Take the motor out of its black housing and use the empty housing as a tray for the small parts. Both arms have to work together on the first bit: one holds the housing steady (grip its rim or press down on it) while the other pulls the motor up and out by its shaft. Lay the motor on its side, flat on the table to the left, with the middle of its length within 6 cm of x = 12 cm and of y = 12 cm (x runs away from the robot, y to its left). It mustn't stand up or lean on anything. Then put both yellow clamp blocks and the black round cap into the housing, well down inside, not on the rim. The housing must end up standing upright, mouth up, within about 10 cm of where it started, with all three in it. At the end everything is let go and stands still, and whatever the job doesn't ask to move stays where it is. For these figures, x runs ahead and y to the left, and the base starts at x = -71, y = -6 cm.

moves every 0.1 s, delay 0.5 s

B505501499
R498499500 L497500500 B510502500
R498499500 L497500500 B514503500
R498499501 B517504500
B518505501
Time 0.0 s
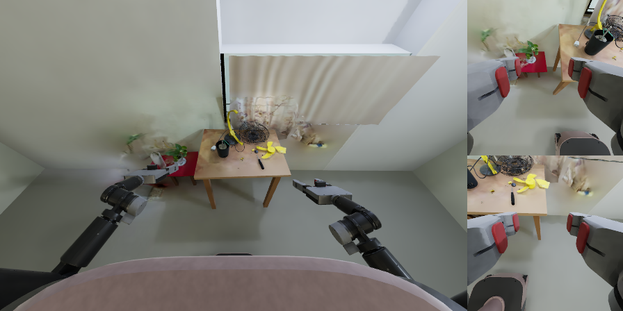C551 R605692356501571570600499501104e609623224 L400687380500568574600500500105e395621244 E500550

B518505501
B518505501
B518504501
B518504500
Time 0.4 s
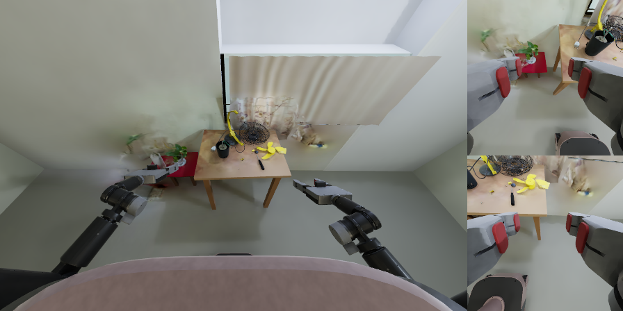C550 R605689362500571570600499501104e610619229 L400684385500568574600500500105e396618249 E500550

B518504500
B518504501
B518505501
B518505501
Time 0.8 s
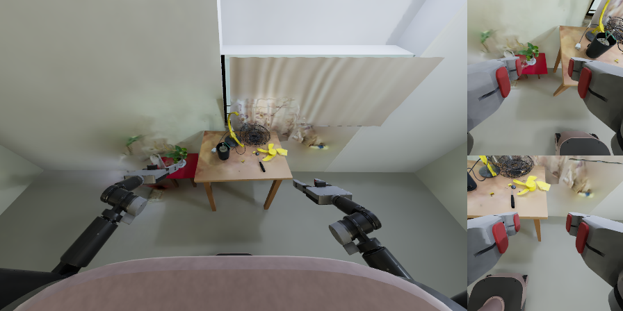C550 R604691355501571570600499501104e608622222 L399686379500568574600500500105e394620242 E500550

B518505501
B518504501
B518504501
B518504501
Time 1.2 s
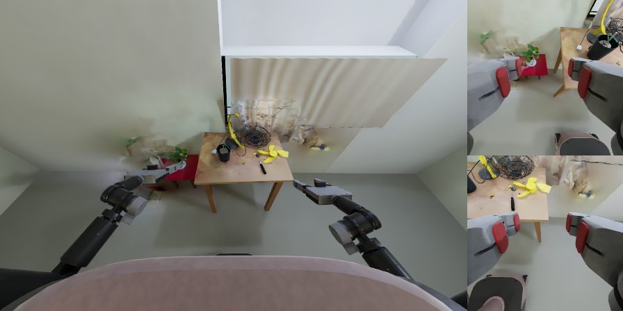C551 R603698362501571570600499500104e606628229 L398693386501568574600500499105e393627249 E500550

B518505501
B518505501
B518505501
B518504501
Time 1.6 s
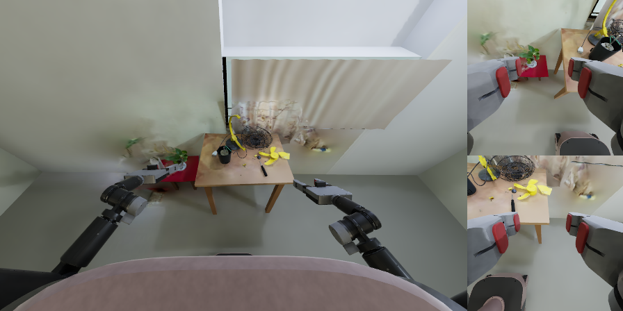C552 R600701359501571570600499500104e604631226 L396695383501568574600500499105e390630246 E500550

B518504501
B518504501
B518505501
B518505501
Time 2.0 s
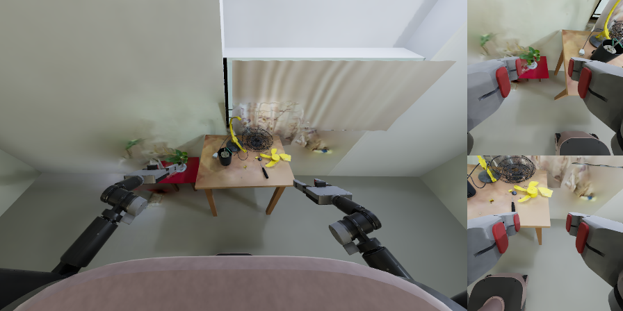C550 R600696361500571570600499502104e606626228 L395690382499568574600500501105e392625246 E500550

B518505501
B518504501
B518504501
B518504501
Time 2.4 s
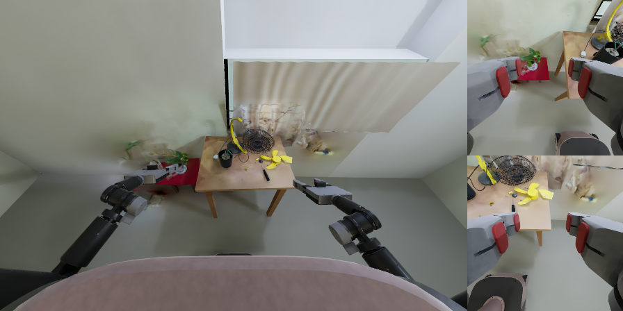C551 R602693358500571570600499501104e607624225 L397688380500568574600500500105e393622244 E500550

B518504500
B518505501
B518505501
B518505501
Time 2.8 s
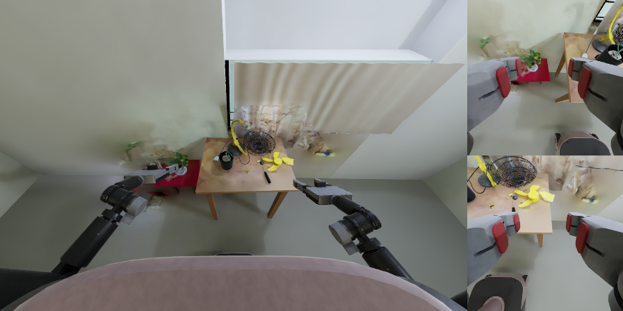C551 R604694361501571570600499500104e607624228 L399688385501568574600500499105e394623249 E500550

B518504501
B518504501
B518504501
B519505501
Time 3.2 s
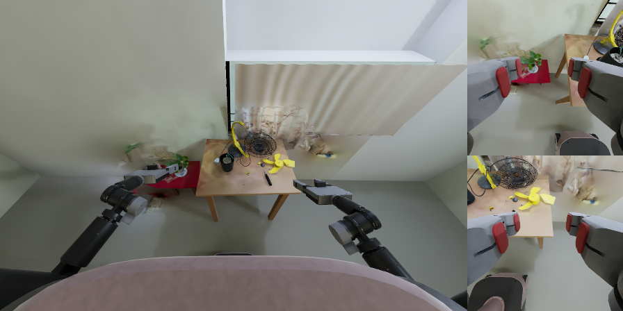C550 R602693360500571570600499502104e608624227 L397688381499568574600500501105e394622245 E500550

B519505501
B519505501
B518504501
B518504501
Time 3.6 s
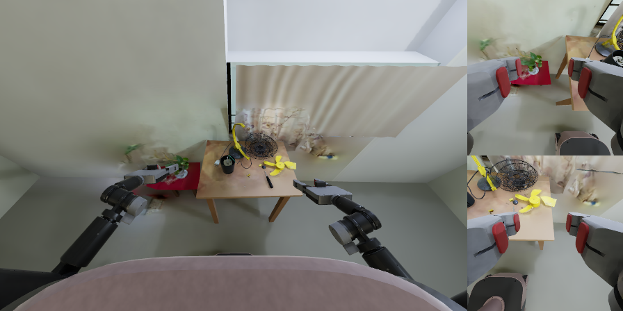C551 R603693359501571570600499500104e606623226 L398687384501568574600500499105e392621247 E500550

B518504501
B518505501
B518505501
B518505501
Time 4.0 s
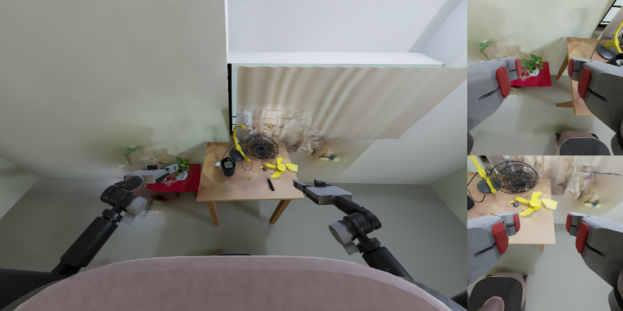C550 R601690362501571570600499501104e606620230 L396685386500568574600500500105e392619249 E500550

B518504501
B518504501
B518504501
B518504501
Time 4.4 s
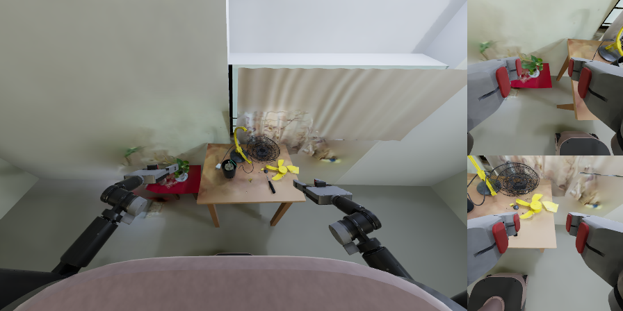C551 R603695362501571570600499500104e606625229 L398689386501568574600500499105e393623250 E500550

B518505501
B518505501
B518505501
B518504501
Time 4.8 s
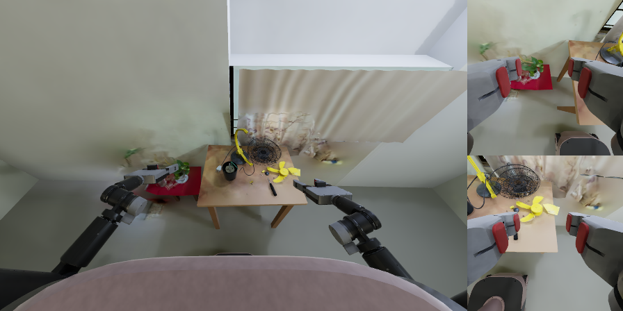C551 R603696361500571570600499501104e608626228 L398690384500568574600500500105e394624247 E500550

B518504501
B518504501
B518505500
B518505500
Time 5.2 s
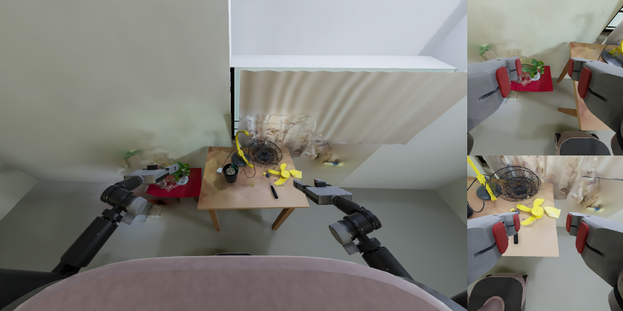C552 R605695358500571570600499501104e610625225 L400689381500568574600500500105e396624244 E500550

B518505501
B518504501
B518504501
B518504501
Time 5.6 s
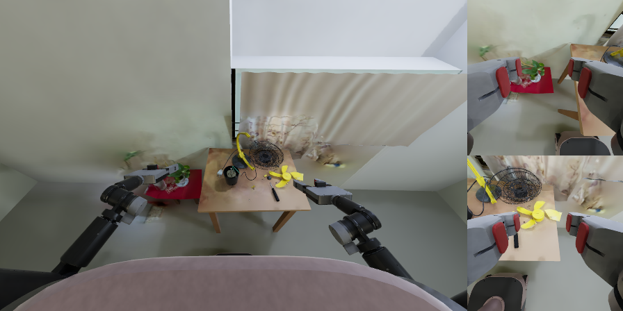C550 R602690361500571570600499501104e607621228 L397685383500568574600500500105e393619246 E500550

B518504501
B518505501
B518505501
B518505501
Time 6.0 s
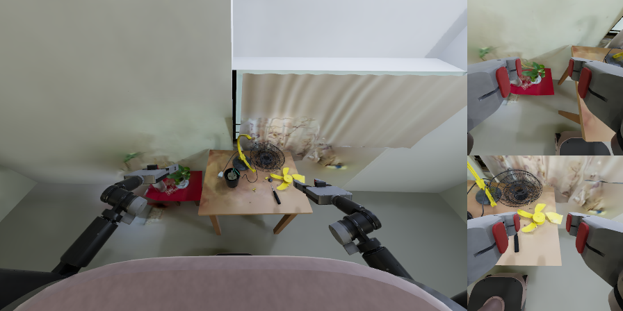C551 R602696361501571570600499500104e606627228 L397691386501568574600500499105e392625249 E500550

B518504501
B518504501
B518504501
B518505501
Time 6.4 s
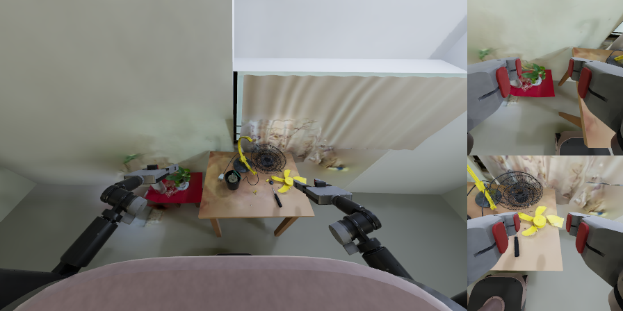C550 R602691363501571570600499500104e605621230 L397685388501568574600500499105e391619252 E500550

B518505501
B518505501
B519504501
B519504501
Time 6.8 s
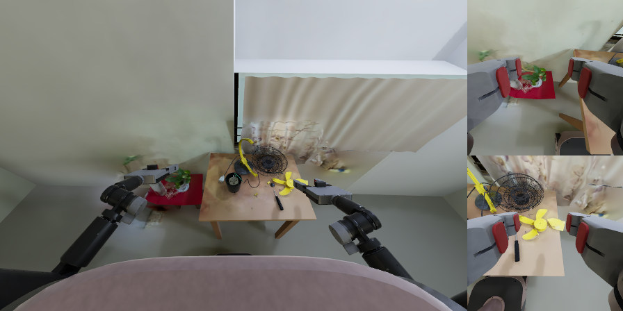C551 R604695357500571570600499501104e609626224 L399690379500568574600500500105e395624243 E500550

B519504501
B518504501
B518505501
B518505501
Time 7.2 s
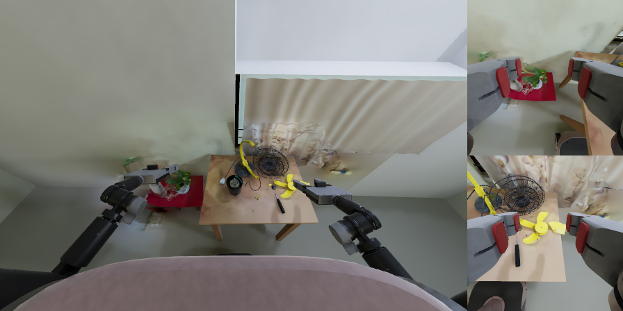C551 R602693361500571570600499501104e608624228 L397688383500568574600500500105e393622247 E500550

B518505501
B518504501
B518504500
B518504500
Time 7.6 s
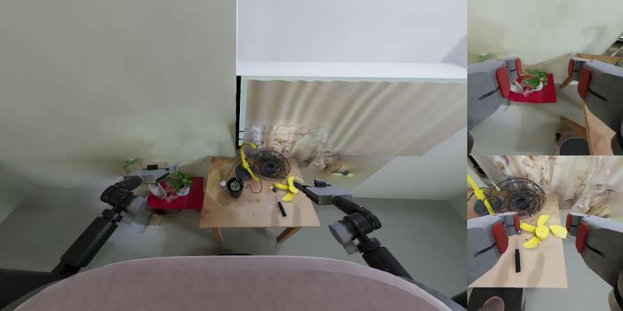C551 R603694361500571570600499501104e608625228 L398689383500568574600500500105e394623247 E500550

B518505501
B518505501
B518505501
B518504501
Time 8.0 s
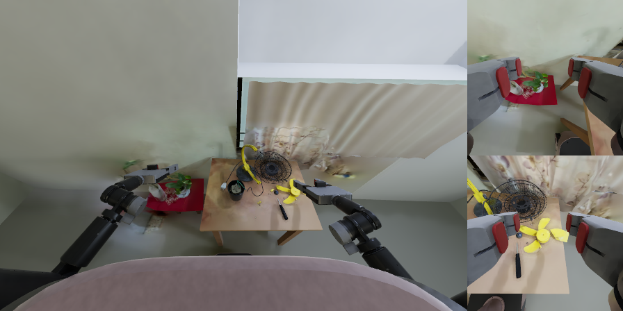C551 R604693358501571570600499499104e607623225 L400688384501568574600500498105e393622247 E500550

B513503501
B508502500
hold
hold
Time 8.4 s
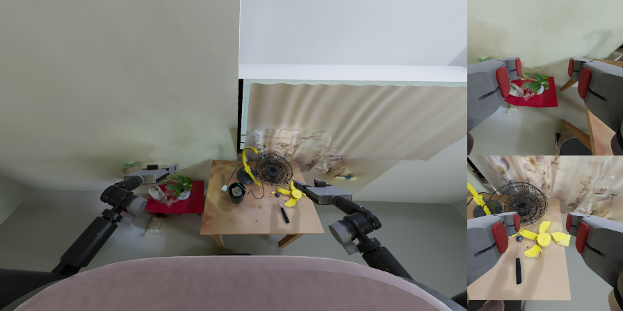C551 R602698363500571570600499501104e607629230 L397693385500568574600500500105e393627248 E500550

hold
hold
R495500498500498500500 L505500498500502500500
R491499497500496500500 L511501496500503500500
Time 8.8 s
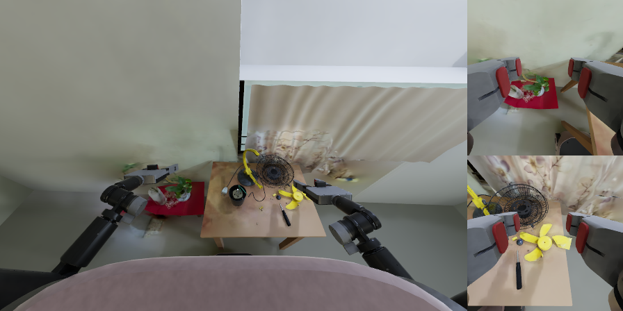C550 R600692357501571570600499501104e605623224 L395687380500568574600500500105e390621244 E500550

R490499496500495500500e523496499 L512502495499503500500
R489499496500495500500e528495501 L513501495499504500500
R491500497500496499500 L512500496500503500500
R491499497500496500500 L510501495500503501500
R489499497500496500500e521495503 L512501495500504500500
R490499497500496500500e523494504 L513501495499504500500
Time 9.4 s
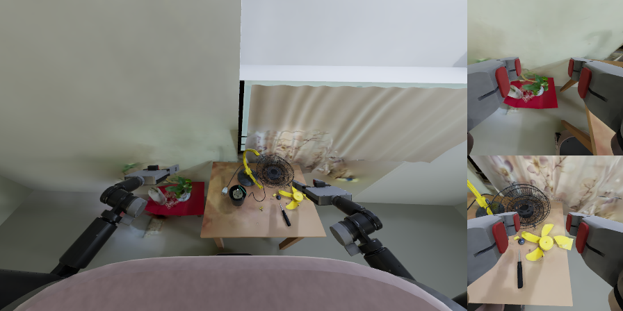C550 R596692356497571570600499506104e608622224 L399687379503568573600500496106e390622243 E500550

R490499496500494499500 L513502495499504501500
R489499496500495499500 L513501496500504500500
R489499497500496500500 L513501495500503500500
R489499497500495500500e515494504 L512501495500503500500
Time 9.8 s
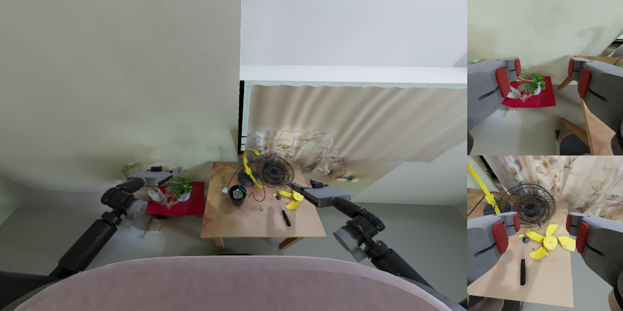C550 R592691355492571570599499511104e616621224 L404688377507569572600500491106e389622242 E500550

R491499497500496500500e516494505 L510501496500503500500
R492500497500496500500 L510501496499503501500
R490499497500495500500 L512501495499504500500
R489499496500495500500 L513502494500504500500
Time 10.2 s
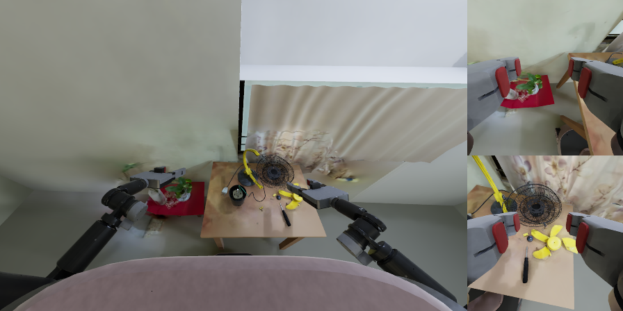C550 R587691353488571570598499519104e622619225 L409688375510569572599500485106e389622241 E500550

R489499496500496500500 L513501495500504500500
R489499497500496500500 L513501495499504500500
R489499497500495500500e512494507 L512501495499503501500
R489499497500495500500e514493508 L513501495500503500500
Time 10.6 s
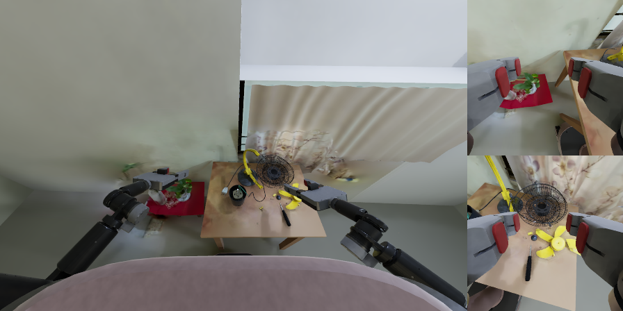C550 R584691352483571568597499524104e626617226 L414689373514570571598501481106e388622240 E500550

R491499497500496499500 L511501496500503500500
R491499497500496499500 L510501496500503500500
R489499497500495500500 L512501496500504500500
R489499497500496500500 L513501495499504501500
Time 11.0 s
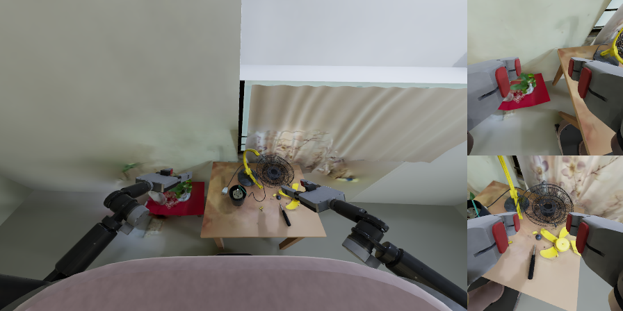C550 R578690351479571567595499531104e628616227 L419690371517570569597501475106e387622240 E500550

R489499497500496500500 L512501495499504501500
R488499497500495500500e511493509 L513500495500504500500
R489499497500495500500e512492509 L513501495500504500500
R490499497500495500500 L513501495500504500500
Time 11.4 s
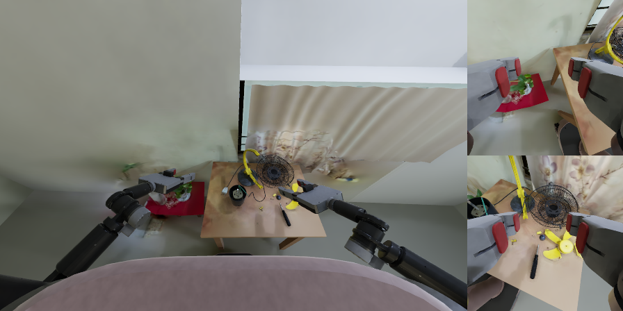C550 R573690349474571565593499538104e632614230 L425690369521570568595501470106e387622240 E500550

R492499497500496500500 L510501496
R491499497500496500500 L510501496499503500500
R489499497500496500500 L512501495499504500500
R489499497500496500500 L513500496500504500500
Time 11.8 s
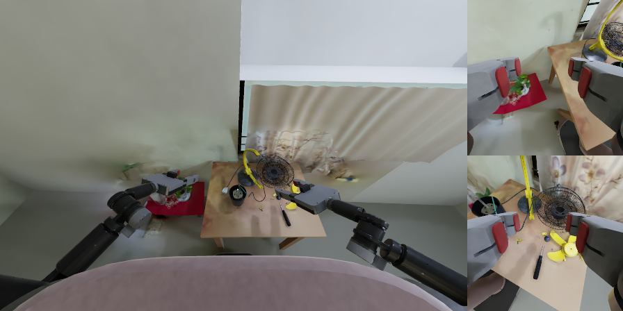C550 R568689348469571563590499544105e635612233 L431690367525571566593501464106e387622241 E500550

R489499497500495500500e508493510 L513501495500503500500
R490498497500495500500e508492511 L512501495500503501500
R490499497500495499500 L513501496499504501500
R489499497500496500500 L513501495499504500500
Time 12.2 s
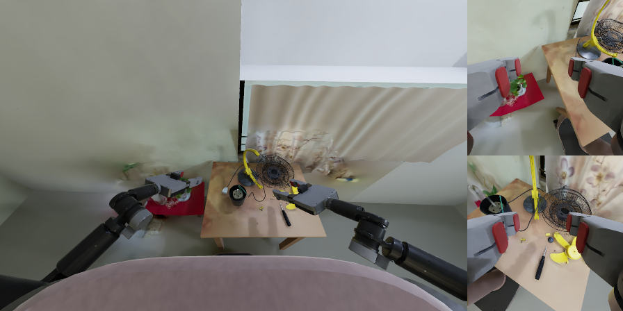C550 R564689347466571562587500549105e637611235 L435690365528571564592501460106e387622241 E500550

R491499498500497500500 L510500496500503500500
R491499498500496500500 L511501496500503500500
R489499497501495500500e506493511 L512501496500504500500
R489499497501495500500 L512501495500504500500
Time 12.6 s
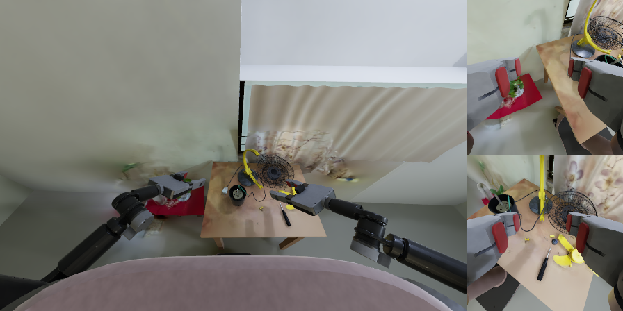C550 R559688345461571559583500556105e639609239 L441691363530572562589501455106e387622242 E500550

R490499497500495500500 L513501495500503500500
R490499497500496500500 L513501495499503500500
R489499497500496500500 L512501495499504501500
R488499497500495500500 L513500496500504501500
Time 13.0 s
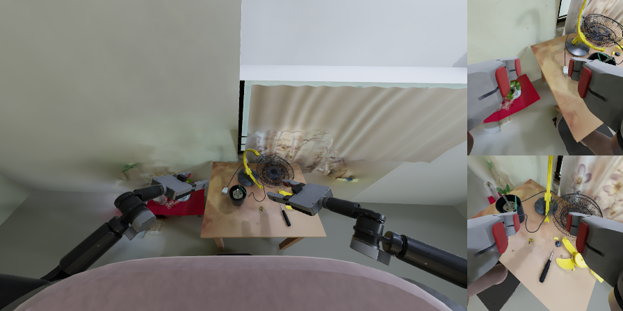C550 R554688344457570557580500561105e640607242 L446691361534572561587501450106e387622243 E500550

R491498498500496499500 L511500496500503500500
R492499498500496500500 L510501496500503500500
R489499497500495500500 L512501496500504500500
R489499497500496500500 L513501495499504500500
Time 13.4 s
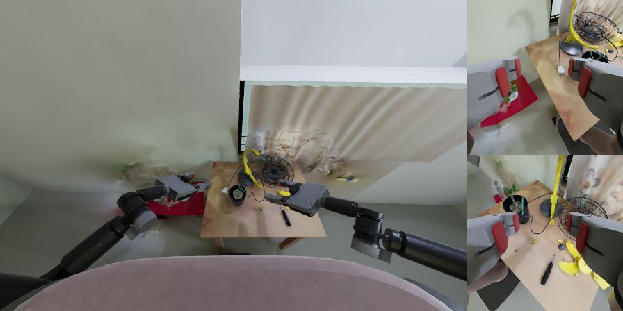C550 R550687342453570554575500566105e641605246 L451691359537572558584501446106e387621244 E500550

R488498498500496500500 L512501495499503500500
R489499497500495500500 L513500496500503500500
R489498498500495500500 L513501496500504500500
R490499497500495500500 L513501495500504500500
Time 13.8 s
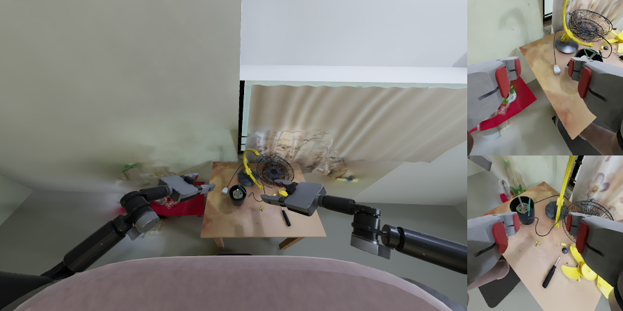C550 R544687341450570550570500571105e641604250 L457691357540573556580501441106e387621246 E500550

R491499498501496500500 L510501496500503500500
R491500498500497500500 L510501496499503501500
R488501498500496500500 L512500496499504501500
R488500499500495500500 L513500496500504500500
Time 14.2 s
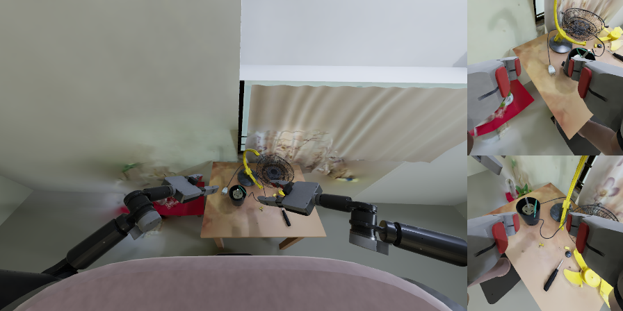C550 R539686340446571546565500576105e641602254 L463692355543573553577501436106e388621248 E500550

R488500498500496500500 L512501495500503500500
R488500499501496500500 L512501495500503500500
R487501498500495500500 L513501496500504500500
R488501498500496500500 L513500496499504500500
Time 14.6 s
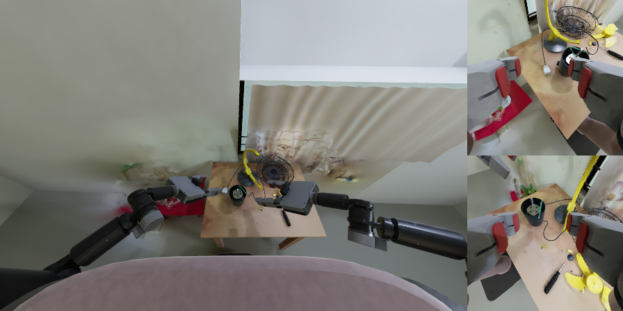C550 R536687339444571543561500579105e640601257 L467692353545574550574501433106e389620249 E500550

R490500499500497500500 L510500496500503500500
R491504500 L511500496500503500500
R492508503500498500500 L513501495499504500500
R491509503 L512500496500504500500
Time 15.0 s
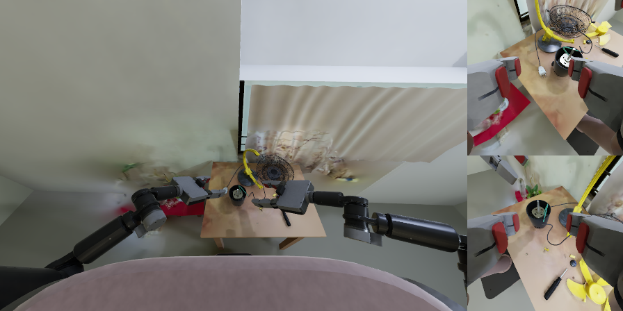C550 R530687337441571539555500584105e638600262 L473693351548574547570501428106e390620252 E500550

R492508504 L511500496500503501500
R492508502 L511501496500503501500
R493507502500499500500 L510501497500503500500
R494506502 L508500497
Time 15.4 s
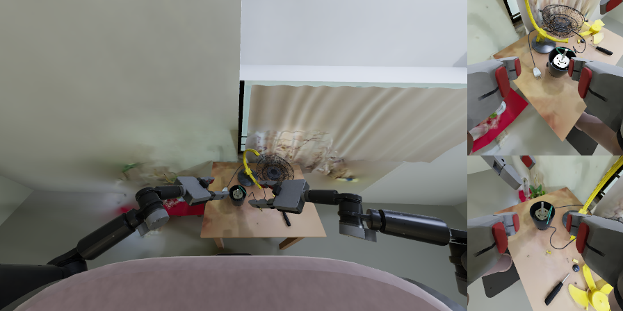C550 R526689338439571537552500585105e636601264 L478693349550574544566500425106e391619254 E500550

R494505502 L507500497500502500500
R495505501501499500500 L507500498
R495505501 L506501498499502500500
R497503501 L504500498
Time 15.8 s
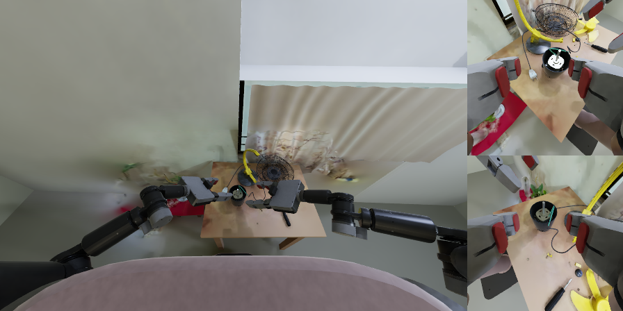C550 R523693339439571536551500586105e632603266 L483693347552575542562500422106e392619256 E500550

R498502501 L503500500e505501498
R498504501 L505500499500501500500e507501498
R497504501 L505500498
R497503502 L503501498500501500500
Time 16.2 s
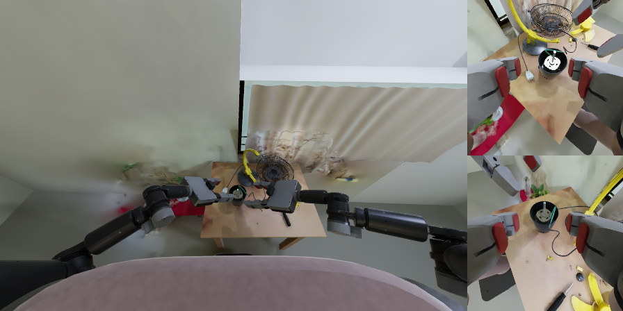C550 R521695339439570536550499586105e630604266 L486694346553575540560500420106e394618257 E500550

R498503501 L504500498
R498503501 L503500499500501500500
R498503501 L503500499
R498502501 L502500499500501500500
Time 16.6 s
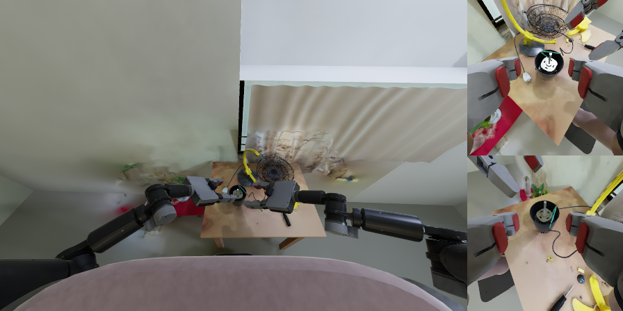C550 R520696340439570536550499586105e628605267 L488693345554575539559499419106e395618257 E500550

R499502501 L503500499
R499501501 L502500500
R499501501 L502501499500501500500
R498502500 L502500499
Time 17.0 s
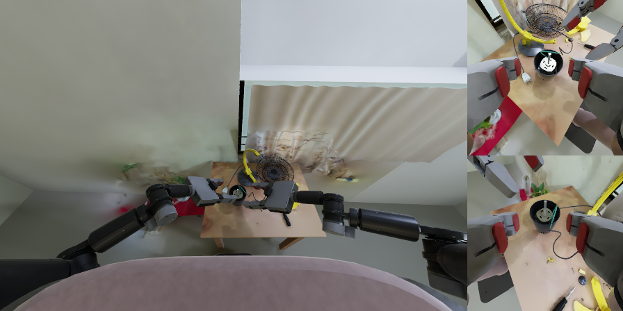C550 R519698340439571536550500586106e627605267 L489694345554575538558500419106e396618258 E500550

R498502500 L502500499e506501498
R499502501 L502500499500501500500e507501498
R499502501 L503500499
R499502500 L502500500
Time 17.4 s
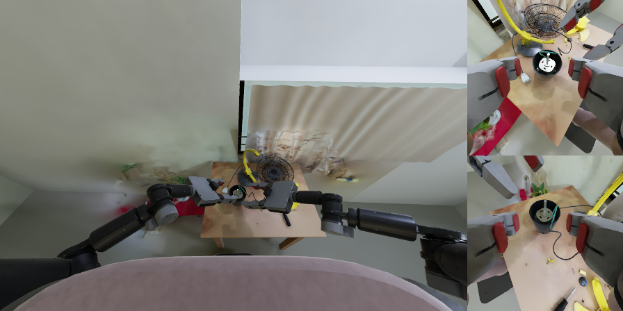C550 R519699340439570536550500586106e626605267 L490694345554575538557500418106e396618258 E500550

R498501500 L502500499
R498502501 L502500499500501501500
hold
hold
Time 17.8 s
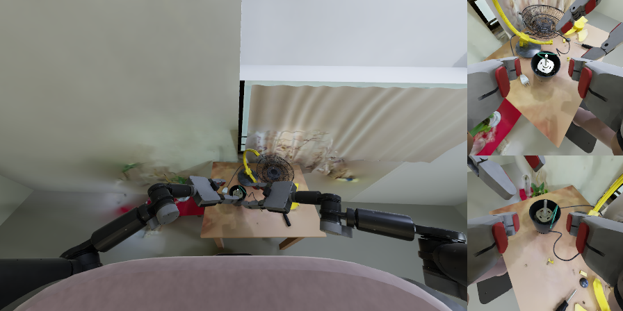C550 R518699341439571536550500586106e625606267 L491694344555575537556500417106e398618258 E500550

hold
hold
hold
R498505502 L504505503500500500460
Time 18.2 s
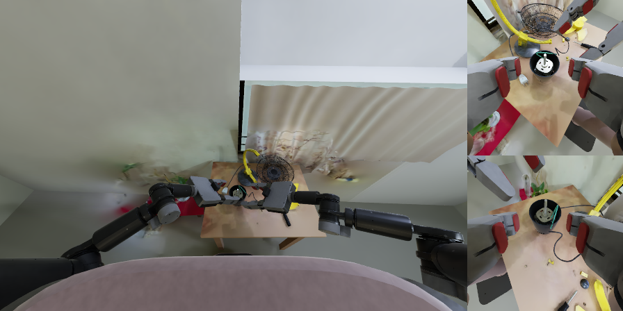C550 R518700341439571536550500586106e624606267 L492694344555575536555500417106e399618258 E500550

R496510504 L507509505500500500460
R495511504 L507509506500500500461
R496510504 L506508505500500500466
R495509504 L506508505500500500505
R495510504 L507510505
R495511504 L508509505
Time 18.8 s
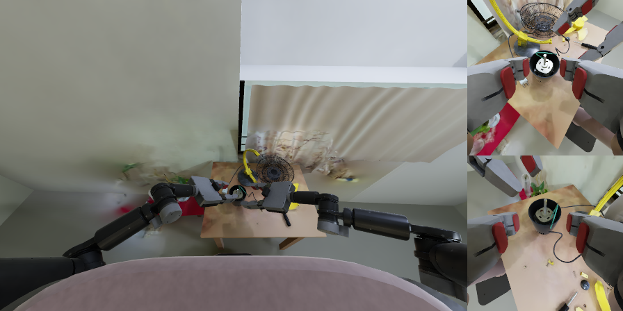C550 R517703342439570536550500586106e622607268 L494697345555576536555500417043e400617259 E500550

R495510504 L507509505
R495506503 L505506504
R495506503 L504505503
R495507503 L505506504
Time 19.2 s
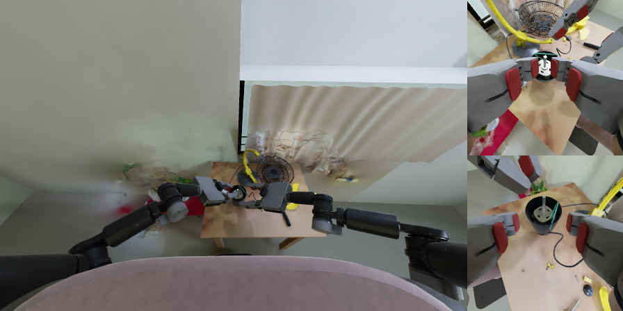C550 R515707344439570536551500586105e619608269 L496700347555575536555500416029e403616261 E500550

R495506502 L504507503
R496505502 L504506503
R496505503 L504505503
R496505502 L503504503
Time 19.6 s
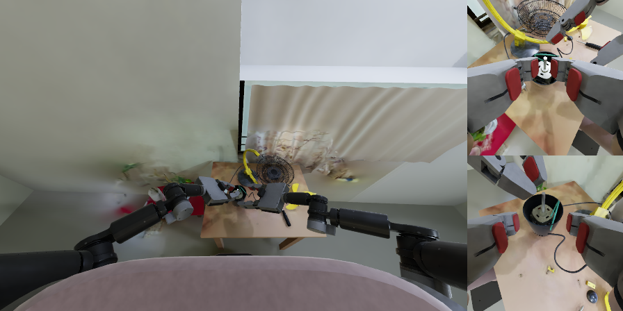C550 R513710345439570537551499586105e615609269 L499703349555575536555500416031e407614263 E500550

R497503501 L502503502
R498503502 L502503501
R498503502 L503503502
R497503501 L502503502
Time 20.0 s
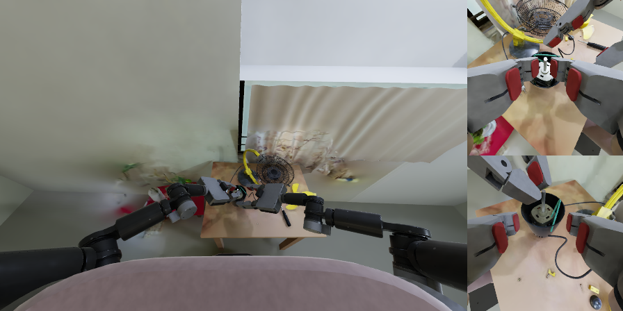C550 R512713346439570537551499586105e611610270 L501706350555575536555500416029e409613265 E500550

R497503501 L502503501
R498502502 L502503501
R498502501500500500500e505510501 L501502502e495511503
Re506510500 Le493512502
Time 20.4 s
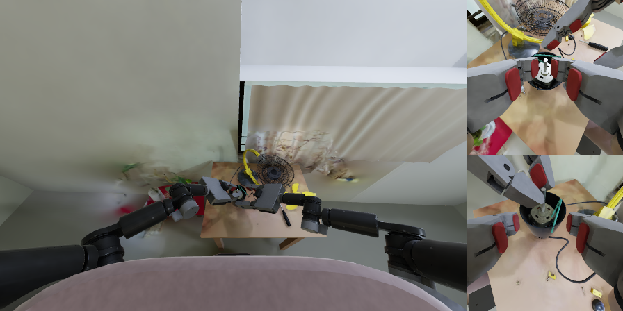C550 R510714347439570537552499586105e609610270 L502707351555576536555500416031e411612266 E500550

L500502500
L500501500
hold
hold
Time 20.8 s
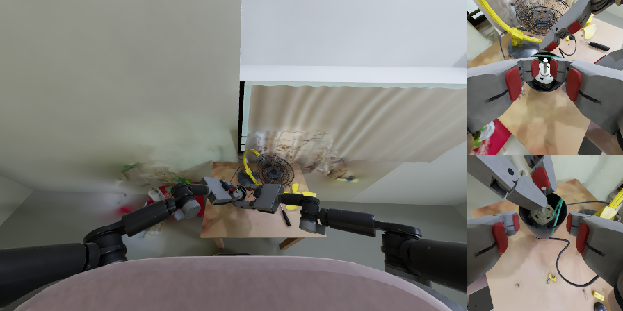C550 R509715347439570537551499586106e607611271 L503708352555575536555500417029e412611267 E500550

hold
hold
hold
hold
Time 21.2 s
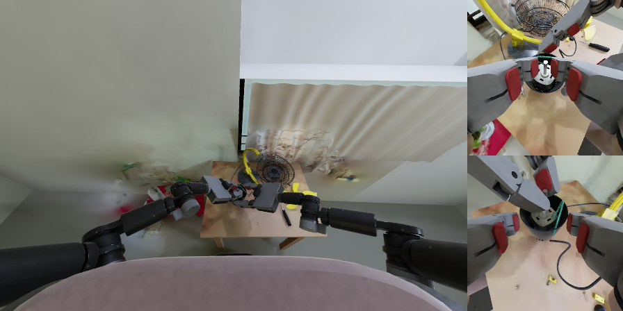C551 R516715348439570537550499586106e617612273 L511708353555575537556500417030e420613268 E500550

R500502501 L500502500
R499502501 L501503501
R499502501 L501503501
R498502501 L501502500
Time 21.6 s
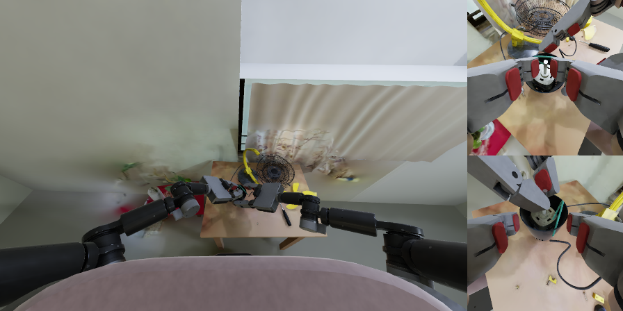C551 R516715348439570537550499586106e617612273 L511708353555575537556500417030e420613268 E500550

R498502501499499500500 L501502500
R498502501 L502502501
R499502501 L502502501
R499503501 L501503500
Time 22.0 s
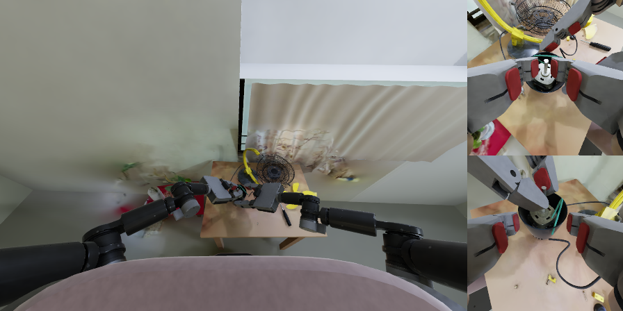C551 R517716349439570537551498586106e616612273 L511709353554576537556500417030e420613269 E500550

R498503501 L501503500
R498502500500500500500 L501502501
hold
Re504505500 Le495506501
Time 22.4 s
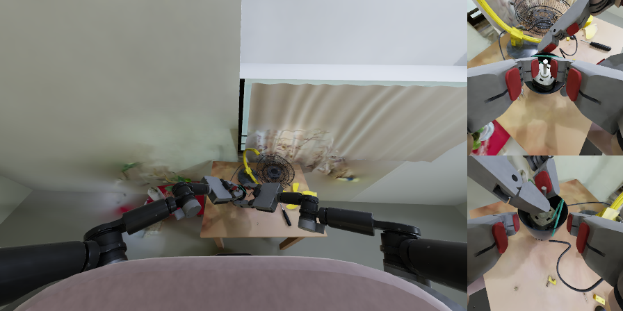C551 R516716349439570537551498586106e615612273 L512710353554576537555500417031e421612269 E500550

Re504505501 Le495507501
hold
hold
hold
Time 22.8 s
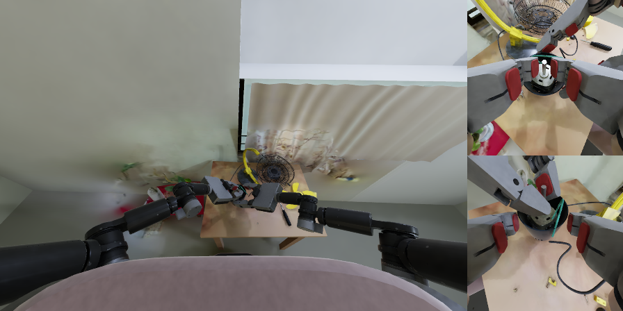C551 R516717349439570537551498586106e614613273 L512711354554576537556500417029e422612270 E500550

hold
R500502501499499500500 L501502500499500499500
R499502500500500500500 L502502500
hold
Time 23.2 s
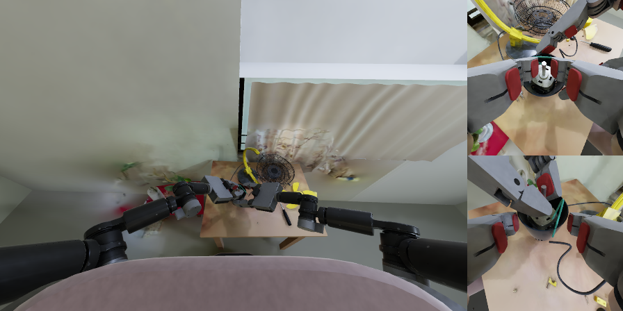C550 R513716353439570537551498586106e612612277 L509709357555575537556500417031e418612273 E500550

Re503505501 Le497509497
Re503505501 Le497509497
R500502501
hold
hold
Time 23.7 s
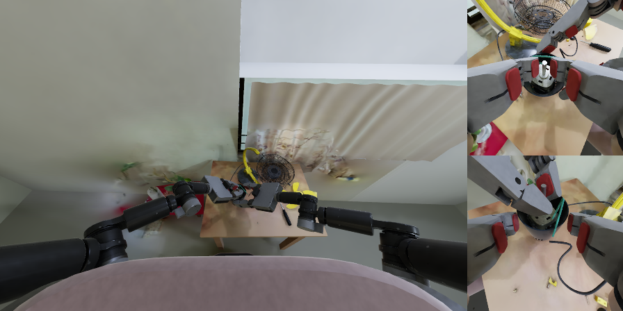C550 R513716353439570537551498586106e612613277 L509710357555575536556499417030e418612274 E500550

hold
hold
hold
hold
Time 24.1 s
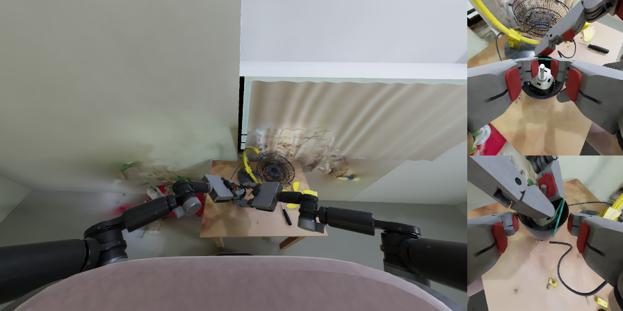C550 R512715353439570537551498586106e612612277 L511707357556575536556499417031e418611274 E500550

hold
hold
hold
hold
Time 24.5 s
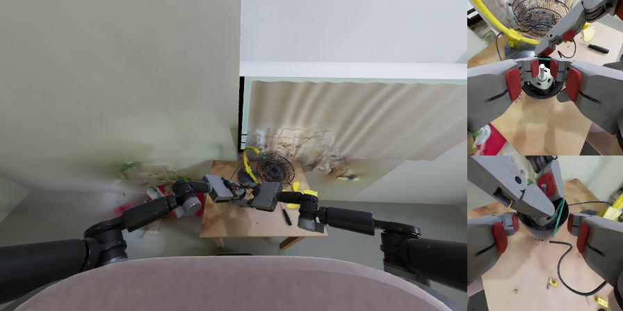C550 R512715353439570537551498586106e612612277 L511707357556575536556498417031e418611274 E500550

L498501500
L497501500
L497501500
L498500500
L498501500
L498501500501499500500
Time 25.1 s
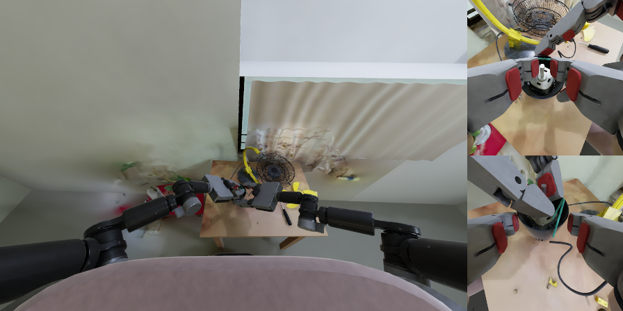C550 R512715353439570537551498586106e612612277 L510708357555575536556499417029e418611274 E500550

L497501500
L498501499
L497501500
L497501500
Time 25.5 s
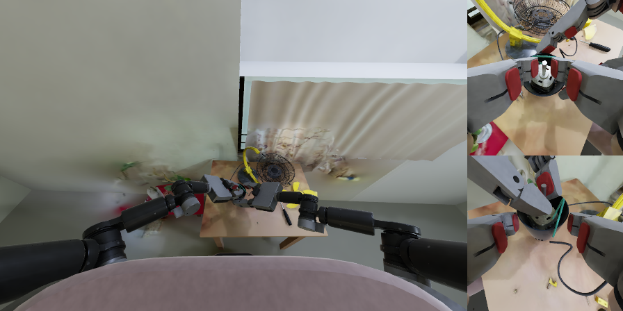C550 R512715353439570537551498586106e612612277 L509708357555575536556499417031e417612273 E500550

hold
hold
hold
hold
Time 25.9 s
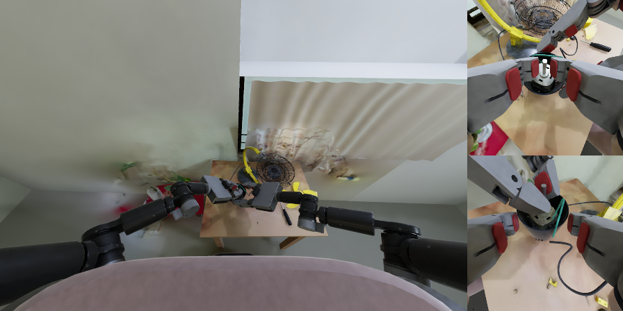C550 R512715353439570537551498586106e612612277 L508708357555575537556500417030e416613272 E500550

hold
hold
hold
hold
hold
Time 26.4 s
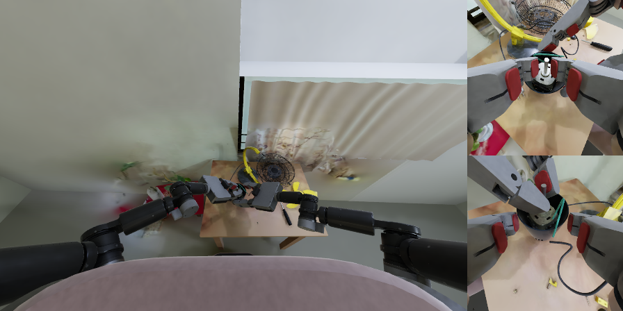C550 R512715353439570537551498586106e612612277 L507708357555575537556500417030e416613272 E500550

hold
hold
R500501500500500500492 L500500500500500501479
R500501500500500500492 L500500500500500501480
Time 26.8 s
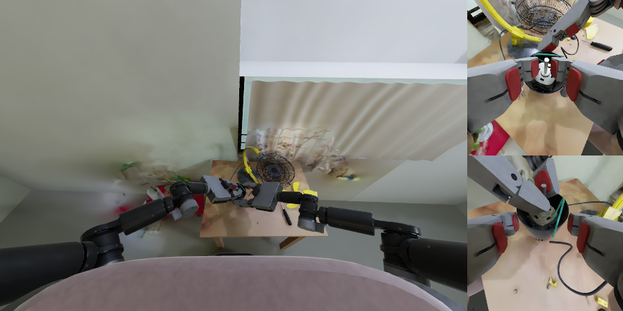C550 R512715353439570537551498586106e612612277 L507708357555575537556500417031e416613272 E500550

hold
R500500500500500500505
hold
hold
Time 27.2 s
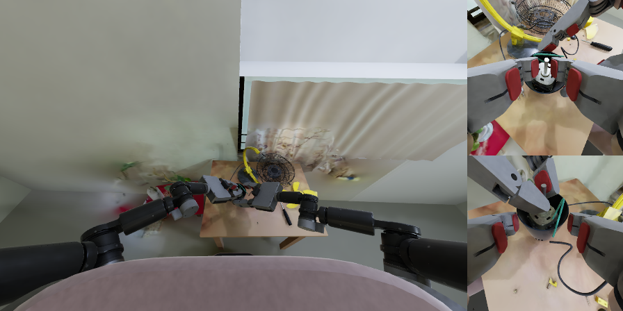C550 R513715353439570537551498586103e612612277 L507709357554575537556500417014e416613272 E500550

hold
hold
hold
hold
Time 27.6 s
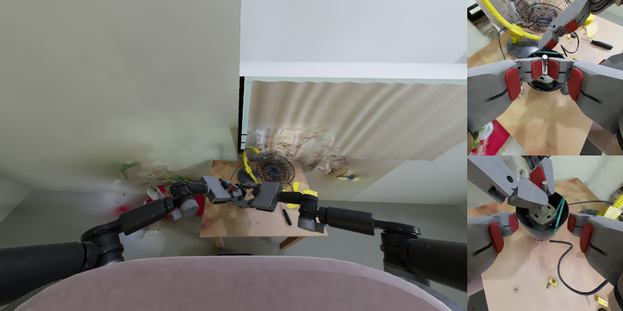C550 R513715352439570537551498586100e612612277 L507709356554576537556500417009e416613272 E500550

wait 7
L500495500
L500489500
L500488500
L500488500
L500487500
L501486500
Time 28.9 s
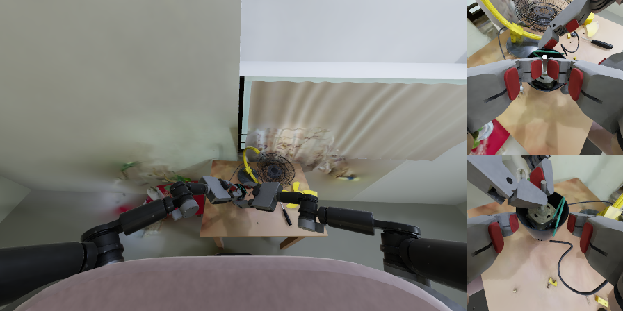C550 R513715352439570537551498586100e612612277 L506708356554576536557500418010e415613272 E500550

L501486500
L501487501
L500487501
L500486500
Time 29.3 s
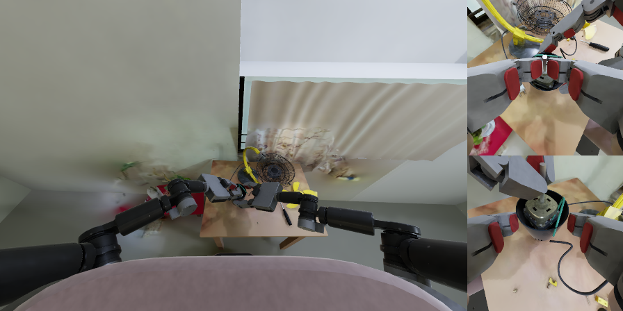C550 R513715352439570537551498586100e612612277 L506703356554576536557500418010e414614271 E500550

L500486501e503502496
L501486501e504502496
L502485500
L501490500
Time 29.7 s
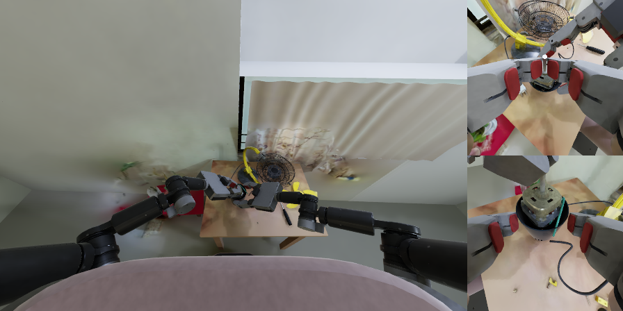C550 R513715352439570537551498586100e612612277 L506696356554576536557500418010e413614271 E500550

L500490501
L500488500
L500488501
L500490501
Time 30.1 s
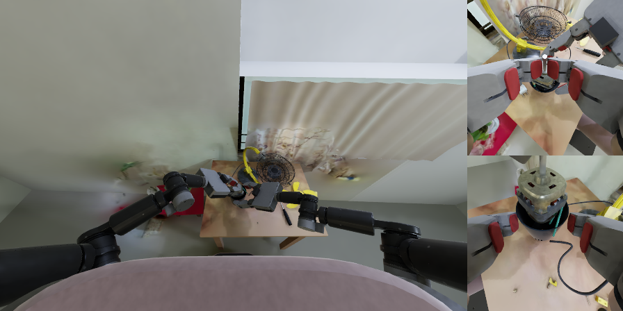C550 R513715352439570537551498586100e612612277 L506691356554576536556500417010e413614271 E500550

L501491500
L501491500
L500492500
L500493501
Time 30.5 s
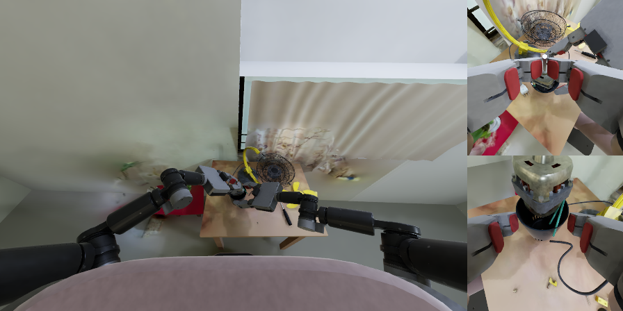C550 R513715352439570537551498586100e612612277 L506686356554576536556499417010e413614271 E500550

L500497501
L500497500e504502497
L500495500e504502497
L502494500
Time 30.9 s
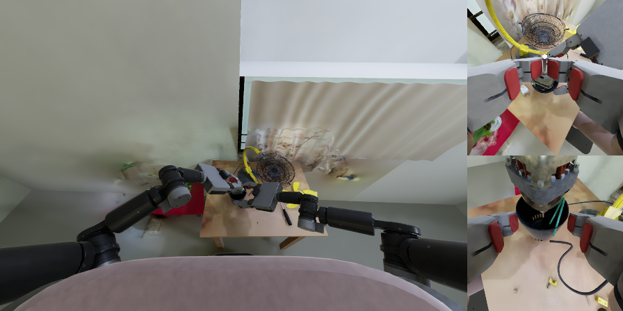C550 R513715352439570537551498586100e612612277 L506683356554576536556500417010e413614272 E500550

L501495501
L500496501
L500496500
L500497500
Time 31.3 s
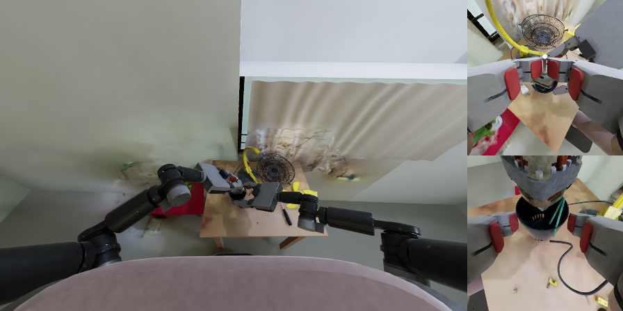C550 R513715352439570537551498586100e612612277 L507681356554576536556500417010e414613272 E500550

L500497501
L500497500
L501497500
L501498500
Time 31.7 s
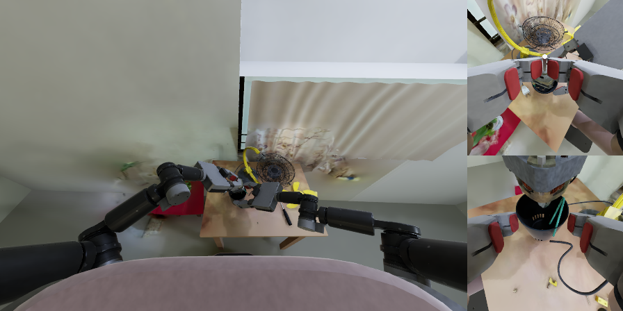C550 R513715352439570537551498586100e612612277 L506679356554576536556500417010e414613272 E500550

L500498500
L500497501
L500497501
L500497500
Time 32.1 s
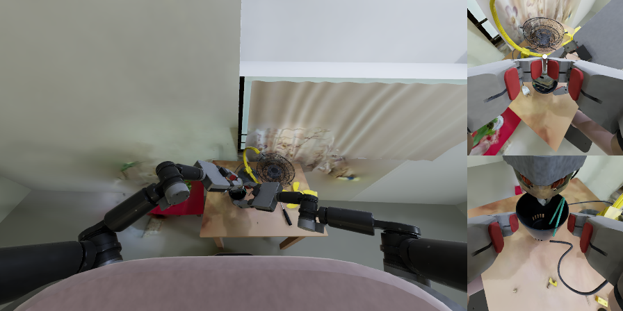C550 R513715352439570537551498586100e612612277 L506678356554576536556500417010e414613272 E500550

L501498500
L500498500
L500497500
L500498501
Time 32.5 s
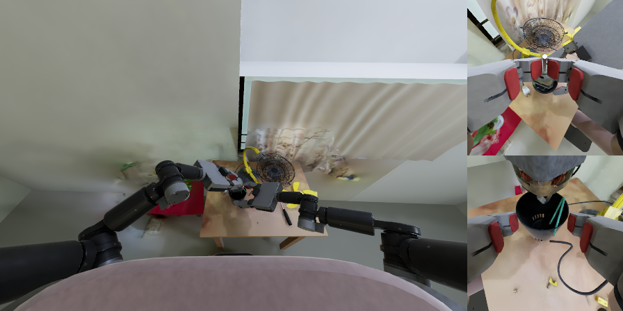C550 R513715352439570537551498586100e612612277 L506677356554576537556500417010e414613273 E500550

hold
hold
hold
hold
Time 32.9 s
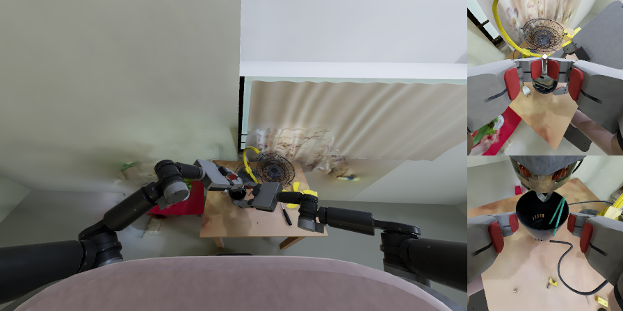C550 R513715352439570537551498586100e612612277 L506676356554576537556500417010e414613273 E500550

R500501500500500500510
R500501500500500500510
hold
hold
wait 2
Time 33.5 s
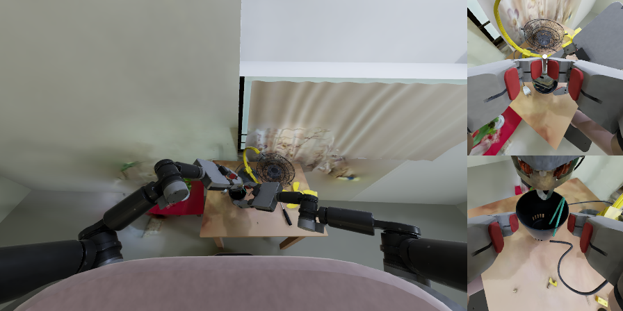C550 R513715352439570537551498586104e612612277 L506676356554576537556500417010e414613273 E500550

R503496498
R506491496
R508490496
R508490496
R506492496
R506493496
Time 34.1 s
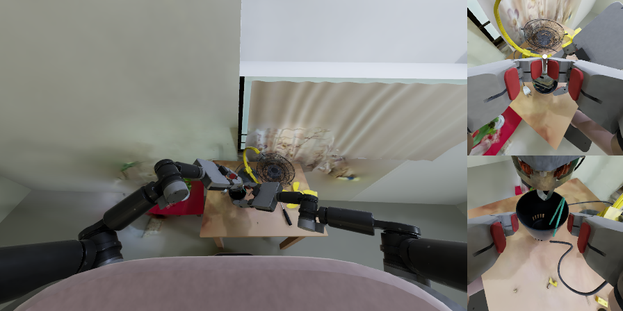C550 R513713352439570537550498586106e615612276 L506676357554576537556500417010e414613273 E500550

R508491496
R508490495
R508491495
R508491495
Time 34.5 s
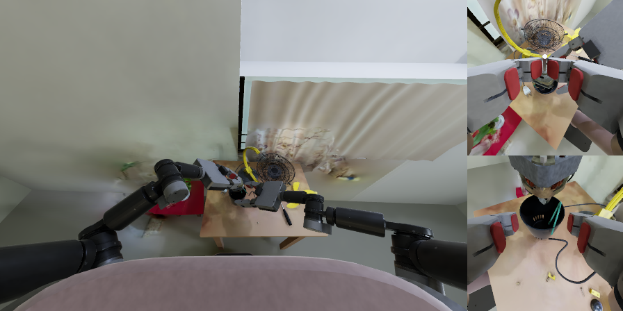C550 R516709351439570537551498586106e620611275 L506676356554576537556500417010e414613273 E500550

R508490496
R508490496
R506493496
R509497498500502500500
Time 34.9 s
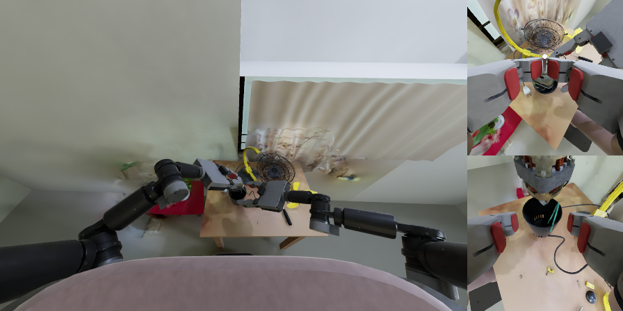C550 R519704349439570537551498586106e626610274 L506676356554576537556500417010e414613273 E500550

R513498499500504501500
R514499498500504501500
R514500498500504500500
R514499498500504500500
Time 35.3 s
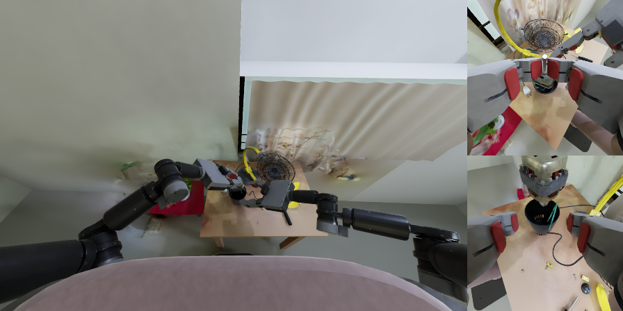C550 R522701347439570537551498586106e630609272 L506676356554576537556500417010e414613273 E500550

R513499498501504501500
R512499498501504501500
R512502499500505501500e506501490
R513505501500505501500e505502490
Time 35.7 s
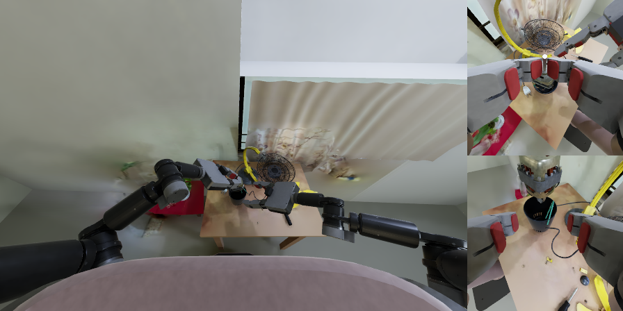C550 R528700346441569541556498583106e634611266 L506676356554576537556500417010e414613273 E500550

R514506500501504500500
R513505500501505501500
R513505501500505501500
R513505500500506501500
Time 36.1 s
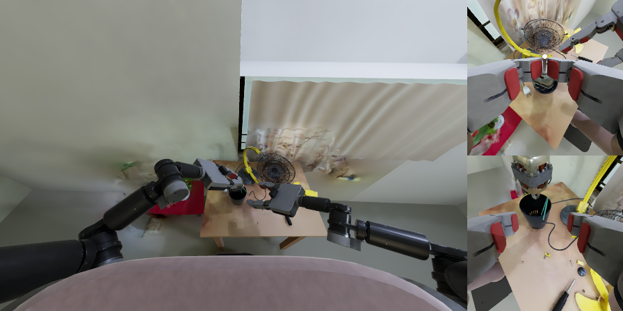C550 R533698347443568546562499579106e636613260 L506676356554576537556500417010e414613273 E500550

R510504500501505501500
R510505499500504501500e500504489 L499501497500502500500
R513505501500505501500e500503489 L499500495500503500500
R514505501501505500500 L498500494500503499500
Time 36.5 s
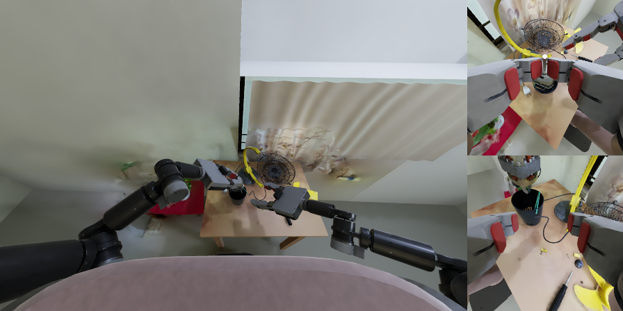C550 R540702347446567551568498574106e636615253 L506676356554576537556500417010e414613273 E500550

R513505500500505500500 L498500494500504499500
R513505500500505501500 L497501494500503500500
R513505501501505501500 L497501495500503500500
R510504500500505501500 L498501495
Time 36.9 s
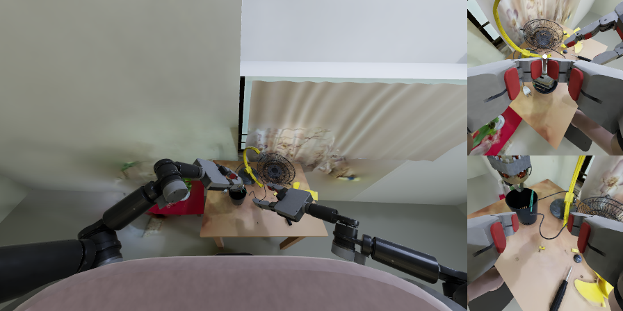C550 R544702348449566555572498569106e636617247 L506676355555576535555500416010e413613273 E500550

R510504500500505501500 L497501494500503500500
R512504501501505501500 L497501491500506500500
R513505501501505501500 L496500491500506500500
R514505501500505501500 L496500491500505500500
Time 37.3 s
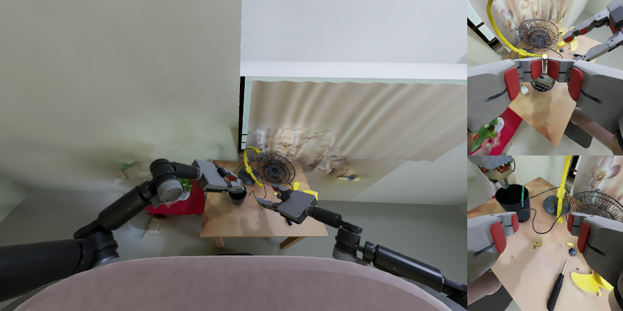C550 R550704348453565559577498564106e634619241 L505676352557576532549500413010e410613273 E500550

R513505501500505501500 L496500491500505500500
R513505501501506501500 L496501491500505500500
R510504500501505501500 L497501493500504500500
R508504500500503500500 L496500492500505500500
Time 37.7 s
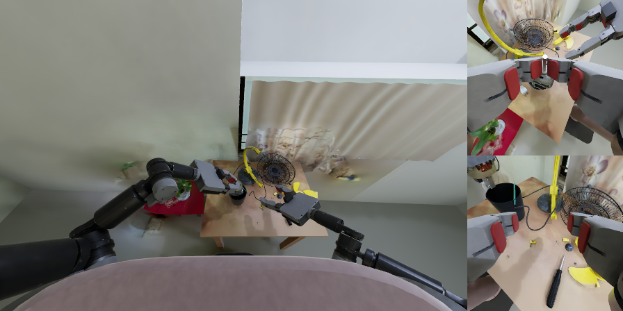C550 R555706349456564564582499557106e630621234 L504676349559576528543500410010e407613274 E500550

R509504501500503500500 L495500489501507500500
R509503501500504501500 L495501488501507500500
R509503500500504501500 L495501488500507500500
R509503500501504500500 L495500488500507500500
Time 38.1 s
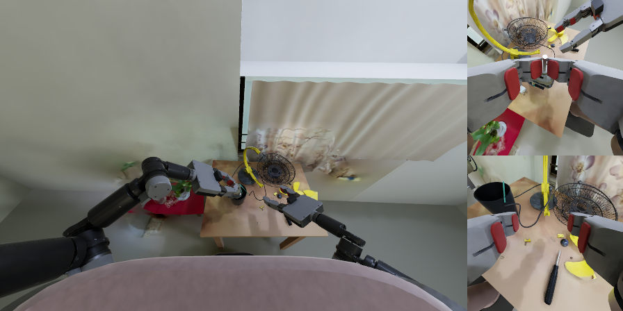C550 R560707349460562568586500551106e626622228 L503675344562575523535500406010e403612275 E500550

R505503500 L495500488500507499500
Re502500501 L495500488500507499500
Re505500502 L494501488500507500500
L495501488500507500500
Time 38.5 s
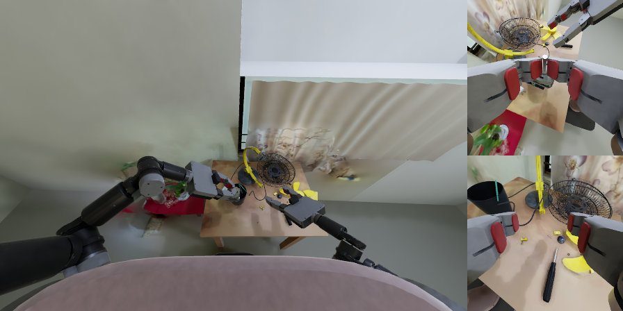C550 R564708350463562569589500546106e623623226 L501676339564575517526500403010e399612275 E500550

L495501488500507500500
L496505491500505500500
L497510493500504500500
L497512492500504500500
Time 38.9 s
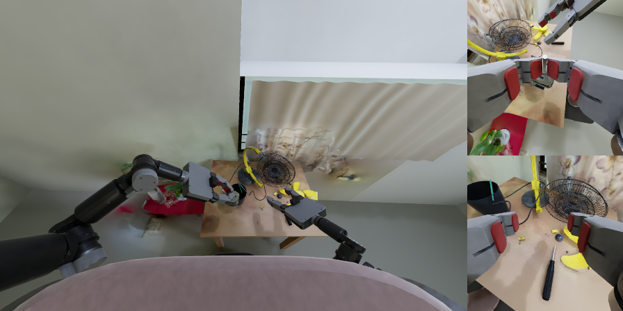C550 R566709350466562571590500544106e621623224 L499676333566575509513500401010e395610277 E500550

L497512493499504500500
L497512493499504500500
L498508496
L499509498
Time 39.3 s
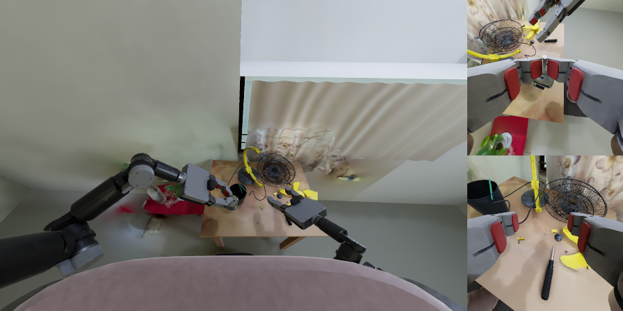C550 R566709350466562571590500544106e621623224 L497678329566575504506500400010e394609277 E500550

L500513499
L500515500
L500514500
L500514499
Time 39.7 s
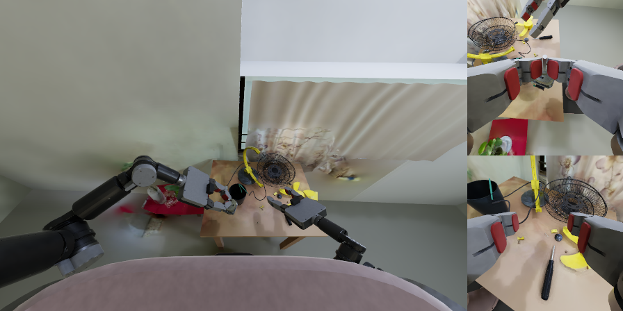C550 R566709350466562571590500544106e621623224 L496682326567575500501500400010e394609277 E500550

L500513499
L500513500
L501514500
L501514499
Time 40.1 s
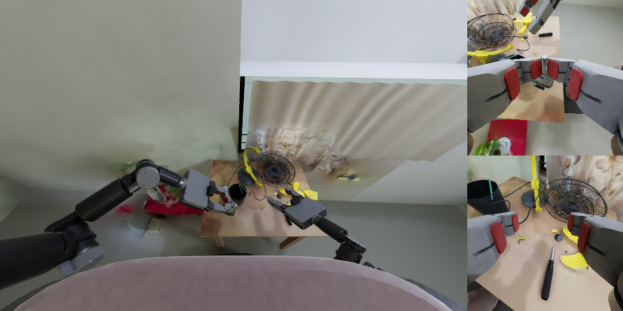C550 R566709350466562571590500544106e621623224 L496688326567575500501500400010e394610276 E500550

L500514499
L500515499
L500513500
L500513500
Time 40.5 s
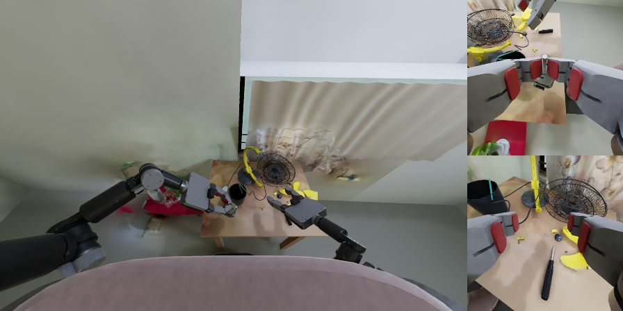C550 R566709350466562571590500544106e621623224 L496693326567575500501500400010e396611276 E500550

L501513500
L501513500
L500514500
L500508500
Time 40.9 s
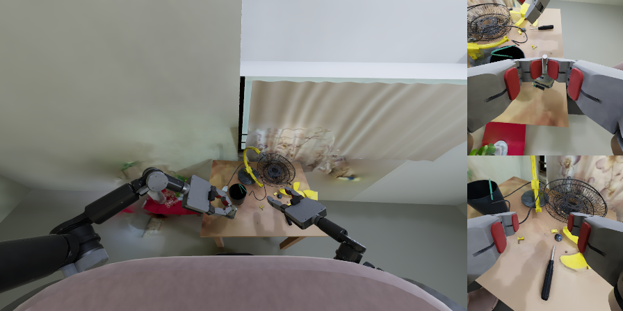C550 R566709350466562571590500544106e621623224 L496700326567575500501500400010e398611275 E500550

L499508499
L497512500
L497511500
L493505500500501499500
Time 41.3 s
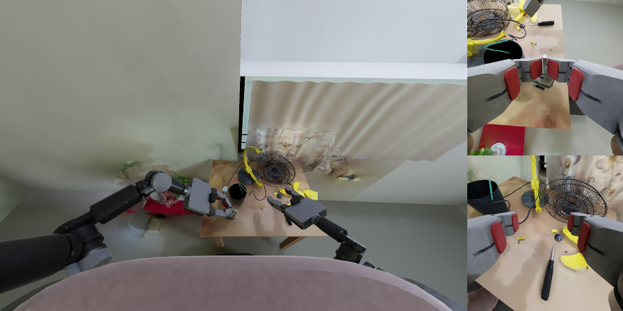C550 R566709350466562571590500544106e621623224 L496705326567575500501500400010e400611276 E500550

L488502500
L486502501
L486502501500500499500
L487502500
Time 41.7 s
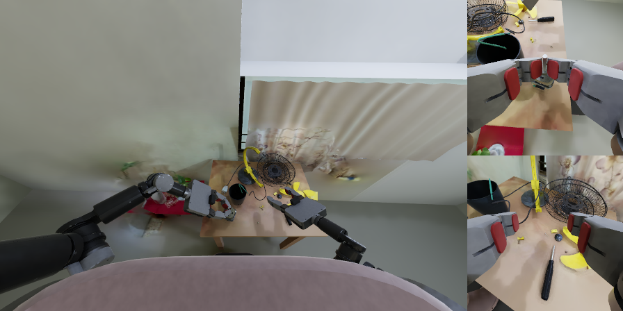C550 R566709350466562571590500544106e621623224 L495709326567575500501500400010e400611276 E500550

L487503500500499499500
L487504500
L487504500500500499500
L486504500
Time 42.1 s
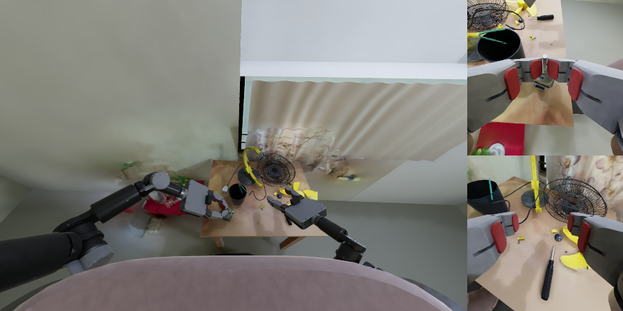C550 R566709350466562571590500544106e621623224 L489710326568573499499500400010e398611276 E500550

L487504501499500499500
L487505500
L486506501500499499500e498500500
L486507500
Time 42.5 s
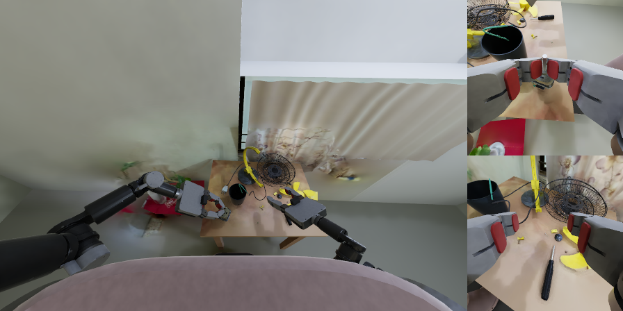C550 R566709350466562571590500544106e621623224 L486710327570572500500501400010e395611275 E500550

L487506499500500499500
L488506499
L488507500499499499500
L488507500
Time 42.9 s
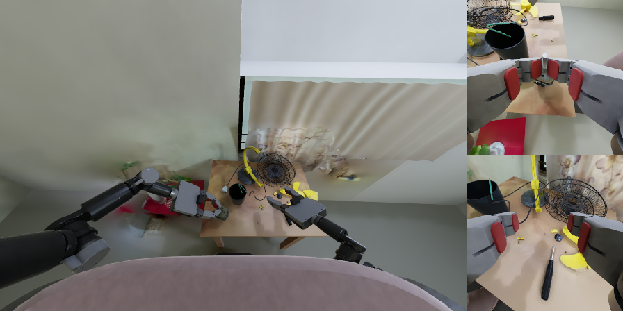C550 R566709350466562571590500544106e621623224 L480711328572570501501501400010e394609276 E500550

L488507500500500499500
L489507501e503497513
L490506502499500498500e500502507
L489510500
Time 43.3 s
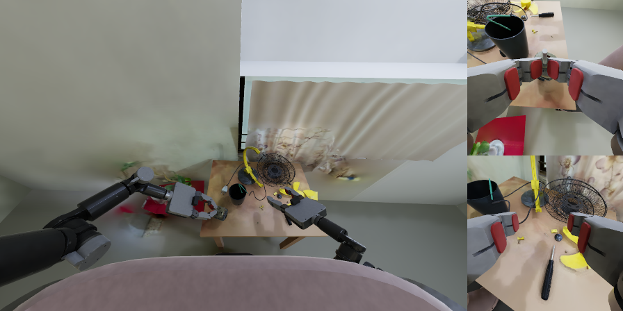C550 R566709350465562571590500544106e622623224 L474714326572570500500500400009e394607278 E500550

Re510513500 L490511501
L490510500499500498500e491518499
R500502500 L489513500
L489512500
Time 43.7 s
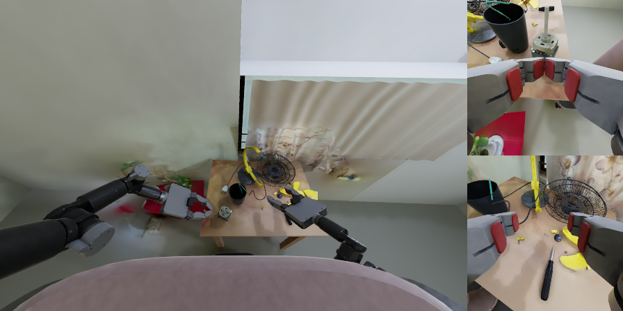C550 R564705347467562572591499542106e620622220 L467713326573568499498501400010e390604282 E500550

L492510500500500499500e497513501
R499502499e509514501 L493512500
L494510499499500498500
R499502500 L494511500
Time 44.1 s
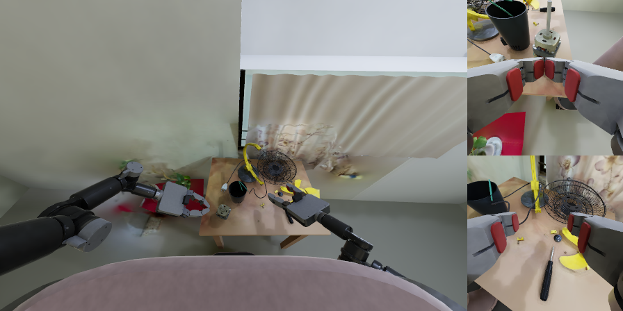C551 R563700348465561571589499545106e626621223 L462712324574567501501500400010e389603279 E500550

R499502500e502507500 L494510501e499507501
L496506500
L498507500
L498506500
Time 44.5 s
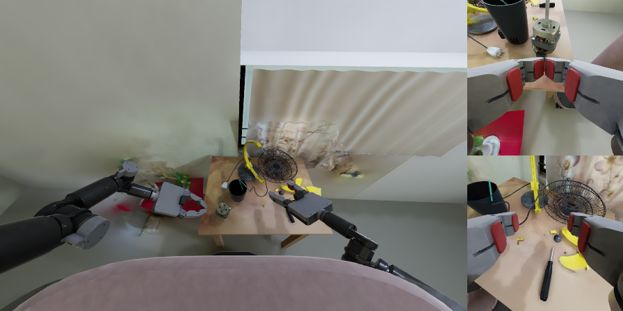C551 R563694348466561571590499543106e628619223 L459711324575566499499500400010e387602281 E500550

L497506500
L498508500
L498506499
L498505499
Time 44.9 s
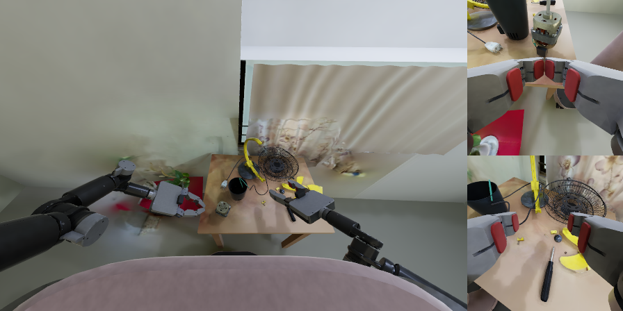C551 R565690346466561571590500543106e631618221 L459708325576566500499501400010e387600281 E500550

L498506500
L499503499
L499503500
L499504500
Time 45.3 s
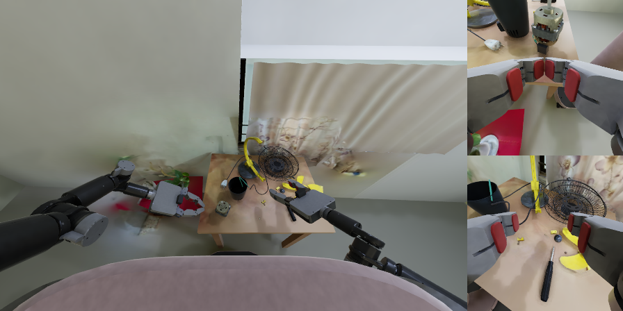C551 R565688346467561571590500543106e632618221 L458709324576565499499500400010e387601281 E500550

L499504499
L499505500
L499503500
Re505500503 L499503499
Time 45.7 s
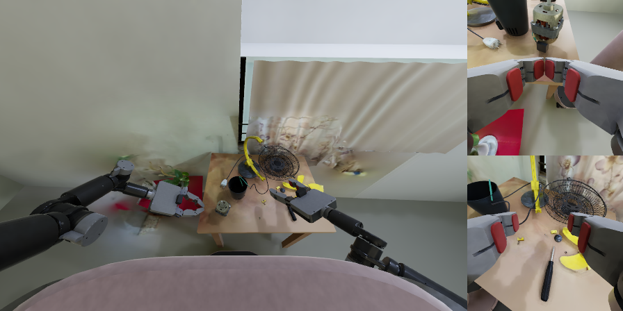C551 R561685347467561571590500543106e629616223 L454707326576566500499501400010e383599282 E500550

Re505500503 L499503499
L499503500
L500503500
L499505500
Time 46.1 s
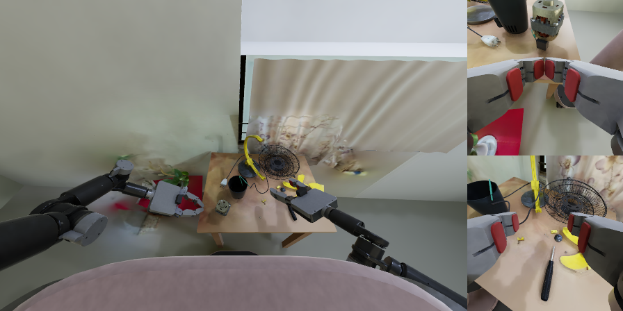C551 R563688346466561571590500543106e632620223 L456711325576566500500501400010e385603281 E500550

L499503499
L499503499
L499503500
L499503500
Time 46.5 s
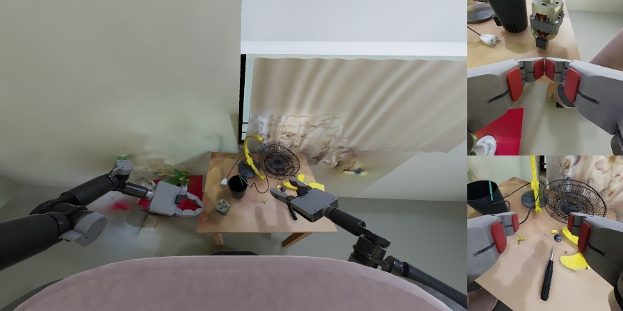C551 R563687346466562571590499543106e633619224 L456711325576565500499500400010e385603281 E500550

L499502500
hold
Re502498501 L500502500
Re502495501
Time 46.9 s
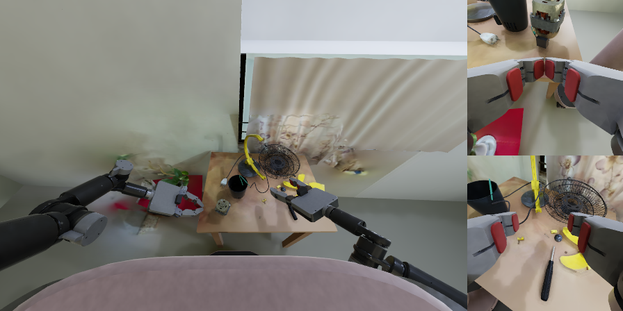C551 R563686346466562571590499543106e634619224 L455711325575566500500501400010e385603281 E500550

hold
hold
hold
hold
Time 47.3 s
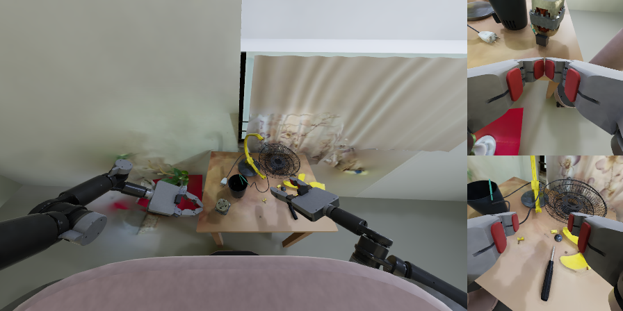C551 R561681349466562571590500543106e633615228 L453706327576565500500500400010e382599284 E500550

L498500502e498501498
L493499507501499501500e493503496
L490497511502499501500e487505492
L491495509502499501500e483506490
L496494502e482505488
L502492493500501500500e482503488
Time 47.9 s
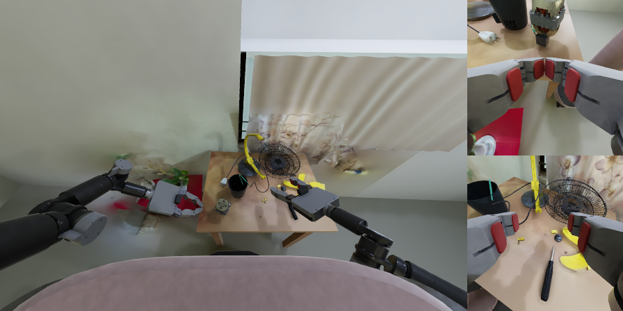C551 R561681349466561571590500543106e633615228 L452706328575566501500501400010e380600282 E500550

L506492485499503500500e487501490
L508493484498502499500e491500493
L506496487e496500496
L502500494e501499499
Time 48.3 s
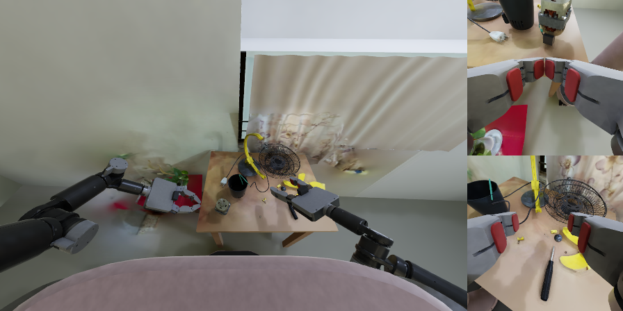C551 R561680349466562571590499544106e633614228 L449703332575566503502503400010e375601279 E500550

L500501498e506499503
Le507498504
Le507498504
Le507498504
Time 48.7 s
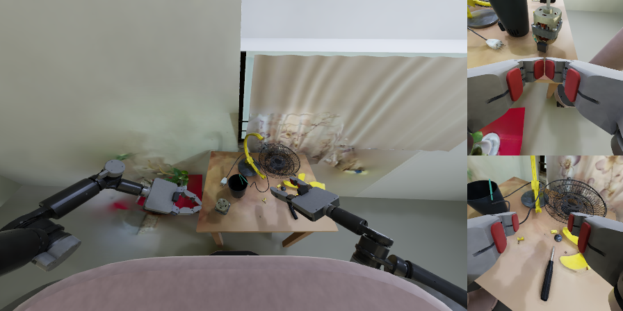C551 R561680349466562571590499544106e633614228 L452699326575566500500501400010e369602275 E500550

Le507498504
L501495500499501501537e498498502
L503489501499501502537e493497500
L503488502501500502509
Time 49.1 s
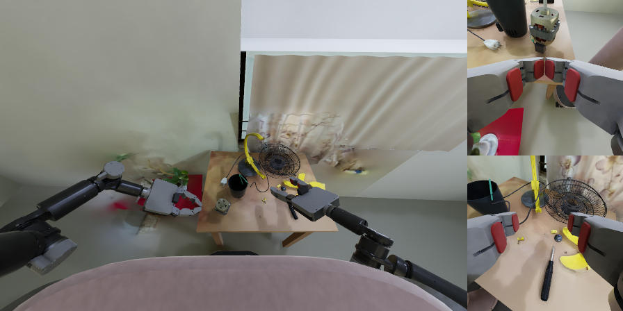C551 R561680349466561571590499544106e633614228 L453699326576566500500501400010e368602274 E500550

L502488500501500502500
L502489499500501503500
L503488501
L505488501500500502500
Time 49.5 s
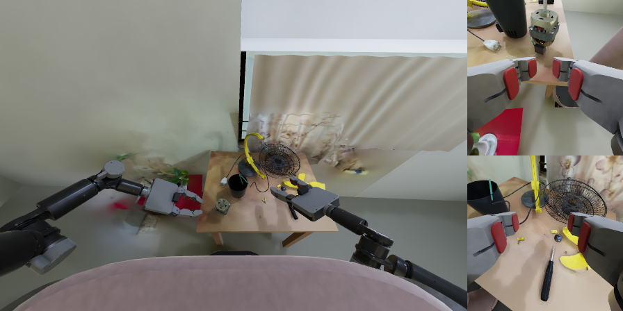C551 R561680349466561571590499544106e633614228 L454695326575566499499500400045e366601274 E500550

L505488501500500503500
L505488500
L505488501500501502500
L505489501
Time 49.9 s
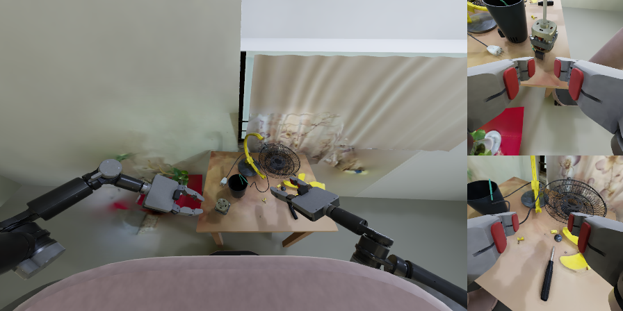C551 R561680349466561571590499544106e633614228 L455690326572569499499499400045e363599274 E500550

L505488501501500502500
L505489501
L507491500
L510491500500500501500
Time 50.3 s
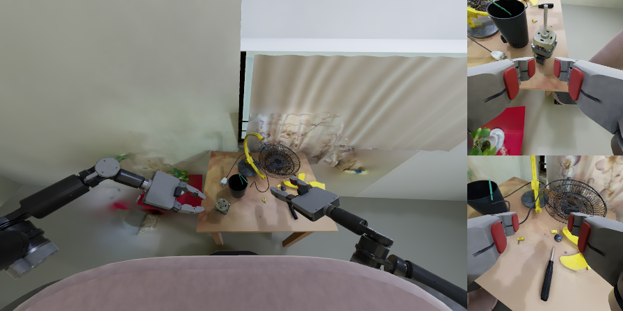C551 R561680349466561571590499544106e633614228 L457685326570571499499499400045e361597275 E500550

L511492500
L510492500
L511492500
L511492501
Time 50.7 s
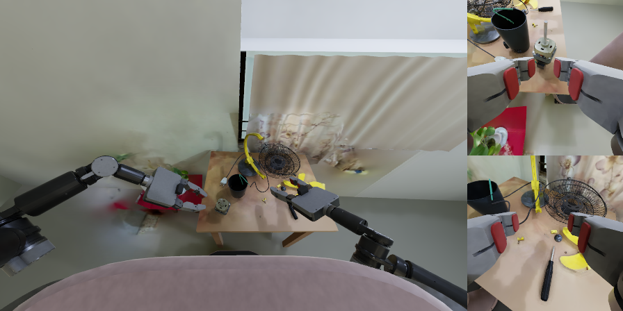C551 R561680349466561571590499544106e633614228 L460680327569573499499499400045e361595276 E500550

L511492500
L510492500500500501500
L510493500
L511493500
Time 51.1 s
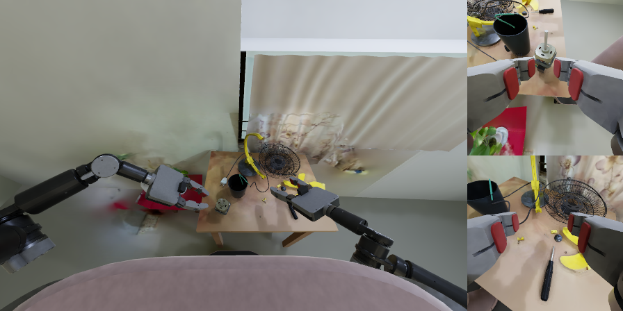C551 R561680349466561571590499544106e633614228 L464677327568573499499499400045e362594278 E500550

L512493500
L512493500
L508495500
L503499500e506505500
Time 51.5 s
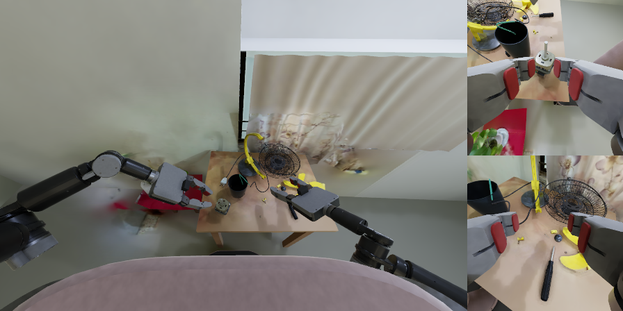C551 R561680349466561571590499544106e633614228 L468673327567574499499499400045e364594280 E500550

Le504506499
hold
hold
hold
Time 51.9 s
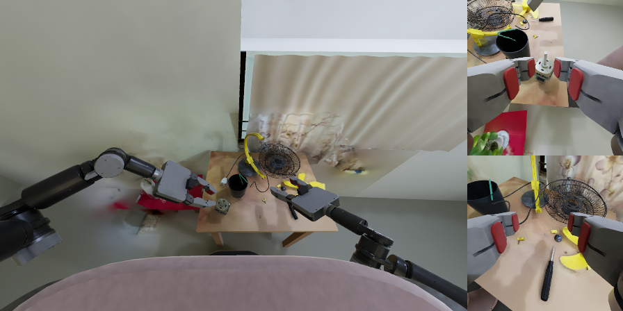C551 R561680349466561571590499544106e633614228 L473670327567574499499499400045e366594281 E500550

L504505500500500502486
L509509500500500503486
L510509499500501503500
L508507499
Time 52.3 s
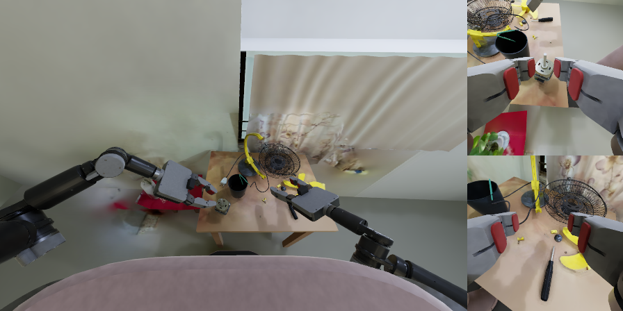C551 R561680349466561571590499544106e633614228 L473671327567574499499499400045e367595281 E500550

L507506500500500502500e514510499
L507507500500500503500e516511499
L509506500
L507506500500500502500
L505506499
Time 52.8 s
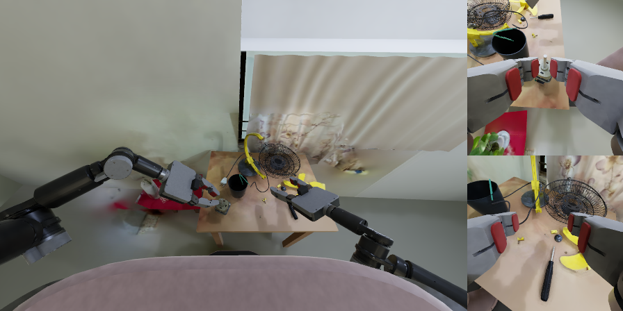C551 R561680349466561571590499544106e633614228 L477674326564577498498499400031e372596283 E500550

L505505499500500502500
L503504500e511508497
L504503501e511510496
L505503500
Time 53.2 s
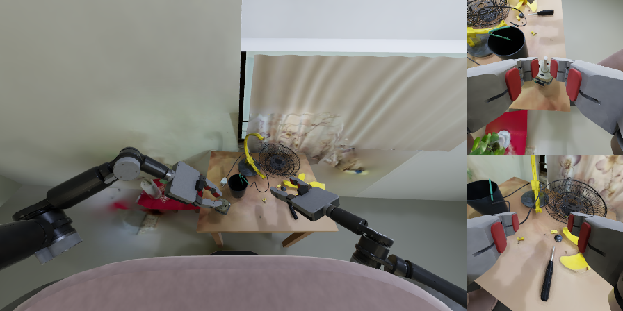C551 R561680349466561571590499544106e633614228 L480676327562579498499499400029e376598283 E500550

L504504499500500501500
L503504500
L503503500
L502503500
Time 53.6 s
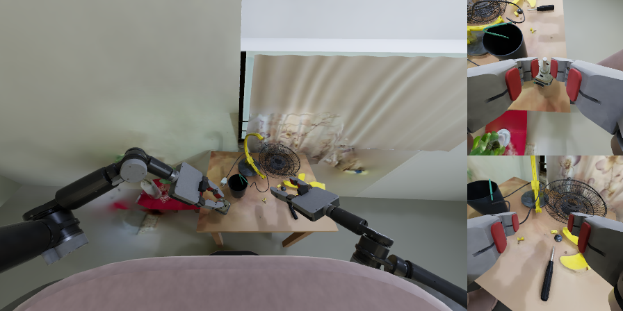C551 R561680349466561571590499544106e633614228 L482678326560580498498499400031e380600283 E500550

L502503500500500501500e509506497
L502503500e510507497
L503502500
L502501500
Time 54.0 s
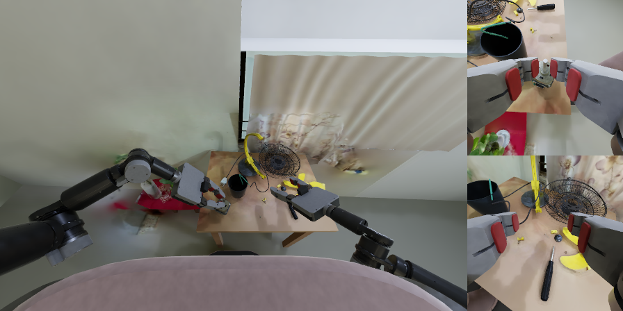C551 R561680349466561571590499544106e633614228 L483679327559580498499499400029e383601283 E500550

L501501500
L501502500
L502503500
L502503500
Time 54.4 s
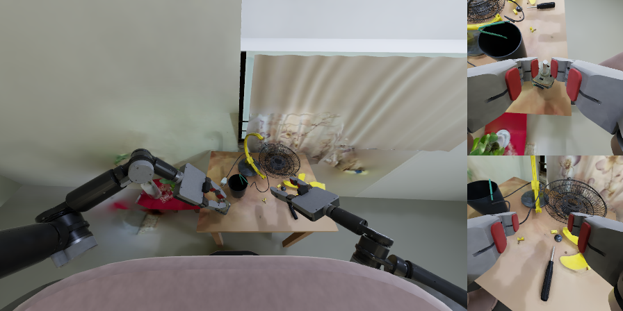C551 R561680349466561571590499544106e633614228 L484680326559581498499499400031e385602283 E500550

L501502500
L501502500
L501503500e507505498
L501503500e507505497
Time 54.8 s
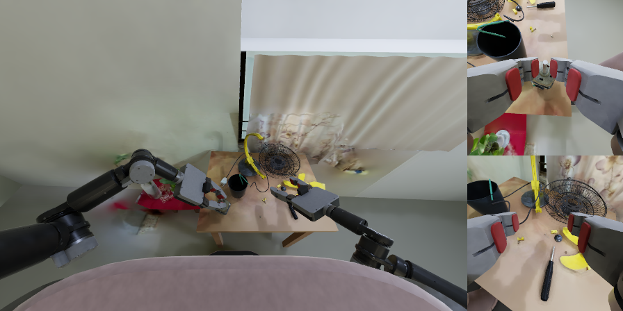C551 R561680349466561571590499544106e633614228 L484681327559581498499499400029e385603282 E500550

L503502500
hold
hold
hold
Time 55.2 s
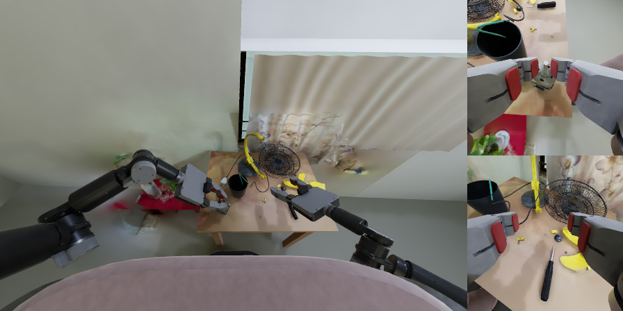C551 R561680349466561571590499544106e633614228 L485682326558581498498499400030e386603282 E500550

hold
hold
hold
L500500500500500501479
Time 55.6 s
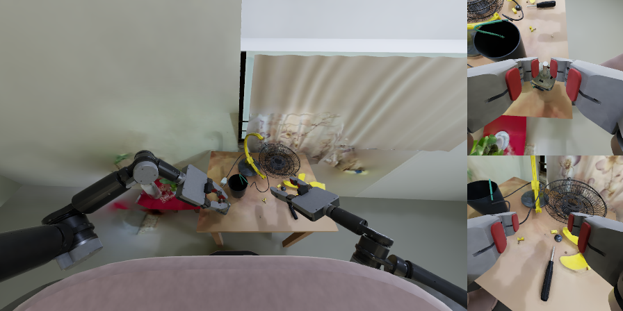C551 R561680349466561571590499544106e633614228 L485682326558581498499499400031e388604282 E500550

L500500500500500501479
hold
L500500500500500500507
hold
hold
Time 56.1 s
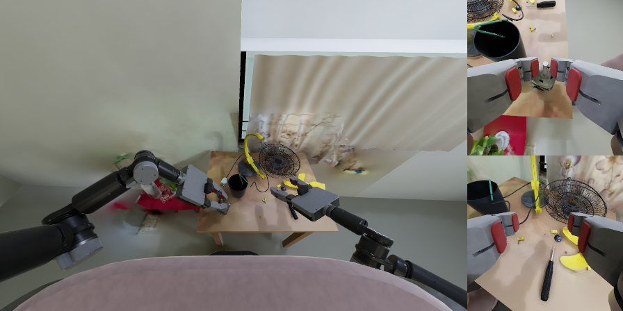C551 R561680349466561571590499544106e633614228 L485683327557582499499499400008e388604282 E500550

hold
hold
hold
hold
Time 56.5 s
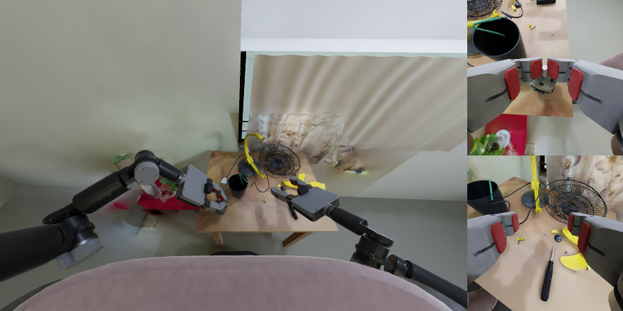C551 R561680349466561571590499544106e633614228 L485683327557582499498499400010e388604282 E500550

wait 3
L502495500
L503489500
L503489500
L508494500
L513499499
L514500499
L514500499
L514501499
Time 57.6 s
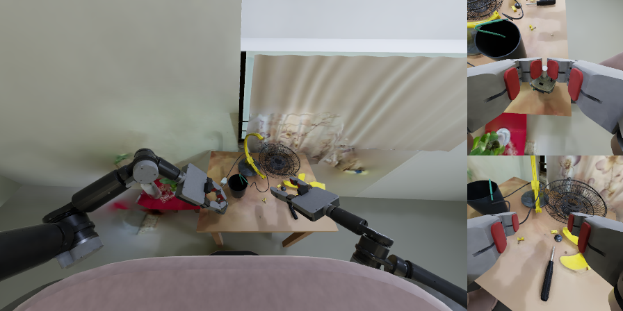C551 R561680349466561571590499544106e633614228 L485680326557582498499499400010e389603283 E500550

L514502499
L514502499e515505496
L508501499e511506495
L504505499
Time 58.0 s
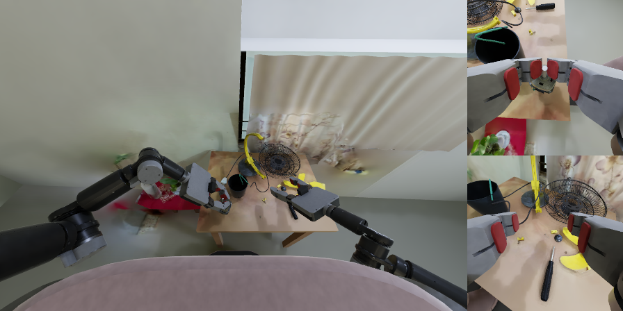C551 R561680349466561571590499544106e633614228 L490680326557582498499499400010e392603283 E500550

L502511500
L498509500500500496500
L494505500500500493500
L489502500500500491500
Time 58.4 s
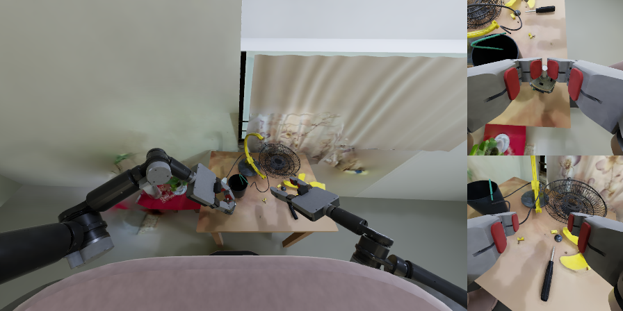C551 R561680349466561571590499544106e633614228 L495681326557582498499499400010e397604283 E500550

L486500500500500489500
L485501500499499489500
L487502500499499494500
L489503500500500498500
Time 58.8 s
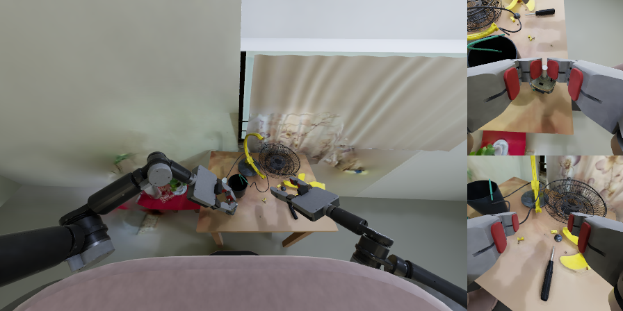C551 R561680349466561571590499544106e633614228 L495682326563577499498500400009e393607279 E500550

L491503500500500498500
L492503500
L492503500
L492502500500500499500
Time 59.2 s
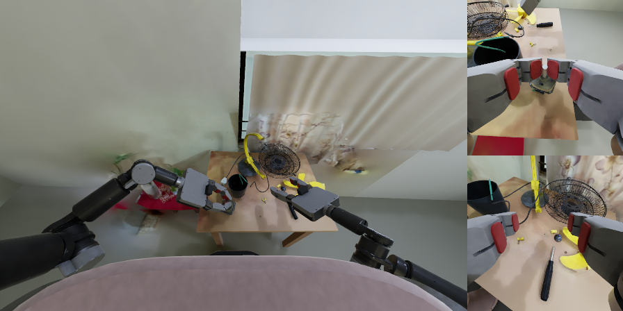C551 R561680349466561571590499544106e633614228 L490681326573568499498500400010e386609275 E500550

L493502500
L496502500
L497502500
L496502500
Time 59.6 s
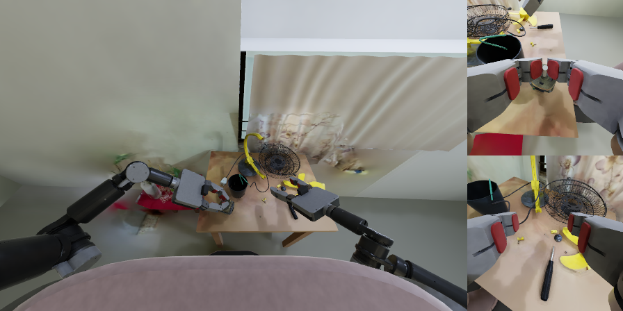C551 R561680349466561571590499544106e633614228 L488682326574567499499500400009e384609274 E500550

L496502500
L496502500
L496502500
L496502500
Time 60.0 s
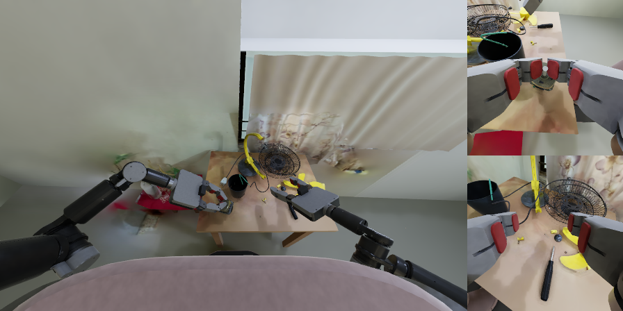C551 R561680349466561571590499544106e633614228 L486682326575566499499500400009e382609274 E500550

L497502500
L497502500
L497502499
L497502499
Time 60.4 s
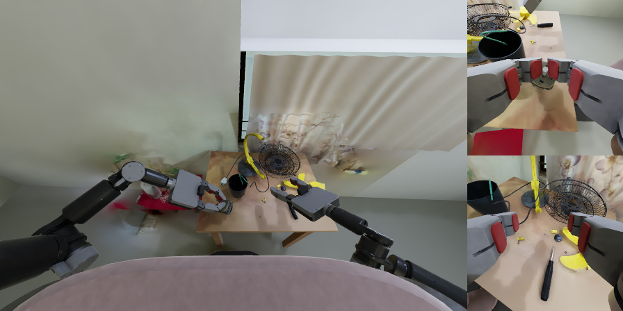C551 R561680349466561571590499544106e633614228 L484682326575566499498500400009e382609274 E500550

L497501500
L497501500
L498502500
L498502500
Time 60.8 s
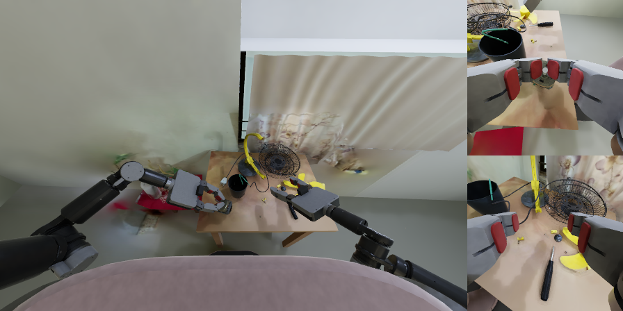C551 R561680349466561571590499544106e633614228 L483683326575566499499500400009e381609273 E500550

L497501500
L497501500
L497502500
L498501500
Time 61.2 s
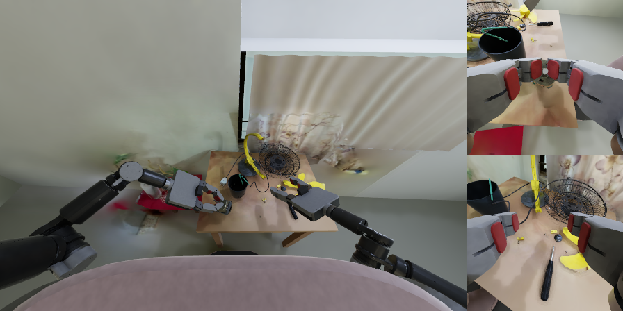C551 R561680349466561571590499544106e633614228 L482683326575566499499500400009e380609273 E500550

hold
hold
hold
hold
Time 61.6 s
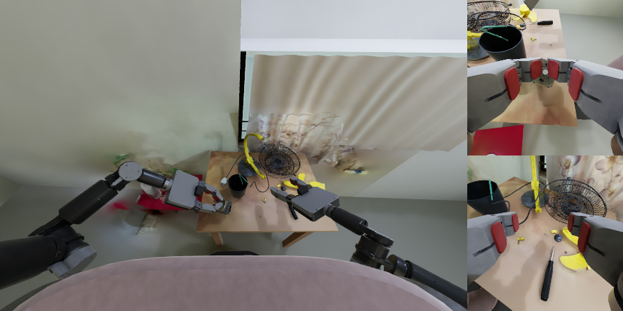C551 R561680349466561571590499544106e633614228 L481683326575566499498500400009e380609273 E500550

L495504500
L489506500
L487507500
L490506500
L490506500
L489507500
L488508501
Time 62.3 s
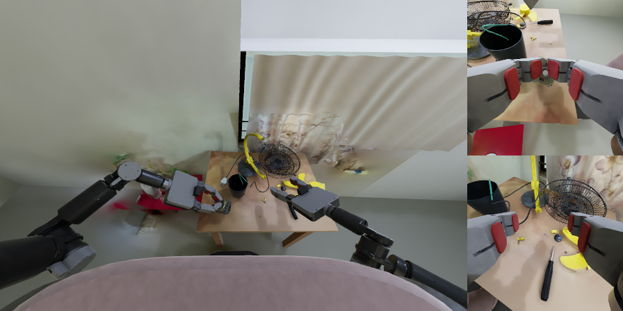C551 R561680349466561571590499544106e633614228 L479685326575566499498500400009e379609273 E500550

L488508501
L493505500
L494506500
L491509501
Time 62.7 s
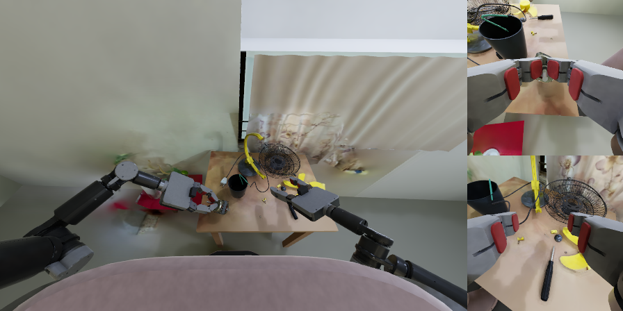C551 R561680349466561571590499544106e633614228 L473688326574567499498500400009e377609272 E500550

L490509501
L491509501
L494506500
L495506500
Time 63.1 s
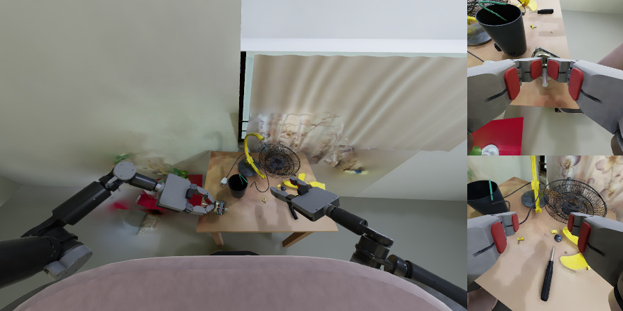C551 R561680349466561571590499544106e633614228 L469692326574567498498500400010e376608272 E500550

L494508500
L494508501
L495507501
L496507500
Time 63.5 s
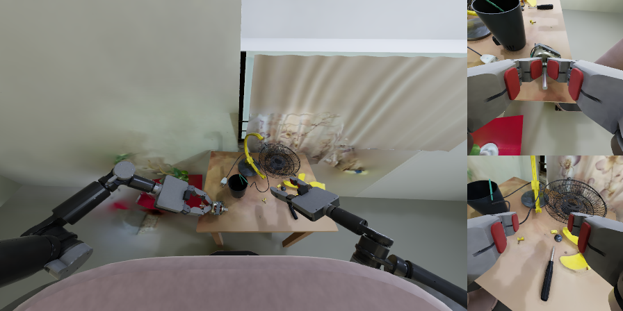C551 R561680349466561571590499544106e633614228 L465695326574567498498500400010e376608272 E500550

L497505500
L497505500
L497506501
L498506501
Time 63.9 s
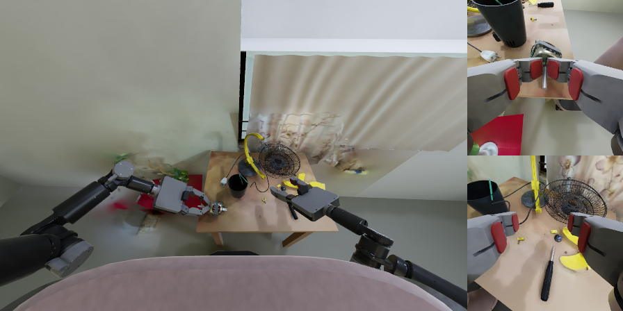C551 R561680349466561571590499544106e633614228 L463697327575567499499500400009e376607273 E500550

L498505500
L498504500
L499504500
L499504500
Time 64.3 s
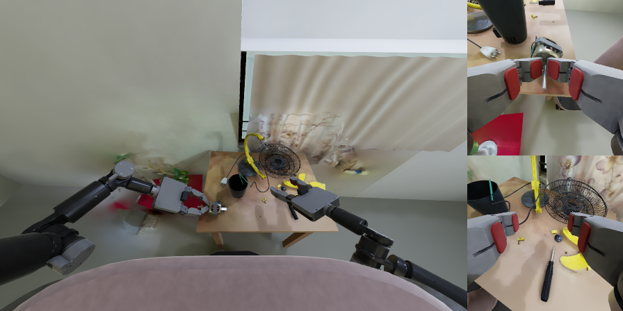C551 R560680349466561571590499544106e633614228 L461700327575567499499500400009e377607274 E500550

L499502500
L499502500
L499503501
L499503501
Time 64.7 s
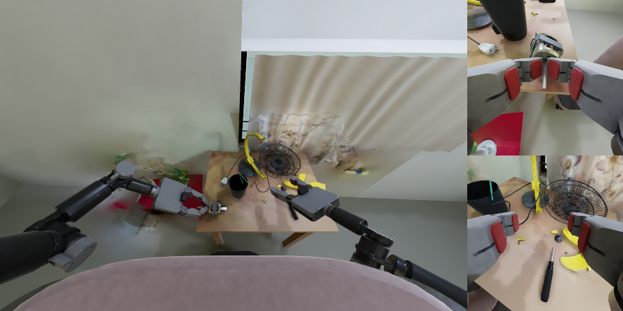C551 R561681349466561571590499543106e633615227 L461702327575567499498500400009e378608275 E500550

L500502500
L500502500
L499503500
L499503500
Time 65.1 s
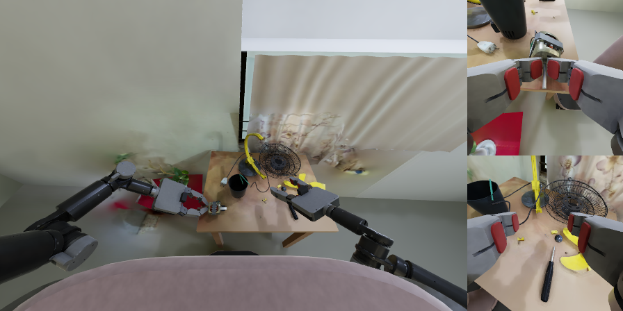C551 R561681349466561571590499543106e633615227 L461703327575567499498500400009e378607276 E500550

L500503500
L500503501
L499502501
L499502500
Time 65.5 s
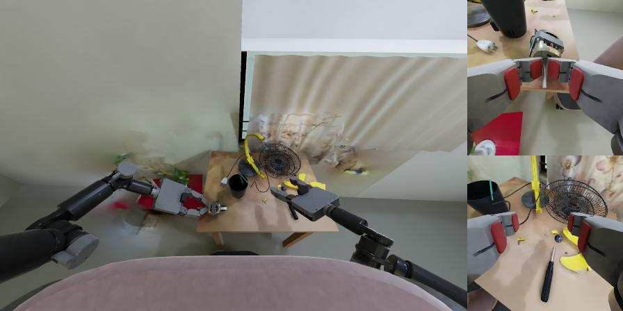C551 R561681349466561571590499543106e633615227 L461704327575567499498500400009e379607276 E500550

L499503500
L499502500
hold
hold
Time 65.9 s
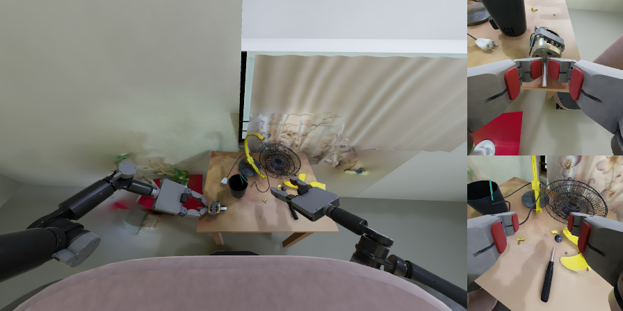C551 R561681349466561571590499543106e633615227 L460705327575567499498500400009e380607277 E500550

hold
hold
L500501500500500499540
L500501500500500499540
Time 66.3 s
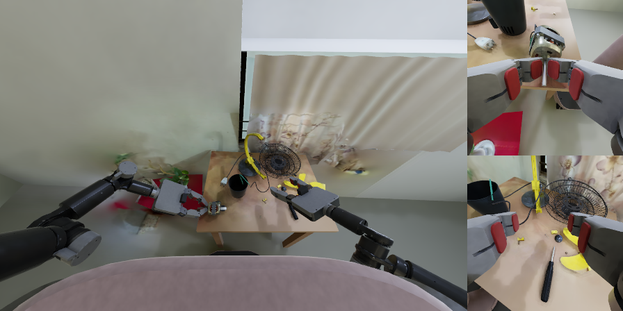C551 R561681349466561571590499543106e633615227 L460705327575567499498500400009e380606278 E500550

L501500501500500500540
L501500500500500500540
L500500500500500500537
L500500501500500500520
L501501500500500500505
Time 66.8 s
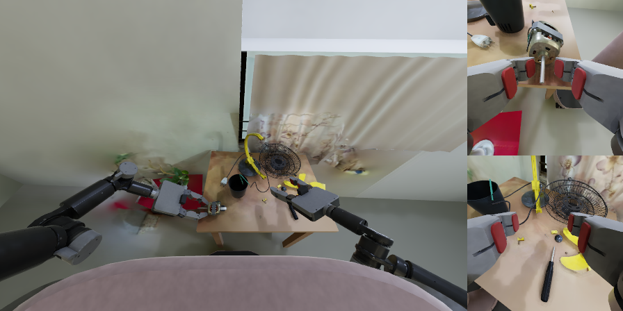C551 R561681349466561571590499543106e633615227 L459707326574567498498499400050e380606278 E500550

hold
hold
hold
hold
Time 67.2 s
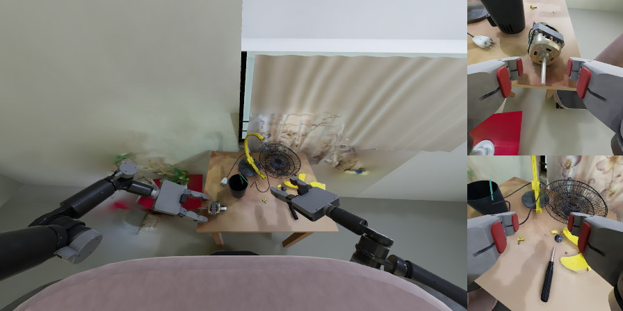C551 R561681349466561571590499543106e633615227 L460706327574567498498500400106e380606278 E500550

hold
R501502499500499501500 L500494500
R502503499500497501500 L500488500
R503503499 L499488500
R503504499500498500500 L499488500
R502503499 L499491499
R503503499501498500500 L500490500
R502503498501497500500 L501488500
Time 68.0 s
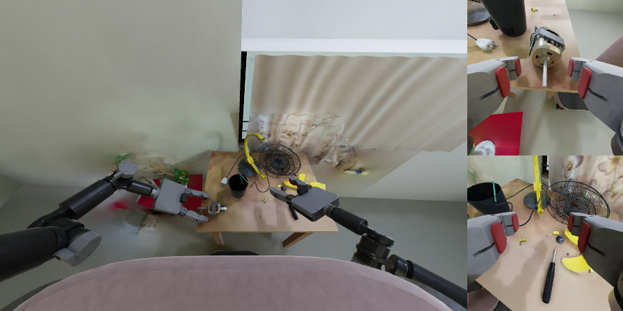C551 R561682348464561570589501545106e634614227 L461703327575566499498500400106e379607277 E500550

R504505498500497500500 L500488500
R503504499 L500488500500499500500
R503504499501498500500 L500487501
R502504498501497500500 L500487500
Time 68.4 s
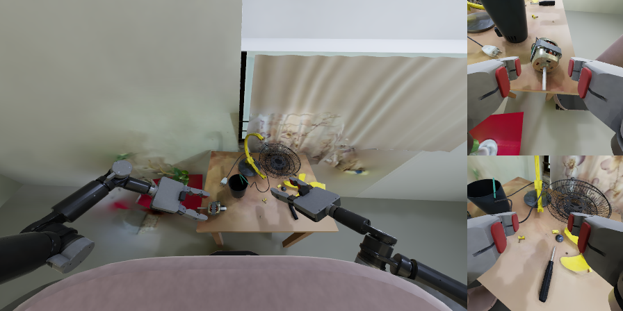C551 R561682348461560570588501548106e637613228 L461698327575566499498500400106e375608274 E500550

R504504498500497500500e509493504 L501487501
R503503499e507494504 L501492501
R503504499500497500500 L504495503501497499500
R503505498501496500500 L508495506501493498500
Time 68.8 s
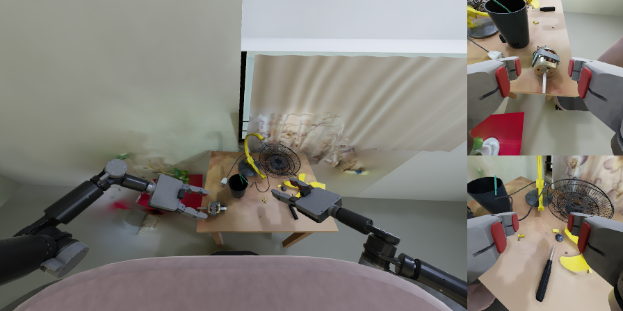C551 R562684347458559569586501551106e640610228 L461692327575566499499500400106e373608272 E500550

R505506498501496500500 L510496506500493498500
R505506497501495501500 L510496505500494498500
R505506498501495500500 L510495505501494498500
R506506498500496500500 L510497506501494498500
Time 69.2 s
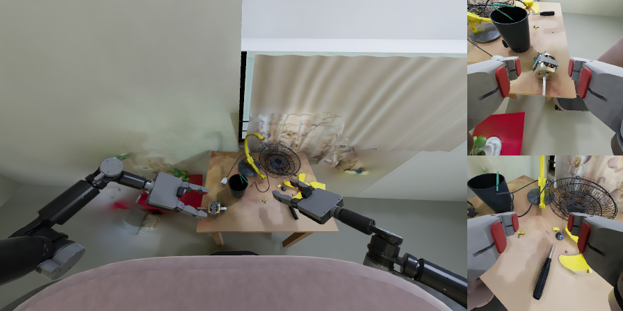C551 R563685346455559567583501555106e642608228 L462688328576566501501500400106e371608270 E500550

R505506498501496500500 L511499507500493498500
R505507498501495500500 L511500507500493498500
R505506497500495501500 L511500506501493498500
R505505498501496500500 L509500505501494498500
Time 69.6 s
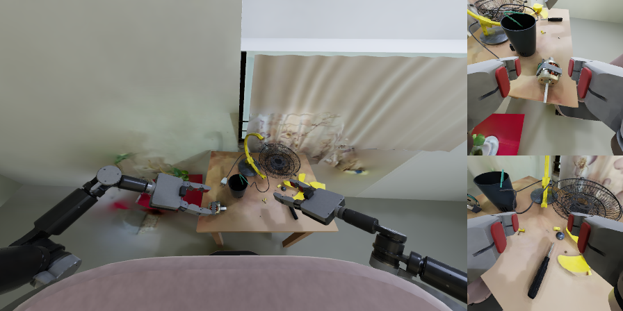C551 R564687346450558564579501561106e645605231 L466684330577563510512500401106e371611264 E500550

R505505499501496500500 L510500504500495498500
R504506498501496501500 L511499506500493498500
R505507498501496500500 L511499507501493498500
R505506499500496500500 L511500505500494498500
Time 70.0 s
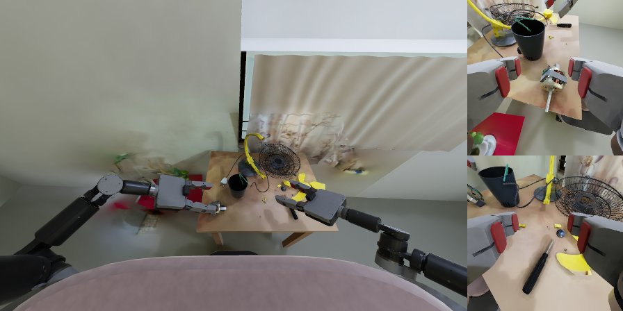C551 R566689344444557560574501568106e647603233 L470684335577561520524501403106e373615258 E500550

R504505499501496500500 L510500505500494498500
R502503499 L505500502500497499500
R501505501 L505500502500497499500
R499507501500499500500 L506500505501496499500
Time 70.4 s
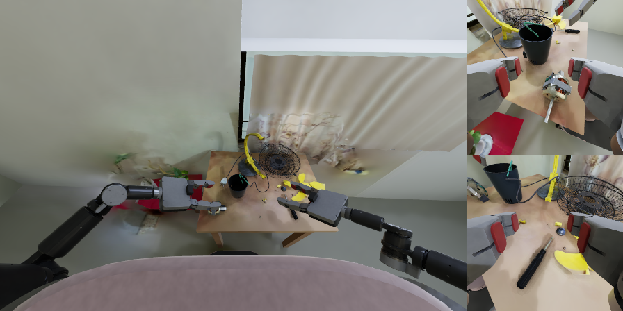C551 R568691344440555557569501572106e648602236 L474683338576558528534501406106e377618252 E500550

R499507501 L507500503501496499500
R499507501500499501500 L507500503500496499500
R499506501 L506500503500497499500
R500506502 L505500503500497499500
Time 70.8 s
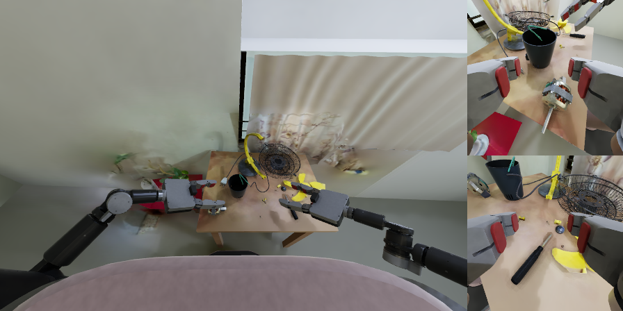C551 R569693344438555556567500574106e647602238 L477683340575557533540501408106e381621248 E500550

R499505501500499500500 L505500502500497499500
R499504501 L505500502500497499500
R500504501 L504500502
R499503501500499500500 L503500502500498499500
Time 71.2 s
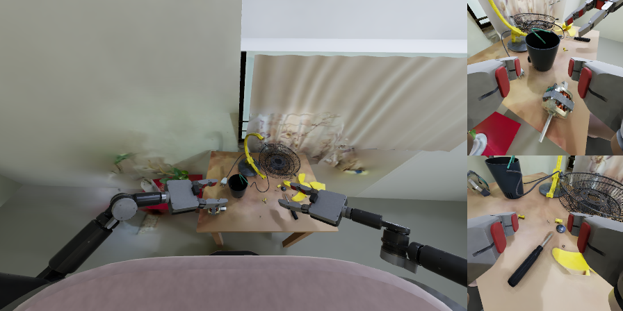C551 R569696344437555555566501575106e646603239 L480683342574556538545500411106e385622245 E500550

R499502500 L501500501
R500502501 L502500500
R499503501 L502500502500499500500
R499503501 L502500502500498500500
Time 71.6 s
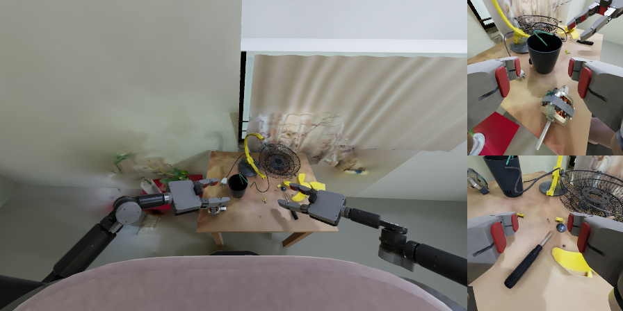C551 R569697344436555555566501576106e645604241 L482682343573555540548500412106e387623243 E500550

R499502500 L503500501
R499502500 L503501501500499499500
R499502501 L502501501
R500502501 L501500501500498500500
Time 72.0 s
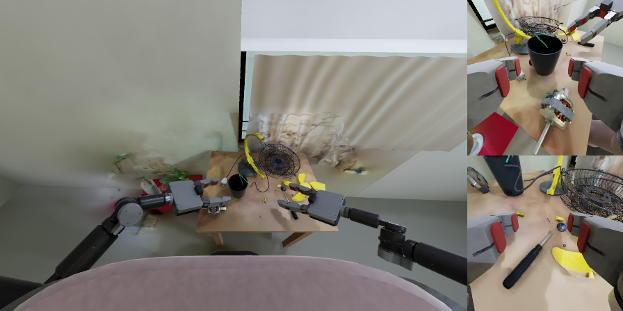C551 R569698344436555554565501576106e645604242 L482682343573554542550500413106e389624243 E500550

R500502500 L501500501
R499502500 L502500501500499499500
R499503501 L502500502
R499503501 L502501501500499500500
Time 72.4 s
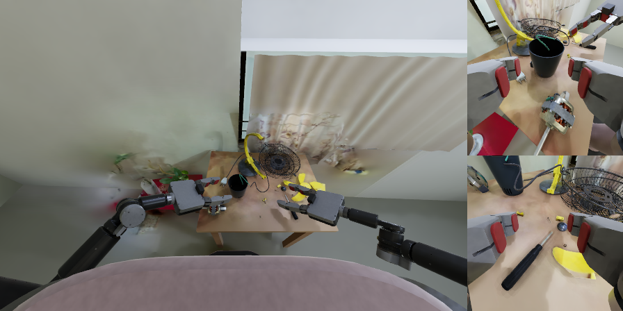C551 R568699345436555554565501576106e644605242 L483682344573553543551500414106e391624242 E500550

R499502501 L502501501501498500500
L502500501
R499502500
hold
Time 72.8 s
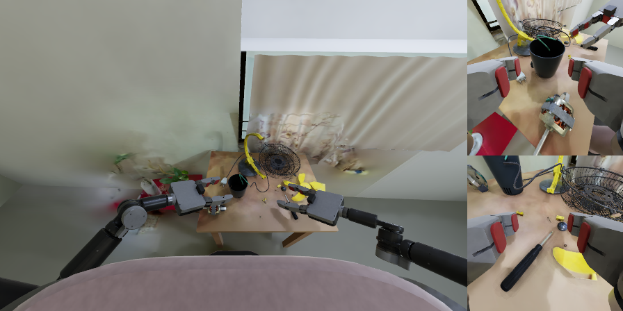C551 R568700345436555554565501576106e644605242 L484682345572553545553500415106e393624240 E500550

hold
hold
hold
R500506501
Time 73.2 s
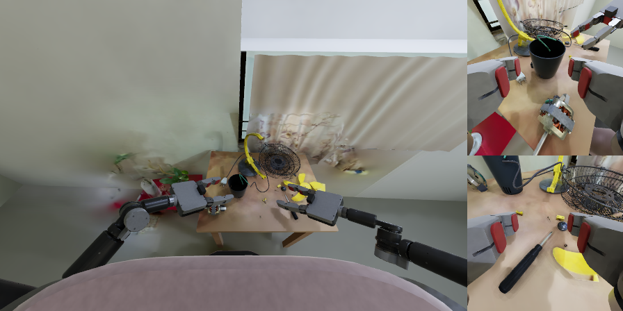C551 R568700345436555554565501576106e643606243 L485682345571553546554500416106e394625239 E500550

R500512501
R499513501
R499510501
R499509501
R498506501
R497503502
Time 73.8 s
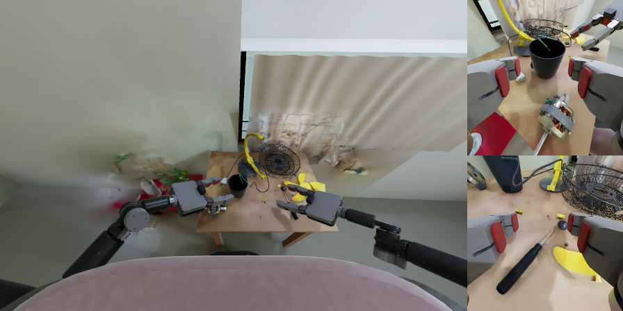C551 R568703345436555554565501576106e641607243 L485682345571553546554500416106e394625239 E500550

R494502503
R492501505e492506500
R491500506e492506500
R491500507
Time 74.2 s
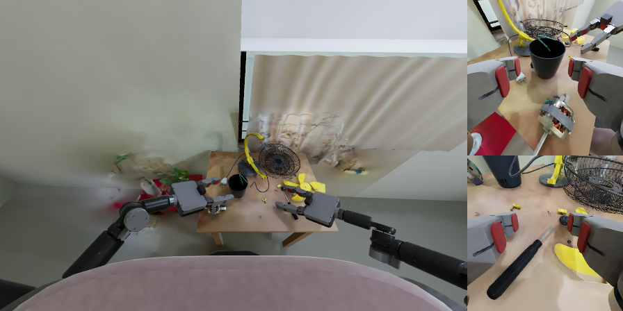C551 R567707345436555554565501576106e638610245 L485682345571553546554500416106e394625239 E500550

R490500505
R490500505
R490500506
R490500506
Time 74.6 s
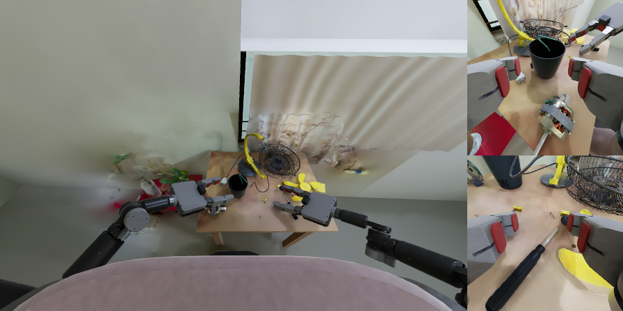C551 R564707347436554554565501576106e636611246 L485682345571553546554500416106e394625239 E500550

R493498504
R495496503
R498492501
R500488500
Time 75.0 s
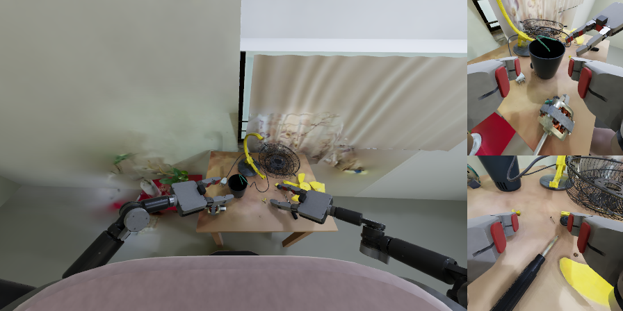C551 R560707349436554554565501576106e634612247 L485682345571553546554500416106e394625239 E500550

R501487499
R501488499
R503491504500500499500
R506494508499500498500
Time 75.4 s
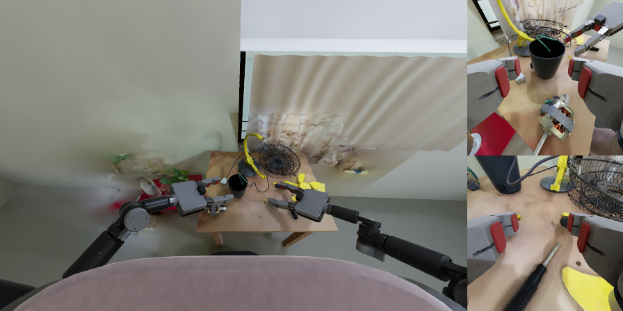C551 R558704351436554554565501576106e635611248 L485682345571553546554500416106e394625239 E500550

R506495509
R505495509499500499500
R505495508
R505495507499499498500
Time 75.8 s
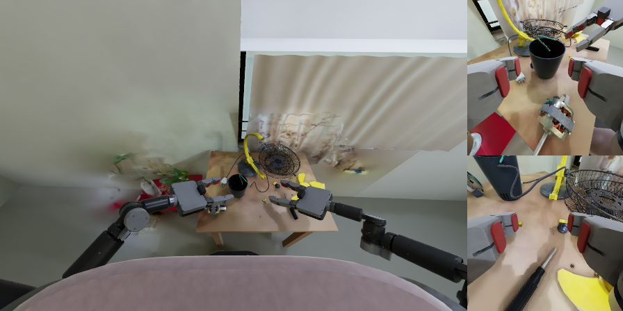C551 R559700352437555554565501576106e639609248 L485682345571553546554500416106e394625239 E500550

R504497507
R504496507
R503497505
R502499503499500499500
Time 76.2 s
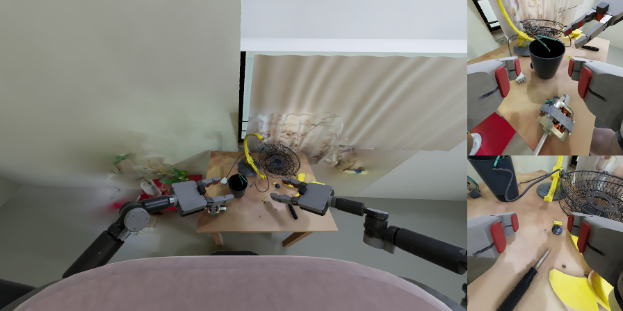C551 R561697355438557553565501576106e641605252 L485682345571553546554500416106e394625239 E500550

R502499503
R503498504
R502499504
R502500504
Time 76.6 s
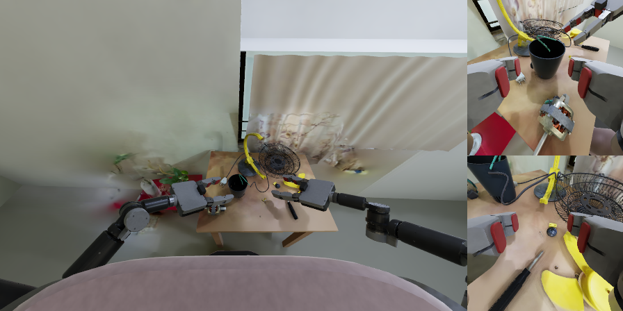C551 R562696358438558553565500576106e642603255 L485682345571553546554500416106e394625239 E500550

R502499504499500499500
R502499503
R502499502
R501500502
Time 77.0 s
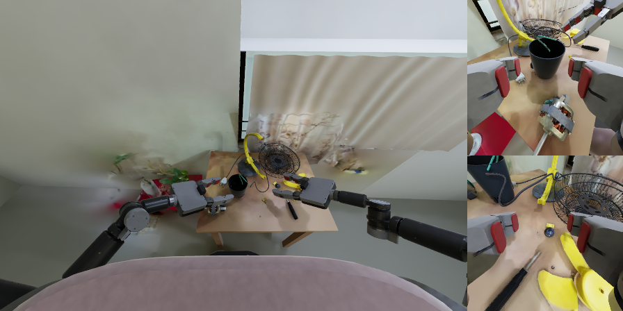C551 R564695359438559552565500576106e643602257 L485682345571553546554500416106e394625239 E500550

R501500503
R501500502
R501500502
R501499502499500499500
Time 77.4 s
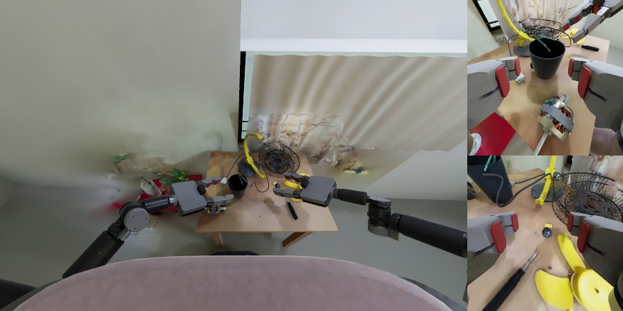C551 R564694360439560552565500576106e643600258 L485682345571553546554500416106e394625239 E500550

R501499502
R502500502
R501500502
R501500503
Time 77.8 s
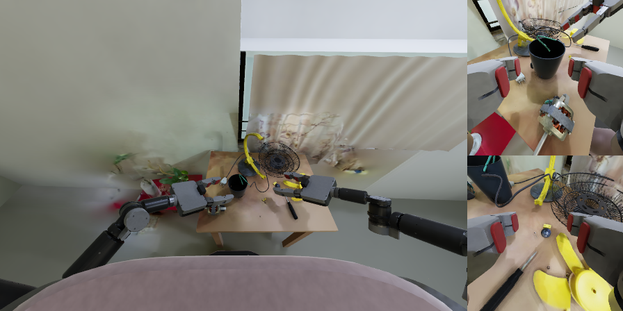C551 R565694361439560551564500576106e643600259 L485682345571553546554500416106e394625239 E500550

R501500502
R501500502
hold
hold
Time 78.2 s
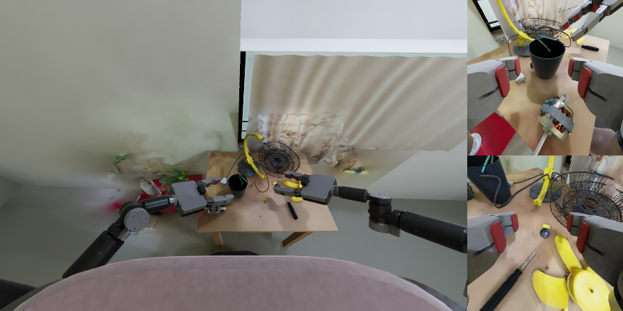C551 R565694362439561551565501576106e644599260 L485682345571553546554500416106e394625239 E500550

hold
hold
hold
R498500494500500499460
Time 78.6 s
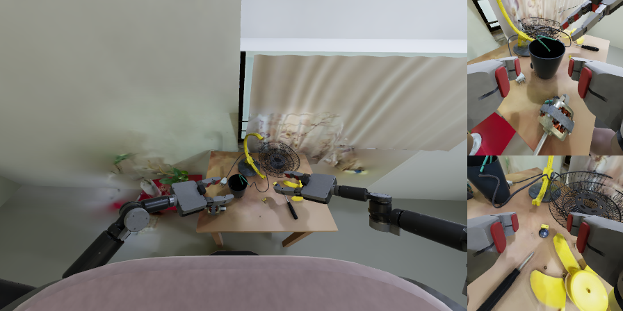C551 R566694363439561551565500576106e644599261 L485682345571553546554500416106e394625239 E500550

R497500489500500499460
R497501490500500500471
R496502490500501501475
R494501488500501501506
R493501487
R493501488501501501500
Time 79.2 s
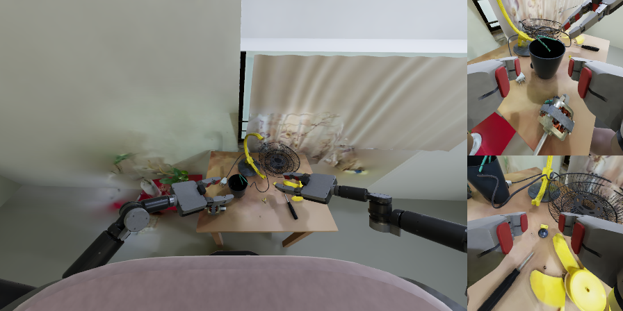C551 R564694360440561551565500576047e644599259 L485682345571553546554500416106e394625239 E500550

R492500489502501502500
R490500489502502502500
R490501490502502502500
R490501490501502502500
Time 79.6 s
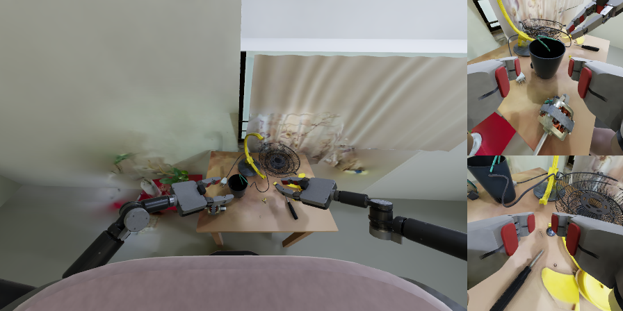C551 R562694356440561552566501576041e645601254 L485682345571553546554500416106e394625239 E500550

R490501490501503503500
R489500490502502503500
R489500490502502502500
R489500490502502502500
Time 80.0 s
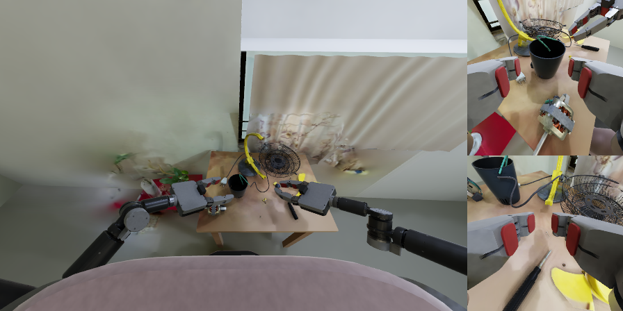C551 R559694351439557555567500574041e643605246 L485682345571553546554500416106e394625239 E500550

R489502490502502503500
R490502491502502503500
R490501491502503502500
R490502491502503502500
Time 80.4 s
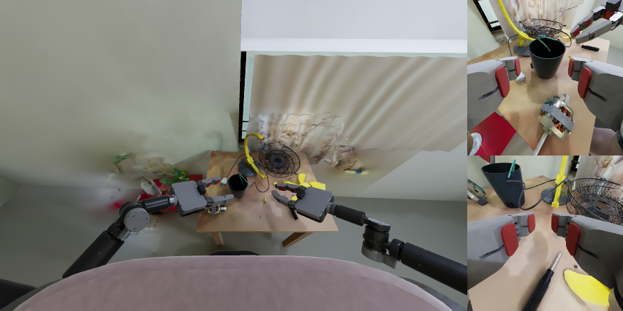C551 R554693347439554559570500572041e639610238 L485682345571553546554500416106e394625239 E500550

R490502491501502502500
R491501493501502502500
R492501493502502502500
R493502494
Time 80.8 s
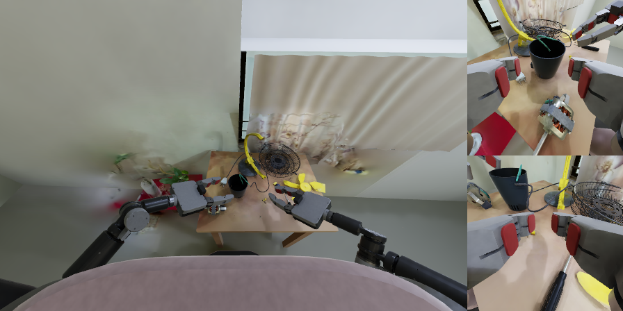C551 R550694343440550562572500570041e632614230 L485682345571553546554500416106e394625239 E500550

R494502494501501502500
R494501495
R497502497
R499503500e491503497
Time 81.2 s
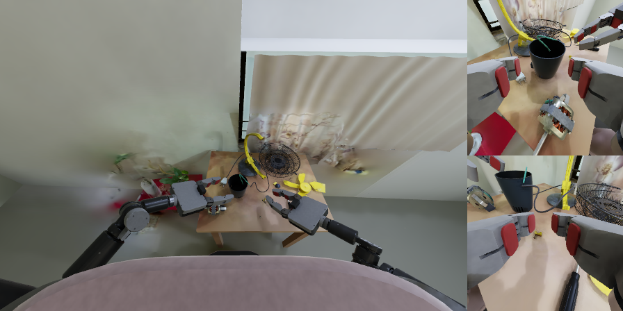C551 R546694340440546566574500567041e625617222 L485682345571553546554500416106e394625239 E500550

R499505501e489504498
R499506501
R498505501
R498504501
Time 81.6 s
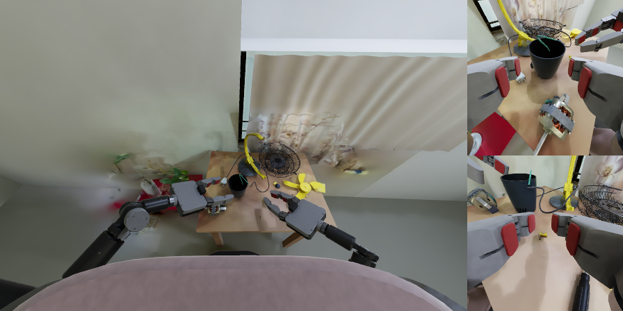C551 R543694338440544566574501567041e620619219 L485682345571553546554500416106e394625239 E500550

R499504501
R500504501500501500500
R499504501
R499503501
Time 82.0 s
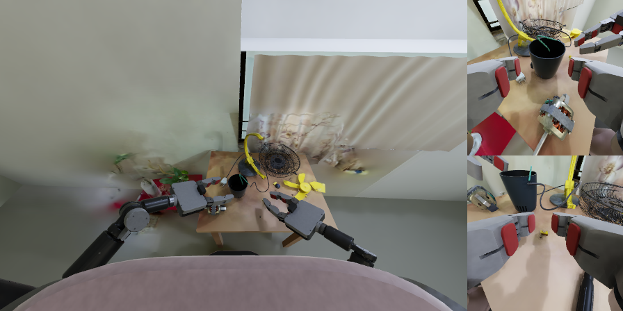C551 R543697338440545566574501567041e618620219 L485682345571553546554500416106e394625239 E500550

R500502501
R499503500
R499503500
R499503500
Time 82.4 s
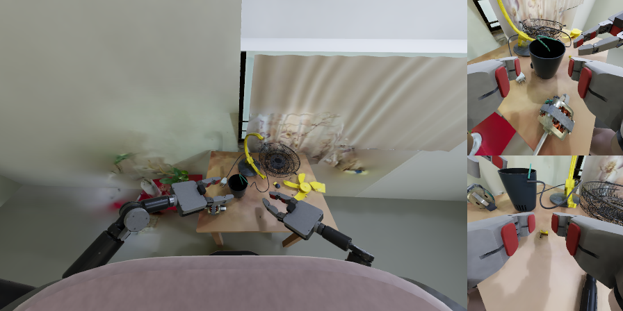C551 R542698339440545567575501566041e616620220 L485682345571553546554500416106e394625239 E500550

R499502501
R500502501
R500503501e492502500
R499503500e491502500
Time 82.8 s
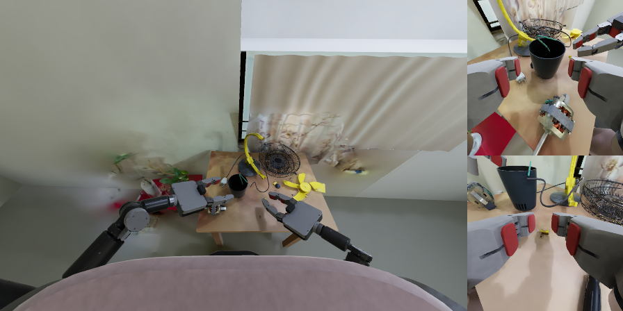C551 R542699339440545567575501566041e615621220 L485682345571553546554500416106e394625239 E500550

R500502501
R500502501
R500502500
hold
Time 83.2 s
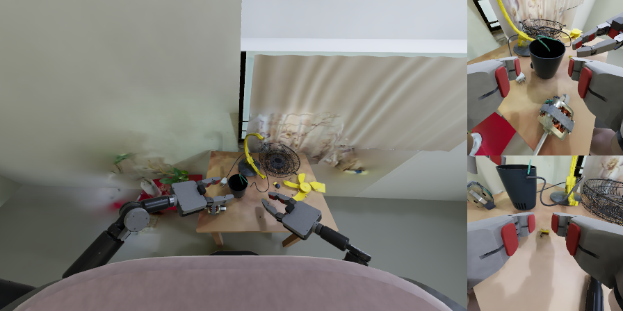C551 R542700339440545567575501566041e614621220 L485682345571553546554500416106e394625239 E500550

hold
hold
hold
L503505502
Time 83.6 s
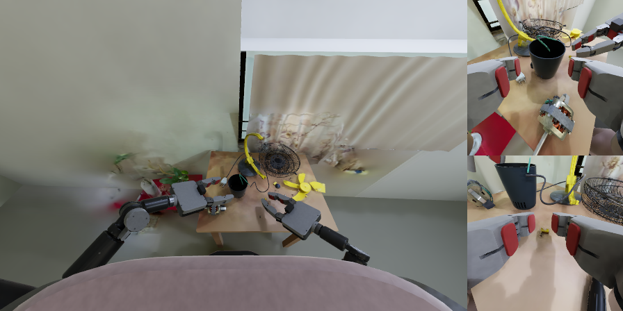C551 R542700339440545567575501566041e612622221 L485682345571553546554500416106e394625239 E500550

L506511503
L507512503
L506510503
L506510503
L506511504
L507511504
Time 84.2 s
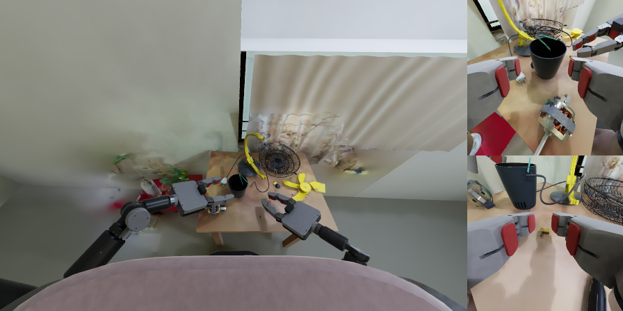C551 R542700339440545567575501566041e612622221 L485684346571553547555500416106e395625240 E500550

L507511504
Re494501499 L505509503
Re494501499 L506508503
L508509504
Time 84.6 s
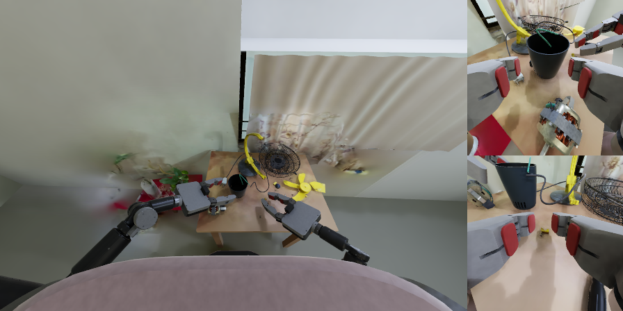C551 R542700339441545567575501566041e612622220 L488689347571553547555500416106e396624242 E500550

L508509505
L507509505
L504505503
R499503503501499501500 L504504503
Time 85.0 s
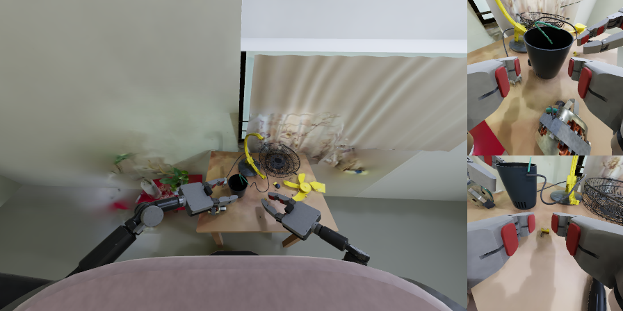C551 R542701339441545567575501566041e611622220 L491693349571553547555500416106e398624246 E500550

R498505504 L506506504
R499505505 L507505504
R498505504500499500500 L506505503
R498504504 L505505503
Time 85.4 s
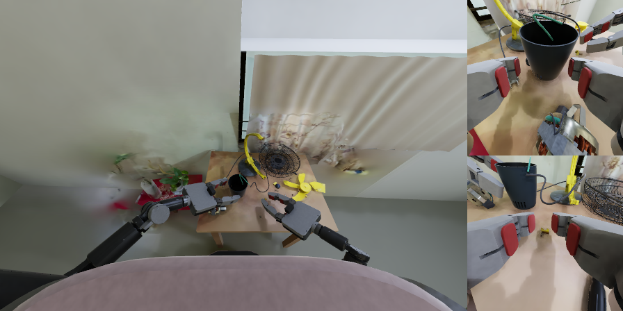C551 R541701339440544567575501567041e610622221 L494697351571553546555500416106e400623249 E500550

R499503503 L504503502
R499504502500499500500 L503502502
R499505503 L503503503
R499504503 L503503502
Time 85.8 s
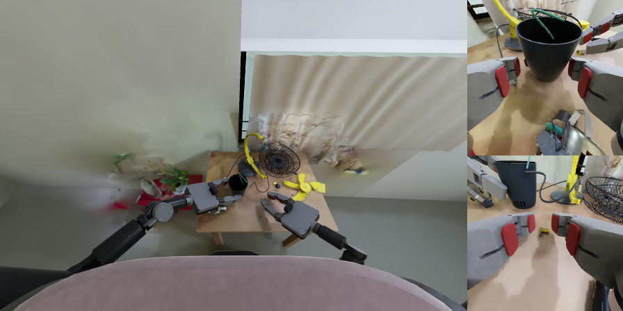C551 R541703341439544566574501567041e609623224 L496698352571553547555500416106e401622251 E500550

R499503502500499500500 L503502502
R499504502 L503502502
R499504502 L503502502
R500503501 L502502502
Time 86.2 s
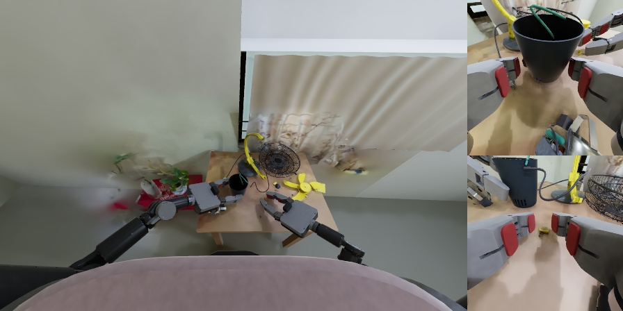C551 R540704342438544565573501568041e609623226 L498700353571553546555500416106e402622254 E500550

L502502501
R500502500 L502501501
R500502500 L502501501
R500502501 L502501501
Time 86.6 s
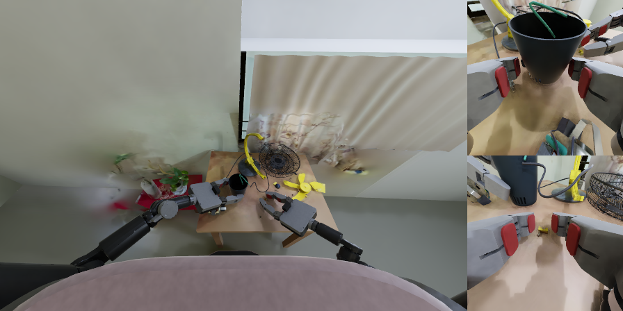C551 R540706343438544565572501569041e608623229 L499701354571553546555500416106e403621255 E500550

R500502500 L502501502
R500502500 L502502502
R500502500 L501502501
R499502500
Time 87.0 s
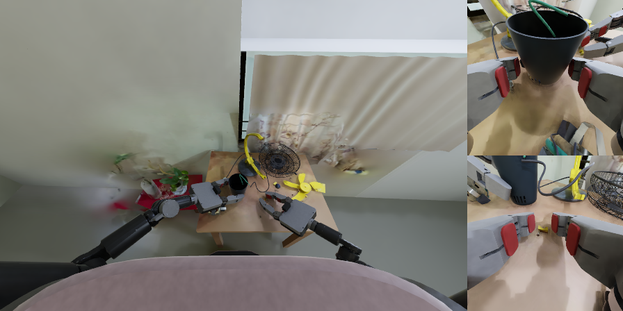C551 R540707343438544565572501569041e608623229 L500701354571553546555500416106e404620257 E500550

R500502500e492501501
R500503500e492501501
R500503501
R501502500
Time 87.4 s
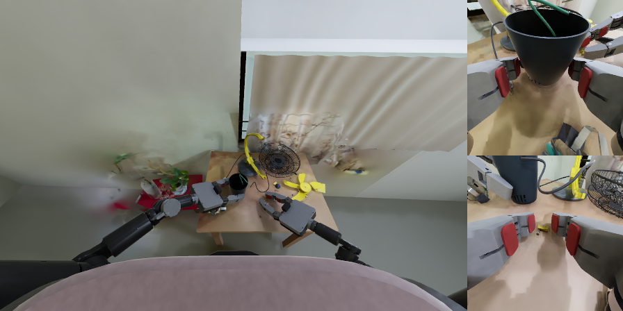C551 R540707343438544565572501569041e607624230 L500702355571553546555500416106e404620258 E500550

R500502500
hold
hold
B501500505
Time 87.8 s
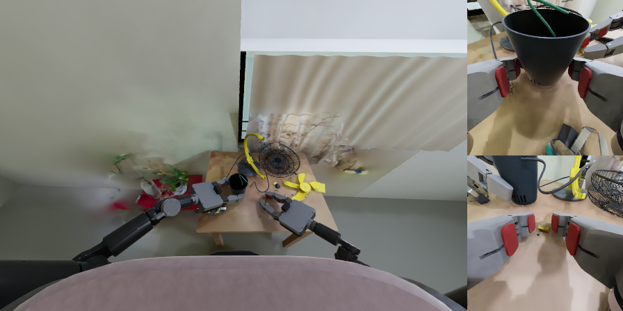C551 R539707343437543565573502569041e605624230 L501702355571553546554500416106e404620258 E500550

hold
hold
hold
R500501500500499499480 L500500500500499500482
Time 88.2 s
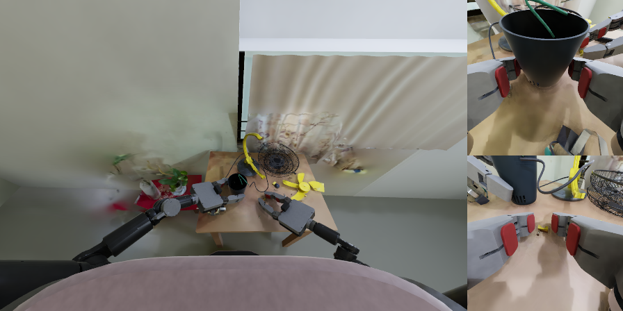C551 R539707344437543565573502569041e605624231 L500702355571553547555500416106e404620258 E500550

R500501500500499499480 L500500500500499500482
hold
L499500500500500499505
hold
hold
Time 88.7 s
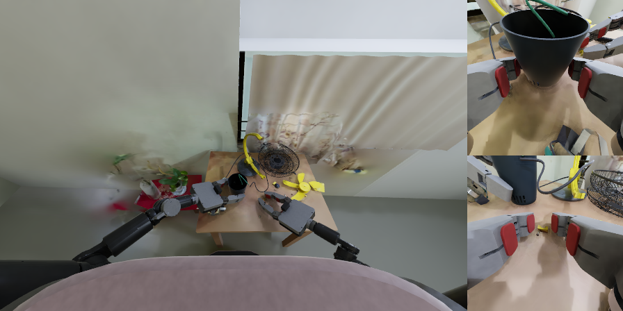C551 R539707344437543565572501569025e605624231 L500702355571553547555500416093e404620258 E500550

hold
hold
hold
hold
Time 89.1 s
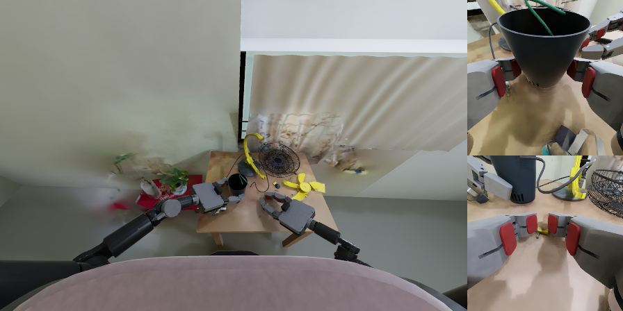C551 R539708344437543565572501569021e605624231 L501702355571552547555499416090e404620257 E500550

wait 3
R500494500 L499497500
R501488499 L500492500
R501487498 L500491500
R500493499 L500495500
R502494497 L499495500
R505491494 L499493500
R506490493 L500492500
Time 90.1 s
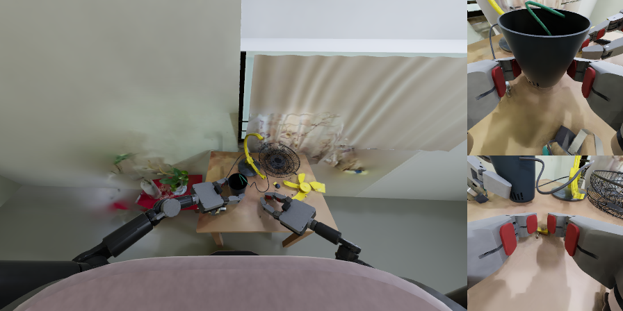C551 R540706344438544565572500569021e607623230 L501700355571552546555500416090e404620257 E500550

R504494495 L500495500
R501498497
hold
hold
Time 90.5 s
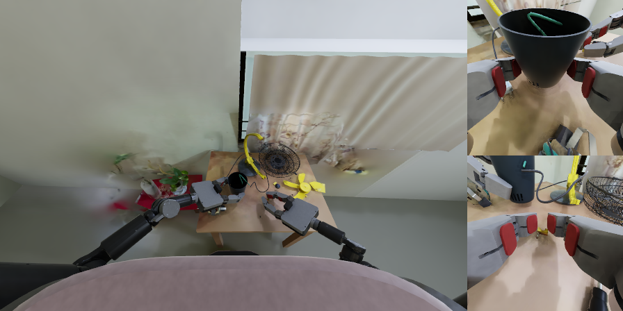C551 R542702342438544565572500569021e610623226 L501697355572552546555500416090e405621255 E500550

hold
hold
R501495499 L498500501500501502500
R502489497 L496499503502502503500
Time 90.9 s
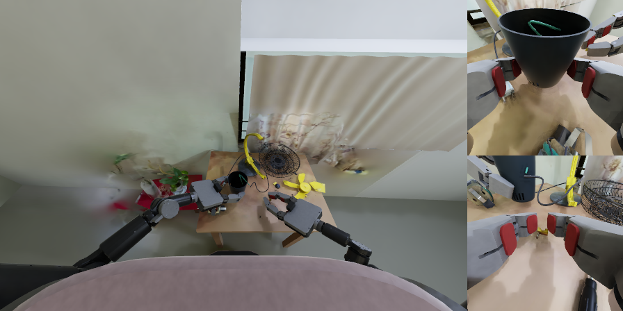C551 R543700341438544565572500569021e612622223 L501696355572552546555500416090e405621254 E500550

R503488496 L496499504503502503500
R503488496 L497499503502502503500
R503488496 L497499503502502503500
R502493497 L498500502
R499493498499503499500 L498500502502501502500
R497489499498505499500 L496499503503502503500
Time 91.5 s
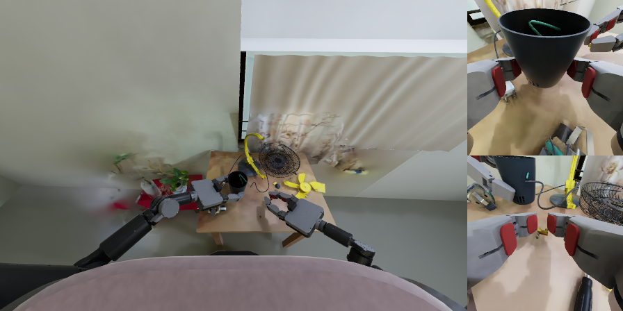C551 R544695340438544565573500569021e615621221 L500695356571554546553503415090e405621255 E500550

R495487498499504499500 L496499504503502503500
R495487498499503499500 L495499504503502504500
R496487498498503499500 L496499503503502504500
R496487498498504498500 L496499504503502503500
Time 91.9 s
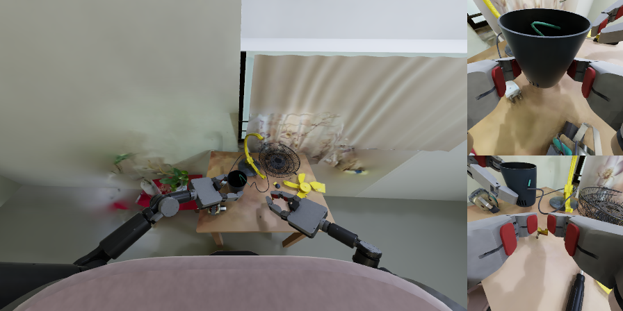C551 R545692339440545566574500567021e618619218 L499695356570555546551507414090e405621255 E500550

R495488498499504498500 L496499504502502503500
R497493498 L497500502501502502500
R493495499499501500500 L498500502502502502500
R490495502498502499500 L496500503503502504500
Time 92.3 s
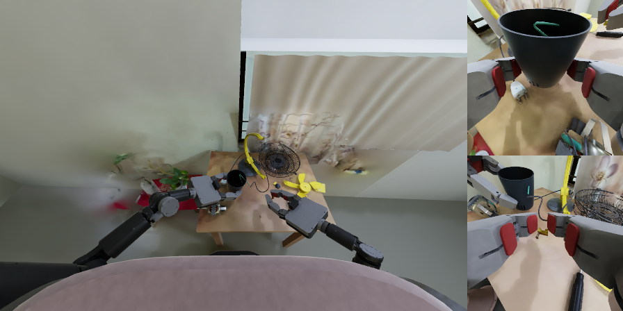C551 R544686339445547569578501562021e622617216 L497695358568557546547514413090e404621256 E500550

R487493502499502499500 L496499503503502504500
R487492501499502499500e500503514 L496499504503502503500
R487492502 L496500504502502503500
R486492502499502500500 L496499504502502503500
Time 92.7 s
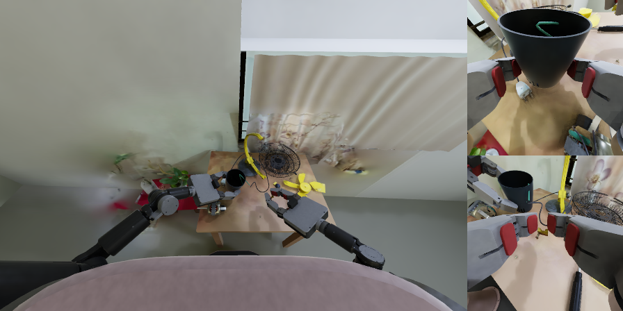C551 R542683338449550570581500558021e628616220 L496694359568558546544517412090e404620257 E500550

R488493502499503499500 L496499503503502504500
R490494501 L497500502503502503500
R489497502 L498500502502502502500
R487501504 L498500502502502503500
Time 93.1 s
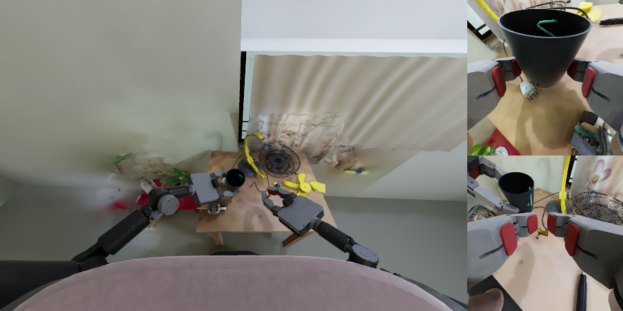C551 R536679339452552571583500556021e630616226 L494694360566560546541523412090e403620258 E500550

R486501504e484508500 L498499502502502503500
R486500504e483508498 L498499502502502503500
R486500504499499501500 L498500503503502503500
R486501503 L497500502503502503500
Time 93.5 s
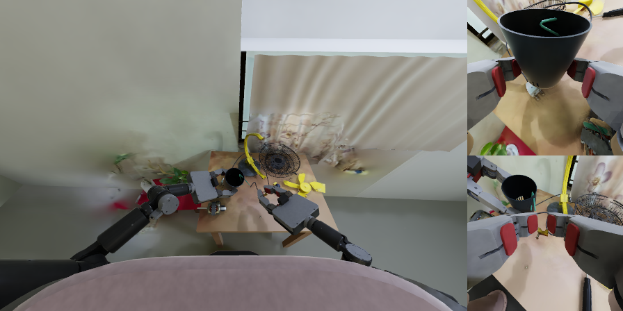C551 R532677340454552572584500554021e627618230 L492694362564561546537529411090e403620259 E500550

R487500504e483506497 L497500502503502503500
R487500504e480507495 L498500502503502503500
R492501502
R492501502500499500500 L499500500501501502500
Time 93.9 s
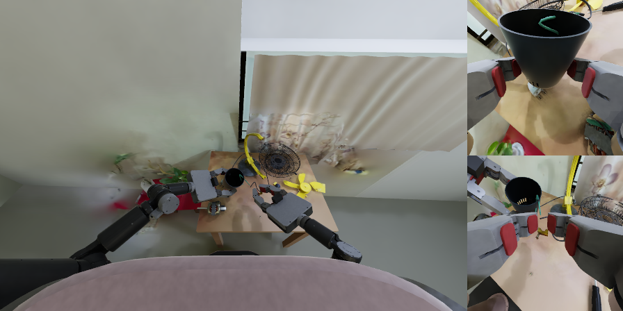C551 R526677342454553571584501554021e621621231 L492693362563562546533533411090e403619260 E500550

R489501503 L499500501502502503500
R488500505e483505498 L500500501502502503500
R486501504e480505496 L499500501502502503500
R486501504500499500500 L499500501503502503500
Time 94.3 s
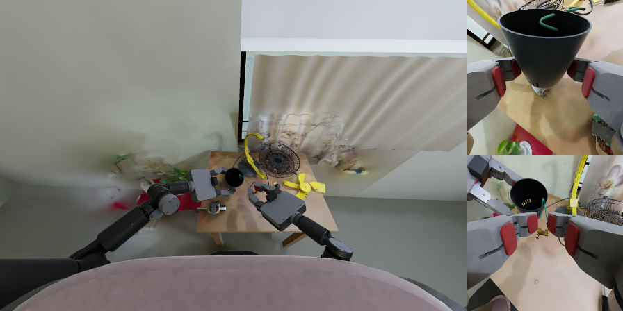C551 R520678343453553571583501555021e615623232 L491693363561563547529538412090e402619260 E500550

R487501504 L499500501503502503500
R488500504e484503498 L499500501502502503500
R488500503e483503496 L499500501502502503500
R491501502 L500500501502501502500
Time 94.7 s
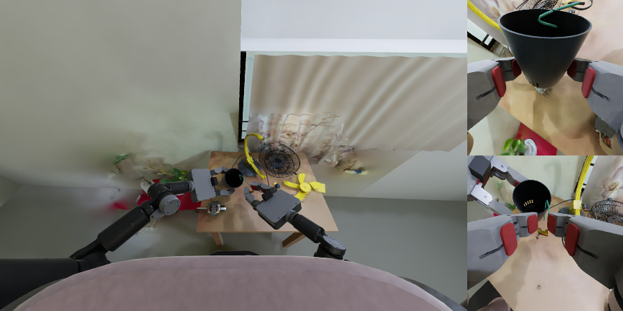C551 R515678344452553570583501556021e610624232 L490694363560565547525541412090e403619260 E500550

R493501502 L500499501502501503500
R492501502500499500500 L499500500502502504500
R492500502 L499500501503503503500
R493500502e487501495 L499500501503502503500
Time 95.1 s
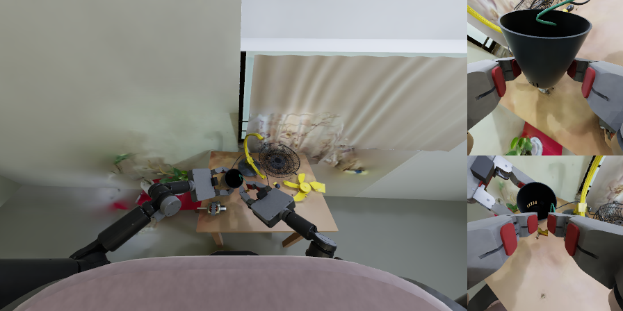C551 R510678346452553570582500557021e605625233 L489694364558566548520545413090e403619260 E500550

R494501502e486501493 L499500500502501503500
R495501502 L500500500502502502500
R495501501
R495500501 L499501501501501502500
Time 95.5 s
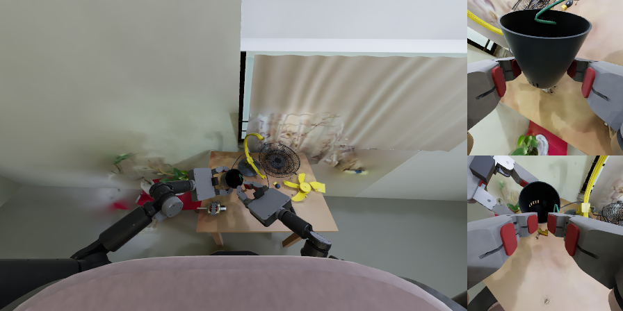C551 R506678347451553569582500558021e600626233 L489693364556567549515550415090e404619260 E500550

R496500501 L499501501501501502500
R496501501500499500500 L500500500502501502500
R498501501
Re492500493 L499500501503503504500
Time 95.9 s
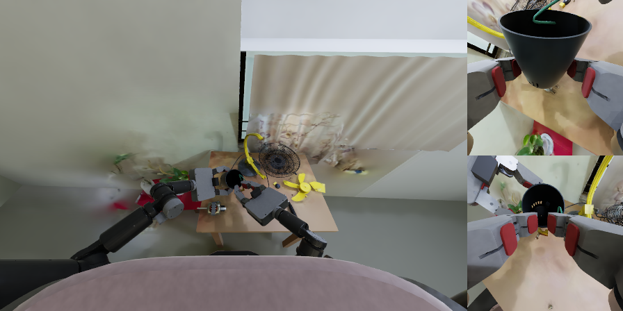C551 R504679347451553569582500557021e597626233 L489693364555567549512553416090e404619260 E500550

Re491500491 L498500502505505507500
L498500502506505508500
L499500501504503505500
L500500500503503504500
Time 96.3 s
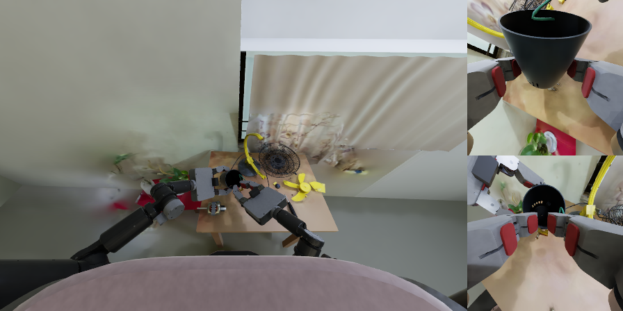C551 R503679347451553569581500558021e595626233 L488693365554568550508555417090e404619260 E500550

L499500501504504505500
L499500502505504506500
L498500501505504506500
L499500500503502503500
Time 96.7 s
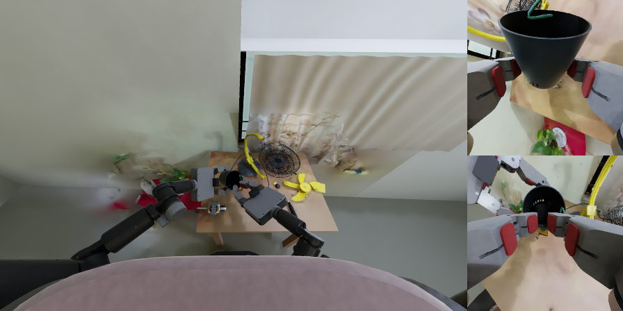C551 R503679347451553569581500558021e594626231 L488693365550569552498561421090e404619260 E500550

L499501500503502504500
L499501501504504506500
L499500501505504506500
L499500501505504506500
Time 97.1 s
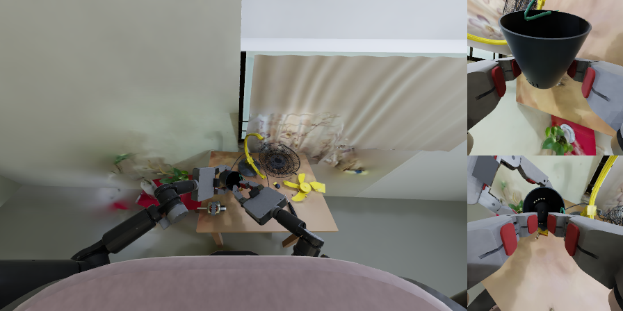C551 R503679347451553569581500558021e594626231 L488692366548569554489566425090e405619260 E500550

L499500501504504506500
L498500502505504506500
L499500501503502504500
hold
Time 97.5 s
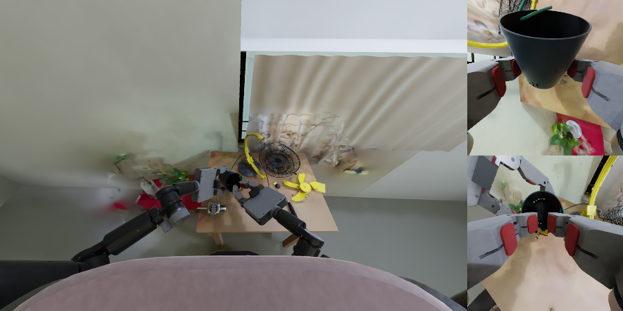C551 R503679347451553569581500558021e594626231 L486692367545570556480569430090e405620260 E500550

hold
hold
hold
R495503503
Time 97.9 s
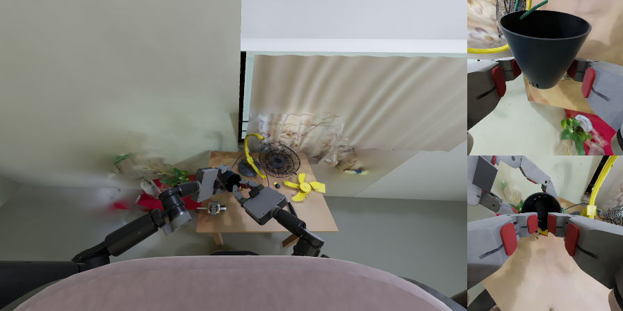C551 R503679347451553569581500558021e594626231 L486692367542570558471571435090e405620259 E500550

R491506506
R492506507
R494504505
R495504505
R495505506
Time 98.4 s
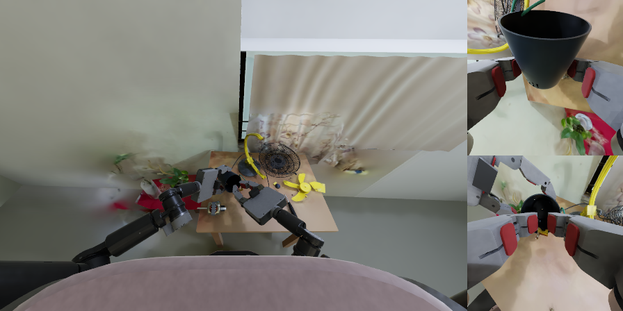C551 R501680348451553569581500558021e593626232 L486693367542570558471570435090e406620259 E500550

R495505506
R496504505
R497504505
R497503505
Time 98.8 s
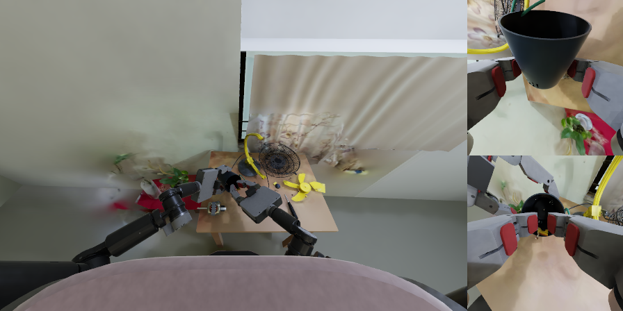C551 R499682350451553569581500558021e590626234 L486693367542570558471570435090e406620259 E500550

R498502502
R498502502
R498503503
R498503504
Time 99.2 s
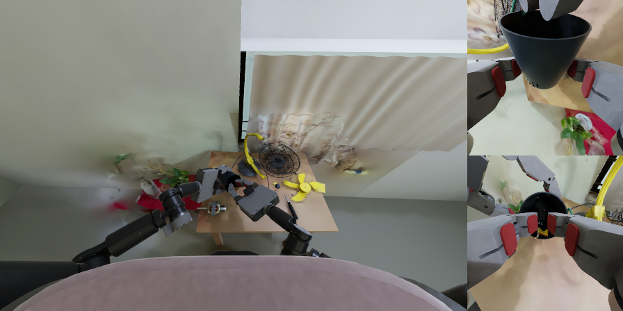C551 R497684352451553569581500558021e587625235 L486693367542570558471570435090e406620259 E500550

R498502503
R498502503
R498502502
R498502502
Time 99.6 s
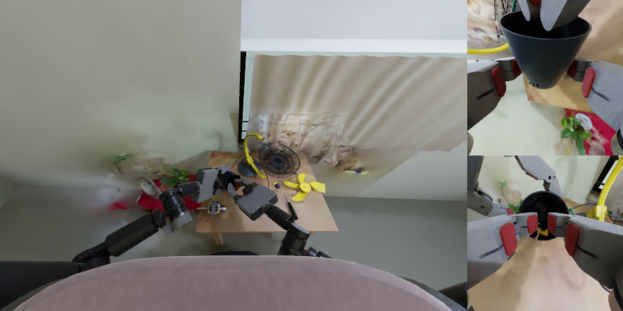C551 R496685354451553569581500558021e586625236 L486693367542570558471570435090e406620259 E500550

R499502502
R499501502
hold
R499501501
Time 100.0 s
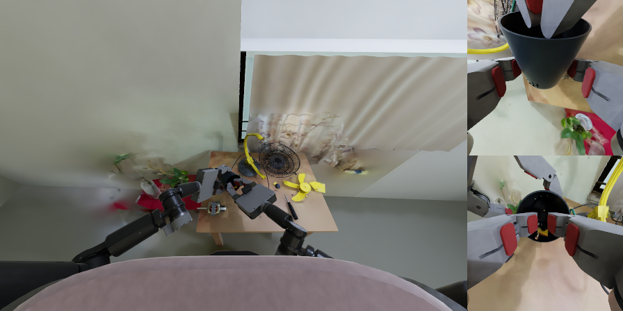C551 R495685354451553569581500558021e585625237 L486693367542570558471570435090e406620259 E500550

R499502501
R499502502
R499502502
R499501502
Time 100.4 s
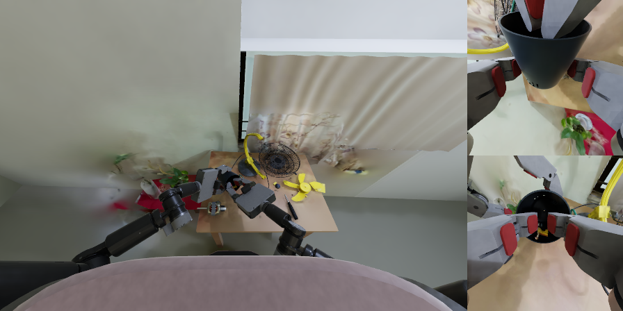C551 R495686355451553569581500558021e584624238 L486693367542570558471570435090e406620259 E500550

R499501502
R499501502
R499502502e504501505
R499502501e504501505
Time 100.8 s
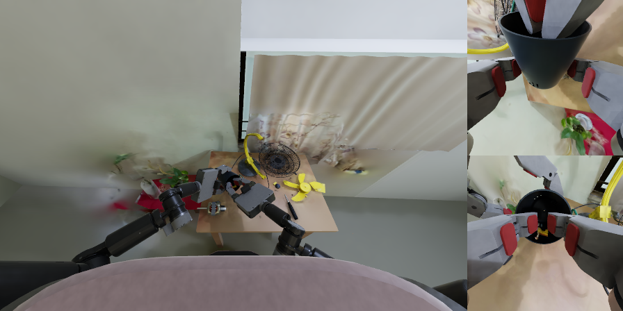C551 R494686356451553569581500558021e583624238 L486693367542570558471570435090e406620259 E500550

hold
hold
hold
hold
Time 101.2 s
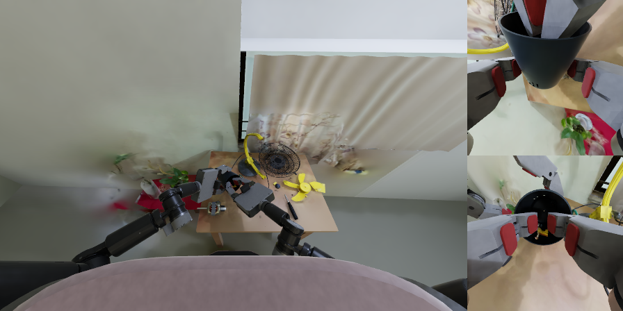C551 R494687357451553569582501558021e583624239 L486693367542570558471570435090e406620259 E500550

R500500500500500500512
R500500500500500500512
hold
hold
hold
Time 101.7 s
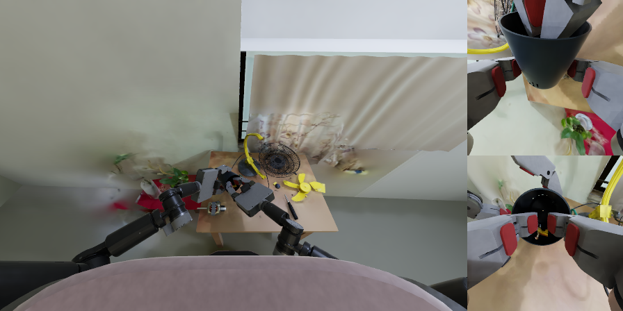C551 R494687357451553569582500558021e583624240 L486693367542570558471570435090e406620259 E500550

hold
hold
hold
hold
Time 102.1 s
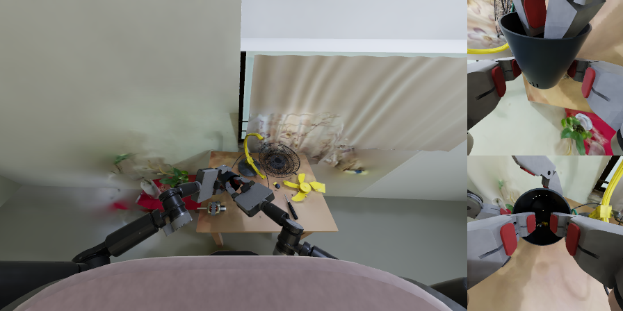C551 R494687357451553569581500558032e583624240 L486693367542570558471570435090e406620259 E500550

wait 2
R503497496
R506494492
R506493491
R506493491
R504495494
R504495494
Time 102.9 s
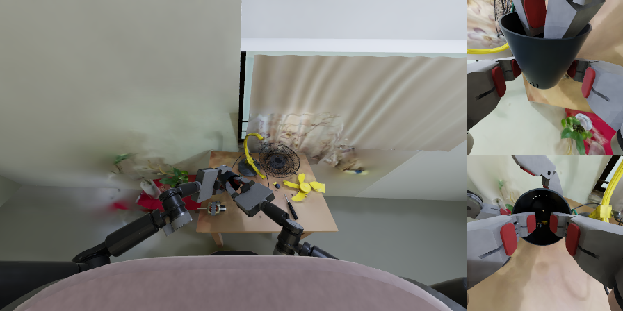C551 R494686357451553569582500558033e584624240 L486693367542570558471570435090e406620259 E500550

R507494491
R508494491
R507494491
R507493491
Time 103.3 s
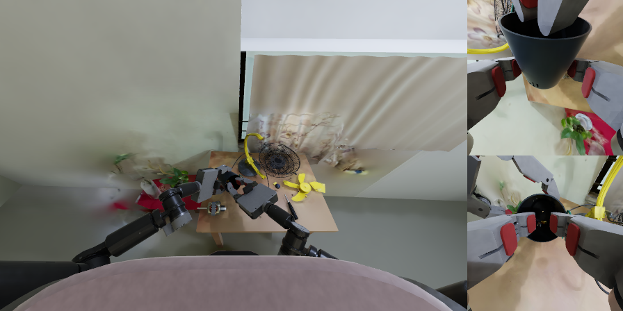C551 R497683354451553569582500558033e589625237 L486693367542570558471570435090e406620259 E500550

R507494492e503501488
R509497493e503500487
R512498494
R513498495500501500500
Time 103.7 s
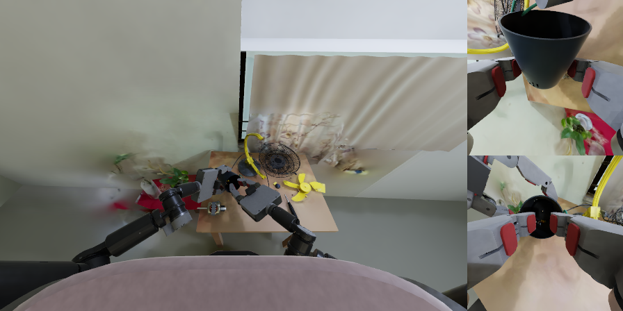C551 R500680350451553569582500558033e592626234 L486693367542570558471570435090e406620259 E500550

R513498495
R512499494
R512499494
R513498495500501500500
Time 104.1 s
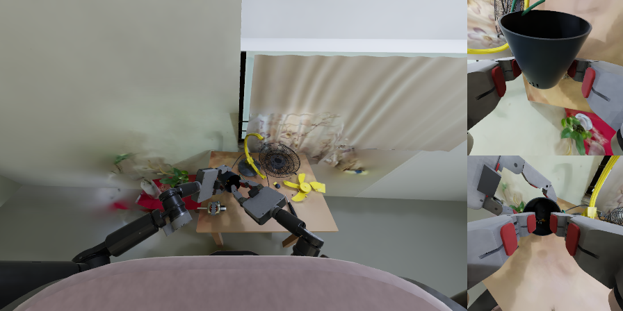C551 R504677347451553569581500558033e595626231 L486693367542570558471570435090e406620259 E500550

R513498495
R513499495
R513500496
R513500496500501500500
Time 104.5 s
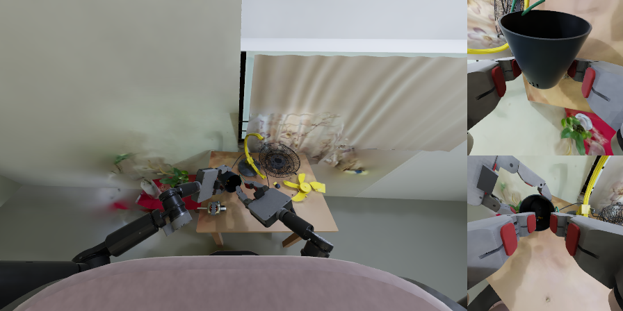C551 R510676344451553570582500557033e600625227 L486693367542570557471570435090e406620259 E500550

R513499496
R514500495
R514500495500501500500
R510500497
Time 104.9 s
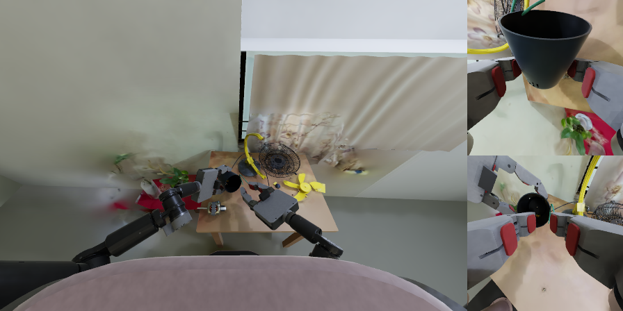C551 R515676342452553570583500556033e604625224 L486693367542570557471570435090e406620259 E500550

R509500497
R512499496
R514500496500501500500
R514500496
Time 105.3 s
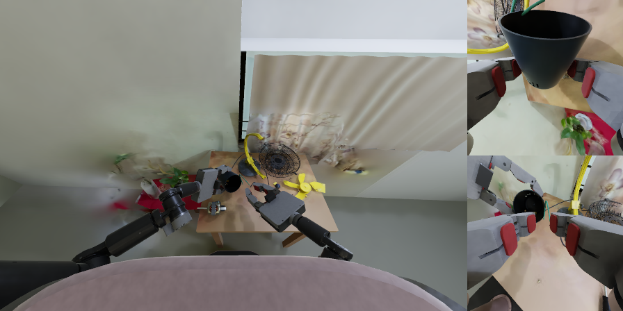C551 R520675341453553571583500556033e608624222 L486693367542570557471570435090e406620259 E500550

R513500496e512497497
R513499496500501500500
R514499496
R510500497
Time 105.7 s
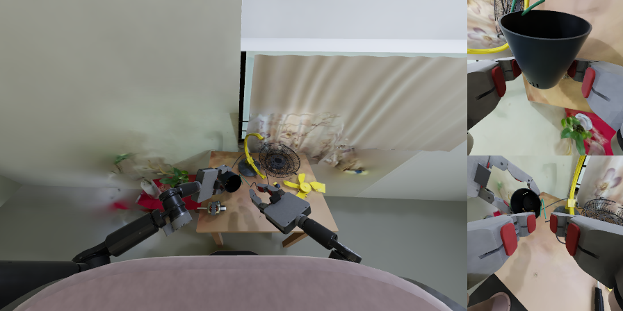C551 R525675339453553571584500555033e612622219 L486693367542570557471570435090e406620259 E500550

R510502499500502500500
R513503500500503500500
R514503500500503500500e502498493
R513503500500503500500
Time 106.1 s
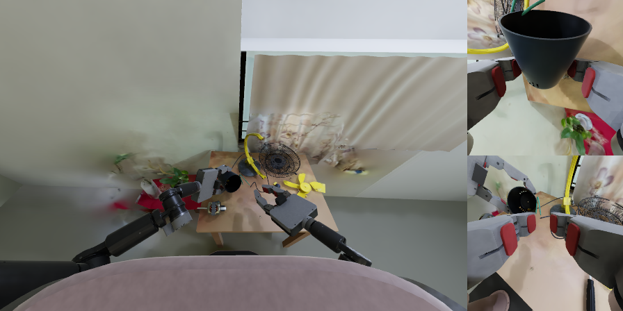C551 R531674338454552572584500554033e615621217 L486693367542570557471570435090e406620259 E500550

R514503500500503500500
R514502500500504500500
R514503500500504500500
R509502500
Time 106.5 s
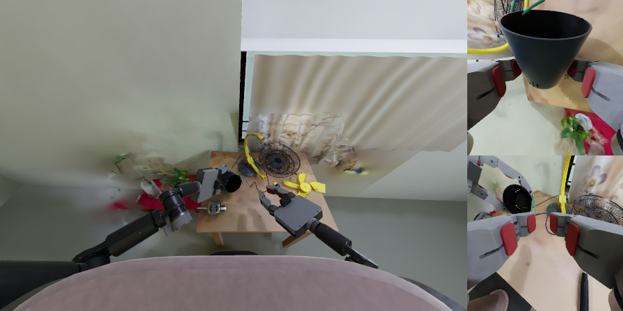C551 R536674338456552573586500551033e617620213 L486693367542570557471570435090e406620259 E500550

R508504503501503500500
R509506507501505500500
R510508507500506500500e483502494
R510507508501506500500
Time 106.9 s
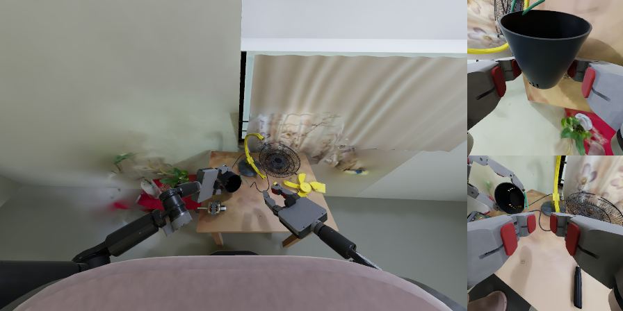C551 R542675338460552576588500547033e615619210 L486693367542570557471570435090e406620259 E500550

R510507507501505500500
R510507507501506501500
R506505505501504501500
R506506505500504500500
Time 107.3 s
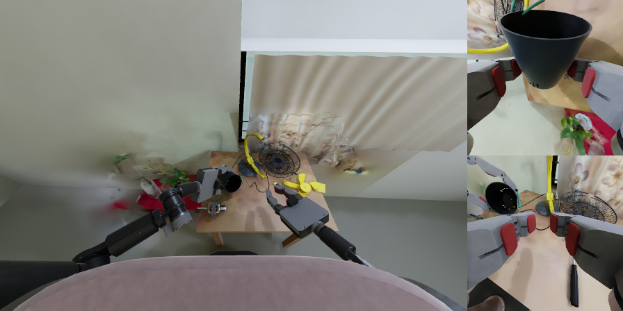C551 R546677341466551579592499540033e609618206 L486693367542570557471570435090e406620259 E500550

R507507507500505500500
R508507509501506500500
R509508509501506500500
R508509509501506501500
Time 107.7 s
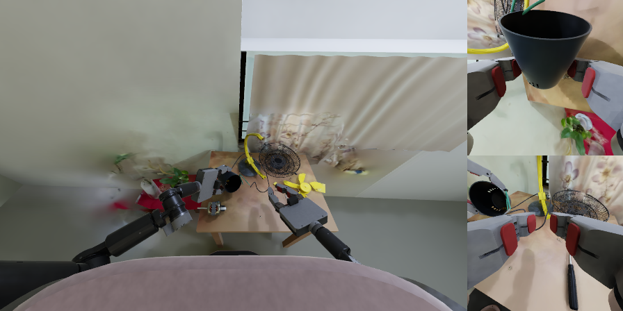C551 R549679344471549582594499534033e599618203 L486693367542570557471570435090e406620259 E500550

R507507508501506501500
R508508508500507501500
R509508509500507501500
R509508509501507501500
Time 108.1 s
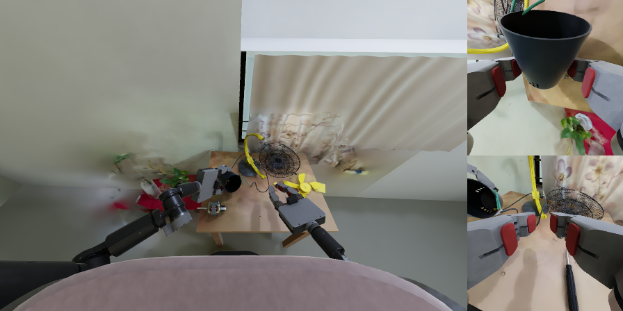C551 R552682347477549584596499527033e587617203 L486693367542570557471570435090e406620259 E500550

R508508509501506501500
R507507509500505501500
R503506505502504499500 L501502500
R503504505503505499500e499528493 Le498529505
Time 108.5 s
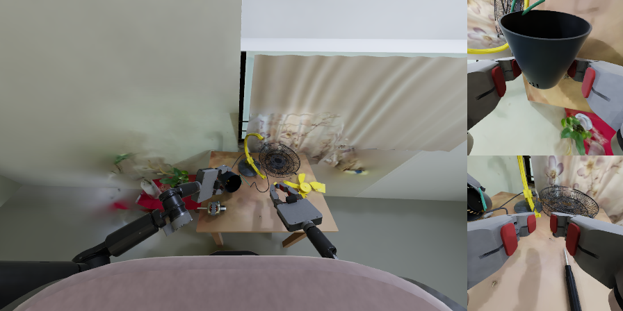C551 R556686351485547587598500517033e570614206 L486693367542570557471570435090e406621259 E500550

R505509506502506500500e500533495 Le498532507
R505511507503506498500e504536496 Le499532507
R505511507503505498500e522536498 Le500523505
R503508507503502498500e522526503 Le500514503
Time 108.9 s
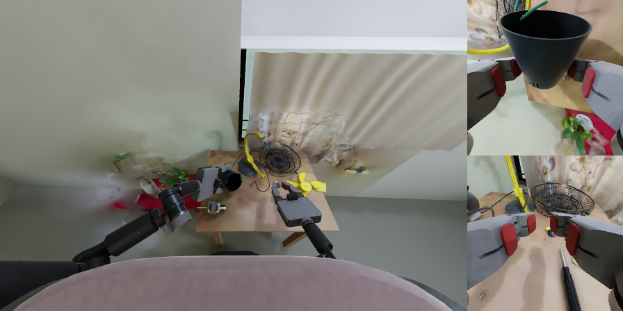C551 R558685348488547587599500513033e565615202 L486690361542570558471571435090e405622254 E500550

R505509506500503500500
R503506505500502500500
R503505505501503500500e523512509
R503505504e524511510
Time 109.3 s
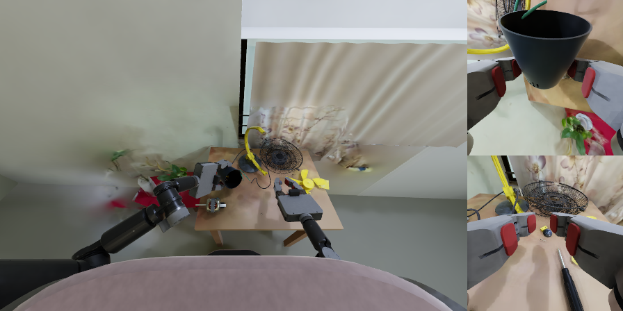C551 R566681354495545589600500505033e578617206 L491682363541570558472571435090e412621257 E500550

R501505504500501500500
R501503503
R500503502e510505505
R500504502e514506507
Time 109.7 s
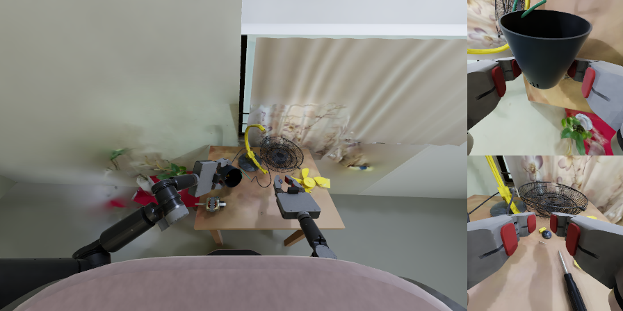C550 R564677356502544590600500498033e577616207 L487675364542570557471571436090e405617260 E500550

R500505502
R500504502
R500504501
R500504501
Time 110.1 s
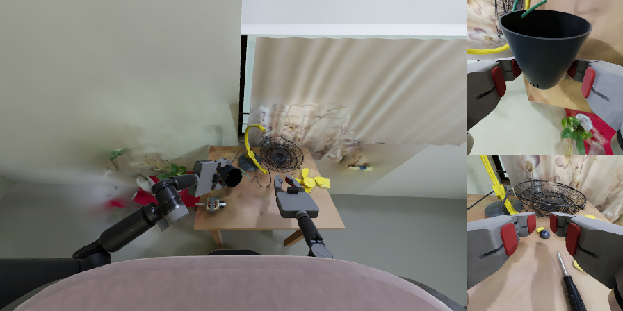C550 R564679357503544590600500497033e582619210 L487675364542570557471571436090e405617260 E500550

R500503501
R500502502
R500503501e508503505
R500503501e509503505
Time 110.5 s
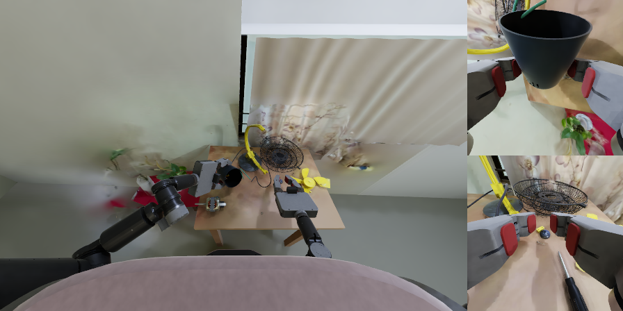C550 R564680358502544590600501497033e584620212 L487675364542570557471571436090e405617260 E500550

R499503501
R500502501
R500503501
R500503501
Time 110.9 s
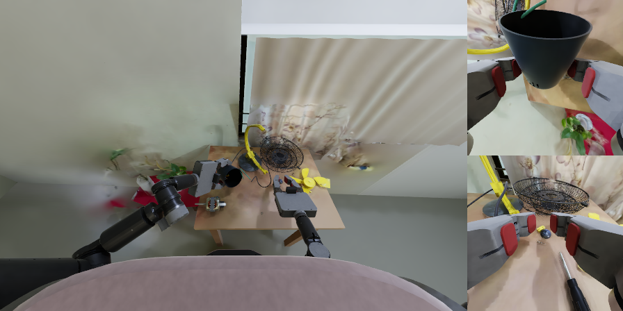C550 R565681358503544590600500496033e585620213 L487675364542570557471571436090e405617260 E500550

R501502501
R501502501
R500503501
R500503501
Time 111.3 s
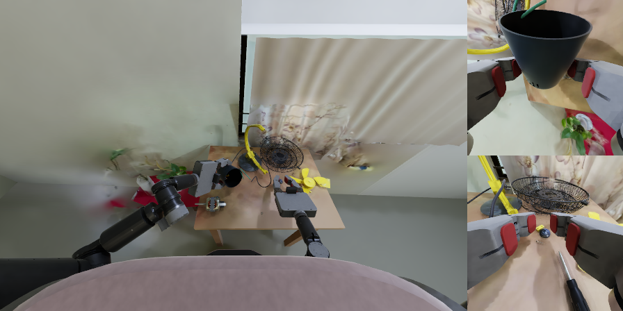C550 R564682359502544590600501497033e587621214 L487675364542570557471571436090e405617260 E500550

hold
hold
hold
hold
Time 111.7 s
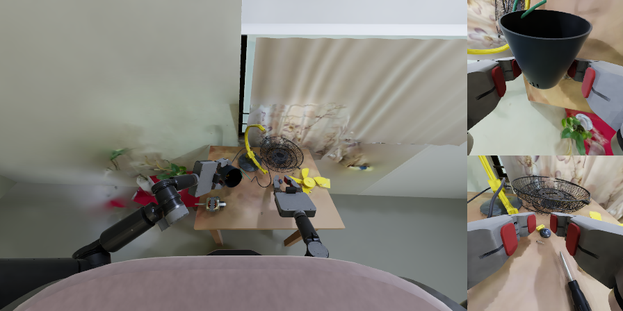C550 R564683359502544590600501497033e588621215 L487675364542570557471571436090e405617260 E500550

R500504500501500500509
R501507500501500500509
R501508500
R501507501
R501505500
R501504501
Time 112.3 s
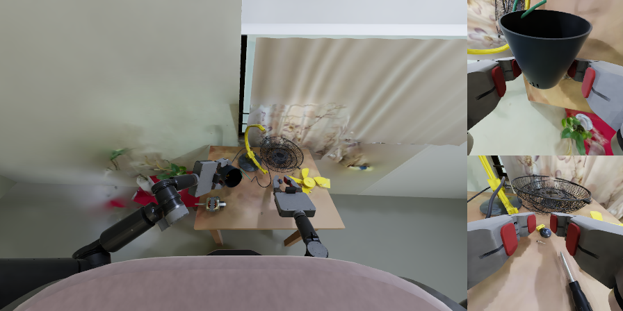C550 R564684359503544590600501497039e589622216 L487675364542570557471571436090e405617260 E500550

R501505501
R501505501
R501505501
R500504500
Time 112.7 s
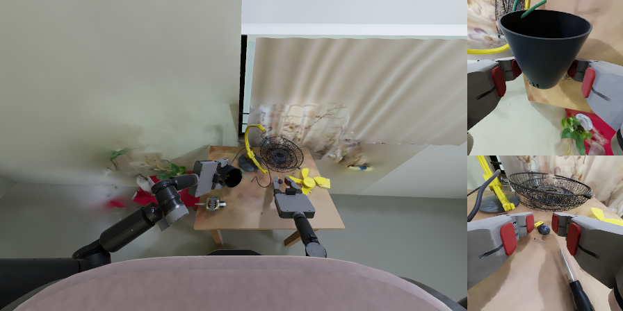C550 R565686359503544590600501497042e591622218 L487675364542570557471571436090e405617260 E500550

R500504500
R500503502
R500502503
R501501502
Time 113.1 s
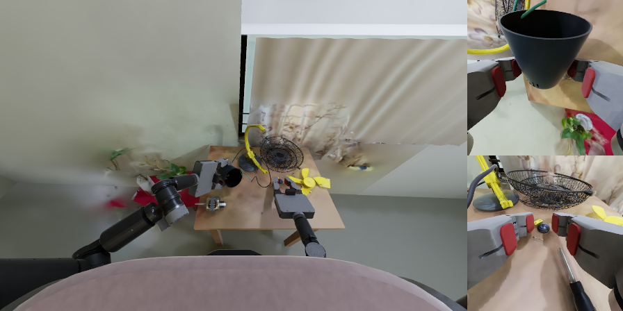C550 R565688360503544590600501497042e592622219 L487675364542570557471571436090e405617260 E500550

R501501502
R500501503
R500501502
R500501502
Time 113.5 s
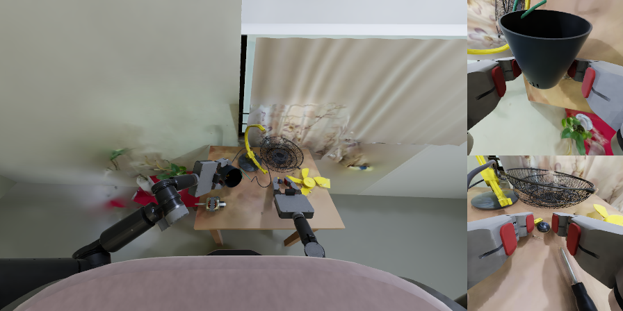C550 R565689360502544590600501497042e593623221 L487675364542570557471571436090e405617260 E500550

R500502501
R500503501
R500503500
R500503500
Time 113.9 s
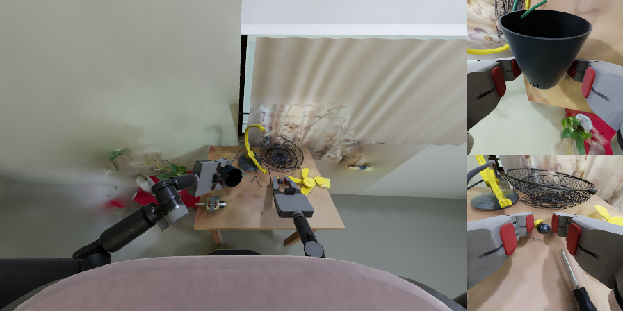C550 R565689361502543590600500497042e593623222 L487675364542570557471571436090e405617260 E500550

R500503500
R500502501
hold
hold
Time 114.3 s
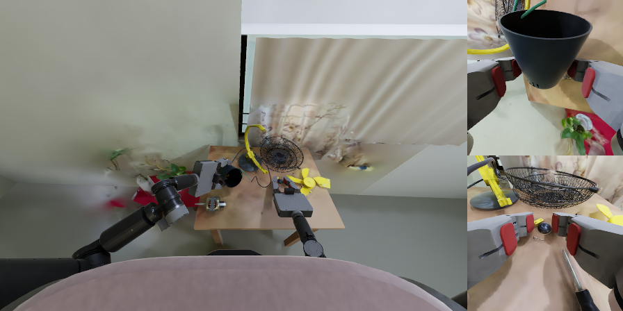C550 R565690362502544590600501497042e593623223 L487675364542570557471571436090e405617260 E500550

hold
hold
R500501499499500500487
R500501500500500500487
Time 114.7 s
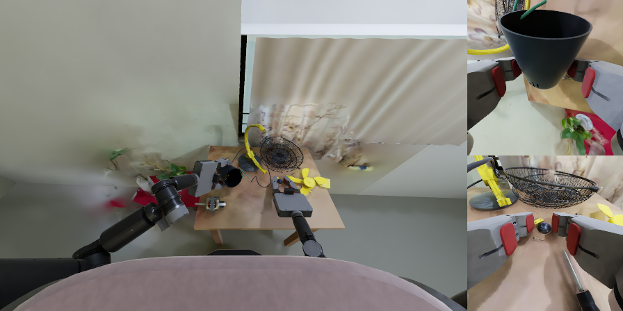C550 R565690362502543590600501497042e593623223 L487675364542570557471571436090e405617260 E500550

hold
hold
hold
hold
hold
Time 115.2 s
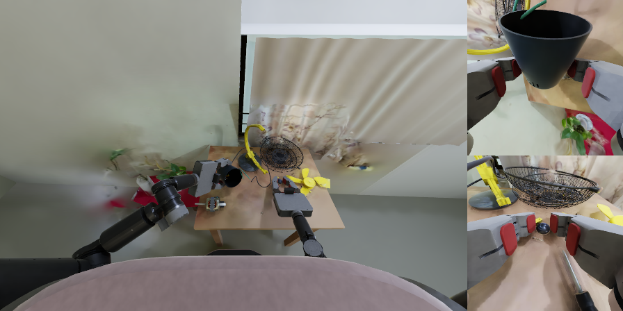C550 R565691362502543590600501497029e593623223 L487675364542570557471571436090e405617260 E500550

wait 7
R500497499
R500494498
R500492495
R500490493
R500494495
R500493498
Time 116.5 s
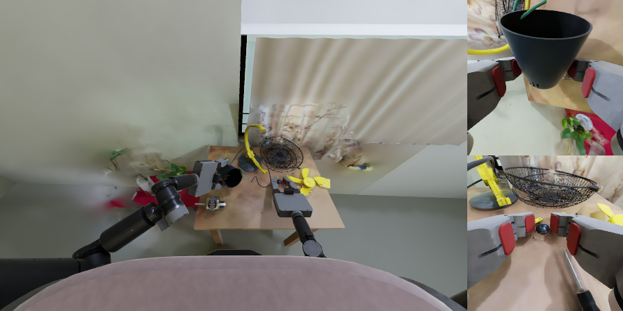C550 R565690362502543590600500497030e593623222 L487675364542570558471571436090e405617260 E500550

R500488499
R500487500
R500493500
hold
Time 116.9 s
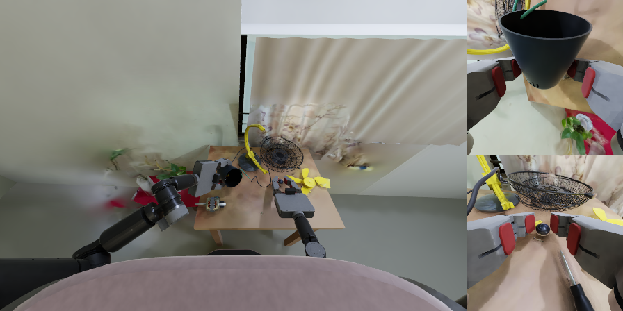C550 R565686360502543590600500497030e591622218 L487675364542570557471571436090e405617260 E500550

hold
hold
hold
R500495498
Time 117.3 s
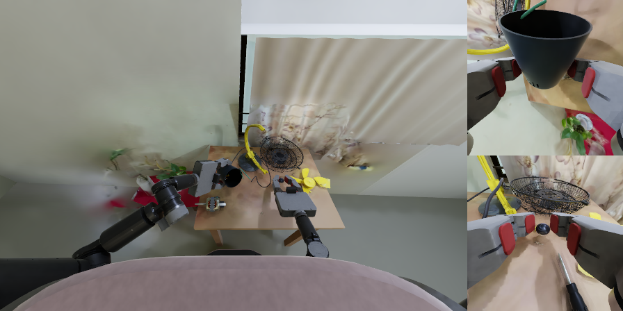C550 R565682360502543590600500497030e589622216 L487675364542570557471571436090e405617260 E500550

R500489495
R500488494
R500489494
R499492495
R497493494499498500500
R495492492499496500500
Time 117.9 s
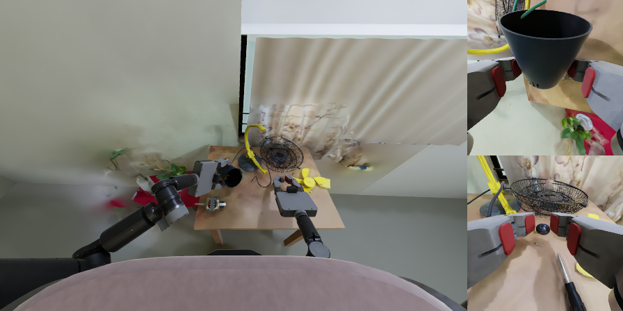C550 R565680359503543590600500497030e588621214 L487675364542570558471571436090e405617260 E500550

R495492491499496500500e508499491
R494492491499496500500e510500493
R493492492499496500500
R494492491499496500500
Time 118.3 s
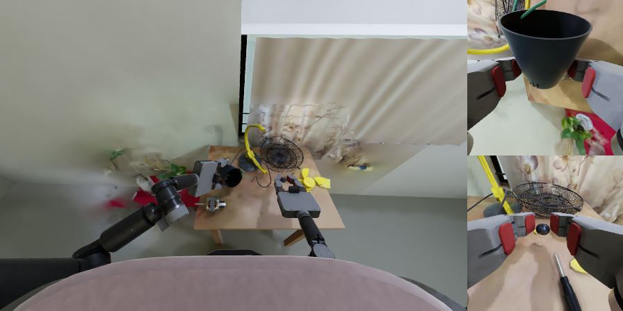C550 R565675356501544590600500499030e586619209 L487675364542570558471571436090e405617260 E500550

R496494493500497500500
R495496493499496500500
R493495492499494500500
R491494491499494500500
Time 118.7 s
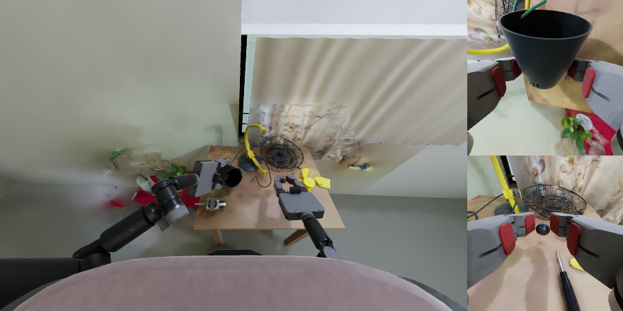C551 R562672353496545589600499505030e588619205 L487675364542570557471571436090e405617260 E500550

R492494491499494500500
R492493491499494500500
R493495492499495500500
R492495492499495500500
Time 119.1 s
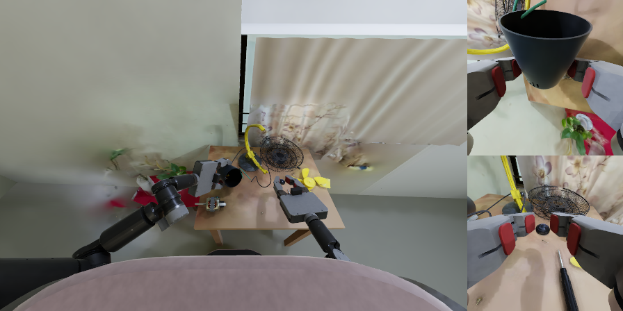C551 R560669350490546588599500512030e592618203 L487675364542570557471571436090e405617260 E500550

R492494491499494499500
R491494491499494500500
R492494491499494500500
R492494491499494500500
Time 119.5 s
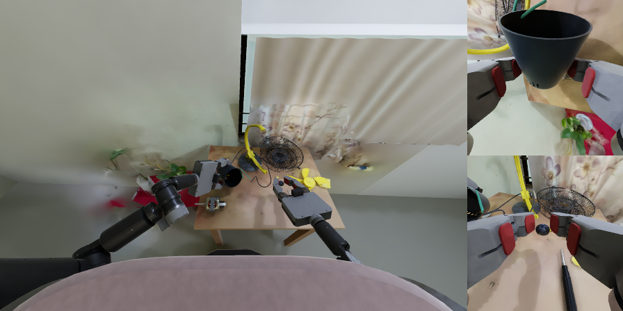C551 R556666346482548586598500521030e601618203 L487675364542570557471571436090e405617260 E500550

R493494492499495500500
R492495493499495500500
R490495493500494500500e521498510
R490495492500494500500e521498511
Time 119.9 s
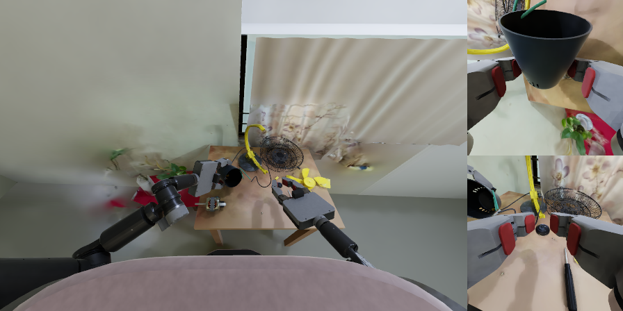C551 R552663341474550583595500530030e609618204 L487675364542570557471571436090e405617260 E500550

R491495492499494499500
R490495493499494499500
R489494493499495500500
R494497495499497500500
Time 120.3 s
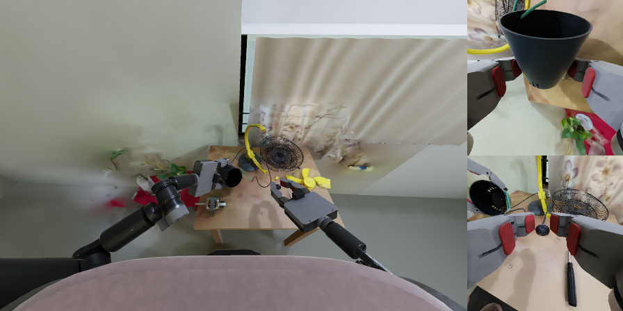C551 R548661338467550580593500538030e617617207 L487675364542570557471571436090e405617260 E500550

R492499499500497500500
R488499500
R487498500500497500500
R486499500499497500500e501503514
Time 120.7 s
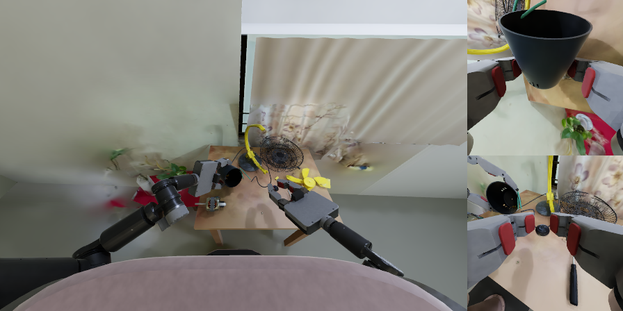C551 R545658335462552577590500544030e622616211 L487675364542570557471571436090e405617260 E500550

R487499500499497500500
R486498500500497500500
R486499500500497500500
R490499500
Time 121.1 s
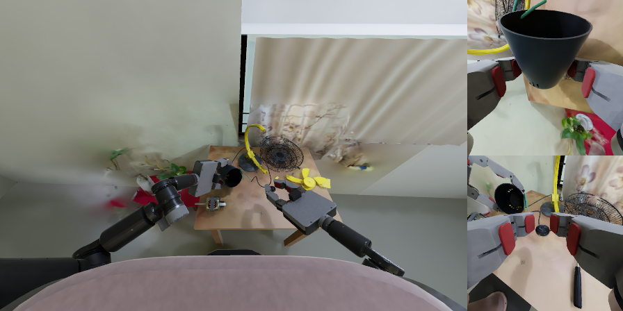C551 R540658335459552575588500548030e623617214 L487675364542570557471571436090e405617260 E500550

R491500502
R488502504
R487502504500499500500
R487502504
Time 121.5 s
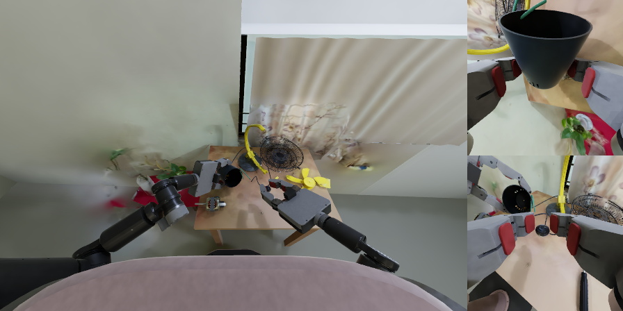C551 R534657335456553573585501552030e622618219 L487675364542570557471571436090e405617260 E500550

R487501504e485506503
R486501504500499500500e484505502
R486502504
R490501504
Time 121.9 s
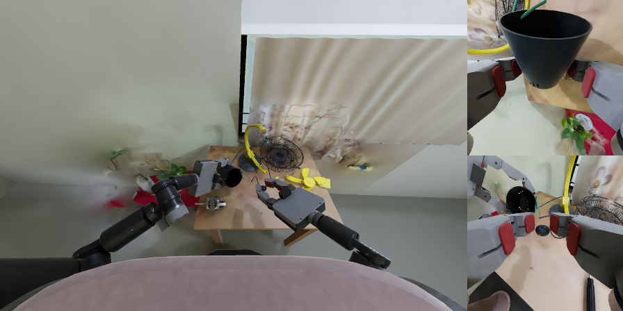C551 R529657336455553572585501553030e618620222 L487675364542570557471571436090e405617260 E500550

R490501503
R488502504500499500500
R487502504
R487502504
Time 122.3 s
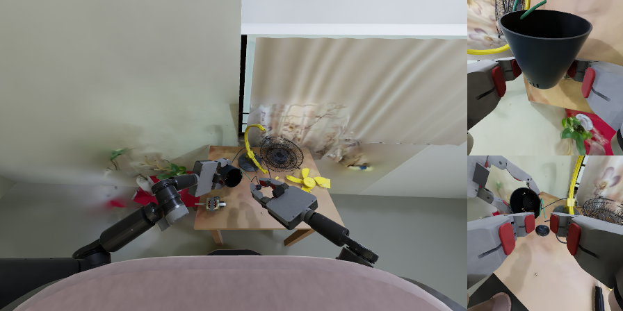C551 R524658337454553571584500554030e613622224 L487675364542570557471571436090e405617260 E500550

R487502504500499500500
R487502505
R487501505e484503500
R490501503e486502497
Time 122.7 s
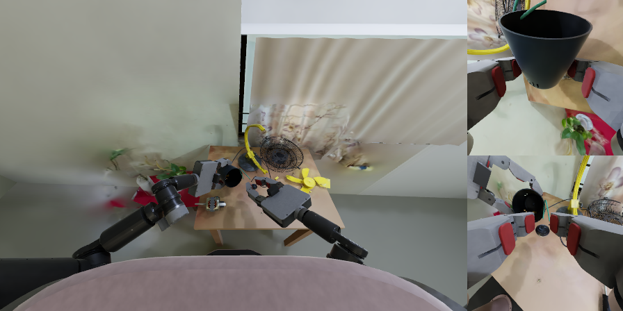C551 R519659339453553571584500555030e609623227 L487675364542570557471571436090e405617260 E500550

R490502503
R489503505500499500500
R488503506
R488503506
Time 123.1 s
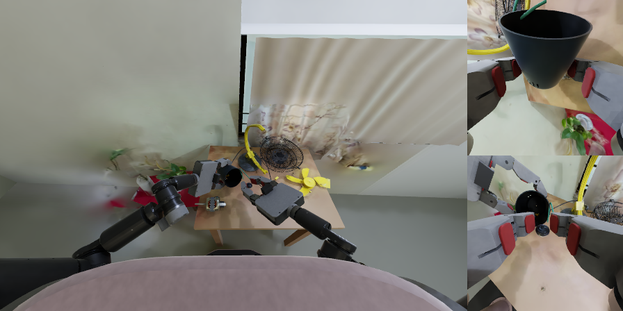C550 R512659341453553570583500556030e605624230 L487675364542570557471571436090e405617260 E500550

R488503505
R488503506500499500500
R490502505
R492504506e489500498
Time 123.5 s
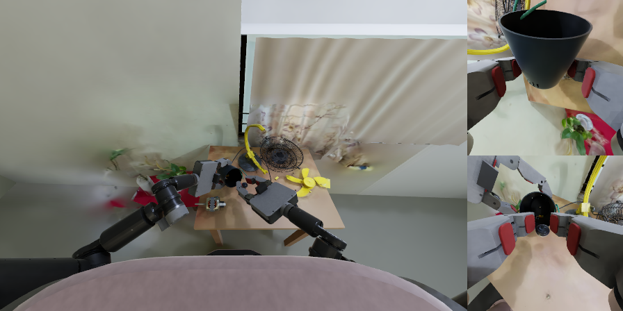C550 R508661342452553570582500557030e600624231 L487675364542570557471571436090e405617260 E500550

R493506507e488500498
R494505507
R494505507
R494505507
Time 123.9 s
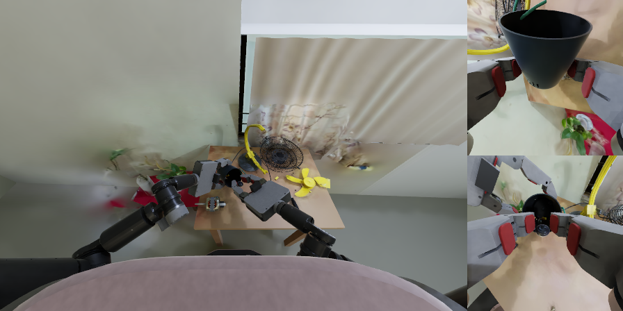C550 R503662344451553569582500558030e596624233 L487675364542570558471571436090e405617260 E500550

R496504505
R497504505
R497504505
R497503504
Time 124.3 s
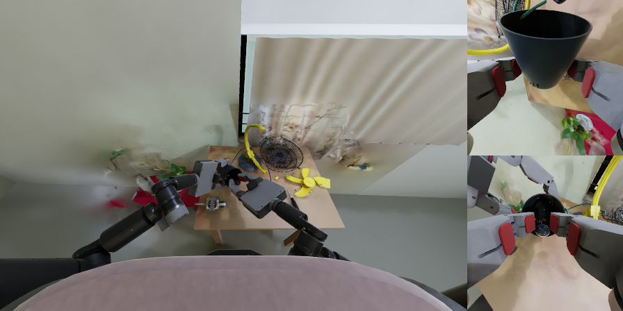C550 R500664347451553569582500558030e592624234 L487675364542570557471571436090e405617260 E500550

R497503504
R498503504
R498503504
R498503503
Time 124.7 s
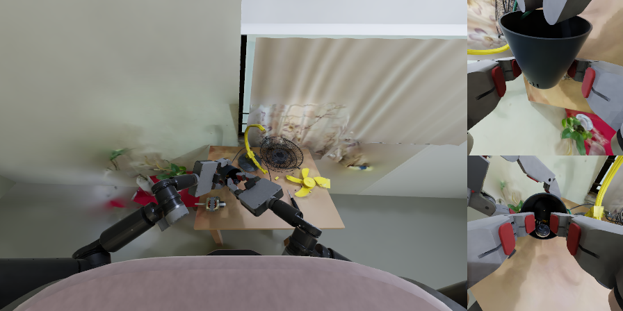C550 R498666349451553569582500558030e590624236 L487675364542570557471571436090e405617260 E500550

R499502502
R499502502
R498502502
R499502502
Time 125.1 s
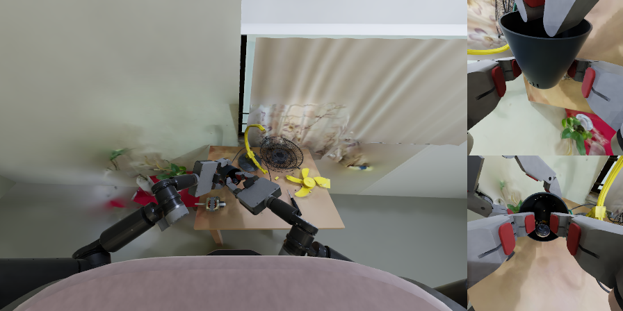C550 R497667351451553569582500558030e589623237 L487675364542570557471571436090e405617260 E500550

R499502502
R499502502
R499501502
R499501502
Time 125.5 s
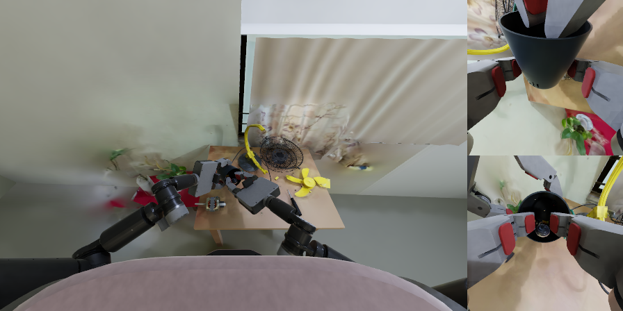C550 R496668352451553569582500558030e589623238 L487675364542570557471571436090e405617260 E500550

R499502502
R499502502
R499502502
R499501502
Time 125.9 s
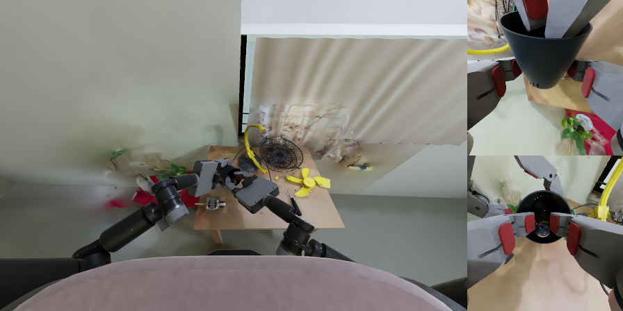C550 R496668352451553569582500558030e588623239 L487675364542570557471571436090e405617260 E500550

R499501502
R499502501
hold
hold
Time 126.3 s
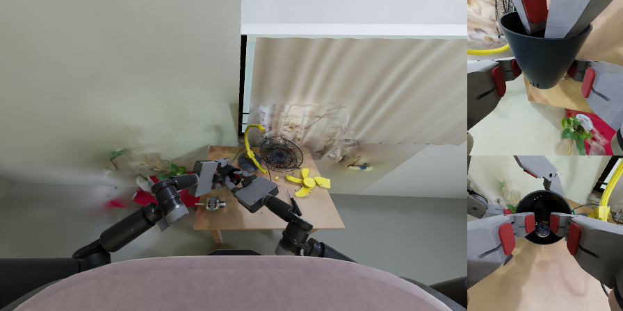C550 R495669353451553569582500558030e588623239 L487675364542570558470571436090e405617260 E500550

hold
hold
R500500500500500500508
R500500500500500500508
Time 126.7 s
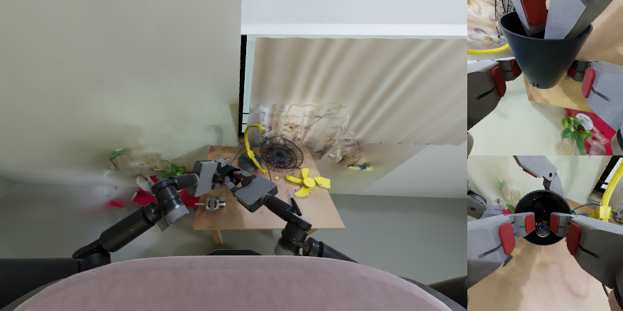C550 R495669354451553569582500558030e587623239 L487675364542570558470571436090e405617260 E500550

hold
hold
hold
hold
hold
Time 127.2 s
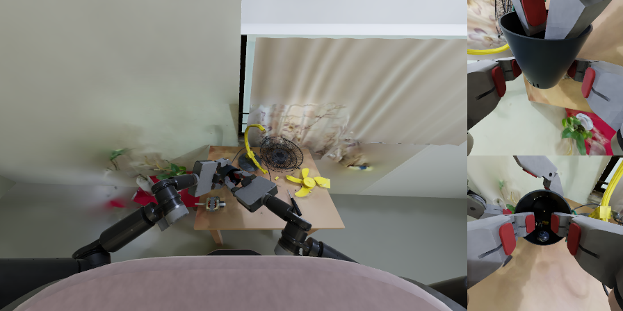C550 R495669354451553569582500558038e587623239 L487675364542570558470571436090e405617260 E500550

hold
hold
hold
hold
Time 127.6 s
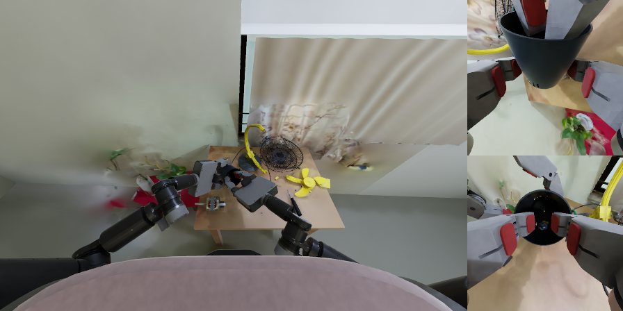C550 R495669354451553569582500558037e588623239 L487675364542570558470571436090e405617260 E500550

R503497496
R506494492
R506493491
R506493491
R504495494
R505496494
R507494492
R508493491
R508494491
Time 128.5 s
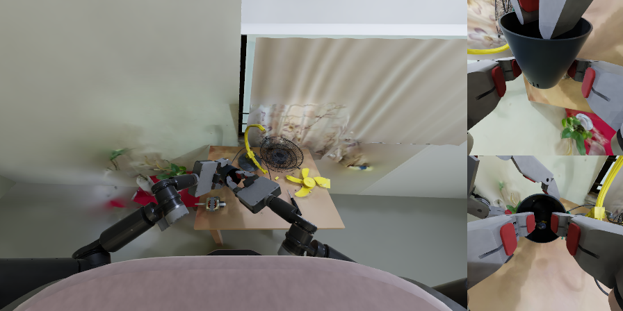C550 R498666351452553570582500557037e590623237 L487675364542570558471571436090e405617260 E500550

R508494491
R507494492
R509497494
R512499495
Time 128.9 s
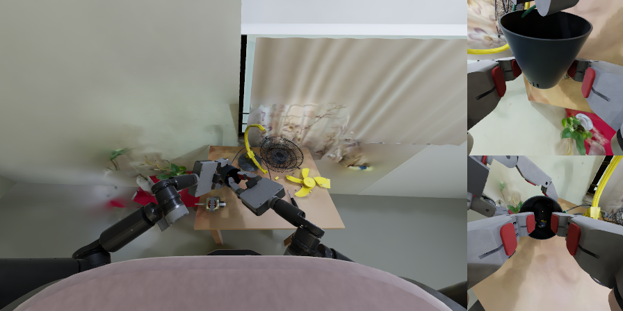C550 R501663348452553570582500557037e592624235 L487675364542570558471571436090e405617260 E500550

R513499496500501500500
R513500496
R513500495
R513500495
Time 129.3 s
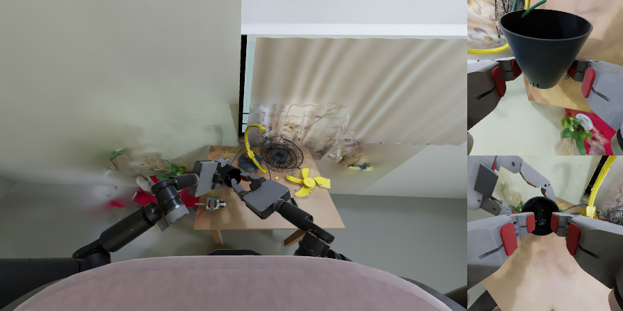C550 R505660344452553570582500557037e596624232 L487675364542570558471571436090e405617260 E500550

R513500496500501500500
R508500497
R508500497
R512500497e515499499
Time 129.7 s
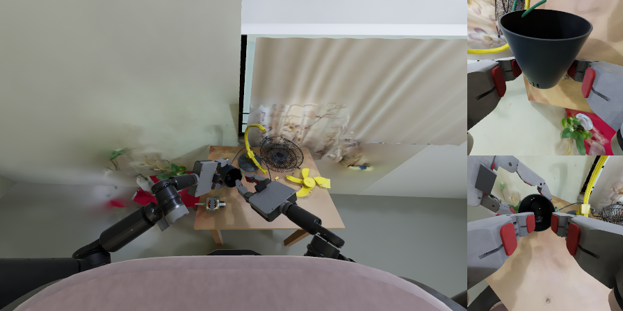C550 R510660343452553570583501556037e599624229 L487675364542570558471571436090e405617260 E500550

R514501497500501500500e516498498
R514501497
R513501497
R513501497
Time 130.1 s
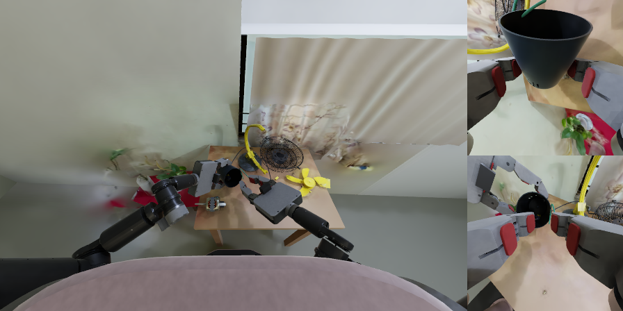C551 R515659341452553570583501556037e604624227 L487675364542570558471571436090e405617260 E500550

R514501497500501500500
R511501498
R511502498
R513502498500501500500
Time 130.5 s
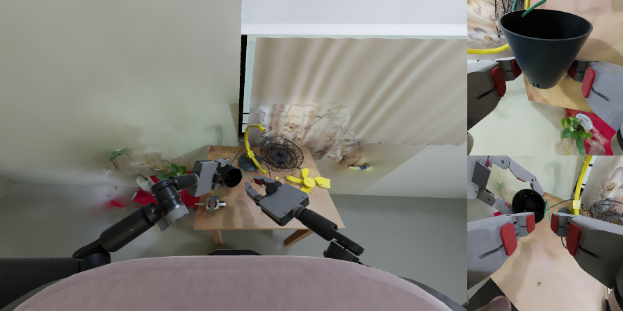C551 R521659339453553571583500555037e609623225 L487675364542570558471571436090e405617260 E500550

R514502498
R514502498500501500500e514496498
R514502498
R514502498500501499500
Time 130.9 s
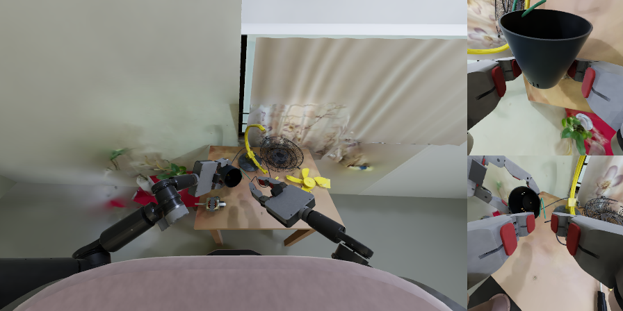C551 R526660339454553571584500554037e614621223 L487675364542570558471571436090e405617260 E500550

R514501498
R510501499
R510503501500502500500
R512504502
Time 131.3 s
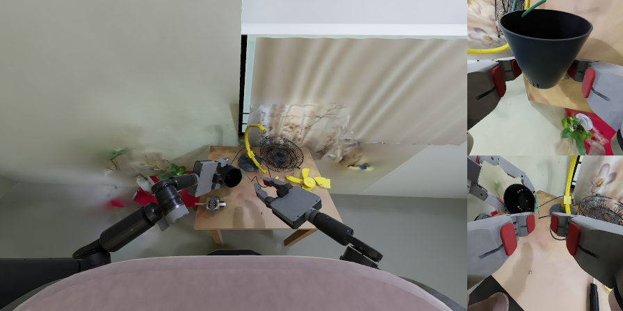C551 R531660338455553572585500553037e618620221 L487675364542570558471571436090e405617260 E500550

R513505503500502500500e511496500
R514505503e511496500
R513505502500501500500
R514505503500502500500
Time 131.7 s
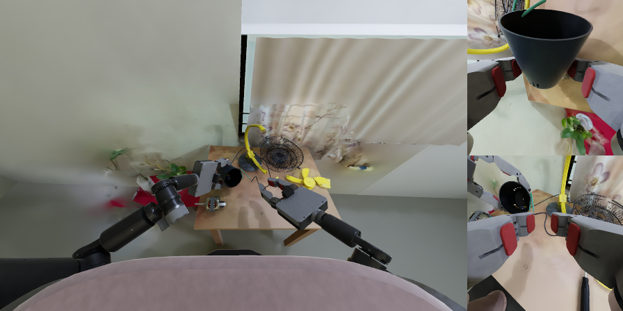C551 R536660338456553573586500552037e622618219 L487675364542570558471571436090e405617260 E500550

R514504503
R510503502500501500500
R509505504500502500500
R510506506500503500500e506498505
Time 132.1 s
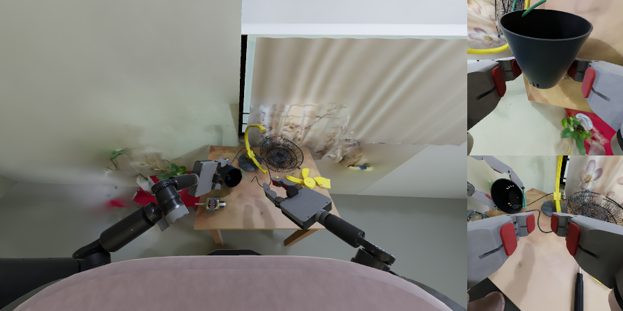C551 R543662339458552574587500549037e625616218 L487675364542570558471571436090e405617260 E500550

R511506506e508498507
R510506506500501499500
R511506507500502500500
R511506508500502500500
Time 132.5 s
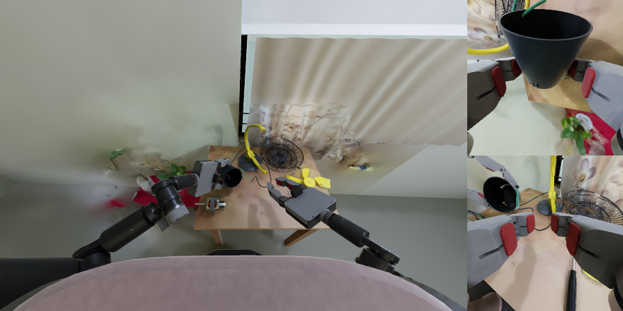C551 R547663341460552575588500547037e627615217 L487675364542570558471571436090e405617260 E500550

R511506507500503499500
R508504505
R508505505500502500500e505499504
R510506507e505499505
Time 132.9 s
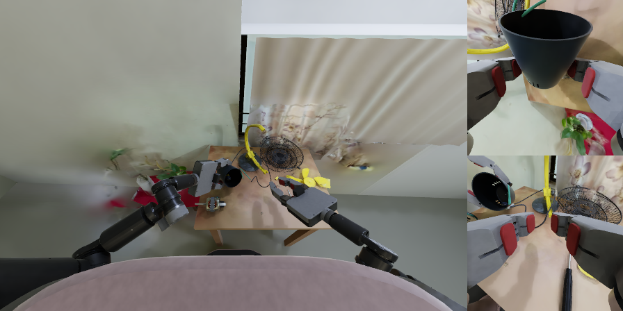C551 R552666343462553576590500544037e628615218 L487675364542570558471571436090e405617260 E500550

R510506508500502500500
R510506508
R510506507500502500500
R510506507500503500500
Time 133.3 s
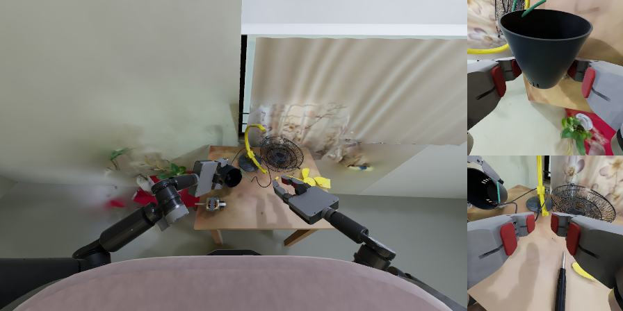C550 R555668346465553577591501541037e628615218 L487675364542570558471571436090e405617260 E500550

R510506508
R508505506500502500500e502500504
R505506507
R503509509
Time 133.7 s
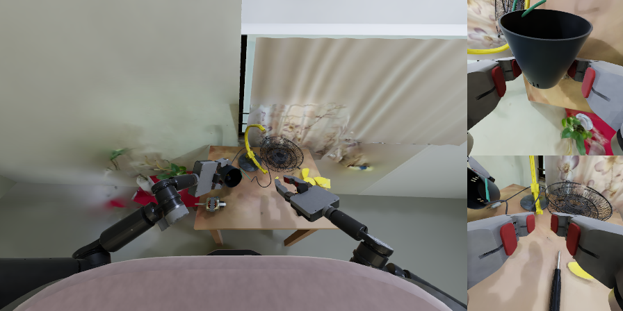C550 R560670349467553578592500539037e629615219 L487675364542570558471571436090e405617260 E500550

R503508510500501500500
R503507509
R503507508500502500500
R503507507
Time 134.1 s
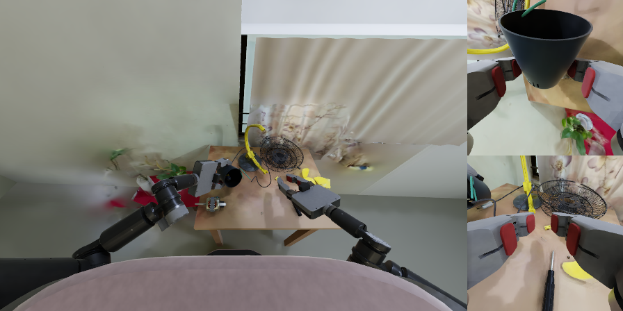C550 R563673352469553579593500536037e628615220 L487675364542570557471571436090e405617260 E500550

R502505506
R502505506
R502505506
R501504504500501500500
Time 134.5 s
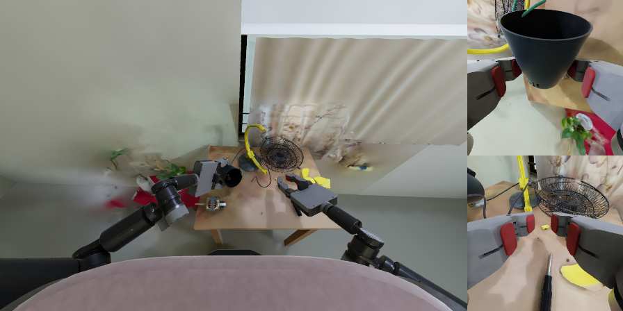C550 R564677356471553580594500534037e626616222 L487675364542570558471571436090e405617260 E500550

R500503503e492504500
R498503503
R498503504
R498503503
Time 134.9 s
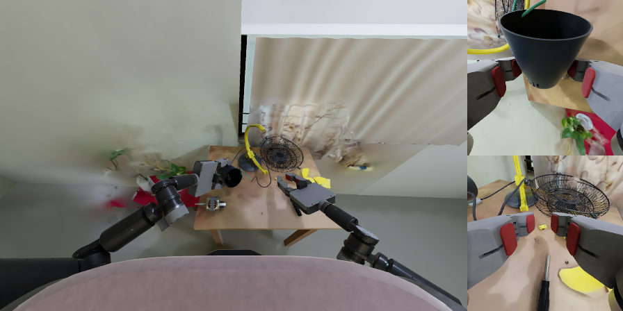C550 R565678358471553580594500534037e624617223 L487675364542570558471571436090e405617260 E500550

R499503502
R499503502
R499502503
R499502502
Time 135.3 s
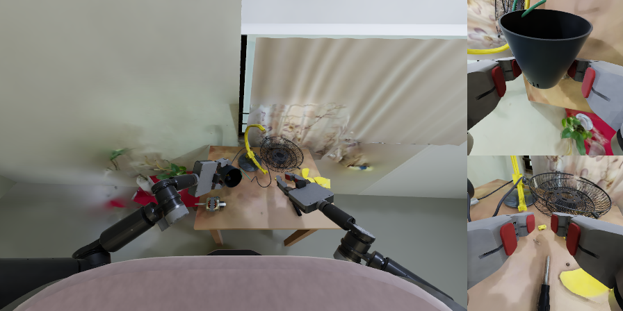C550 R564680359472553580594501533037e622618224 L487675364542570558471571436090e405617260 E500550

R499502502
R499502502
R499502502
R499502502
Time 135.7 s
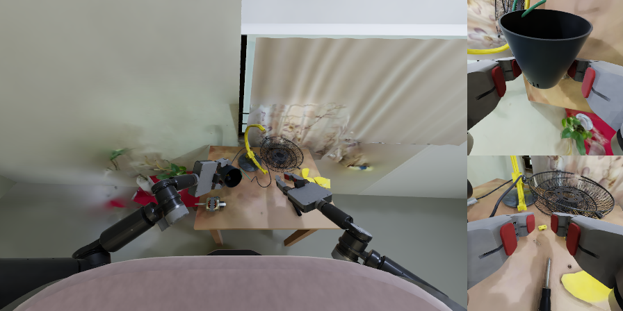C550 R564681360472553580594501533037e621618225 L487675364542570558471571436090e405617260 E500550

R499502501
R499501501
R499501502
R499502502
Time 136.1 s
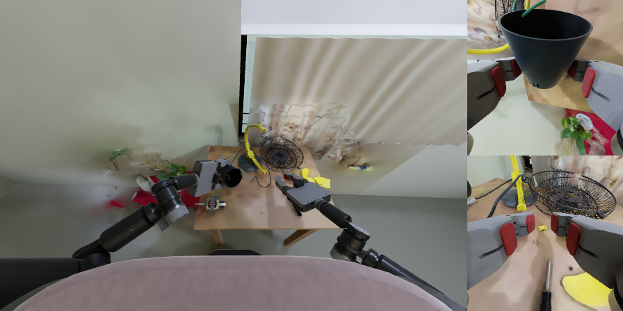C550 R563681361472553580594501533037e620619225 L487675364542570558471571436090e405617260 E500550

R499502502
R500502502
hold
hold
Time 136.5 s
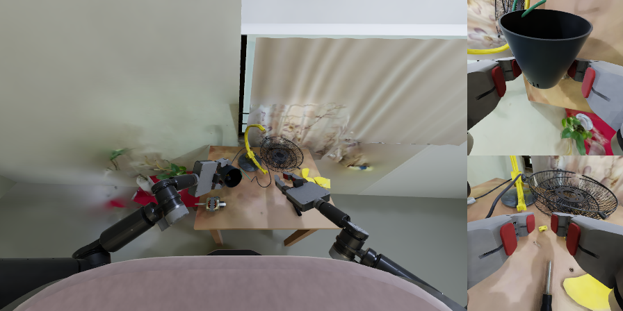C550 R563682362472553580594501533037e620619226 L487675364542570558471571436090e405617260 E500550

hold
hold
R497505499500499500500
R494511499500498500500
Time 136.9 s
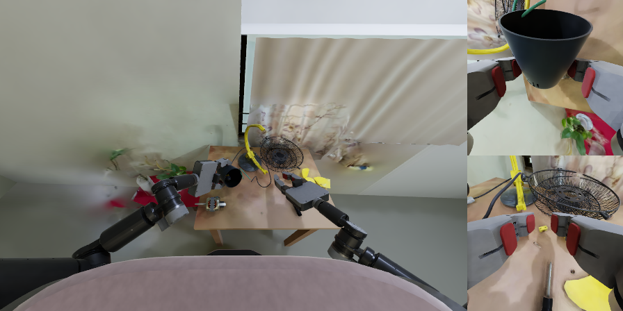C550 R563683362472553580594501533037e619619226 L487675364542570558471571436090e405617260 E500550

R493512499500497500500
R494512500
R496512500500498500500
R498507500
R500505501
R499506501
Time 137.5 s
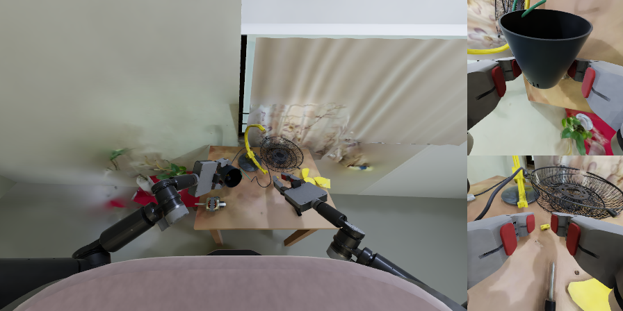C550 R560686362469553579593501536037e617620226 L487675364542570558471571436090e405617260 E500550

R499505502
R498502504
R497500506
R496500507
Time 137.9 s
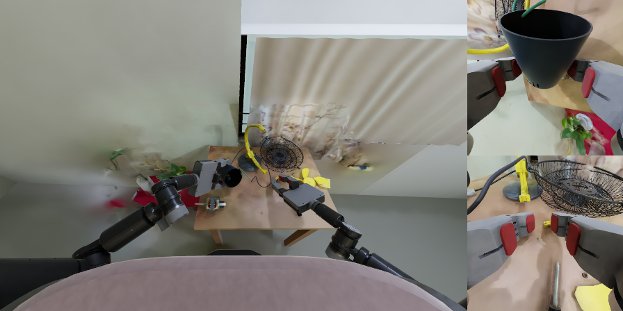C550 R559690362468553578593501538037e615621227 L487675364542570558471571436090e405617260 E500550

R497500505
R499499503
R498499502
R500495498
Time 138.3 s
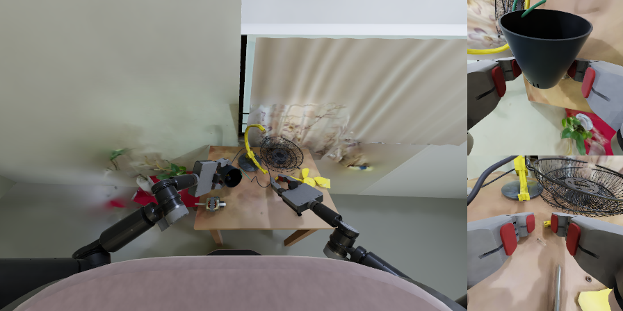C550 R559690364468553579593501537037e614621228 L487675364542570558471571436090e405617260 E500550

R503492494
R504492494501502500500
R503493496502505500500
R503495498504511502500
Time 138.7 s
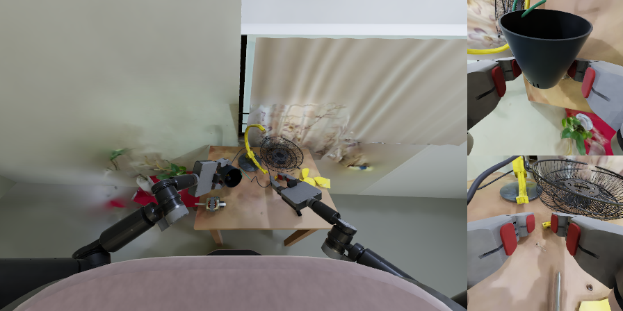C550 R558689366468553579593500537037e614621229 L487675364542570558471571436090e405617260 E500550

R504497499506514502500
R503500497505513503500
R503500498503510502500e406474499
R501503498500506502500e455484504
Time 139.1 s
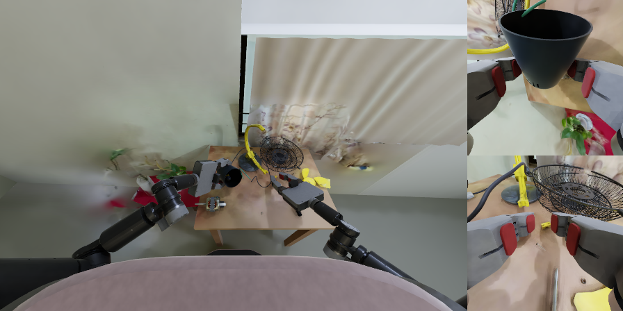C550 R559685364472550582595500532037e601620223 L487675364542570558471571436090e405617260 E500550

R501502499
hold
hold
hold
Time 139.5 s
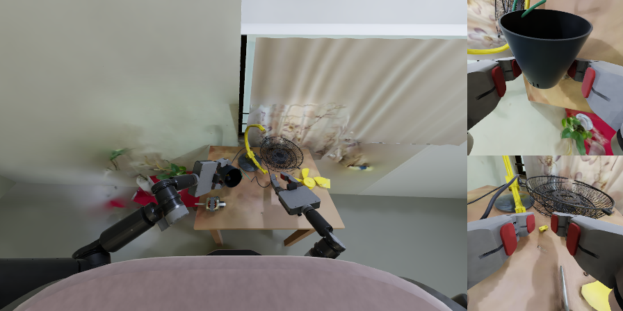C550 R560685363484544588598499518037e576618216 L487675364542570558471571436090e405617260 E500550

hold
R500500499500495500500
R501500498500490500500
R502501497500487498500
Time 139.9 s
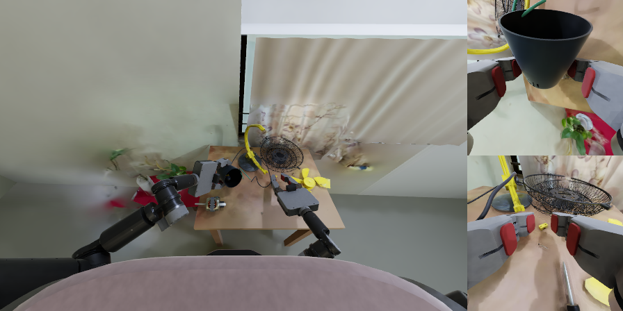C550 R560685363485544588599500516037e574617217 L487675364542570558471571436090e405617260 E500550

R501500497500488499500
R502500497500489498500
R501500499500492499500
R502500499500490499500
R502500498499488499500
R503500499500488499500
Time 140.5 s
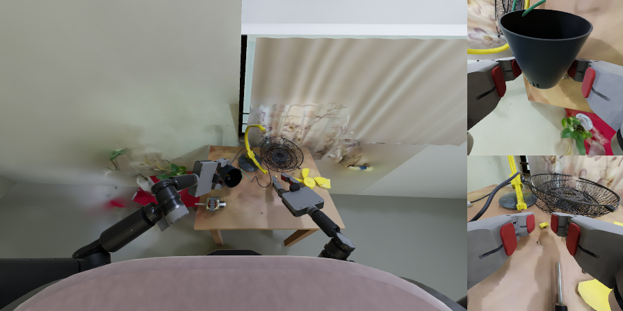C551 R564688361471545584595501532037e601623217 L490678364542570557470571436090e408619260 E500550

R503500501500485499500
R502500503499483499500
R503500504500484499500
R503500505500485499500
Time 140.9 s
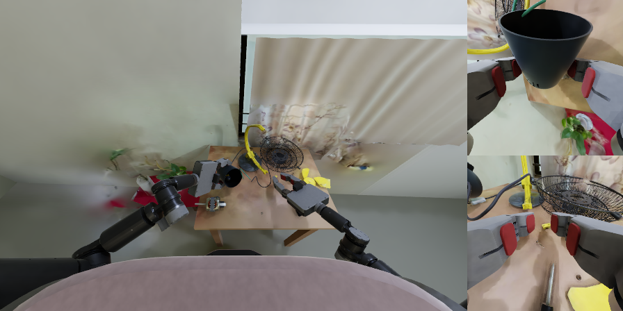C551 R564686361460545579589501545037e617622223 L490678364542570557470571436090e408619260 E500550

R503500505500489499500e512488532
R503500504500492499500
R501501502500491499500
R501500503500494500500
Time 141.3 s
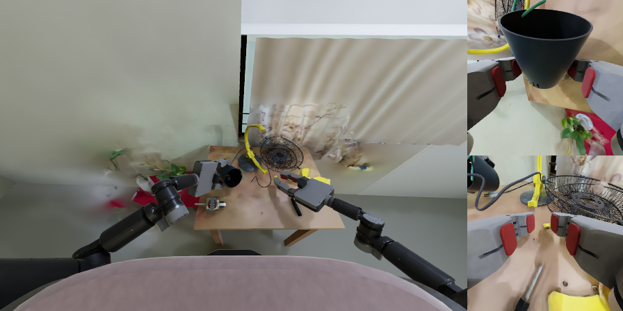C551 R564687361440546565574501568037e630616237 L490678364543570557470571436090e408619260 E500550

R501499503
hold
hold
hold
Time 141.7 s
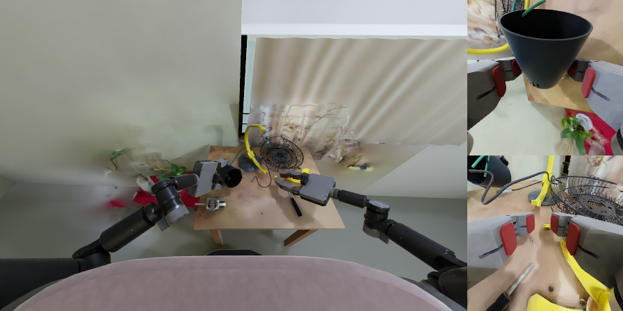C551 R564687362432547556564501577037e633612248 L490678364543570557470571436090e408619260 E500550

R495502499
R489503498
R489503497
R489504497
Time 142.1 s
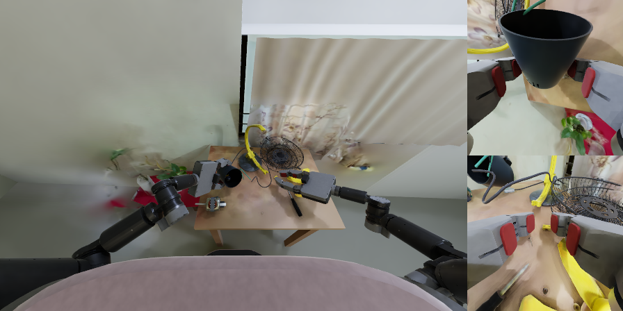C551 R564687362431547556563501578037e633611251 L490678364543570557470571436090e408619260 E500550

R487505497
R492503498
R497503500
R499505500
R499506501
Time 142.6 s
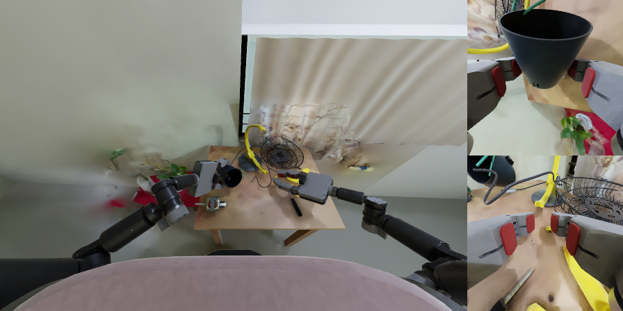C551 R560688361431547556563501578037e632612250 L490678364543570557470571436090e408619260 E500550

R499506501
R499503501
hold
R499500497
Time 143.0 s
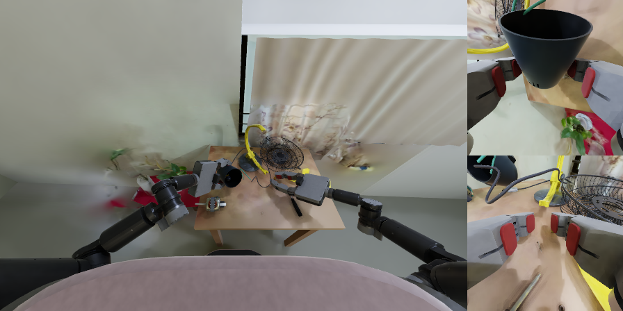C551 R558690360431547555563501578037e630614250 L490678364543570557470571436090e408619260 E500550

R497500493
R497501491
R497501492
R497501492
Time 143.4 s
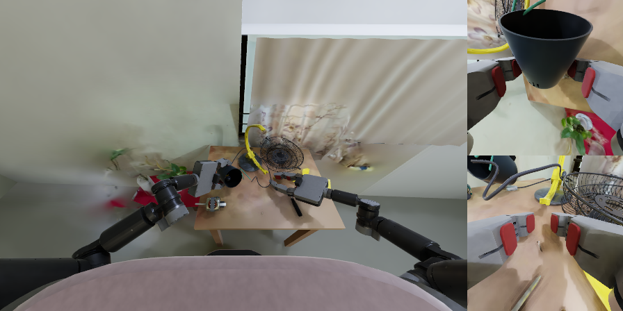C551 R557691361431546555562501578037e629614250 L490678364543570557470571436090e408619260 E500550

R497501492
R497501492
R497501492
R497501491
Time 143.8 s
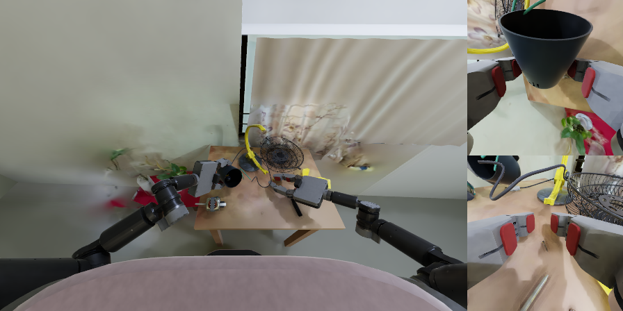C551 R555691357431546555562501578037e630615247 L490678364543570557470571436090e408619260 E500550

R497501491
R498496495
R500491499
R502493503500501499500
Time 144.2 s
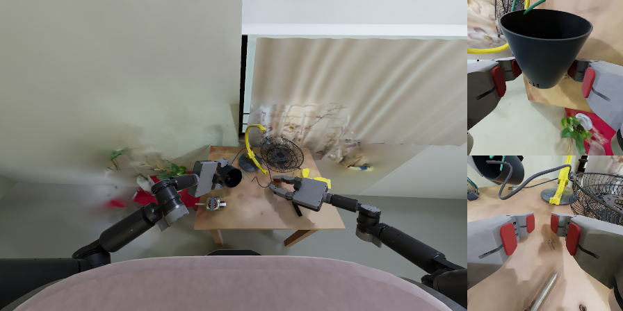C551 R554691354431546555562501578037e630615244 L490678364543570557470571436090e408619260 E500550

R503497504
R503498504499501499500
R503498505
R502498504500501499500
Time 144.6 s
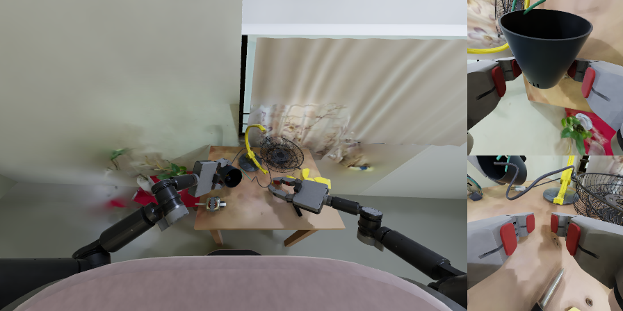C551 R554688353431547556563501577037e632615242 L490678364543570557470571436090e408619260 E500550

R503499503
R502498502
R502499503499501499500
R502500503
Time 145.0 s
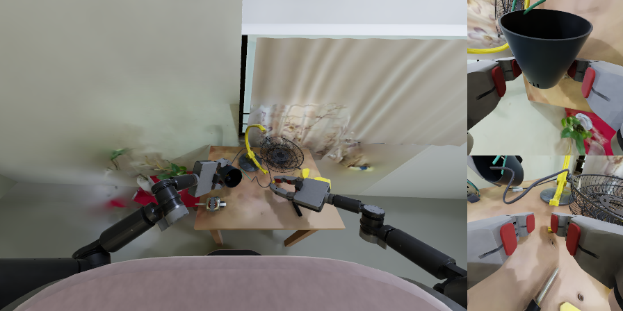C551 R555688354433548556564501577037e633614242 L490678364543570557470571436090e408619260 E500550

R501499502
R501499502
R501500502
R502500502
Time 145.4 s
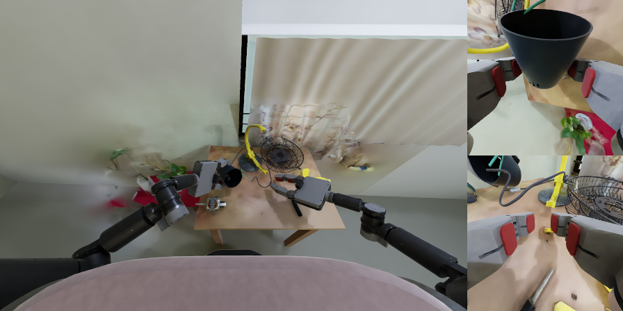C551 R556687355434550557566501575037e634613242 L490678364543570557470571436090e408619260 E500550

R502500502499501499500
R501500503
R501499502
R502500502
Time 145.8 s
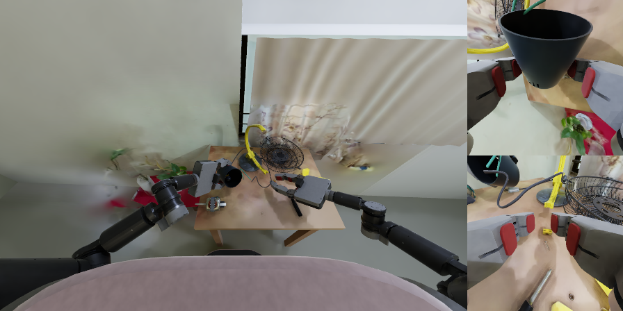C551 R557687357435550557566500575037e635613243 L490678364543570557470571436090e408619260 E500550

R501500502
R501500502500501500500
R501499502
R501499502
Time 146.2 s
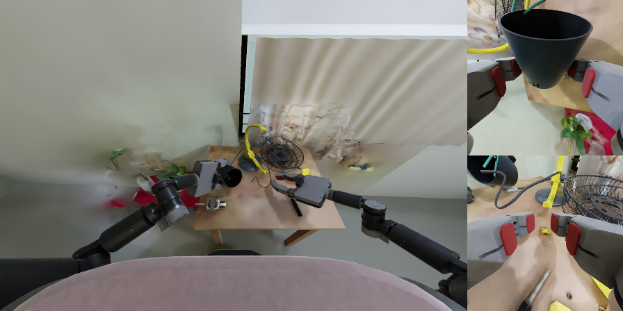C551 R557686357435551557566500575037e636612244 L490678364543570557470571436090e408619260 E500550

R501500501499500499500
hold
hold
hold
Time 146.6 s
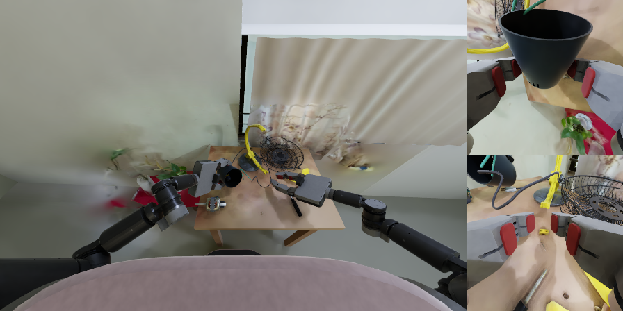C551 R558686358436551558567500574037e636612244 L490678364543570557470571436090e408619260 E500550

hold
R500503502500502500505
R499505503499503499505
R497506502
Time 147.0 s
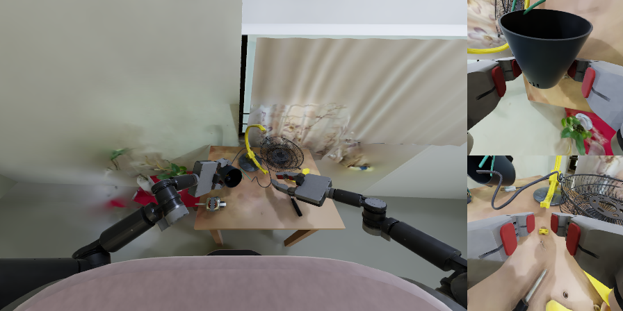C551 R558686358436552557567501574037e637611245 L490678364543570557470571436090e408619260 E500550

R498505501500501499500
R499505502499502499500
R498504502
R498503501500501500500
R499503500
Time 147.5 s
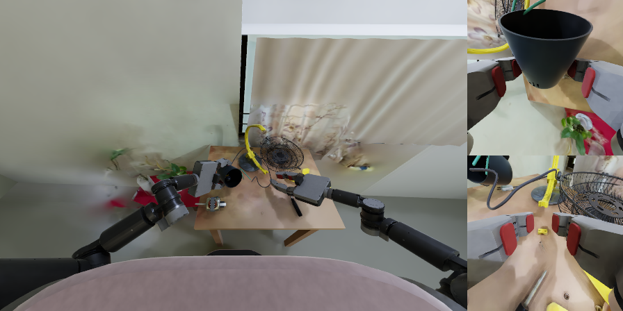C551 R558688360439553558569500572042e636612245 L490678364543570557470571436090e408619260 E500550

R500504500
R500504500
R500503500
R500503500
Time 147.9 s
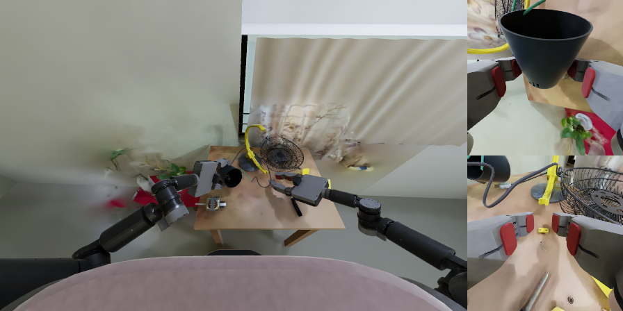C551 R557689360440554559570501571042e636612246 L490678364543570557470571436090e408619260 E500550

R500503500
R500503500
R500503501499501499500
R500502501
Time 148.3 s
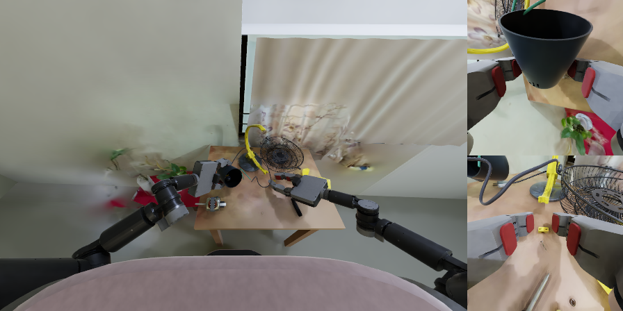C551 R557691360440554559570501571042e634613245 L490678364543570557470571436090e408619260 E500550

R500502500
R500503500
R500502500
R500502500
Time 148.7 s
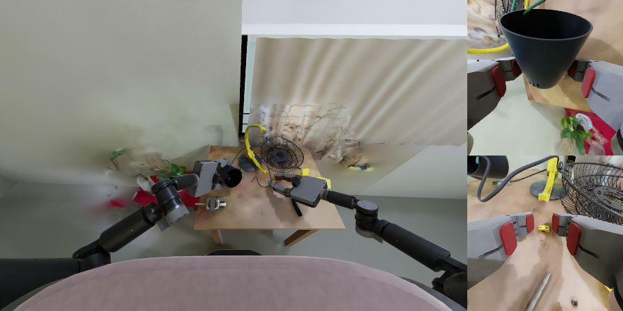C551 R558692360441555559571501570042e634613245 L490678364543570557470571436090e408619260 E500550

R500503500
R499503500
hold
hold
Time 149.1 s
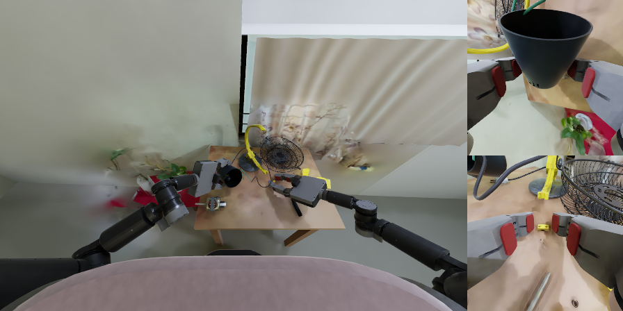C551 R557693360441555559571501570042e634613245 L490678364543570557470571436090e408619260 E500550

hold
hold
R501501500501499500478
R501501500501499500478
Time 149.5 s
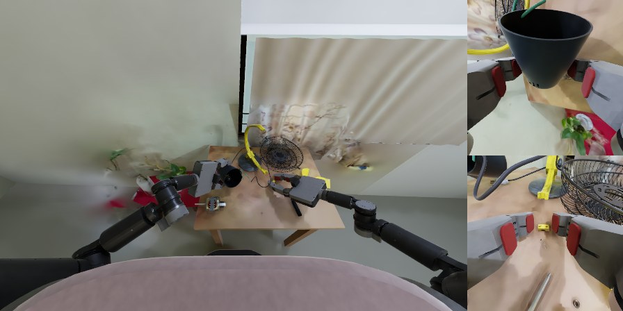C551 R557693360441555559571501570042e633614246 L490678364543570557470571436090e408619260 E500550

hold
hold
hold
hold
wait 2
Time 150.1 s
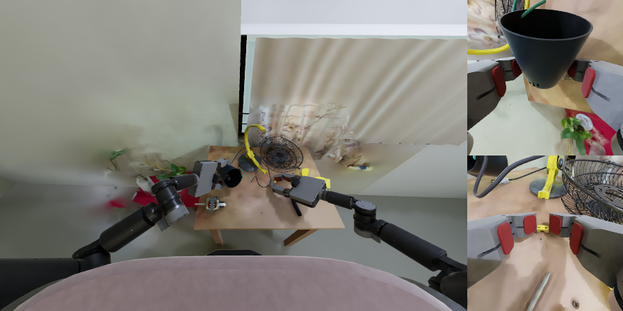C551 R557693360440554559570500571021e633614246 L490678364543570557470571436090e408619260 E500550

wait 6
R500494500
R500488500
R500489500
R500490499
R501488499
R501489499
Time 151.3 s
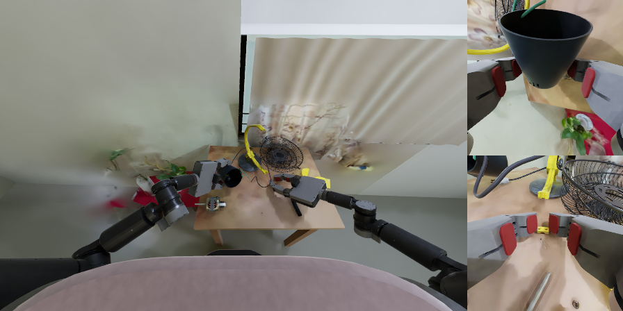C551 R557692360440554559571501571021e634613246 L490678364543570557470571436090e408619260 E500550

R501495499
hold
hold
hold
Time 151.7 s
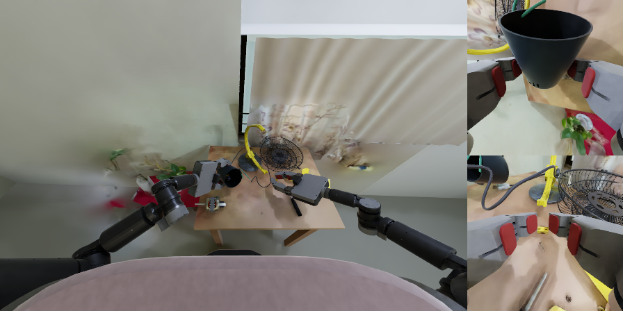C551 R558686360440554559571500571021e638611246 L490678364543570557470571436090e408619260 E500550

hold
R502497497
R503493493
R505492491
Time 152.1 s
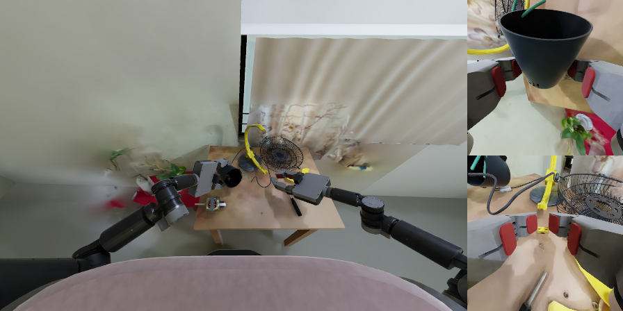C551 R558685360440554559571500571021e640609245 L490678364543570557470571436090e408619260 E500550

R505492490
R505493491
R501492491500501500500
R498492490500502500500
R498492489500502500500
R498492489
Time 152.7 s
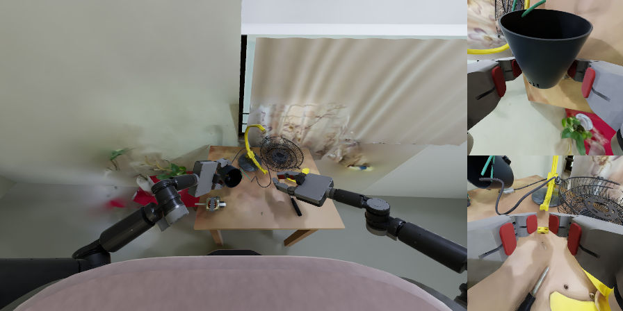C551 R559682356440554559570500571021e643607243 L490678364543570557470571436090e408619260 E500550

R497492489500502500500
R497492490
R496492489500501500500
R498494492
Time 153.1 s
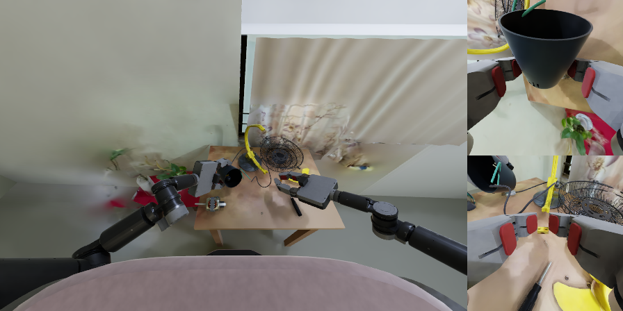C551 R559678353442554561573500569021e647604240 L490678364543570557470571436090e408619260 E500550

R495496492500502500500
R492495492500504500500
R490494491
R490493492500502500500
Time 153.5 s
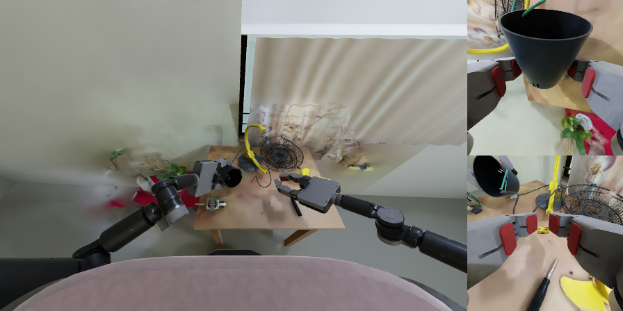C551 R558673349444554563575500567021e651600239 L490678364543570557470571436090e408619260 E500550

R491493492500504500500
R490494491
R490494491500502500500
R491494492500503500500e494512493
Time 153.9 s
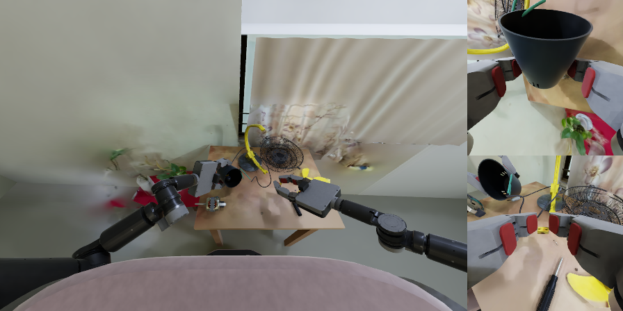C551 R555671345446554565577500564021e654596242 L490678364543570557470571436090e408619260 E500550

R489495493500503501500e491517490
R487496494499503502500
R487496496
R486495495500502500500e485520489
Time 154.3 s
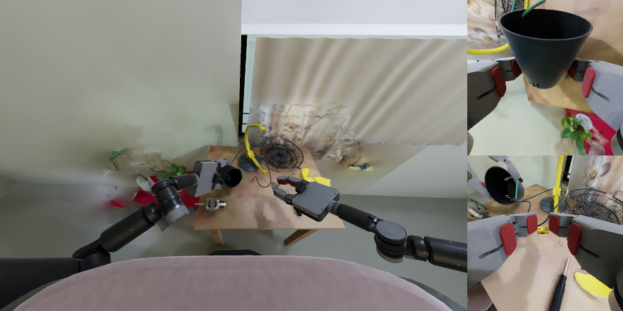C551 R551668342449553568580499560021e654595245 L490678364543570557470571436090e408619260 E500550

R487495496e482525483
R486496494499502502500
R487496495500503501500
R488496496
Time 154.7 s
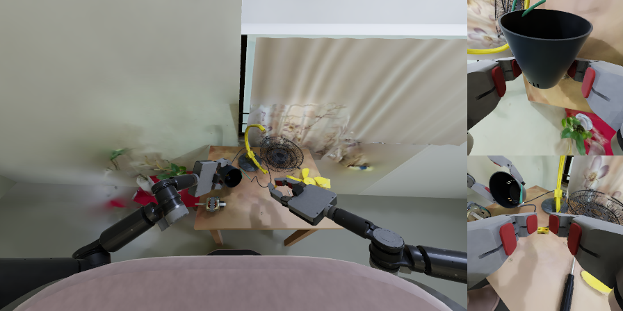C551 R547666340451553569582500557021e650601242 L490678364543570557470571436090e408619260 E500550

R487497498e481518486
R487499500e477520484
R487500501
R486499502
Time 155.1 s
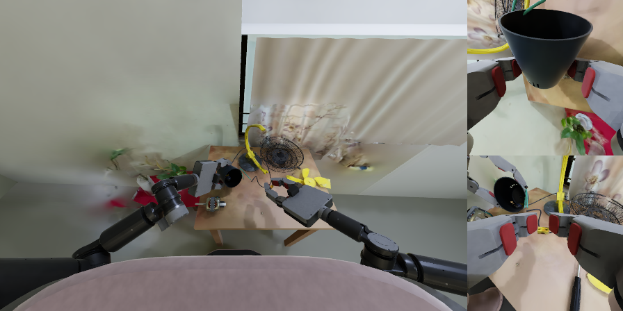C551 R542664338454553571584500554021e644609239 L490678364543570557470571436090e408619260 E500550

R485499501e477514491
R486499501e474516486
R486499501
R488500501
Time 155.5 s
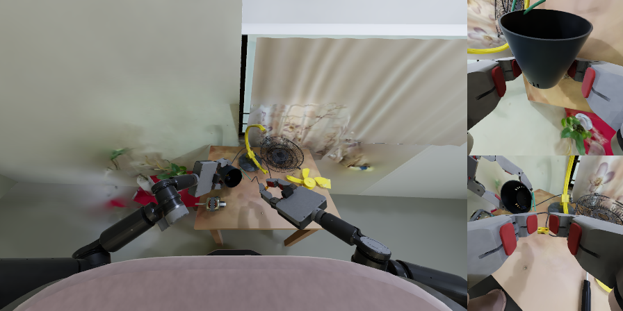C551 R536663338454553572584500554021e635615235 L490678364543570557470571436090e408619260 E500550

R488500502e479509491
R487501503e475510488
R486501503
R486501503
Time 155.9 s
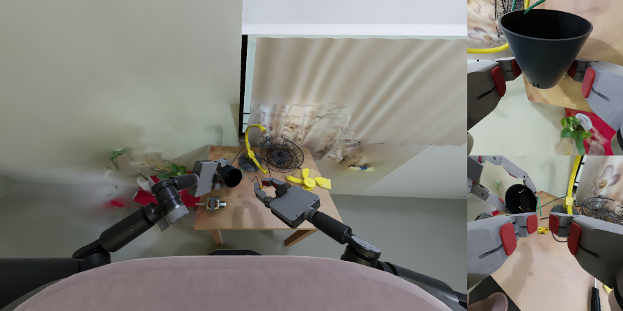C551 R530663338455553572584500554021e627620232 L490678364543570557470571436090e408619260 E500550

R486501503
R487500504500499500500e478506491
R487500504e475506488
R488501503
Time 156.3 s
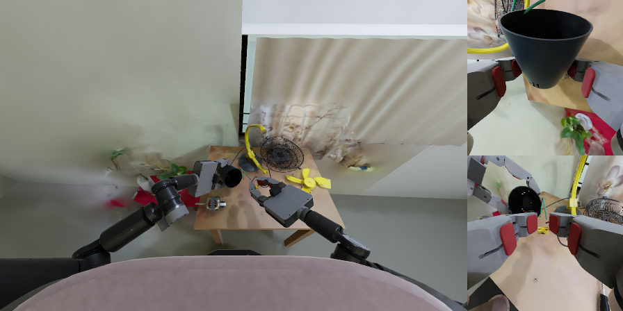C551 R524663339454553571584500554021e618623231 L490678364543570557470571436090e408619260 E500550

R488502503500499501500
R487502503
R487502504e481503497
R487501504e479502496
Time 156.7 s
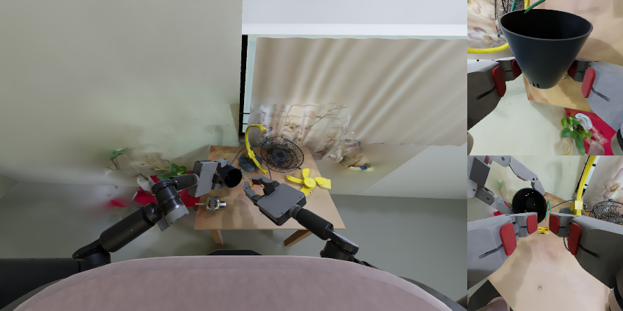C551 R518663341453553571584500555021e611625230 L490678364543570557470571436090e408619260 E500550

R487502504500500500500
R487502504
R487501504500499500500
R491501503
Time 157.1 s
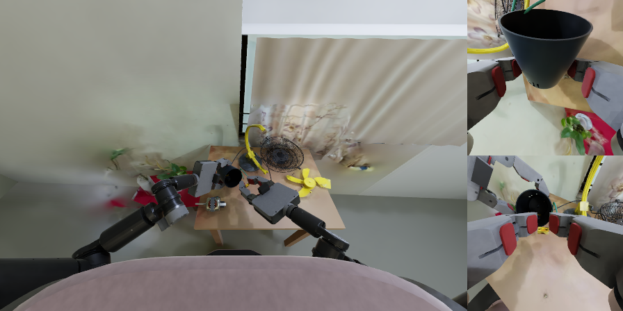C551 R512664342452552571583500556021e605626231 L490678364543570557470571436090e408619260 E500550

R493503505
R492505507e489500502
R493505508e489500502
R493505507
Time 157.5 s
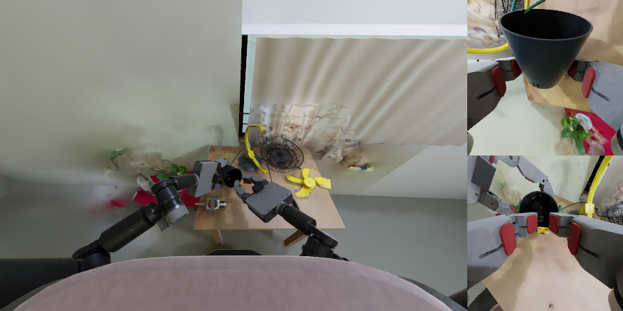C551 R507665344452553570583500556021e599626231 L490678364543570557470571436090e408619260 E500550

R493505507
R494504506
R496504505
R497504505
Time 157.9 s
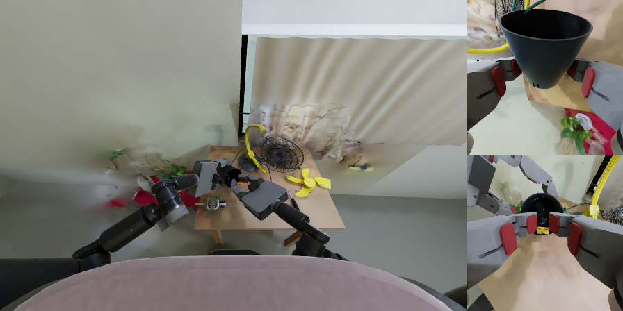C551 R503667346452553570582500557021e595626233 L490678364543570557470571436090e408619260 E500550

R497503505
R497503505
R497503504
R498503503
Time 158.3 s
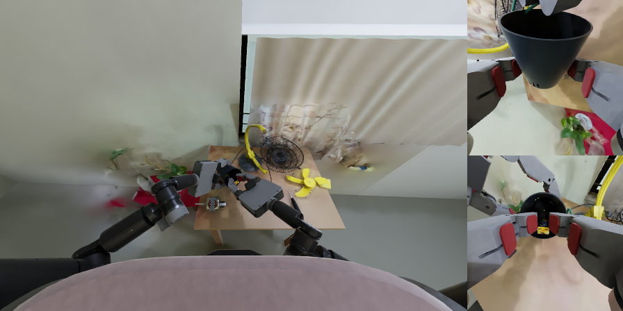C551 R501669349452553570582500557021e593626235 L490678364543570557470571436090e408619260 E500550

R498503503
R498502503
R499502503
R499502503
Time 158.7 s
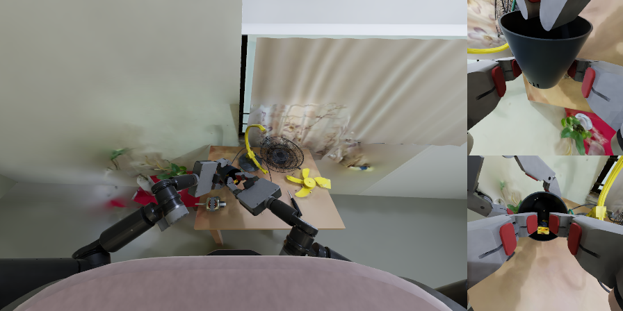C551 R500670350452553570582500557021e592626236 L490678364543570557470571436090e408619260 E500550

hold
R499501501
R499502501
R499501502
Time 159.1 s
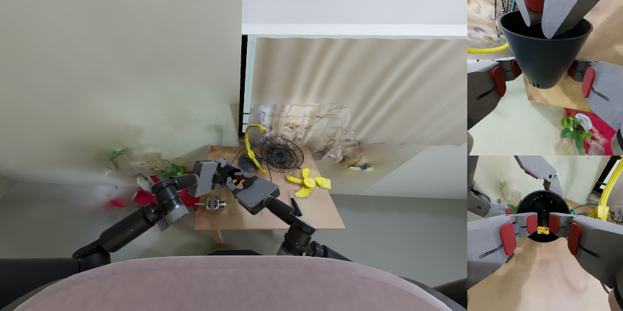C551 R499671352452553570582500557021e591626237 L490678364543570557470571436090e408619260 E500550

R499501502
R499502502
R499502502
R499502502
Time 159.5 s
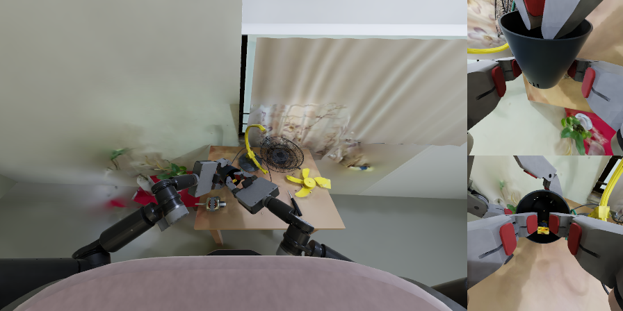C551 R498671352452553570582500557021e590625238 L490678364543570557470571436090e408619260 E500550

R499501501
R499501501
R499502502
R499502502
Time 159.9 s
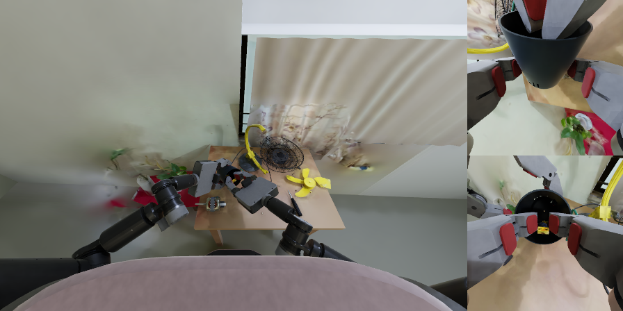C551 R498672353452553570582500557021e590625238 L490678364543570557470571436090e408619260 E500550

hold
hold
hold
hold
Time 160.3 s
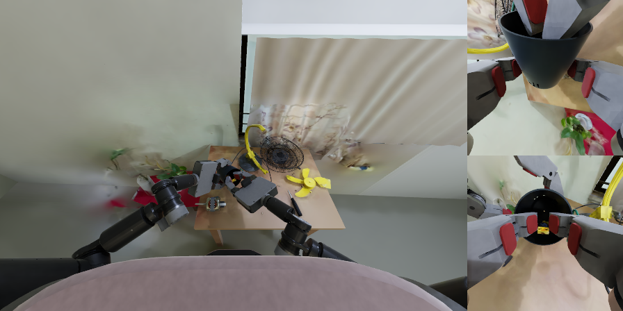C551 R497672353452553570582500557021e589625238 L490678364543570557470571436090e408619260 E500550

hold
R500500501500499500513
R500500501500499500513
hold
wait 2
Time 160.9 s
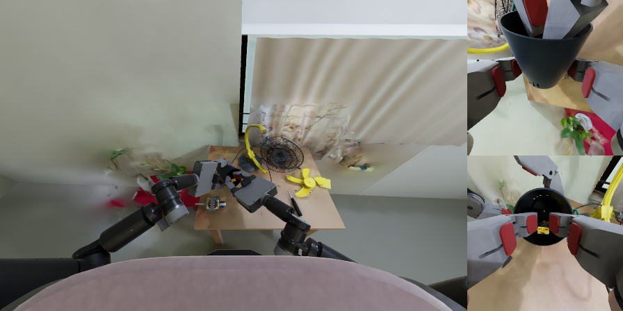C551 R497673354452553570582500557021e589625239 L490678364543570557470571436090e408619260 E500550

hold
hold
hold
hold
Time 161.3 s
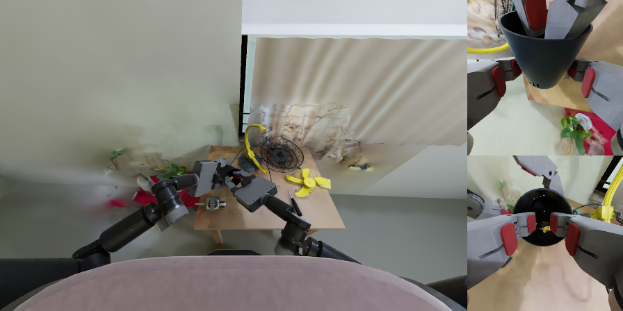C551 R497673354451553569582500557033e590625239 L490678364542570557470571436090e407619260 E500550

hold
R503497495
R506494492
R506493491
R506493491
R506493490
R507493490e502502490
R507493491e502501490 Le506502495
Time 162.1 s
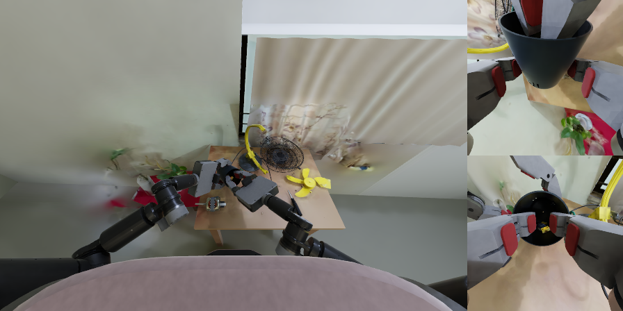C551 R499671353451553570582500557033e591625238 L490678364543570557470571436090e407619260 E500550

R507494491 Le507502495
R507494491
R505496493
R506497494
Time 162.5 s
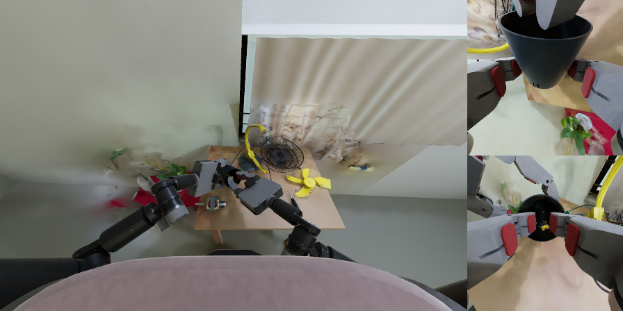C551 R502667349451553570582500557033e594626235 L490678364543570557470571436090e408619260 E500550

R509496493499501500500
R511496492
R510495492
R510496492e512500500
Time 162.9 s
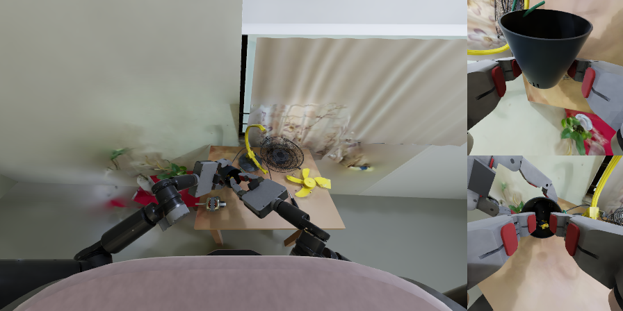C551 R505664345451553570582500557033e596626231 L490678363543570557470570436090e409619259 E500550

R509497494e511500502
R510498494499500499500 L500500500499500499500
R511497494 L501500500498499497500
R511497494 L501501500498498497500e505501496
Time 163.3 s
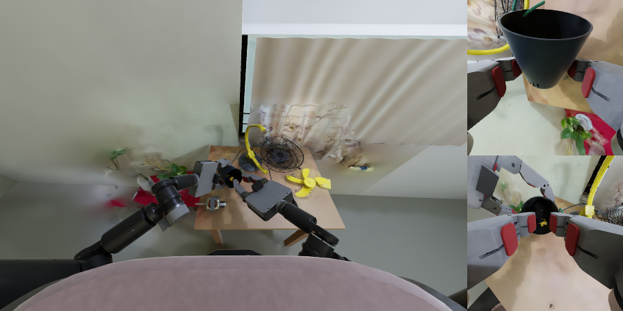C551 R509662342452553570583501556033e599626230 L490678363543570557470570436090e409619259 E500550

R511498493 L500501499498498498500e505501496
R512498493499500499500 L501501499498498497500
R511498494e511499502 L501501499498498497500
R510497494 L500501499497498497500
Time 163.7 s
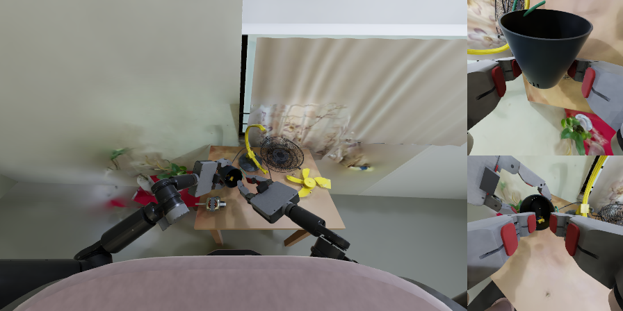C551 R514660340452554570583501556033e603626228 L490678364544570556472570434090e409619259 E500550

R512498493 L501500499497498496500
R512498493499500499500 L501500500497497496500
R512498494 L501501499496497496500
R511497494 L502501499496497495500
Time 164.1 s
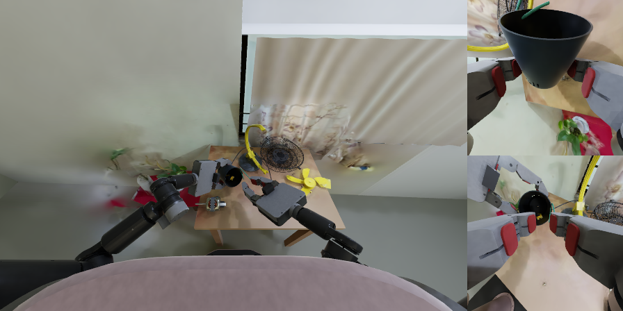C551 R518660337453555569583500556033e607626227 L490678364545570556476569432090e410620258 E500550

R511498493 L501501500497497496500
R511498493499500500500e513498502 L501501499497498496500
R511498494e516491502 L501501499497497495500
R512497494499500499500 L500501499497497496500
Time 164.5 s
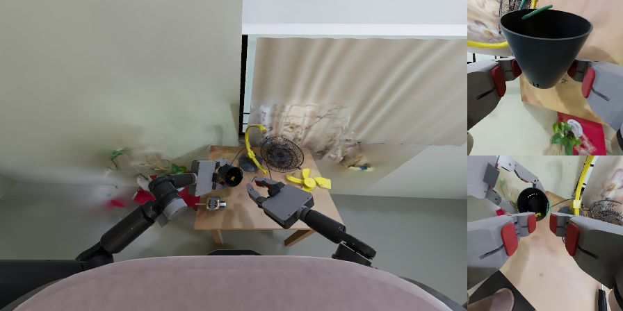C551 R524658335454556569583500556033e612625226 L491678363547570554483567428090e410619258 E500550

R513496493 L501500498496497496500
R512496493 L501499499496497496500
R512497494e519481501 L501499499497498496500e497489500
R511496494499501499500 L501499498496497495500
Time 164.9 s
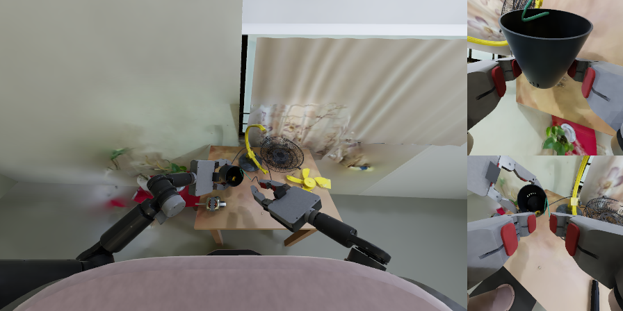C551 R528657331453557568582500557033e619621225 L492678363550569552492564424090e411618258 E500550

R512497493 L501500498494495493500
R512496493 L501500498494495493500
R510498495e518480507 L501500499496496495500e497491499
R505498498e508489505 L502499498494495492500
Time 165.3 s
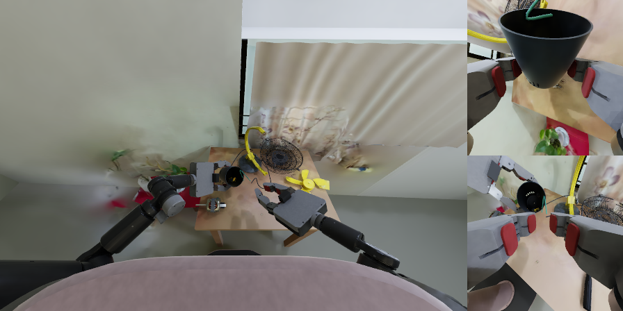C551 R536660329452558566581500558033e634618230 L494683362551568552501560420090e414619254 E500550

R502499500 L503501497491493488500
L502501497490492487500
L503500497490492488500
L505501496489492488500
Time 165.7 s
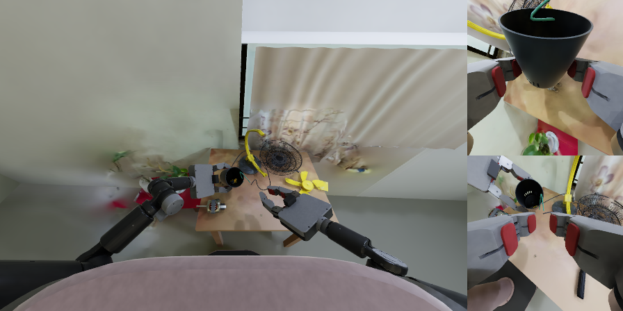C551 R534661326455558568583500556033e632614228 L490685361556567549511552415090e405619256 E500550

L508500494488493488500
L509500492488494488500
L509500492489494488500
L505500496493496494500
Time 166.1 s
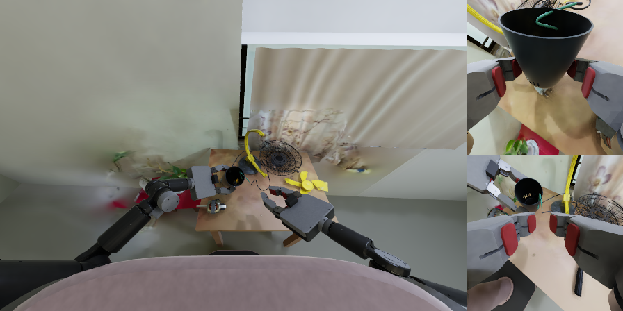C551 R534661326455558568583500556033e633613228 L491687359563563546530535411090e404619256 E500550

L505501495493496494500
L509500493490495490500
L505500495493497493500
L505499496494496494500
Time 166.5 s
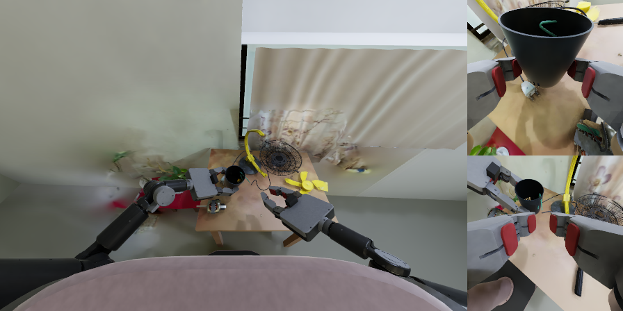C551 R534661326455558568583500556033e633613228 L495686357569559542541515410090e404618256 E500550

L508500494491495492500
L506501494492497493500
L505502496496497495500
L505503496498497496500
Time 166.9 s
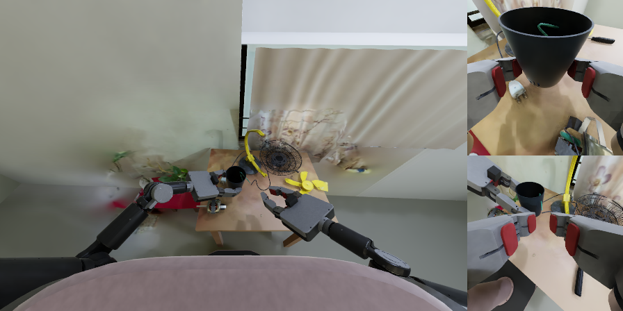C551 R534661326455558568583500556033e633613228 L497687354573557539547500412090e405618257 E500550

L503503496498498498500
L501504499501499501500
L501506500504500503500
L500506499505500503500
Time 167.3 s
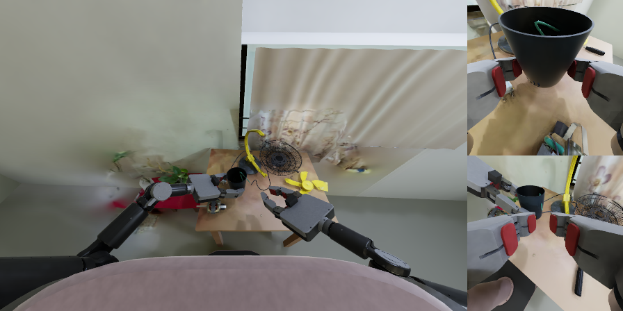C551 R534661326455558568583500555033e633613228 L500687352576552539552486416090e405618256 E500550

L500505499504500503500e498500494
L501506498503500502500e497499496
L501504498503501502500
L500504499502500502500
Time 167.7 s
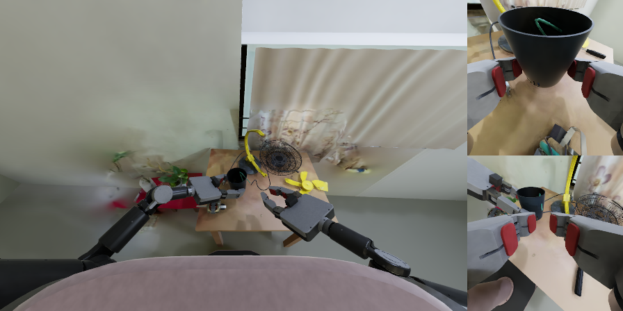C551 R534661326455558568583500556033e633613228 L500689352575552541554488417090e406619254 E500550

L500503500
L500503499501500501500
L500502500502500501500
L501502499
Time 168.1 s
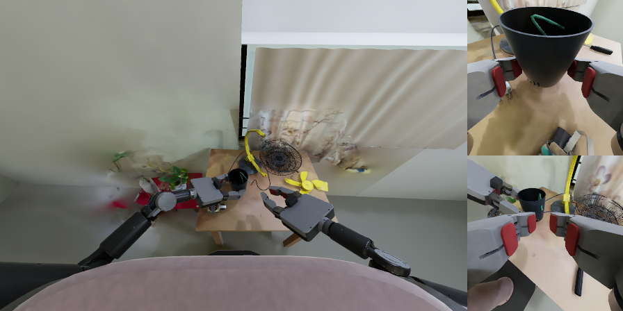C551 R534661326455558568583500556033e633613228 L501691352573552544554494416090e406620252 E500550

L500503499501500501500e496497501
L500502500e496497502
L500502499
L500502500
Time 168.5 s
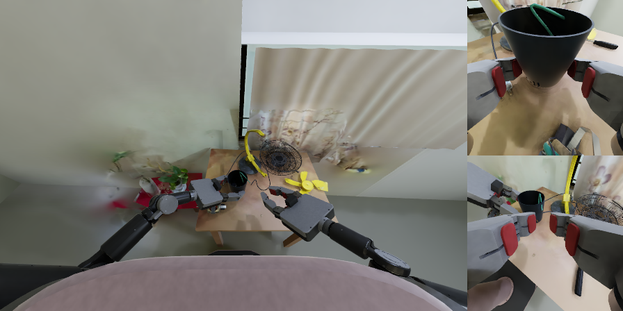C551 R534661326455558568583500556033e633613228 L500693352572553545554497416090e407620251 E500550

L500502500
L500502500
L500502500
L500502500
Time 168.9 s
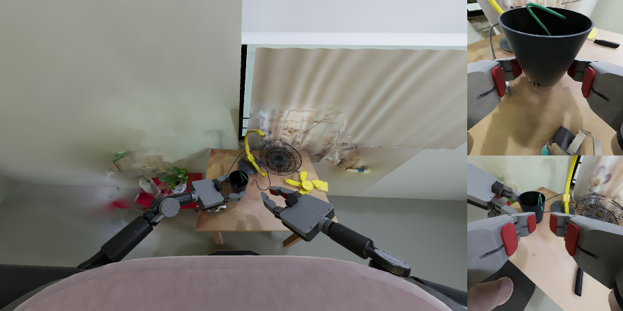C551 R534661326455558568583500556033e633613228 L501694351572553546554499416090e406620251 E500550

L500502500
hold
L500501500
hold
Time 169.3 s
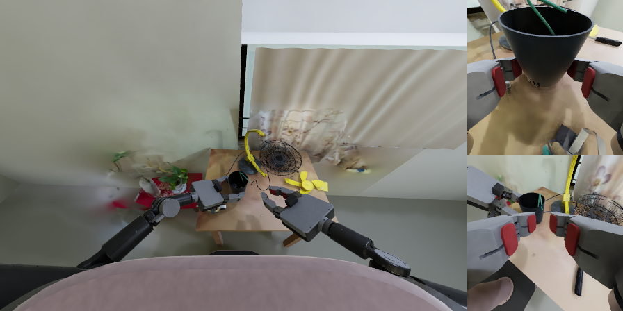C551 R534661326455558568583500556033e633613228 L501695351571553546554499416090e406620251 E500550

hold
hold
hold
R500499500500500500540 L500499500500500500520
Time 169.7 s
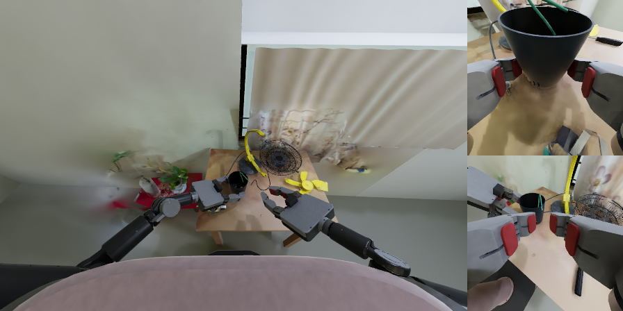C551 R534661326455558568583500556033e633613228 L501695352572553546554499416090e406620251 E500550

R500499500500500500540 L500499500500500500520
R500499500500500500540 L500500500500500500505
R500500500500500500533
R500500500500500500514
hold
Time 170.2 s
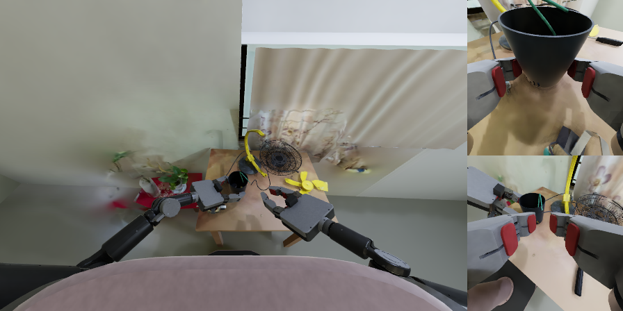C551 R534661326455558568583500556059e633613228 L501695352572553546554499416100e406620251 E500550

hold
hold
hold
hold
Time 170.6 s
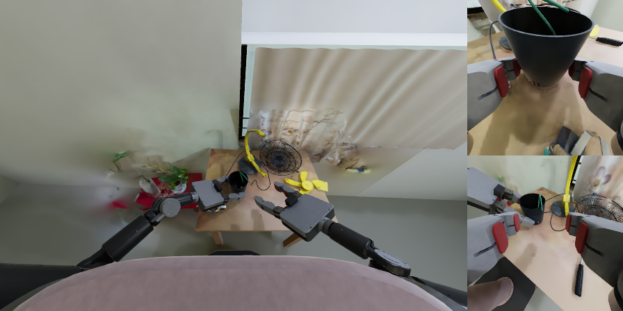C551 R534661326455558568583500556103e633613228 L501695352572553546555499416106e405620251 E500550

hold
L496495497
L492491495
L491491494
L494495496
L494494496
L493491495
L492491495
L492490495
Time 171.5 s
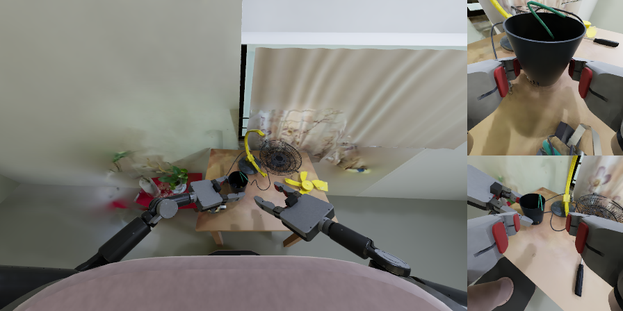C551 R534661326455558568583500556103e633613228 L499692350572552546554499416106e404621249 E500550

L495494497
L496493498
L495489496
L494488496
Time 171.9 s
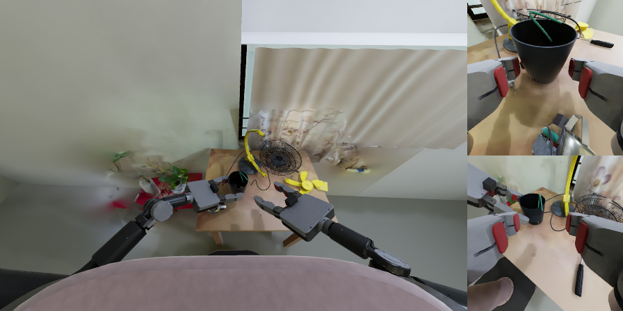C551 R534661326455558568583500556103e633613228 L496689348572552546554499416106e403622245 E500550

L495488496
L495487497
L494488496
L496491497
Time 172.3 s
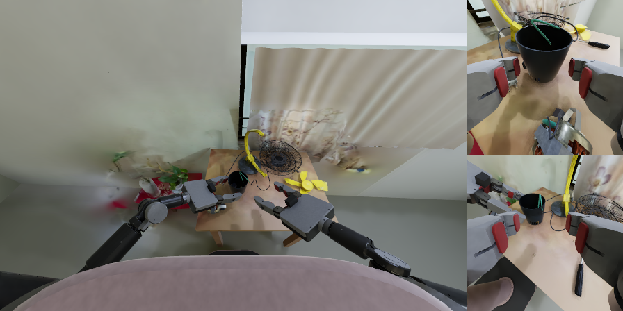C551 R534661326455558568583500556103e633613228 L494686346572552546554499416106e402623242 E500550

L496491498
L495489497
L496489497
L496489497
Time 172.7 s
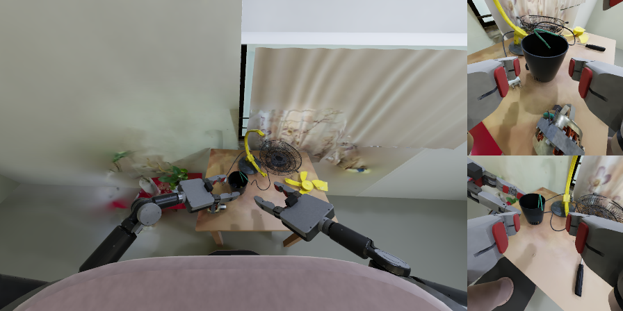C551 R534661326455558568583500556103e633613228 L491680345572552546554499416106e401623240 E500550

L496490498
L497492498
L497493498
L497493498
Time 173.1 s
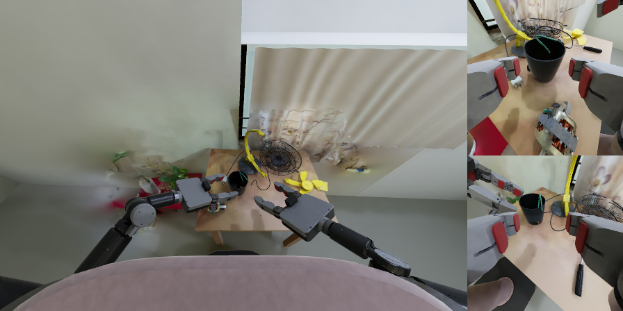C551 R534661326455558568583500556103e633613228 L489676344572552546554499416106e400624238 E500550

L498493499
L498494499
L498496499
L499496499
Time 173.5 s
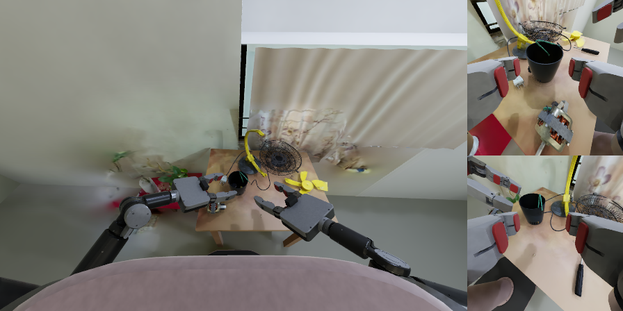C551 R534661326455558568583500556103e633613228 L488673343572552546554499416106e399624237 E500550

L499496499
L498496499
L498496499
L499496499
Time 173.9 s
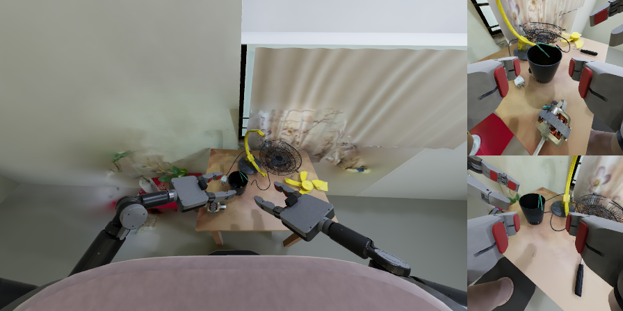C551 R534661326455558568583500556103e633613228 L487671343572552546554499416106e399624237 E500550

L499497499
L499497499
L499497500
L499498500
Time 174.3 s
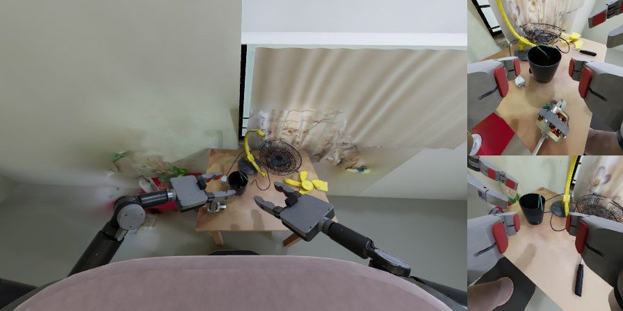C551 R534661326455558568583500556103e633613228 L486669342572552546554499416106e398624237 E500550

L499498499
L499497499
L499497500
L499497500
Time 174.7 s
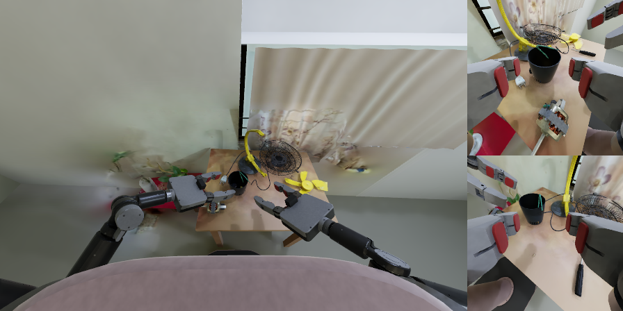C551 R534661326455558568583500556103e633613228 L486668342572552546554499416106e398624236 E500550

L500497499
L499498499
L499498500
L499497500
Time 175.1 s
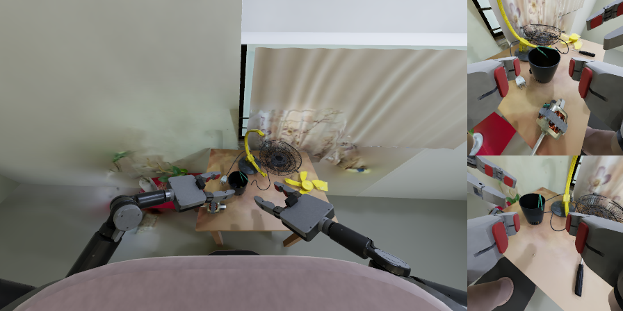C551 R534661326455558568583500556103e633613228 L485667341572552546554499416106e398624236 E500550

L500498500
hold
hold
hold
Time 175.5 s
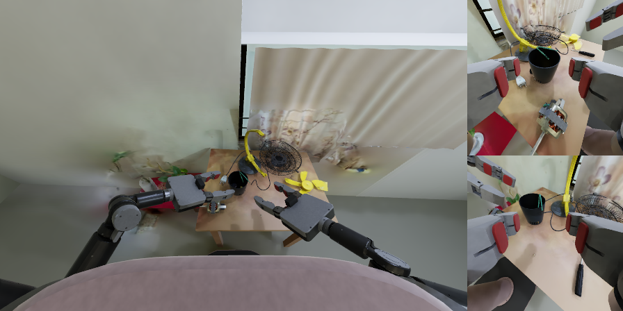C551 R534661326455558568583500556104e633613228 L485666341572552546554499416106e398624236 E500550

hold
hold
hold
hold
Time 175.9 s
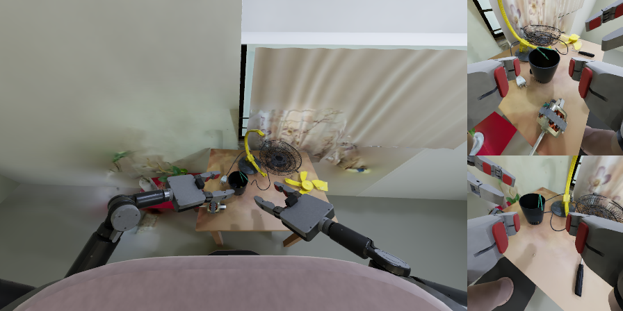C551 R534661326455558568583500556104e633613228 L485666341572552546554499416106e398624236 E500550

hold
hold
hold
hold
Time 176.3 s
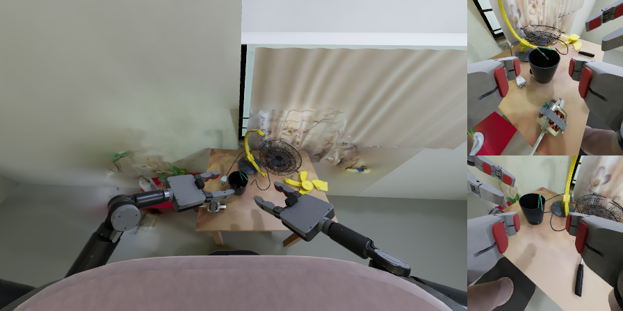C551 R534661326455558568583500556104e633613228 L485666341572552546554499416106e398624236 E500550

hold
hold
hold
hold
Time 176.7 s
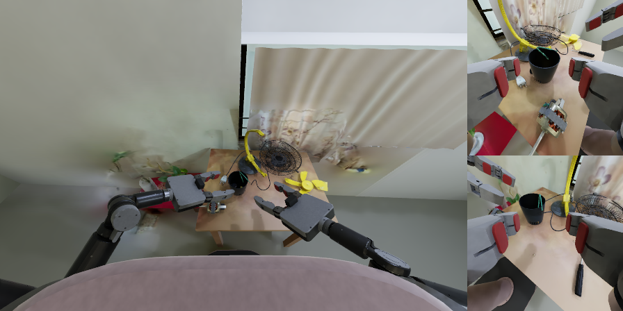C551 R534661326455558568583500556104e633613228 L485666341572552546554499416106e398624236 E500550

done
